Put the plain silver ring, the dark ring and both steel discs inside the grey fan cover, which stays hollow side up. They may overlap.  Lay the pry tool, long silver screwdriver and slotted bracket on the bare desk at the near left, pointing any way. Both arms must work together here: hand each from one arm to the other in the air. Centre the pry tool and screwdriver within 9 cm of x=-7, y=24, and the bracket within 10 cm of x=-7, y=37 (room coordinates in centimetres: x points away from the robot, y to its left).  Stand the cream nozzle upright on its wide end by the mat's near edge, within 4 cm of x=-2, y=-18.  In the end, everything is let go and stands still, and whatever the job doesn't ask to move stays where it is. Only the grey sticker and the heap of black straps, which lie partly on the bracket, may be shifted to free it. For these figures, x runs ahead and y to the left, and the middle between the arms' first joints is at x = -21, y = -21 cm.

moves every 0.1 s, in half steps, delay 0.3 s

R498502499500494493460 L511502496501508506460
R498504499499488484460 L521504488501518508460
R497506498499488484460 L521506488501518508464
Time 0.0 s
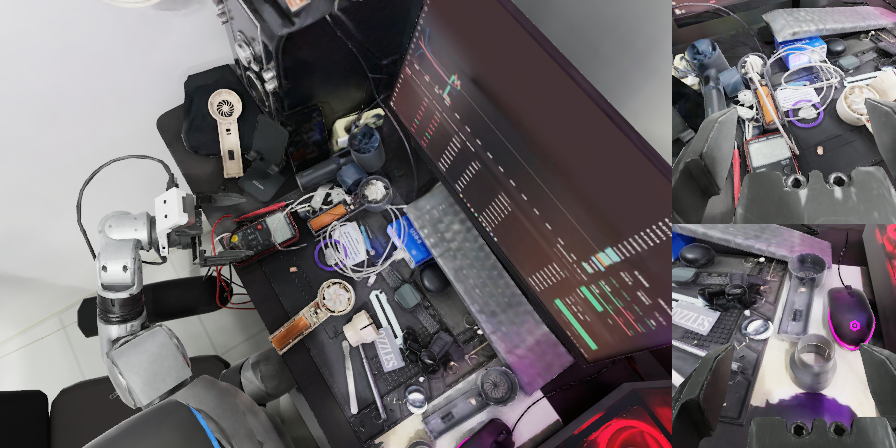C570 R527691229571533563566502425084e463663170 L469672313595527518519498402084e426682268

R497508498496486482467 L522506487503522510483e475476517
R496510499494484478480 L525504486503524512494e469470522
R496510502493482475492 L529502481503530512500
R494512505491480471500 L530504480502530511500
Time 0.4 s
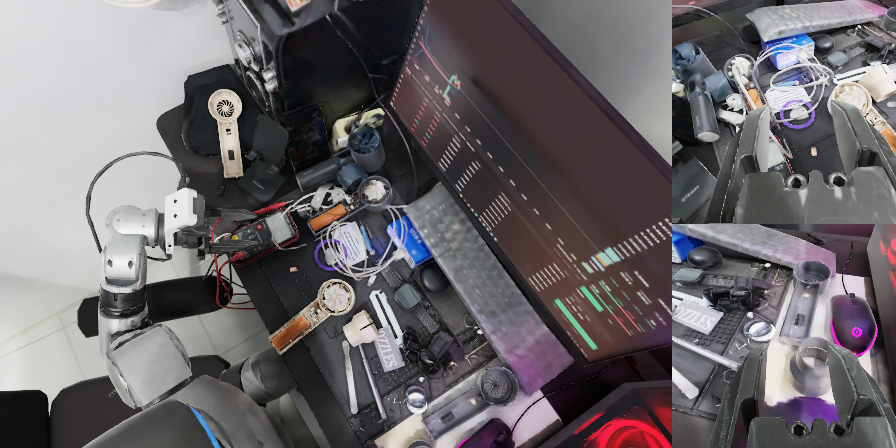C570 R527691229569527567570498429033e464664170 L472673312595530510511499401038e425680271

R493514510490478470500 L528506479502532514500
R494514508488480476500 L520504483502528511500e482464531
R495518514485482479500 L518506486502528511500e481460533
R496518519482482477500 L517506483499530512500
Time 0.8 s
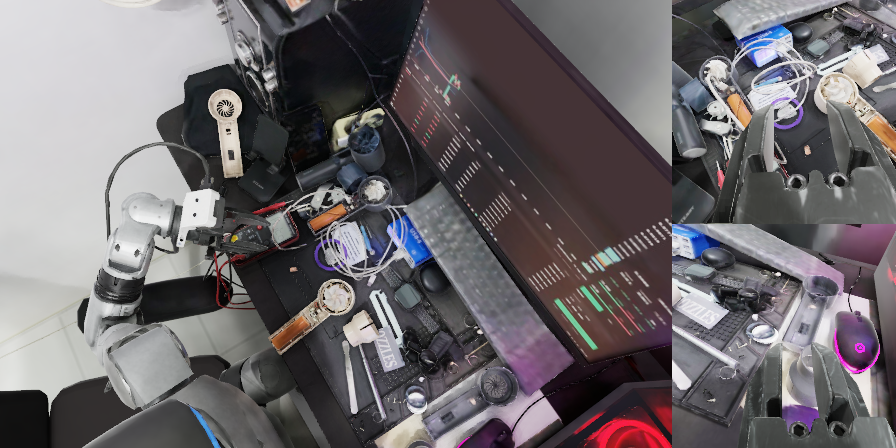C570 R526693230565519574576485437019e467665169 L477674309592539495494501400035e421676276

R495520521484484478500 L518504486500526510500
R495520521483486483500 L514504491501522508500
R495520524481488486500 L509502494501518506500e495470524
R497520528481488486500 L510502497502516504500e494464525
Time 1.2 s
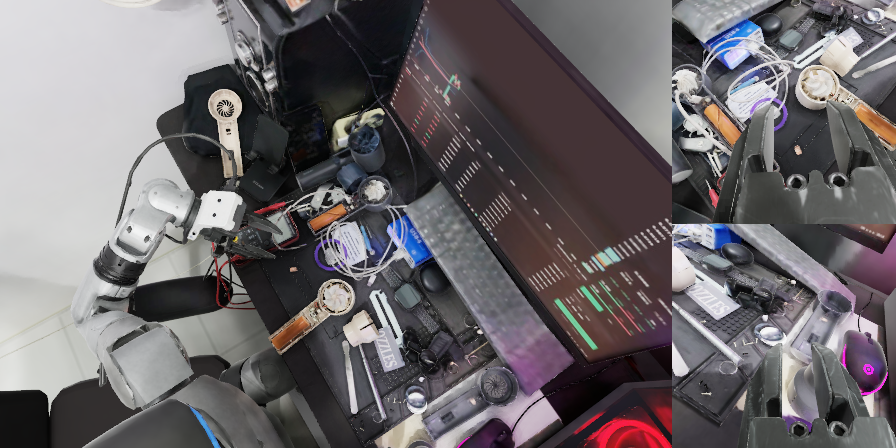C570 R525695233559516579580472447019e470668170 L480675307587546481478501403035e419670282

R499518524481490489500 L510498497500514503500
R501516526482490491500 L507496500500508500500
R501518526479490495500 L503494502
R500518530479488495500 L500494503
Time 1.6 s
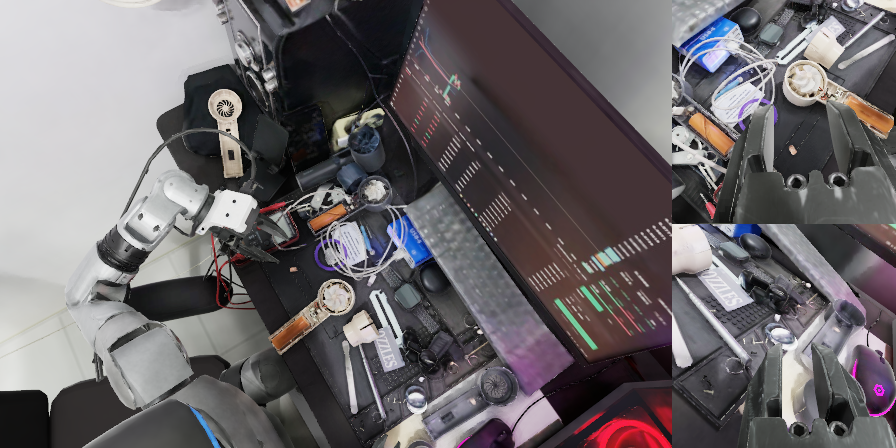C570 R524698238553518583580457458019e473671171 L482676305580551469464499407035e419665287

R500518530478490496500 L502492504e490482503
R501512518485494497500 L502492504e490478503
R501512518483492500500 L500494503
R501514523479490502500 L500496503
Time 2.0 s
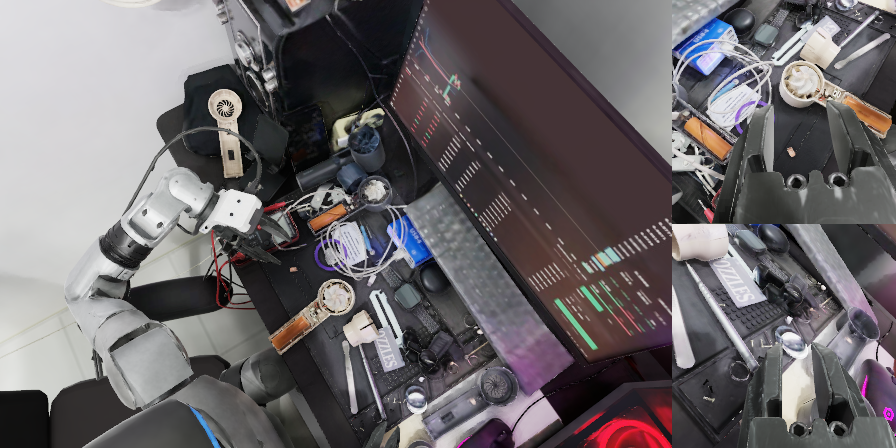C570 R524701242548526584581449469019e475673173 L483676305579552467462499408035e419664288

R503516527475490504500
R502512521480492503500
R501512518478490506500
R499510519476488509500 Le492482501
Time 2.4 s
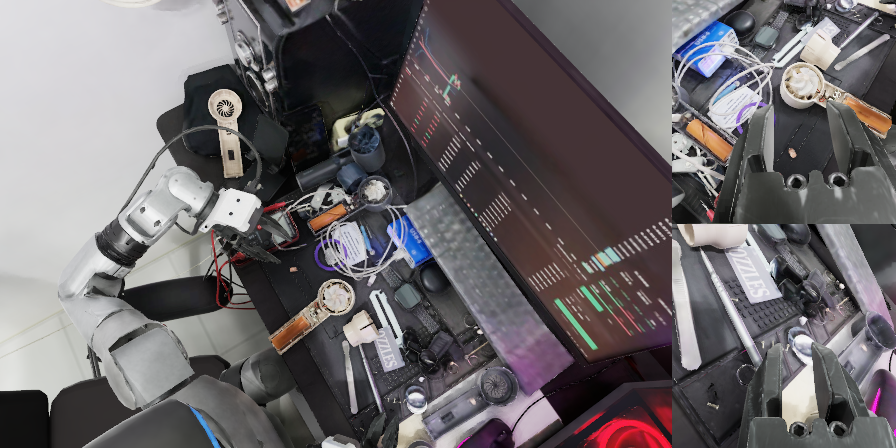C570 R524704246543535583582447480019e477675175 L483676305579551467462499408035e418662288

R500508520474488511500 Le492482501
R500508510481494509500
R498506509480494513500
R497504510477490518500
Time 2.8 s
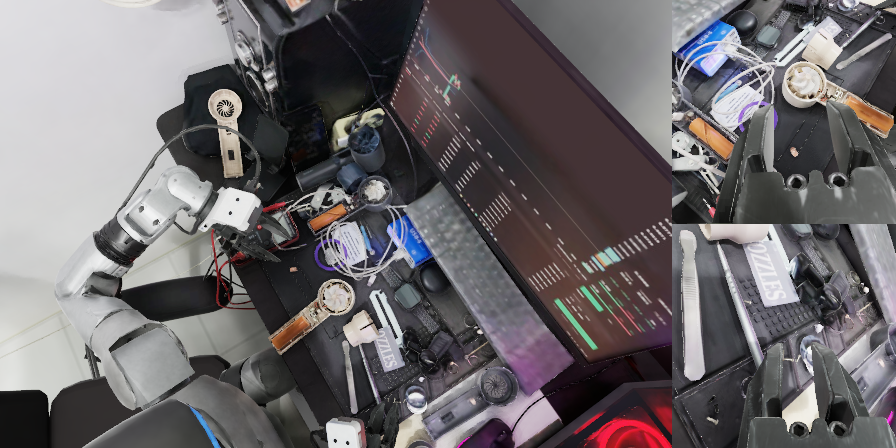C570 R523706250536548580585448493019e480678177 L483676306579551467462500408035e418661288

R499500512478490516500
R497502508476490519500
R494502505473490523500
R498498503479492519500
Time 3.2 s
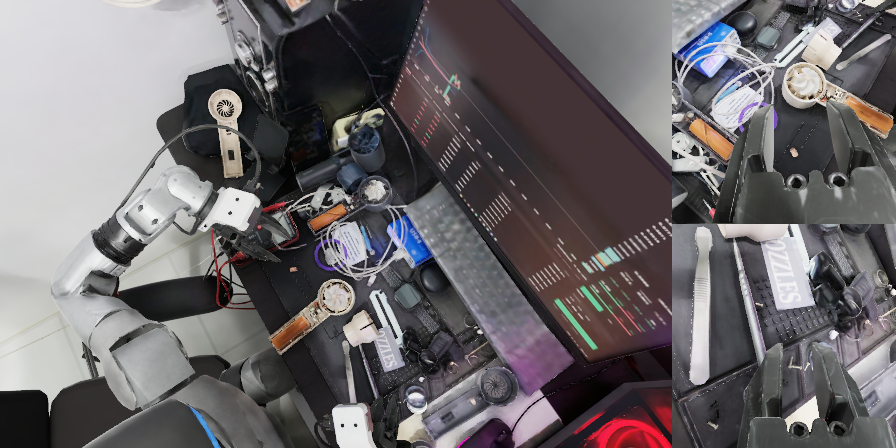C570 R523707252526560575589455505019e486680181 L483676306579551467462500408035e417660288

R496498499481494519500
R496496499483494520500 Le494488501
R497492500482494521500 Le494486501
R498494499487496515500
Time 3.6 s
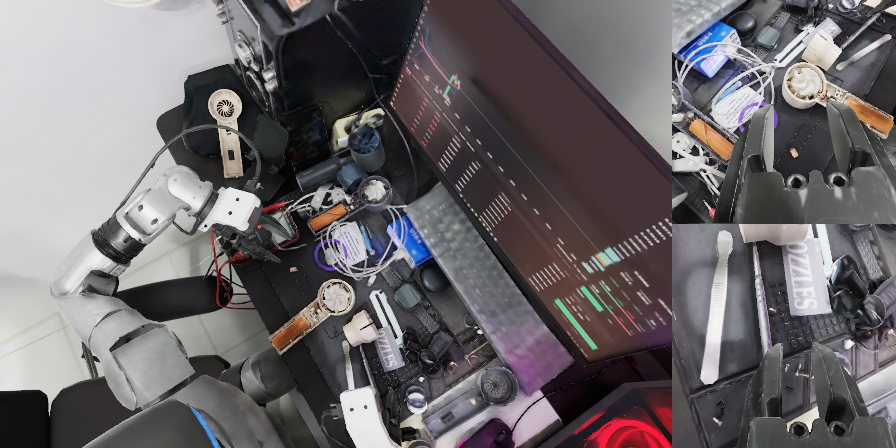C570 R521706253513572568593468517019e494682186 L483676306580551467462500408035e417659288

R498496499487498515500
R498496499487498515500
R500494500485498517500
R500494497484498518500e555482513
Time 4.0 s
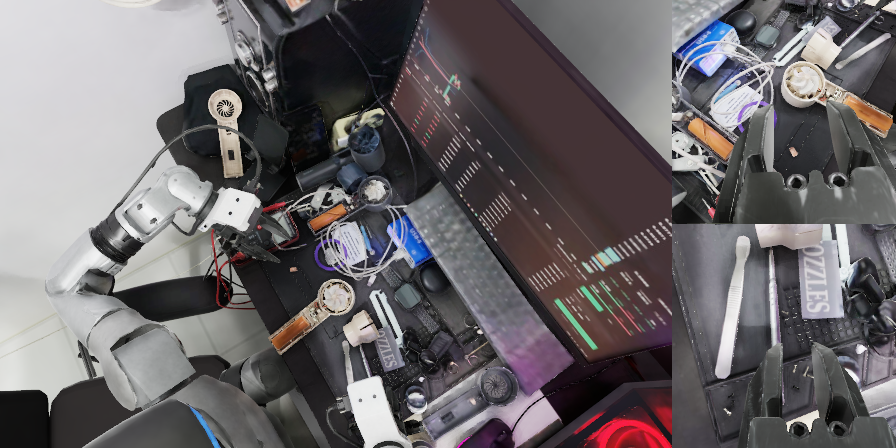C570 R520705254501579562595480524019e501682190 L483676306579551467462500408035e417658289

R500492497485498517500e559476511
R493492500487496520500
R492494501489498522500
R499496502492500514500
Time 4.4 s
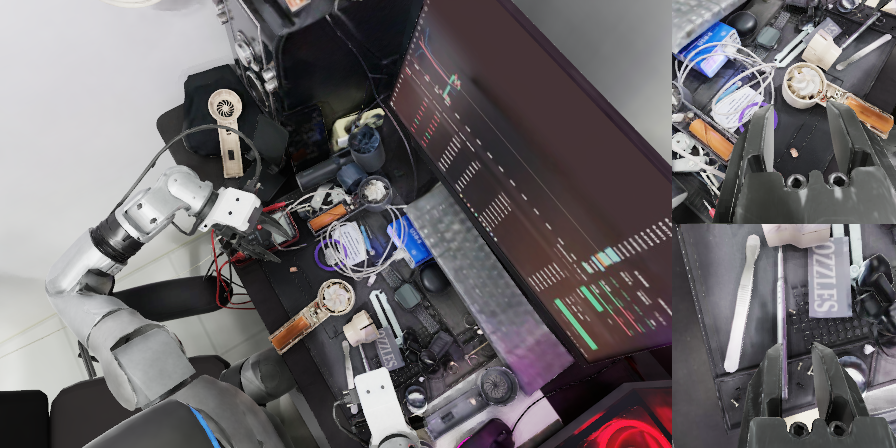C570 R520703253493584554596490528019e508681193 L483676306580551467462500408035e417658289

R504496501496502505500e518490503
R506496502
R508494503
R506492505
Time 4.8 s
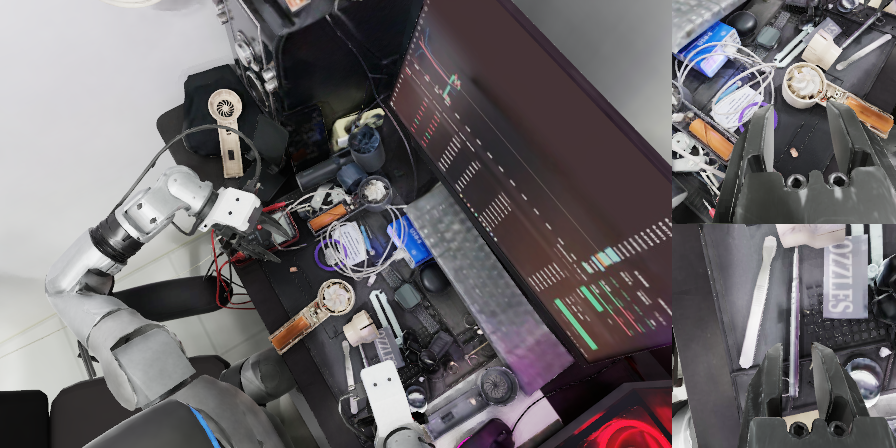C570 R518703253482586549595502531019e514678195 L483676306579551467462500408035e417658289

R509492504
R508494503
R506496502
R504498501
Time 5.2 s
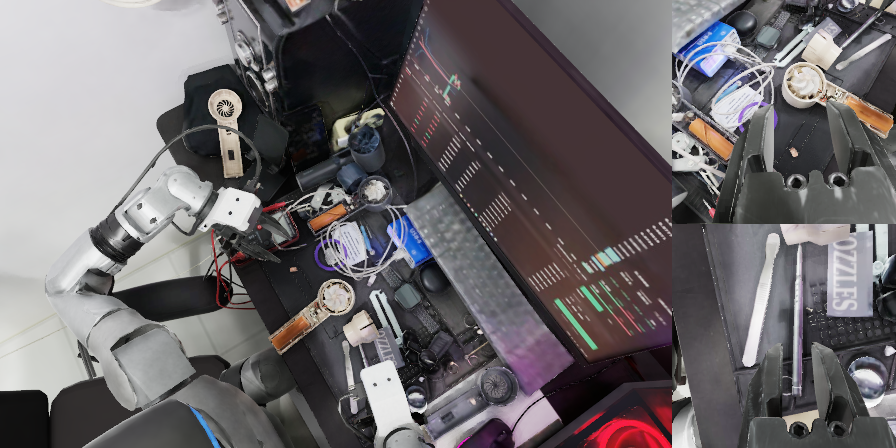C570 R518703253482586548595503531019e515678194 L483676306579551467462500408035e417658289

hold
hold
hold
hold
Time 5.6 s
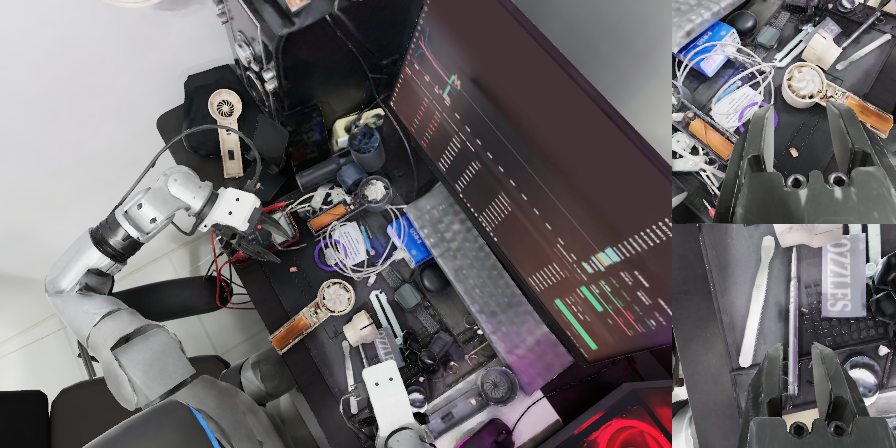C570 R518702253483586549595502530019e515678195 L483676306579551467462500408035e417658289

R500512500
R499524502
R499534502
R499532502e494502491
R499532502e496500492
R492534501
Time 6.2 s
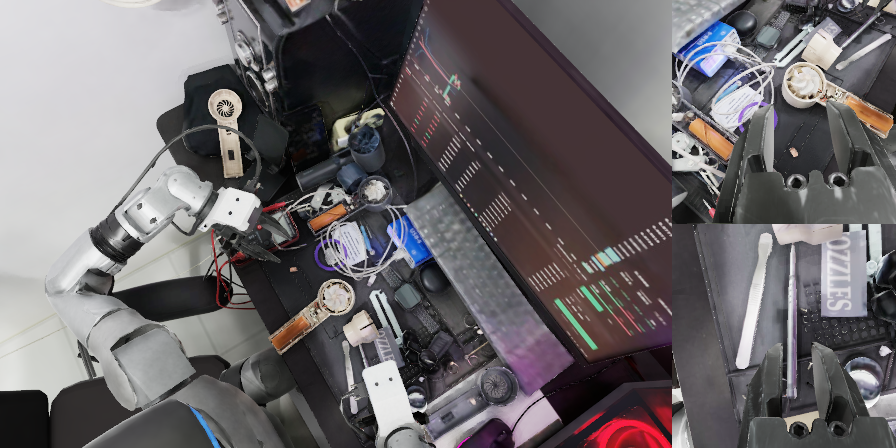C570 R519705253484586549596501529019e514678194 L483676306579551467462500408035e417658289

R490530503
R491526506
R491524508
R492518507
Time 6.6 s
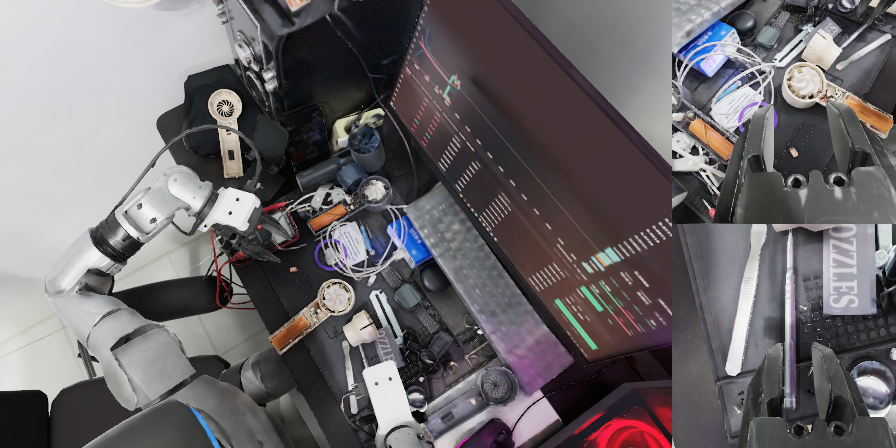C570 R519710254484586549596501529019e513679193 L483676306579551467462500408035e417658289

R493512502
R493506500
R493504500
R493504500
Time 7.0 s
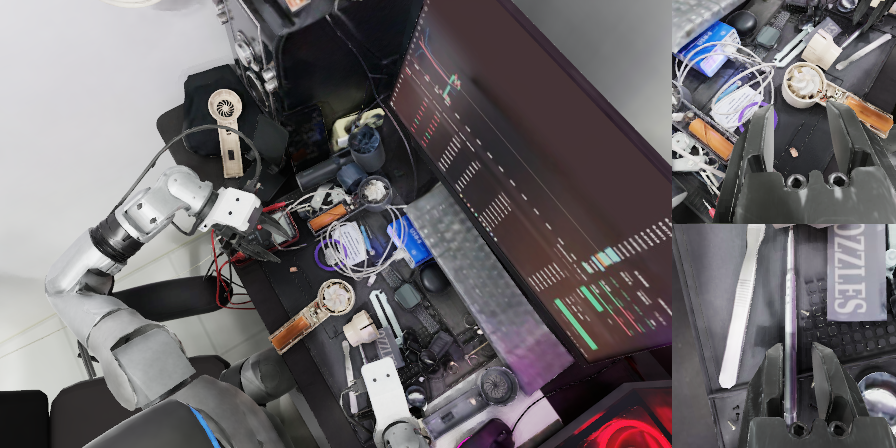C570 R519713255484586549596501529019e511680194 L483676306579551467462500408035e417658289

R493504500
R493504500
R496502499
R498502499499500502480
R500500500499500502480
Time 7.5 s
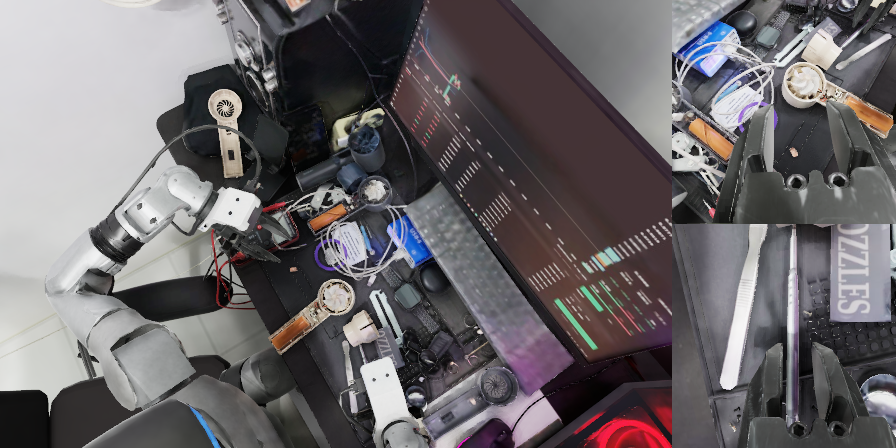C570 R518713255484586549596501530019e511680194 L483676306579551467462500408035e417658289

R500500500500500500493
R500500500500502500493
R500500500500502500493
R503496490
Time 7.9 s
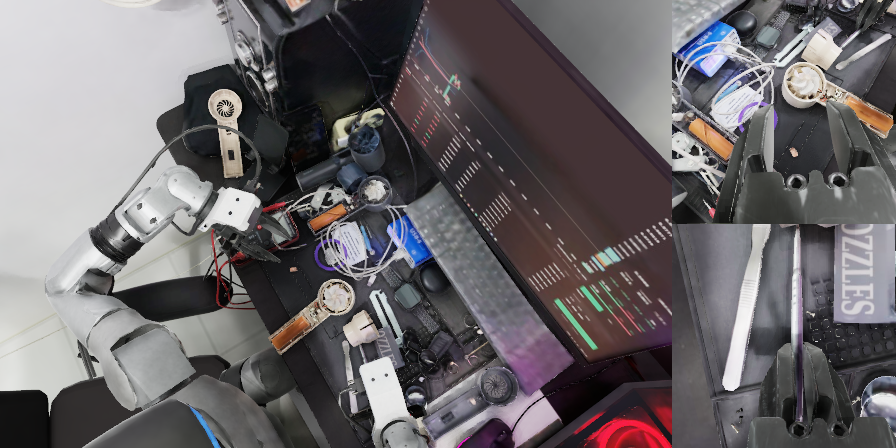C570 R518713255483586549595502530007e511680193 L483676306579551467462500408035e417658289

R507492480
R509482477
R507472483
R505466486
R504472491
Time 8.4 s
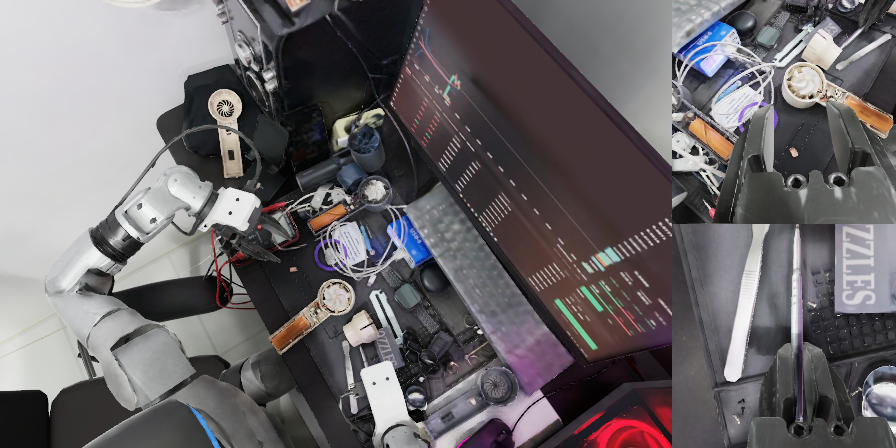C570 R519713253483586548596502529007e511679192 L483676306579551467462500408035e417658289

R500470497504498501493
R495468504504496501493
R492464504503494502493
R491464506503494502493e529482501
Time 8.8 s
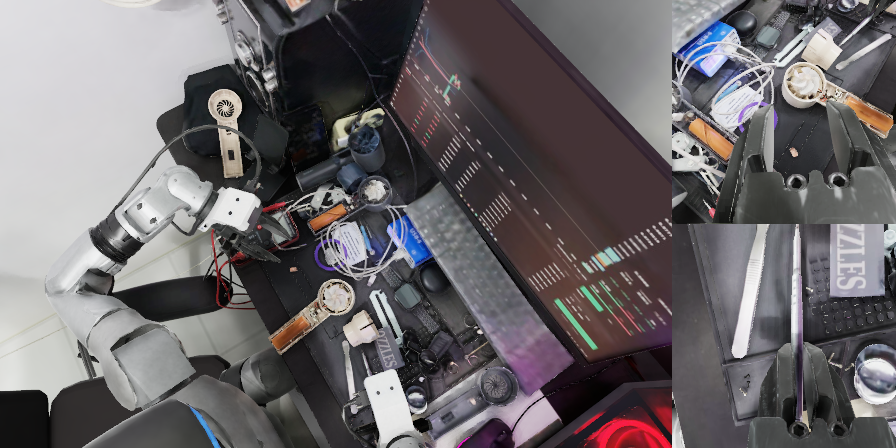C570 R519709250483586548596503529007e513678190 L483676306579551467462500408035e417658289

R489466504503494502493e529480501 Le497490500
R488476503503496502493 Le497490500
R483482510504494505493
R484484515506490505493
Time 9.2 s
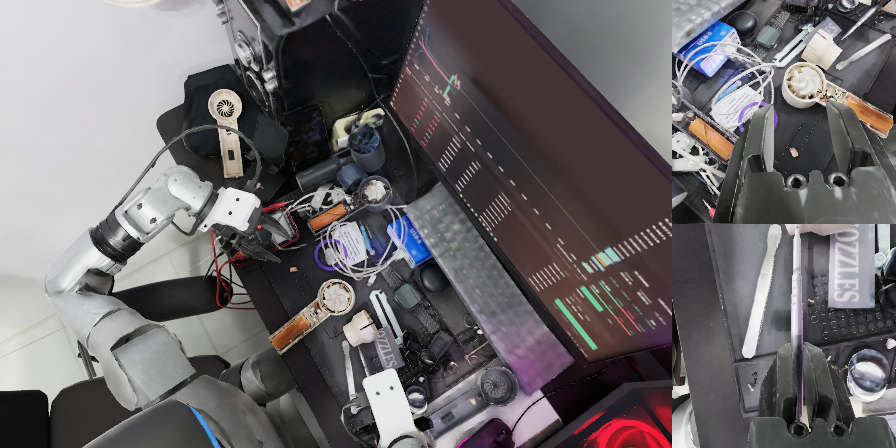C570 R518703251480585549595503532007e516676191 L483676306579551467462500408035e416657289

R480482520506488505493
R479482522506488505493
R479482522505488506493
R479484519505488506493
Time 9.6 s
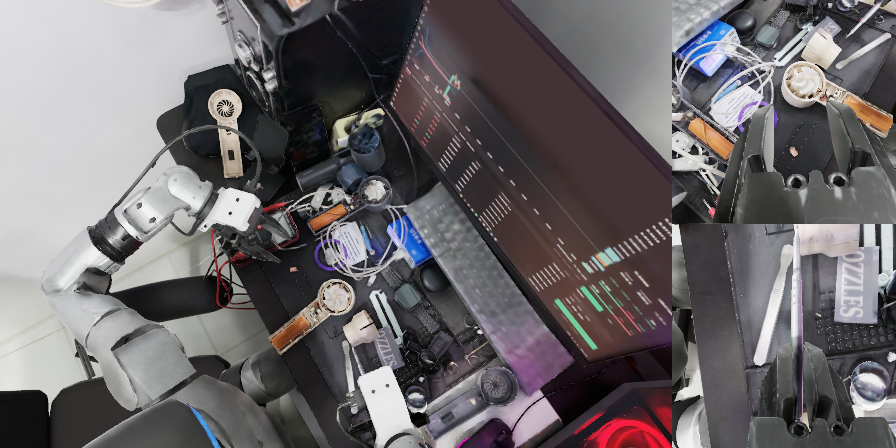C570 R515700252476583551593505536007e518675192 L483676306579551467462500408035e416656289

R485488524504490505493e517490517 L505500496500502500500
R489490529505488504493e519488521 L508500493500504500500
R492492531505488504493 L510502490500508500500
R492494531505490504493 L510502490500508500500
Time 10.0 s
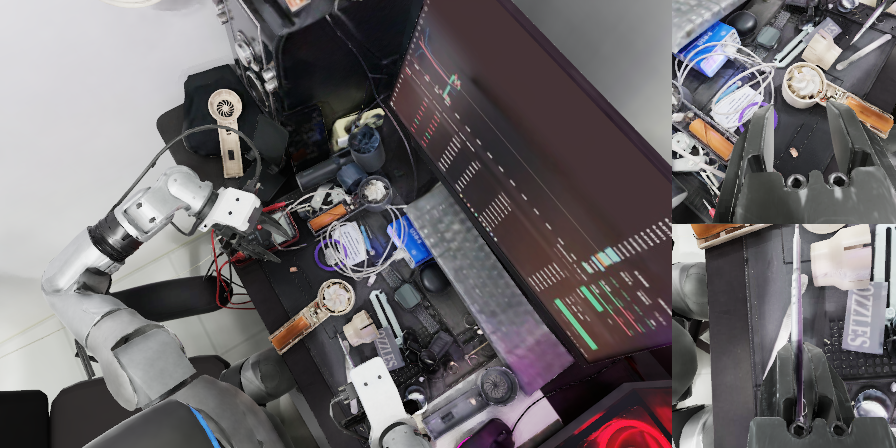C570 R512697256470580552590506542007e519675195 L483676306579551467462500408035e416656289

R495492534504490501493 L511502488500508500500
R495492534504490501493 L510502490500508500500
R496492532504490501493 L512502491500508500500
R499492532504488501493 L513500490500508500500
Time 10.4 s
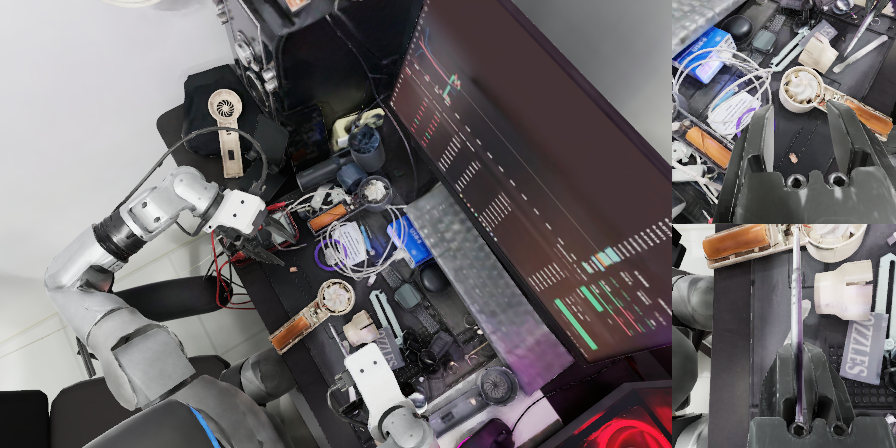C570 R509695260464578551587508549007e522674199 L484676305579551465459500409035e417656290

R503490532504488498493 L512502487500510500500
R505490534502488497493 L515502483500510500500
R503488532502488497493 L515500483500512500500
R505490534502488497493 L515502483500512500500
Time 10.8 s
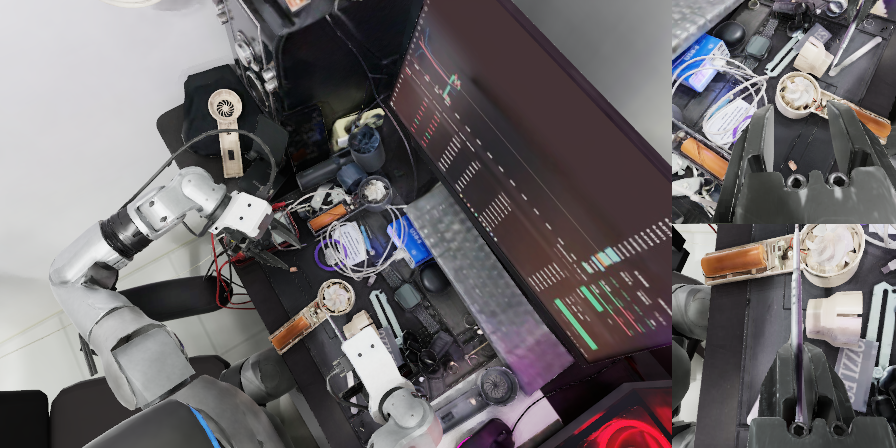C570 R509694267461577551583506555007e523673205 L487676303577551461454500411035e419656292

R505490531504488498493e517476525 L515502483500512500500
R504490528504490498493e516478522 L512502487500510500500
R502486524502488497493 L512504487499508502500
R503484522501488498493 L512506487499508502500
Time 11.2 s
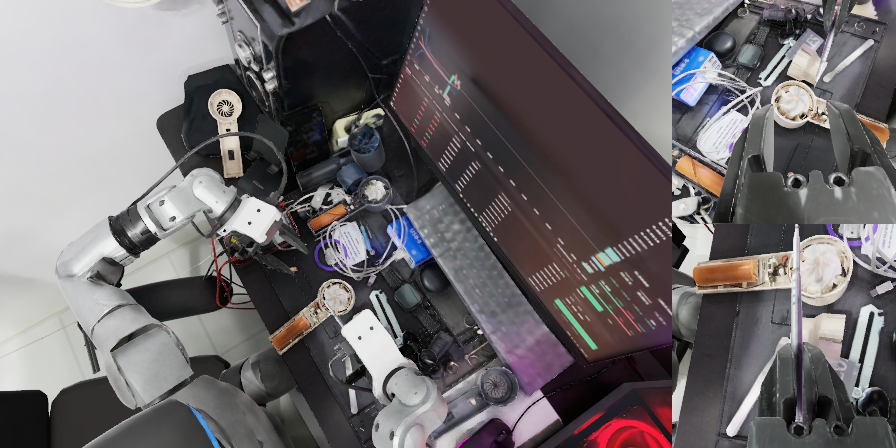C570 R509693272458577548579504561007e525670210 L489676300574550456449500414035e421656293

R505482521501486498493 L512506487502508501500
R503482517501486498493 L512506487502506501500
R503482517502488497493 L511504488502506501500
R503484517501490498493 L510504487502506501500
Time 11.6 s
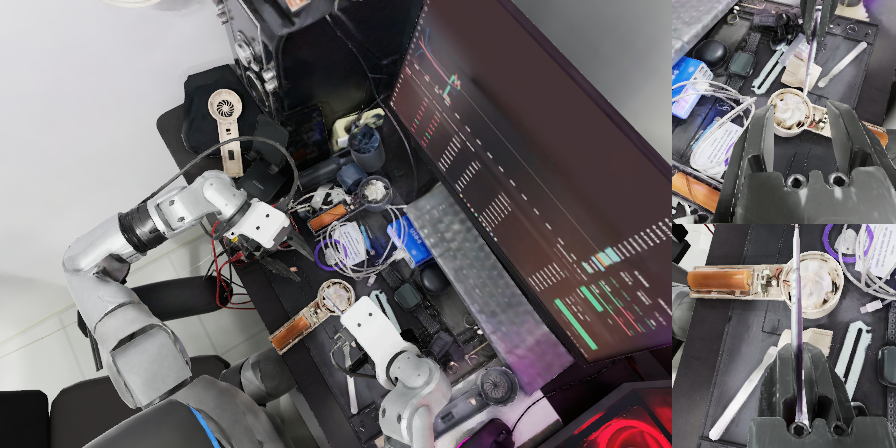C570 R510691276456578546574503567007e527666214 L492677298572550452444499417035e423656295

R501484516501490498493 L507504490
R503486510501494498493e511476508 L505504494
R502488507501496498493e514478505 L506504495
R502488507500496500493 L506504495
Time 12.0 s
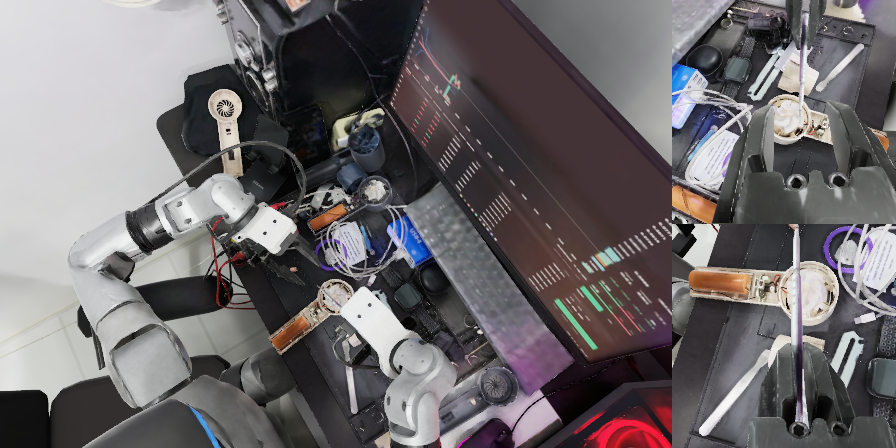C570 R510690278454578542570502572007e528664217 L494678296570551450442500419035e424656296

R501488508502494501493 L508504493
R504486508 L509506494
R501486508503494500493 L509506494
R503486510501494498493 L509508494
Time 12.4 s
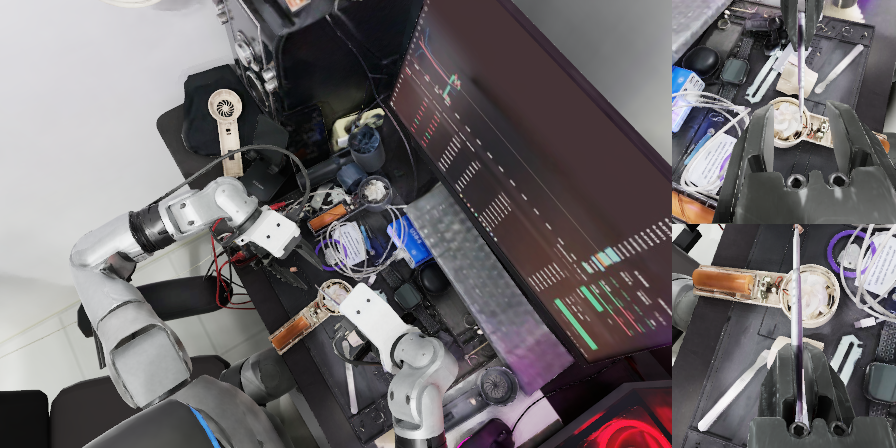C570 R509689278453579540567503574007e529661218 L494678295570551449441499419035e424656296

R503486510 L508508493
R503486510501496498493 L508506493
R503484510503494500493e510476507 L508506493
R504484508503494500493e510474507 L509506494
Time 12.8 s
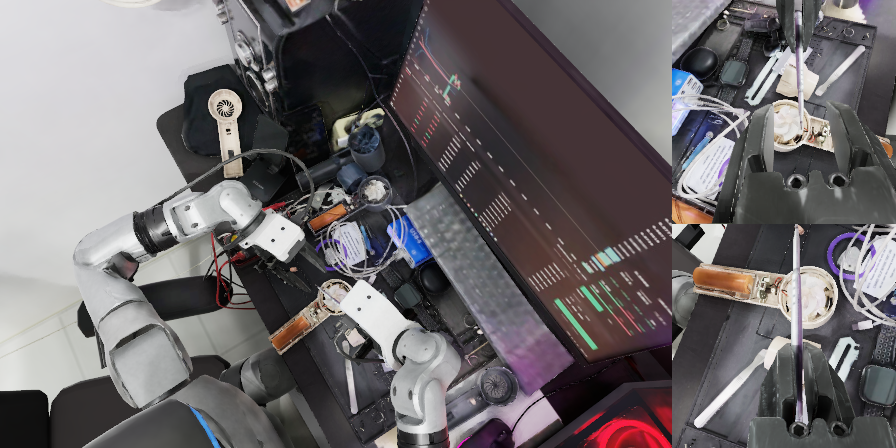C570 R510688279452579538565503576007e530659219 L496679294570551449441499419035e425657297

R504486508500496500493 L509506494
R501488508 L506504495
R504488508 L502502497
R504490505
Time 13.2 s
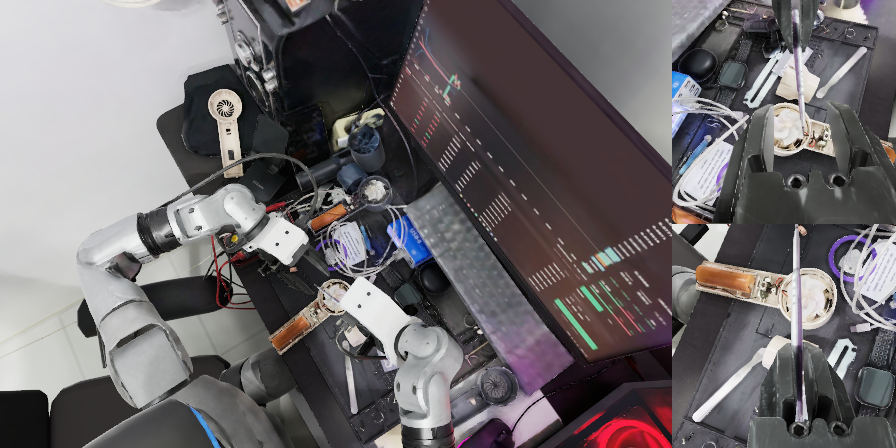C570 R510687279452580535562503578007e531657220 L497680294570551449441499419035e426657297

R504488505
R502488507
R504488505
R504490505
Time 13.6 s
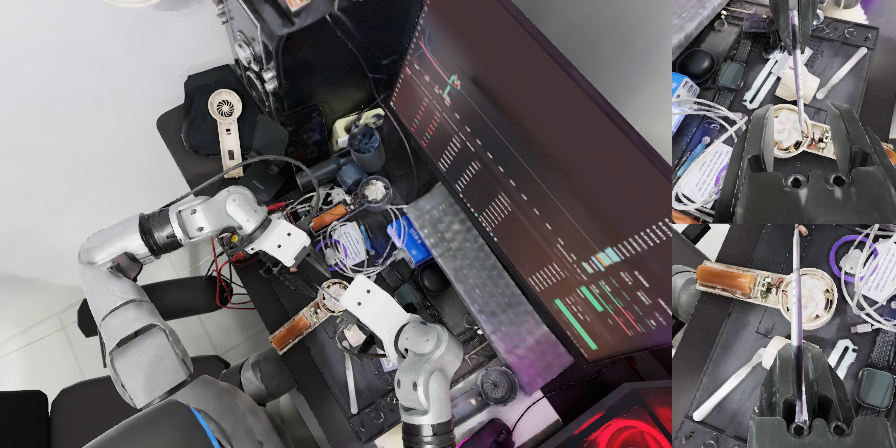C570 R510687280451580534562504579007e531656221 L498681293569551449441499419035e426658297

R502492504
R503494502
R502498501
hold
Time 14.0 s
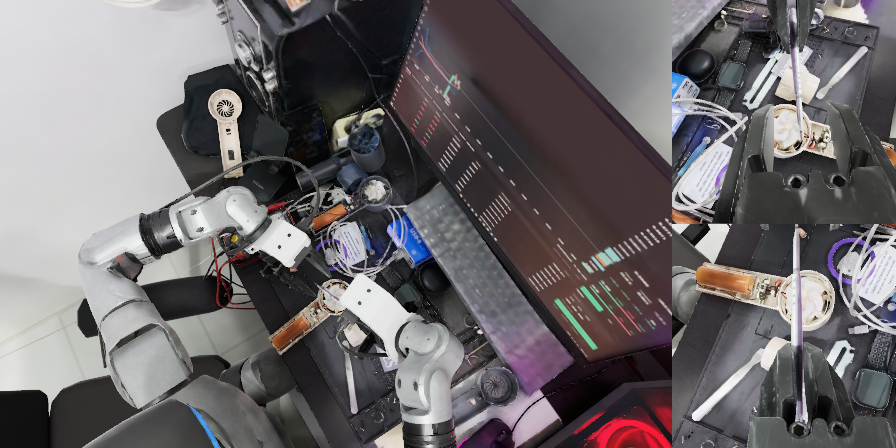C570 R510687280451580535562503579007e531656221 L498681293569551449441500419035e426658297

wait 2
L508504496
L514508491
L517512487
L514514488
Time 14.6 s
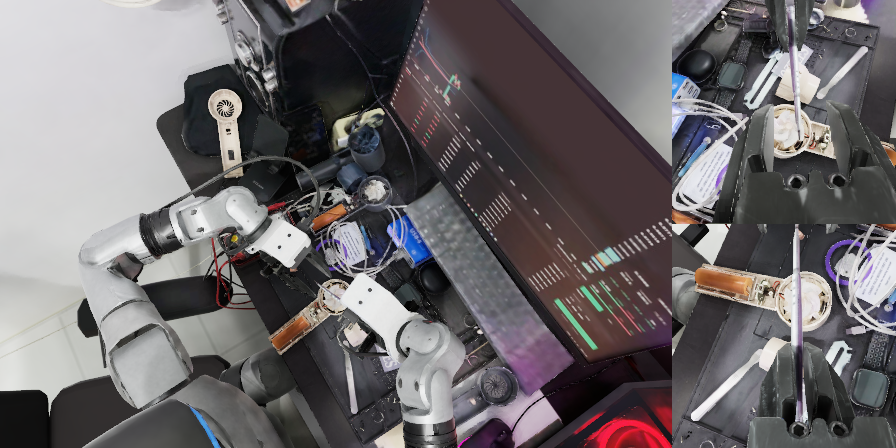C570 R510686280451580535562503579007e531655221 L498681293569551449441500419035e427658297

L513514490497500500500
L509512492
L508510493
L508510496
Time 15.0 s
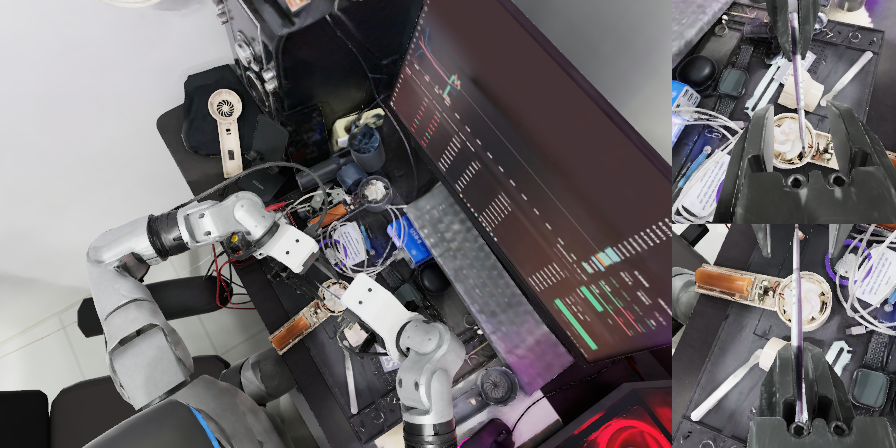C570 R510686280451580535562503579007e531655221 L501682291570551449441500419035e428660298

L509510494
L508510493
L508508493500498500500
L508508493
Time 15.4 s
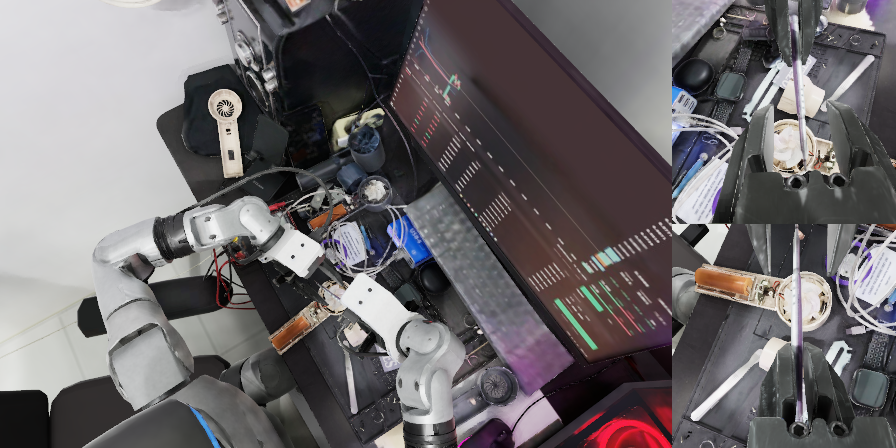C570 R510686280451580535562503579007e531655221 L503683290570550449441500419035e430661298

L508506493
L506506495
L505508494
L506508492
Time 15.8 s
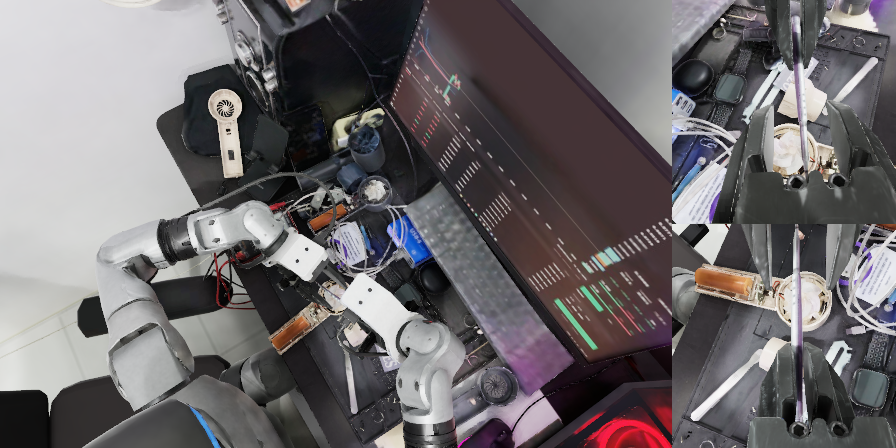C570 R510686280451580535562503579007e531655221 L504684289571550450442500419035e430662298

L506508492
L508506493
L508506493
L508508493
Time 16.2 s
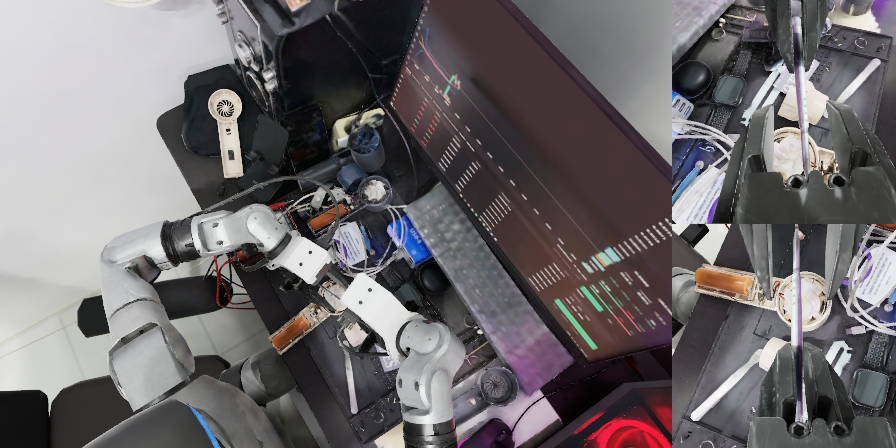C570 R510686280451580535562503579007e531655221 L505685288571550450442500419035e431663298

L504506495
L501504496
L500502497500500503465
L500502497500500503465
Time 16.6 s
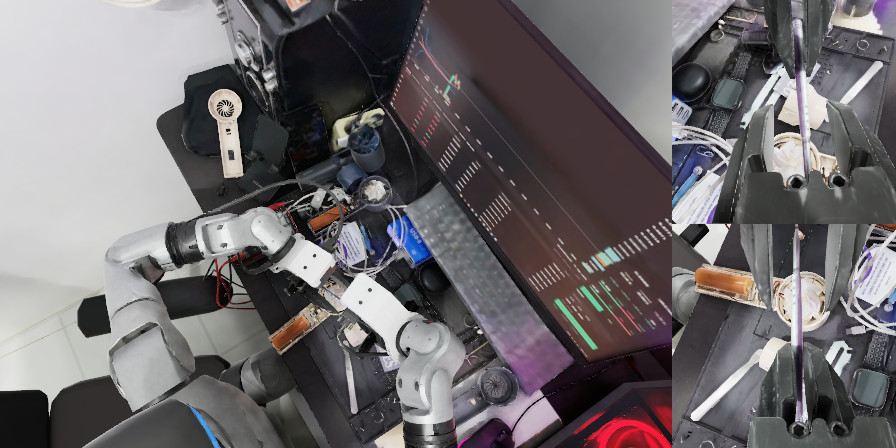C570 R510686280451580535562503579007e531655221 L507686287571550450442500419035e432664298

L500502497499500502480
L500502500500500500494
L500500500500500500494
L500500500500500500494
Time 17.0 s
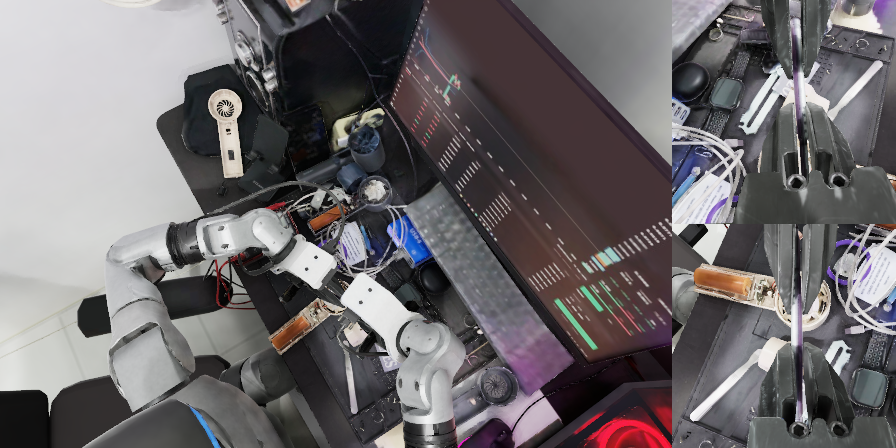C570 R511686280451580536562503579007e531655221 L507686287570550450442500419007e433664298

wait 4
R498500499500500500514
R500500500502500501512
R500500500502500501509
hold
hold
hold
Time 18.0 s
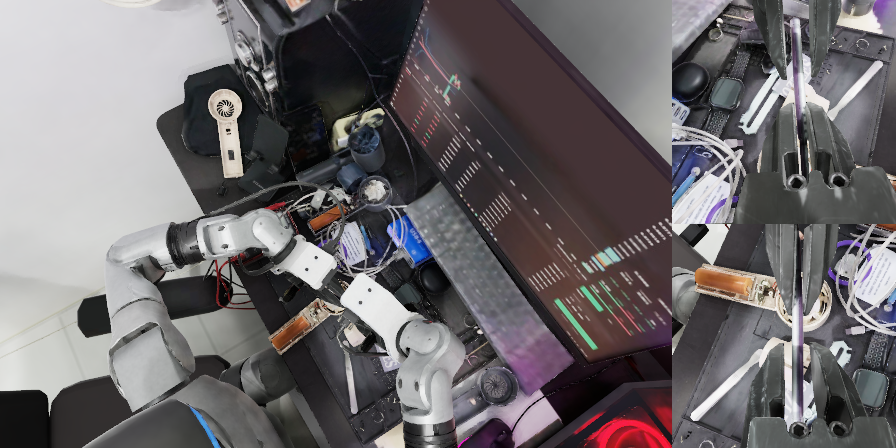C570 R510686280451580536561502579017e531655221 L507686287570550450442500419007e433664298

R502496497500500497500 L490498507
R505488496 L481498516500496500494
R505484496499500494500 L476494522
R504480495 L476490522
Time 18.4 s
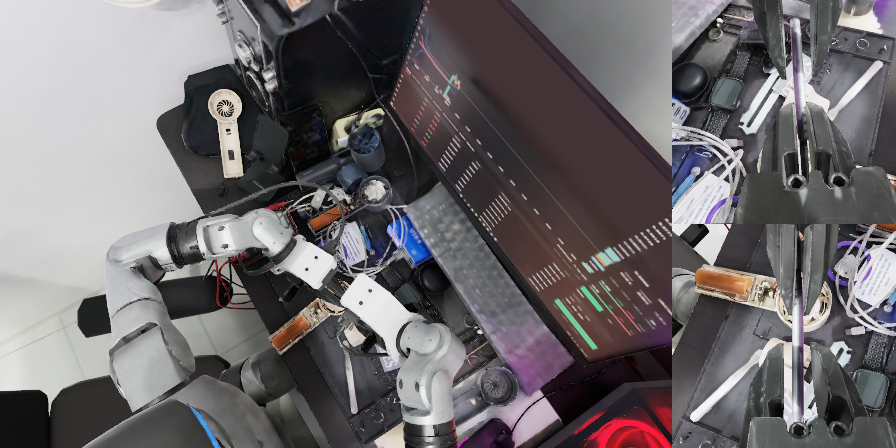C570 R510686280451580536562503579018e531655221 L506687287570551450442500418007e432664298

R504480495499498494500 L478488523500496497494
R504484495 L483492517
R500498497500498490500 L489486519500492497494
R497510498501498486500e506486499 L489480522500486500494
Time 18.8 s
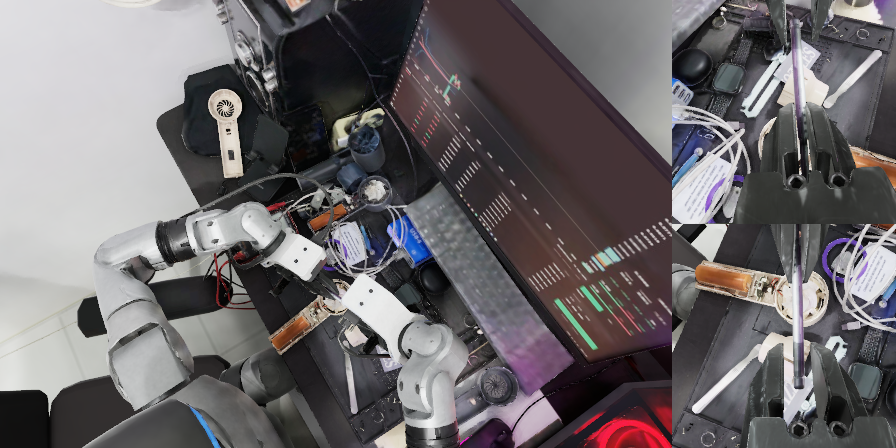C570 R512684279453581536562501579018e532654221 L502686291571551451444499417007e429662297

R497516500500498480500e504486501 L488478526500482500494
R497520498497498480500 L489476524500480500494
R492522497499498482500 L491474526500482497494
R496522499500500480500 L487476525501480498494
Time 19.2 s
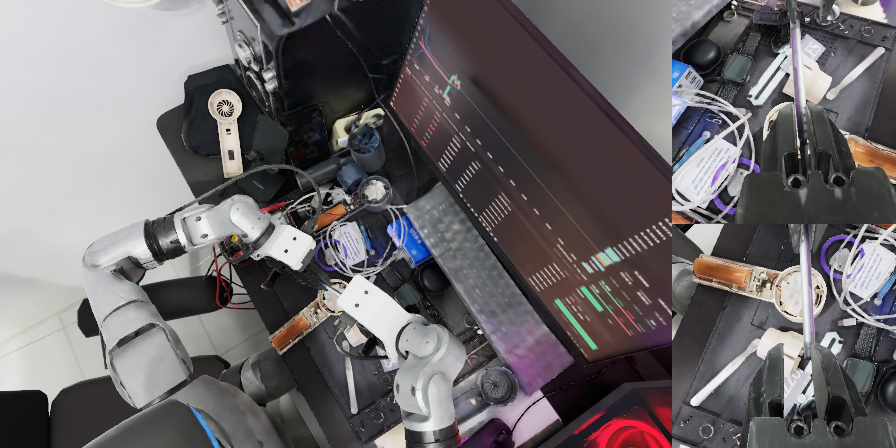C570 R512683279458583536561497579018e533652221 L499685294573551455449499414007e426660296

R496522502502500477500 L485478527501480498494
R496526499501502476500 L484478525501478498494
R496526499502502477500 L485478527501478498494
R497522500503502480500 L486482522501482498494
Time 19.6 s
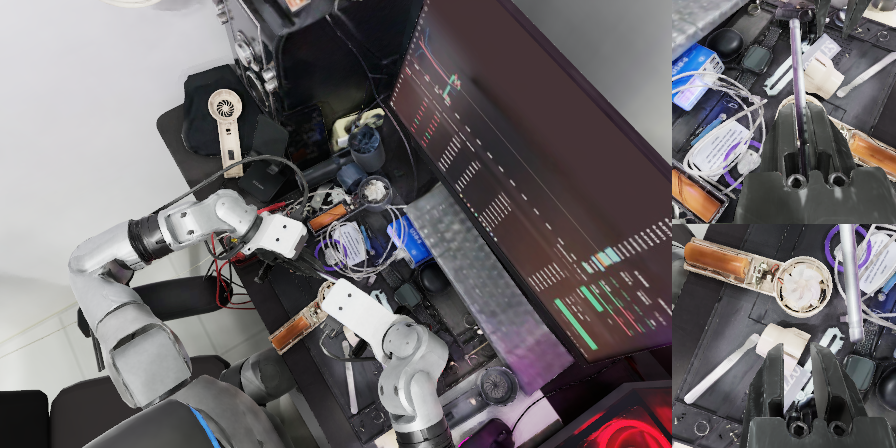C570 R510687279466587535559491580018e533652221 L497681298578551464459498409007e423658294

R494522501504502481500 L485482524501482498494
R492524501507504480500 L482484524501480498494
R487526500508506479500 L479484525501478498494
R487526500508508479500 L479484525501478498494
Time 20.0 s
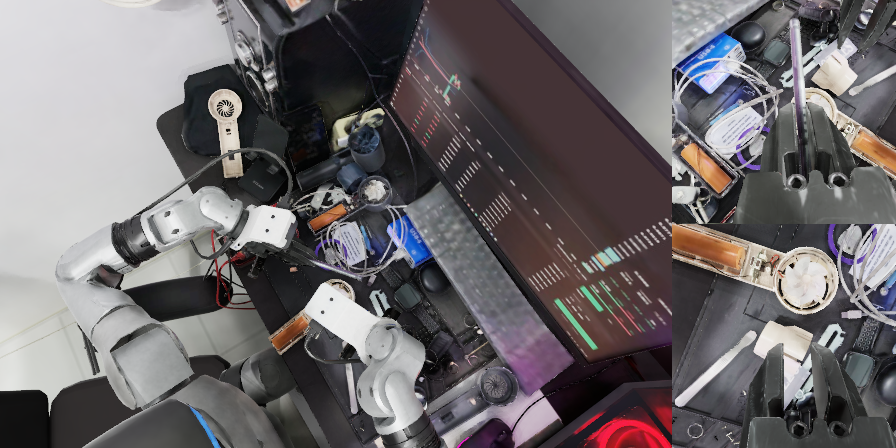C570 R509691278476590536558484580018e532653222 L494678302582551474470500405007e420657292

R490522500507508480500 L481486523501480498494
R492518501510510487500 L478488523501480498494
R489516502513512492500 L475488524501480498494
R486514502515514496500 L475488524501480498494
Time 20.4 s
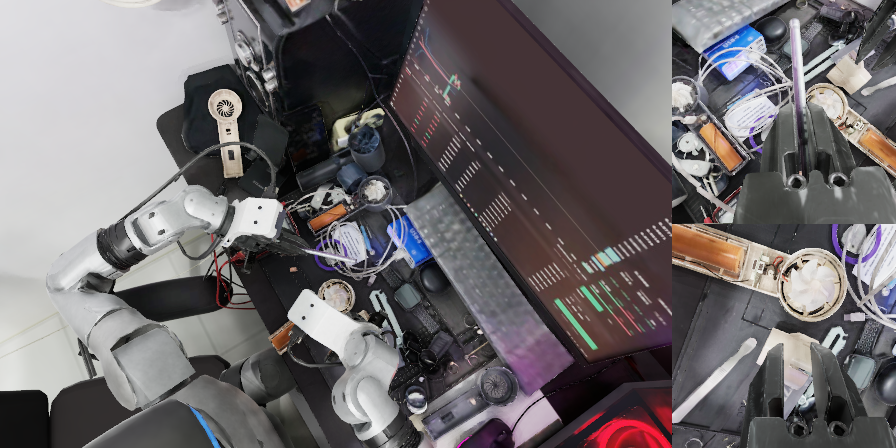C570 R505695278487591540558475577018e530656223 L491675306585551484482500402007e417657289

R485512504516514495500 L475488524502478497494
R488508503514514495500 L476490522501480498494
R492504501511514498500 L475492521503480500494
R494502501512514504500 L473492523503480500494
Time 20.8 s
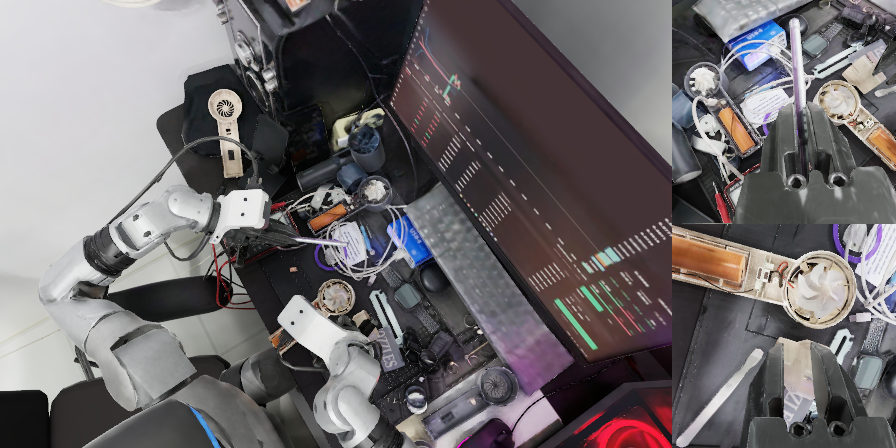C570 R503698278493588546563468571018e527661223 L487673309587549495493501400007e415658286

R496500499512514507500 L471494523501478498494
R494496501514514508500 L469494525501478498494
R496494502512512507500 L473494523501480498494
R497496500510514507500 L472496521503480500494
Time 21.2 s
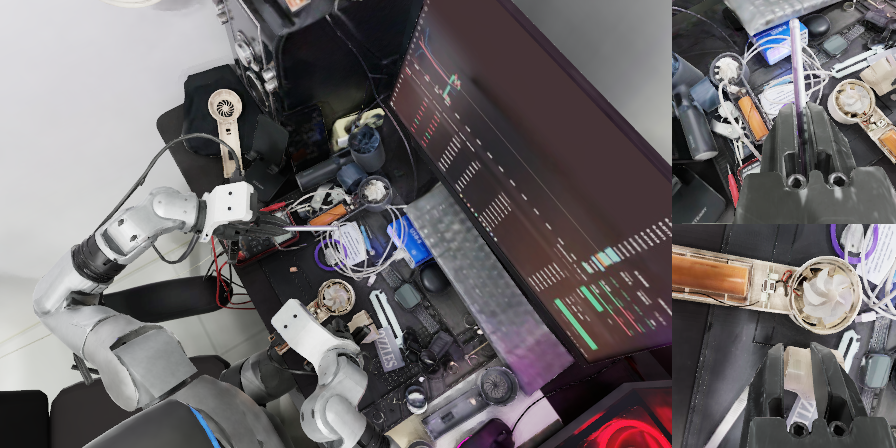C570 R501700278495586551568466565018e524666222 L484671312588548504503503400007e413659283

R500494497510514510500 L470498520501480498494
R501494496509516512500 L467500521500478500494
R501494496509514512500 L468500523500476500494
R501494498508512509500 L474502518500480500494e497512483
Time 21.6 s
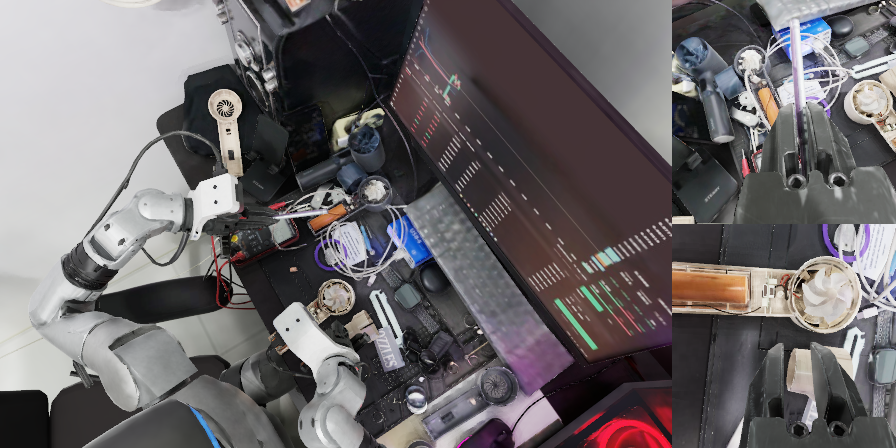C570 R500700278495583556576467556018e521670219 L479670316587546517516504401007e411660280

R502496494507512510500 L473504517500480500494e499514482
R506498489506514512500 L470508520500478503494
R508498486506516512500 L465510524500476503494
R508498486506516512500 L465510524499474502494
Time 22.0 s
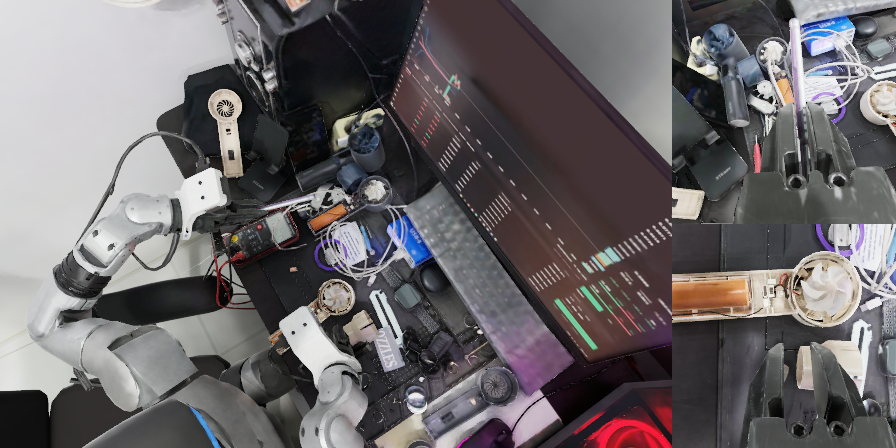C570 R500700277493581559582471549018e519673216 L475669319586545526527504404007e410661277

R506496489506512509500 L473510517499482502494
R508500486503512510500 L474512515498482503494
R510502480502514511500 L471516516498478503494
R510506473502516514500 L466520519498474503494
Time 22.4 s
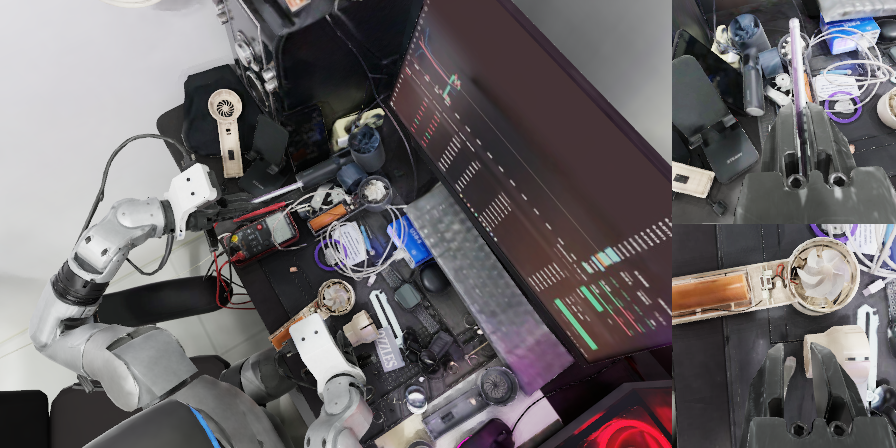C570 R501700274492578562589478540018e517676211 L471669322582543537540503408007e410664274

R509506472503516517500 L467520518498474503494
R506506472502512514500 L471520516498478503494
R503506475502510511500 L473518513496480505494
R502508474500508510500 L477518511496482505494
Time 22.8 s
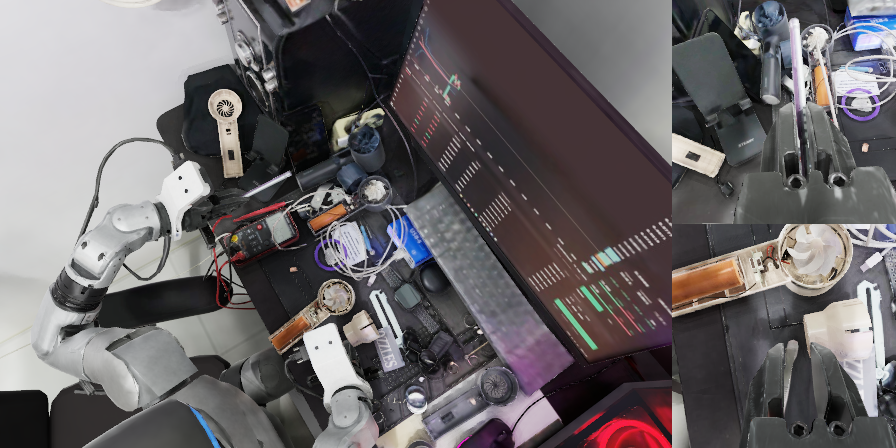C570 R504701270493578563594484530018e515678206 L467671325577543547551503414007e411665271

R500510473499508512500 L477520511495482504494
R499510472499508512500 L478518509496484502494
R499510472500508510500 L480520507496484502494
R497506480501504508500 L485516504496488502494
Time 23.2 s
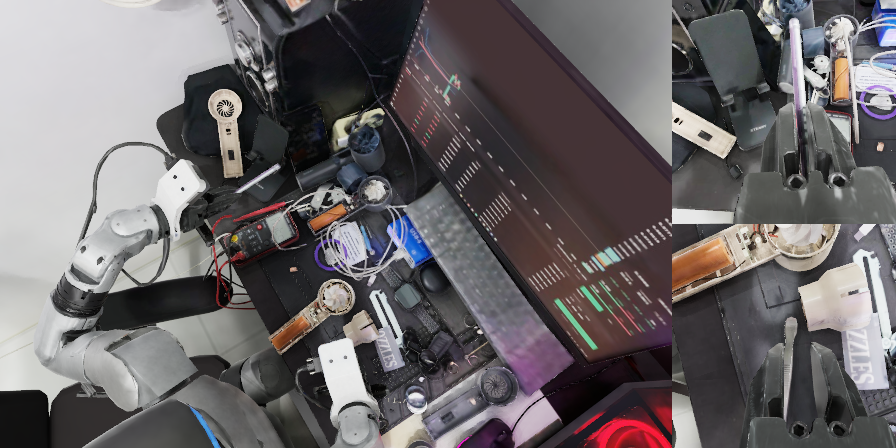C570 R506702266493577563597491522018e512680200 L463674327570545555561502420007e411667269

R497508480500502507500 L484518505495486504494
R495510479500502507500 L482520507495486504494
R496514472498504509500e473506470 L480522507493482502494
R495512474498506509500e470506470 L480524507493482502494
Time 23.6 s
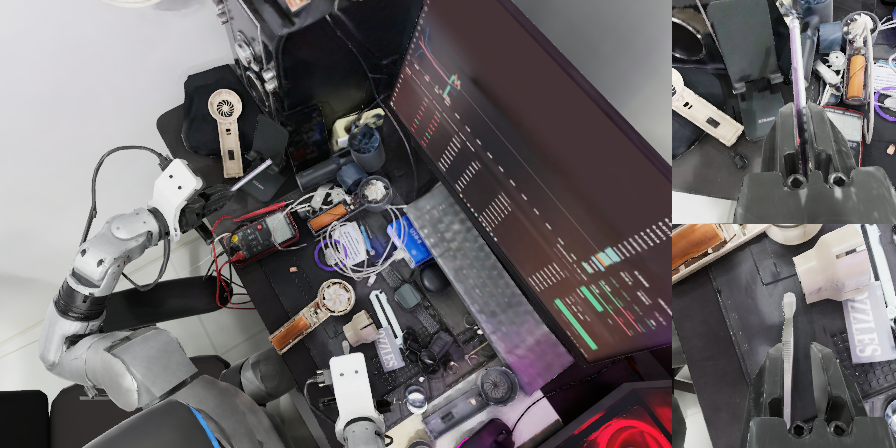C570 R508704261493577563599496516018e510680195 L461675329566545560567501426007e412668268

R503512472499508504500 L480524507493482502494
R500508480 L485520504495486504494
R496504489 L481522506495482504494
R493500500 L478526509493478502494e504508491
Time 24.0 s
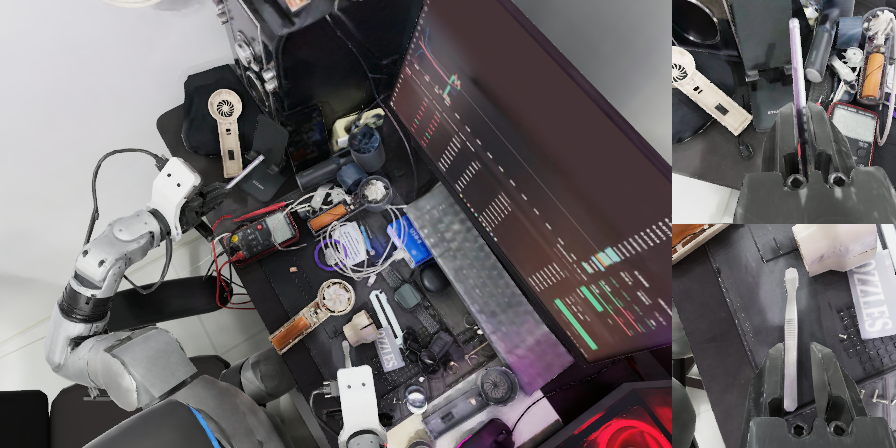C570 R509706257491578562599501512018e507681190 L458678331559547565574500433007e413670268

R490500500 L476530509492474501494
R488500499 L480526507493480502494
R488502499 L478528509493476502494
R488502499 L476530509490474503494
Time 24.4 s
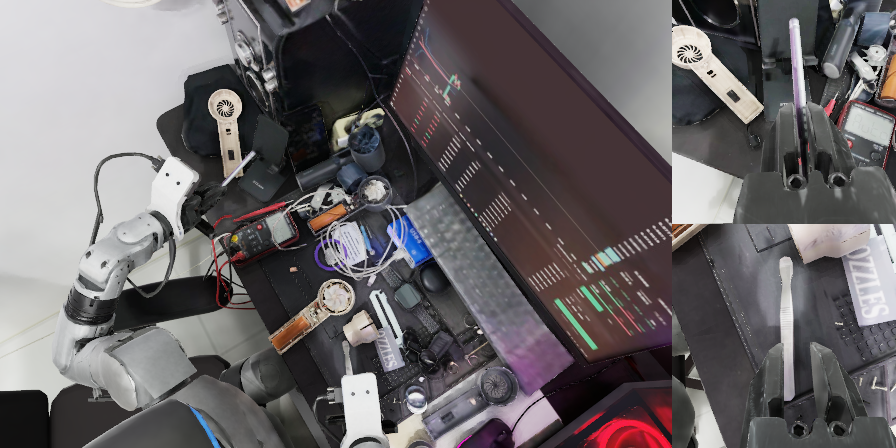C570 R510707255492578563599502510018e505681188 L455680332551548571582498442007e415672267

R491502498 L473534510489470502494
R493500500 L480526503490480503494
L479526505492478504494
L480528507490474503494
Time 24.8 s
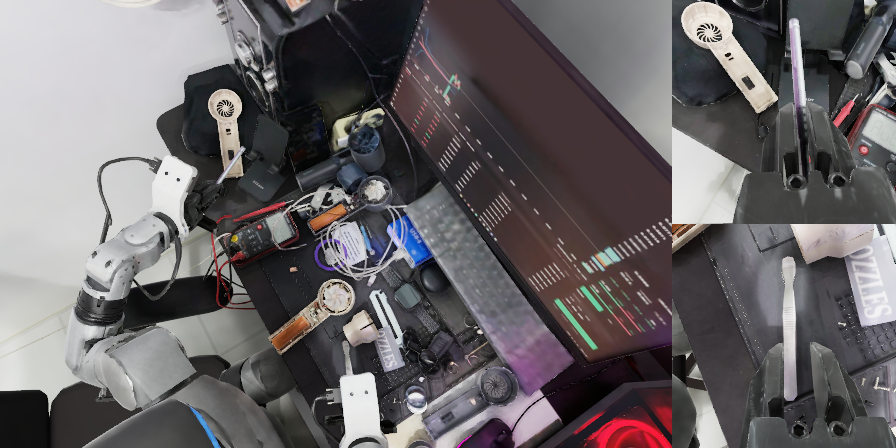C570 R509707255492578563599502510018e505681188 L453683335542550576588497453007e417675267

L478530509490470503494
L478534506488470503494
L478532506488468503494
L482530504488472503494
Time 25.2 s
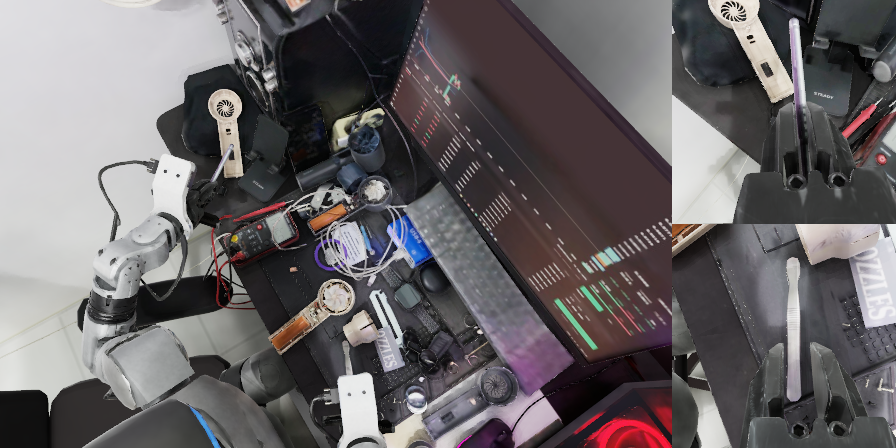C570 R508707255491578563599502511018e505681188 L450687337528553580595495470007e422679268

L482528504488472503494e521510508
L482526504489472504494e517506507
L489524504489474502494
L496516505494482501494
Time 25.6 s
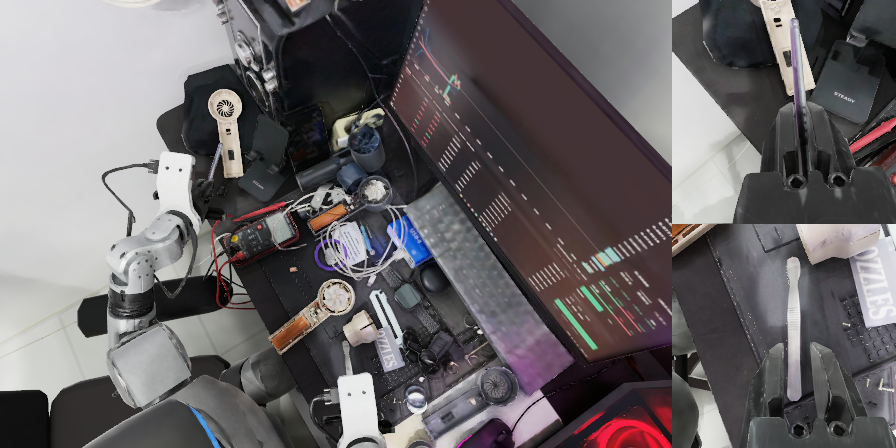C570 R508707255491578563599502511018e505681188 L447691339513557581599493489007e428683271

L496518502492482501494
L494520501490482503494
L493518502490480503494e518504509
Re489504504 L493518500492482504494e511502506
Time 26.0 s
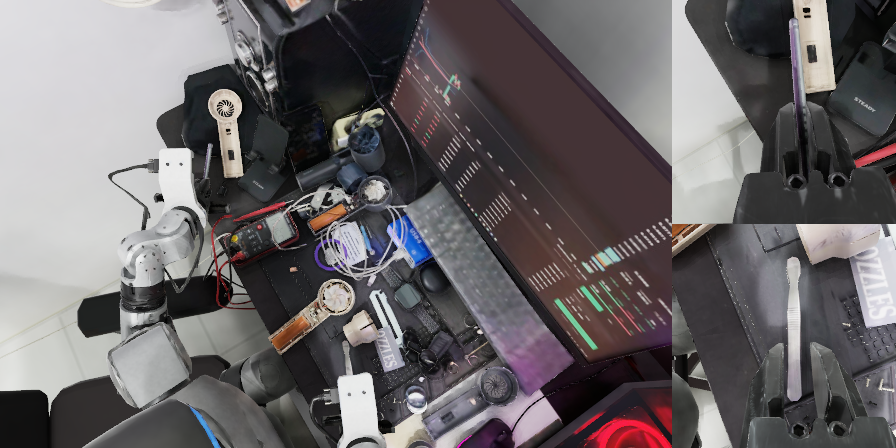C570 R508707255491578563599502511018e505681188 L445693340501561579600493505007e432684273

Re489504504 L500512500496488502494
R504500501 L503508502497488500494
L500510503493486502494
L500512503493484502494
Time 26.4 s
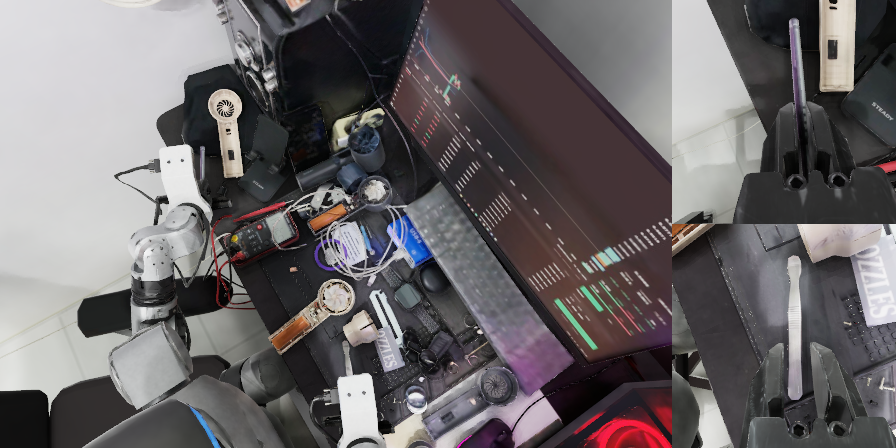C570 R508707255491578562599502511018e505681188 L443696341491564576598494517007e435685274

L499514502492482504494
L497512500493486502494
L499512502493484502494
L500512503492480504494
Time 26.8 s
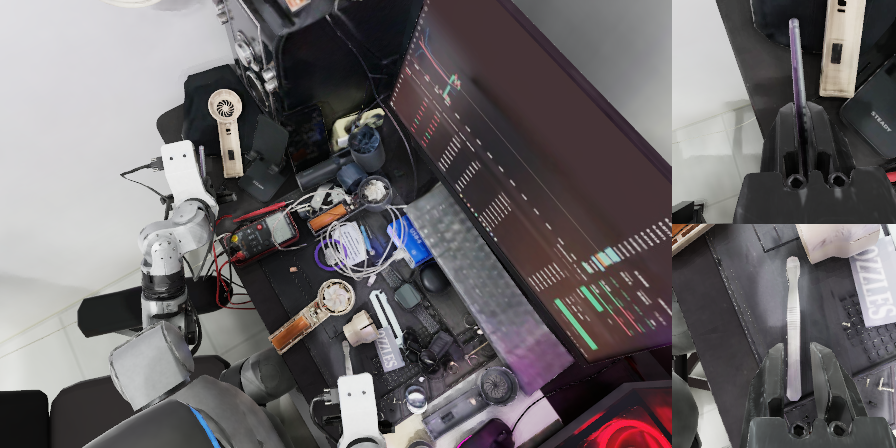C570 R508707255491578562599502511018e504681188 L444696342485566573596493527007e440686276

L499510504492476504494
L502510501492480504494
L502510501492480504494
L503510502490478503494
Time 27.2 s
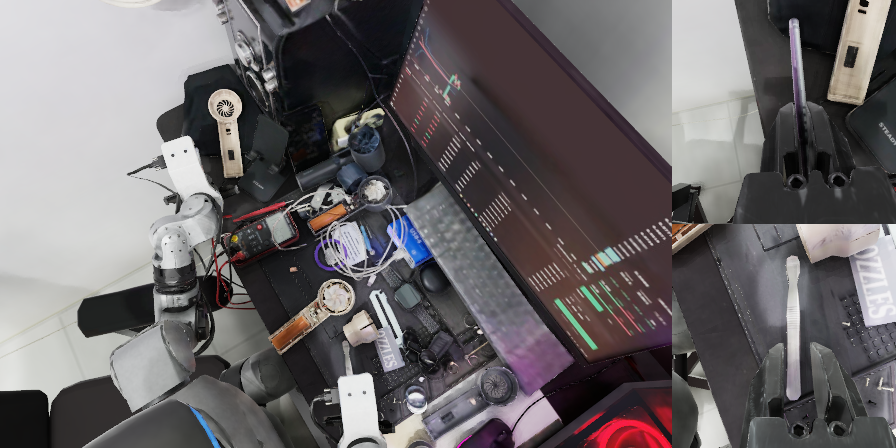C570 R509707255491578562599502511018e504681188 L443698343476569568592494539007e444686278

L505508504492484504494
L504504501496494505494e526498505
Le517500500
L504496501502504504494
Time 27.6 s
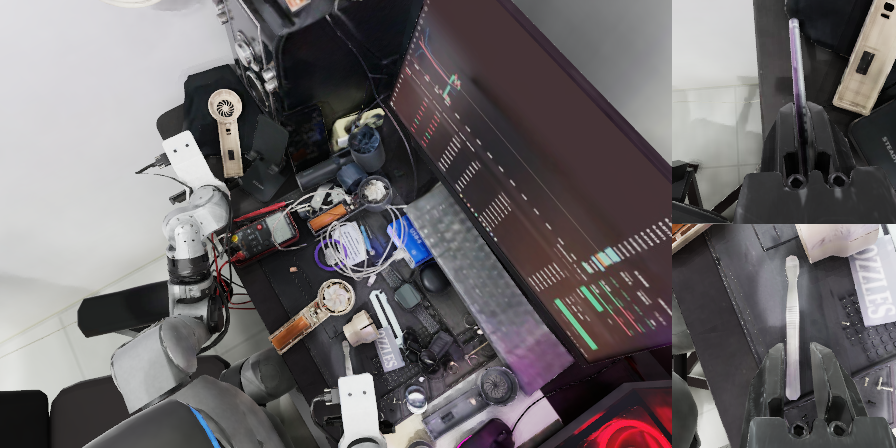C570 R509707255492578562599502511018e504681188 L443699344468572561586495551007e449685281

L503494502502504504494
L509494502502504504494
L507496500
L504496501
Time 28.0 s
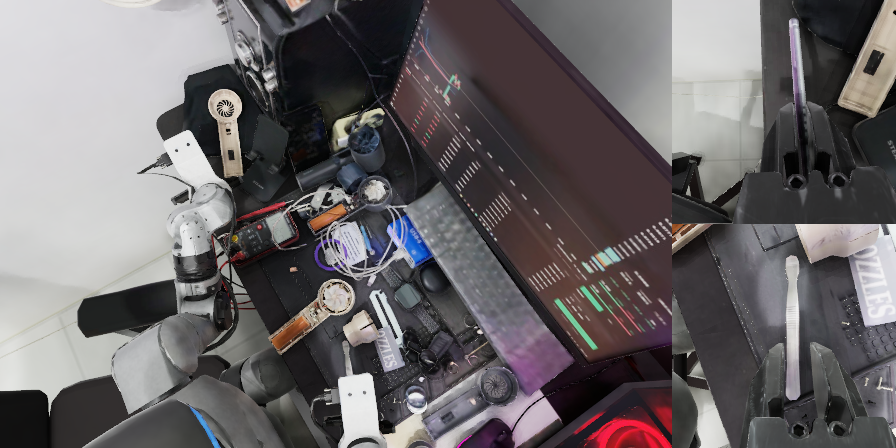C570 R509707255492578562599502511018e504681188 L443700344465574558584497555007e452685282

hold
hold
hold
R499508502 L501512498497500498494
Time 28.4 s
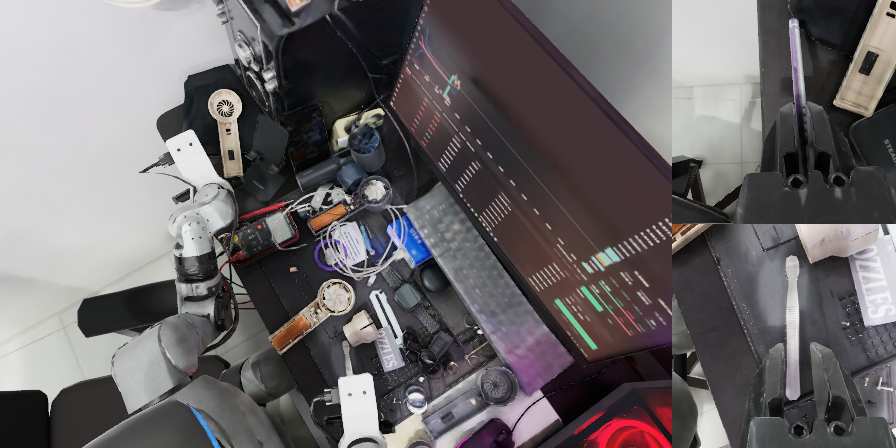C570 R509707255492578562599502511018e504681188 L443700344465573559584498554007e452685282

R498516506 L500522497494500495494
R498522506 L501528496492500494494
R498522506 L496528495492498494494
R496520505 L495526494492498494494
R496514505 L494522495492498497494e513500500
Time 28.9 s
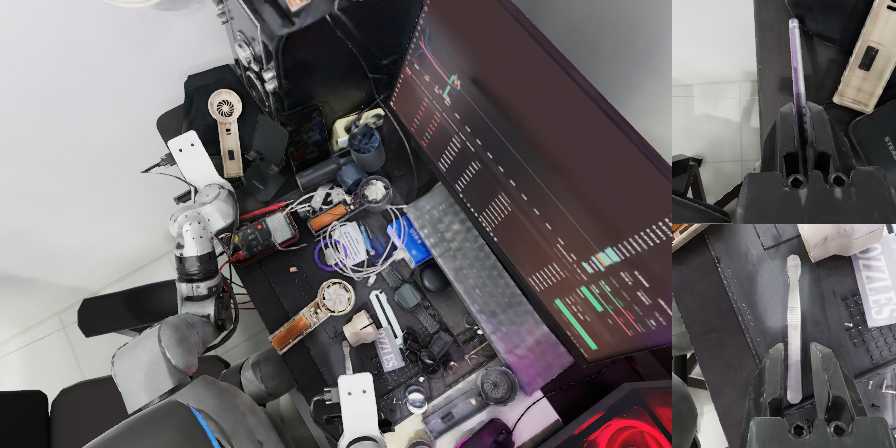C570 R509708255491578562599502511018e503681188 L444701344466574558585498553007e452685282

R495514506 L496520495488498493494e518496509
R496512509 L496520495484498491494
R496514509 L498520493483500490494
R497512508 L498520493483500490494
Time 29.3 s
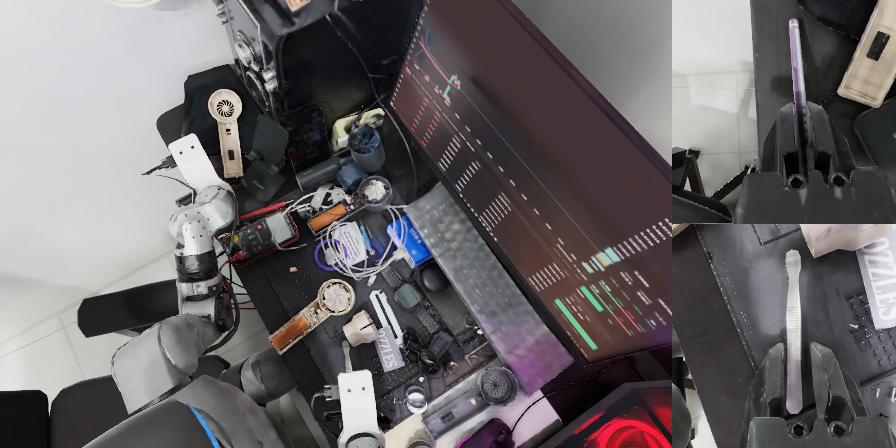C570 R509711256492578562599502511018e502682188 L444705344468578554584497553006e453685282

R496508505 L500518493485502494494
R495504504 L502520491485502494494
R496502502 L503520492485502494494
R497502500 L503520492484502491494
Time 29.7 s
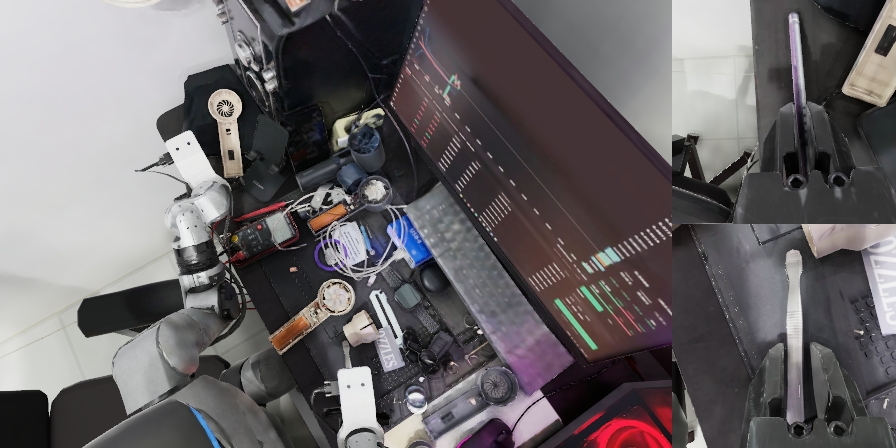C570 R508713258492578562599502511018e501682189 L444706344472583548584497554007e455683285

R497502498 L503520492484502491494
R497502498 L503516492486502492494
L503516492489500494494
L502516494492500494494
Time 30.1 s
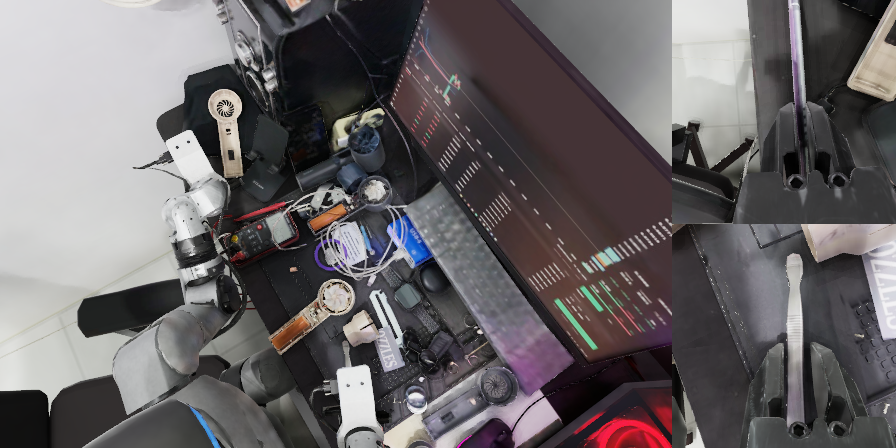C570 R508713258492577563599502511018e501682189 L444708343475587543584498554007e455682287

L502516494494500495494
L502516497494502495494
L502516497492502497494
L501516496494500498494
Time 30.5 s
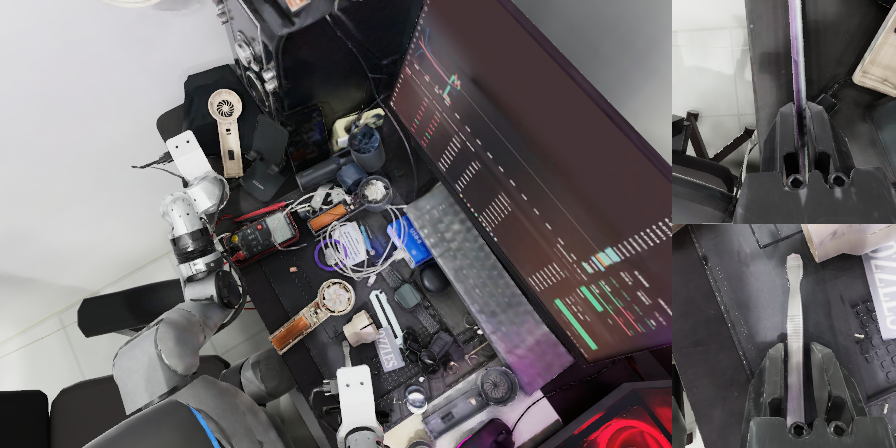C570 R508713258492577563599502511018e501682189 L444710343478590538584498554007e455681288

L501512496
L500508497
L501508496
L501508496
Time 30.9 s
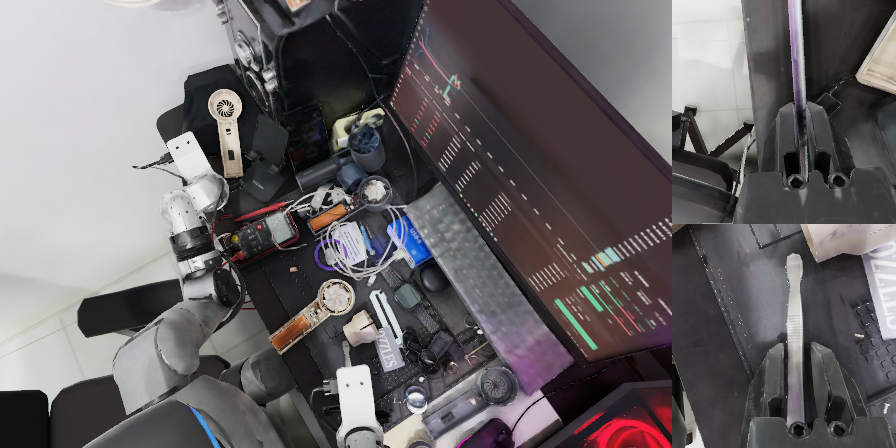C570 R508713258492577563599501511018e501682189 L444712342480591536584497554007e455681289

L500506497
L501506496
R500500500500500500481 L500504497497502500514
R500502500500500500481 L498502499498502499507
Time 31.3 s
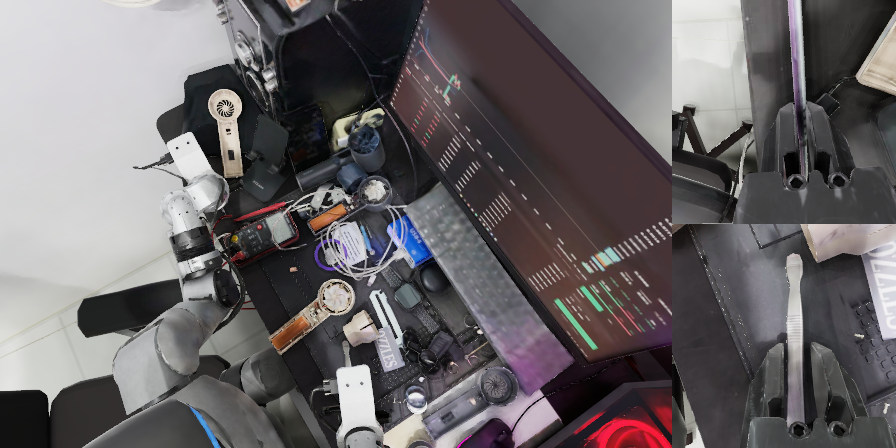C570 R508713258492577563599501511018e501682189 L444712342480591535584497555006e454681288

R502502501500500500489
R502500501500500500489 L499496502
R503500500500500500489 L499494504
L499494504
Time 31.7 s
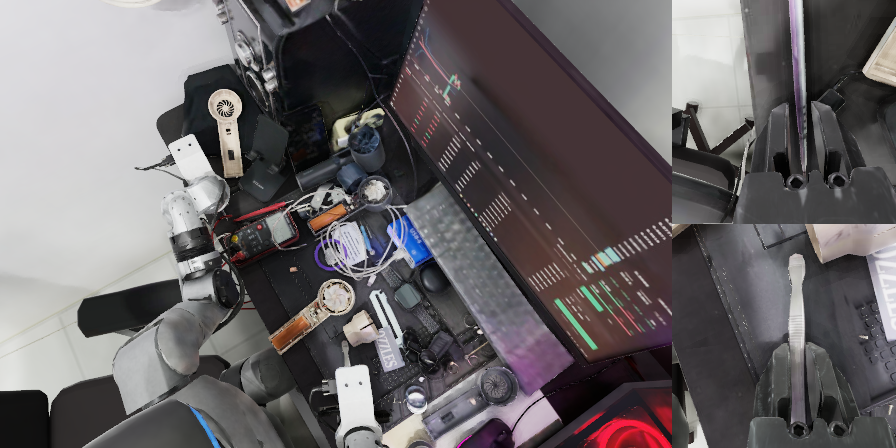C570 R508713258491577563599502512011e501682189 L444713342480592533584499554014e454681288

L500496503
hold
hold
hold
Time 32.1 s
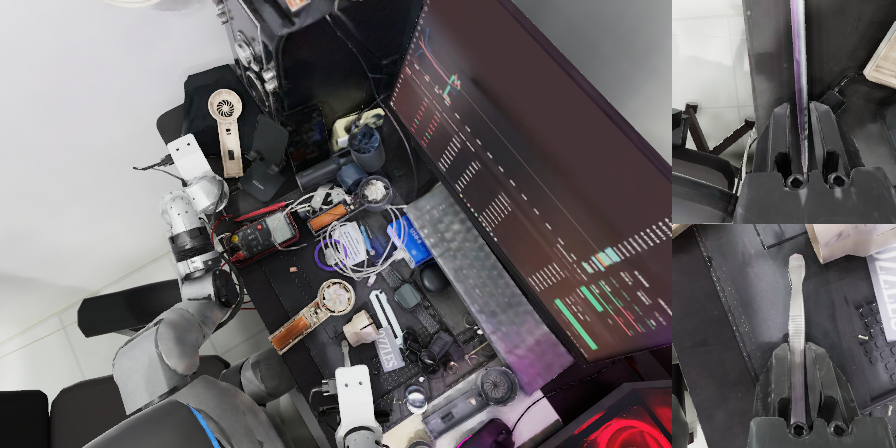C570 R508713258491577563599502512011e501682189 L444713342480592534584498554013e454681288

hold
R502490497 L502486501506498505500
R502480494 L500474503514498508500
R500474493 L502470501517500510500
R496466499 L504474505516504509523
R496460499 L504478505512508507523
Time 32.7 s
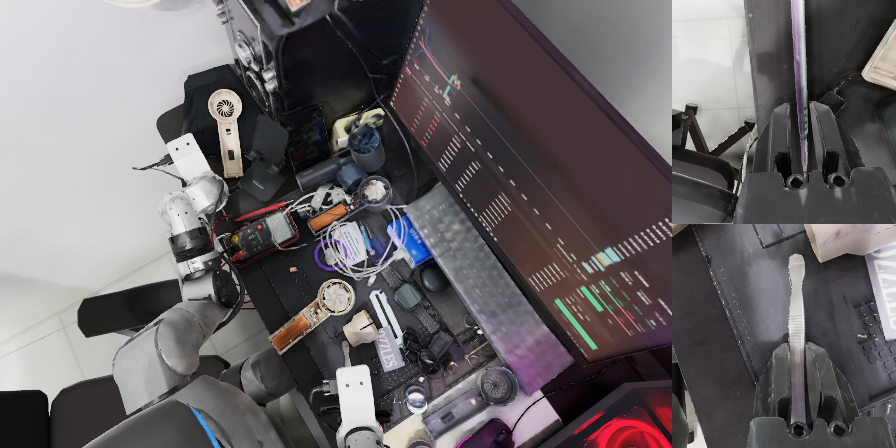C570 R508713258491577563599502512011e501682189 L444712342480592535584498554013e454681288

R495458496504496501490 L506482505509510504513
R495458496504496501490 L512484504510514503500
R497462498 L512486504510512503500
R494468511506490502490 L512488504509516502500
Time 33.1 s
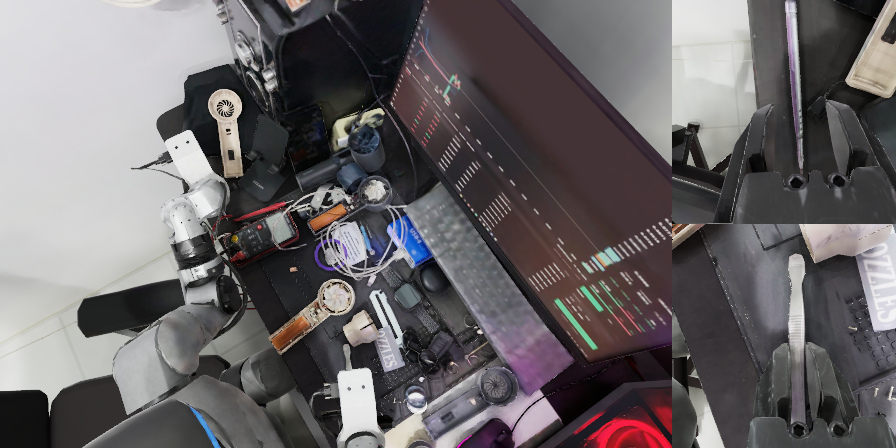C570 R508709256491578561599503511011e503682189 L444707343475586545585497553035e455682286

R495472521506484502490 L516490505506520499500
R494474528506478505490 L516492505504522498500
R491478528505478506490 L516490505507522498500
R492484521505484506490 L512494504504516498500
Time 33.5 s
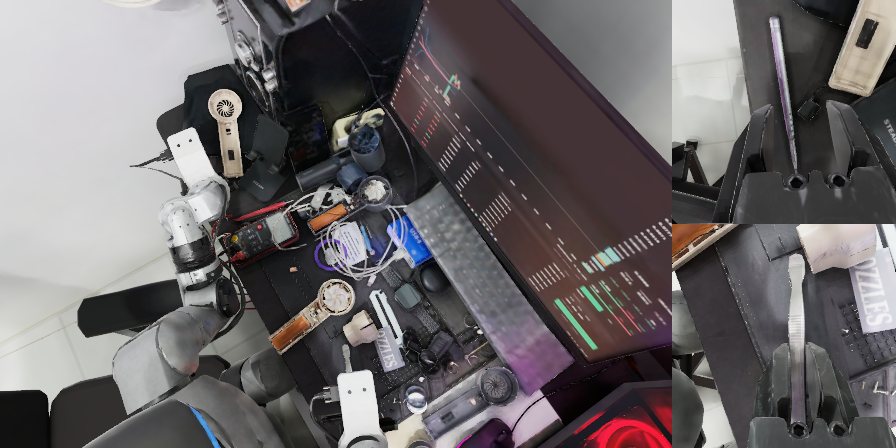C570 R508703256489577562599503514011e507681191 L446704344478583552589495545035e454683286

R493482522506484505490 L512494501504516498500
R494478528508482503490 L512492501504516498500e469502495
R495474534508480503490 L513492500506518499500e462502491
R493476532506480505490 L519490501507520498500
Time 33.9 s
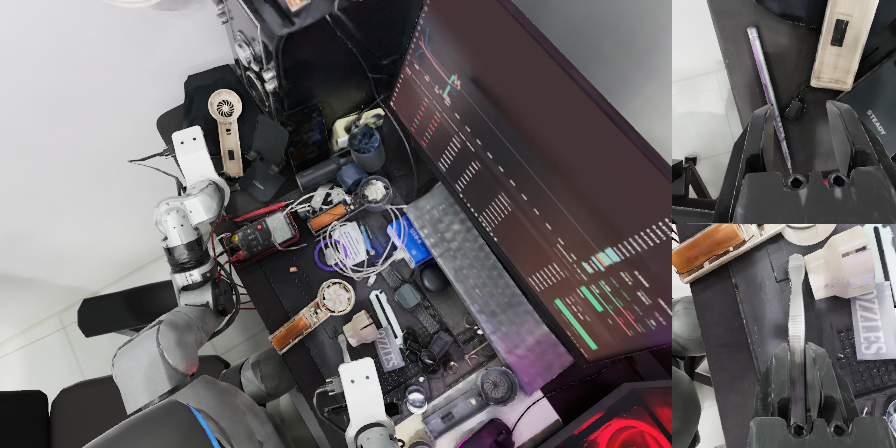C570 R508701260480576562597505524011e512679195 L448702345486581557593492535035e452683286

R494478528506480505490 L522492501506518495500
R496478529508480503490 L516490499506516495500
R497476530508480503490 L512490497505516496500
R499474534506480502490 L510488497504518498500e458494493
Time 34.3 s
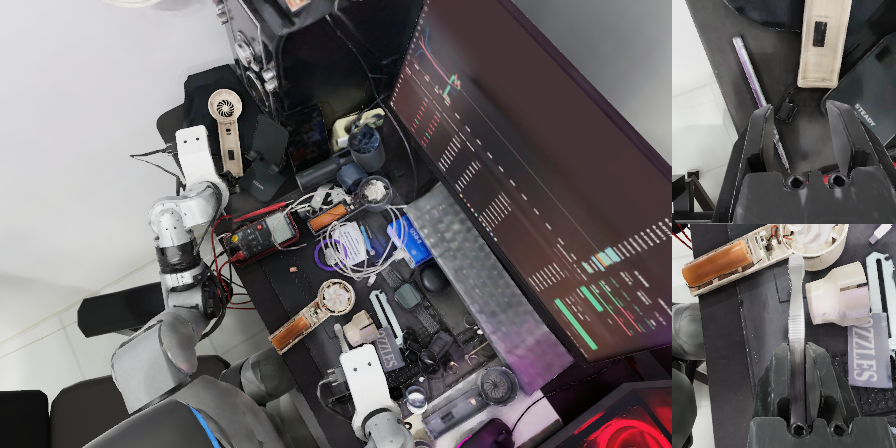C570 R508698264473574561594506534011e516678199 L450700345492579561597491524035e447683285

R501474533506480502490 L510490497506518499500e449492492
R499476532506480502490 L518490496505518496500
R496482522506486502490 L515494496503510492500
R501480523504484501490 L510490497504512495500
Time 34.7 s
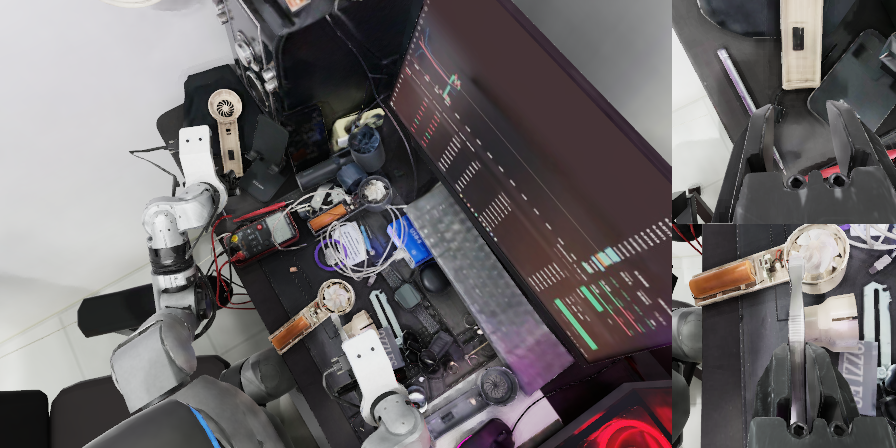C570 R508695268466573559590507543011e519676203 L451698345499577564598489515035e444683285

R500476527504480498490 L506488495505514496500e460490493
R502474531504476495490 L508484493507518498500e452486492
R500476530502474497490 L514482495509520494500
R499478529501470498490 L522480491509522492500
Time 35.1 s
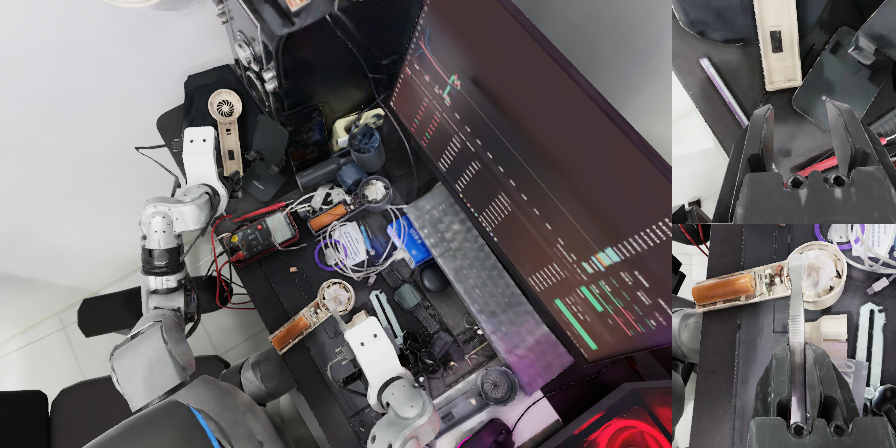C570 R508693271460572557586507551011e522673207 L454697345507575566599487505035e439682284

R500478527500468497490 L517478490511524496500
R499480524499468494490 L513476490511524496500e462482491
R498484516501478496490 L502484494507514498500e465482494
R498486513501482498490 L504482495508512496500
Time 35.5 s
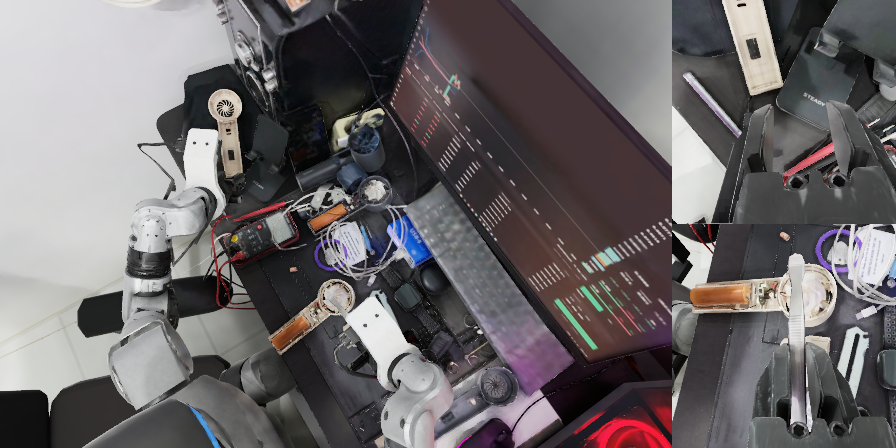C570 R509689277454573550577505564011e526668214 L458694343519571568598485488035e432679283

R498482513502482497490 L514478491508518493500
R498478516502478494490e516460522 L511474488511522496500
R499482512501482496490e517464515 L499480494510514497500
R494488505503488500490 L498480493510512497500e473484490
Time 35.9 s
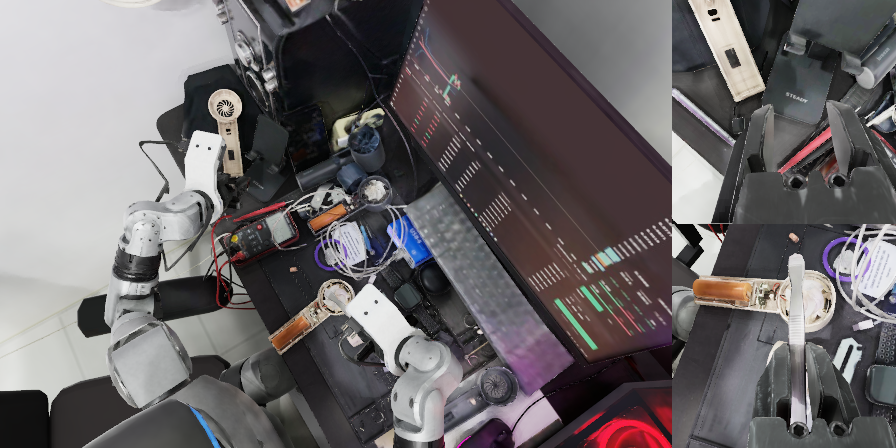C570 R510688279450575542568505573011e528663218 L461691341530568567595484474035e427677282

R494490505503494502490 L500478493510514497500e470482490
R496488505 L506474489512518497500
R498488506 L505478494511514496500
R497486508 L502478494511514496500
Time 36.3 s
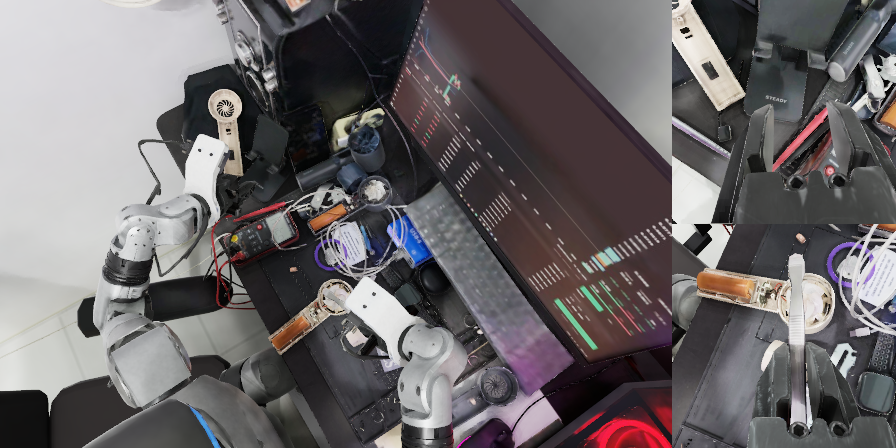C570 R510687280448577537562504578011e529659220 L463688338540564565590484460035e424675281

R498488506e510484500 L501474496511514496500
R499492504e510484497 L500470493512516497500
L499474494512512497500
L499474494512512497500
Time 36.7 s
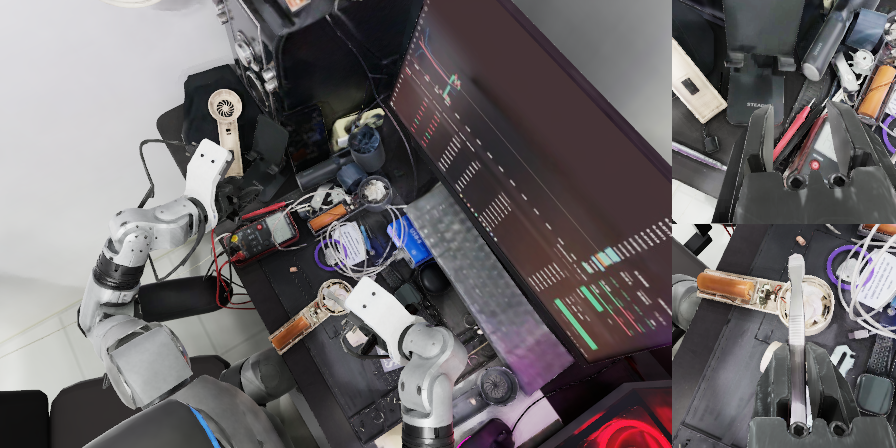C570 R510686280448577537561503579011e530659221 L467685335551560562583484447035e420673280

L500474493511514496500
L502474491511516496500
L499474494512514497500
L502474494512514497500
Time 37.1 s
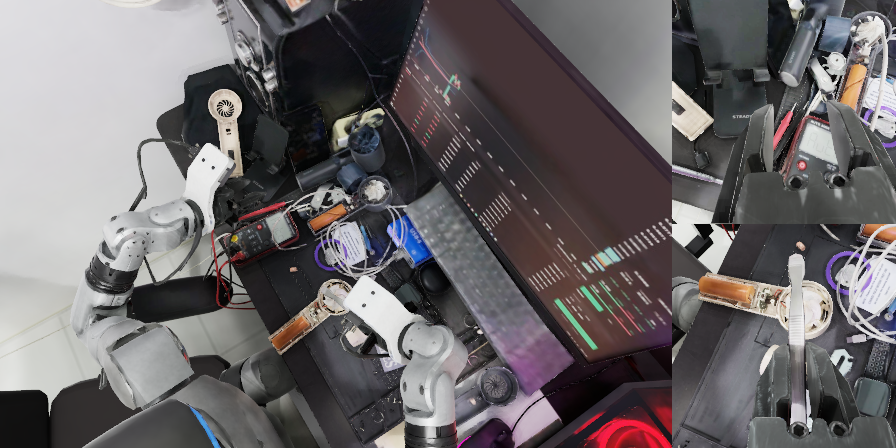C570 R510686280447576537561503579011e531657221 L470681332560555558575485436035e418671279

L502476491512516497500
L503476490511518496500
L498480496510512497500
Re507488498 L501480496510514497500
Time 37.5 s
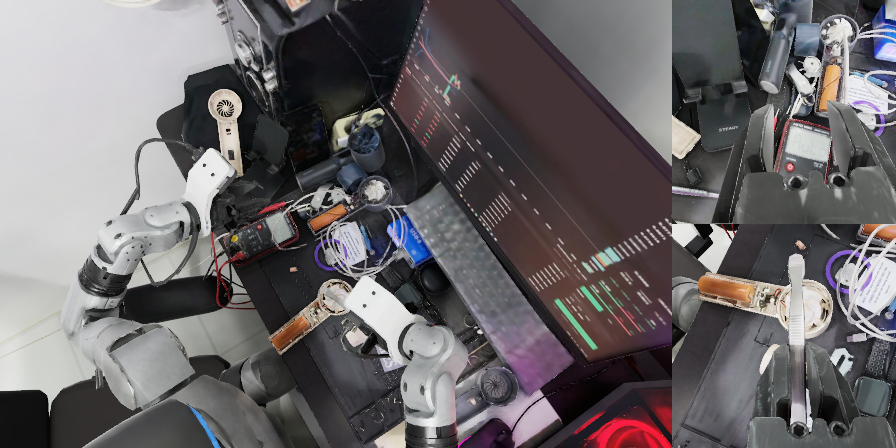C570 R510686280447576538561503579011e531657220 L472678328569551551566486426035e416669278

Re507488498 L502482491510516497500
R496500499 L504482488510520497500
R496502499 L500486493507514498500
L502488491507516498500
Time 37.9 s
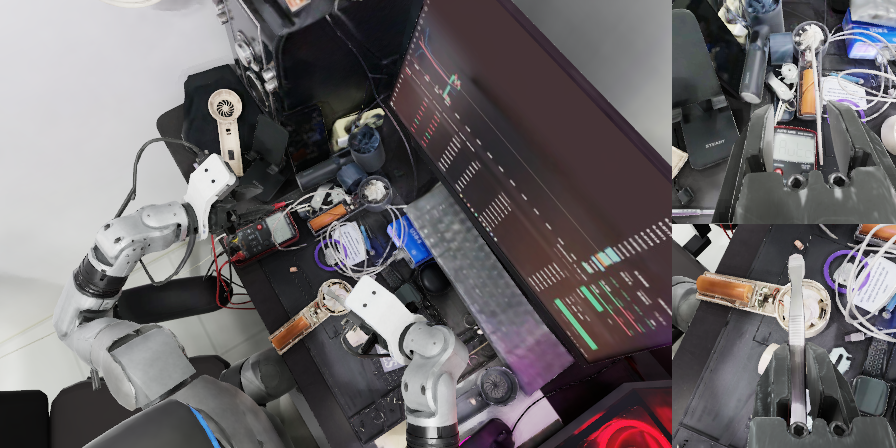C570 R510686281448576538561503579011e531656220 L475676325576548543555488417035e415668278

L503492490507518498500
L505492486508522499500
L500494497506512499500
L499496494504512501500
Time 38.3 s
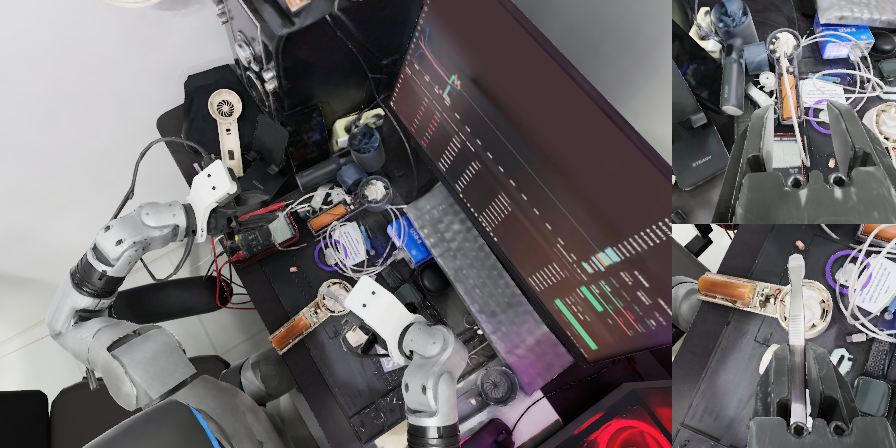C570 R510686280447576538561503579011e531655220 L478674321583545533542489410035e414666278

L502498491503516500500
L505498486504522501500
L500498497503514500500
L498500496503514500500
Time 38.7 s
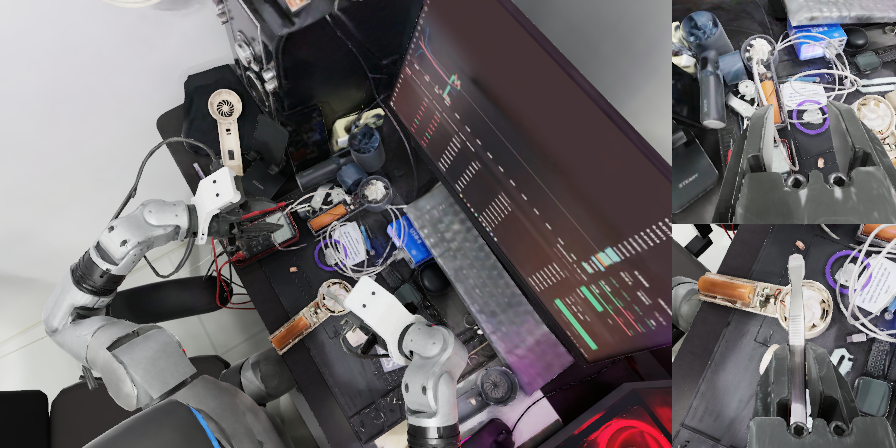C570 R510686280447576538561503579011e531655220 L480674317587544522529490405035e413665278

L502502491503518500500
L505502486504522501500
L505502486504524501500
L508502486506526499500
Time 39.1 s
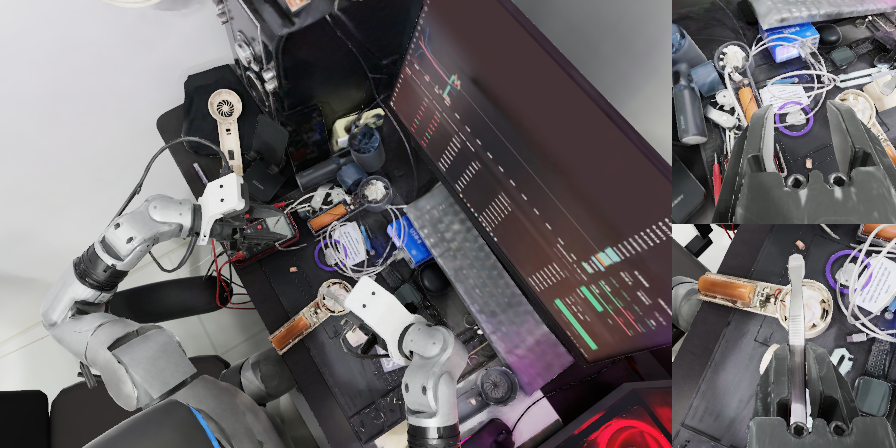C570 R510686280447576538561503579011e532655220 L483674313590543509514490402035e413663280

L508500489506524499500
L508502486506526499500
L508502486506526499500
L508502489507524498500
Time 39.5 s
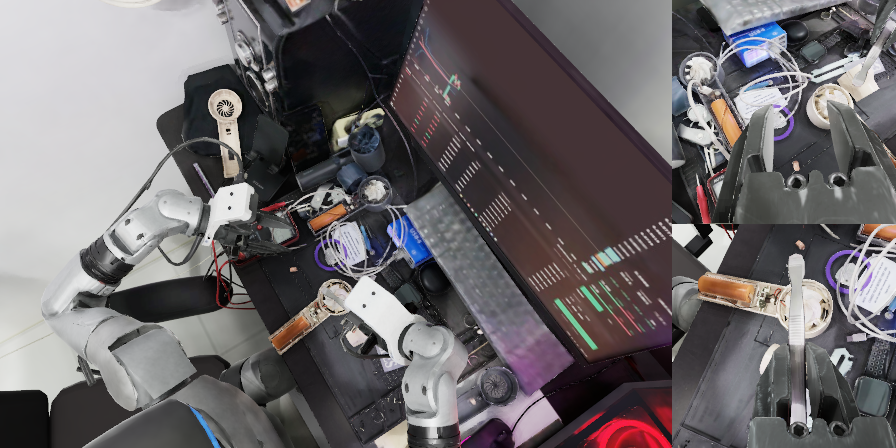C570 R510686280447576538561503579011e532655220 L485675309590544494498491400035e414662282

L508504489507524498500
L508504486506528499500
L507504490506524499500
L507506490507526500500
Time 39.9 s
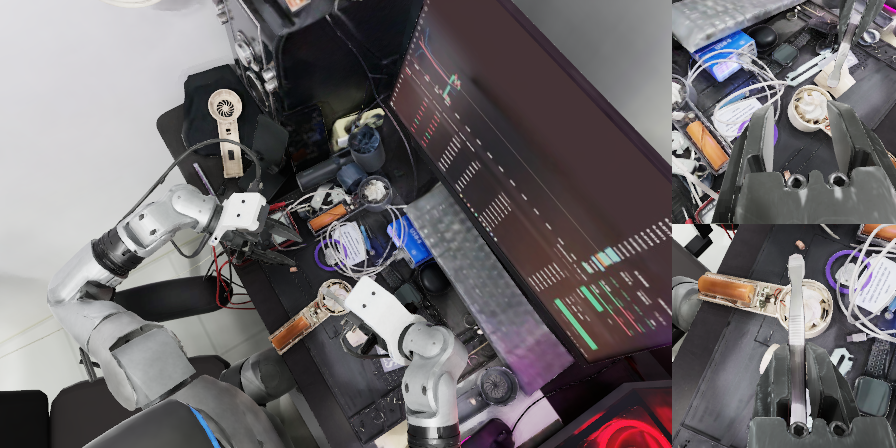C570 R510686280447576538561503579011e532655220 L488676304587544476477493403035e416661286

L508506489508526499500
L507506490508524499500
L506506492506520499500
L506506495506516499500
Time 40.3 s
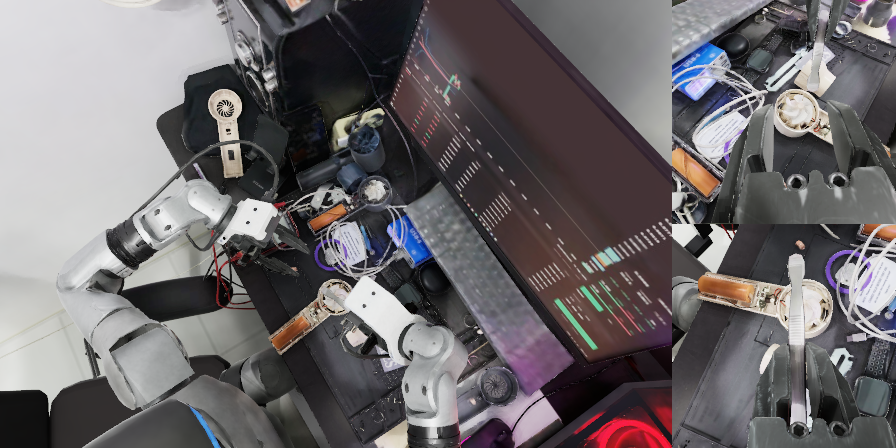C570 R510686280447576538561503579011e532655220 L490677300581544461459495409035e419660290

L508506496507514498500
L508506499507512498500
L505504504506508499500
L505502506
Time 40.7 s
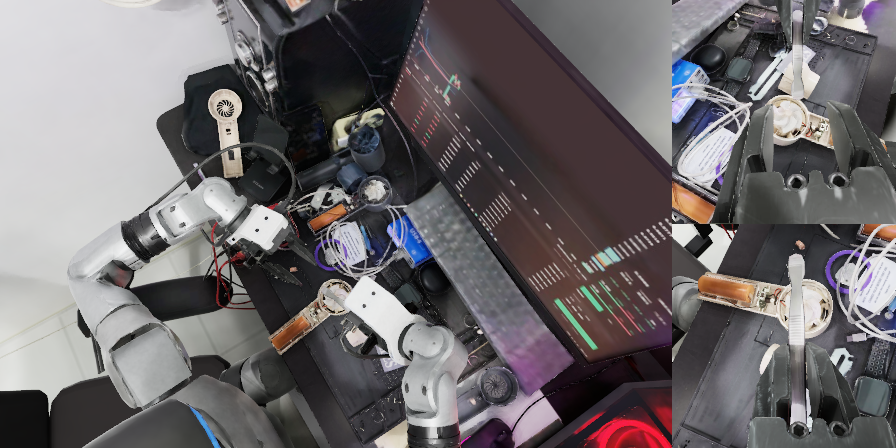C570 R510686280447576538561503579011e532655220 L492678296574545450445497416035e423660293

L508502506
L510502507502496497500
L510502507504496495500
L510500507504496495500
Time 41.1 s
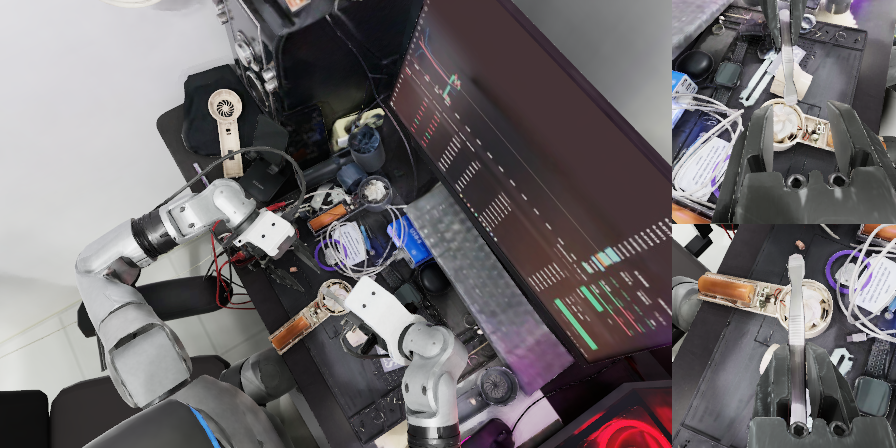C570 R510686280447576538561503579011e532655220 L493680295570546446440498420035e424660295

L510498507505496496500
L511498506504496498500
L510500507502496497500
L510500507502494497500
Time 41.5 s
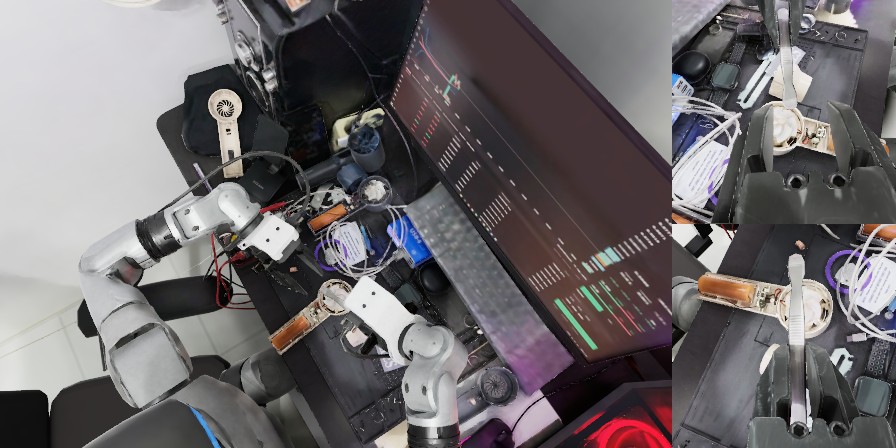C570 R510686280447576538561503579011e532655220 L495681293570546445439498421035e425661295

L510500507502494497500
L511498508504496495500
Re504492498 L511498508504496495500
Re504490498 L511500508502496497500
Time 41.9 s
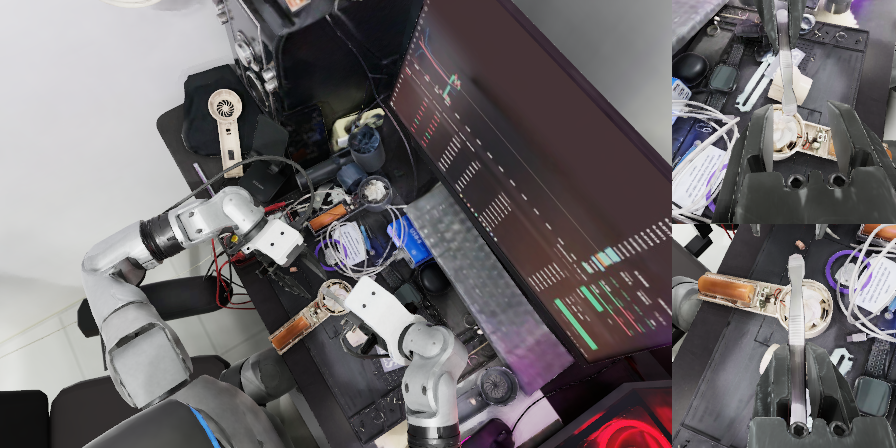C570 R510686280447576538561503579011e532655220 L496682292570547445439498421035e426662295

L508498509502494497500
L507496510502494497500
L503494512502494497500
L502496514502496497500
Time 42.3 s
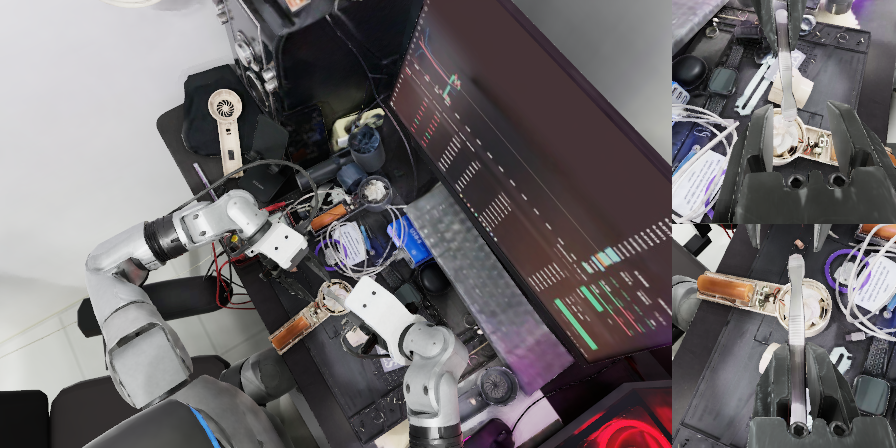C570 R510686280448576538561503579011e532654220 L497683291569547445439498421035e427662295

L502494514502496497500
L502494514502494497500
L502492511502496497500
L501496508
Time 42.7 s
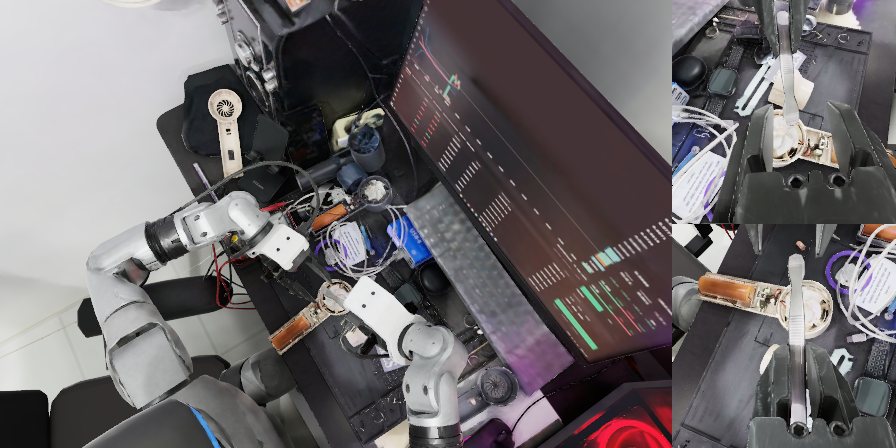C570 R510686280447576538561503579011e532654220 L498683291570547445439498421035e427662295

hold
hold
hold
hold
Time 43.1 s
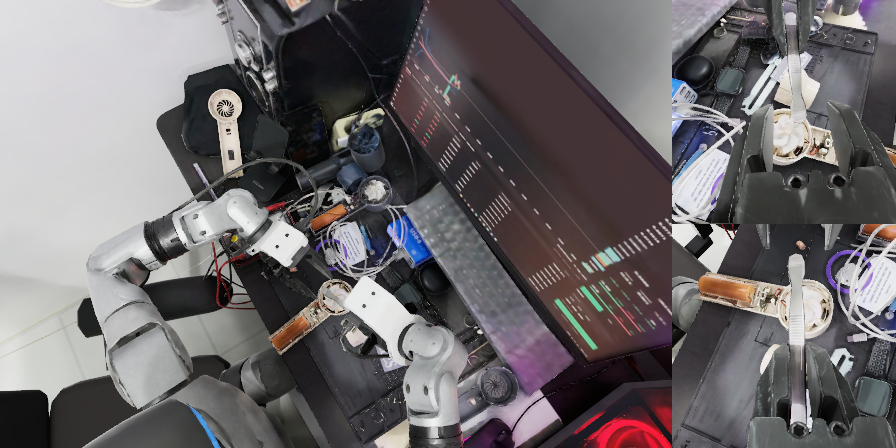C570 R510686280447576538561503579011e532654220 L498683293571546447441499420035e427663295

L508502493
L516504489
L516508485
L513510485
L513510485
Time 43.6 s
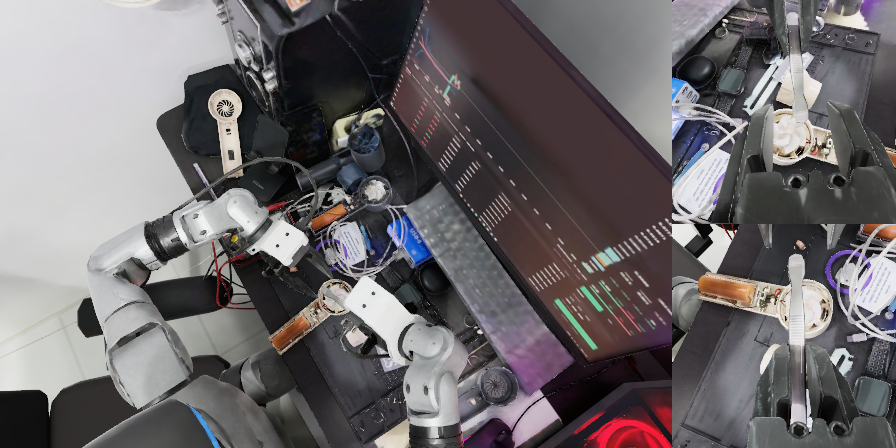C570 R510686280447576538561503579011e532654220 L498682293571546447441500419035e427663295

L510508490
L508508489
L508508489
L508506489
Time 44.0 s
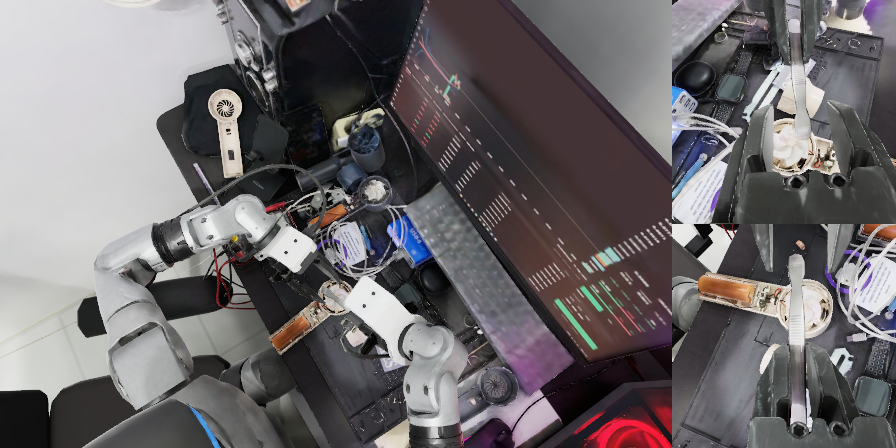C570 R510686280447576538561503579011e532654220 L501683291572546447441500419035e429664296

L510506490
L507508490
L507508490
L507506490
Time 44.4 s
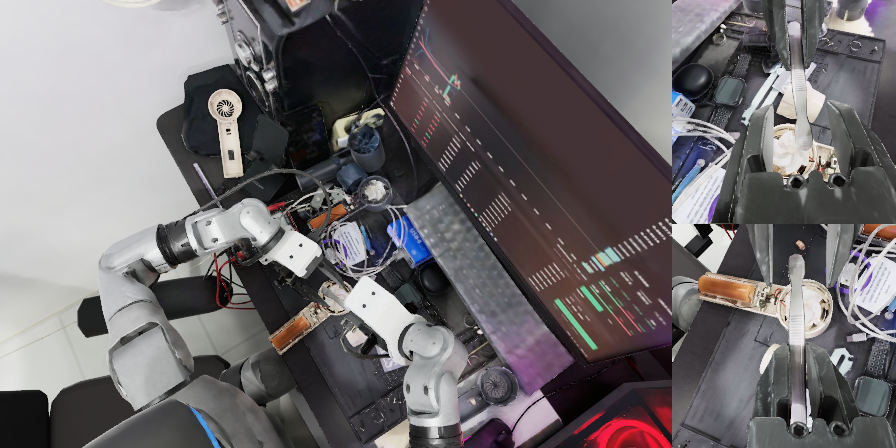C570 R510686280447576538561503579011e532654220 L503684290572546447441500419035e430665296

L506504492
L506506492
L507506490
L507506490
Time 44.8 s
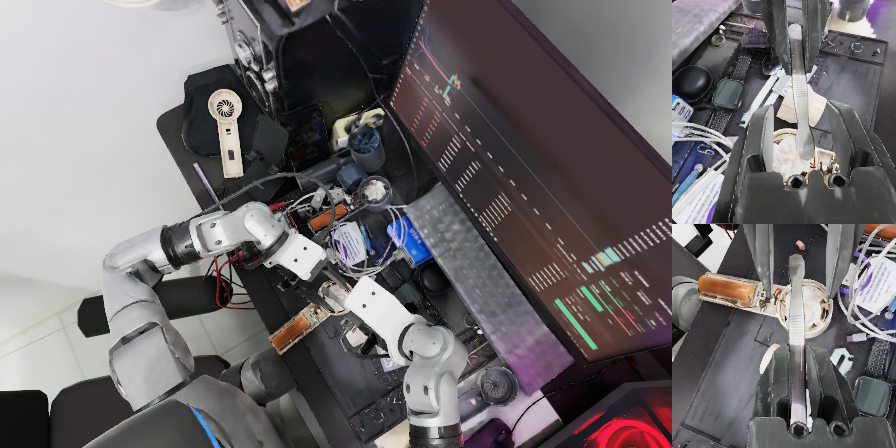C570 R510686280447576538561503579011e532654220 L504685289572546447441500419035e431666296

L507508490
L507508490
L507506490
L503506492
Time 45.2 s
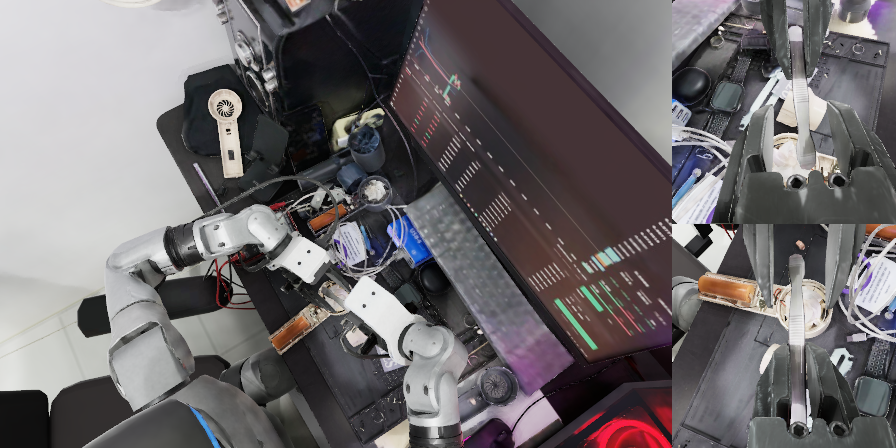C570 R510686280447576538561503579011e532654220 L506686288572546447441500419035e432666296

L502504494
L501502496500500500464
L501502496500500500464
L501500496500500500479
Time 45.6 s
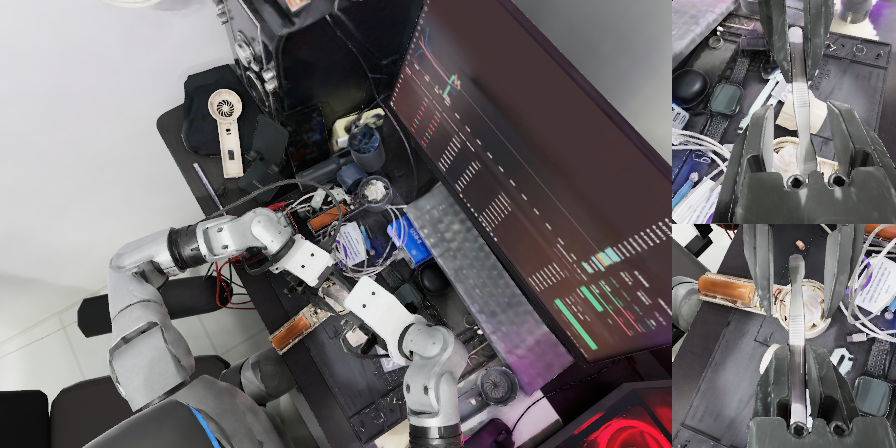C570 R510686280447576538561503579011e532654220 L507686287571546447441500419035e433667296

L501502496500500500489
L500502497500500500489
L500500497500500500489
hold
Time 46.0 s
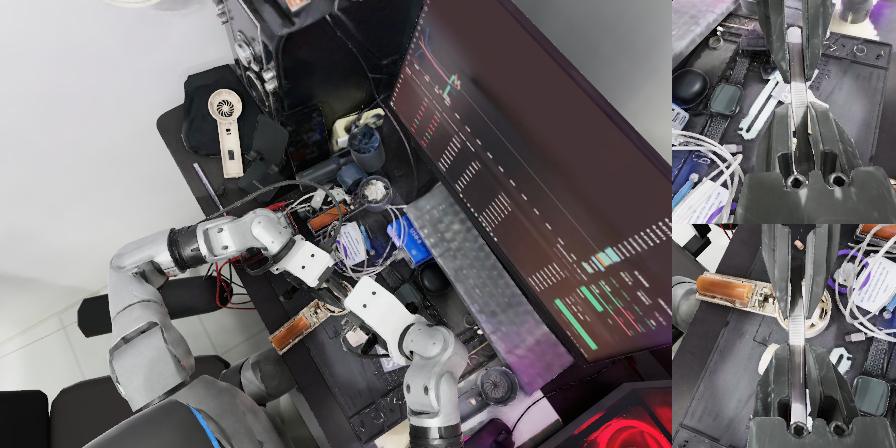C570 R510686280448576538561503579011e532654220 L507686287572546448441500419011e433667296

hold
hold
hold
R499498502500500500514
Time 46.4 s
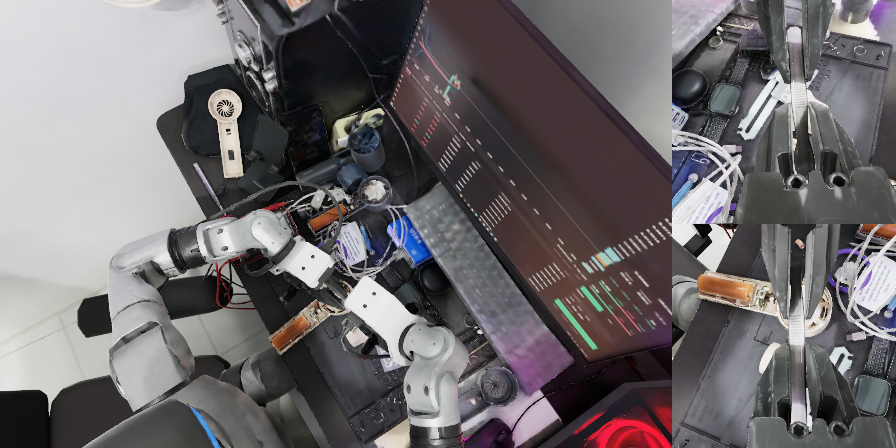C570 R510686280448576538561503579011e532654220 L507687287572546448441500419011e433667296

R499498502500500500514
R499498502500500500511
hold
hold
hold
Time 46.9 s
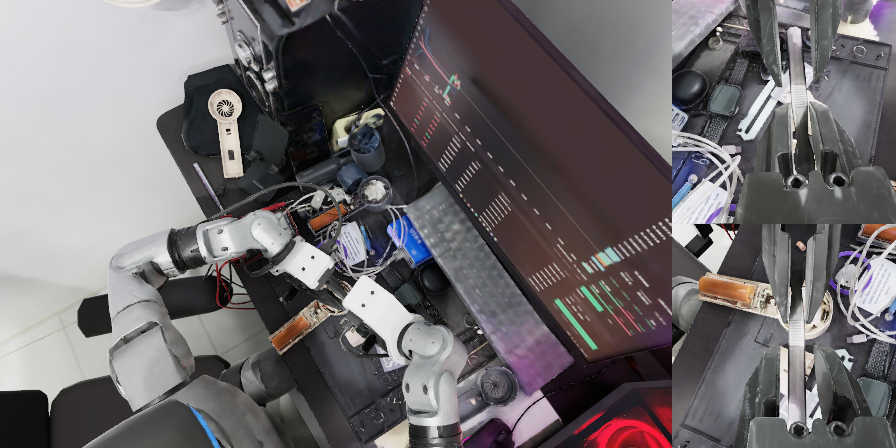C570 R509686280447576537561503579023e532654220 L507687286572546448441500419012e433667296

hold
R504492498501500498523 L491500508
R506484495501500496523 L481498516500498500490
R505480494501498496512 L476496522
R503478492 L477490525501496498490
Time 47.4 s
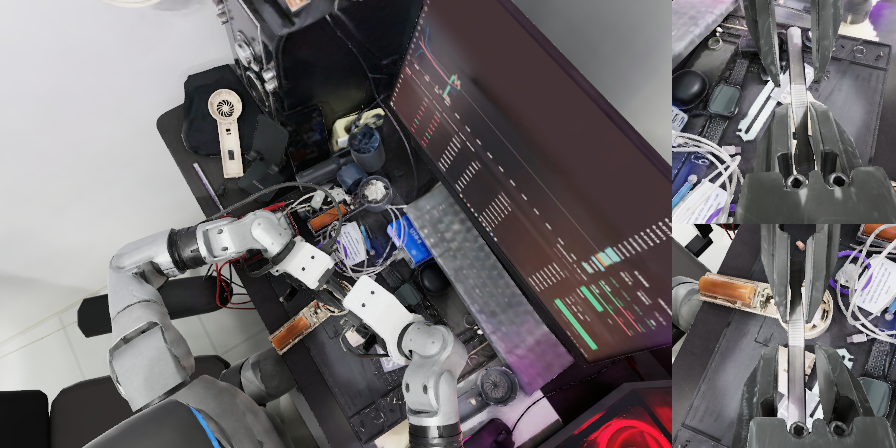C570 R510686280447576537561503579029e532654220 L507687286572546448441500419012e432667296

R505478494500496497500 L477490525501494498490
R504484495 L484492518
R498494496500494493500 L489486519501492498490
R496502495501492488500 L489480522501486498490
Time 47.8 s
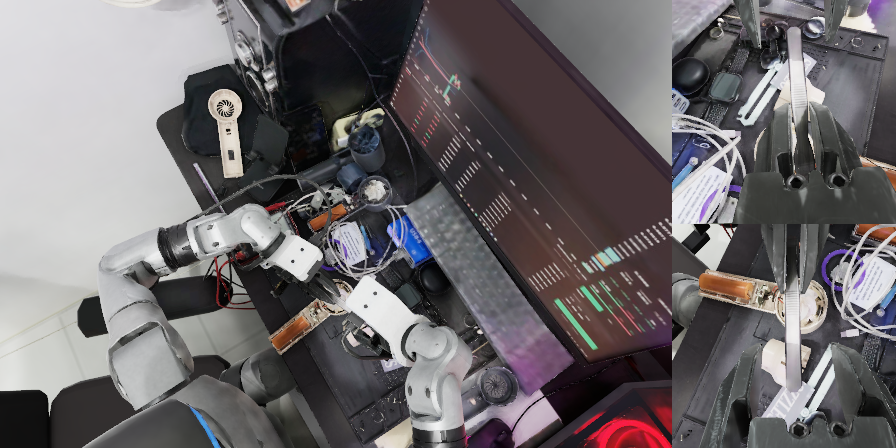C570 R511683280449577538561501579046e533652219 L503687289572546448442499418012e430666295

R498506496503490482500 L488476523500482500490
R499510494503488480500 L489472524500480500490
R501510496501490481500 L491474523501482498490
R501508496501490481500 L488478523500480500490
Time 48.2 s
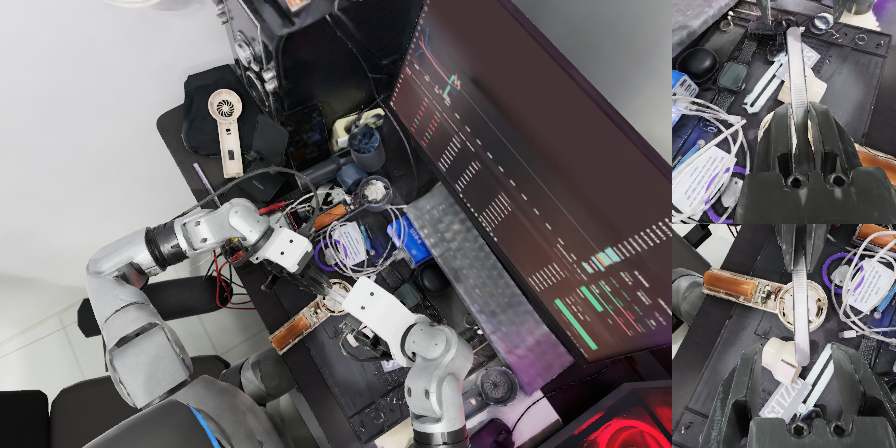C570 R511681279451579536558499582046e534650219 L499685292575546453447499415012e426664294

R501508496503488480500 L487476525501480498490
R499512494502488477500 L487474528502478497490
R499512494502486477500 L487472528504478498490
R500508497502490484500 L490482520501482498490
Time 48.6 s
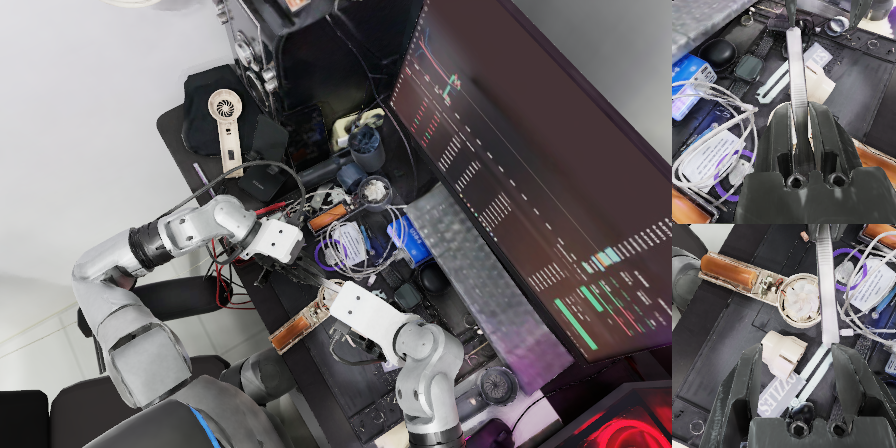C570 R510682278456583535552492585046e534649220 L497681296579547461457498410012e422662292

R502508497502492484500 L487484520500482500490
R500508497501490481500 L483484523501480498490
R498508496502488477500 L481482526501478498490
R499508494502488477500 L480482527501476498490
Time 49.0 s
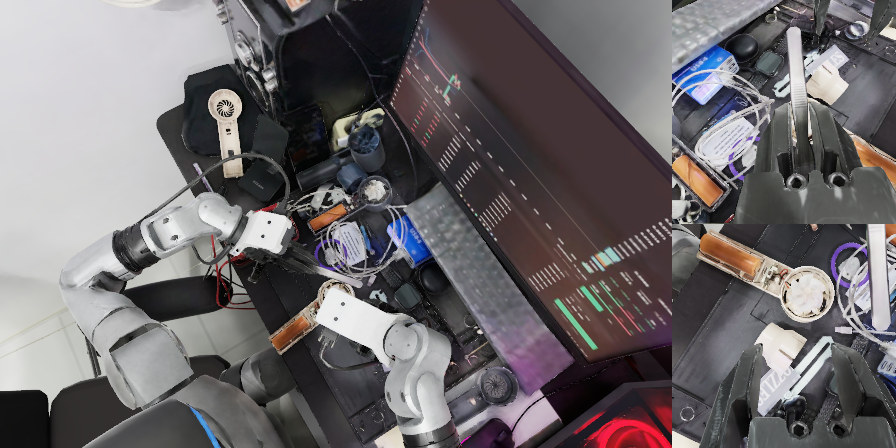C570 R509683277462587533545487588046e534648220 L495678299583547470467499406012e420660290

R500508497502492484500 L487486520501484498490
R502508497503492482500 L485488521500482500490
R501508496504492481500 L482488524502480501490
R498508496504488478500 L475488527500476500490
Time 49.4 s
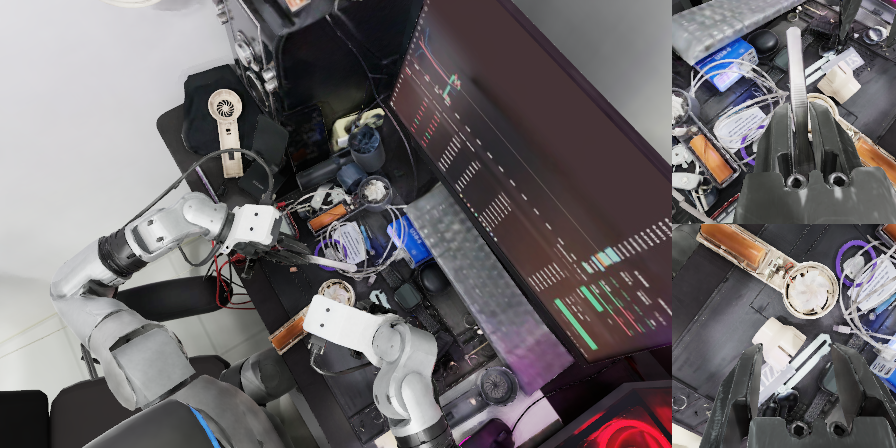C570 R508684276470590531537481591046e534647221 L492675302587546481479500402012e417660287

R498508496504488478500 L477488528501476498490e491510481
R501506498502492484500 L483492520501482498490
R498508496502492484500 L482494521502484501490
R500508497504490481500 L478494523502482501490
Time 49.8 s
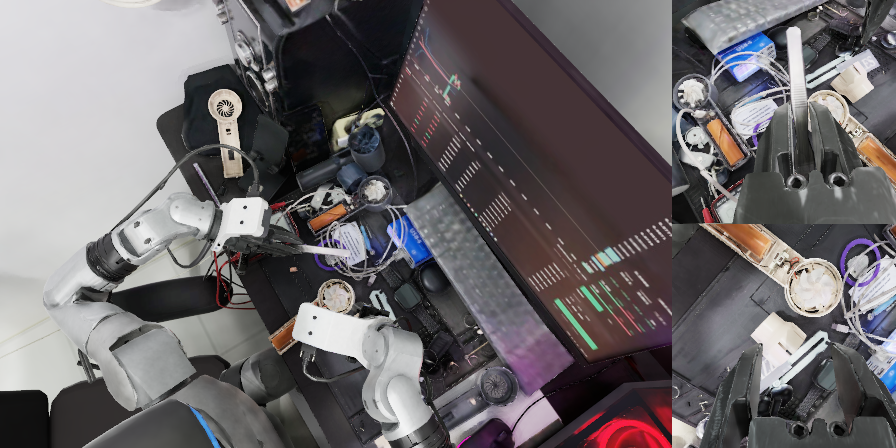C570 R508685276477592531529476593046e534646221 L489673306589545492491500400012e415660285

R496508495504488478500 L474492528500476500490
R496508495504488478500 L473492527500476500490
R500506497502492484500 L480494520500482500490
R500508497502492484500 L480496520500482500490
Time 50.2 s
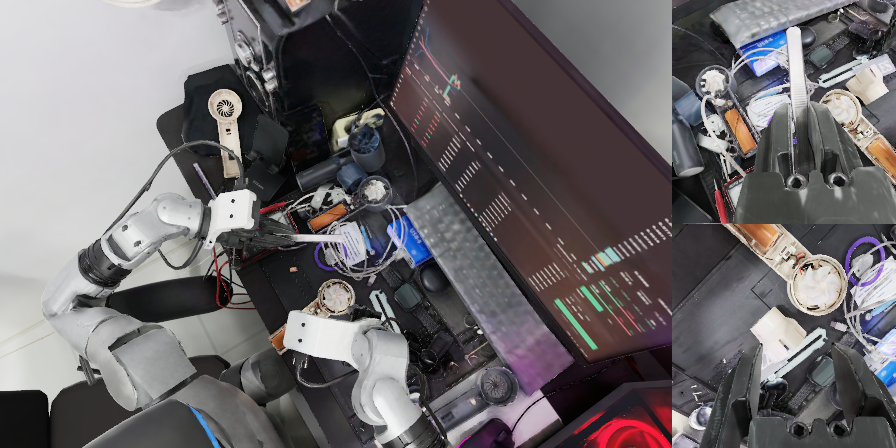C570 R507686275484594531521473594046e534645222 L486671309590544501501501400012e414662282

R500508497504490481500 L476496522500480500490
R498510496505488479500 L471498526500476500490
R498510496504486478500 L470496527500476500490
R500508497503490485500 L479498519500482500490
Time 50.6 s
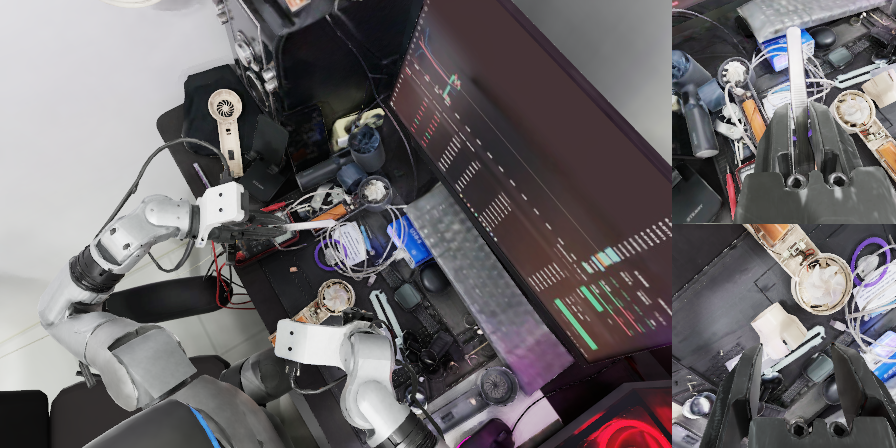C570 R506687274491595531512470595046e534643223 L483669312590543511512501401012e413662280

R501508498505492484500 L479500519500482500490
R500508497504490481500 L475504521499480502490
R500510497504488478500 L468504526499476502490
R500512497504488478500 L468504526499474502490
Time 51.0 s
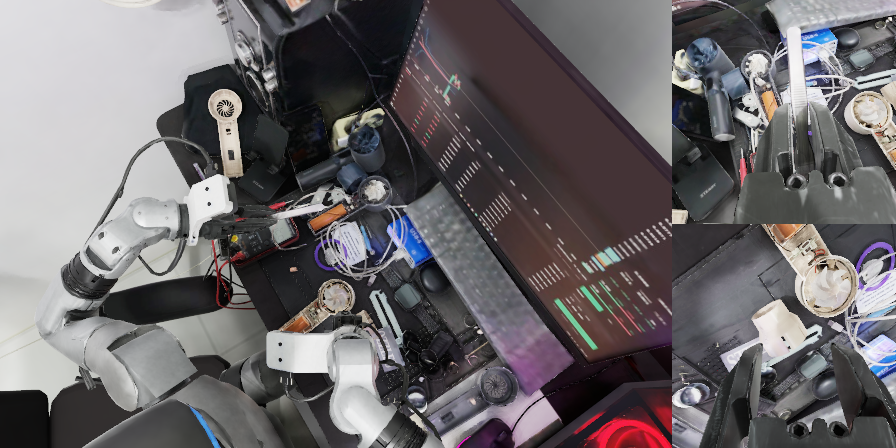C570 R506688272498595532502468595046e533642225 L479668316588542522523502403012e412663277

R502514497504488478500 L468506526499474502490
R502514497505486476500 L468508523499474502490
R504514498505486476500 L467512525496474502490
R502514497504488478500 L468512523496476502490
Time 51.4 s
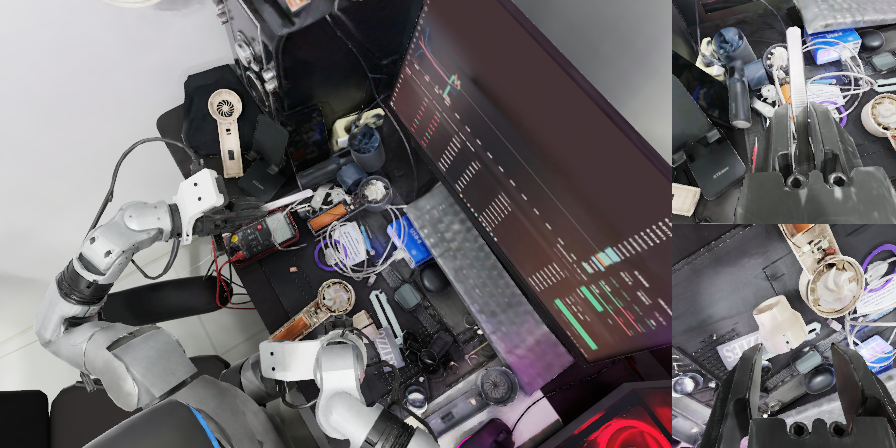C570 R505690272506594533492467594046e532640227 L475668319585541533536502407012e411664275

R506516499505488479500 L469514522496476502490
R507518500505488479500 L468516523496474502490
R509518502505486476500 L467518521496474502490
R506518502504486478500 L471518519496476502490
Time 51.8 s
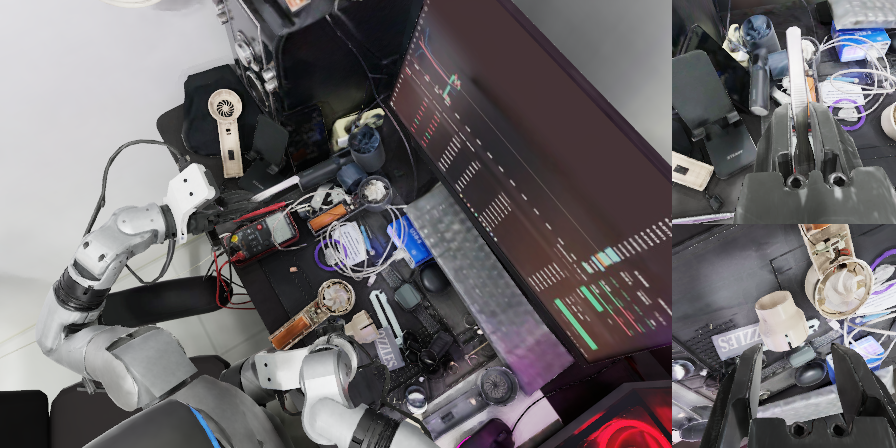C570 R506692271516592536480468592046e531639230 L470669323580541544548501412012e411666273

R510520503504486478500 L471520519495476504490
R513522502505488479500 L471522519493476502490
R515522503505488476500 L470524517493476502490
R516520505505488479500 L471524516493476502490
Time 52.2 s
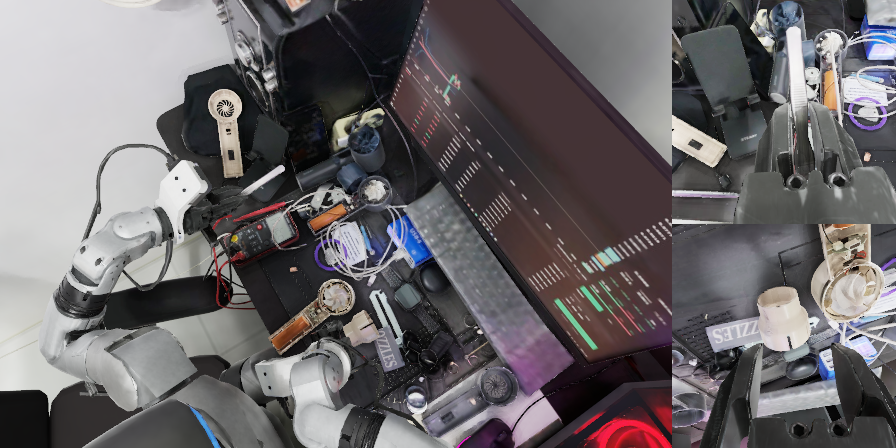C570 R507695270524589539468469590046e529639232 L466671326572542555561499420012e412668270

R517520507504488481500 L471526516492476504490
R518520506505490484500 L472528514492476504490e500504490
R517520507505490484500 L472530514492476504490e500504490
R515518506503492485500 L475528514492478501490
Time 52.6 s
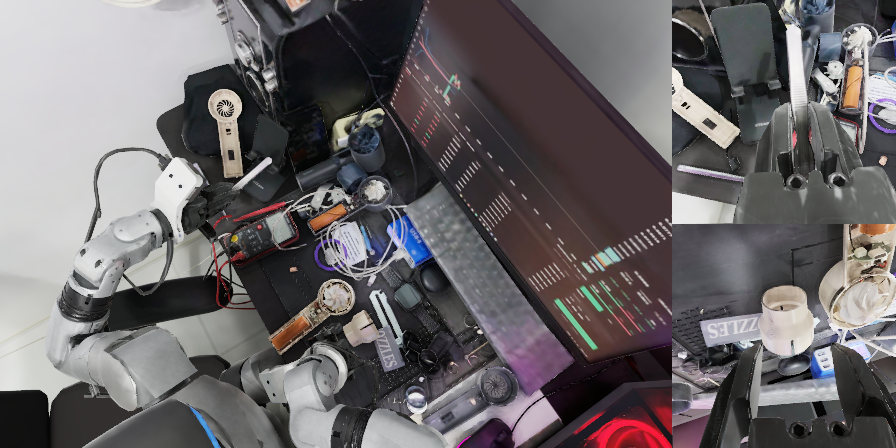C570 R508698270530586542459472587046e527639235 L462674328565543562570497428012e413670269

R509512504503494490500 L473526513492476501490
R506506502502496494500 L473528513490474503490
R503502502 L472532511490474503490
L476528509492478504490
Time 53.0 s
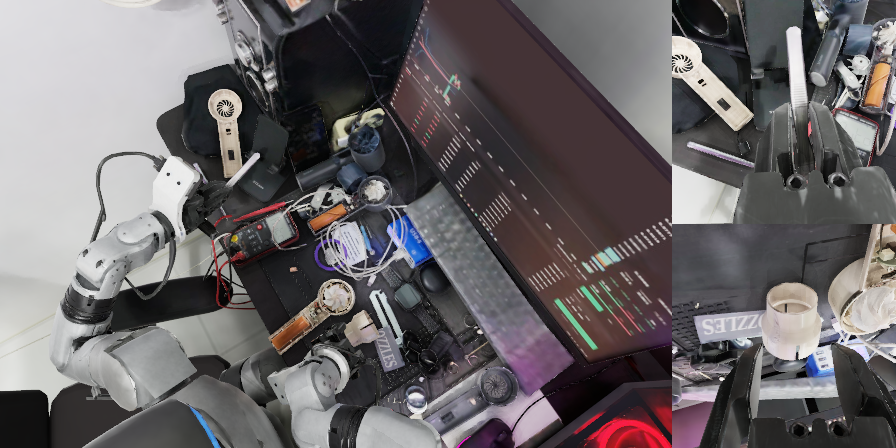C570 R511702271535582545452475584046e525640236 L458677331555546570580496440012e414671268

L473528510492478504490
L474528511490476503490
L473532510489472502490
L478528506490480503490
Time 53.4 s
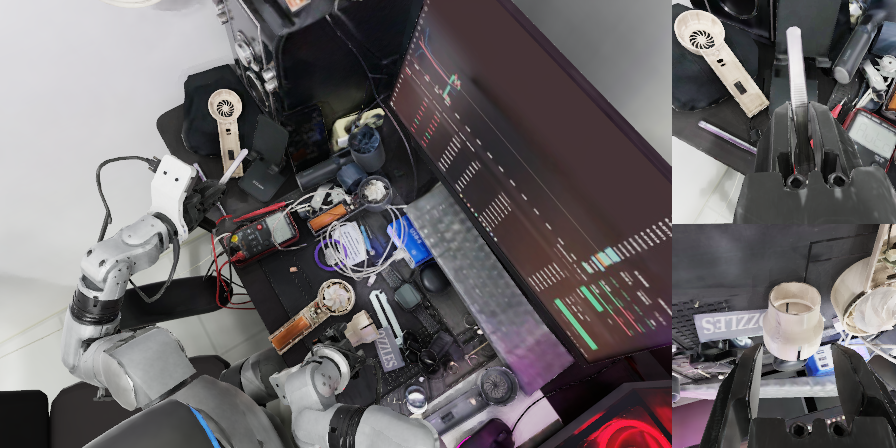C570 R511702272536581545451475584046e525640236 L454681334544549575588494453012e416674268

L478528506489480504490
L477530508489476504490
L476532509490472503490
L474534508489468504490
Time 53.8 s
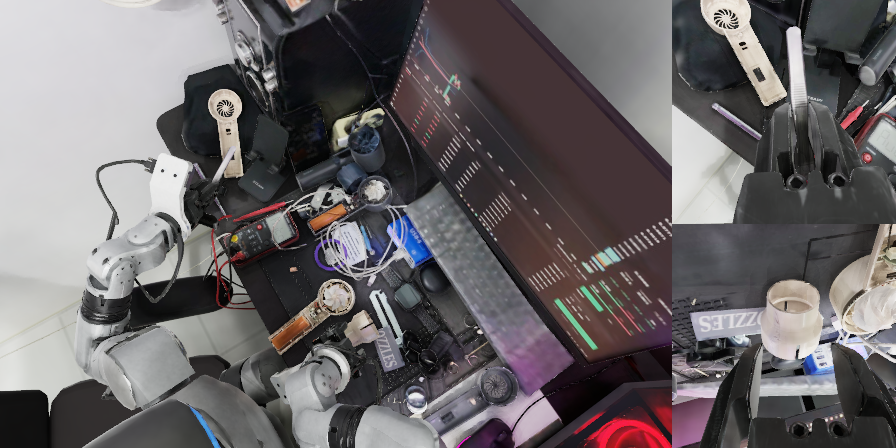C570 R512702272537581546450475583046e525640236 L451684336533552579594492466012e420677268

L474532508489468504490
L478530506488472503490e517510507
L479530505488474503490e515508506
L481526506489474502490
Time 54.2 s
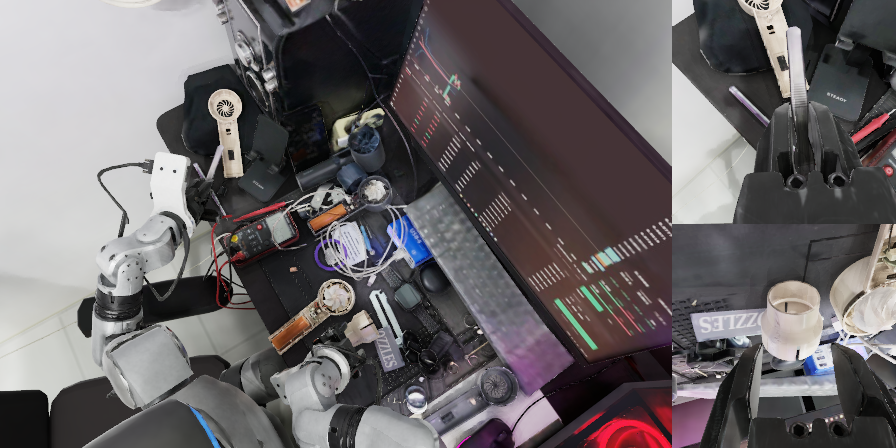C570 R512702272536581546450475583046e525641236 L447688338518555581598492484012e424680269

L485522507492474501490
L489520502492482504490
L490518500492482504490
L489516502492482504490
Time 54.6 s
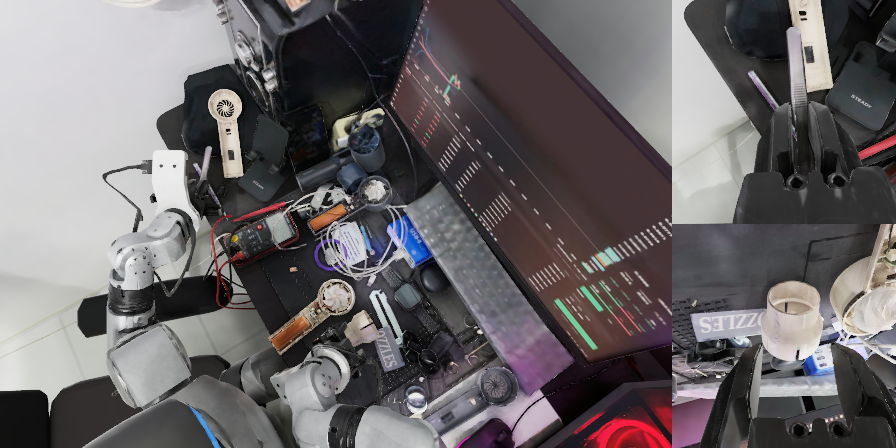C570 R511702272536581546450475583046e525641236 L444692339504560580600491501012e428682271

L490518503492480501490
L492518501492482501490
L496514499493488502490
L496512499495488504490
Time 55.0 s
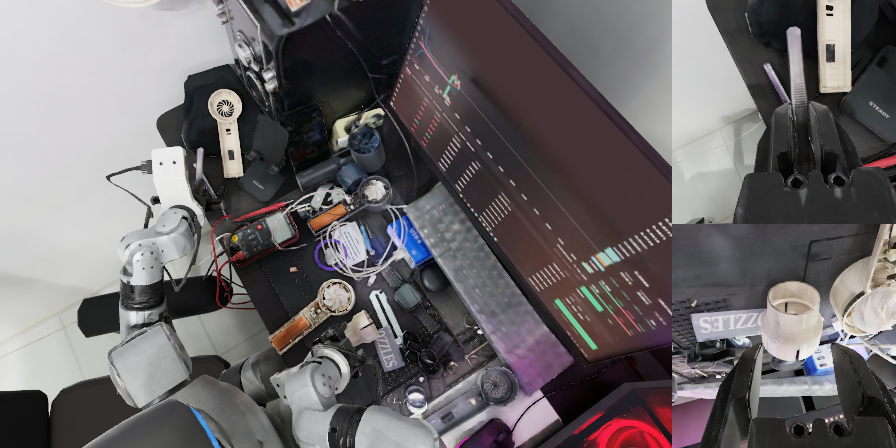C570 R511702272536581546450475583046e525641236 L442694340494563578599492514012e432684273

L497512500495488504490
L496512502493486502490
L494512501493484502490
L494514501493484502490
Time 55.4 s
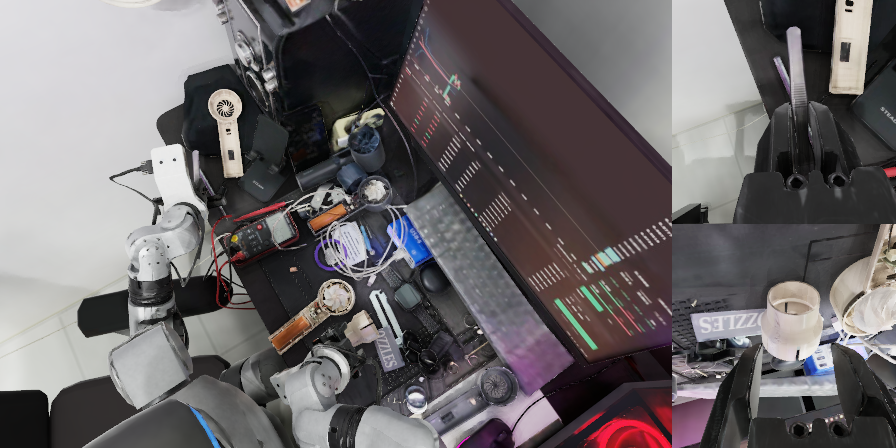C570 R511702272536581546450475583046e525641236 L441695341487565575597492524012e435685274

L497508500495490504490
L497510500494488505490
L499510502492486504490
L498510503493482502490
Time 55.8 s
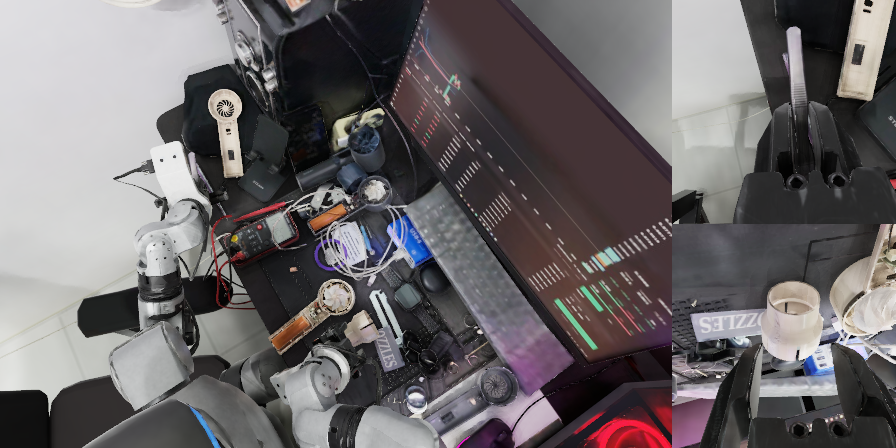C570 R511702272536581546450475583046e525641236 L440697341481568571594492533012e438686275

L497510500492482504490
L497510500492478504490
L497512500490476503490
L500510500494484505490
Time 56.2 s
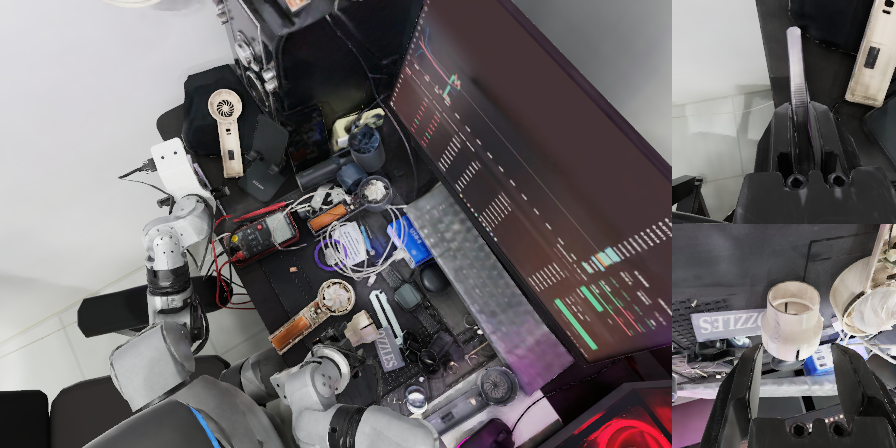C570 R511702272536581546450475583046e525641236 L439698342474570566591494542012e441686277

L501506498496494505490e519500504
L506500499e514502501
L506498499
L504496501502504504490
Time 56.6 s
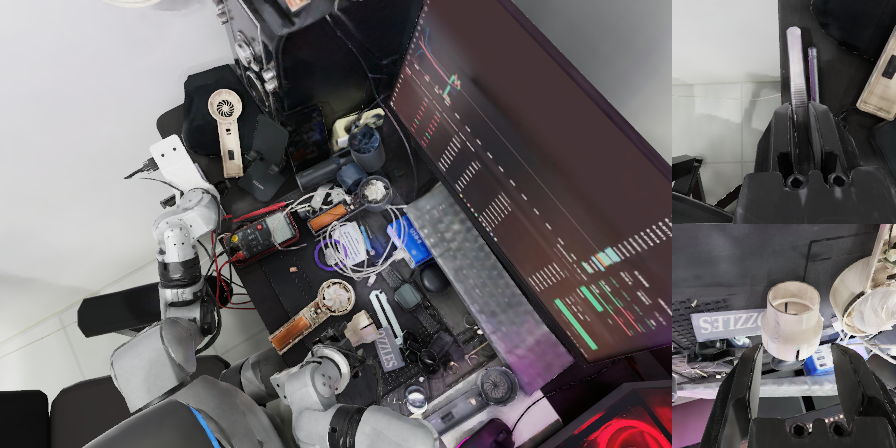C570 R511702272536581546450475583046e525641236 L438700342465573558583496555012e446686280

L506496502
L506498502
hold
hold
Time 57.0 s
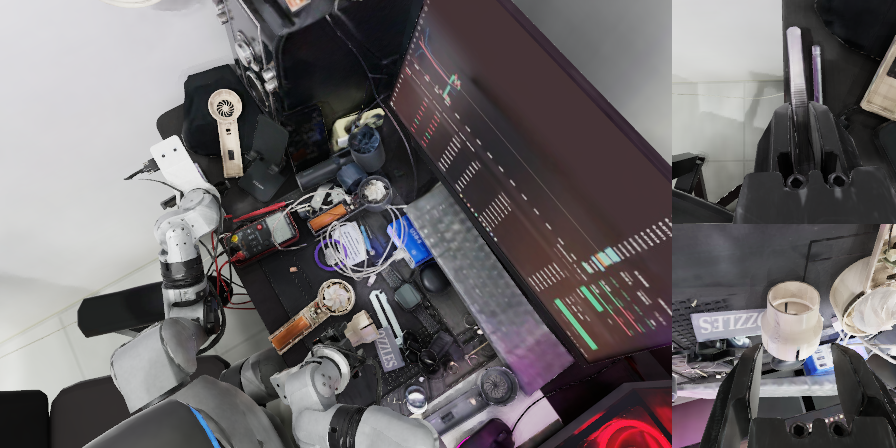C570 R511702272536581546450475583046e525641236 L438700342464573558583497556012e447686280

hold
hold
hold
R500510503 L501512498496500499504
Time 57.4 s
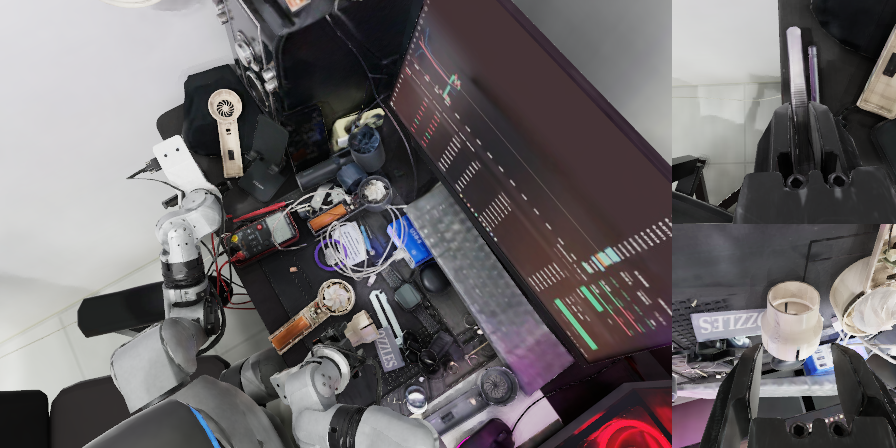C570 R511702272536581546450475583046e525641236 L439700342464573559584497555012e447686280

R500518503 L500524497492500497500
R499522504 L501532496489502494500
R501520506 L501532496490500493500
R501516506 L502526497492500494500e513500500
R502516504501502498500 L500520497490498493500e518498509
R502516504 L498518496486500492500
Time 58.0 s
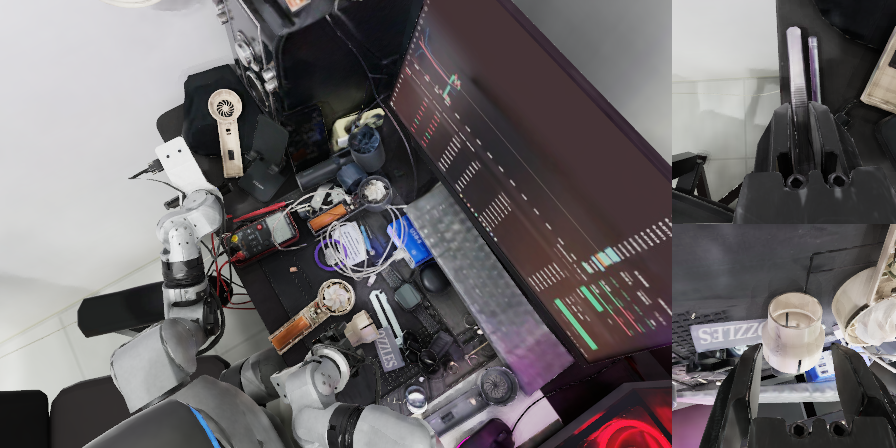C570 R511705272536581546450475583046e525643237 L439703342466575556584498553012e447686280

R504518505 L498516496486500492500
R505516506 L500514497486500492500
R501514506 L504516495486502492500
R502510504 L505516494488502493500
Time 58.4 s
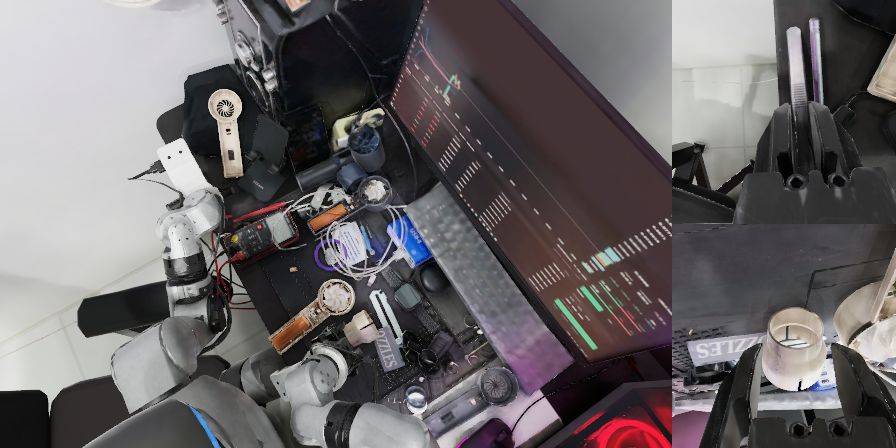C570 R511708273536581546451475583046e524646237 L439706341469580552584498554012e449685281

R502508504 L505514494490502493500
R505508504 L505512496490500493500
R504510505 L504512498489500492500
R505510504 L504512498489500492500
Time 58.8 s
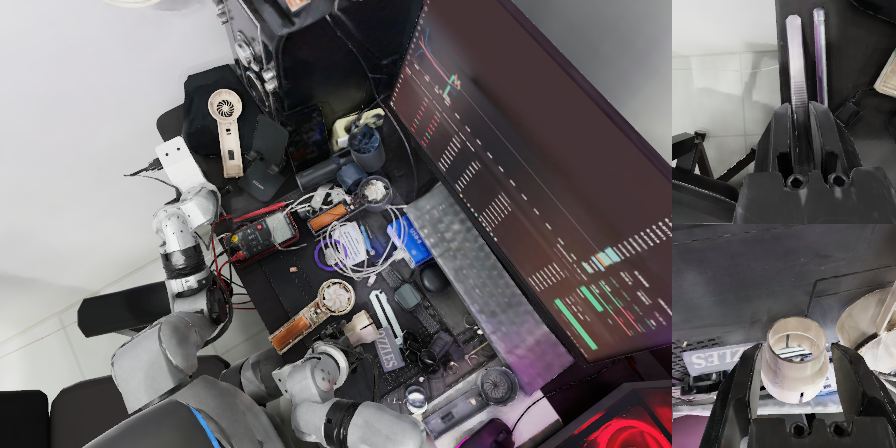C570 R511711274537581546451475583046e523647237 L439708341472584547584498554012e450684283

R505510504 L505512496489502492500
R504508501 L505510496490502493500
R503506500 L506508499494502495500
R501504498 L506510499494502495500
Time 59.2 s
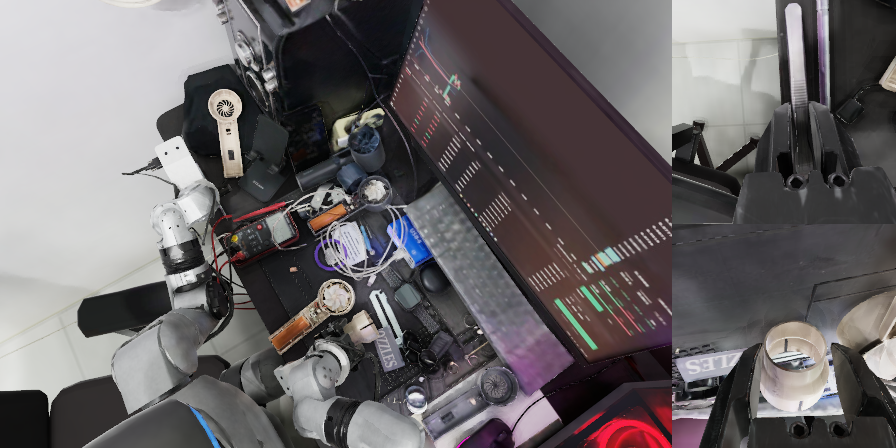C570 R512712275537580547450474583046e523648237 L439709341475587542584498554012e450683285

R501502496 L506512499495502494500
R501502496 L506512499495500494500
R501502496 L506512499496500495500
L504510501
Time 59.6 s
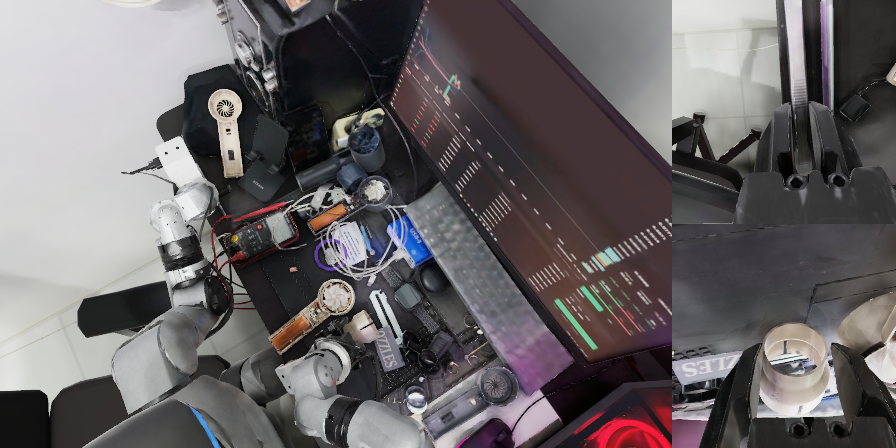C570 R512713276537580547450474583046e523649237 L439711340477589538584499554012e450683286

L503506500
hold
hold
hold
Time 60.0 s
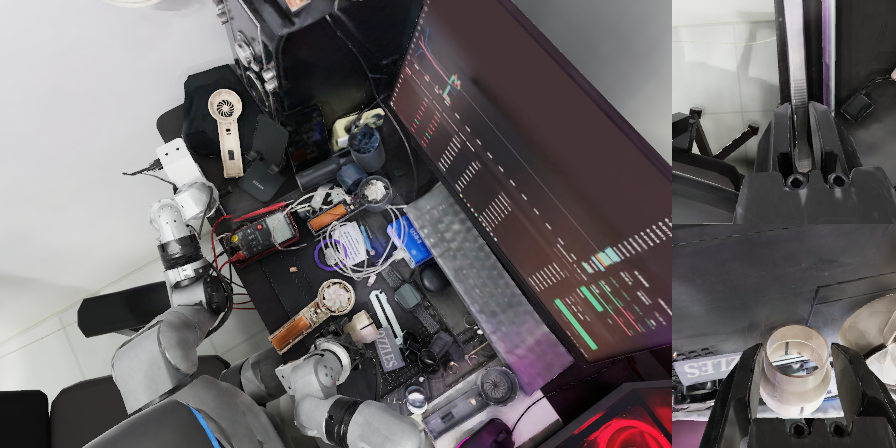C570 R512713275537580547450475583046e523649237 L440712340479591537584498554012e450683286

R500500500500500500494 L500502500498500499514
R500500500500500500494 L500502500498500499507
R500500500500500500488
R499500502500500500488
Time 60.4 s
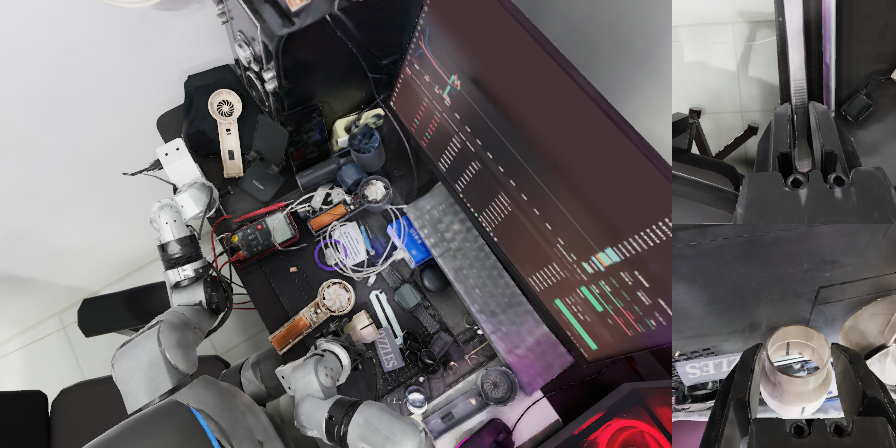C570 R512713275537581546450475583045e523649237 L440713340479591536584498554013e449683286

R500500500500500500488
R500500500500500500494
R500500500500500500494
R500500500500500500494
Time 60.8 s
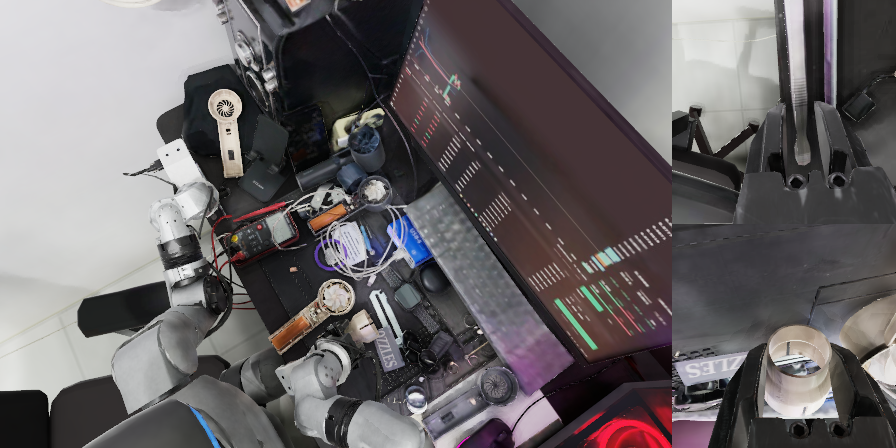C570 R512713275537581546450475583039e523649237 L440713340479591536584498554019e449683286

R500500500500500500504
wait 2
R500488500 L502494501503500502500
R501476498499502502500 L502488501506500505500
R500468497 L500482500508500506500
R500464497 L501482498510500507500
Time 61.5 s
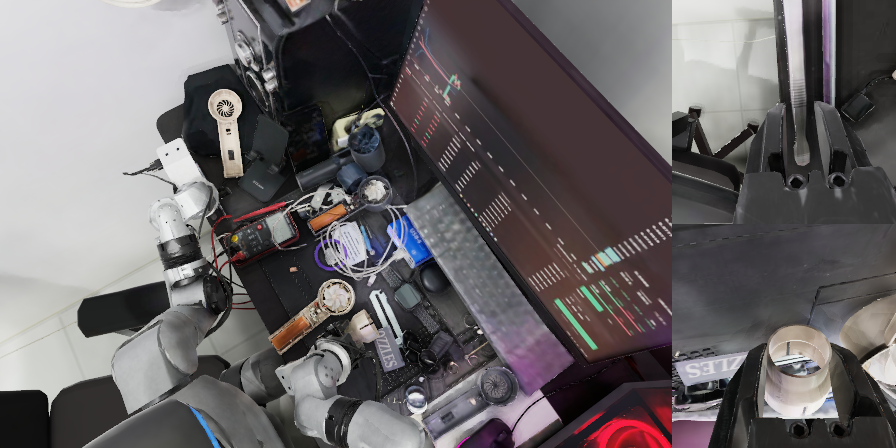C570 R512713275537581546450475583039e523649237 L440713340479591536584498554019e449683286

R497464498500502503500 L503482500510500507500
R497474498 L503486500508502506500
R493480500503506510500 L502480504509506504527
R492480501504512515500 L502476507512510504527
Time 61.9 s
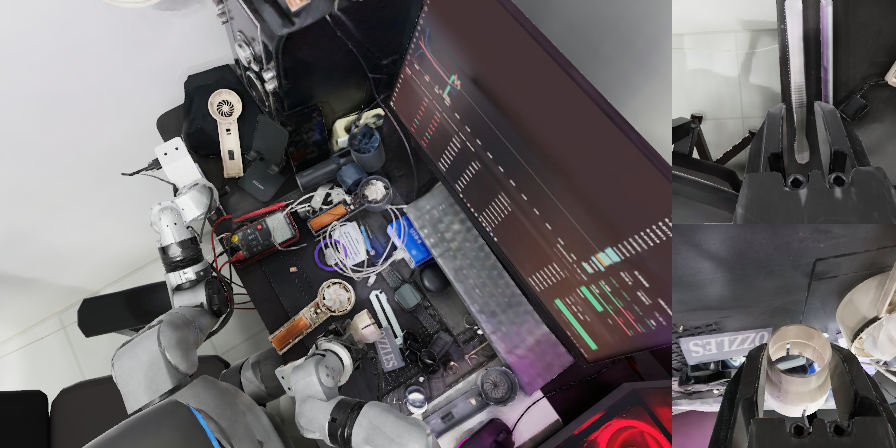C570 R513708274537581546451475584039e524645236 L439710340477589540584498555019e450683285

R490478503503516520500 L506470509515514503516
R488482503503514520500 L504472508515512503500
R486486505503516522500 L510472510513520500500
R485488507507518525500 L514470511512528497500
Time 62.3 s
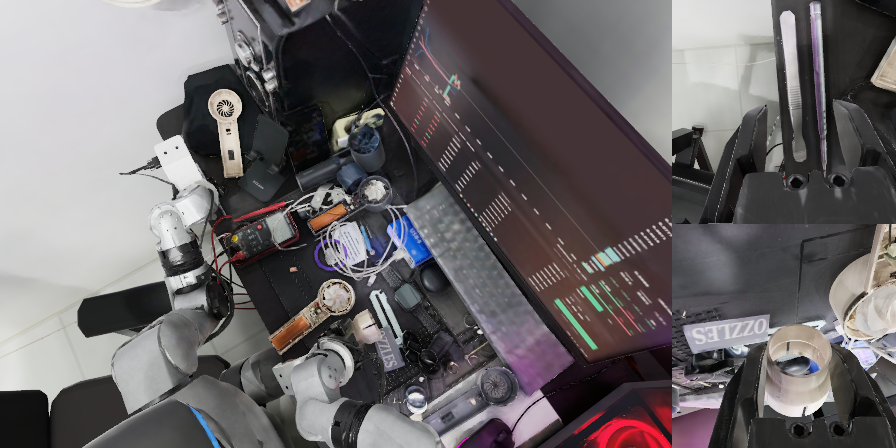C570 R512704274535582545457472586039e526643235 L439707341475585546586497551044e450684284

R485488507507518525500 L516472512512528494500
R486488505509520524500 L518476506512528494500
R487486508511522526500 L520474503512530494500e454496491
R488488509509520524500 L519474501511528496500e448494489
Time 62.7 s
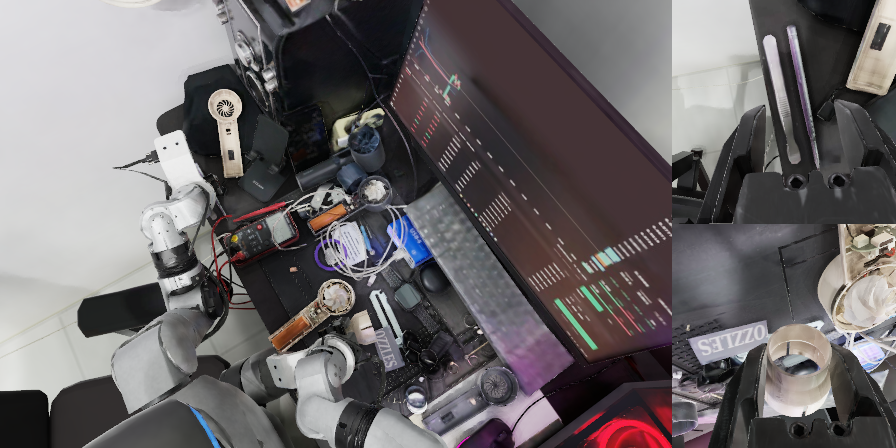C570 R510702274528586542470466589039e527644233 L441702343482581556592493540045e447683284

R488488509511520523500 L526474499510530493500
R488488509512520524500 L534474498512530491500
R488488509512520524500 L526474495512528494500
R490488507512518524500 L523476492511528496500e455490487
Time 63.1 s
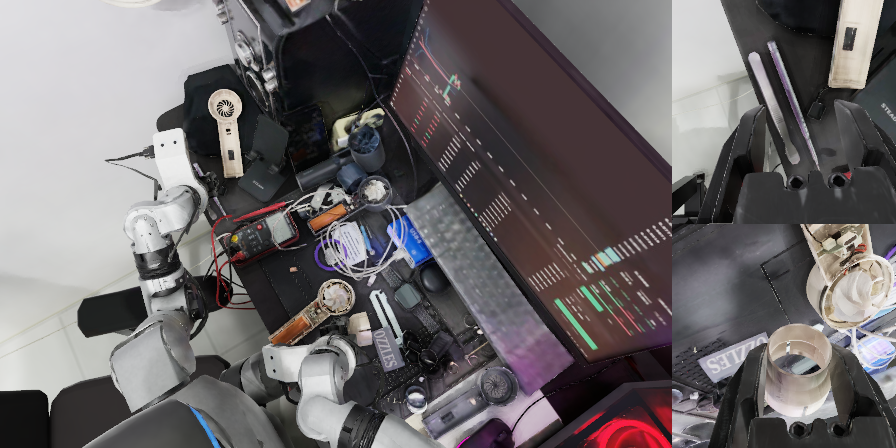C570 R508702275521588543487459590039e528647231 L442698343493578563597489523045e440683283

R491488508513518522500 L520474490511528496500e449486485
R491488508513518522500 L526474489510528493500
R492488507511512516500 L525480493509518492500
R494488505511512516500 L519482491509516494500
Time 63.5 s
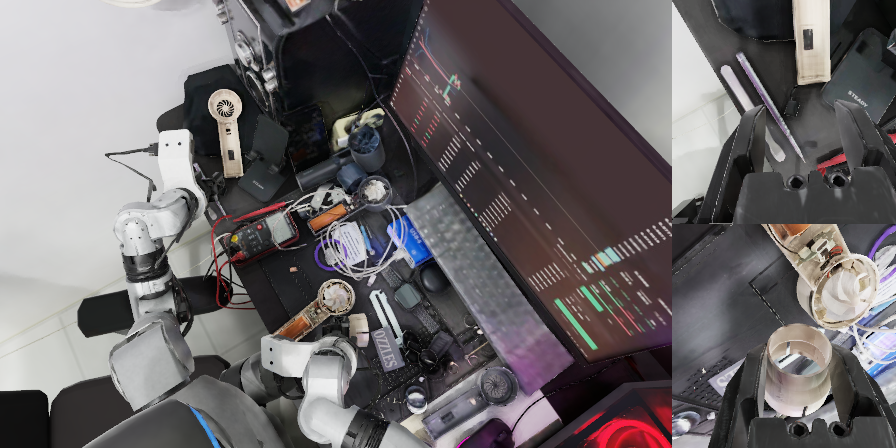C570 R506701275515588545504454589039e529651228 L446694342507574567599486505045e435681282

R494490505513514517500 L514482488508518496500e462484484
R492492507512516521500 L516480485508522496500e453480483
R494490508511512516500 L516484489506516495500
R495488506511512516500 L523478489509516492500
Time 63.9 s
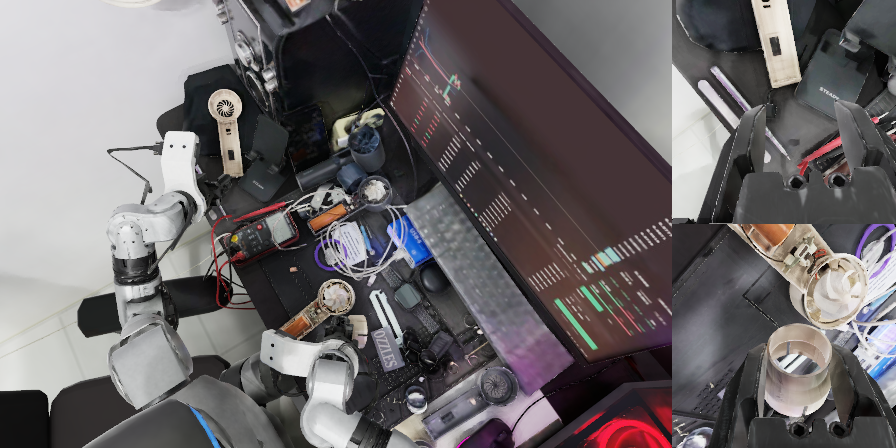C570 R504700275510587548517451585039e529655225 L451690341519570569598483490045e430680281

R495490504513512517500 L517478487509518494500
R495490504513514520500 L515478483511520496500e466480485
R494490505511512518500 L510482487510516497500e462478484
R494490505514512518500 L512480491510514497500
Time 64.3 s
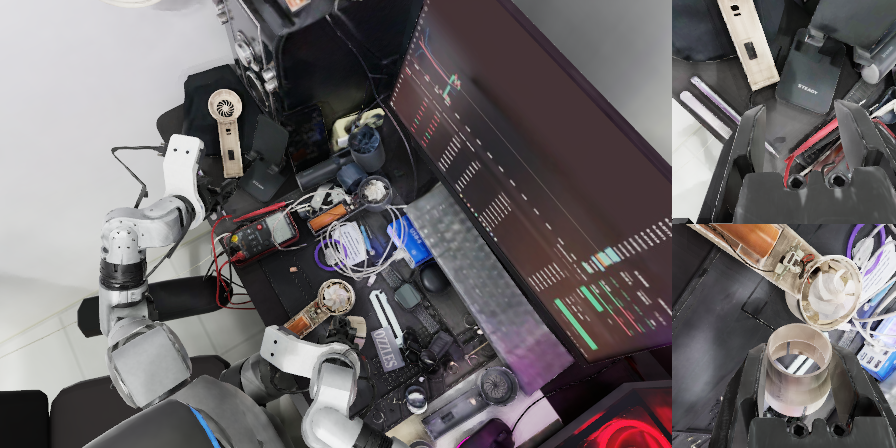C570 R503700276506585552529449581039e529659222 L455688338530566569595481476045e425677279

R495490504514512518500 L519476491510516493500
R496490502513512520500 L514476488511518496500
R496488505514510518500 L510478487510516497500e480486487
R495490504514510518500 L508482486510516497500e478484486
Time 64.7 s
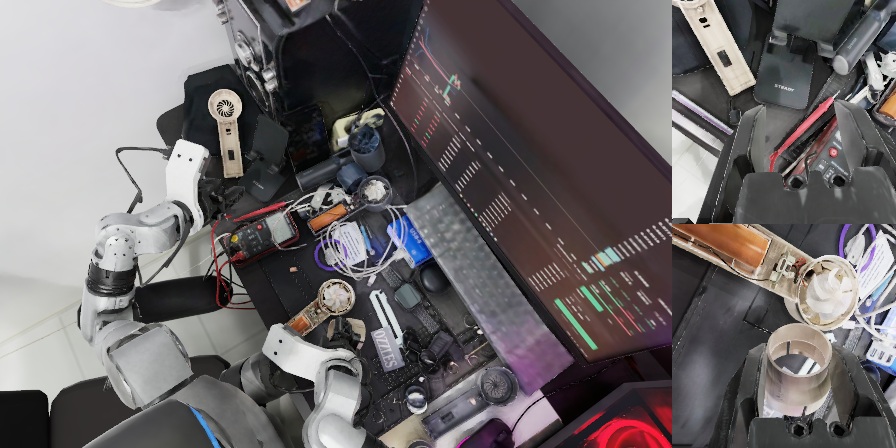C570 R503700276502583555540449576039e528663219 L458685335539563567591481464045e421675277

R495490504514510518500 L511478488511516496500
R496488502513510520500 L514478488512516494500
R496488502513510520500 L511480488511514496500
R494488501513510520500 L508478489512514497500
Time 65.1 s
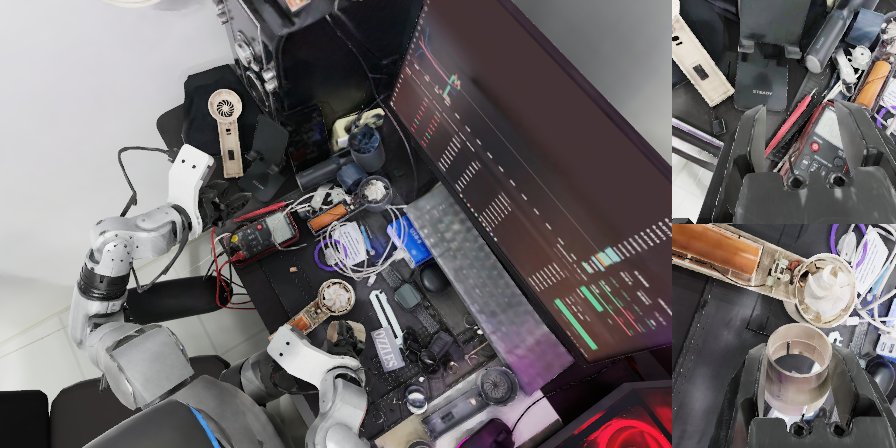C570 R502700275498580560552450569039e526667214 L462683332550559563585480452045e418673276

R494490501513510520500 L507480488510516497500
R496490499515510521500 L507480488510516497500e484486491
R496490499514508518500 L506480489510514497500
R496488499514508518500 L511480488511516496500
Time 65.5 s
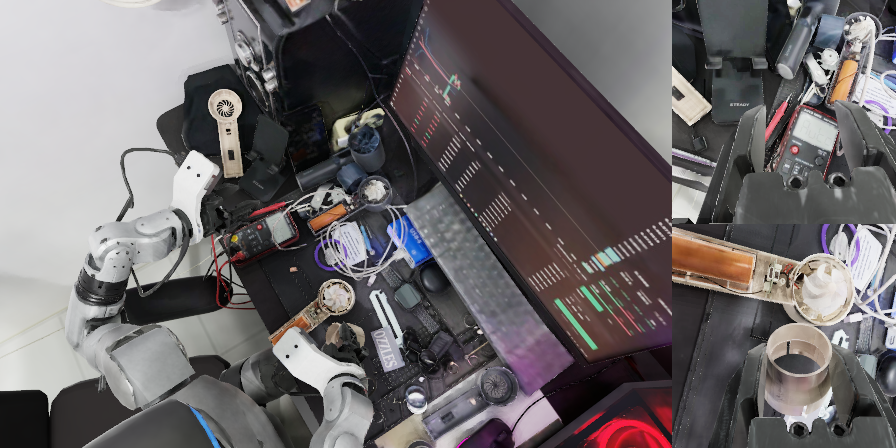C570 R502700275493576565564453561039e524671208 L467679328561554558576481438045e417672275

R497488498515510521500 L512482487510518497500
R497490498515510523500 L511484486511520498500
R497490498513508520500 L507488490508516499500
R497488498514508518500 L507488490508516499500
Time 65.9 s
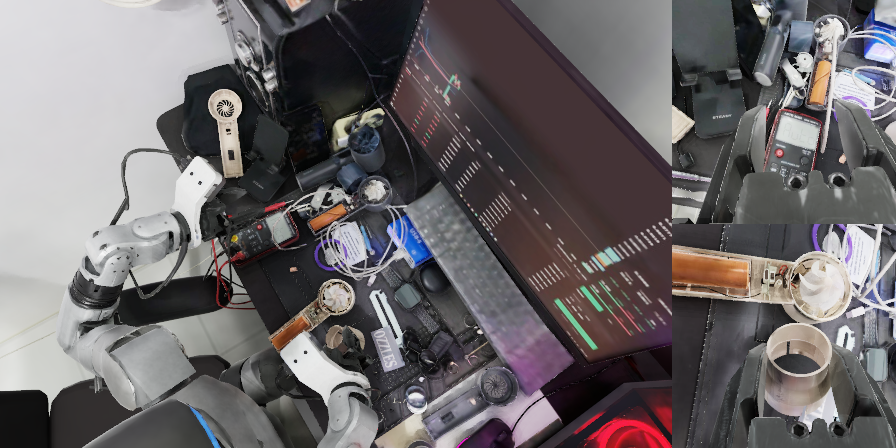C570 R502700274490571570574458553039e520675203 L470677324570550552567482428045e415670274

R499492494513510522500 L510490487507518500500
R498492493515510526500 L510490483507522500500
R497490498513506517500 L503492492507514500500
R498490496514508518500 L503494492506516502500
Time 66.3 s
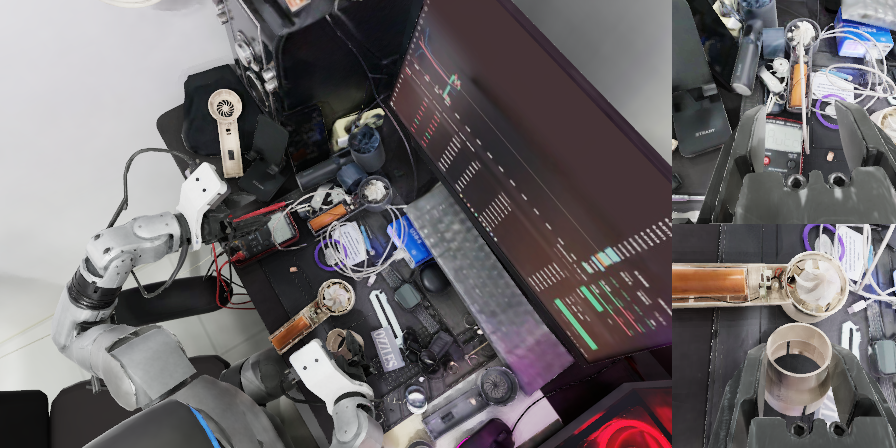C570 R502700273487566574581464546039e517677198 L473675321576548544557484420045e414669274

R499492492515510523500 L507494488506520502500
R498494489514510528500 L508496486503524502500
R500490490517510527500 L507498488503524502500
R501490488517512530500 L510500487505526504500
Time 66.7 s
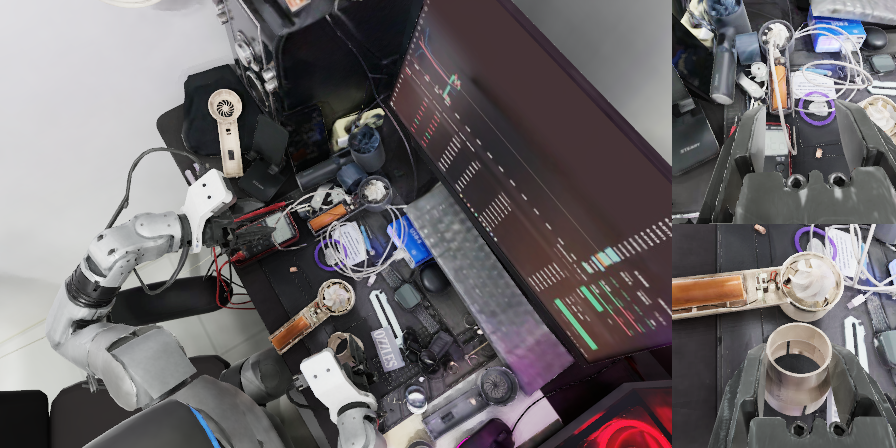C570 R503700271485559579589473537039e512679192 L476674317582547532543486411045e413667275

R498492489515510526500 L507500490505522504500
R500488490517510525500 L504500491505522504500
R498490489517508525500 L503500492505522504500
R500490487515508526500 L503500492505524504500
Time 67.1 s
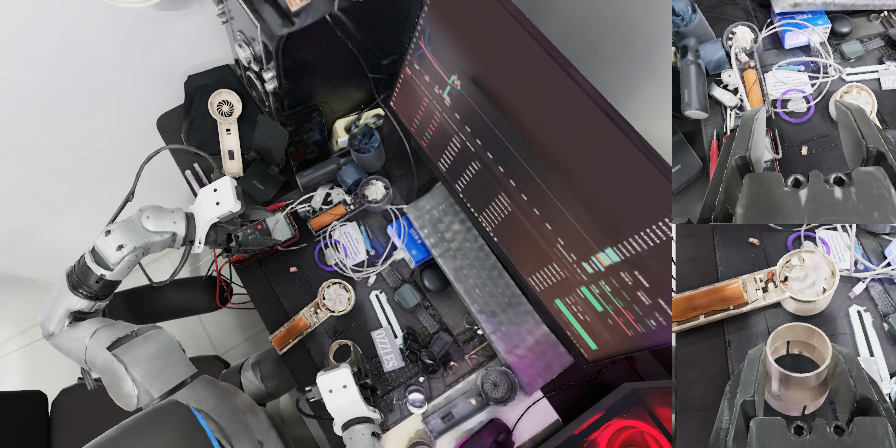C570 R504700269482550585595486528039e507680186 L479674313586548517526488404045e412664278

R496490492511504518500 L499498502506512502500
R494496495509502512500 L498498503506510502500
R492504497507500508500 L499498502506510502500
R492510497506500509500 L499498502506514502500
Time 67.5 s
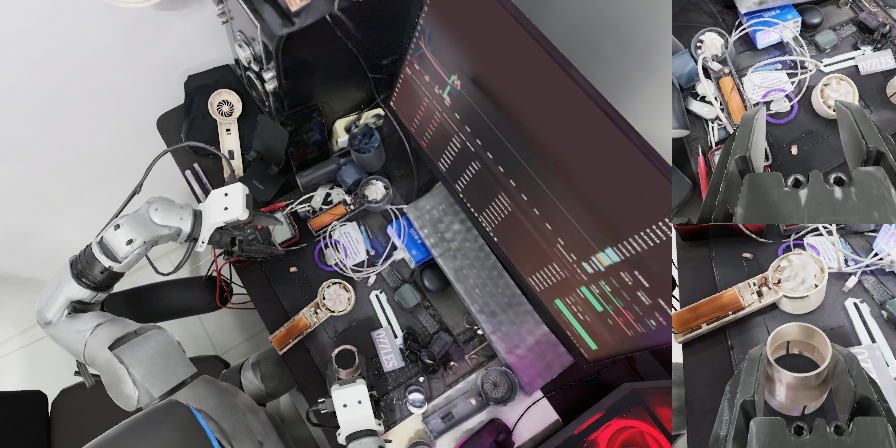C570 R505699267482542589598497521039e502680183 L482675309587550503509489401045e413661281

R491508498506500509500 L500498503506512502500
R488506499506500509500 L499496504506510502500
R488500499505500506500 L497496508
R489500502506498505500 L498494509506506499500
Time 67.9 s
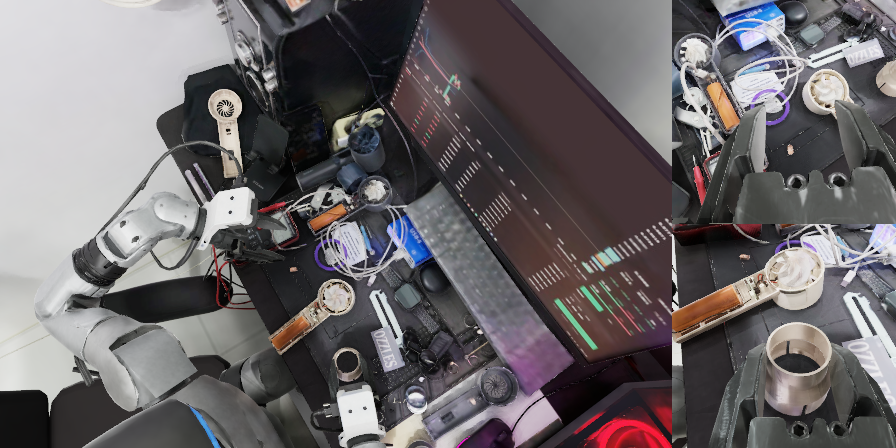C570 R506701266483539590598500519039e501680182 L482675308586551496501490400045e413660282

R489500502505498504500 L500494507506508499500
R489504502 L500494507507510500500
R489504502 L501494506507510500500
R486506502 L502494507507512500500
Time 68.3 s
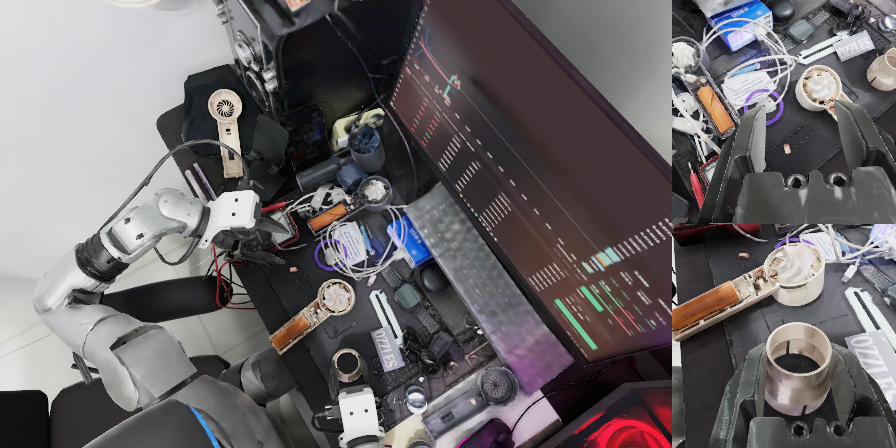C570 R506703266483538591598502518039e500680182 L483676306584553489492491401045e413658284

R486504502 L501494508507508500500
R486498502 L500494507507512500500
R486496502 L501494506509516502500
R486494502 L504492505512520501500
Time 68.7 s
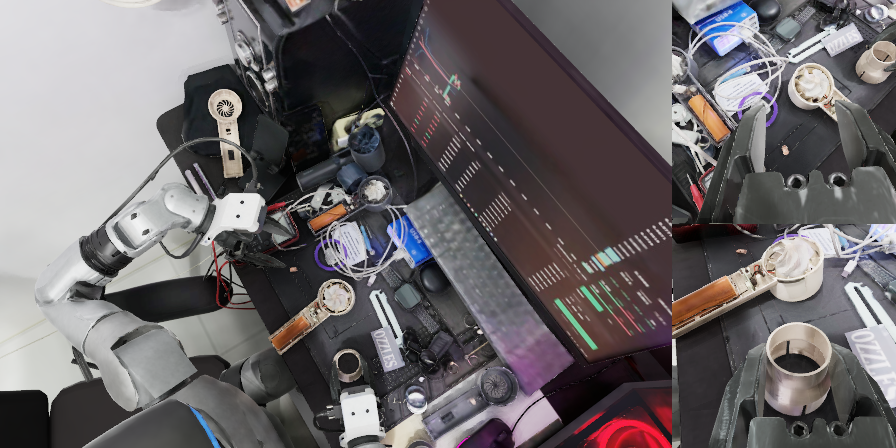C570 R507704266483537591598502517039e500680182 L484676305582555482483493402045e414657286

R486494502 L502492507510514500500
R486494502 L502492507510516500500
R489494502 L501492506512518501500
R493496500 L501492508510512500500
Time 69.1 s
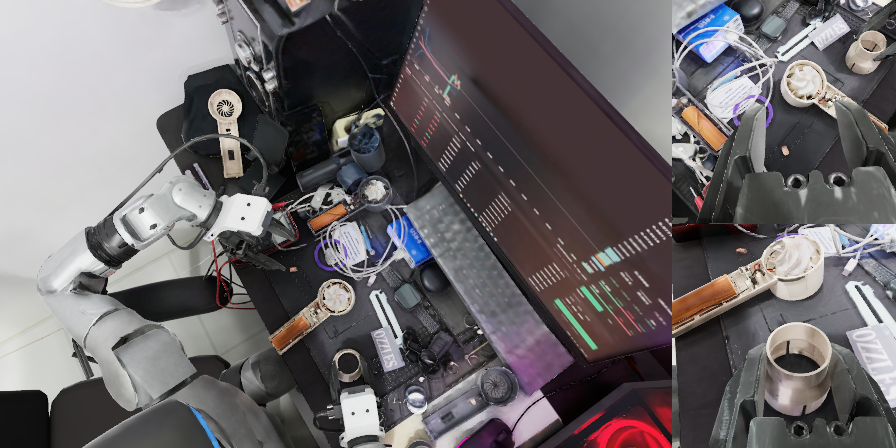C570 R506705266483537591598503518039e500680182 L485676304578557473471495404045e416655289

R496498499 L499492512507504498500
L500492513505498496500
L500490513505496496500
L500490513505496496500
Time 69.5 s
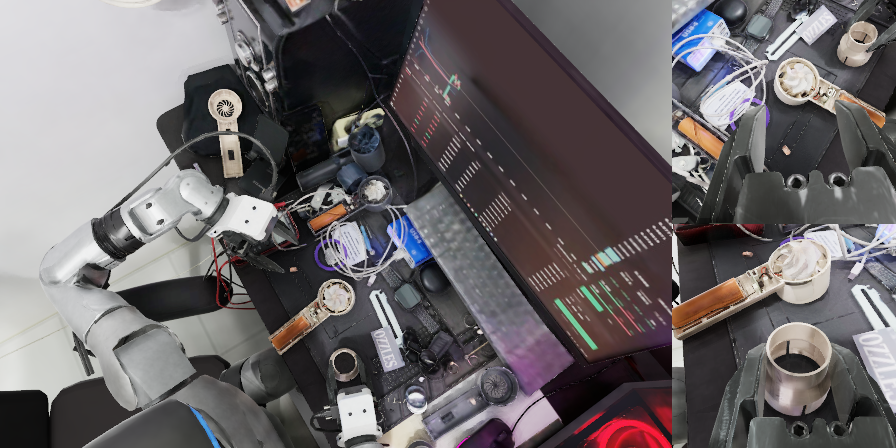C570 R505704266481536591598503519039e499680182 L485676303573559467461497408045e417653291

L500490513505496496500
L500492513504496498500
L500496510
L499498504
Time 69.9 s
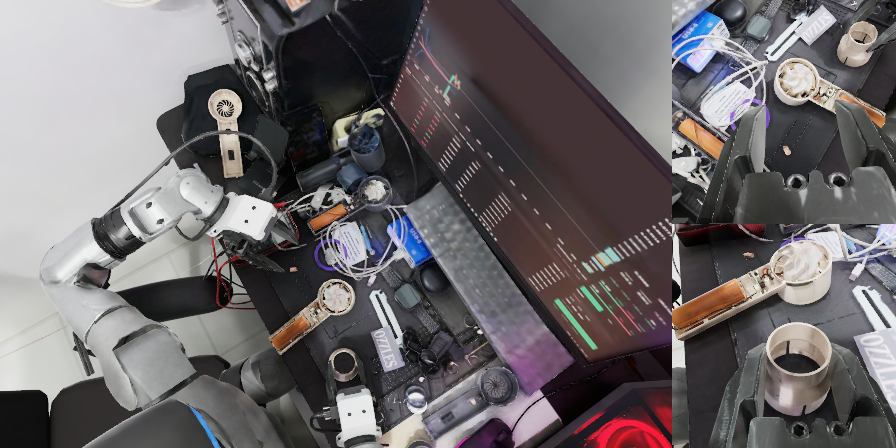C570 R505704266481536591598503519039e499680182 L485676303574559467461498408045e417653291

hold
hold
hold
hold
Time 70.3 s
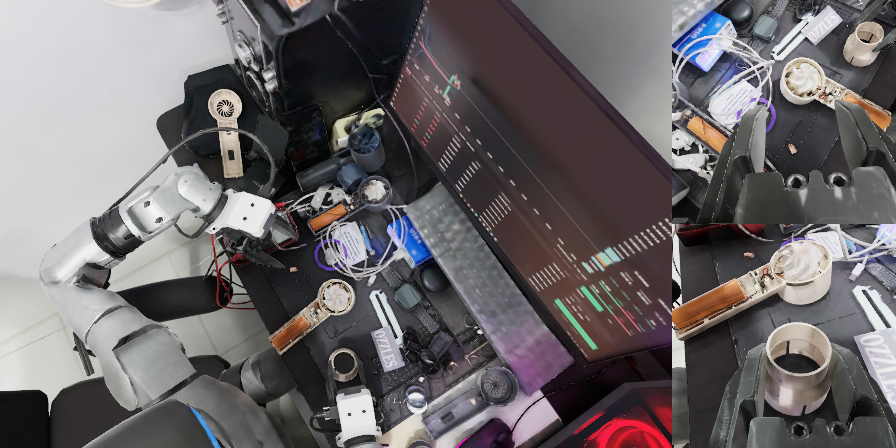C570 R505704266481536591598503519039e499680182 L485675304574559469462500408045e417653291

R500504500
R500506500
R500506500
R500506500
R500504500500500500519
R500502500500500500519
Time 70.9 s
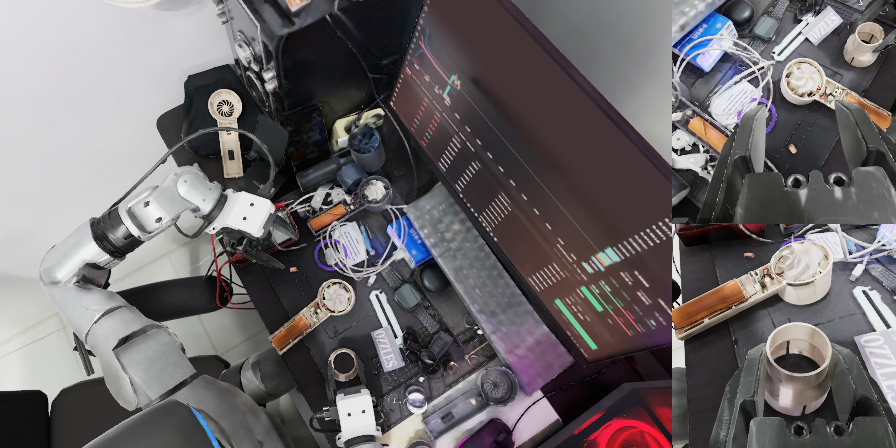C570 R505704266481535592598503519039e499680182 L485675304575559469462500408045e417653291

R500502500499500502512
hold
hold
hold
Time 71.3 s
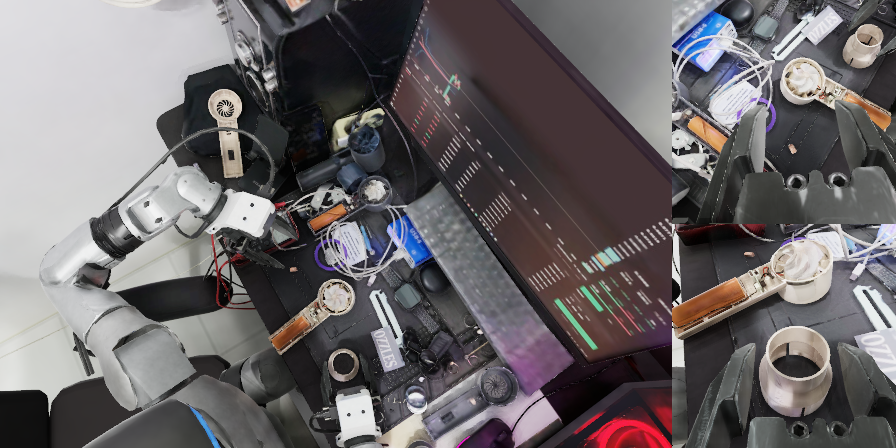C570 R505704266481535592598502519056e499680182 L485675304574559469462500408045e417653291

hold
R501472498
R504444495
R523440512492496494500
R542458531482492491500
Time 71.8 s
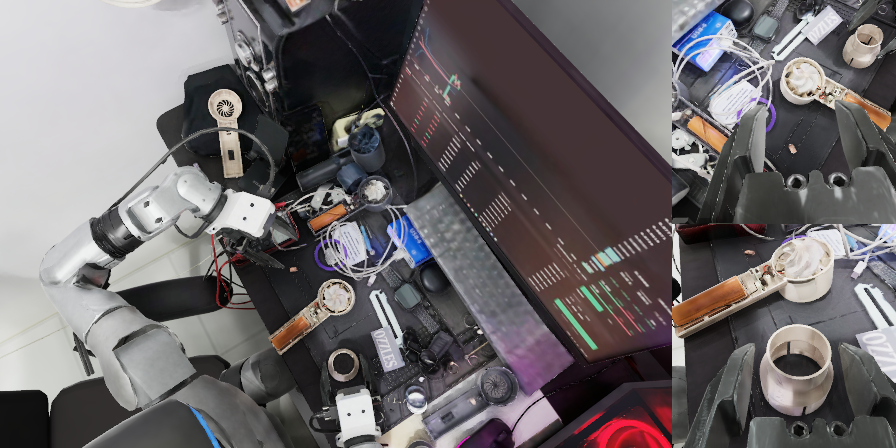C570 R504704266481536591598503519057e500680183 L485675304574559469462500408045e417653291

R554494545468490489500
R554518548460492493500
R537526527470496497500
R530532520468496499494
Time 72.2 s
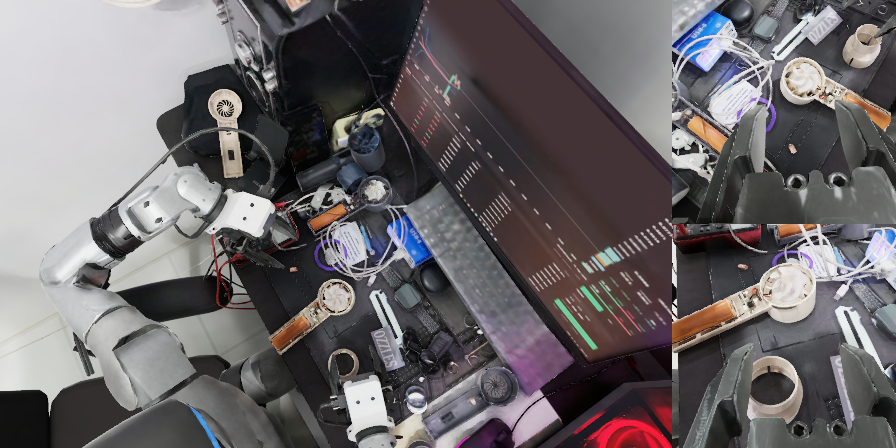C570 R509696269479543588597498524057e507679186 L485675304574559469462500408045e417653291

R531528523471496499494
R535524526471498496488
R531522518474496495488
R530518513476496495488
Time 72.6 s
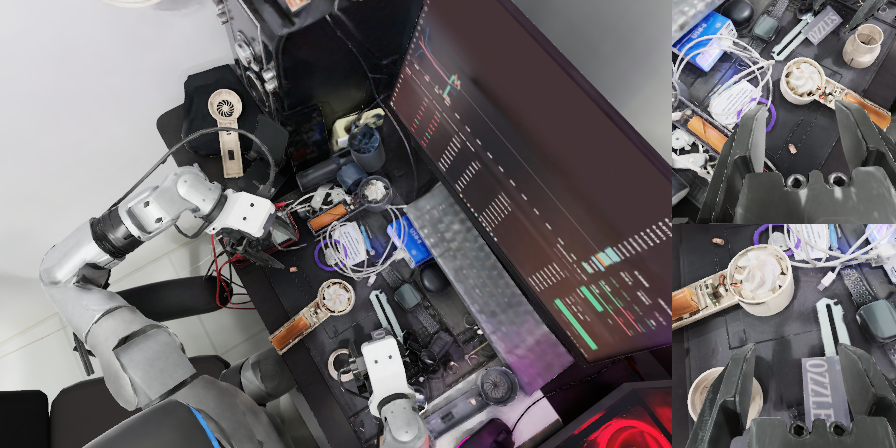C570 R516699276477559577596499529053e518676198 L485675304574559469462500408045e417653291

R529512511479496495493
R526510509484498495500
R524506508489500494500
R524502505489500494500
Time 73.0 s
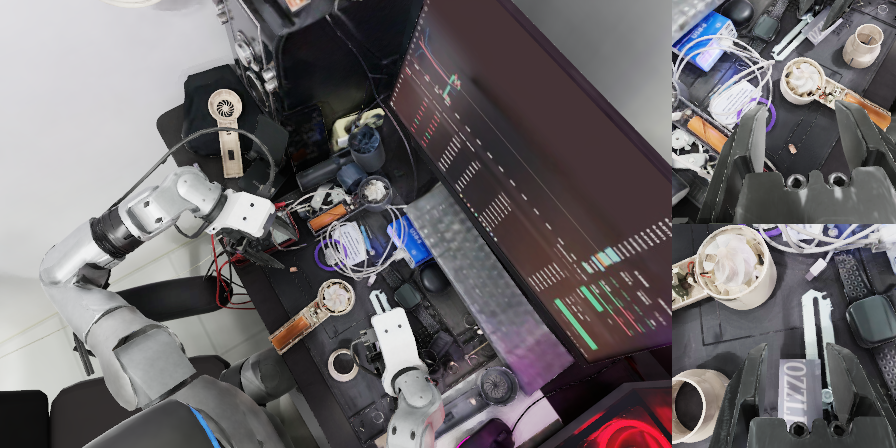C570 R520703280476571566594502533038e523672207 L485675304574559469462500408045e417653291

R525498503489498494500
R526496505488496493500
R526496505488496493500
R521494505494498495500
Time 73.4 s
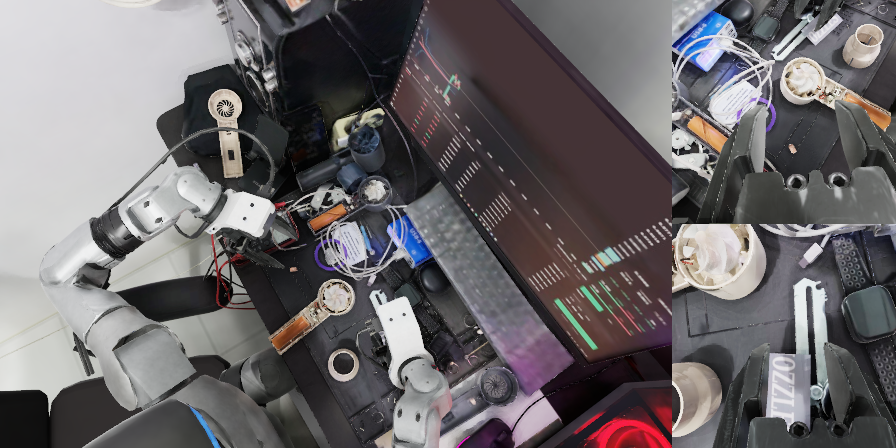C570 R522705280476577559594503535036e525669211 L485675304574559469462500408045e417653291

R515494503
R511492506
R511490506
R511490506
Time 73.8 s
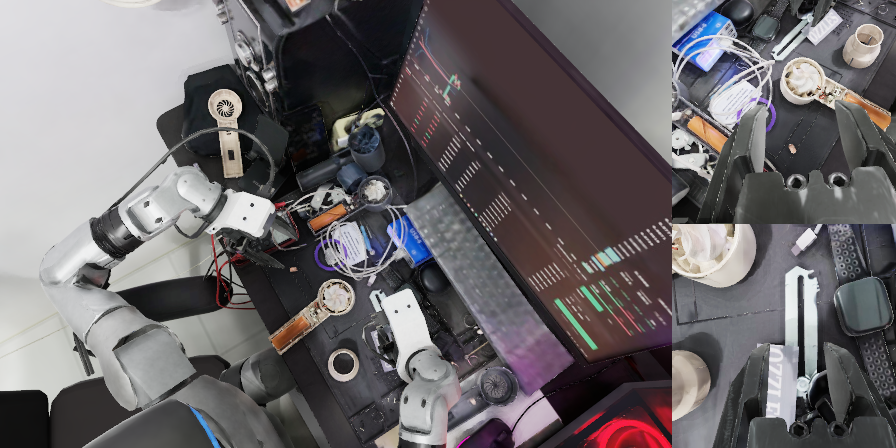C570 R525706280475581553593504537036e527666214 L485675304574559469462500408045e417653291

R511490506
R511490506
R508492506
R505494504
hold
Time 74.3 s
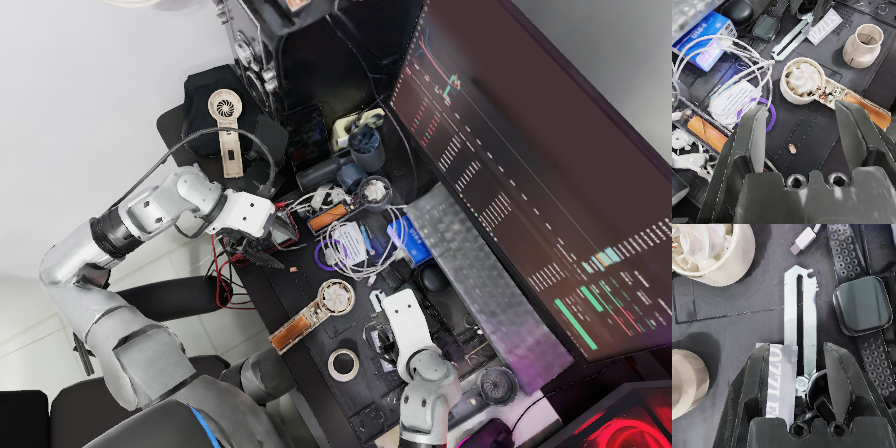C570 R525705280476581553593503537036e527666214 L485675304574559469462500408045e417653291

hold
hold
R498510503
R497522508
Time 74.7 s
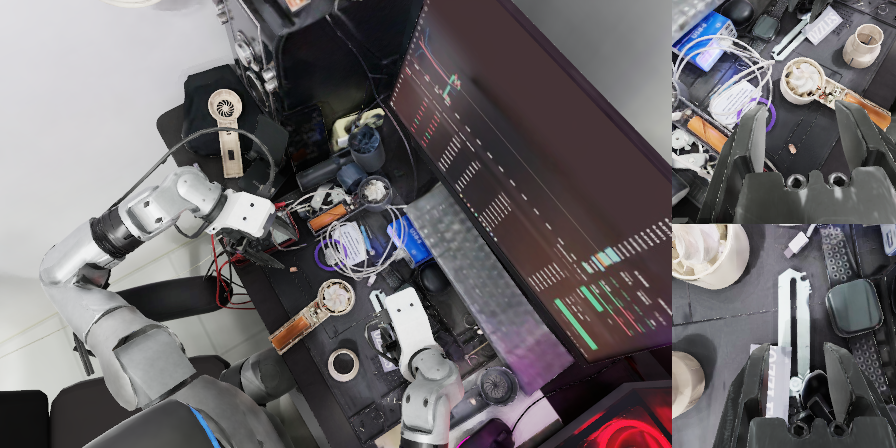C570 R526705281477581554593503537036e527666214 L485675304574559469462500408045e417653291

R497532510500498500500
R494532508
R495534506
R491534508498498499500
R494530505
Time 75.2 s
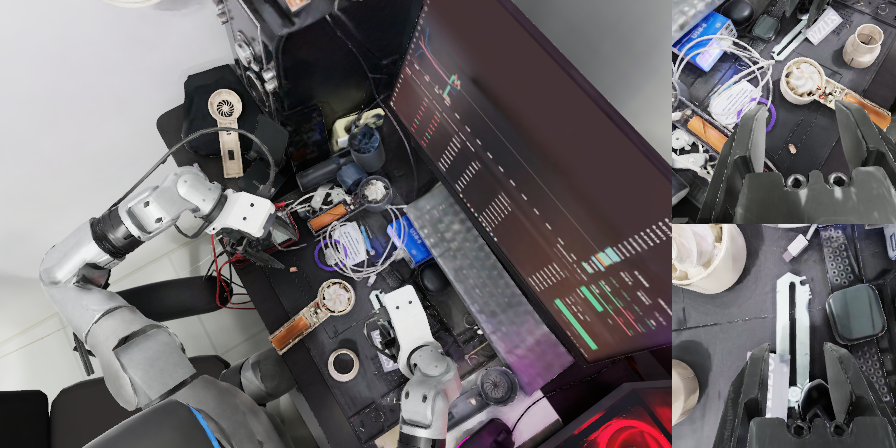C570 R526707282476581554593503537036e526666216 L485675304574559469462500408045e417653291

R494526505
R494524505
R495520504
R496512502
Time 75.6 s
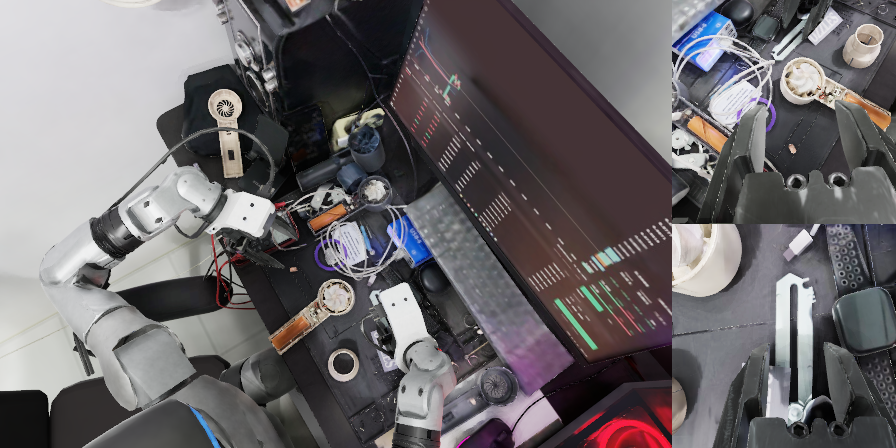C570 R525711284476581554593502538036e525667218 L485675304574559469462500408045e417653291

R498506499
R496504499
R496504499
R496504499
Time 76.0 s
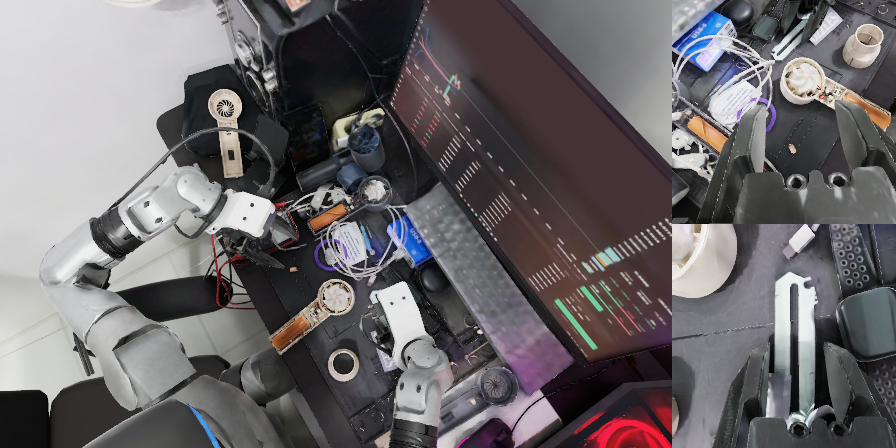C570 R525714285476581554593502537036e524668219 L485675304574559469462500408045e417653291

R496502499
R496502499
R497502500499498502463
R498502499499500502463
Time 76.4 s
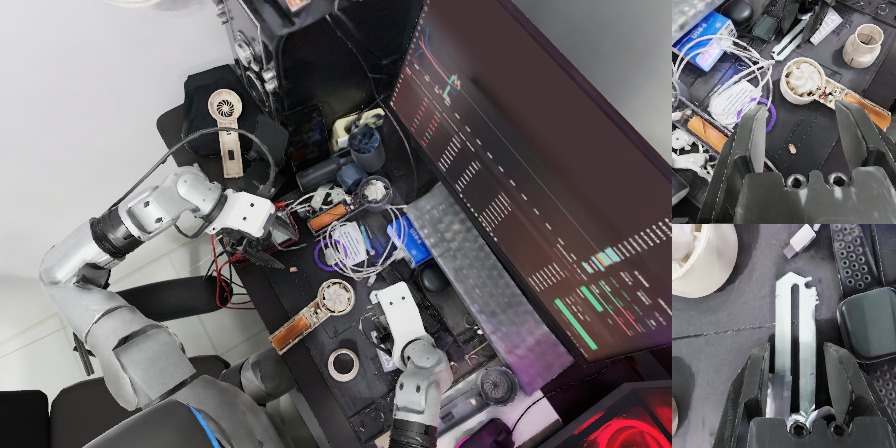C570 R524714285476581554593502538036e524668219 L485675304574559469462500408045e417653291

R501502498499500502472
R501502498500500500472
R500502497500500500472
R498492503
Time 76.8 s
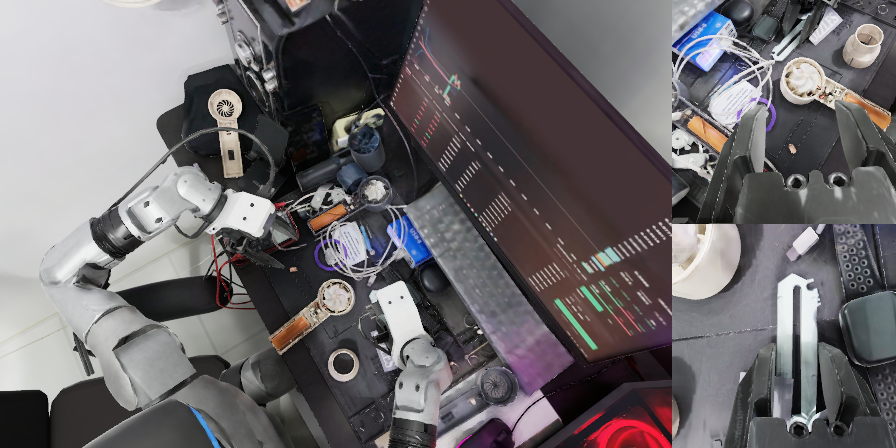C570 R524714285476581554592502539029e524668219 L485675304574559469462500408045e417653291

R494482511
R490474513
R485466514
R479462515
R482460507
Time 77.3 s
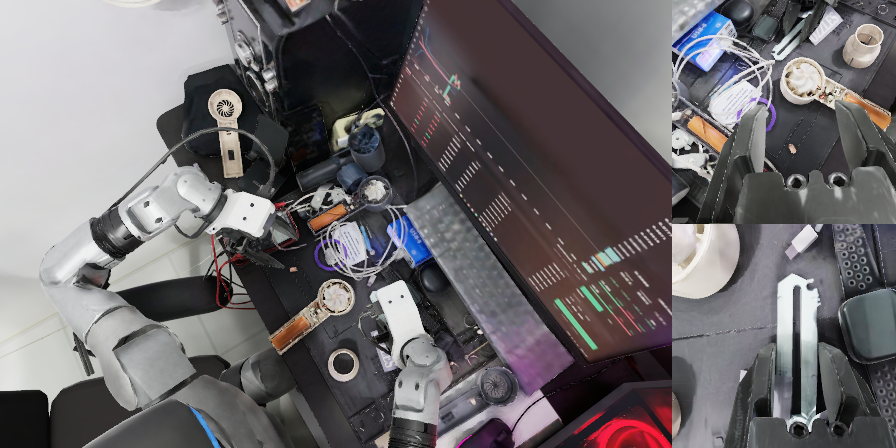C570 R524713285476582553593502538028e524667219 L485675304574559469462500408045e417653291

R487460500
R487460498
R488460496
R486460495
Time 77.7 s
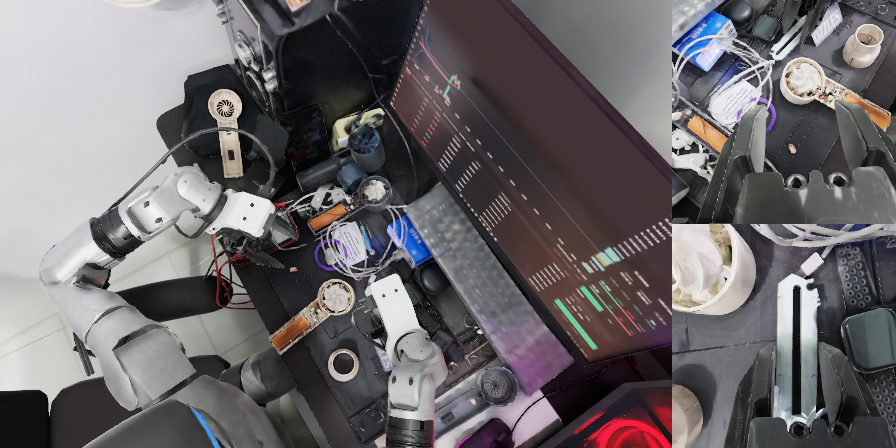C570 R521708286477582552592502538028e524666220 L485675304574559469462500408045e417653291

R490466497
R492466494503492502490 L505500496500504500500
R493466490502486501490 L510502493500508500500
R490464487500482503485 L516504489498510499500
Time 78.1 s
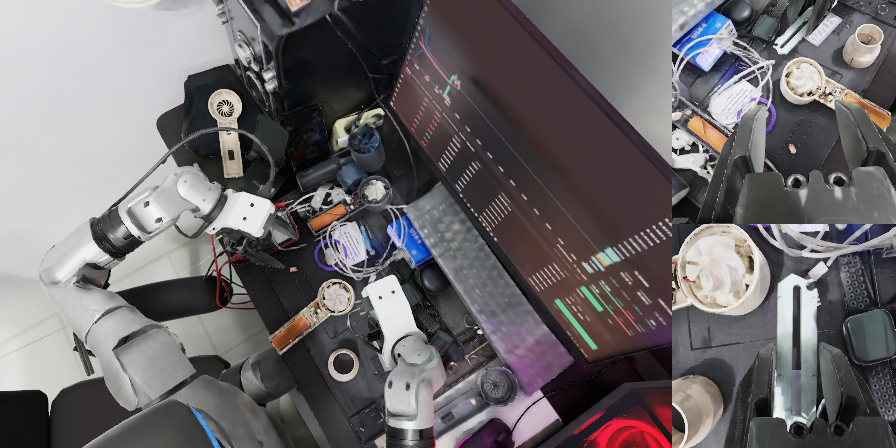C570 R520703284477582552592502538028e526666218 L485675304574559469462500408045e417653291

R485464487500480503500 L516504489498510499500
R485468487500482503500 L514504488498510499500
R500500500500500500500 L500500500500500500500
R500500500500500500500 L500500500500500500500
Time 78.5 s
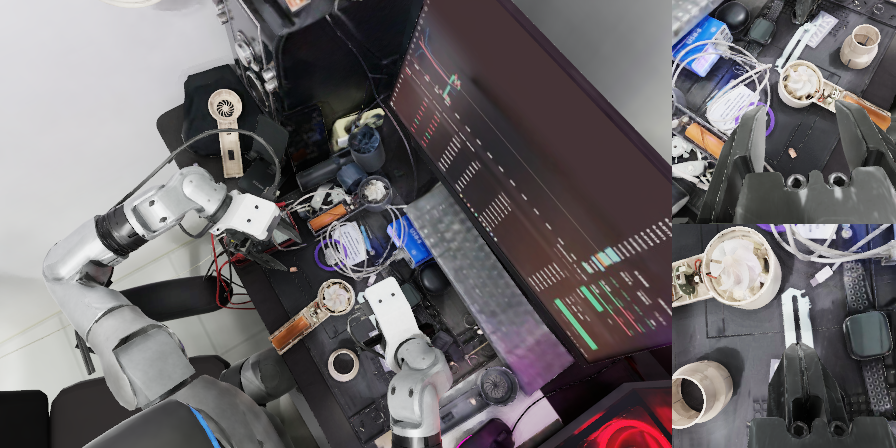C570 R519699282474582551590502543000e528664217 L486675304573559467459500409045e418653292

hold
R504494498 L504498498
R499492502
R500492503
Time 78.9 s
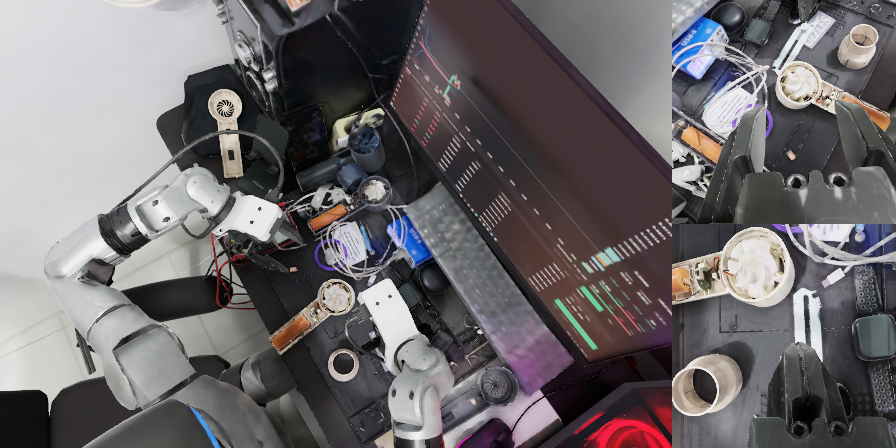C570 R518697281470582549588504547000e529662217 L487676303573559465457499410045e419652293

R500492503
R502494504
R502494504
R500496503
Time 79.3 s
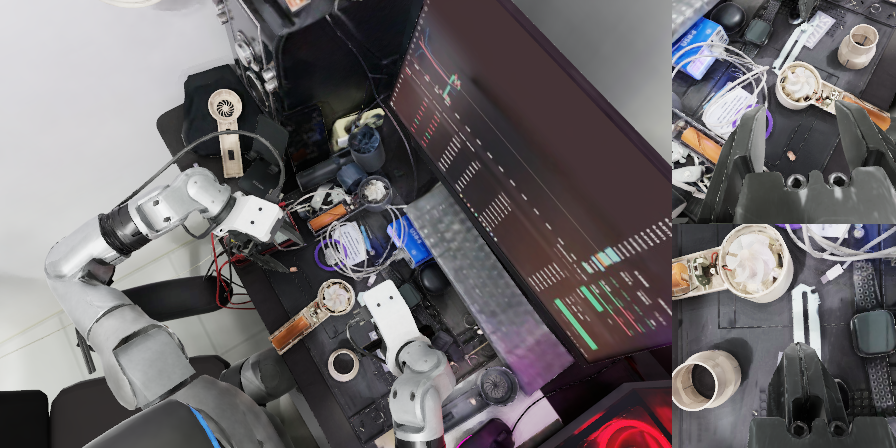C570 R518697280471583548588503548000e529662216 L487676303572559465457499410045e419652293

hold
hold
hold
hold
R505522506503496500536
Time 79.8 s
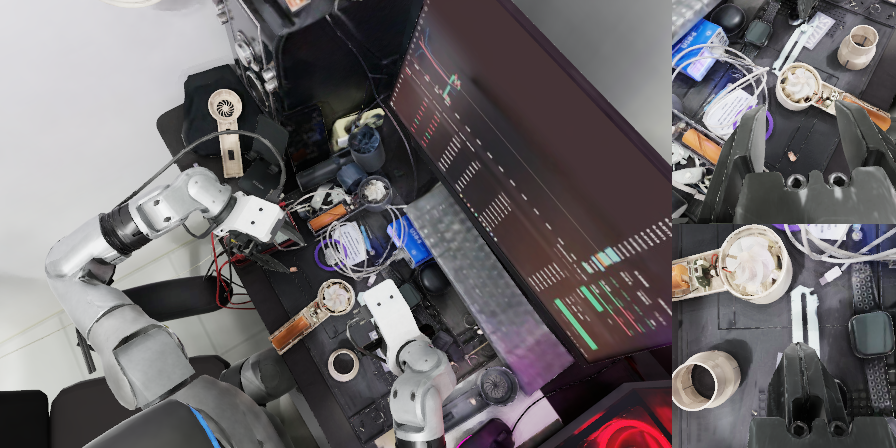C570 R518697281471582549588503548000e529662217 L487676303572559465457500410045e419652293

R513544512504492501536
R516560512503490500526
R513558510500492500507
R507550508500492500500
R505538504
R503532500
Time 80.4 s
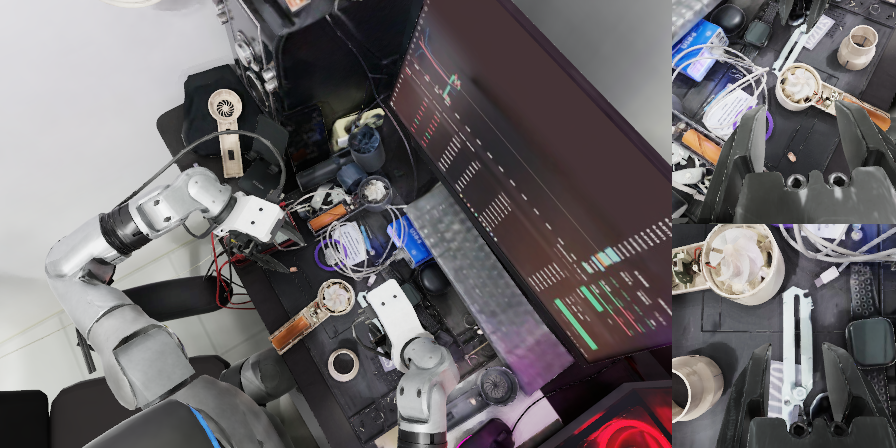C570 R520702283468580550586502551035e528663217 L487676303572559465457500410045e419652293

R498528499
R496526499
R497524500
R496522502
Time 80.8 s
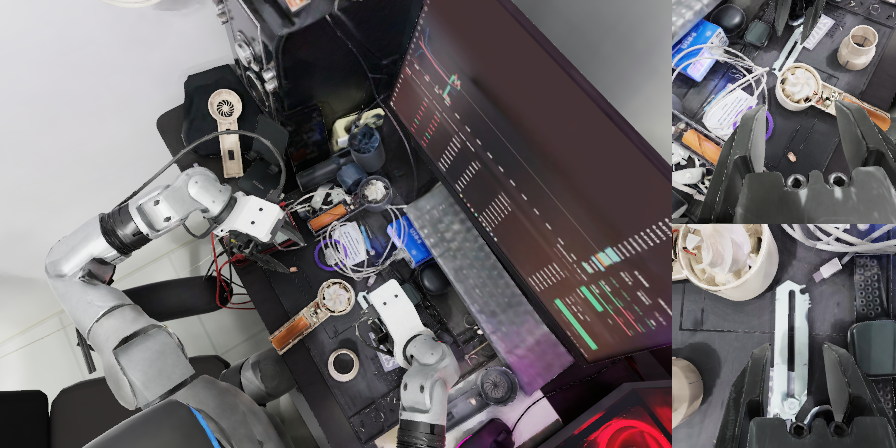C570 R521708284466580550584502554035e526664219 L487676303572559465457500410045e419652293

R495522504
R496522502
R497516500
R498512499
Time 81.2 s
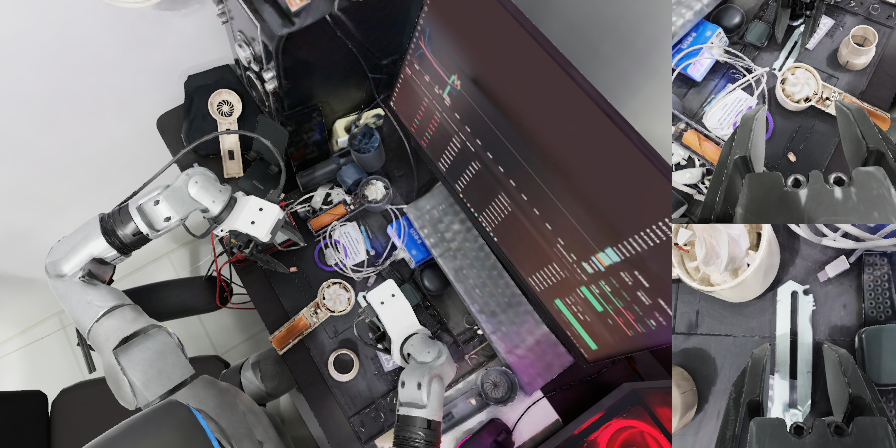C570 R520711285466580550584503554035e525665221 L487676303572559465457500410045e419652293

R500508497
R497506498
R498506496
R498506496
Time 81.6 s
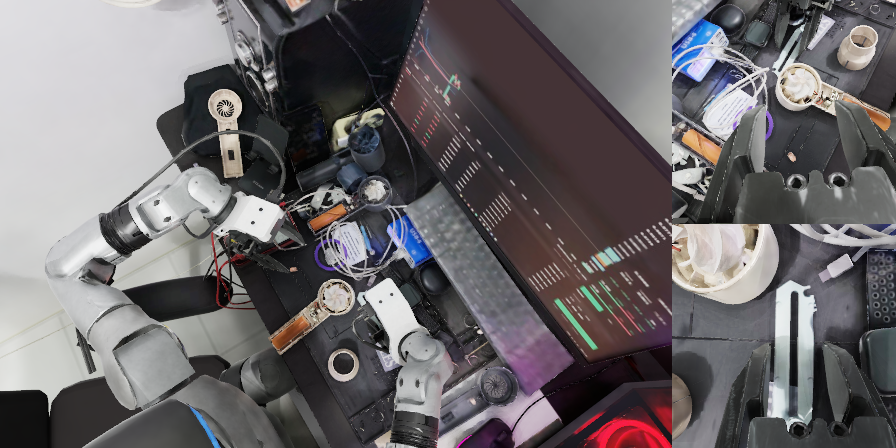C570 R520712286466580550584503553035e524666222 L487676303572559465457500410045e419652293

R497504498
hold
R498502499500500500464
R498502499500500500464
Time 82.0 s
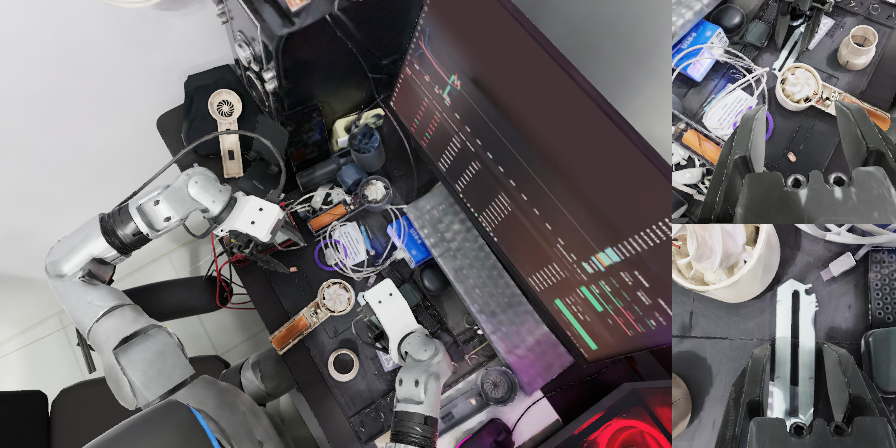C570 R520713285466580549584503554035e524666222 L487676303572559465457500410045e419652293

R501502498500500500476
hold
R502502497
hold
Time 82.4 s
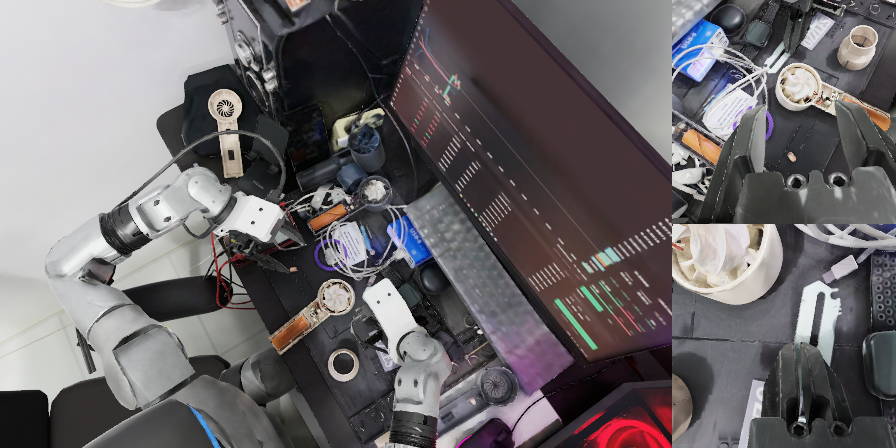C570 R519713286466580549584502554002e524666222 L487676303572559465457500410045e419652293

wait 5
R500488500
R502476501
R506468499500502500536
R506460502504502501536
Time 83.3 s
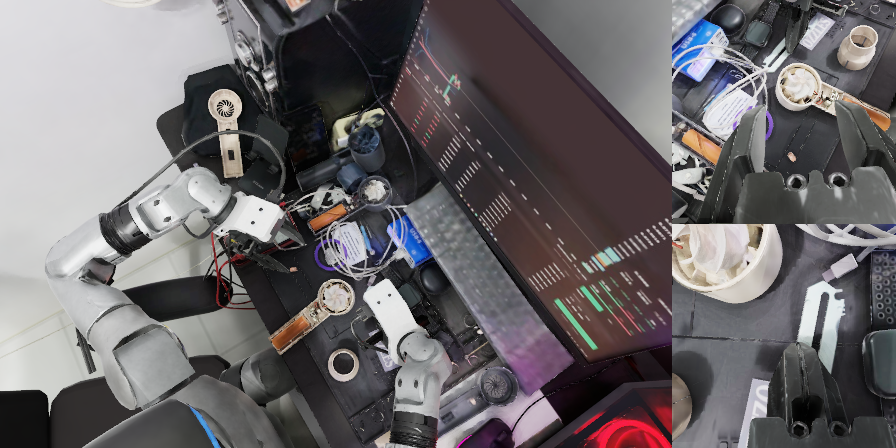C570 R519713285466580549584502554000e524666221 L487676303572559465457500410046e419652293

R508464506506512502526
R508472509506520502507
R506478509505522504500
R508480506505522504500
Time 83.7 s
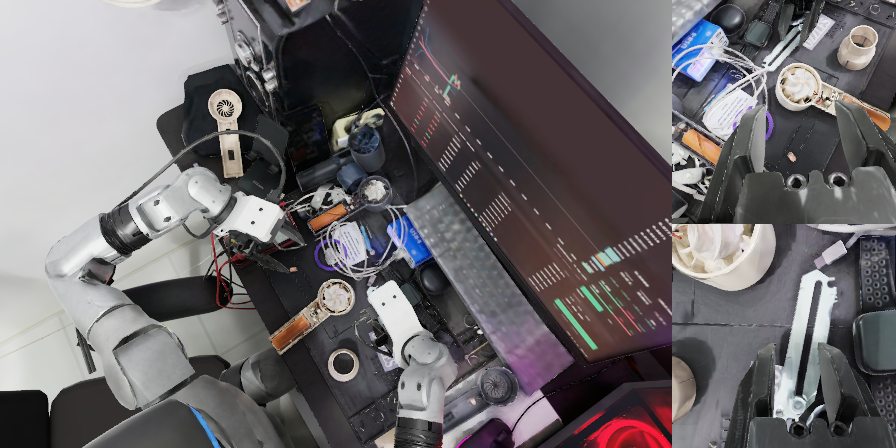C570 R522710283469582548586502551031e526665219 L487676303572559465457500410046e419652293

R504482508503514502500
R498484509504506501500
R497488510
R494486511506498502500
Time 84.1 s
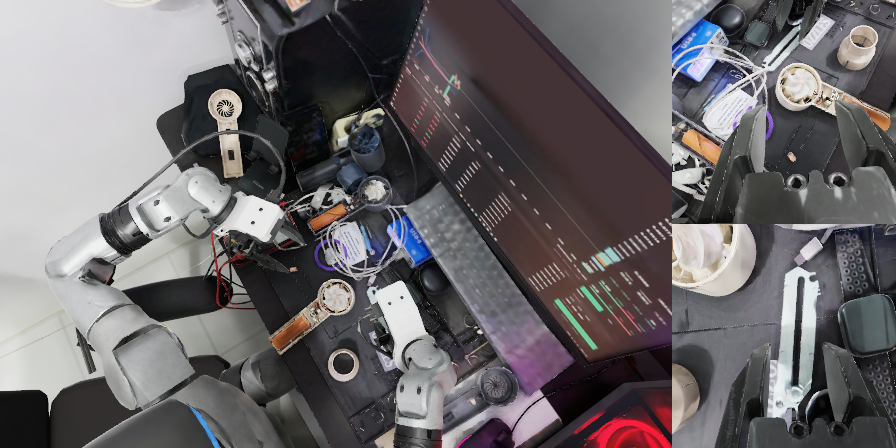C570 R523708283475582552591502541035e526666218 L487676303572559465457500410046e419652293

R496488509506498502500
R496488509506498502500
R496490509
R498492506
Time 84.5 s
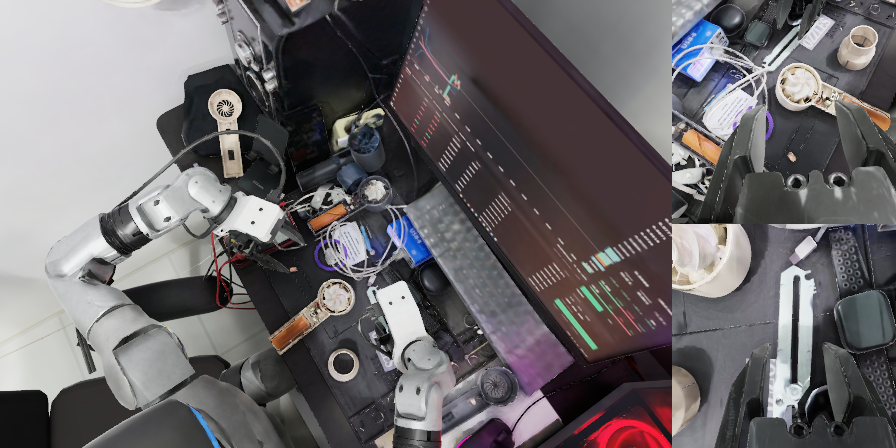C570 R524708283477582552592502538035e526666217 L487676303572559465457500410046e419652293

R499494504
R498496503
hold
hold
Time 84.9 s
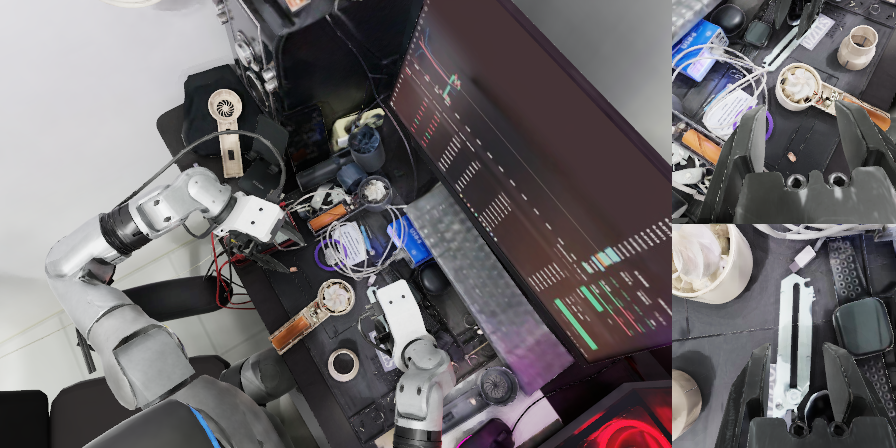C570 R524707284476581554592502539035e526666217 L487676303572559465457500410046e419652293

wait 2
R499514502499502502500
R500524503497504500500
R503532502497506500500
R504526498
R500524497
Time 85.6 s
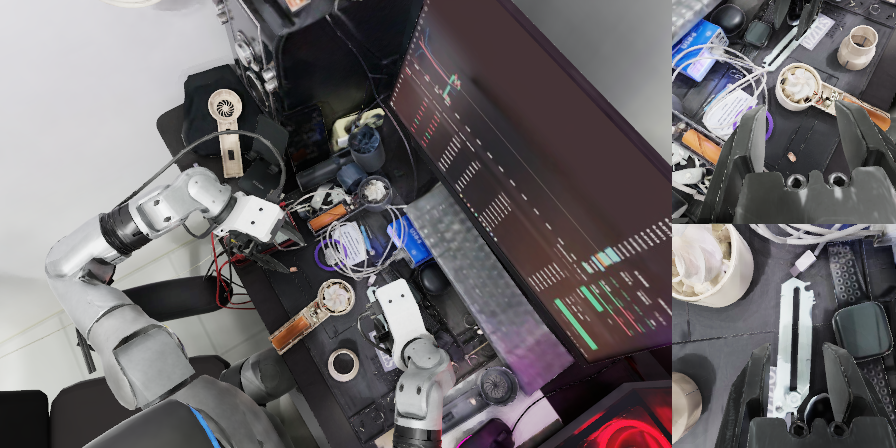C570 R523707285475580554592502539035e526666218 L487676303572559465457500410046e419652293

R501522498
R500524500
R502526501
R500524503
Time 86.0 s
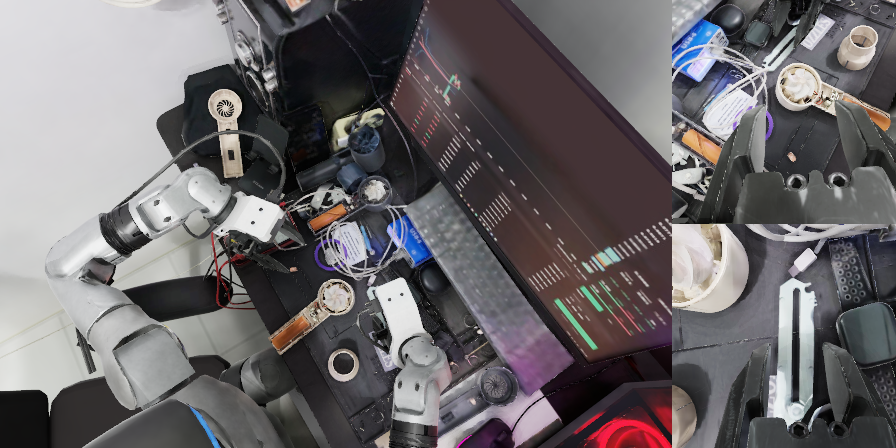C570 R523710286475580555593503537035e524667219 L487676303572559465457500410046e419652293

R500522500
R501514498
R502510497
R502508497
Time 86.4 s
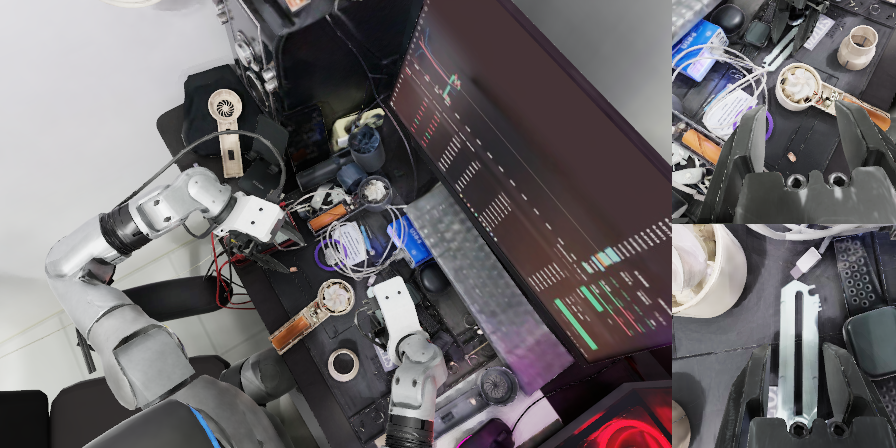C570 R522712287475580555593504537035e523667220 L487676303572559465457500410046e419652293

R502508497
R504508495
R502506497
R502504497
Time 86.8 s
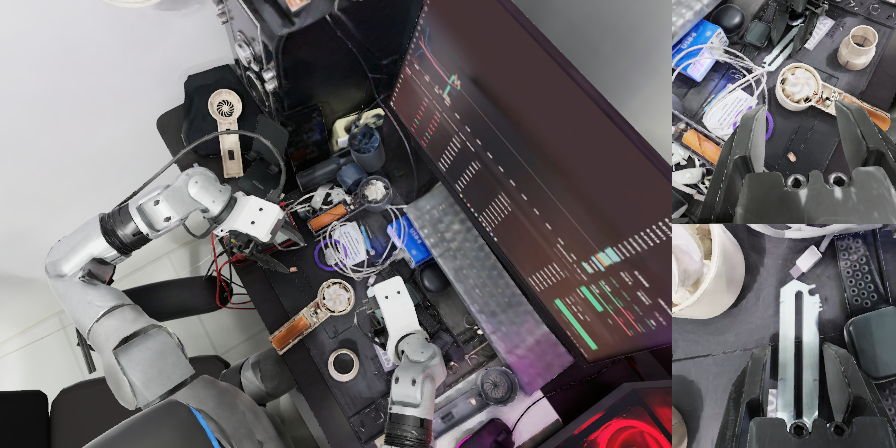C570 R522713287475580555593504536035e523668221 L487676303572559465457500410046e419652293

R501504496
R501504496498502499464
R501504496498502499464
R501504496497502500472
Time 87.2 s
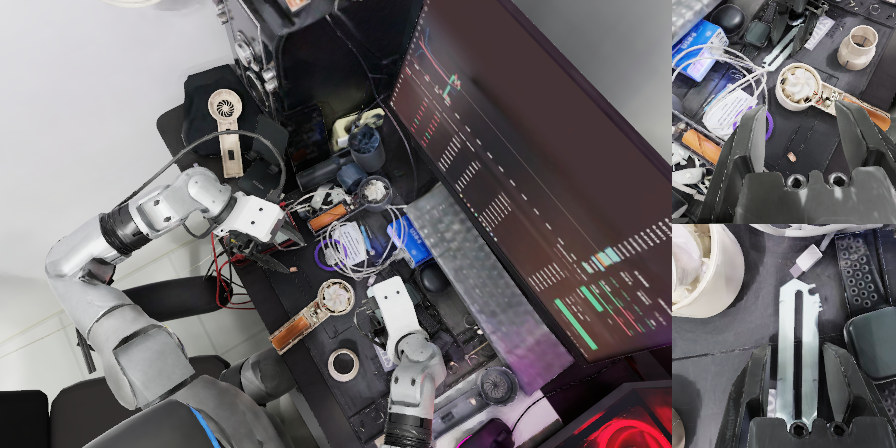C570 R522714287476580555593503537035e523668221 L487676303572559465457500410046e419652293

R500504497497500500472
R500504497497500500472
R501504498
R501502498
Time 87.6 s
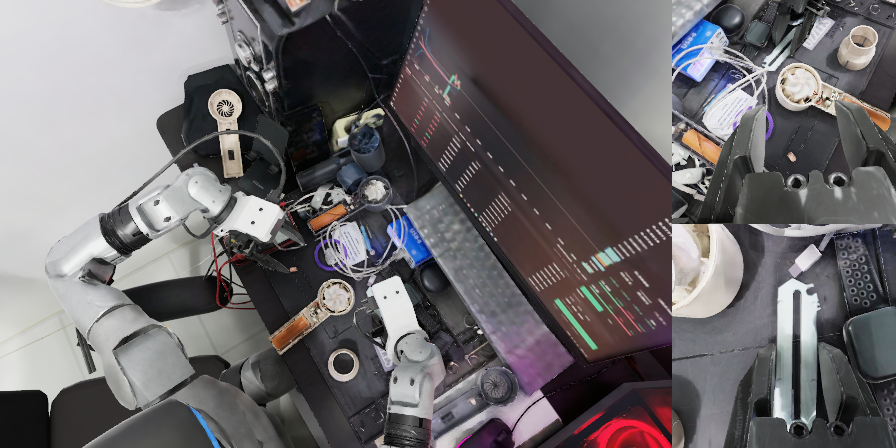C570 R522714287477580555593502537029e523668221 L487676303572559465457500410046e419652293

hold
hold
R498492496
R495482496
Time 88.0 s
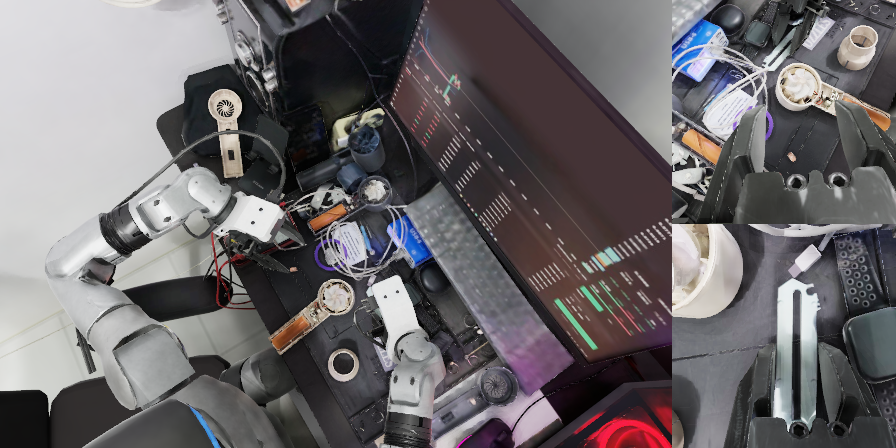C570 R522714288477581554593502537029e523668221 L487676303572559465457500410046e419652293

R492470494
R487462498
R483456503506498502490
R486464505508498503490
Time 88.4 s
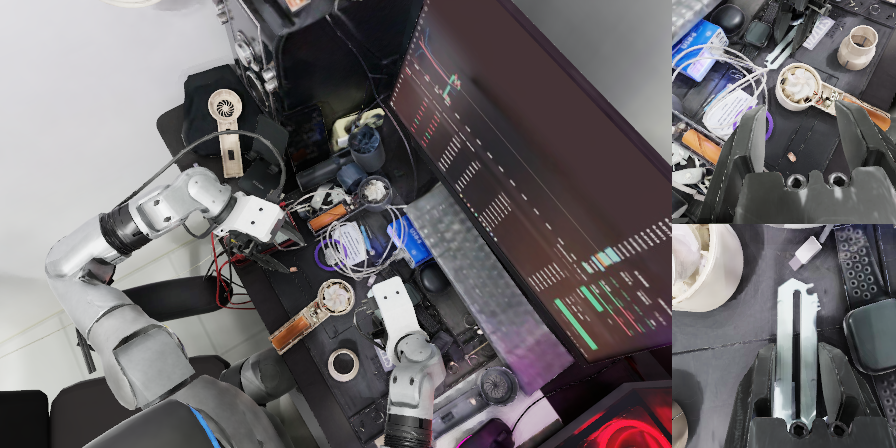C570 R523713286478582552593502536029e523667220 L487676303572559465457500410046e419652293

R486462505508498503490
R489458504508498503490
R488452503508498503490
R489450502508496503490
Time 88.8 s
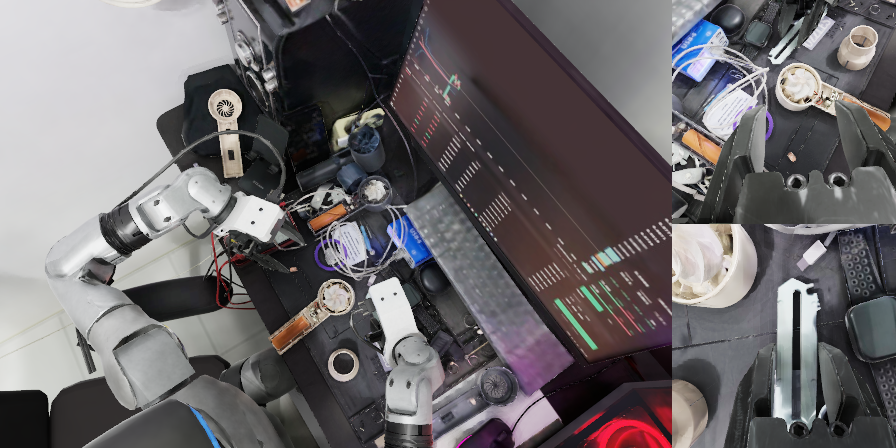C570 R521709284479583552593502536028e524667219 L487676303572559465457500410046e419652293

R488448503508496503490
R490452503508496503490
R485454504508486503490
R482454504506474502490
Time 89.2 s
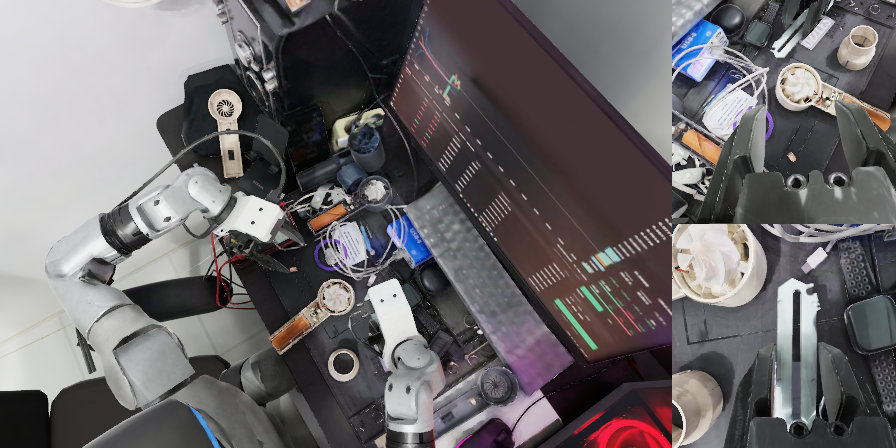C570 R521704283479583552593502535028e526666217 L487676303572559465457500410046e419652293

R478454503506468502490
R473460503506468502490 L509500492500506500500
R476466502506470505490 L517500483500510500500
R478466503508470503490 L522500477498514499500
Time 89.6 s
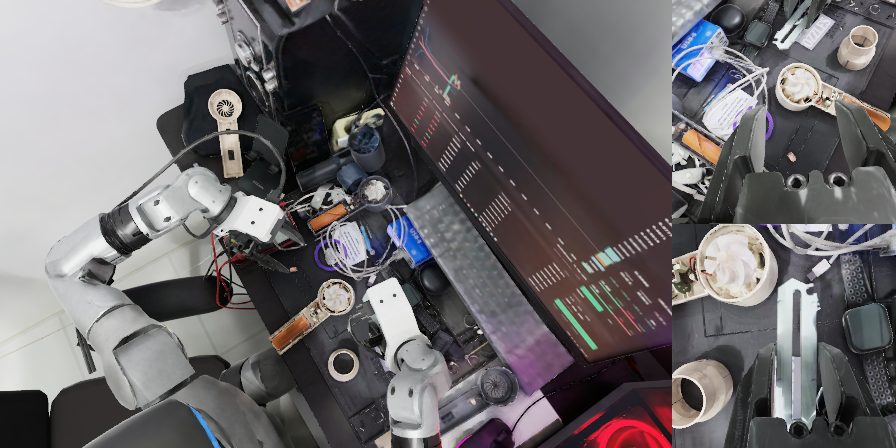C570 R519698282474583550590502543028e528663217 L487676303572559465457500410046e419652293

R480466503506472502490 L522502474497514500500
R483468503506476502490 L521504475497514500500
R485472504505478504490 L518508476499512502500
R486474505505480504490 L515508479499512502500
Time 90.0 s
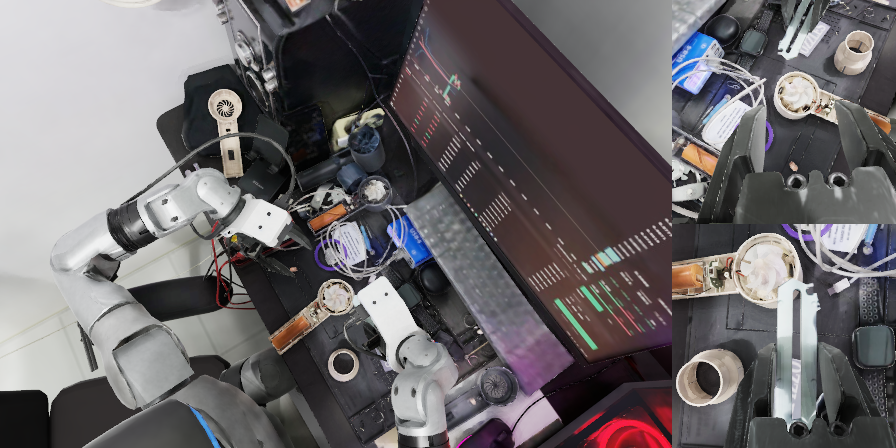C570 R516694281466582545582503557028e530660218 L491675300571559461451501413046e421651295

R488474503506482502490 L514508481499510502500
R488474503506482502490 L513506482498510503500
R489474504506484502490 L511506486498508503500
R491476506506486502490 L510504490
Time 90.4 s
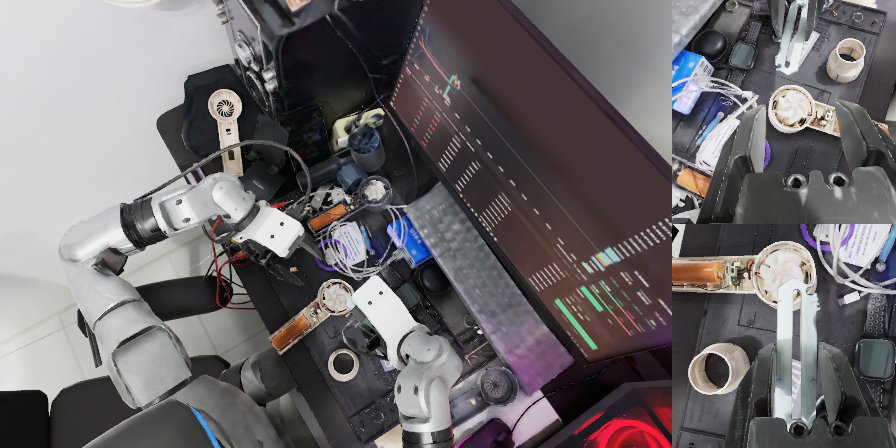C570 R515692280460582541575504566028e531657219 L494676297567559456445501417046e424650298

R491480506506490502490 L509508492
R492480504506490502490 L508510493
R494478505506492502490 L508510493
R494478505506492502490 L506508492
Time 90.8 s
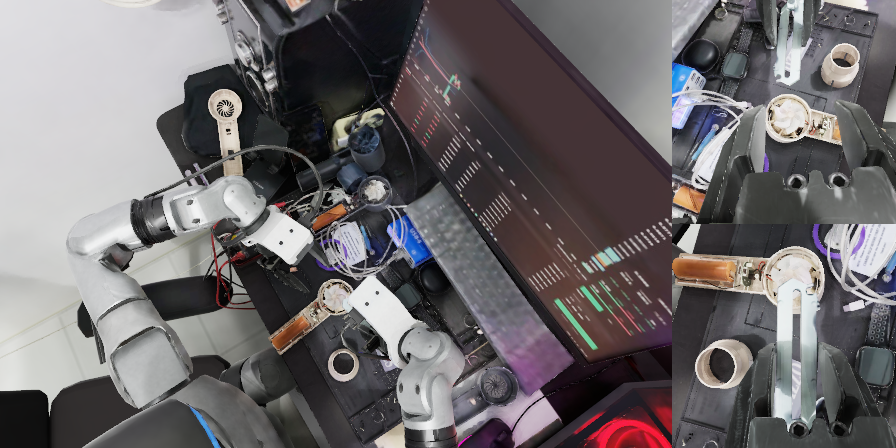C570 R514690279458582538570503571028e532656219 L496676295565560453441500420046e426650299

R494480505505492504490 L508508493
R494480505505492504490 L508508493
R492480507506492502490 L508508493
R492480507506492502490 L508508493
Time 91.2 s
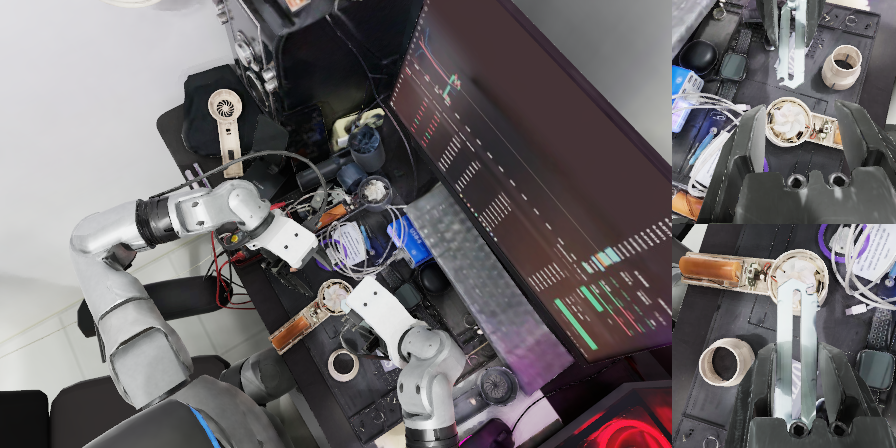C570 R513689279456582536568504573028e532655219 L498678294564560453441500419046e427650300

R492480507506492502490 L508508493
R492480507506492502490 L506508495
R491482506508492503490 L506510495
R491480506508490503490 L506508495
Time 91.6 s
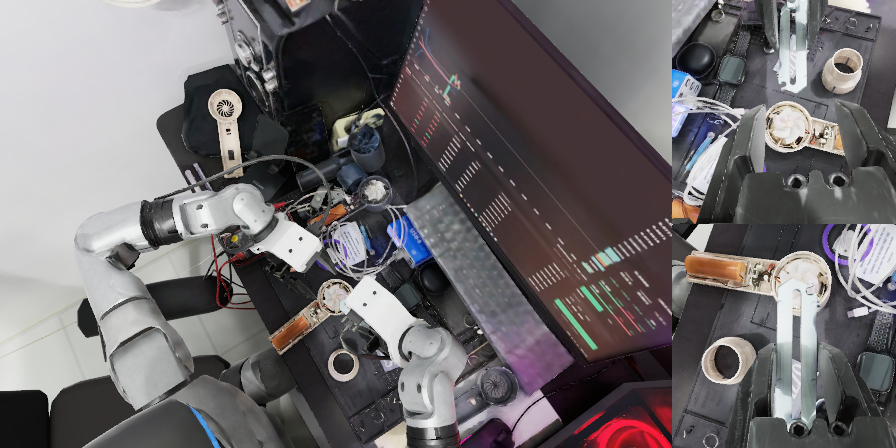C570 R513689279455582535566504575028e532654220 L499679293565560452441500419046e428651300

R492480507506490502490 L506508495
R495482506505494504490 L505506496
R495484506505496504490 L504504498
R494484505506496502490
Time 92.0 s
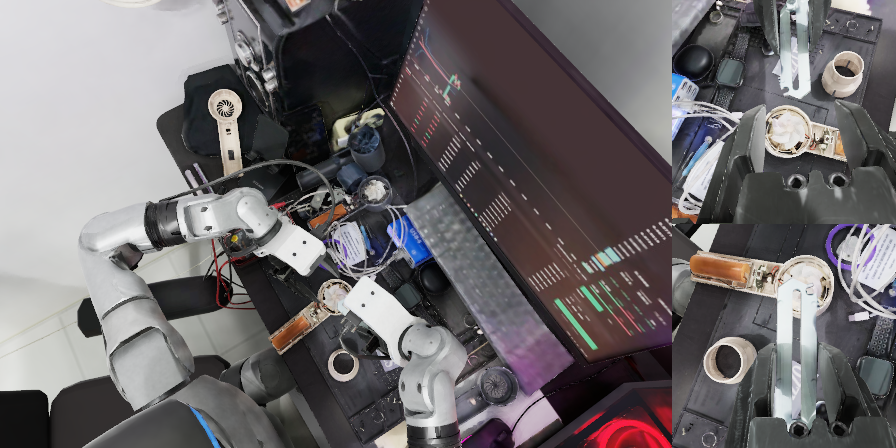C570 R512688279454582534564503577028e532654220 L500679292565559452441499419046e429652301

R494484505506496502490
R492484507506496502490
R495486506506498502490
R498490506
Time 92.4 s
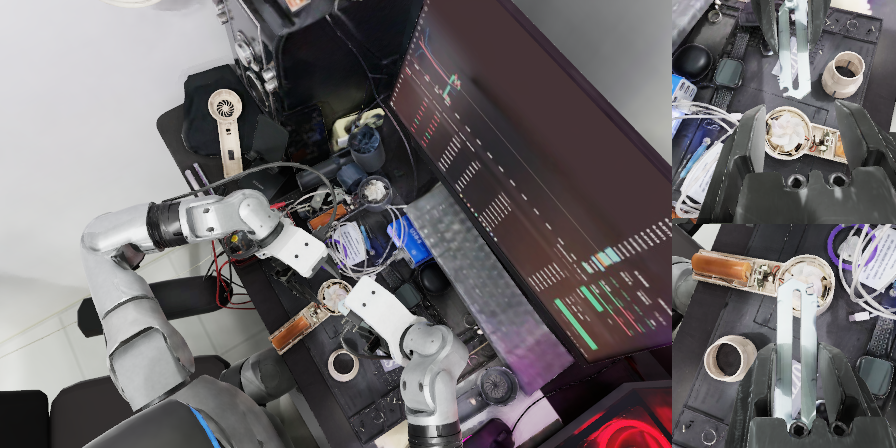C570 R512688279453582533562504578028e532653220 L501680291564560452441499419046e429652301

R498494503
hold
hold
hold
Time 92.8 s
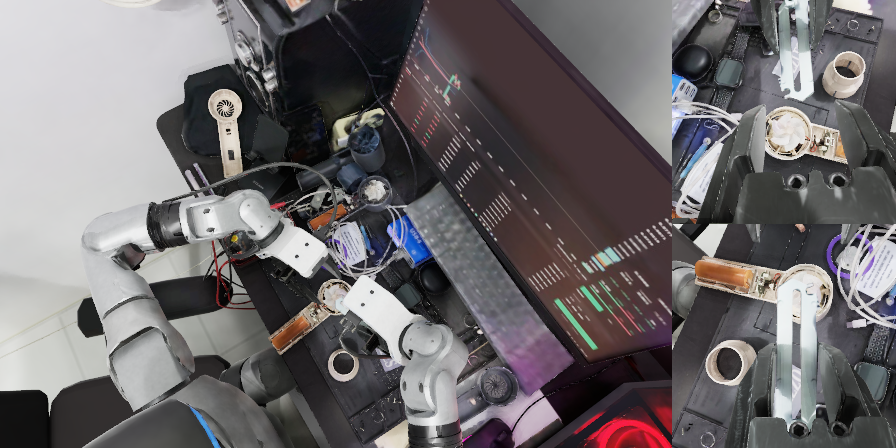C570 R512686279452581534561503579028e532653220 L501680291564560452441499419046e430652301

hold
L506504495
L512510491
L516514489
L513516490
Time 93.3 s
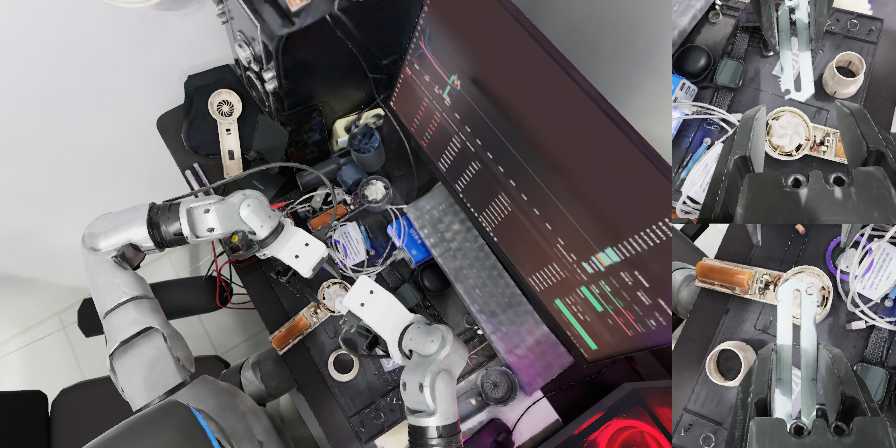C570 R511686279452581534561503579028e532653220 L501680291565559452441499419046e430653301

L510516490
L505512494
L506510495
L506508495
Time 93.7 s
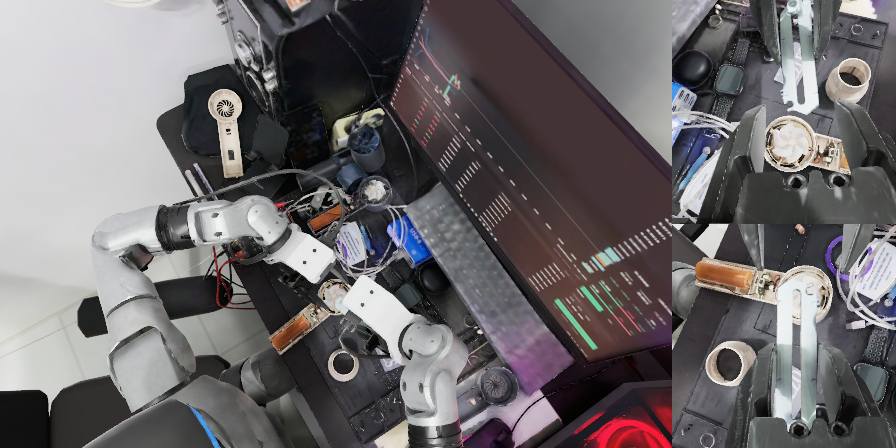C570 R511686279452581535561503579028e532653220 L504682289565559452441500419046e432655301

L508508493
L506510495500498500500
L508508493
L508508493
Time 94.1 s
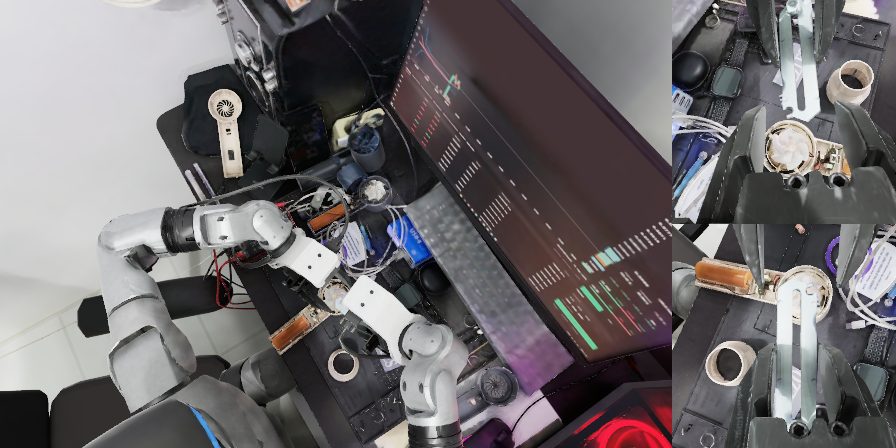C570 R511686279452581535561503579028e532653220 L505684288565559452441499419046e433656301

L506508495
L505506496
L505506496
L505506496
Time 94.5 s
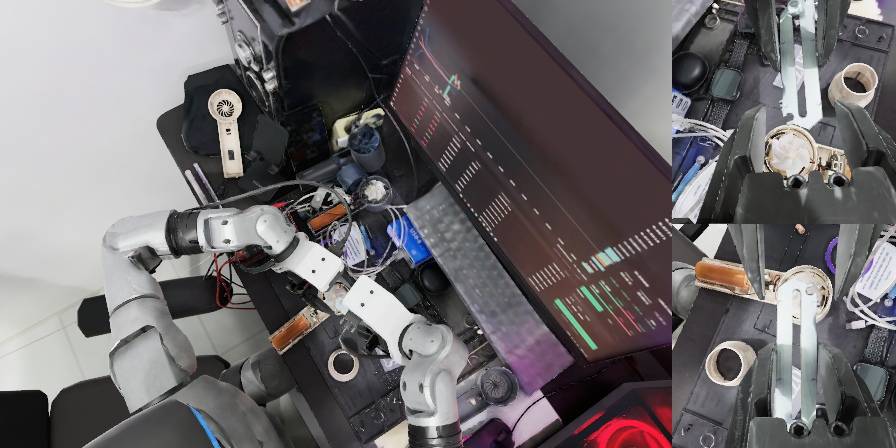C570 R511686279452581535561503579028e532653220 L506685287565559453441500419046e434658301

L506508495
L506508495
L506508495
L506508495
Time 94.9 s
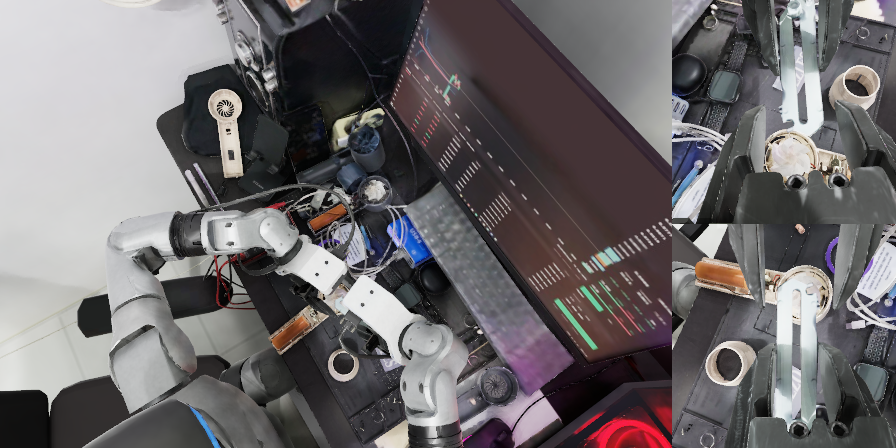C570 R511686279452581535561503579028e532653220 L507686287565559452441500419046e435659302

L504504498
hold
L500502500502500501460
L500500500500500500460
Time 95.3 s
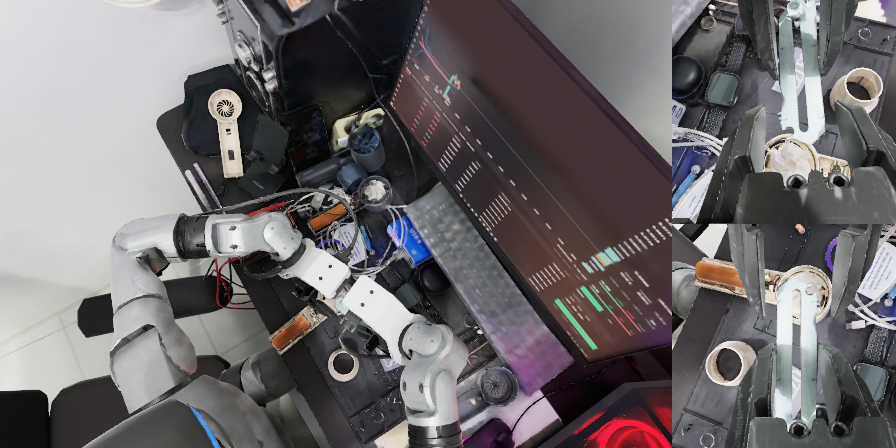C570 R511686279452581535561503579028e532653220 L508687286565559452441500419046e436660301

L500500500500500500468
L500500500500500500471
L500500500500500500471
L500500500500500500471
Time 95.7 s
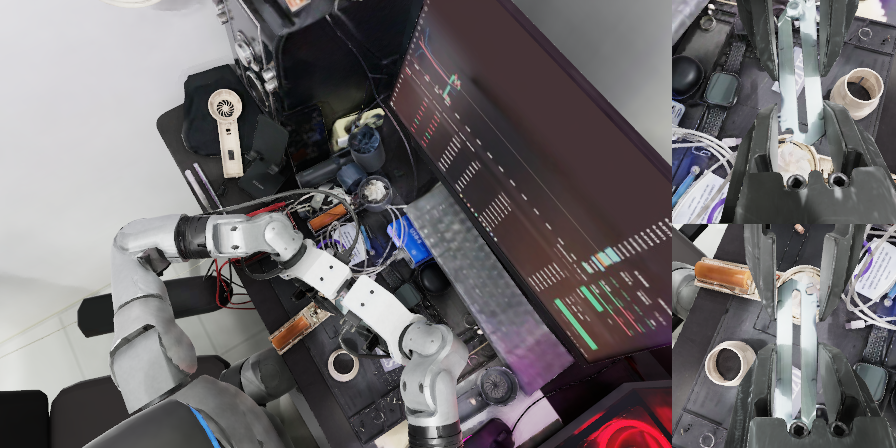C570 R512686279452581535561502579028e532653220 L509687286565559452441499419029e436660302

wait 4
R500500500500500500514
R500500500500500500514
R500500500500500500512
hold
hold
hold
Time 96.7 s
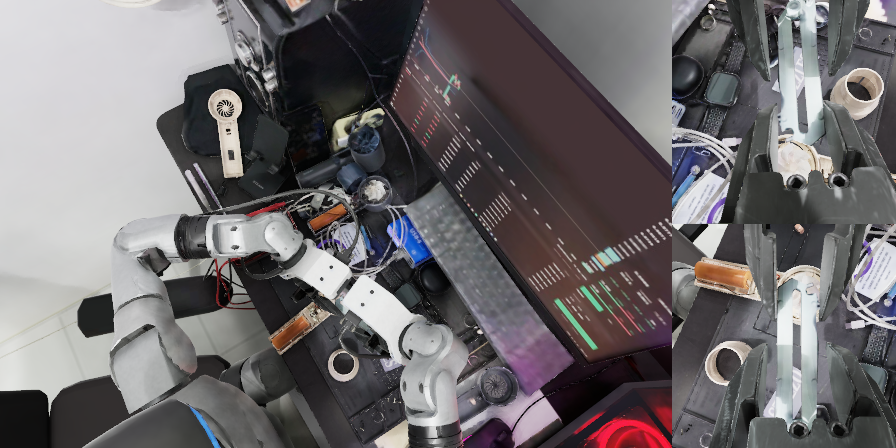C570 R512686279452581535561502579040e532653220 L509687286565559453441499419029e436660302

hold
R500494500498500499480 L491498508500498500490
R499490502500500497480 L483498517
R499486502500500497489 L478494523501494498490
R499486502501502496500 L478492523500494497490
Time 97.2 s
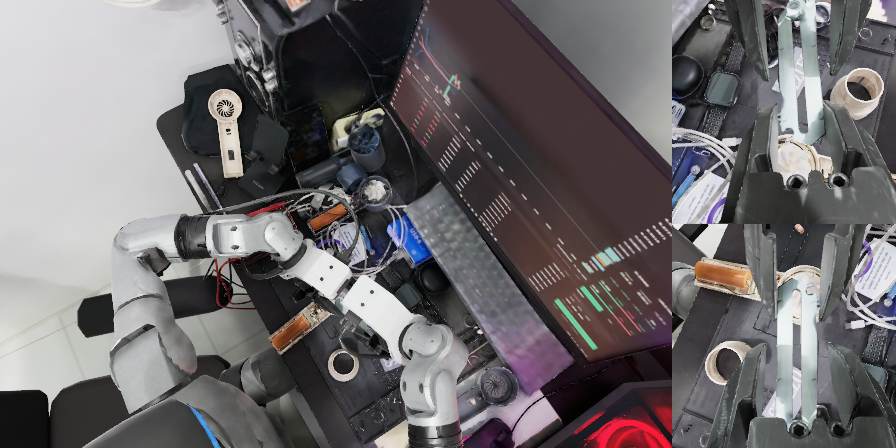C570 R512686279452581535561502579037e532653220 L508687286565560453442499419029e436660301

R499484502 L478488523498496496490
R499488502 L485486517
R491500506500506497500 L493486517500492497490
R483510510501510496500 L495484516500488497490
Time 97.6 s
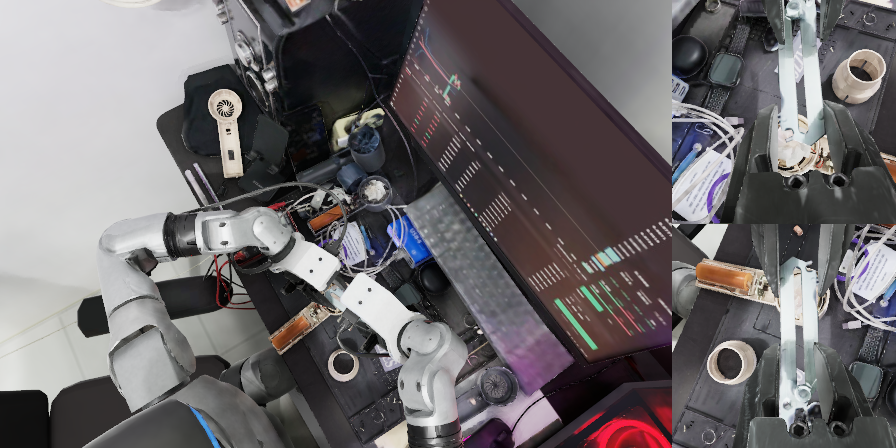C570 R511684280454582535561502579022e533652221 L505688289566561455444500417029e432658301

R473516513502512497500 L494482518498484496490
R476520512502512497500 L494482518498484496490
R476520512501514496500 L496480519499484494490
R478520509500512497500 L501476518500486493490
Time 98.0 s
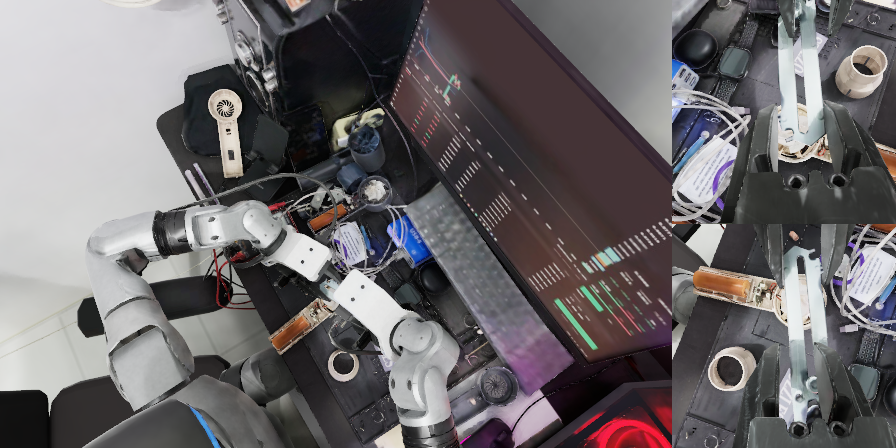C570 R509683281457582537564500577022e532652222 L502686292569559458448500415029e429656299

R482520497499516502500 L502468521500482490490
R485518487500518510500 L501462526501478488490
R483516480500520513500 L500460530502476487490
R483512480500518513500 L502460531503476485490
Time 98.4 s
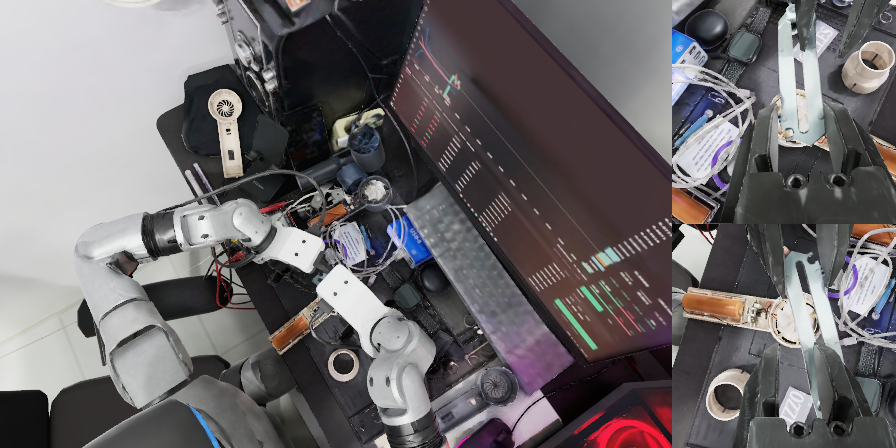C570 R505685284461582542569496572022e530655224 L500686295571560463456497410029e426655298

R486498485506516512500 L492474524499478492490
R487498480508516513500 L488476526499476494490
R491498476508516516500 L487476528499476494490
R492496474509516514500 L485476527499476494490
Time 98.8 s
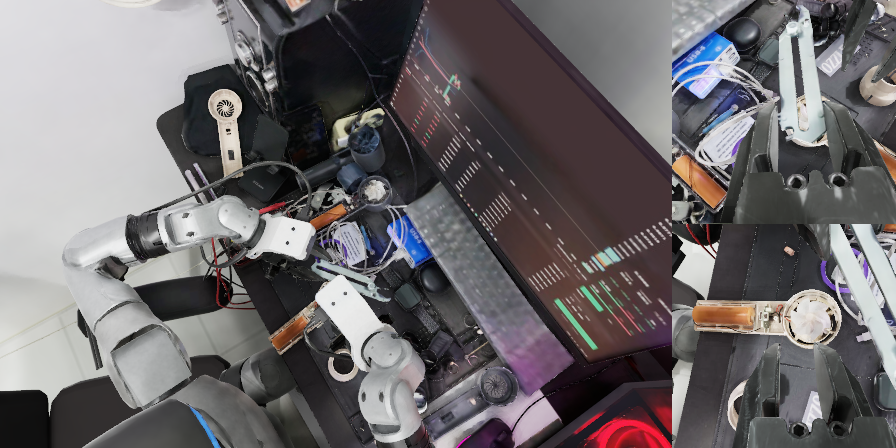C570 R502688281461579547577500564022e528661221 L499681299579556474468500405029e423654296

R493496472509514514500 L485478524499478494490
R494496471508512513500 L486480522499480494490
R495496469508510513500 L486482522500480497490
R494496468509508514500 L483484523500480497490
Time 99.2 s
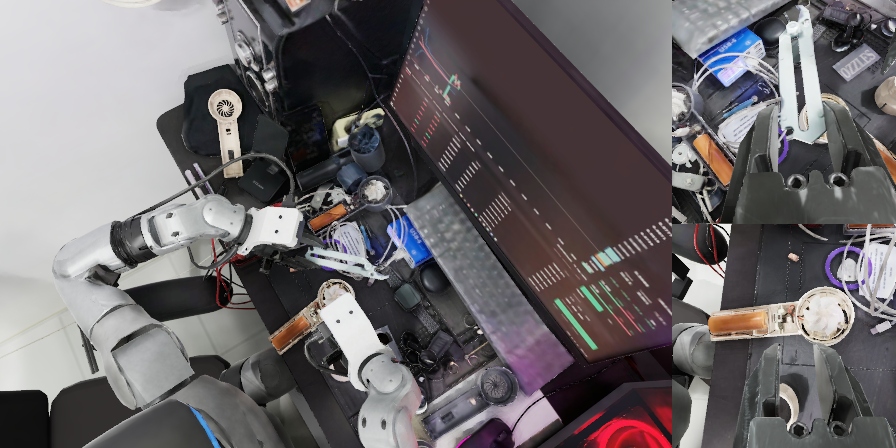C570 R501687277459572556583506555022e526667214 L497677304584553487484501401029e420655293

R494498471508508513500 L484488518500482497490
R494498471507506510500 L485490517498484496490
R494498471508504509500 L488490516500486497490
R497498468508502509500e491506451 L487490515498486499490
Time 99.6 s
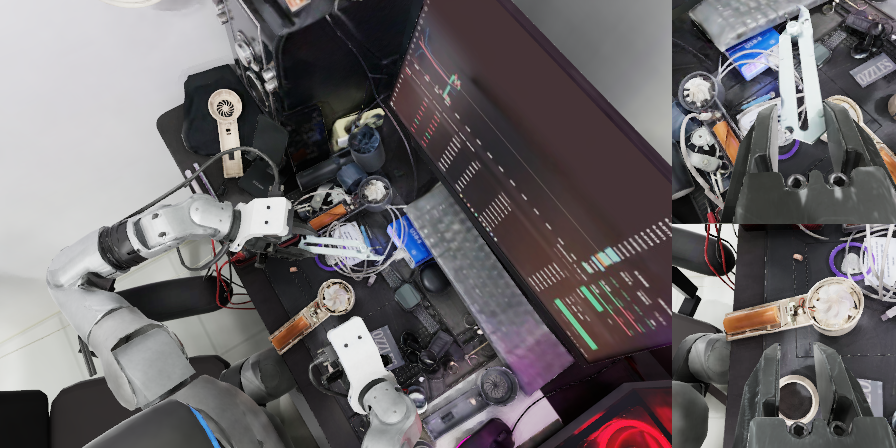C570 R501687272457566562587511549022e523672206 L494674307586551497496501400029e418656290

R495498469507502510500e490504450 L488492513498486499490
R493498470507502510500 L486492512498486499490
R491498468509502512500 L485494514498486499490
R495500466507502510500 L485494514498486499490
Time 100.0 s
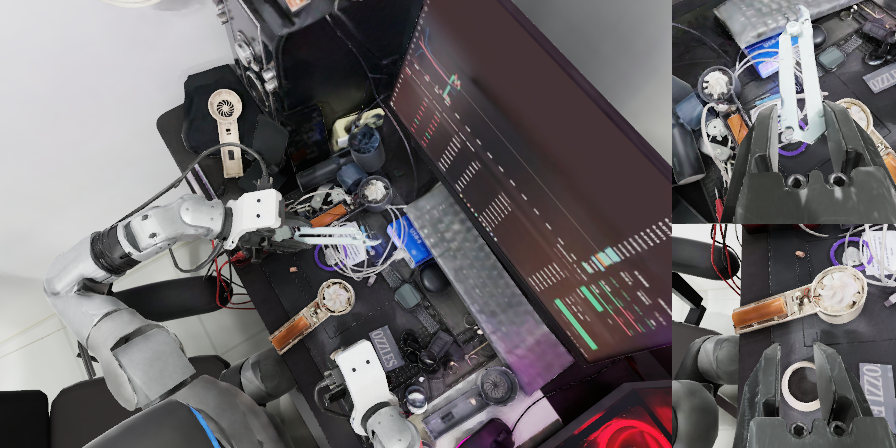C570 R502687266457561566588513545022e521674198 L492672310587549505504502400029e416657289

R492498477507500508500 L490496510498490499490
R494500478505498506500 L488496509498490499490
R496504475504496505500 L487496510498490499490
R499508467502496504500 L484496511498488499490
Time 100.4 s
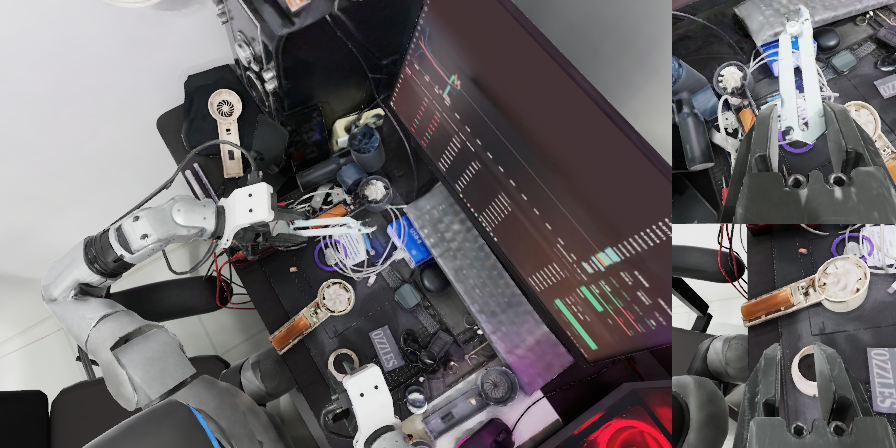C570 R502687261456556570589517542022e518674190 L490670312587547512512502401029e415658287

R499508467504498505500 L486496512498488499490
R499508467504498505500 L486496512497488500490
R501508468504498505500 L486496512497488500490
R502508467 L484496511498486499490
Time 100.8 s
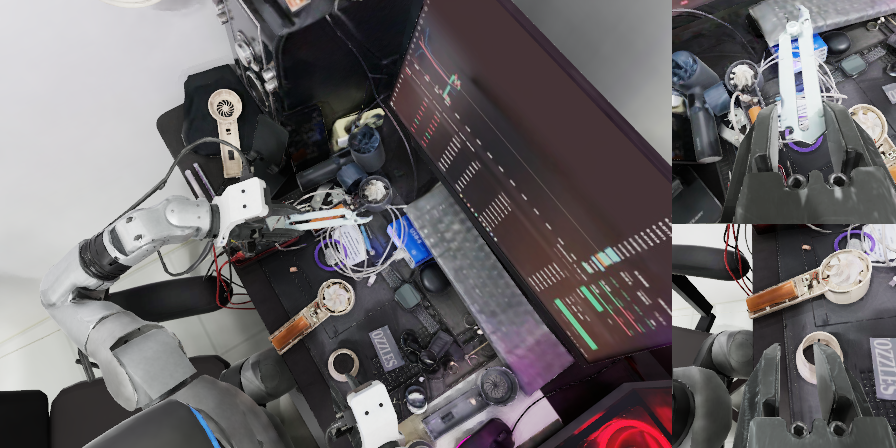C570 R503687256455554571588517543022e516674184 L489669314587546517518502402029e415658286

R502510467 L484496511498486499490
R505512469499496502500 L484496511498488499490
R509516472497494498500 L482496514498488499490
R510520473495494496500 L482498514498486499490
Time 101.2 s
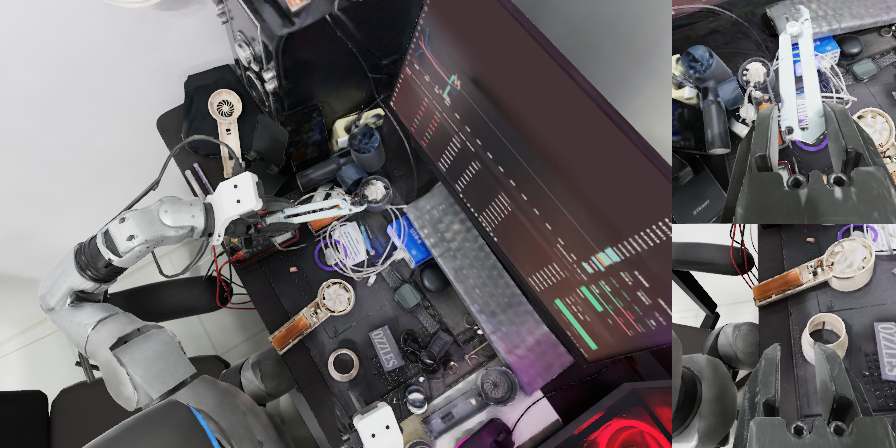C570 R504688251454552572588518544022e513672178 L487668316586545523525501403029e414659285

R510524470494494495500 L482498514497486500490
R510524470494494495500 L482498514497486500490
R510524470492494494500 L482498514496486499490
R510522470492494494500 L481498516497484498490
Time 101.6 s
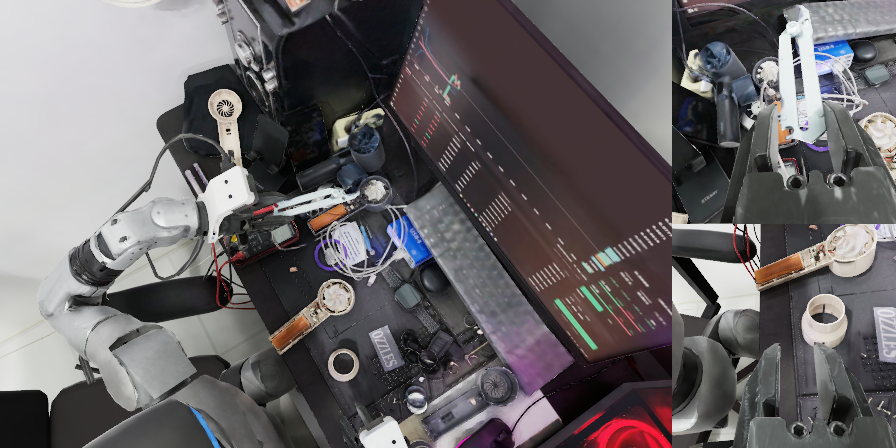C570 R506689246453553570587517546022e512670174 L484666318585543530533501406029e413660283

R512524474492492491500 L477498518497482498490
R513528480488492489500 L473500523497480500490
R513530482485492487500 L472500521497478500490
R510530483482490487500 L471500523496478499490
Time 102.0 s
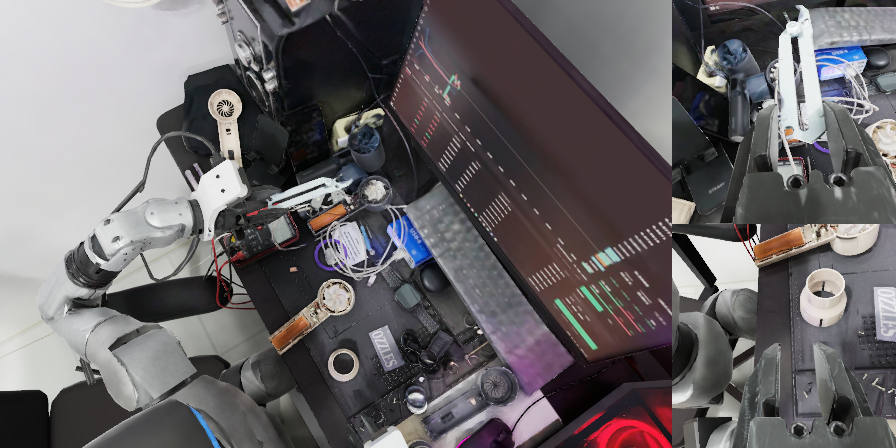C570 R509692242453557567586514549022e512668172 L482665321583541537541500409029e413660282

R506526485486492492500 L476502519496482499490
R506526489486494492500 L477506518497482500490
R506526492484494491500 L473508520497480500490
R509528492482494487500 L469510522496478499490
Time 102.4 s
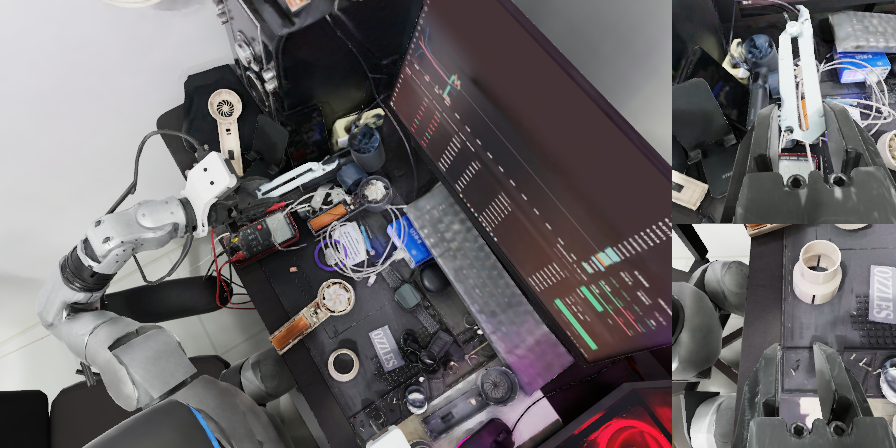C570 R513696240455566561585509552022e514666173 L478664324579540547552499414029e413661281

R510530490481494489500 L471508523494480501490
R506528489484494491500 L473508520496482502490
R506526492484494491500 L473512520496482502490
R505526494483496490500 L473514520496482502490
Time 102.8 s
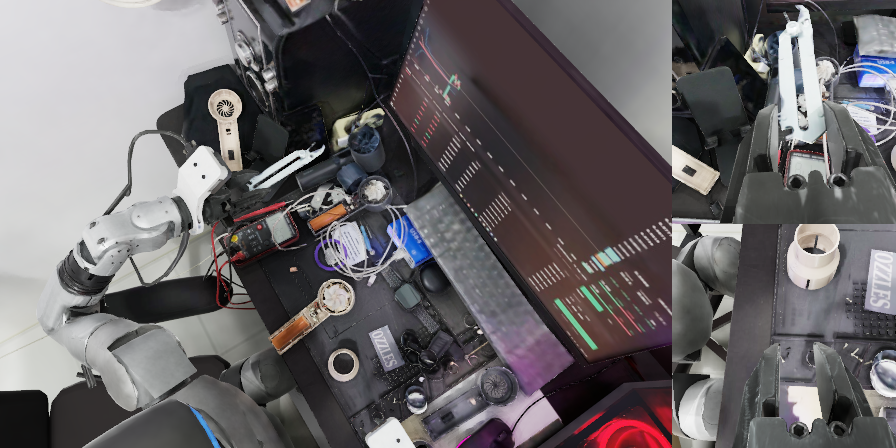C570 R515698240459573555584506555022e517665175 L474664328573539556561497421029e412662279

R508526496482496487500 L472516521493480502490
R506526495481496489500 L469516522493480502490
R505524496483494490500 L471518519493480502490
R504522498484496491500 L470518520494480501490
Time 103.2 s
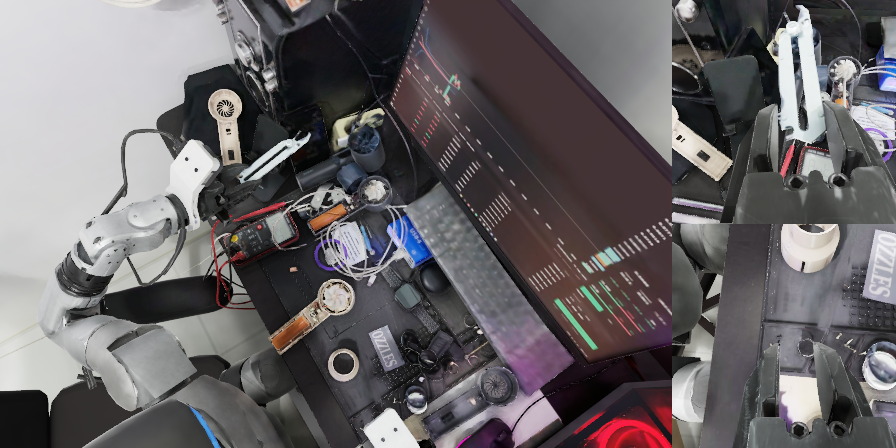C570 R517701240463579548582504557022e520665177 L470665331567540563569497428029e412663278

R504522495486498492500 L473520520494480501490
R504520495488498493500 L473520520493480502490
R504520495488498493500 L472518521493482502490
R504520498488496493500 L473518520494482501490
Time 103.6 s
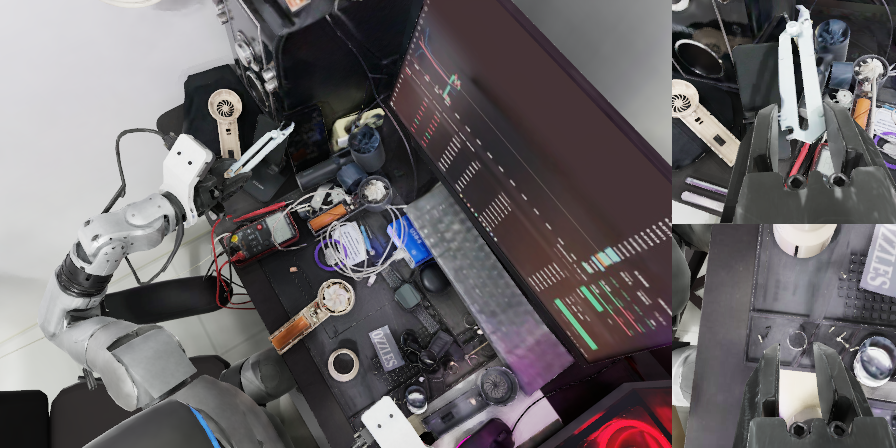C570 R519703241467585542581502559022e523664180 L466666334560542569577496436029e412664278

R501516496491498496500 L480514513496488502490
R499512492494500498500 L480514513496486502490
R497510490 L477518515496484502490
R498508493 L474520518496482502490
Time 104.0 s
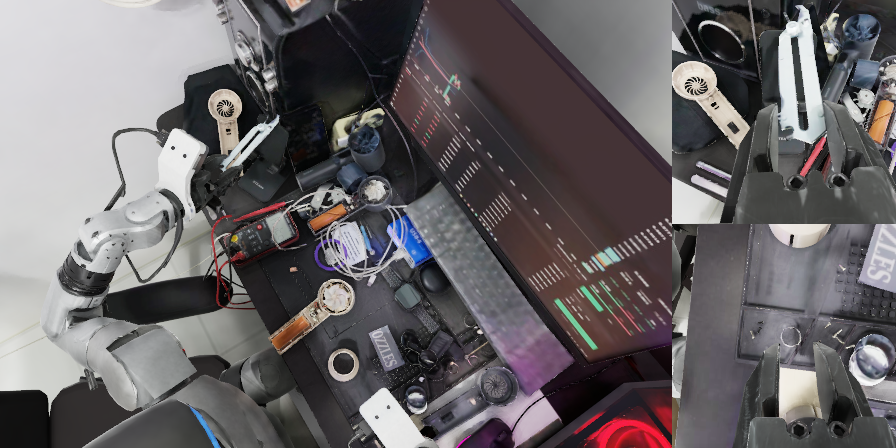C570 R520705242471588537580501560022e525664183 L462669338552544573583494445029e413665277

R498508493 L471522519496480502490
R498508493 L470520520495480504490
R496506495 L478516513496486502490
R498504496 L479516515496486502490
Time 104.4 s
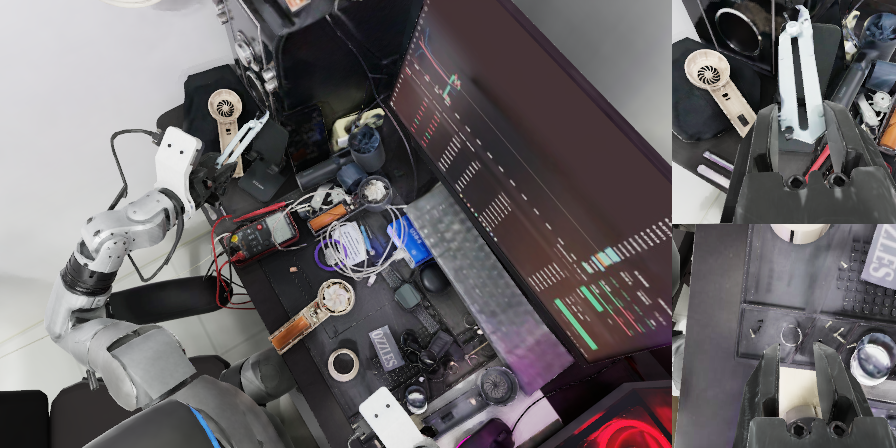C570 R520706242471589536580502560022e525664183 L459671340545545577588493452029e413666277

L478516516496484502490
L471520519495480504490
L470522517495480504490
L473522517496482502490
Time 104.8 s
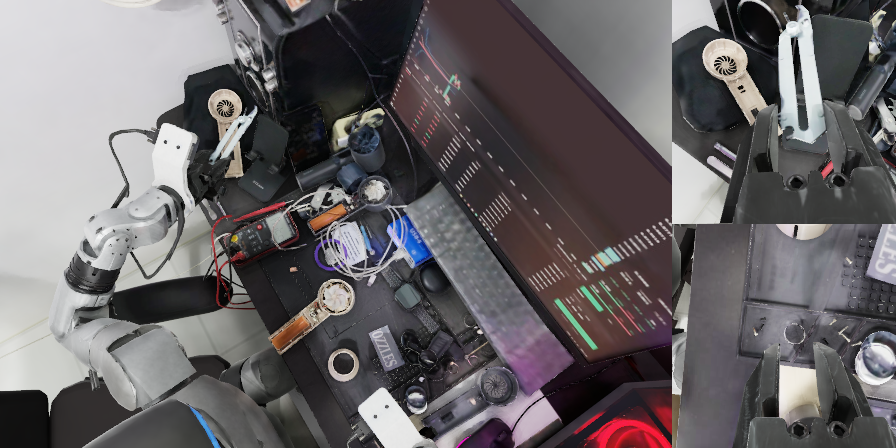C570 R520707241471589534580503560022e525664183 L455674343537547580592492462029e414667277

L473522517496480502490
L470522517495480504490
L470522517495480504490
L470522517495480504490
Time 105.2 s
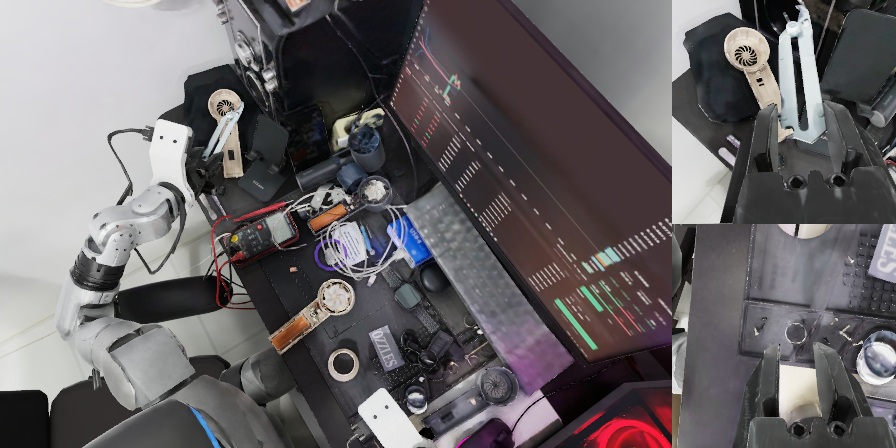C570 R520707241471589534580503560022e525664183 L451676346527549583596492473029e415668278

L474520515496480502490
L472522514495480504490
L472524514495480504490
L471524516495480504490
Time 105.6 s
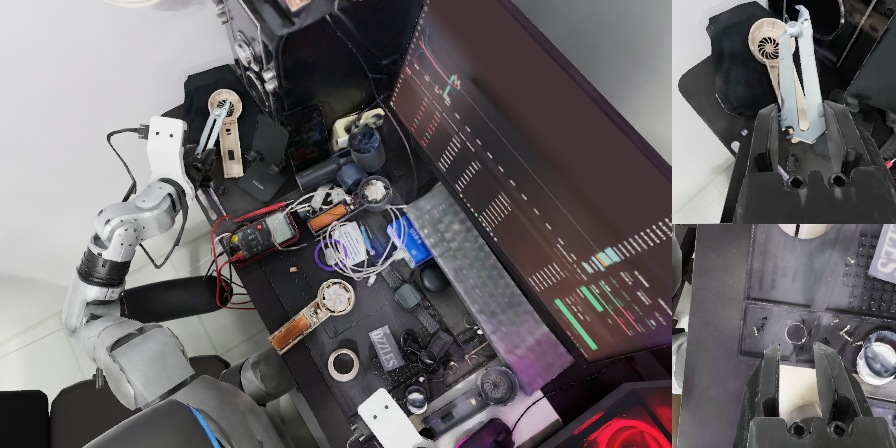C570 R520707241471589534580503560022e525664183 L447679349517551584598492485029e417670279

L471524516498480503490
L475522514496482505490
L476520512496482505490
L475522514495480504490
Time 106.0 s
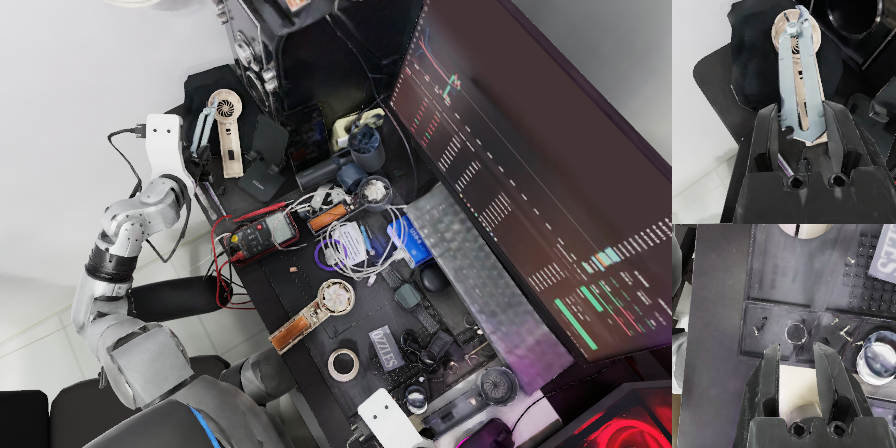C570 R520707241471589534580503560022e525664183 L443683352507553584600492497029e419671280

L474522515496480502490
L472524514495478504490
L476520509496482505490
L478522509496482505490
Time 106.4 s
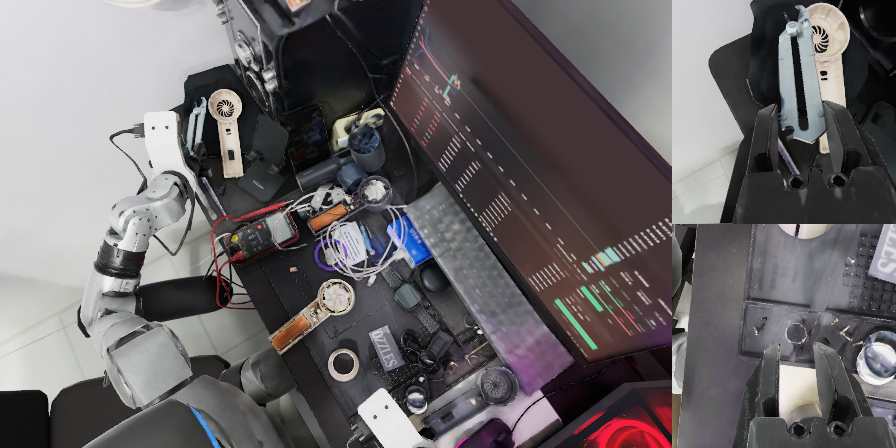C570 R520707241471589534580503560022e525664183 L440686355497556583599492509029e421673281

L477524511496482505490
L476524512496480505490
L476522509496480505490
L478520509496482505490
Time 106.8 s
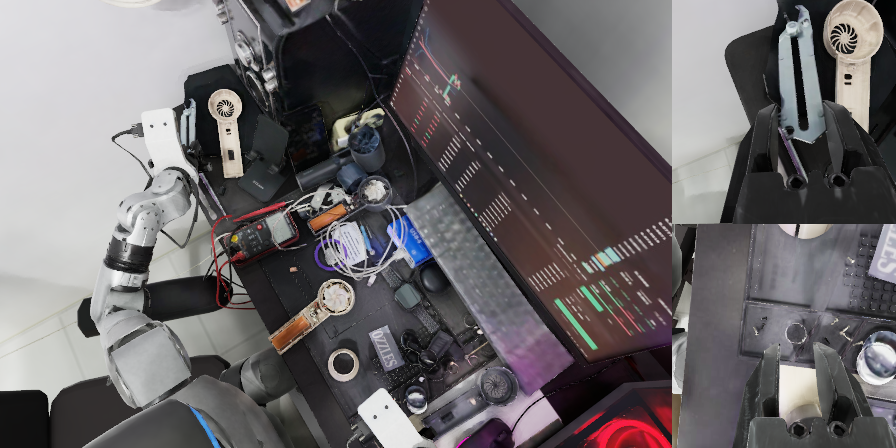C570 R520707241471589534580503560022e525664183 L437690357488558581598492520029e424674283

L481518509496484505490
L484518508496486505490
L485514507498488503490
L486512505498490503490
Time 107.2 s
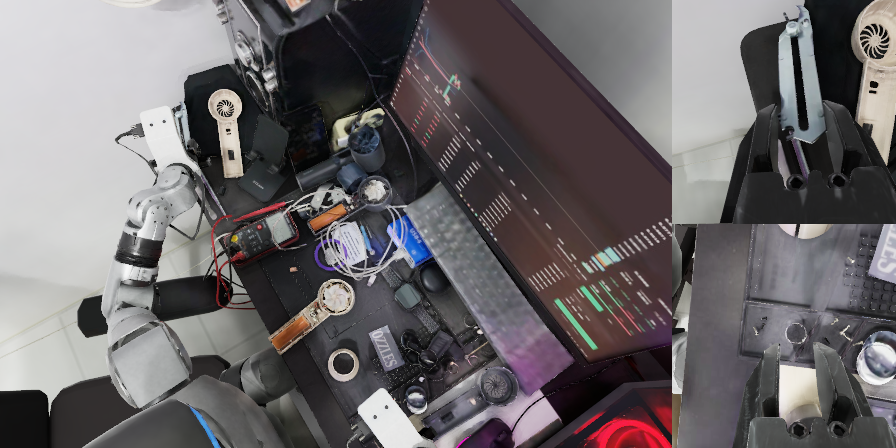C570 R520707241471589534580503560022e525664183 L433694359478559577595494532029e427675285

L488510506499490504490
L491510506499490504490
L491508506499492504490
L490508503499494504490
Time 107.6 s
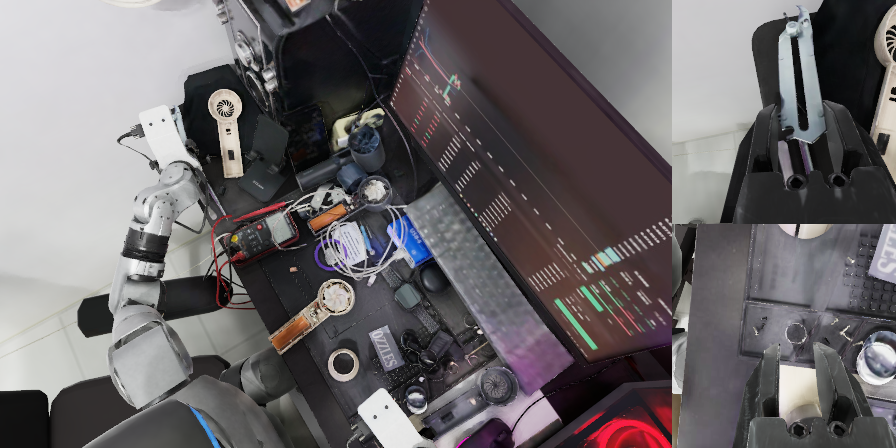C570 R520707241471589534580503560022e525664183 L431697360472561574592494539029e429676286

L492506504499494504490
L494504505499494504490
L495506504499494504490
L492504504499494504490
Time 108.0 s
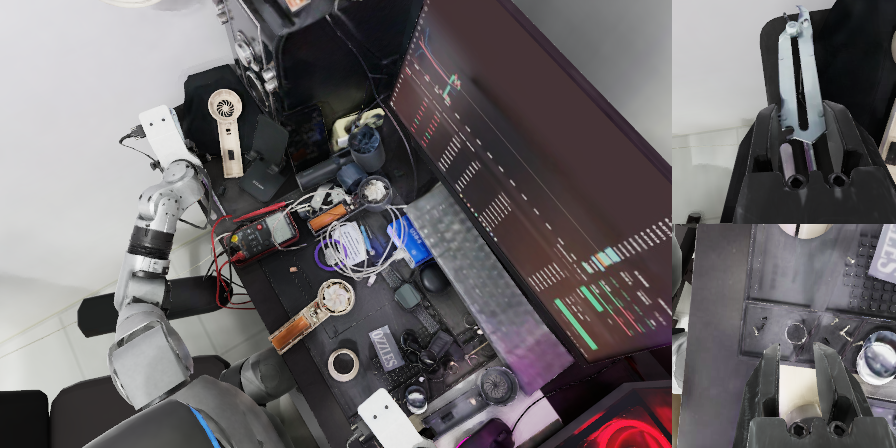C570 R520707241471589534580503560022e525664183 L430699361468562572589495545029e431676287

L494502505501494506490
L495506504499496504490
L494502505501494506490
L494504505499494504490
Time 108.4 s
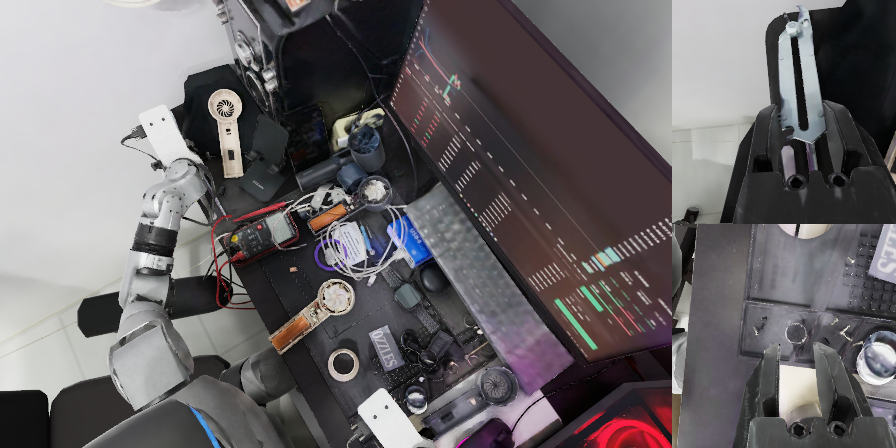C570 R520707241471589534580503560022e525664183 L429700361465563570587495548029e432676288

L494502505499494504490
L494502505501496506490
L496496505502500507490
L498492506504502505490
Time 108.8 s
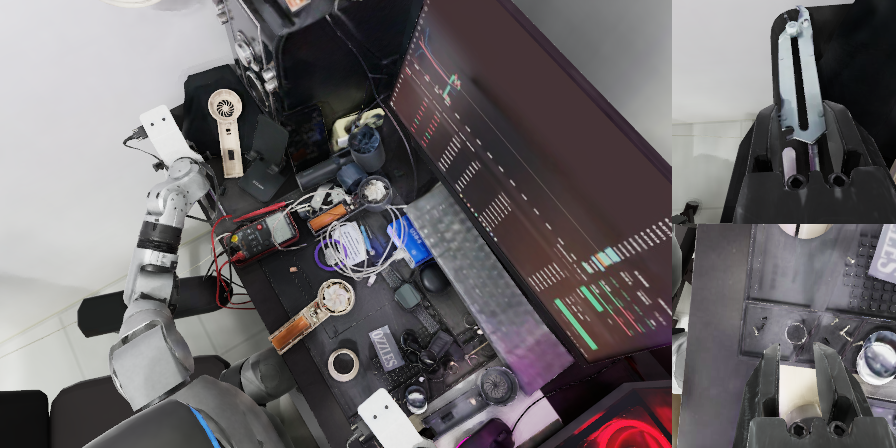C570 R520707241471589534580503560022e525664183 L428703361462564567585496553029e434676289

L499492504
L499490504
L499490504
L499492504
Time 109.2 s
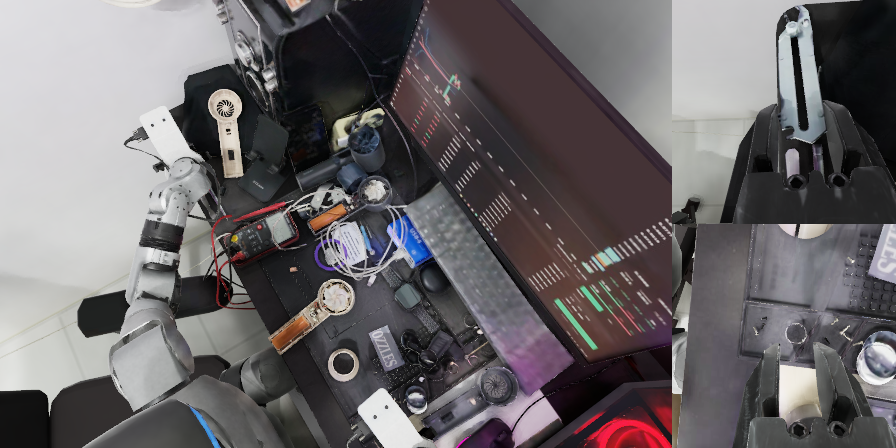C570 R520707241471589534580503560022e525664183 L428704362460564565584497555029e434676289

L499494502
L499494502
L499494502
L502498501
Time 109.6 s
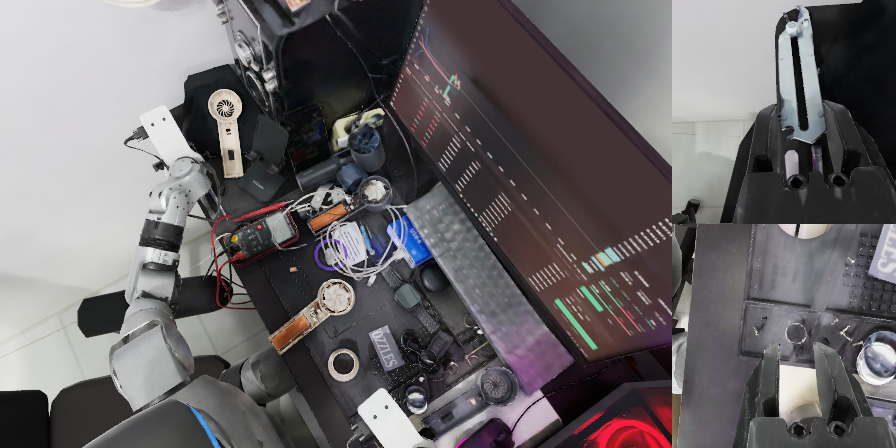C570 R520707241471589534580503560022e525664183 L428703362460563566584497554029e434676289

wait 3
R499506502 L499508502
R499512502 L499514504
R500518503 L498520506
R500518503 L498520506
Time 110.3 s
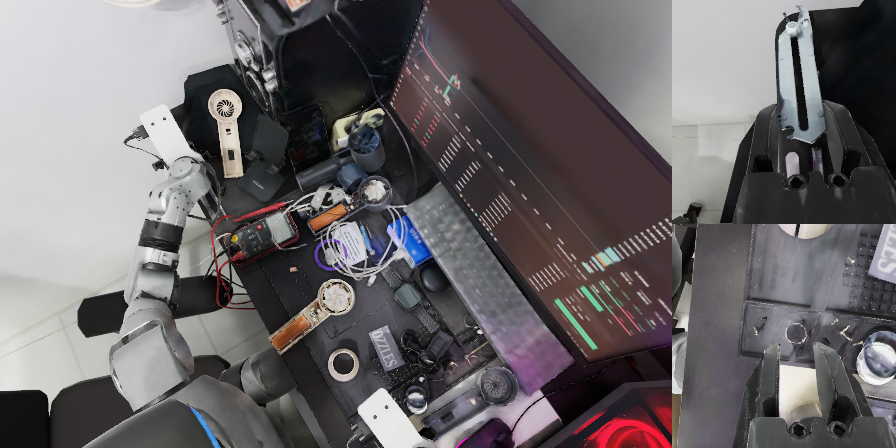C570 R520707241471589534580503560022e525664183 L428703362459562567584498553029e434676289

R500516503 L498520503
R500514500 L498518503
R499512502 L499514504
R498512503 L500516503
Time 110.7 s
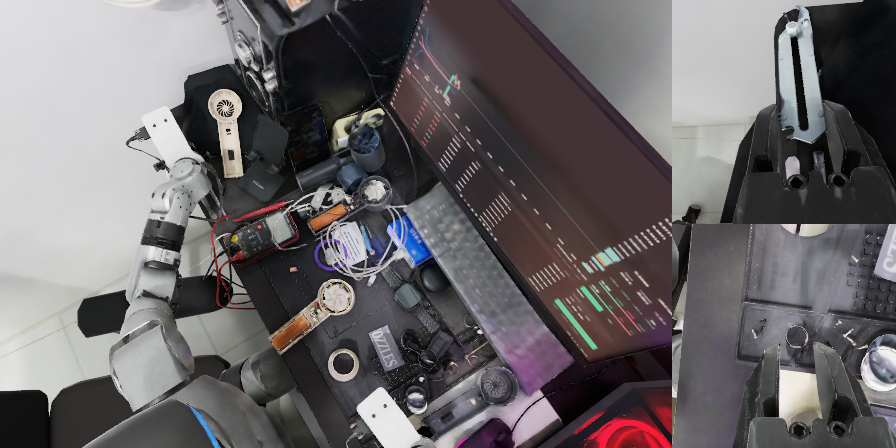C570 R520709241471589534580503560022e524665183 L427705363459562567584498553029e435676290

R498512503 L500518500
R498512503 L501520498
R498510503 L502522497
R498510506 L504522498
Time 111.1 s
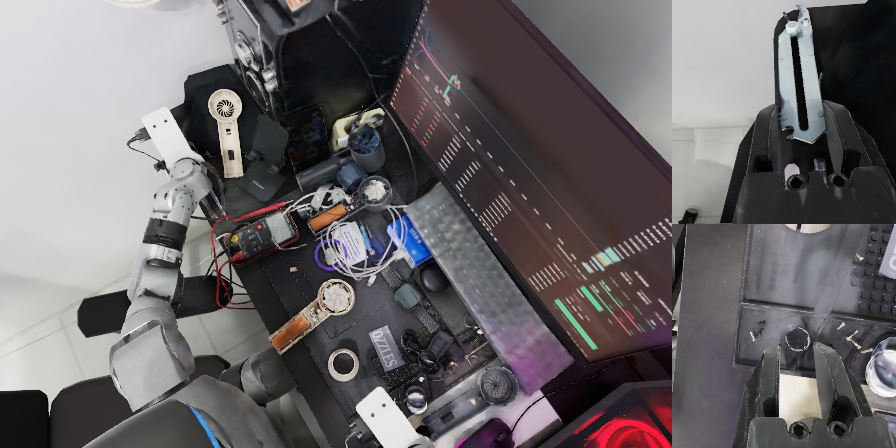C570 R519711241471589534580503560022e524666183 L427706364459561567584497554029e435676290

R498510503 L502522497
R499506502 L504522495
R500504500 L504522495
R500504500 L504522495
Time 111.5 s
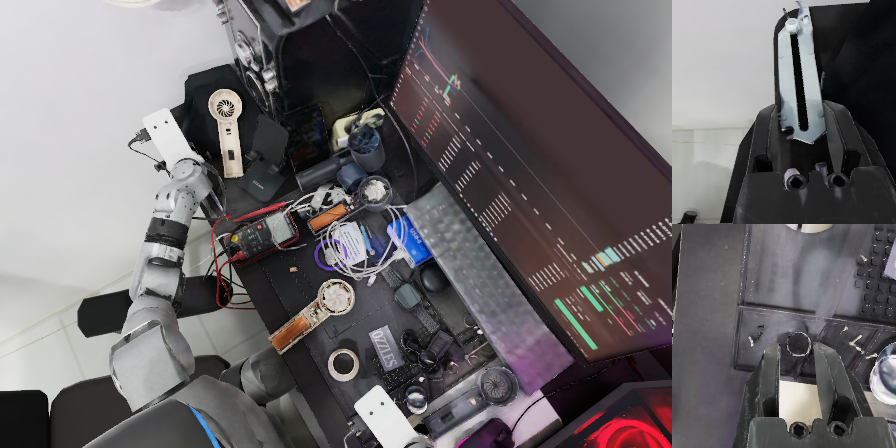C570 R519713242471589534580503560022e523667184 L426708365459561568584497554029e436676291

R500504500 L504526495
R500504500 L504526495
R500504500 L505522494494500498490
R500504500 L505518494494500498490
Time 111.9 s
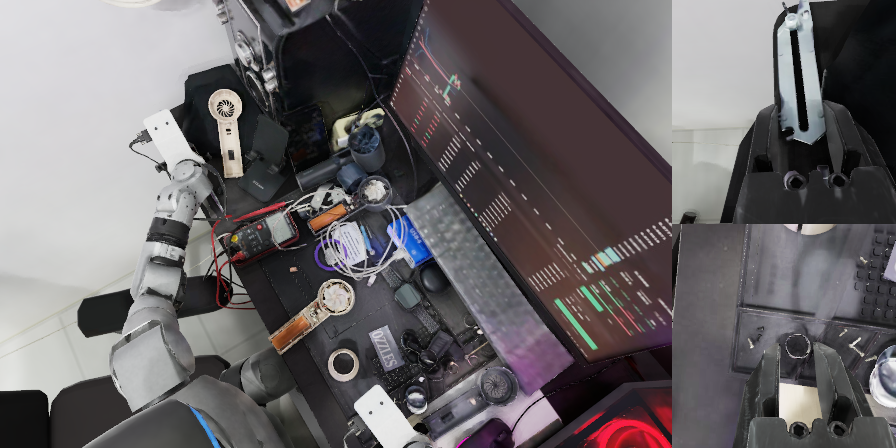C570 R519713242471589535579502561022e523667184 L426709365459561568584497554029e436676291

R500504497 L506516492494500498490
R500504497 L505514494
R500504497 L505514494
R500504497 L505514494
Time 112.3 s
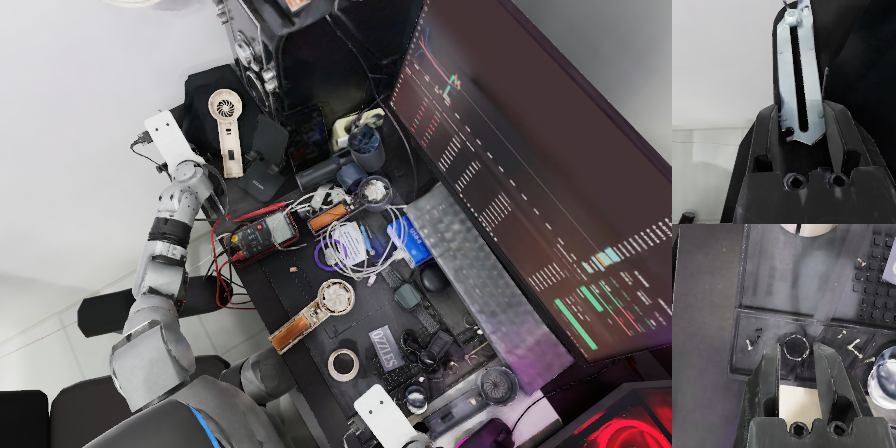C570 R519713242471589535579502561022e523667184 L426711365459561568584497554029e437676291

R500504497 L504510495
R500504497 L504508495
R500504497 L502506497
R500504497
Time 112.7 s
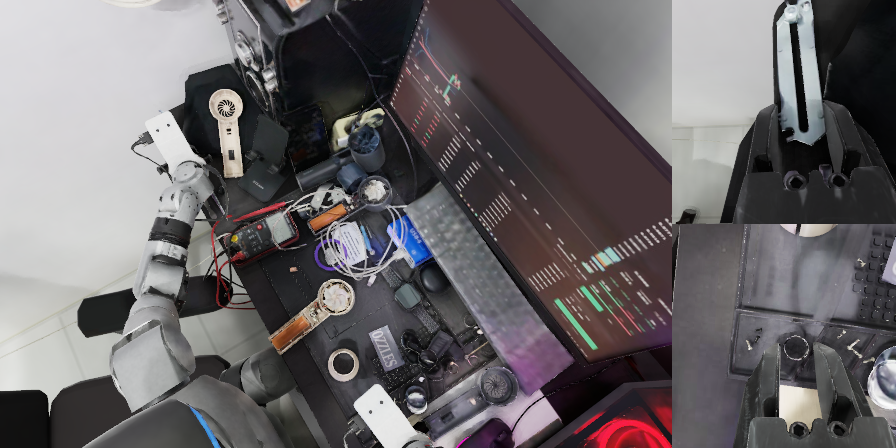C570 R519713243471589535579502561022e523667184 L426711365458562567584498554029e437676291

R500504497
R500504497
R500504497
R500504497
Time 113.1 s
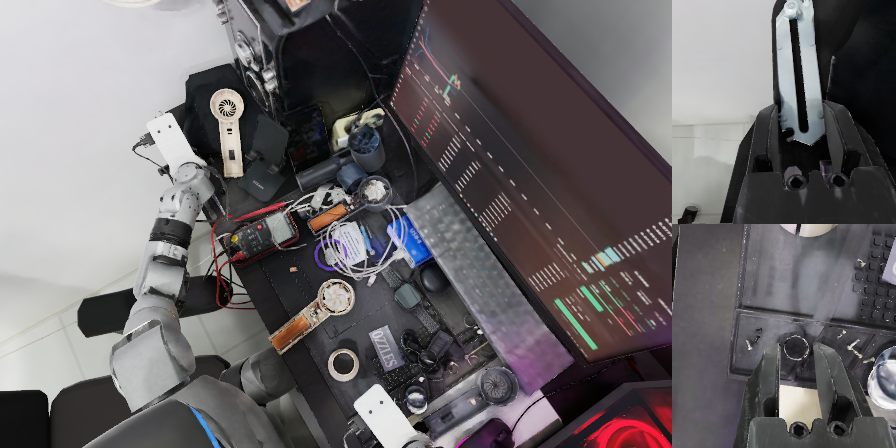C570 R519713243471589535579502561022e523667184 L426712364459563566584498554029e437676291

R500504497
R500504497
R500504497
R496504495 L500498500502500501505
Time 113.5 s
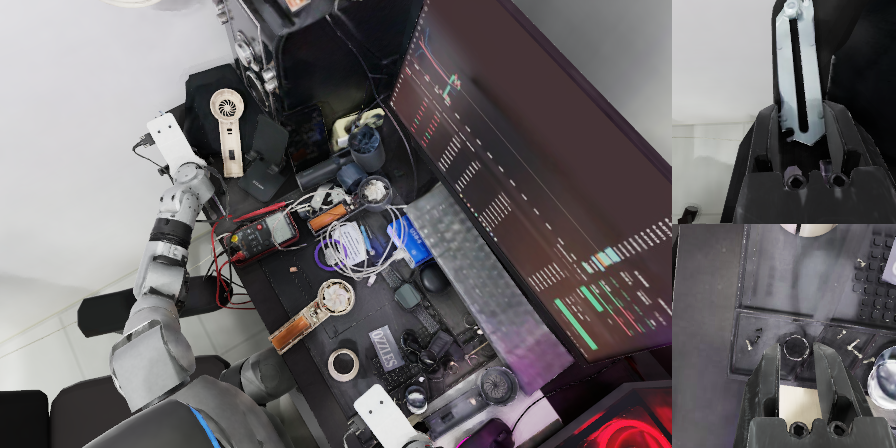C570 R519713243471589535579502561022e523667184 L426713364459563566584498554029e437676291

R493504492
R493504492
R492504491497500500495
R490504490496500502495
R488504489498498503495
R493502490
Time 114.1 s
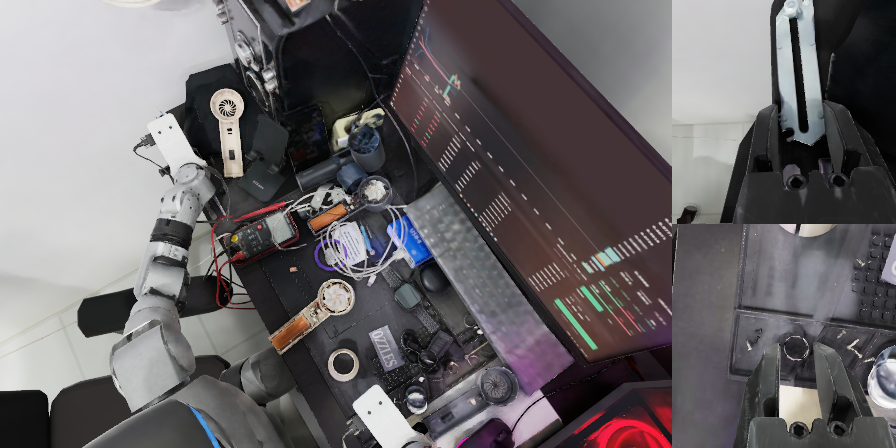C570 R519713243473589536580500560021e523667184 L427713364459563566584498554029e437676291

R495500494
R498500496
hold
R500502497
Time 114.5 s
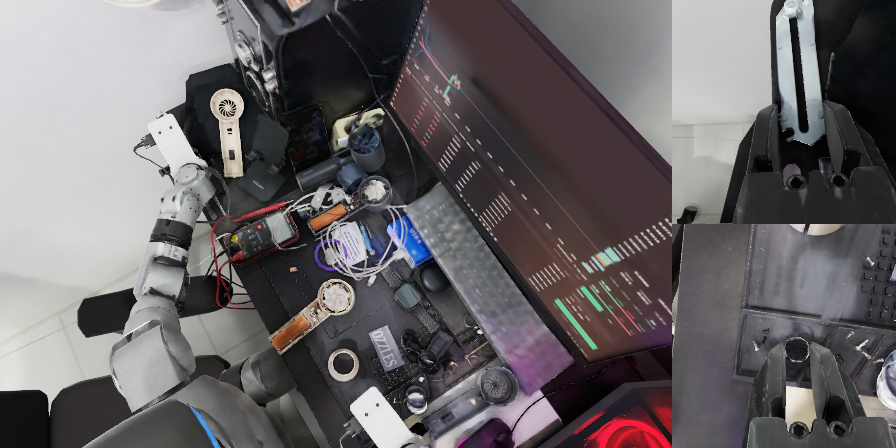C570 R518713242472589535579501561016e523667183 L427713364459563566584498554029e437676291

hold
hold
R501502498497502500495 L499498502500500500514
R501502498497502500495 L499498502500500500506
R501502498497502500492
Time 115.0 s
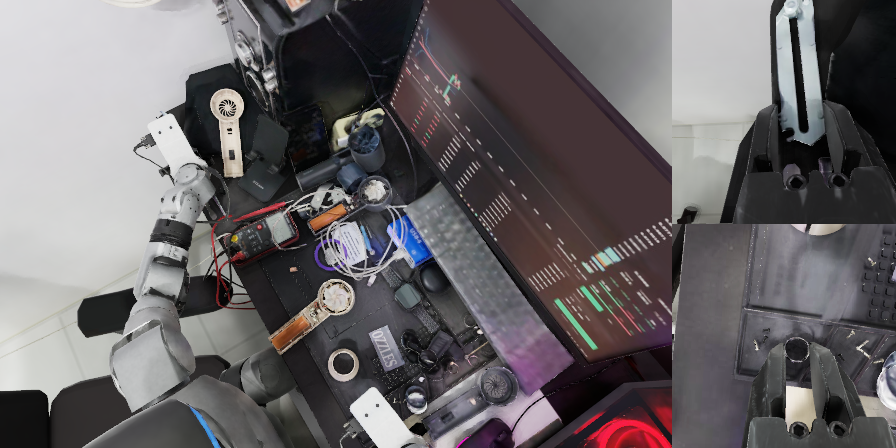C570 R518713242472589535579501561016e523667183 L427713364459563566584498554029e437676291

R500502500499500502495
R500502500500500500495
R501502498500500500505
hold
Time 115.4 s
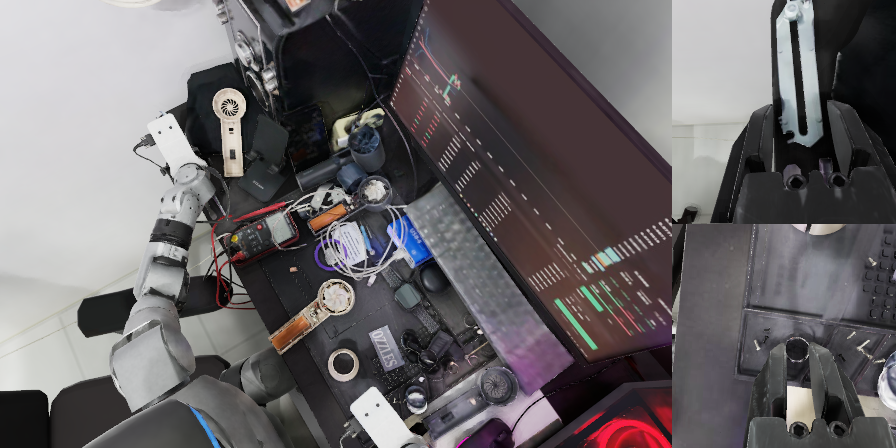C570 R518713242471589535579502561015e523667183 L427713364459563566584498554036e437676291

hold
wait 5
R502494497 L500488500
R504486495 L501476498
R505480494 L503466500
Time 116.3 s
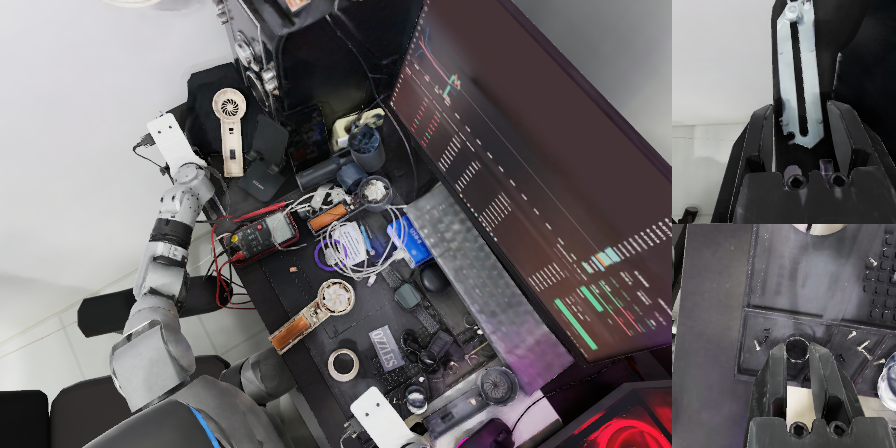C570 R518713242471589534579502561015e523667184 L426713364459563566584498554036e437676291

R505474496 L502464501
R502472504504502498500 L501468496
R500472507505504496500 L502470491
R498470509506506495500 L504468488
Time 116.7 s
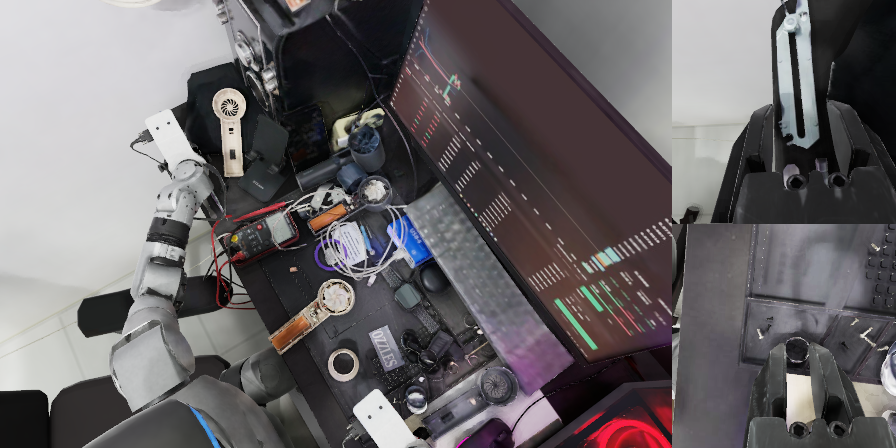C570 R519712240472590532580504560015e523666183 L427709364459562567584498554036e436676291

R500470510506506495500 L505468486
R498472509506506495500 L505468486
R500478507505502496500 L503482490
R500486513508508493500 L502484487
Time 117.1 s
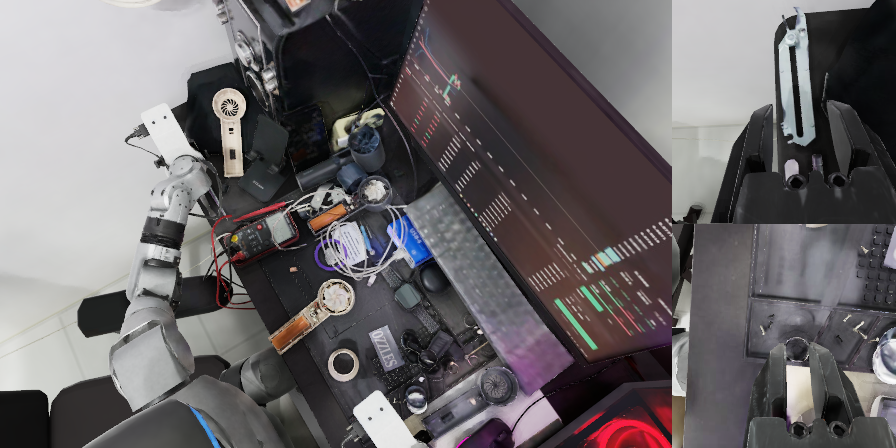C570 R519709239474590534582502557015e523665182 L427703363459562567584498554036e435675290

R500494517507514490500 L501480486
R502496521508518489500 L505474484
R505498521508518486500 L505474484
R509496524508522486500 L502484487
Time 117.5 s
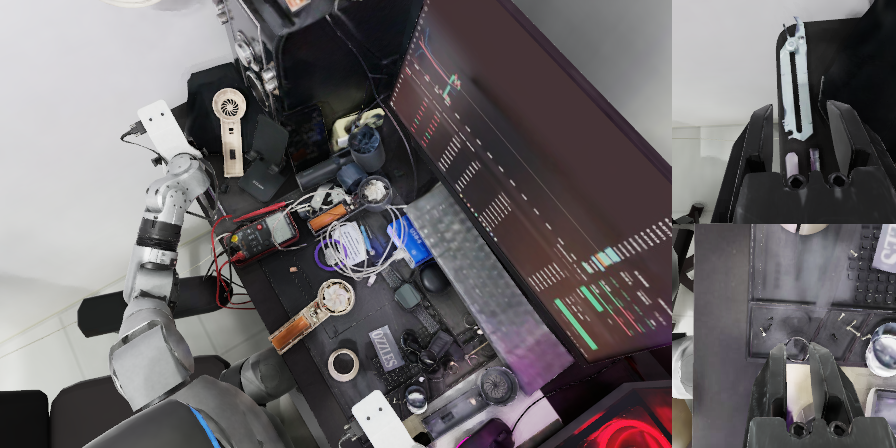C570 R518707240477590536585500553015e523665182 L428698362459562567584498554036e434675290

R516494532508526486500 L500496493
R520492530508526486500 L499502494
R524490528508524489500 L498504496
R527488527507522490500 L498504496
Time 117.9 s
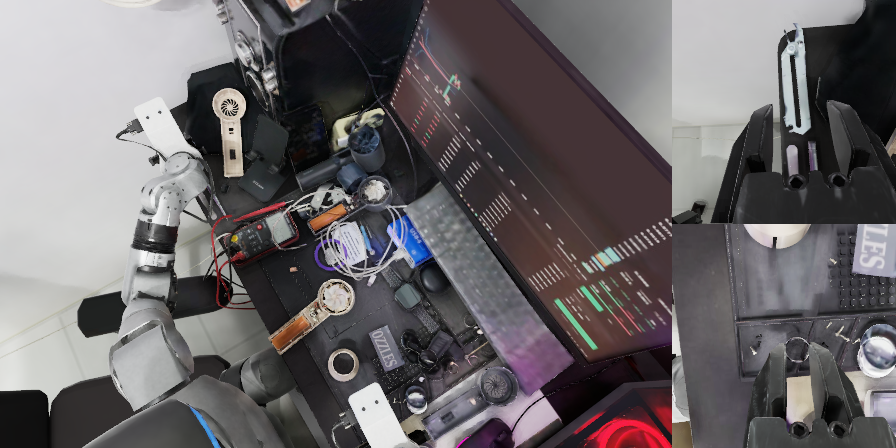C570 R519708244488590541591494541015e521669184 L429694360459562567585498553036e433675289

R530486530509520492500 L498506496
R536486529509520492500 L498504496
R528488523508516493500
R531486523508514493500
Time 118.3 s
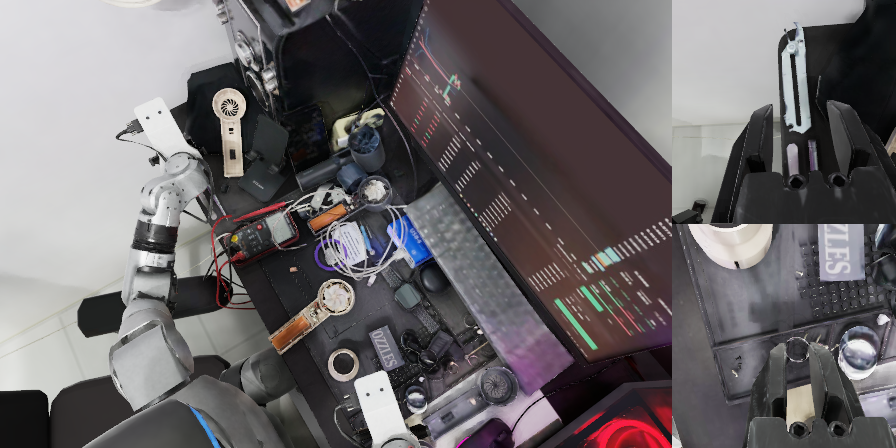C570 R522707248498590544595489528015e521672188 L429694360459562567584498554036e433675289

R532484524506514495500
R535482526508516496500
R535484526508516496500
R535484523508516496500
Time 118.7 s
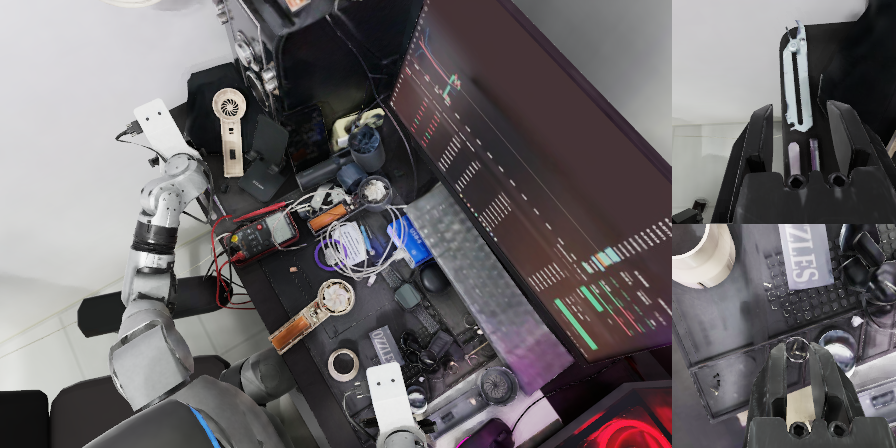C570 R526707252504589546598487518015e521673192 L429694359459562567584498554036e433676289

R535484523508514493500
R536482522508514496500
R536482522508514496500
R538482523507516498500
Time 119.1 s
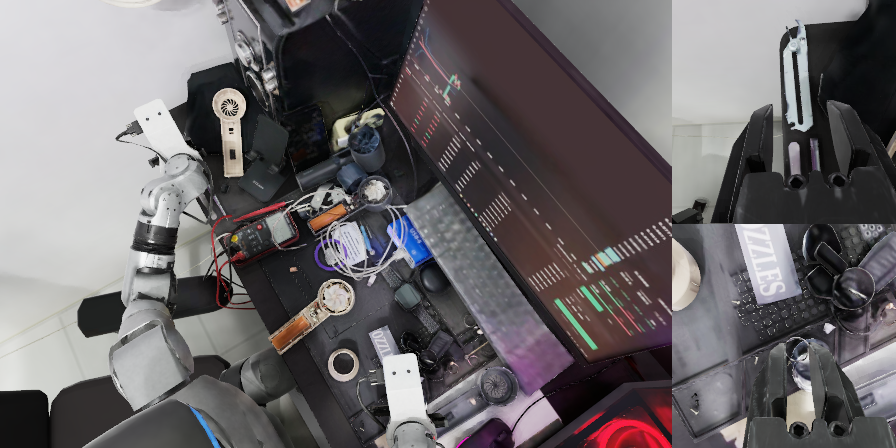C570 R530706255507588547599487509015e521673195 L429694359459562567584498554036e433676289

R536482522507514498500
R537482520507514498500
R537484520508514499500
R527484520508510499500
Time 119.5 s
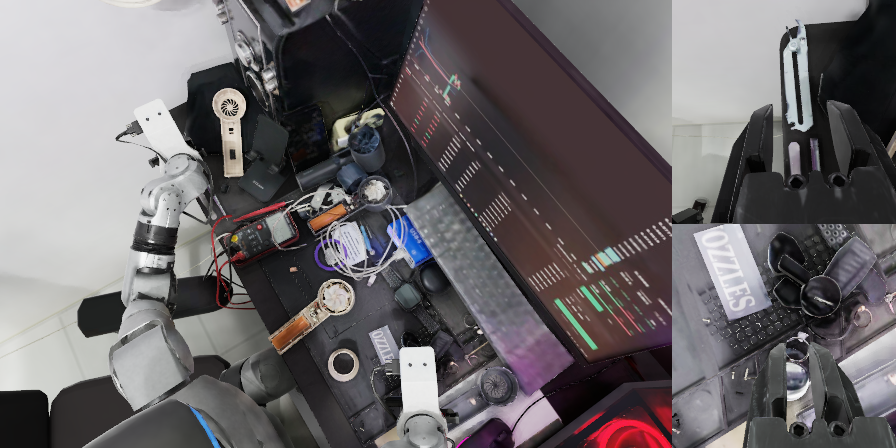C570 R535705258512587548599487500015e521674198 L429694359459562567584498554036e433676289

R530484517507510498500
R533482517507510498500
R537482517507512500500
R537482517509514502500
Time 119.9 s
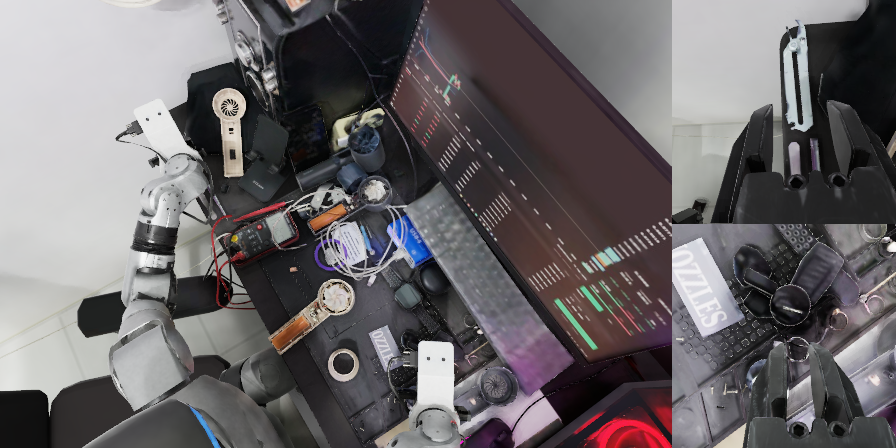C570 R541704260515587548599488490015e522673202 L429694359459562567584498554036e433676289

R537482517509514502500e501498526
R535482516507512500500
R539482511506514499500
R542480507504514498500
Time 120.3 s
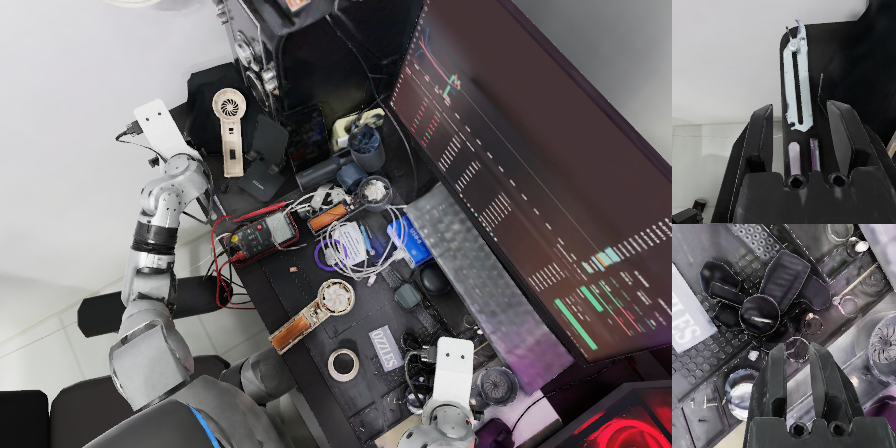C570 R546703261518586547598489483015e523672204 L429694359459562567584498554036e433676289

R538482506504516501500
R540482507504516501500
R538484506503514502500
R531486505503510500500
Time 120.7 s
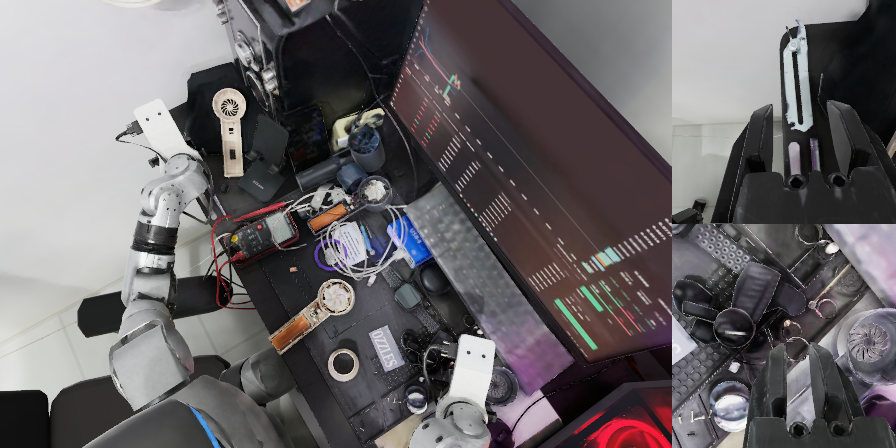C570 R552703262519586547596493473015e523672207 L429694359459562567584498554036e433676289

R525486503503508500500
R523484502503508500500
R526482502503510500500
R524484501503510500500
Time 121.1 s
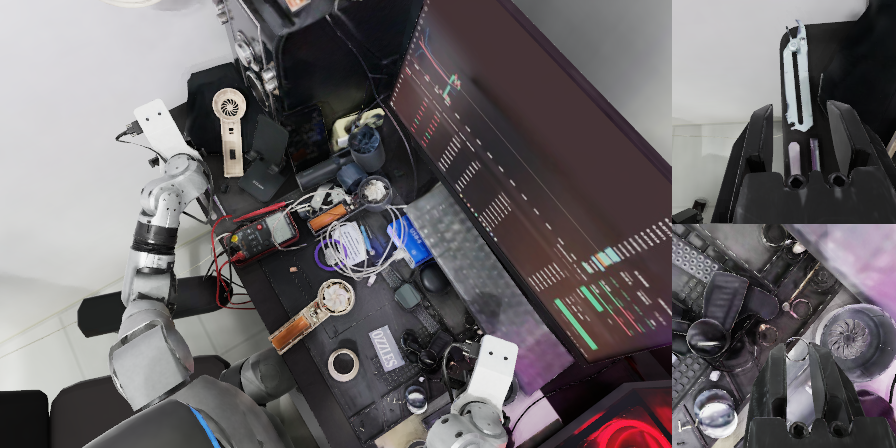C570 R558702261521587544593496463015e525670210 L429694359459562567584498554036e433676289

R523486499503508500500
R520484503503506500500
R520484503503506500500
R518484506503504500500
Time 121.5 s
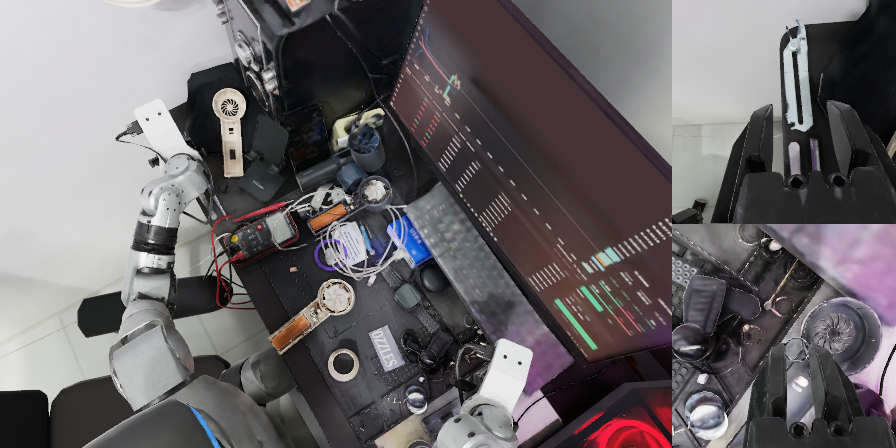C570 R561702259522588542590498457015e526668211 L429694359459562567584498554036e433676289

R516484505503504500500
R515484506
R515482506502502497500
R515482506
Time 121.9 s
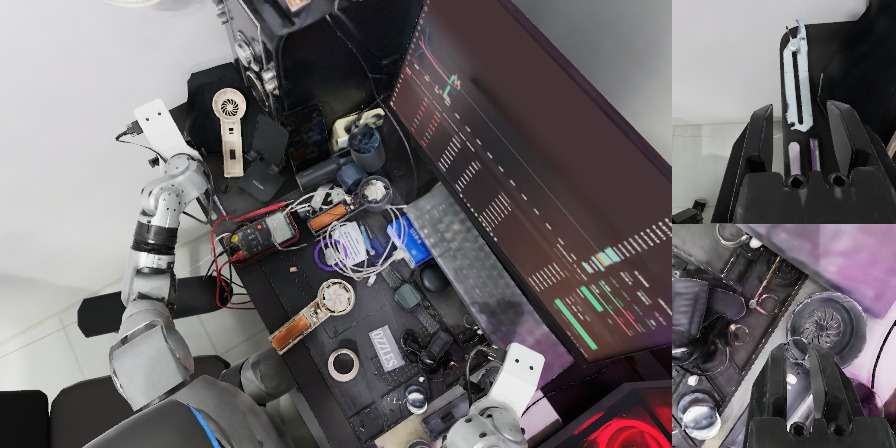C570 R564702258521589540588500452015e527667211 L429694359459562567584498554036e433676289

R514482505502502497500
R514484505502502497500
R514482508502502497500
R514482505501504498500
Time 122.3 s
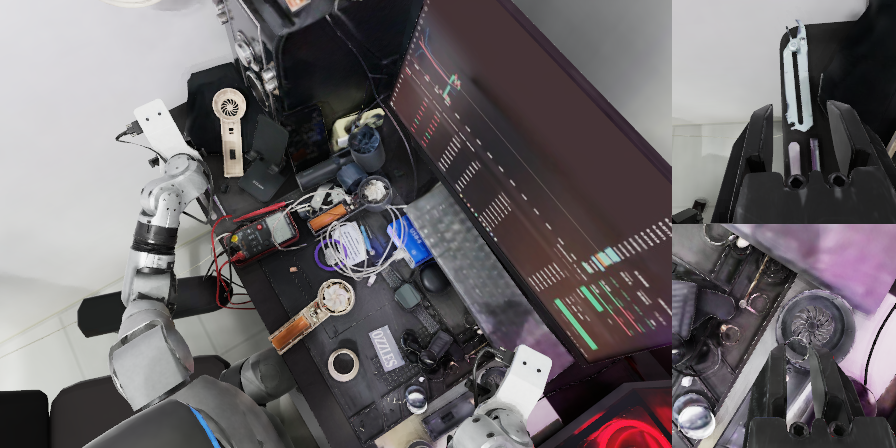C570 R566702257521590538587501450015e528666212 L429694359459562567584498554036e433676289

R514484505
R515484503501502498500
R515484503502502497500
R511482508e499496512
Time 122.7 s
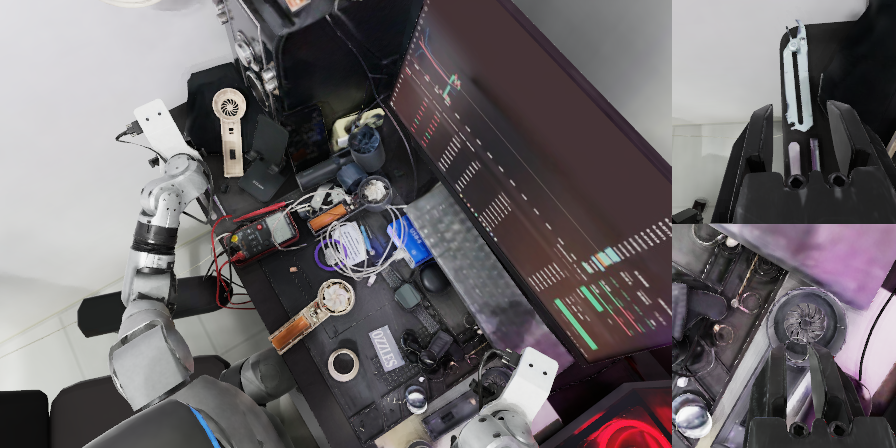C570 R567702256521591536585501447015e528665212 L429694359459562567584498554036e433676289

R509482512504498495500e497498510
R514482508503498492500
R511484508502498494500
R509482512503496492500
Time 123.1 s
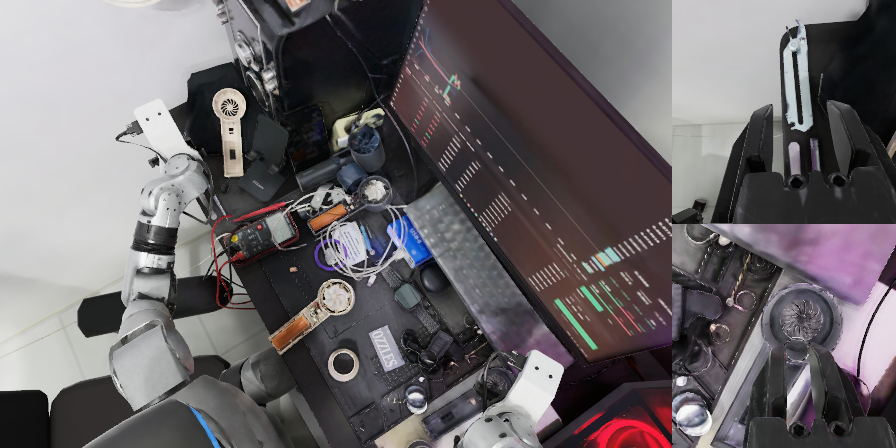C570 R568702255520591536583503445015e529664213 L429694359459562567584498554036e433676289

R507484510503498492500
R504486511502498494500
R504490508
R502496504
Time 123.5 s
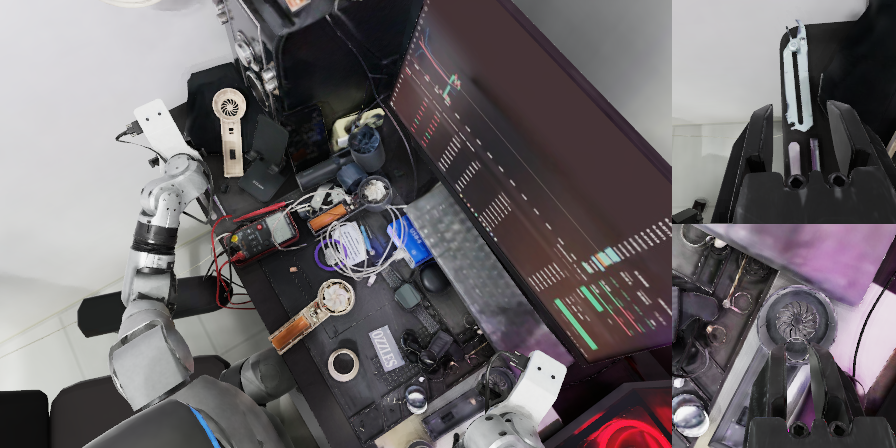C570 R569701255521591536583503445015e529664214 L429694359459562567584498554036e433676289

hold
hold
hold
hold
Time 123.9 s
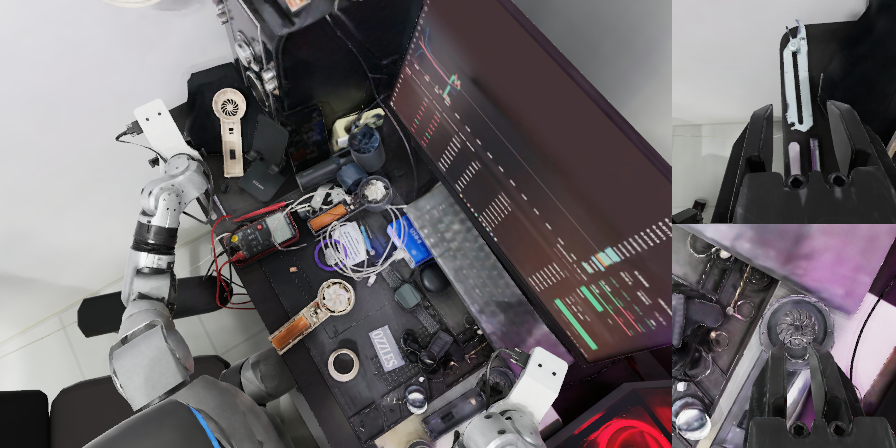C570 R569700256522590537584502446015e529664214 L429694359459562567584498554036e433676289

R507512510
R513520517
R514520515
R511522506
R504522505
R501520506
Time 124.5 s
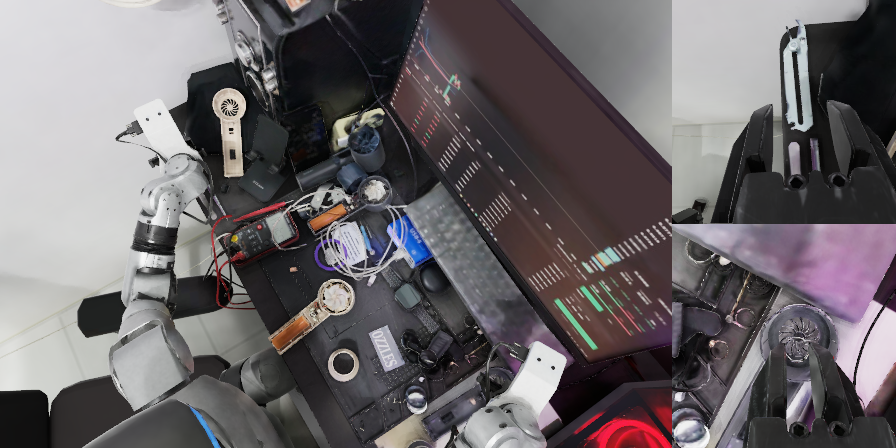C570 R570702258522590536584501446015e528664216 L429694359459562567584498554036e433676289

R501514506
R500516503
R499518502
R498518503
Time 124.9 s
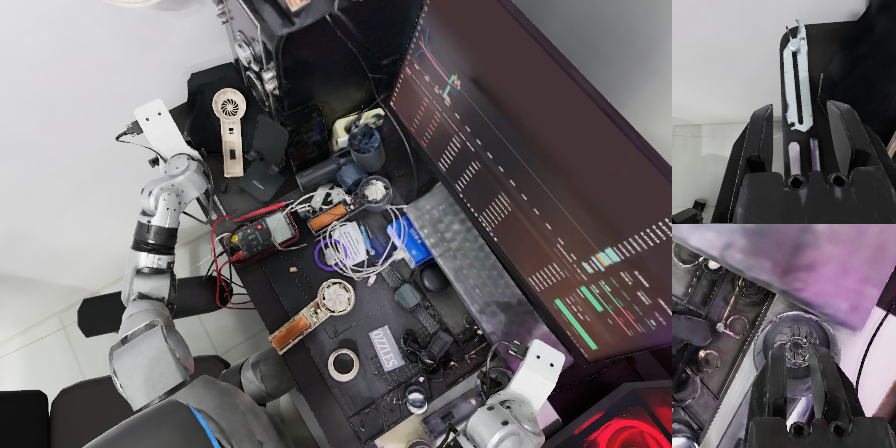C570 R571705259523590536584500445015e528664218 L429694359459562567584498554036e433676289

R498516503
R495512504
R496506502
R495504504
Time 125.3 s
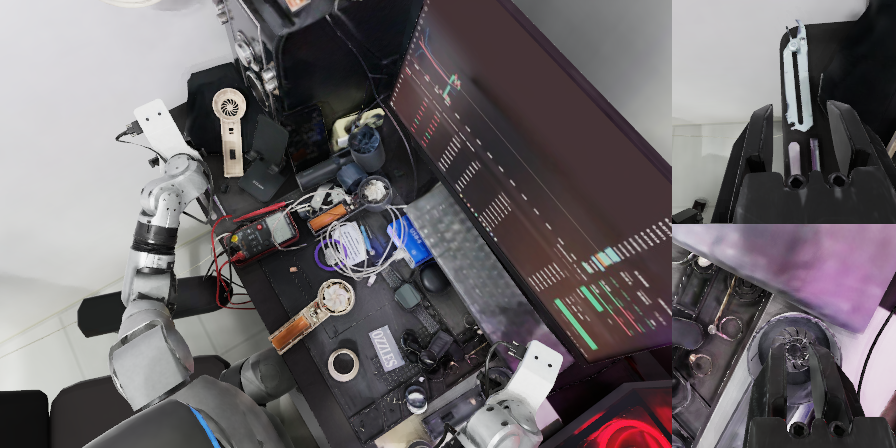C570 R572708258524590536584500445015e527664218 L429694359459562567584498554036e433676289

R496502502
R496502502
R496502502
hold
hold
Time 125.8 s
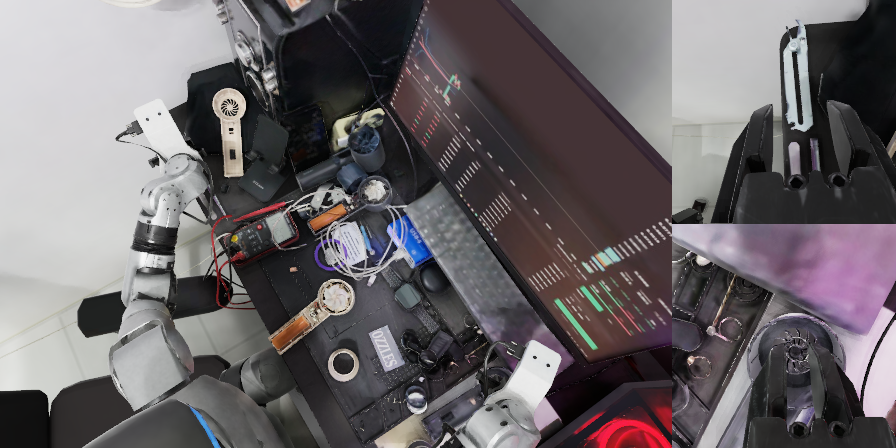C570 R572709259523590536584500445015e527664218 L429694359459562567584498554036e433676289

hold
hold
hold
R502500501500498500514
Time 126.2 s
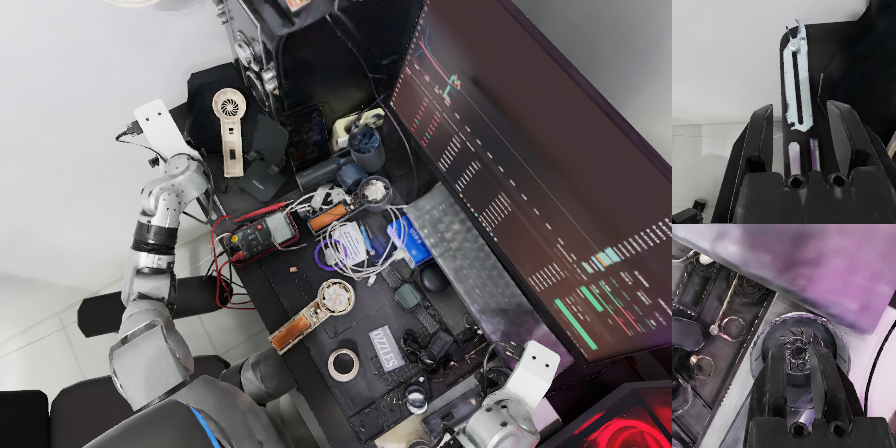C570 R571709259523590536584501445015e527664218 L429694359459562567584498554036e433676289

R500500500500498500507
hold
hold
hold
hold
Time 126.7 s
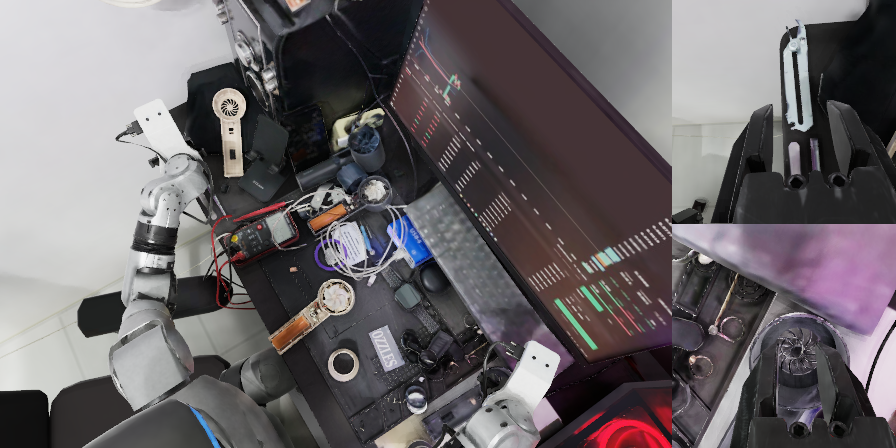C570 R571709259523590537584501446023e527664218 L429694359459562567584498554036e433676289

hold
R498472496
R493446492
R474446505499488492500
R453462523495476484500
R437478531495466479500
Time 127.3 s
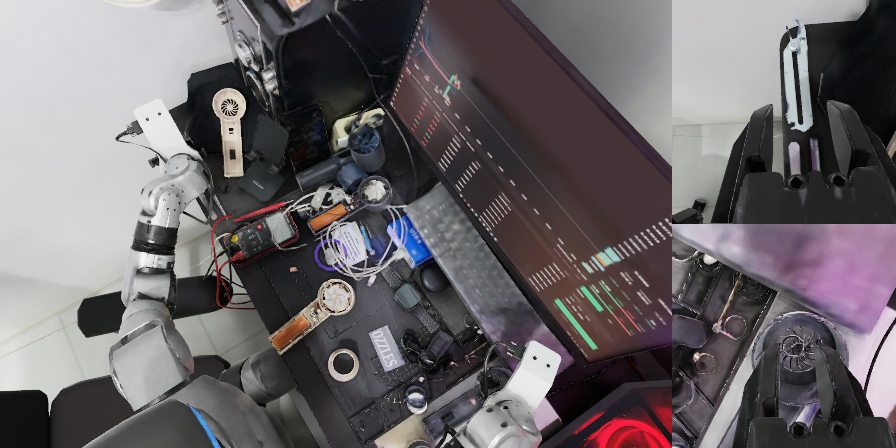C570 R571707259522590537584502446022e527664217 L429694359459562567584498554036e433676289

R431486533498464479500
R448492526499474484500
R447496521502476487515
R437502515504474491515
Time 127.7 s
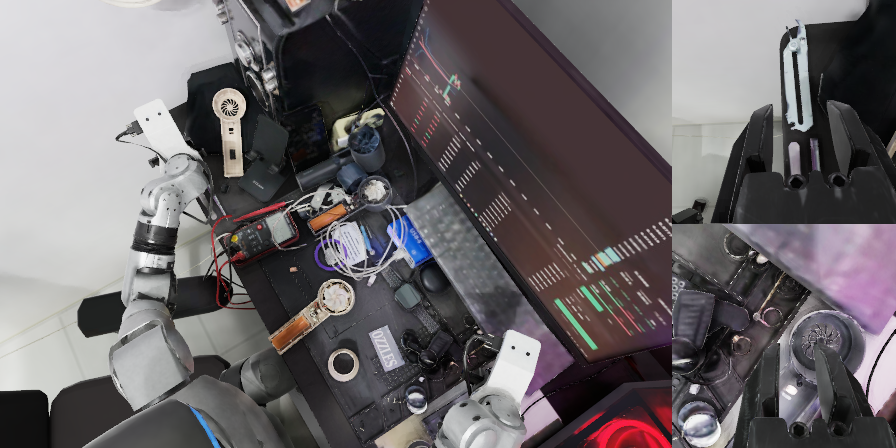C570 R562701262523589539591494459022e526667214 L429694359459562567584498554036e433676289

R433504513503472492509
R433506500504472495500
R433512483502472501500
R438514476502474504500
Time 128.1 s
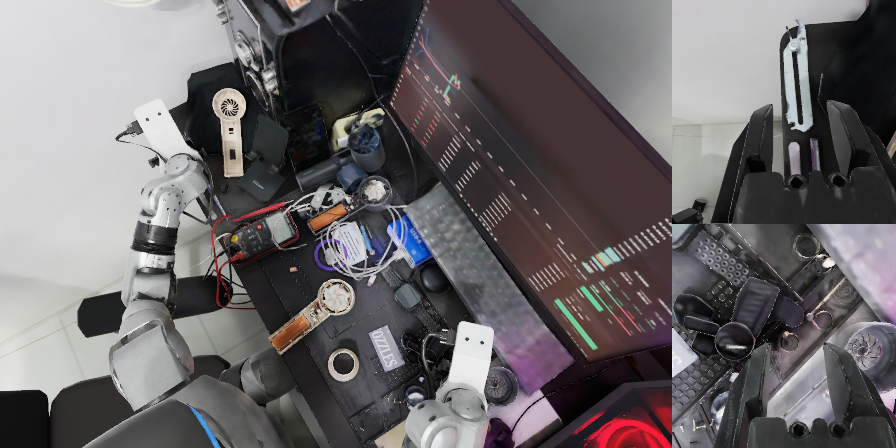C570 R551701265521587544596489476036e523671211 L429694359459562567584498554036e433676289

R454508471504474508500
R468508466503474510500
R478506466502478511500
R485502477503482510500
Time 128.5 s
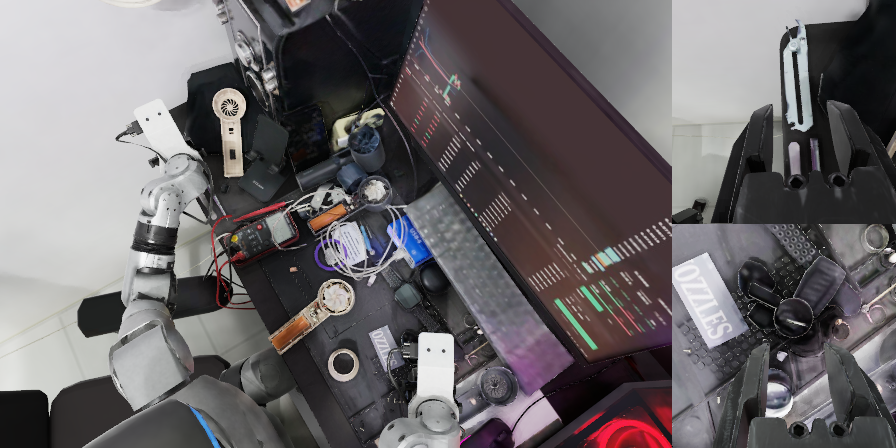C570 R539704261512587547599490492037e521674205 L429694359459562567584498554036e433676289

R494502478503486510500e492504477
R501502481504490508500e493504480
R510502480502494504500
R511502481500496503500
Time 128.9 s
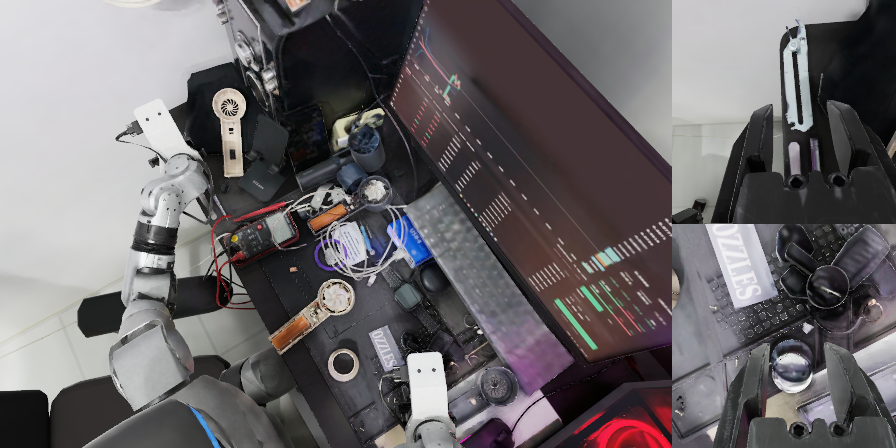C570 R535705255500588548600497506037e521674197 L429694359459562567584498554036e433676289

R509502482501496506500
R507504483500496507500
R507502483501496506500
R506502489
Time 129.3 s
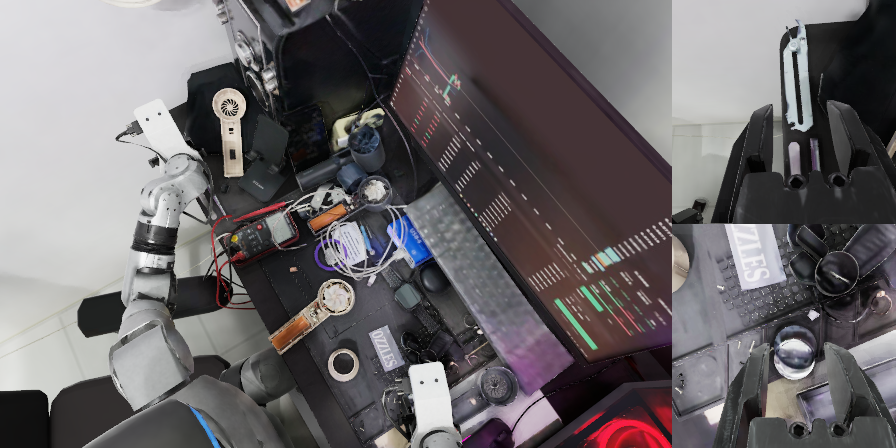C570 R535705252495588548599499512037e520674194 L429694359459562567584498554036e433676289

R505502494
R505502496
R505502496
R505502496
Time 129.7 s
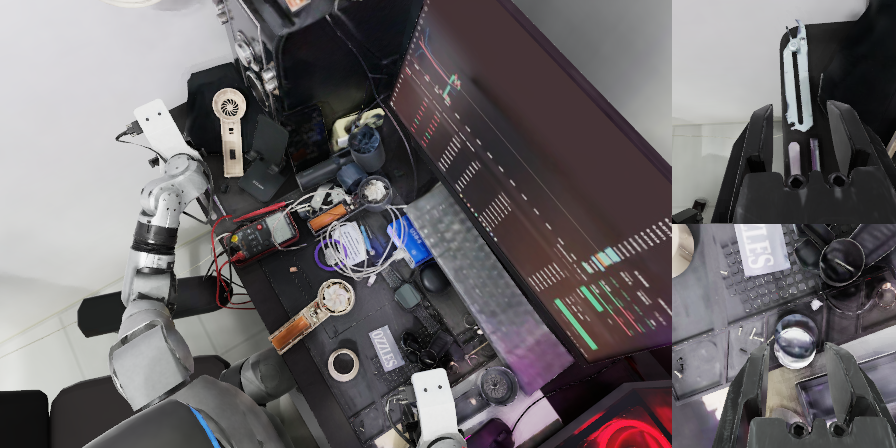C570 R535706250491588547599501516037e520673192 L429694359459562567584498554036e433676289

R505500496
hold
hold
hold
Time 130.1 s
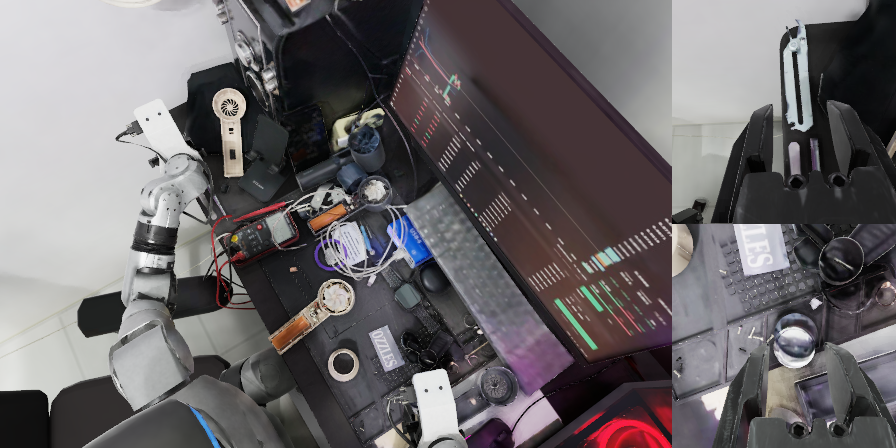C570 R536706250491587548599501516037e520673192 L429694359459562567584498554036e433676289

hold
hold
hold
R498512506
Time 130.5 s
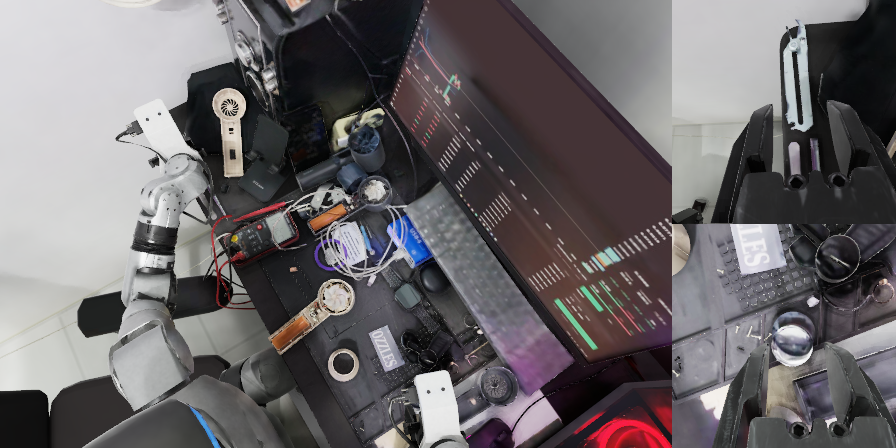C570 R536706249491587548599502515037e520673192 L429694359459562567584498554036e433676289

R498522509
R499526512
R501518506
R499516504
R500516503
R499516504
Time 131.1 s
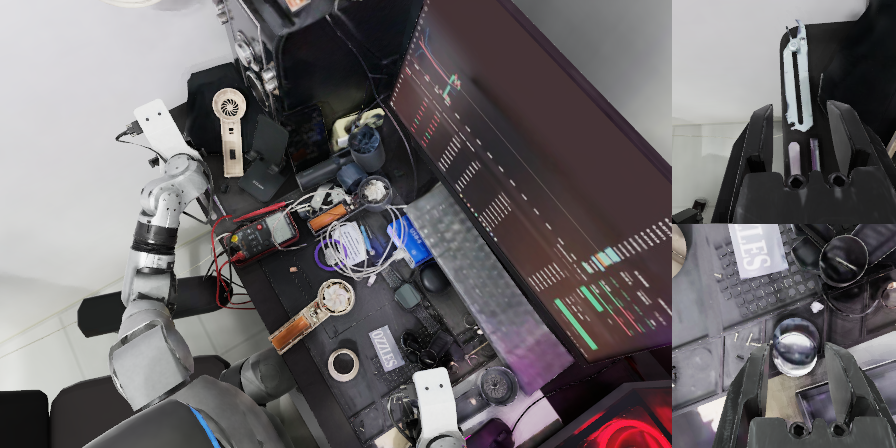C570 R535708251490587548599503514037e519674193 L429694359459562567584498554036e433676289

R500516503
R500516503
R499516502
R499510502
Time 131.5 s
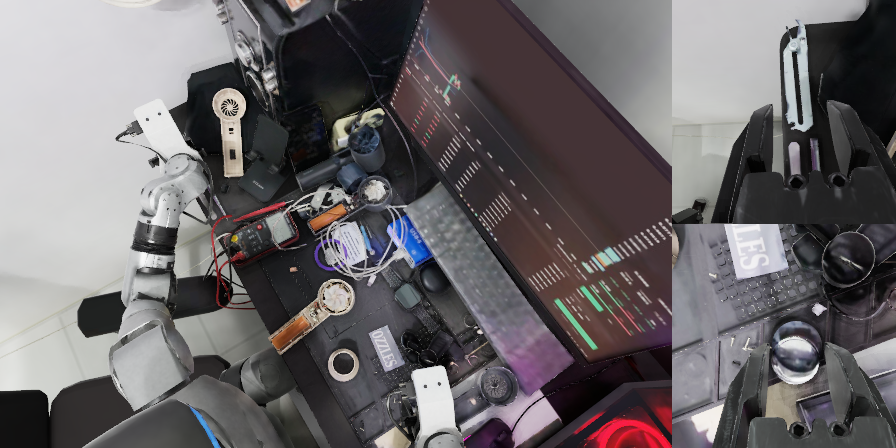C570 R535711251490587548599503514037e518675193 L429694359459562567584498554036e433676289

R499504502
hold
hold
hold
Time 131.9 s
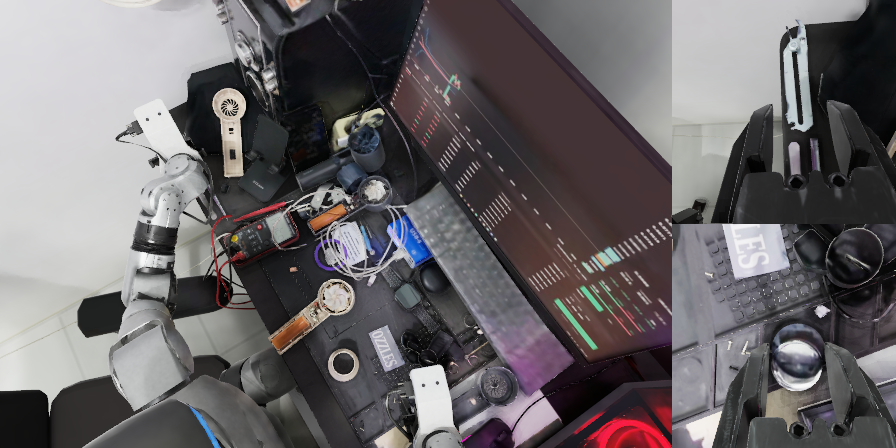C570 R535713252490587549599503515037e517676194 L429694359459562567584498554036e433676289

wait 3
R498504499
R498506499
R498506499
R498506499
R498506499
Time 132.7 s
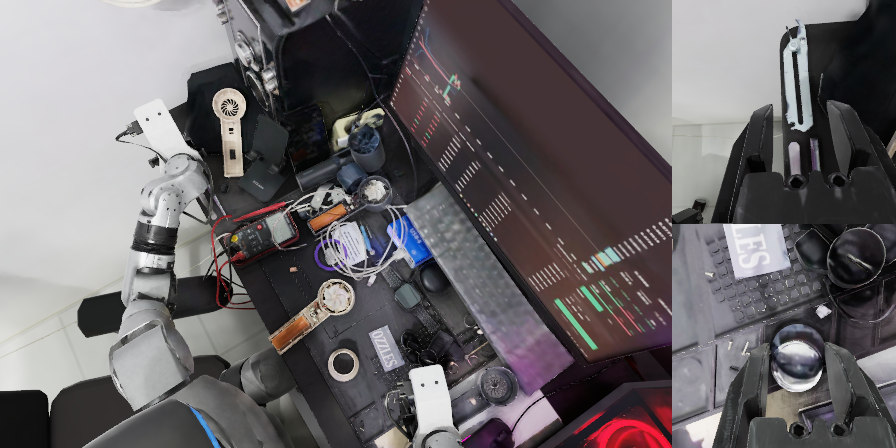C570 R535713252491587548599502515036e517676194 L429694359459562567584498554036e433676289

R497504498
R498504496497502500494
R498504496499502502494
R498504496499502502487
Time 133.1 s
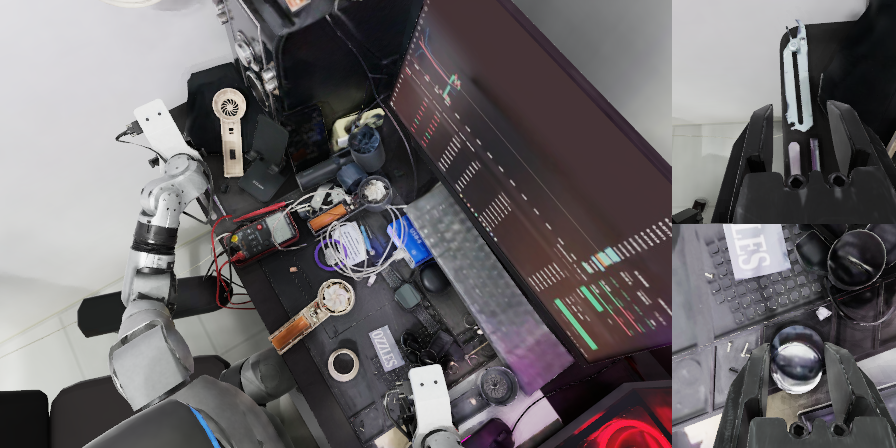C570 R535713252491587549599502515036e517676194 L429694359459562567584498554036e433676289

R497504498499500502487
R498504496499500502487
R498504496498500503494
R498504496499500502494
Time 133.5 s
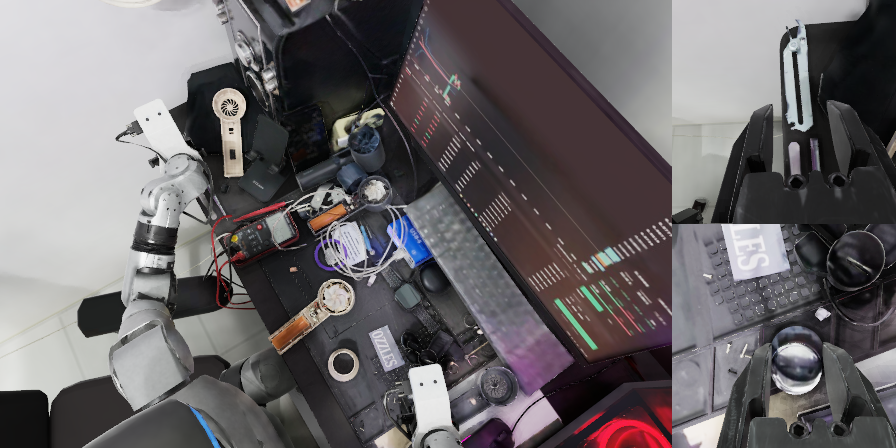C570 R535713252492587549599501515033e517676194 L429694359459562567584498554036e433676289

R498504496499502502494
R498504496499502502504
R498504496
R497502498
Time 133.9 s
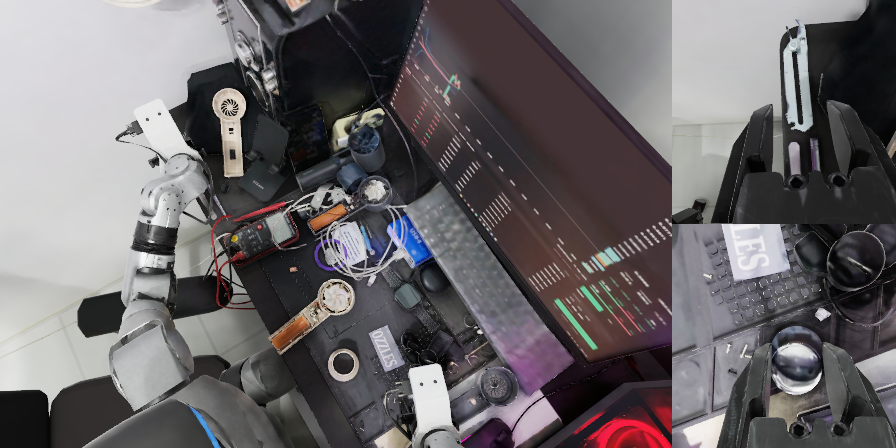C570 R535713252491587549599501515033e517676194 L429694359459562567584498554036e433676289

R498504496
R497502498
R498502496
R498504496
R498504496
R500502497
R498502496
R498504496
R500504497
R500494497
R498484496
R499462494
R500440493500502500500
R513446500502518494500
R518462506505532494500
R539476511506542492500
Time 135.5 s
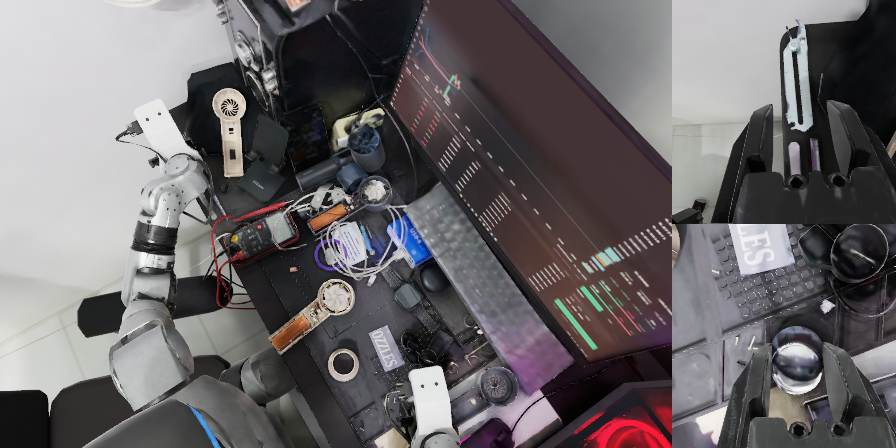C570 R534711251490588547599504513033e518676193 L429694359459562567584498554036e433676289

R559478511506546492500
R579476514505546494500
R590476512502546497500
R572480511502534497500
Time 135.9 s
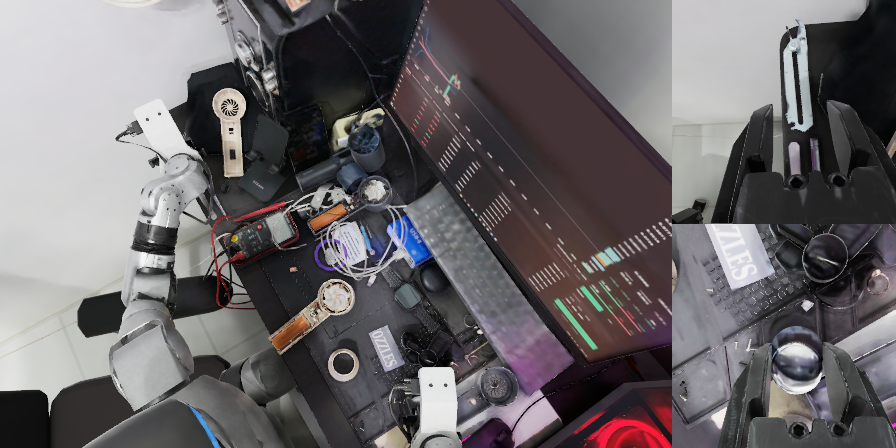C570 R537706252500588548600502495033e519675195 L429694359459562567584498554036e433676289

R570482507501532498500
R571480508500532500500
R569478511501530498500
R557484507500528500500
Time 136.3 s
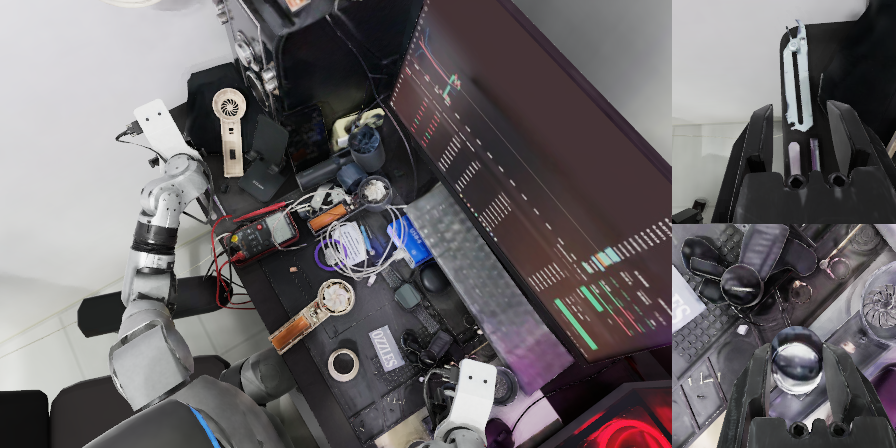C570 R550704254513587547596502471033e521674202 L429694359459562567584498554036e433676289

R548484506498526499500
R545482506498524499500
R538484506500520497500
R529486504500514497500
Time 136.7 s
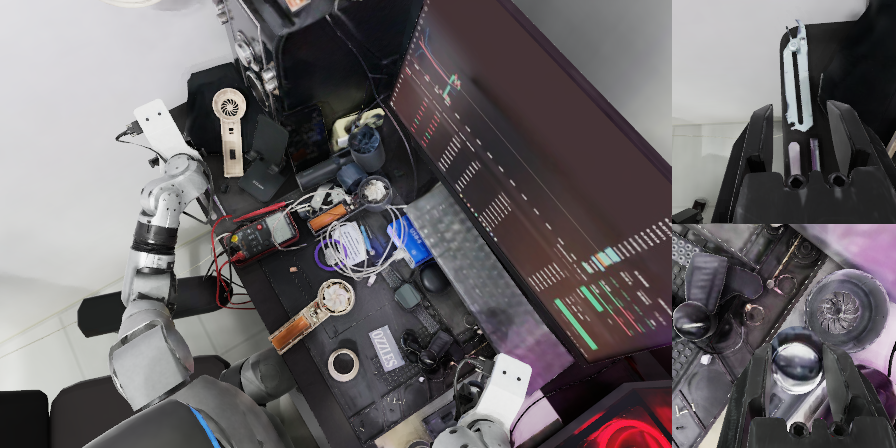C570 R560702255520588543589502455033e524671208 L429694359459562567584498554036e433676289

R527484507500512497500
R526482509500512497500
R526482509500514497500
R527484507501514496500
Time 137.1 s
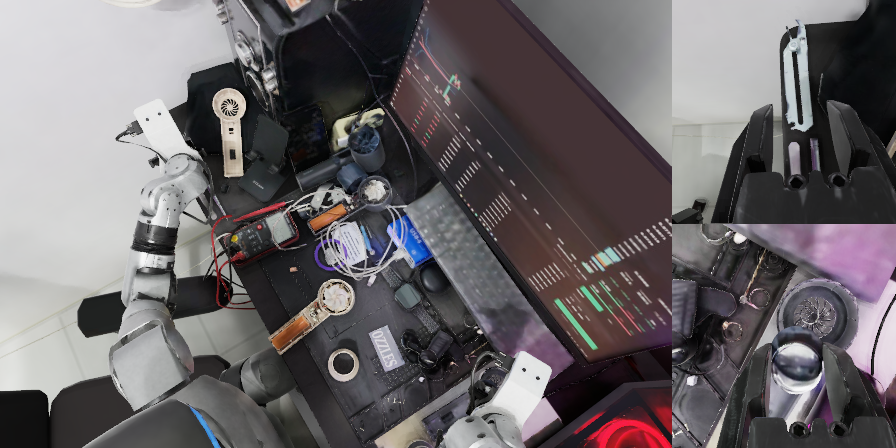C570 R565702255523589538583502444033e525669213 L429694359459562567584498554036e433676289

R524482508501512496500
R517482510502506497500
R513482510502500494500
R510482510502498494500e497498510
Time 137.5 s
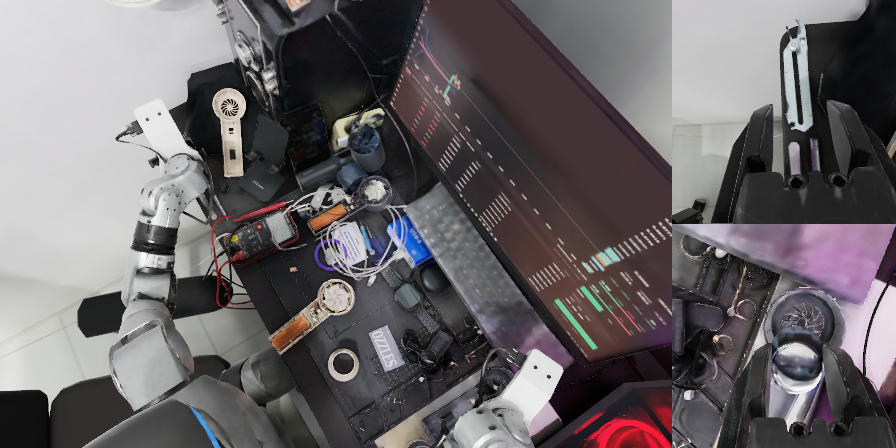C570 R568702256525590535578502437033e526667216 L429694359459562567584498554036e433676289

R510480510503498492500
R512482507503498492500
R510484507502498494500
R503488510
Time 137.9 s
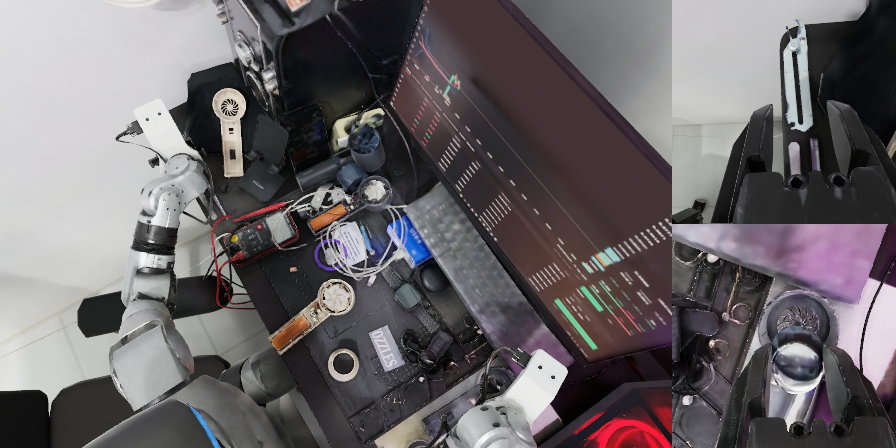C570 R569702256526591534576502435033e526666218 L429694359459562567584498554036e433676289

R501494506
hold
hold
hold
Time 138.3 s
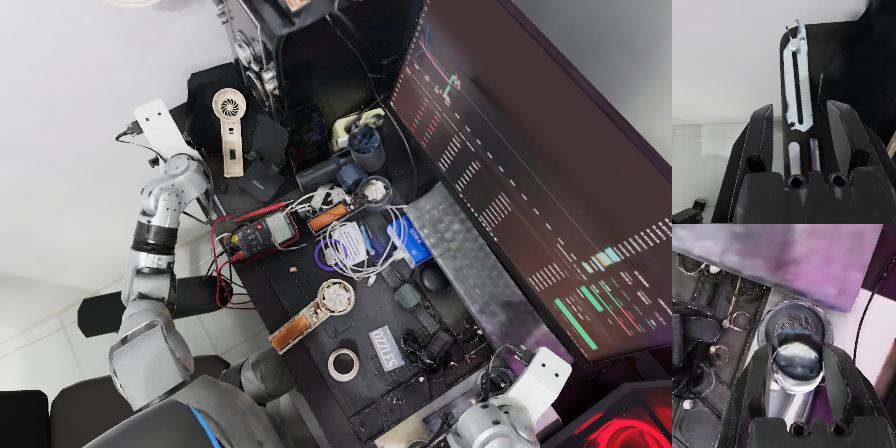C570 R570700257528590535577501436033e526666218 L429694359459562567584498554036e433676289

hold
R504514505
R507530510
R506540509
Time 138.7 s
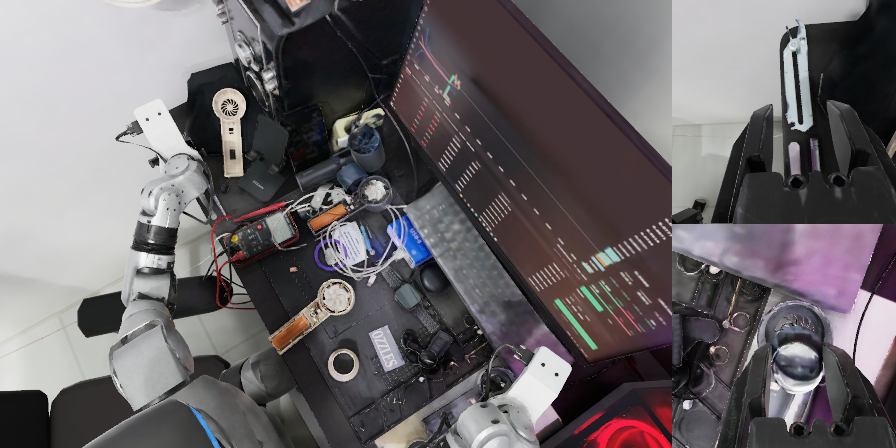C570 R570700257528589535577501436033e526666219 L429694359459562567584498554036e433676289

R508538503
R503524502
R497514500
R497506500500500503514
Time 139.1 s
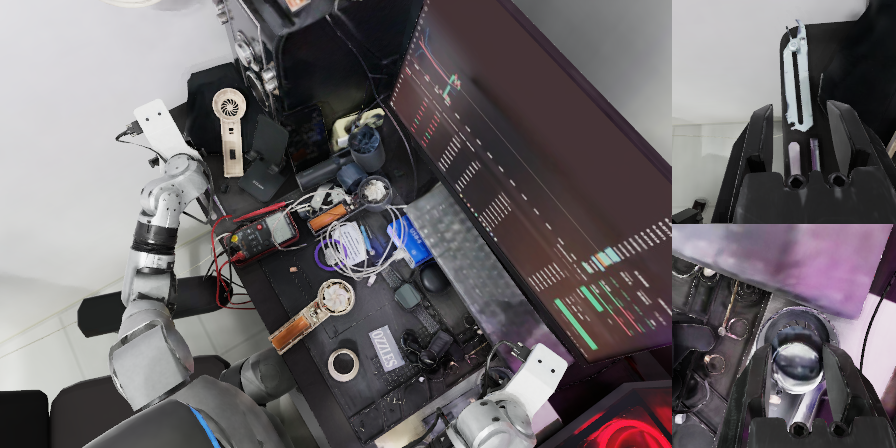C570 R571704258529589534577500436033e525666220 L429694359459562567584498554036e433676289

R496506502500500503507
R496504502
R496502502
hold
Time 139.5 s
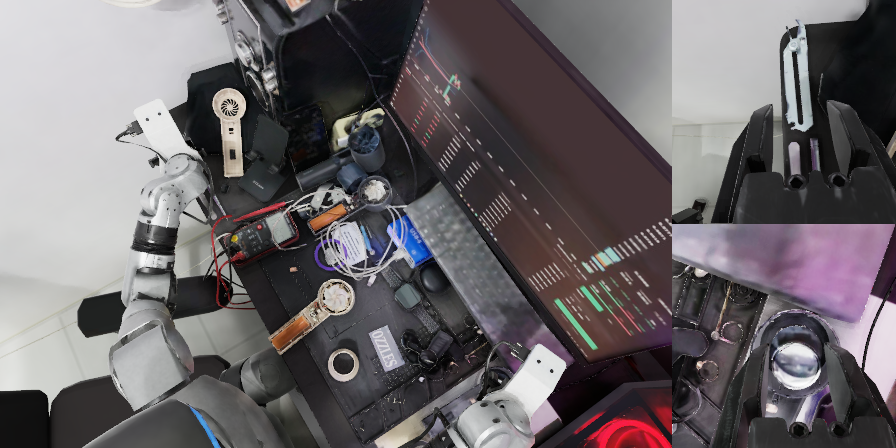C570 R572706258529589534577500436039e524666221 L429694359459562567584498554036e433676289

hold
hold
R496484495
R494466491501500498500
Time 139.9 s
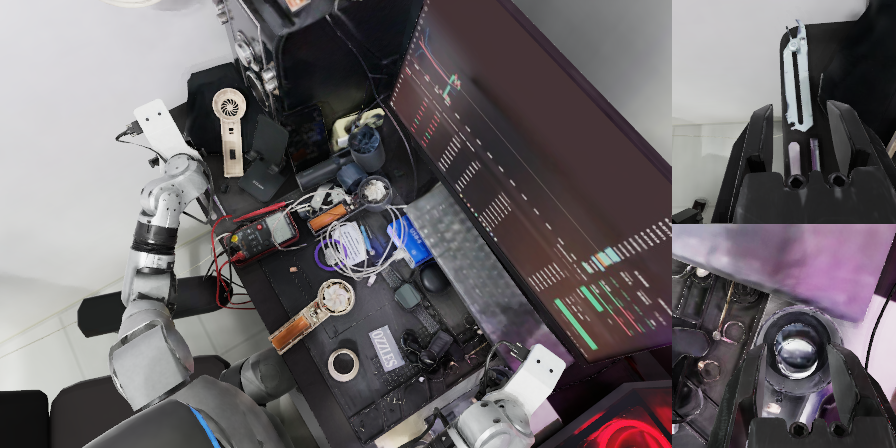C570 R571707258528589535577501436040e524666221 L429694359459562567584498554036e433676289

R489458492508500493500
R484460495514500488500
R487462498516500485494
R491464498515500483494
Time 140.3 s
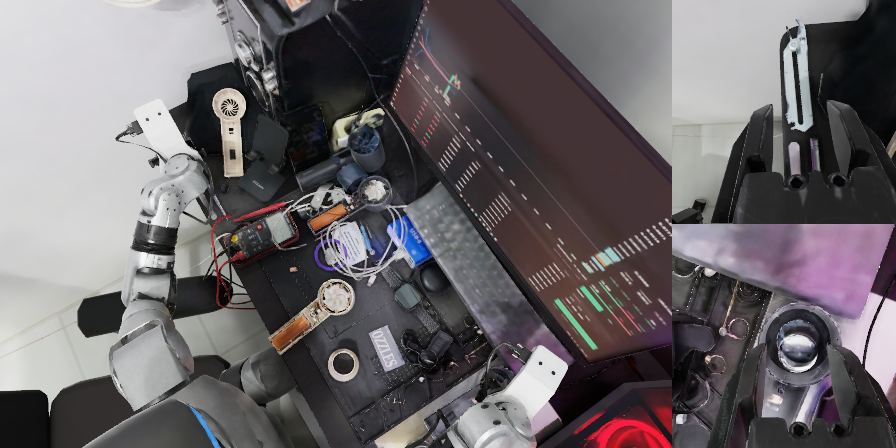C570 R570703258528589536577502436040e524667219 L429694359459562567584498554036e433676289

R497478498508502489490
R501488498505502494493
R503496500
R502500497
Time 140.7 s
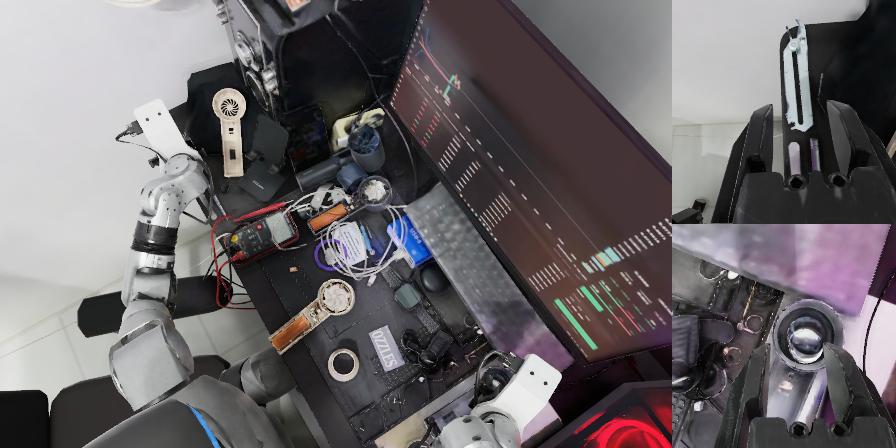C570 R567698258534583544577502437034e522671216 L429694359459562567584498554036e433676289

R504502495
R504502495
R502500497
hold
hold
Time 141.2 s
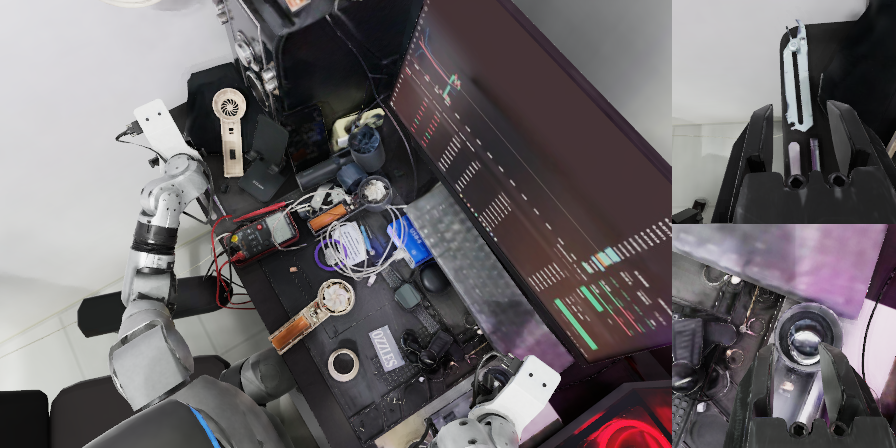C570 R567697258535582545577502437029e521672215 L429694359459562567584498554036e433676289

hold
hold
Re500500500
R499502504498498499500e500500500
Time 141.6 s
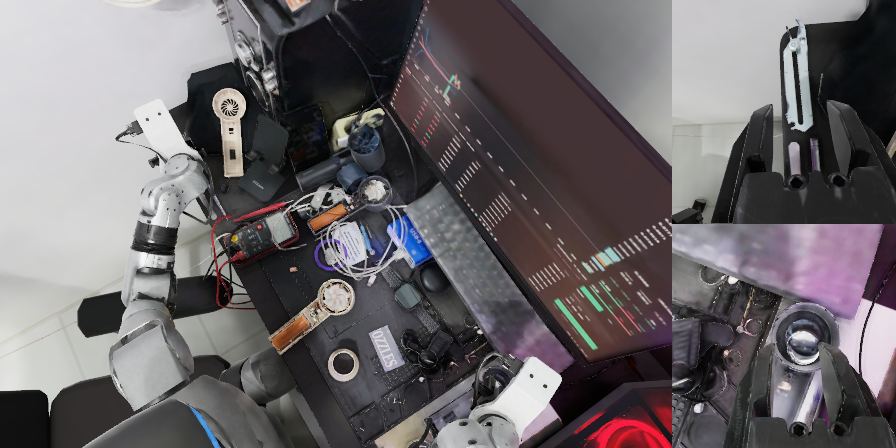C570 R568697257536582545577502436029e521672215 L429694359459562567584498554036e433676289

R500504510498496496500e502498501
R497506520498492496500e502498501
R494508528499488494500e502498501
R495508534499488494500e502498501
R496506539502488491500e503496502
R493508542502490491500e503496502
R490504547504490491500e502498501
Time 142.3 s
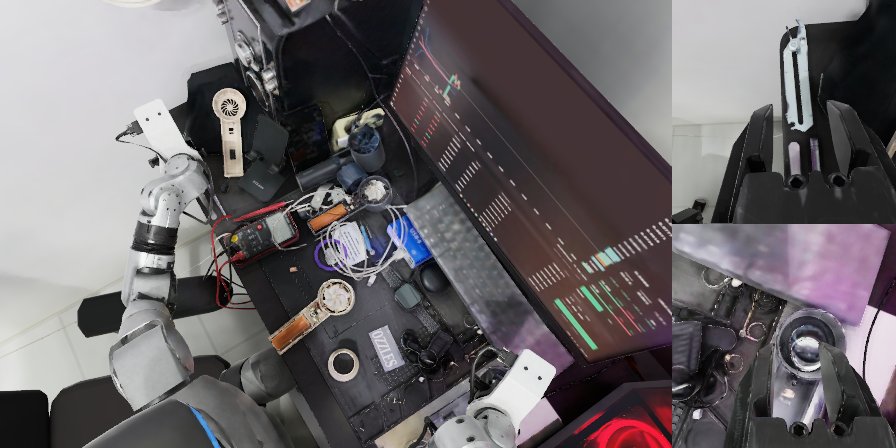C570 R567698260537581545579498439029e521672216 L429694359459562567584498554036e433676289

R486504552506492492500e502496504
R488502550509494492500e503496502
R482502551510496493500e502498504
R482500549511500496500e502496504
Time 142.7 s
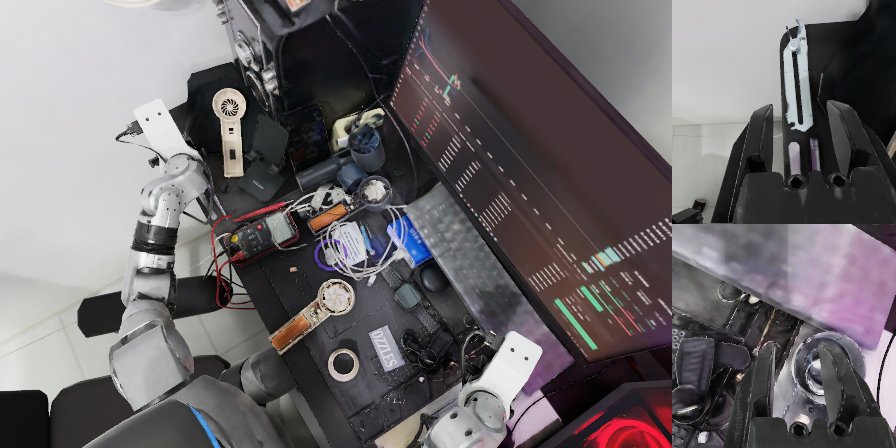C570 R566700266539579547582494443029e521671216 L429694359459562567584498554036e433676289

R481502543511504498500e502496504
R479502539512506501500e502496504
R481502533510510503500e503496502
R481504526508512506500e505494504
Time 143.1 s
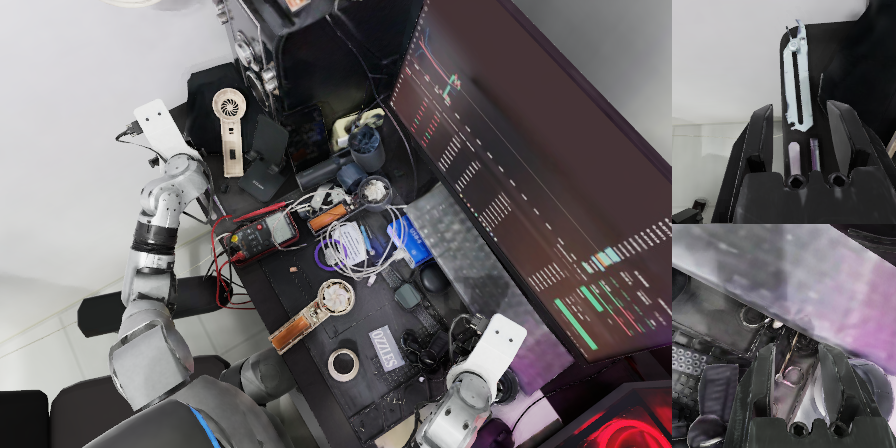C570 R565700273543575550582492443029e521671216 L429694359459562567584498554036e433676289

R481506519507514508500e504494505
R482506514504516508500e502496504
R484506508503518510500e502496504
R485508504502516511500e502496504
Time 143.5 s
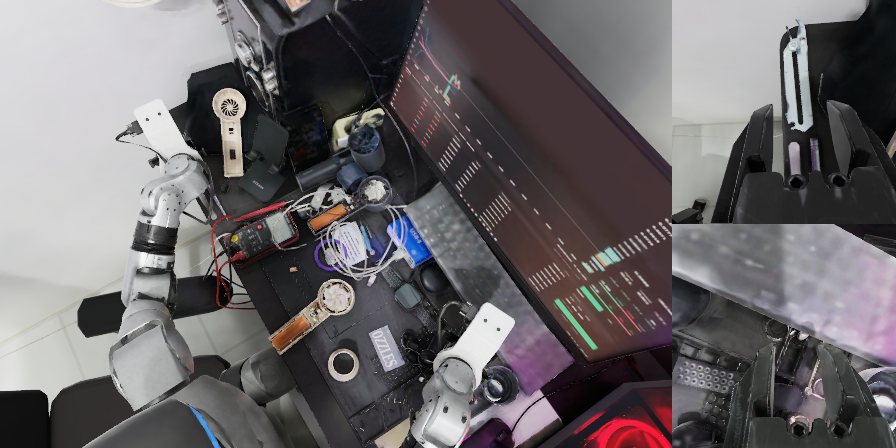C570 R561702279545573551578495438029e522671217 L429694359459562567584498554036e433676289

R486508502502514511500e503496502
R489506502500512510500e503496502
R490504500500510507500e502496504
R494502501501508506500e500498503
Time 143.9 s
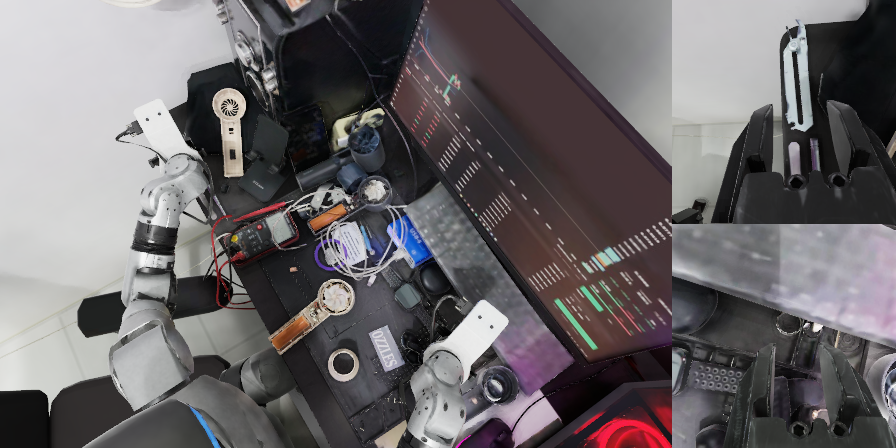C570 R559703279547575547572498431029e522671217 L429694359459562567584498554036e433676289

R496500502e502498501
hold
hold
hold
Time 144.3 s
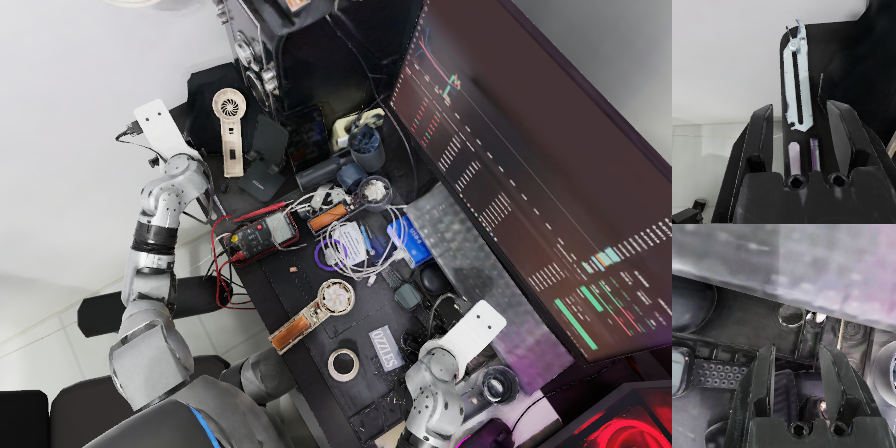C570 R558704279547577543568500427029e522670217 L429694359459562567584498554036e433676289

hold
hold
hold
hold
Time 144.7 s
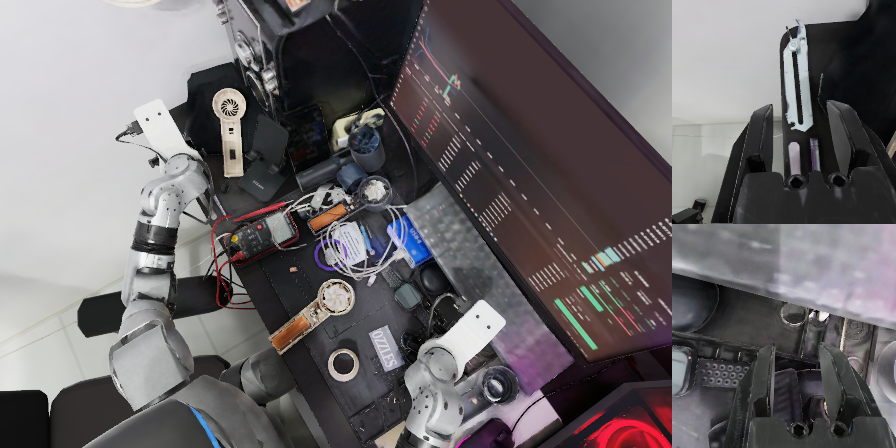C570 R557704279547577544568500426029e522670217 L429694359459562567584498554036e433676289

R507508508501508498500
R514520515501516498500
R517528517500522497500
R519530514498520496500
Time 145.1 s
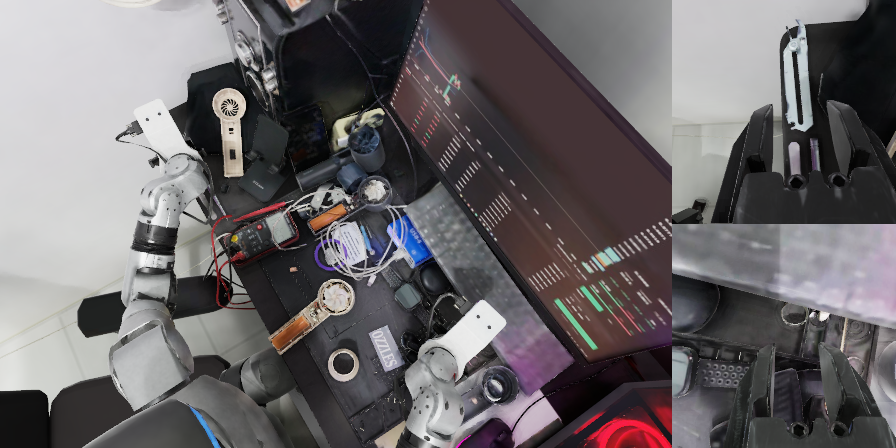C570 R557704279547577544567501426029e522670218 L429694359459562567584498554036e433676289

R514526511498516496500
R515520506498512496500
R511516508500508497500
R511514506498506496500
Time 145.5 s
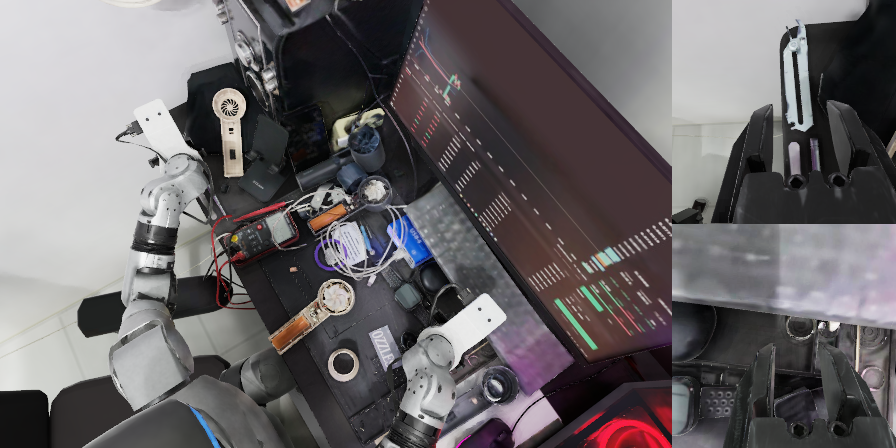C570 R559709283551577539558502419029e520669223 L429694359459562567584498554036e433676289

R511514506
R511514506
R509512504
R504510501
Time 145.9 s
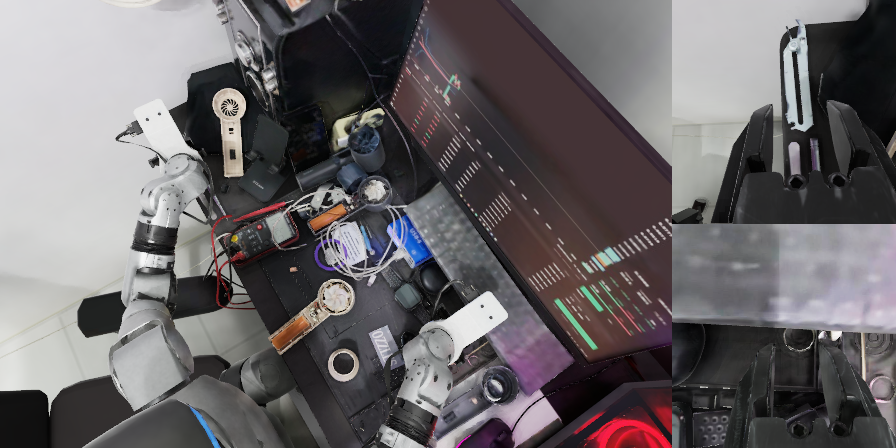C570 R561711284554576535553502415029e519667226 L429694359459562567584498554036e433676289

R500508497
R498508496
R497508498
R497508498
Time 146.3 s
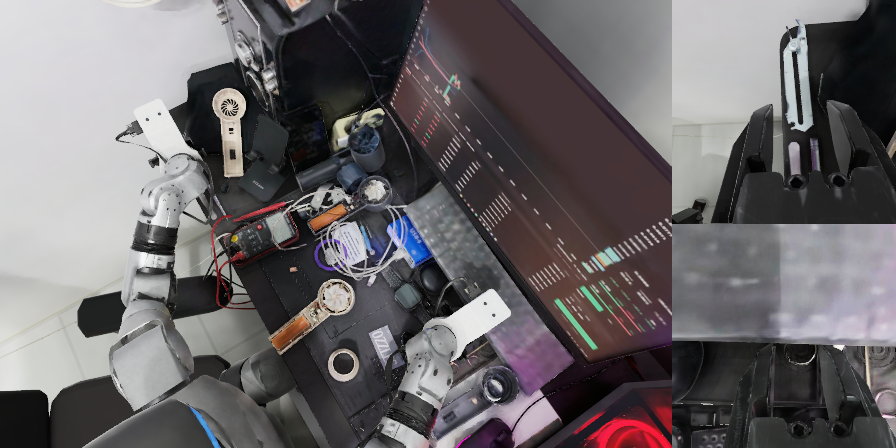C570 R563712285555575536552502415029e519665229 L429694359459562567584498554036e433676289

R496508495
R495506496
R497506498
R498506496
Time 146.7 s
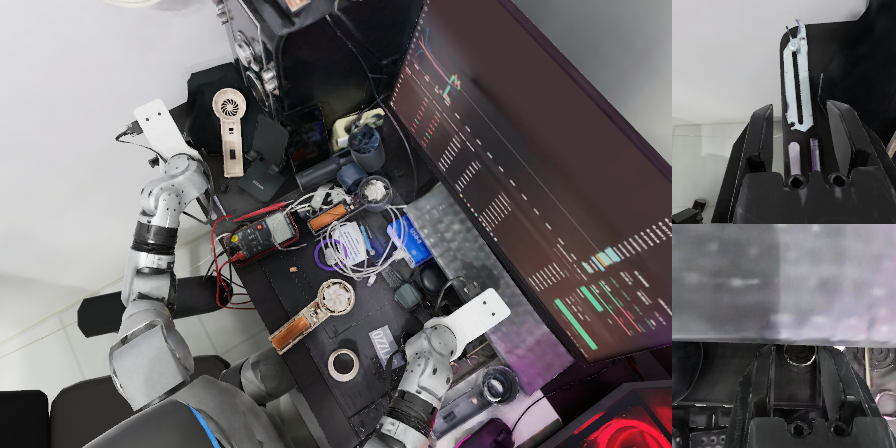C570 R563712286556575536553501415029e519665229 L429694359459562567584498554036e433676289

R498506496
R497504498
R497504498
R498504499
R498504499
R498504499
R498504499
R498504499
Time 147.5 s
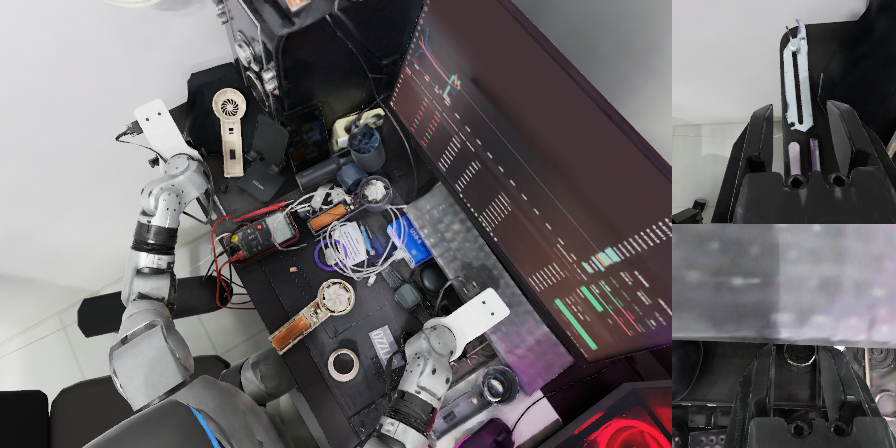C570 R563712286556575536553500415029e519665229 L429694359459562567584498554036e433676289

R497504498
R496504499
R495504504
R495506504502500501494
R493510502500500500494
R491508506
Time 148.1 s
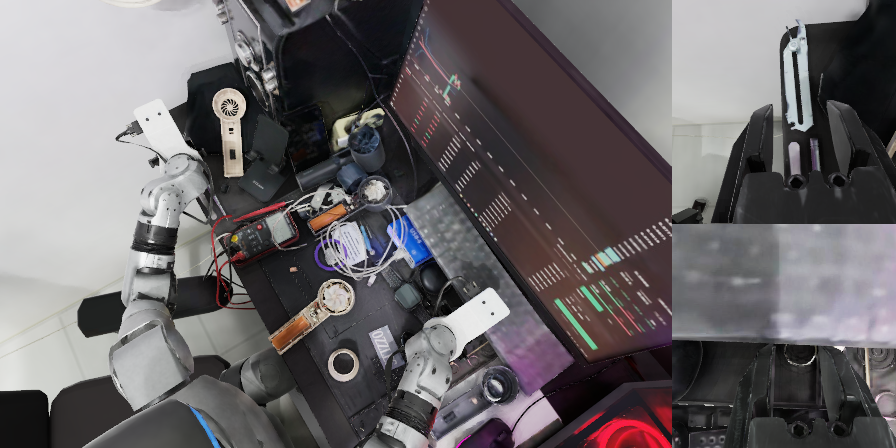C570 R563712286556575535553500415029e519665229 L429694359459562567584498554036e433676289

R492508504
R496502502
hold
hold
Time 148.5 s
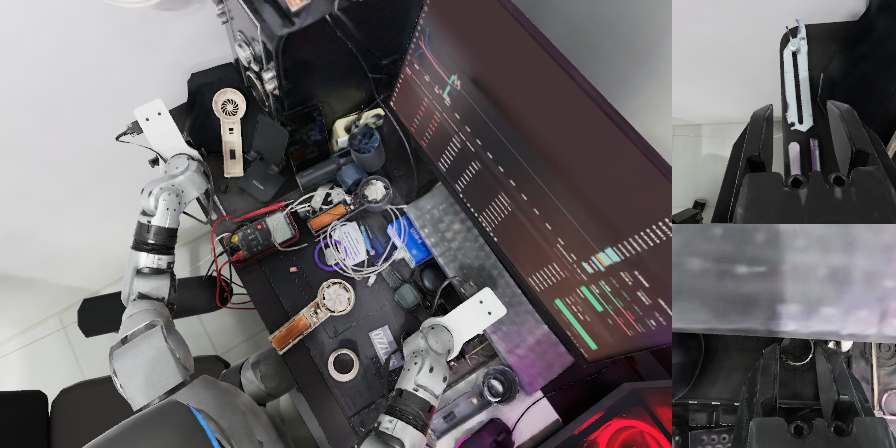C570 R562713286556575535553500415023e519665229 L429694359459562567584498554036e433676289

hold
R499500502502500501476
R499500502502500501476
R499500502500500500479
R499500502500500500479
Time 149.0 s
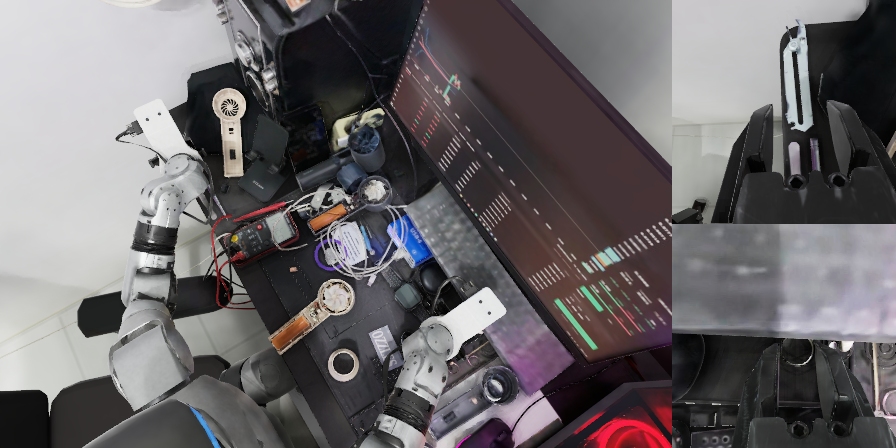C570 R562713286556575536553500415022e518665229 L429694359459562567584498554036e433676289

R500500500500500500479
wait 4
R492494494
R486486489
R480470490
R482458494
R485432494504500501490
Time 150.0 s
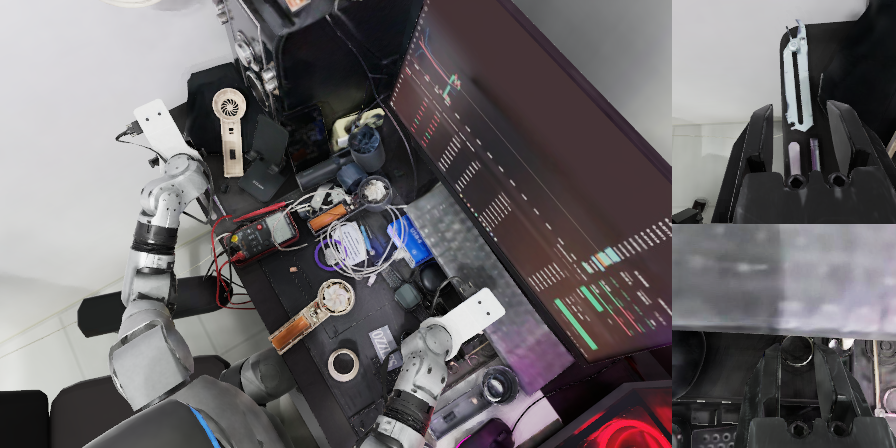C570 R562713286556575536553501415022e518666229 L429694359459562567584498554036e433676289

R493412490506502499490
R513426470504508505490
R532454449500514510490
R542472444499516514490
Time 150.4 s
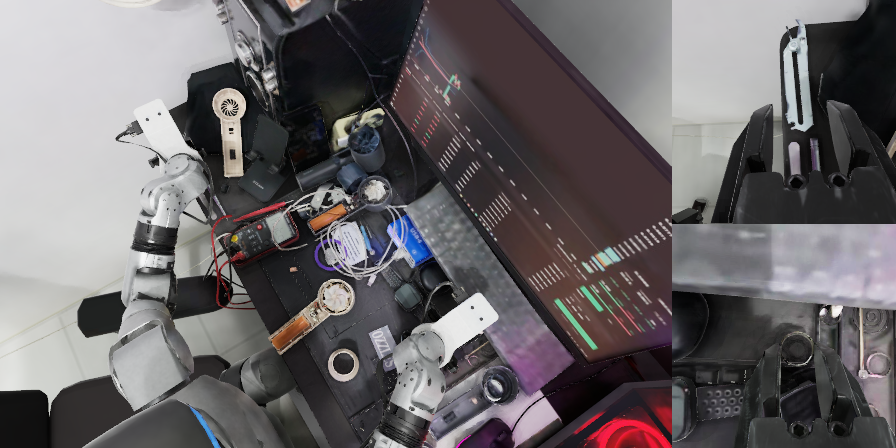C570 R557709282554578533554498416022e518670224 L429694359459562567584498554036e433676289

R539476447499516514490
R540478450499516514490
R538478456500516510490
R532480464500512510490
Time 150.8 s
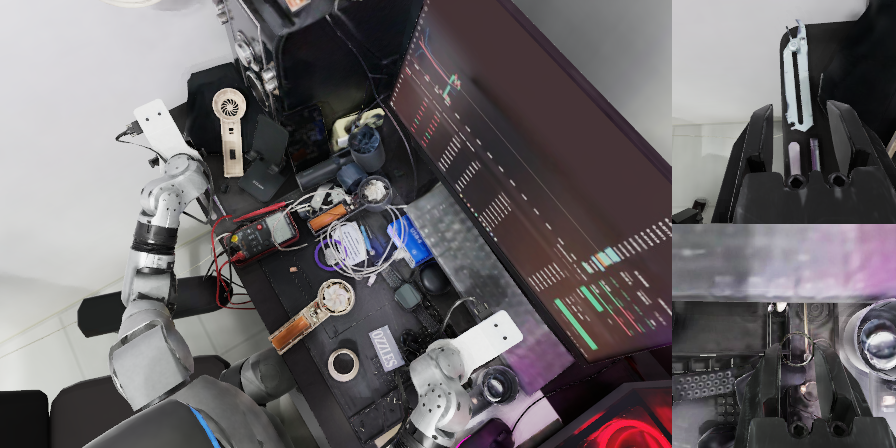C570 R561704273551582527548499412022e520670220 L429694359459562567584498554035e433676289

R522480484502508504490
R520480487503506502490
R520480487504508501490
R521480488503508502490
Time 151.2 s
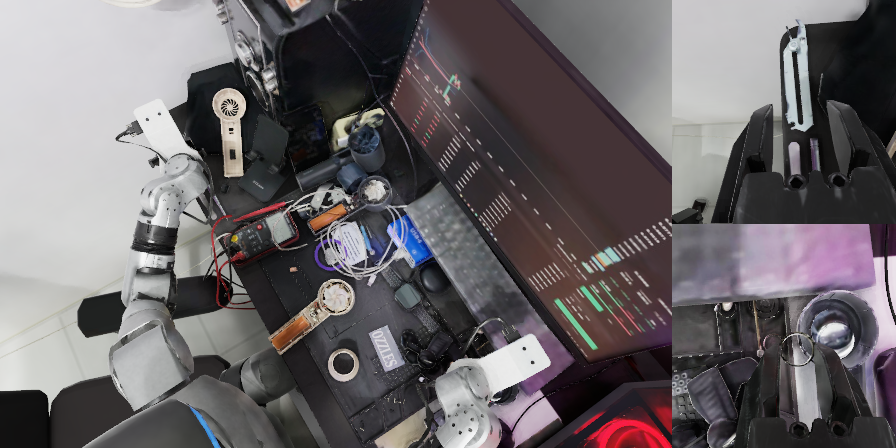C570 R567703263545587519541499409022e524668218 L429694359459562567584498554035e433676289

R520480490504506501490
R519480491504506501490
R518480493504506501490
R518482493504506501490
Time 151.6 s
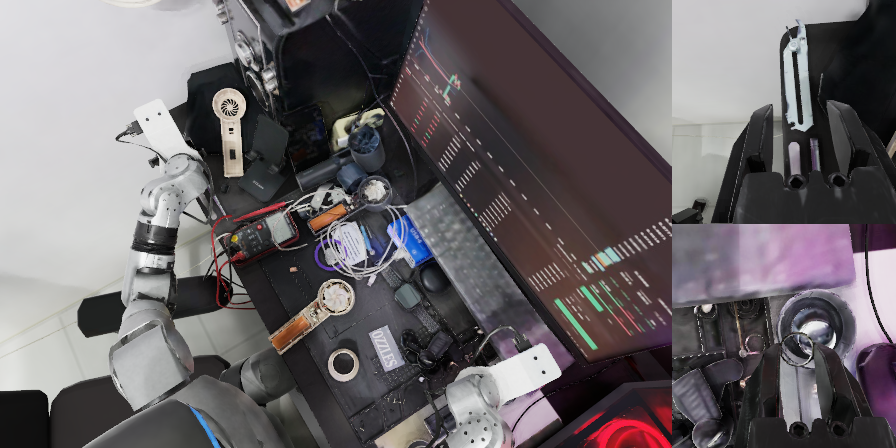C570 R568703260543589516538499408022e525667217 L429694359459562567584498554035e433676289

R520480493503506500490
R516480499504504498490
R514480505505502496490
R512482507506502495490
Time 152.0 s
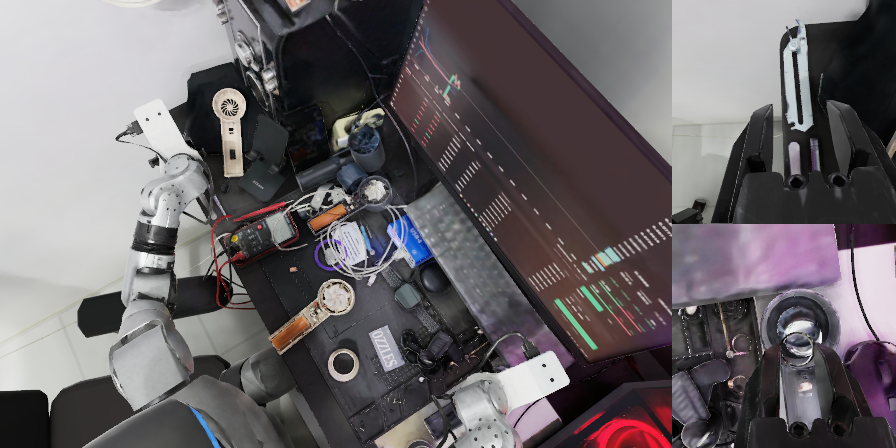C570 R570703257541590515536499407022e527666216 L429694359459562567584498554035e433676289

R512482507506502495490
R512482507505502496490
R511482506505504496490
R508486506505504496490
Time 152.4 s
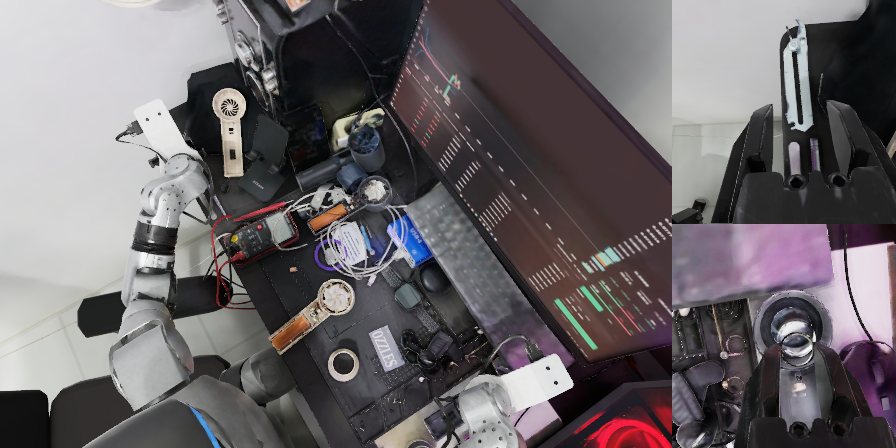C570 R570702257541590514536498407022e527665216 L429694359459562567584498554035e433676289

R504490505
R502492504
hold
hold
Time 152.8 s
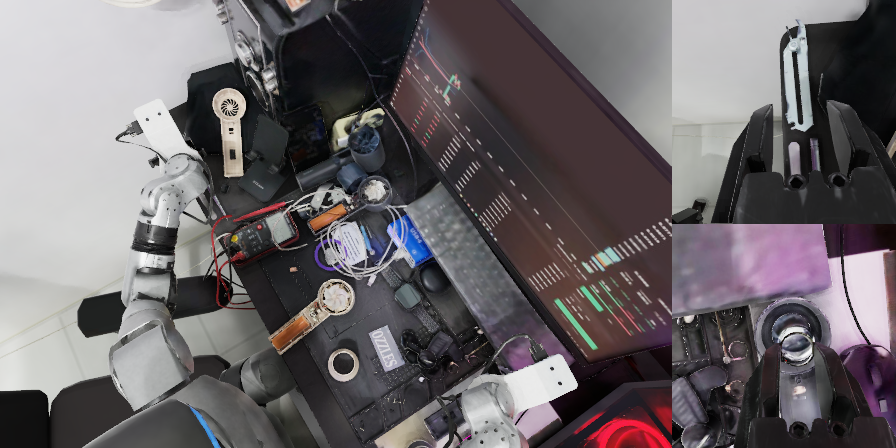C570 R572701257542589515535500406022e527665216 L429694359459562567584498554035e433676289

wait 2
R503518502
R509538504
R510548500
R510548493
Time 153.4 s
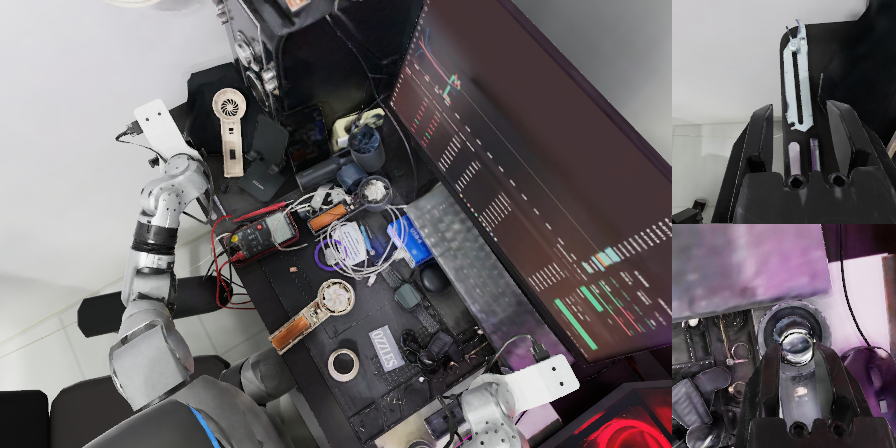C570 R572700258542589517534501406022e527665216 L429694359459562567584498554035e433676289

R508530493
R506516492
R503506492496500499514
R503504492496500499507
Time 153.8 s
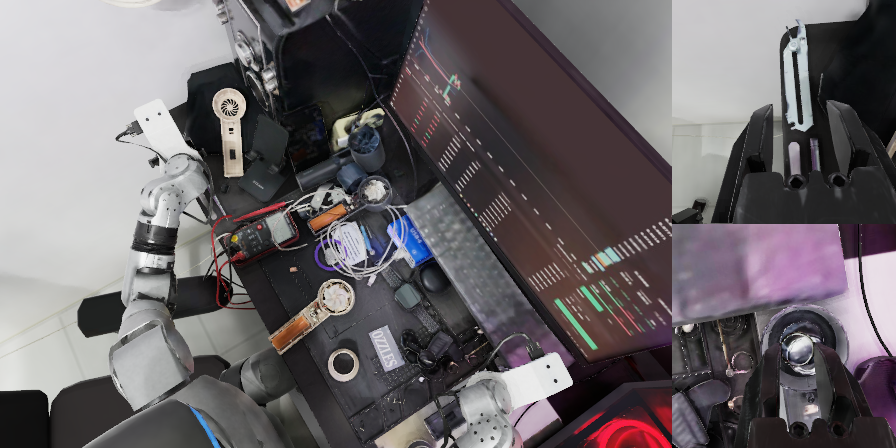C570 R572707259542589518535502406022e527665216 L429694359459562567584498554035e433676289

R503504492
R505502494
R504500495
hold
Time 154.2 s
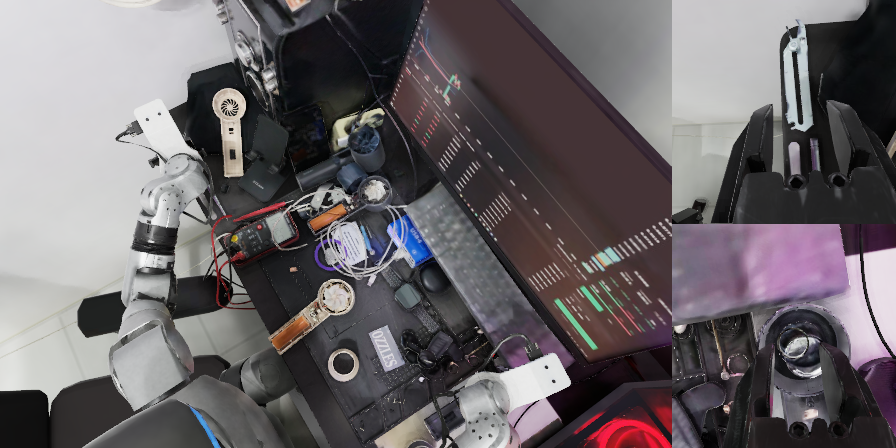C570 R573708258541589517534502406029e527665216 L429694359459562567584498554035e433676289

hold
R495474496500500497500
R486450495
R472438494510500487500
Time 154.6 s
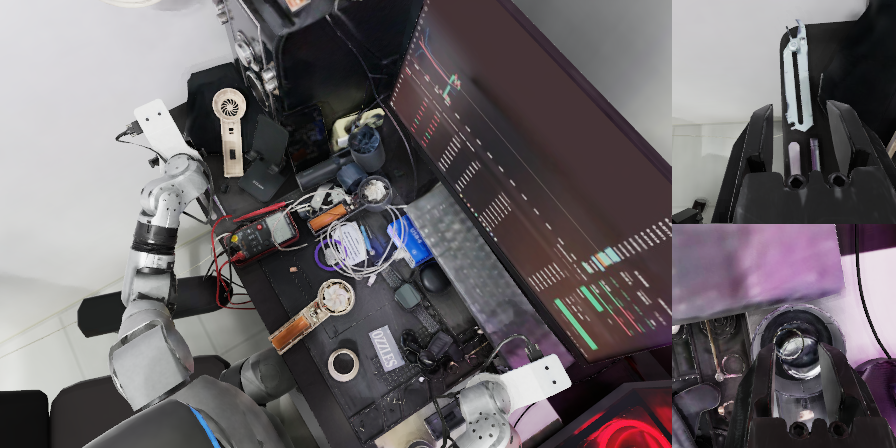C570 R573708258542589516534500406028e527665216 L429694359459562567584498554035e433676289

R460442490515498476500
R463446490517498470500
R469446495517498470500
R481464499511498481500
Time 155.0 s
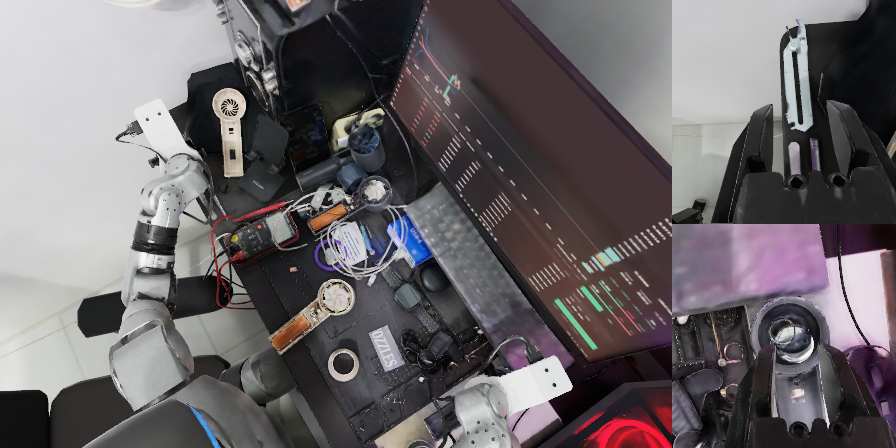C570 R571702256545588514534498406028e526667215 L429694359459562567584498554035e433676289

R489482502508498493500
R493496502
R493504502
R494504501
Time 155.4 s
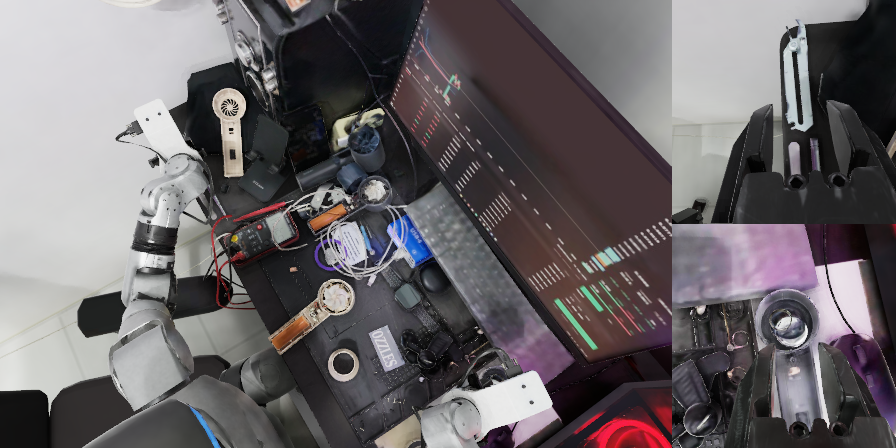C570 R566694254559578521534500406028e519675211 L429694359459562567584498554035e433676289

R496504502
R496504502
R497502500
hold
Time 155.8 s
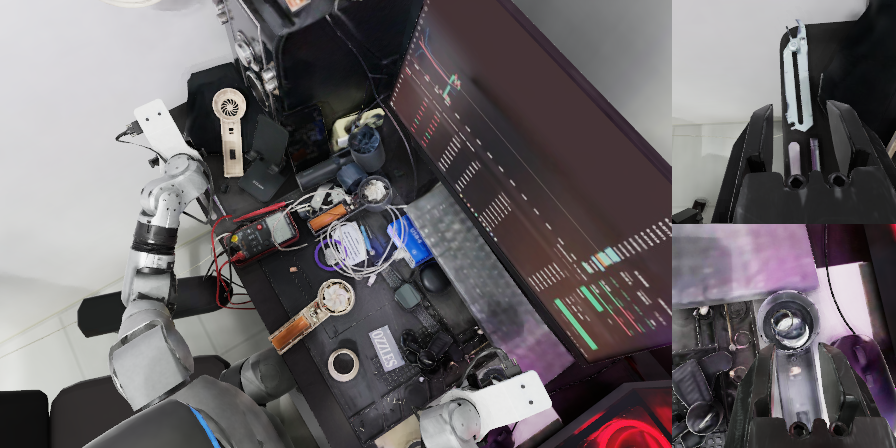C570 R566693254559577522535500406028e519675211 L429694359459562567584498554035e433676289

hold
hold
hold
hold
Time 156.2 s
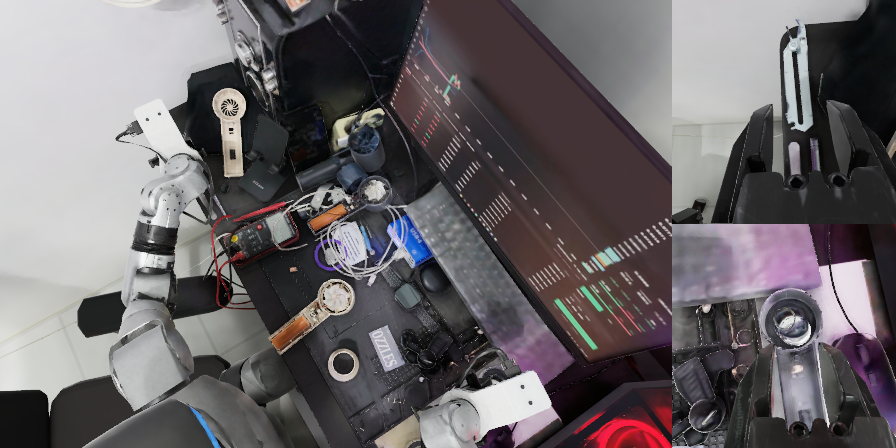C570 R565694255559578523535501406028e519675211 L429694359459562567584498554035e433676289

hold
hold
hold
hold
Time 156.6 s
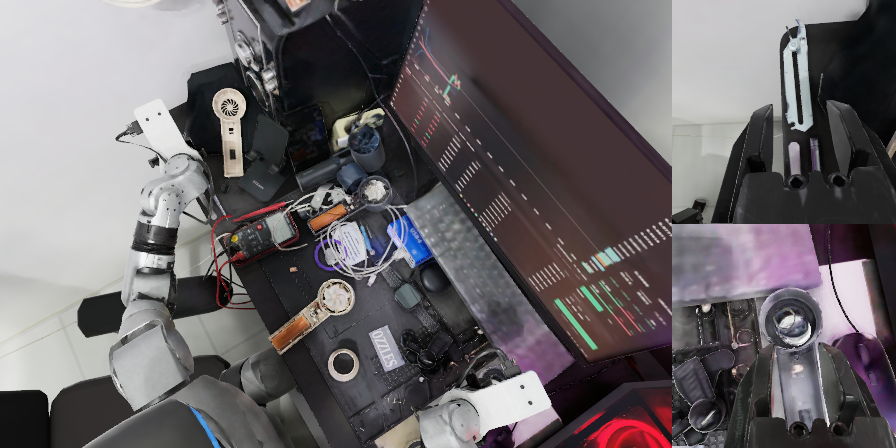C570 R565694254558578523535501406028e519675211 L429694359459562567584498554035e433676289

hold
hold
hold
hold
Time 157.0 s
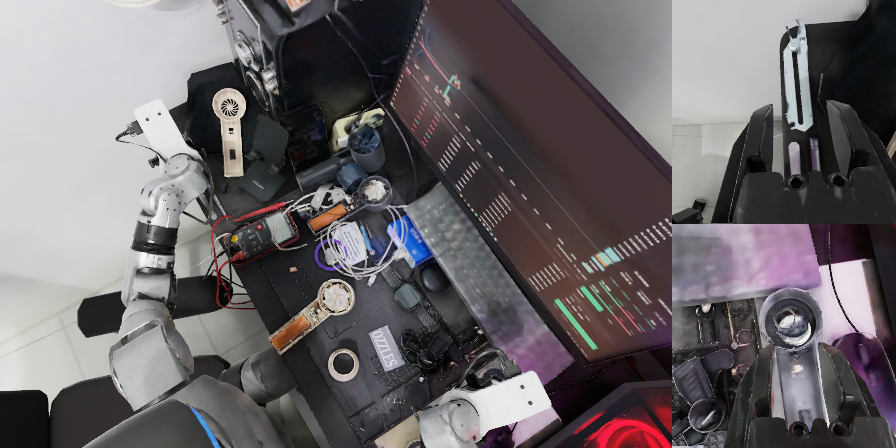C570 R565694254558578523535501406028e519675211 L429694359459562567584498554035e433676289

hold
hold
hold
hold
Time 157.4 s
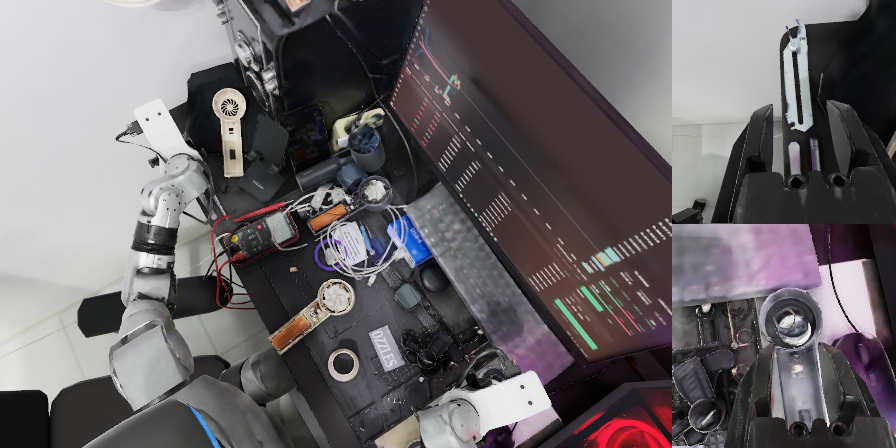C570 R565694254558578523535501406028e519675211 L429694359459562567584498554035e433676289

done
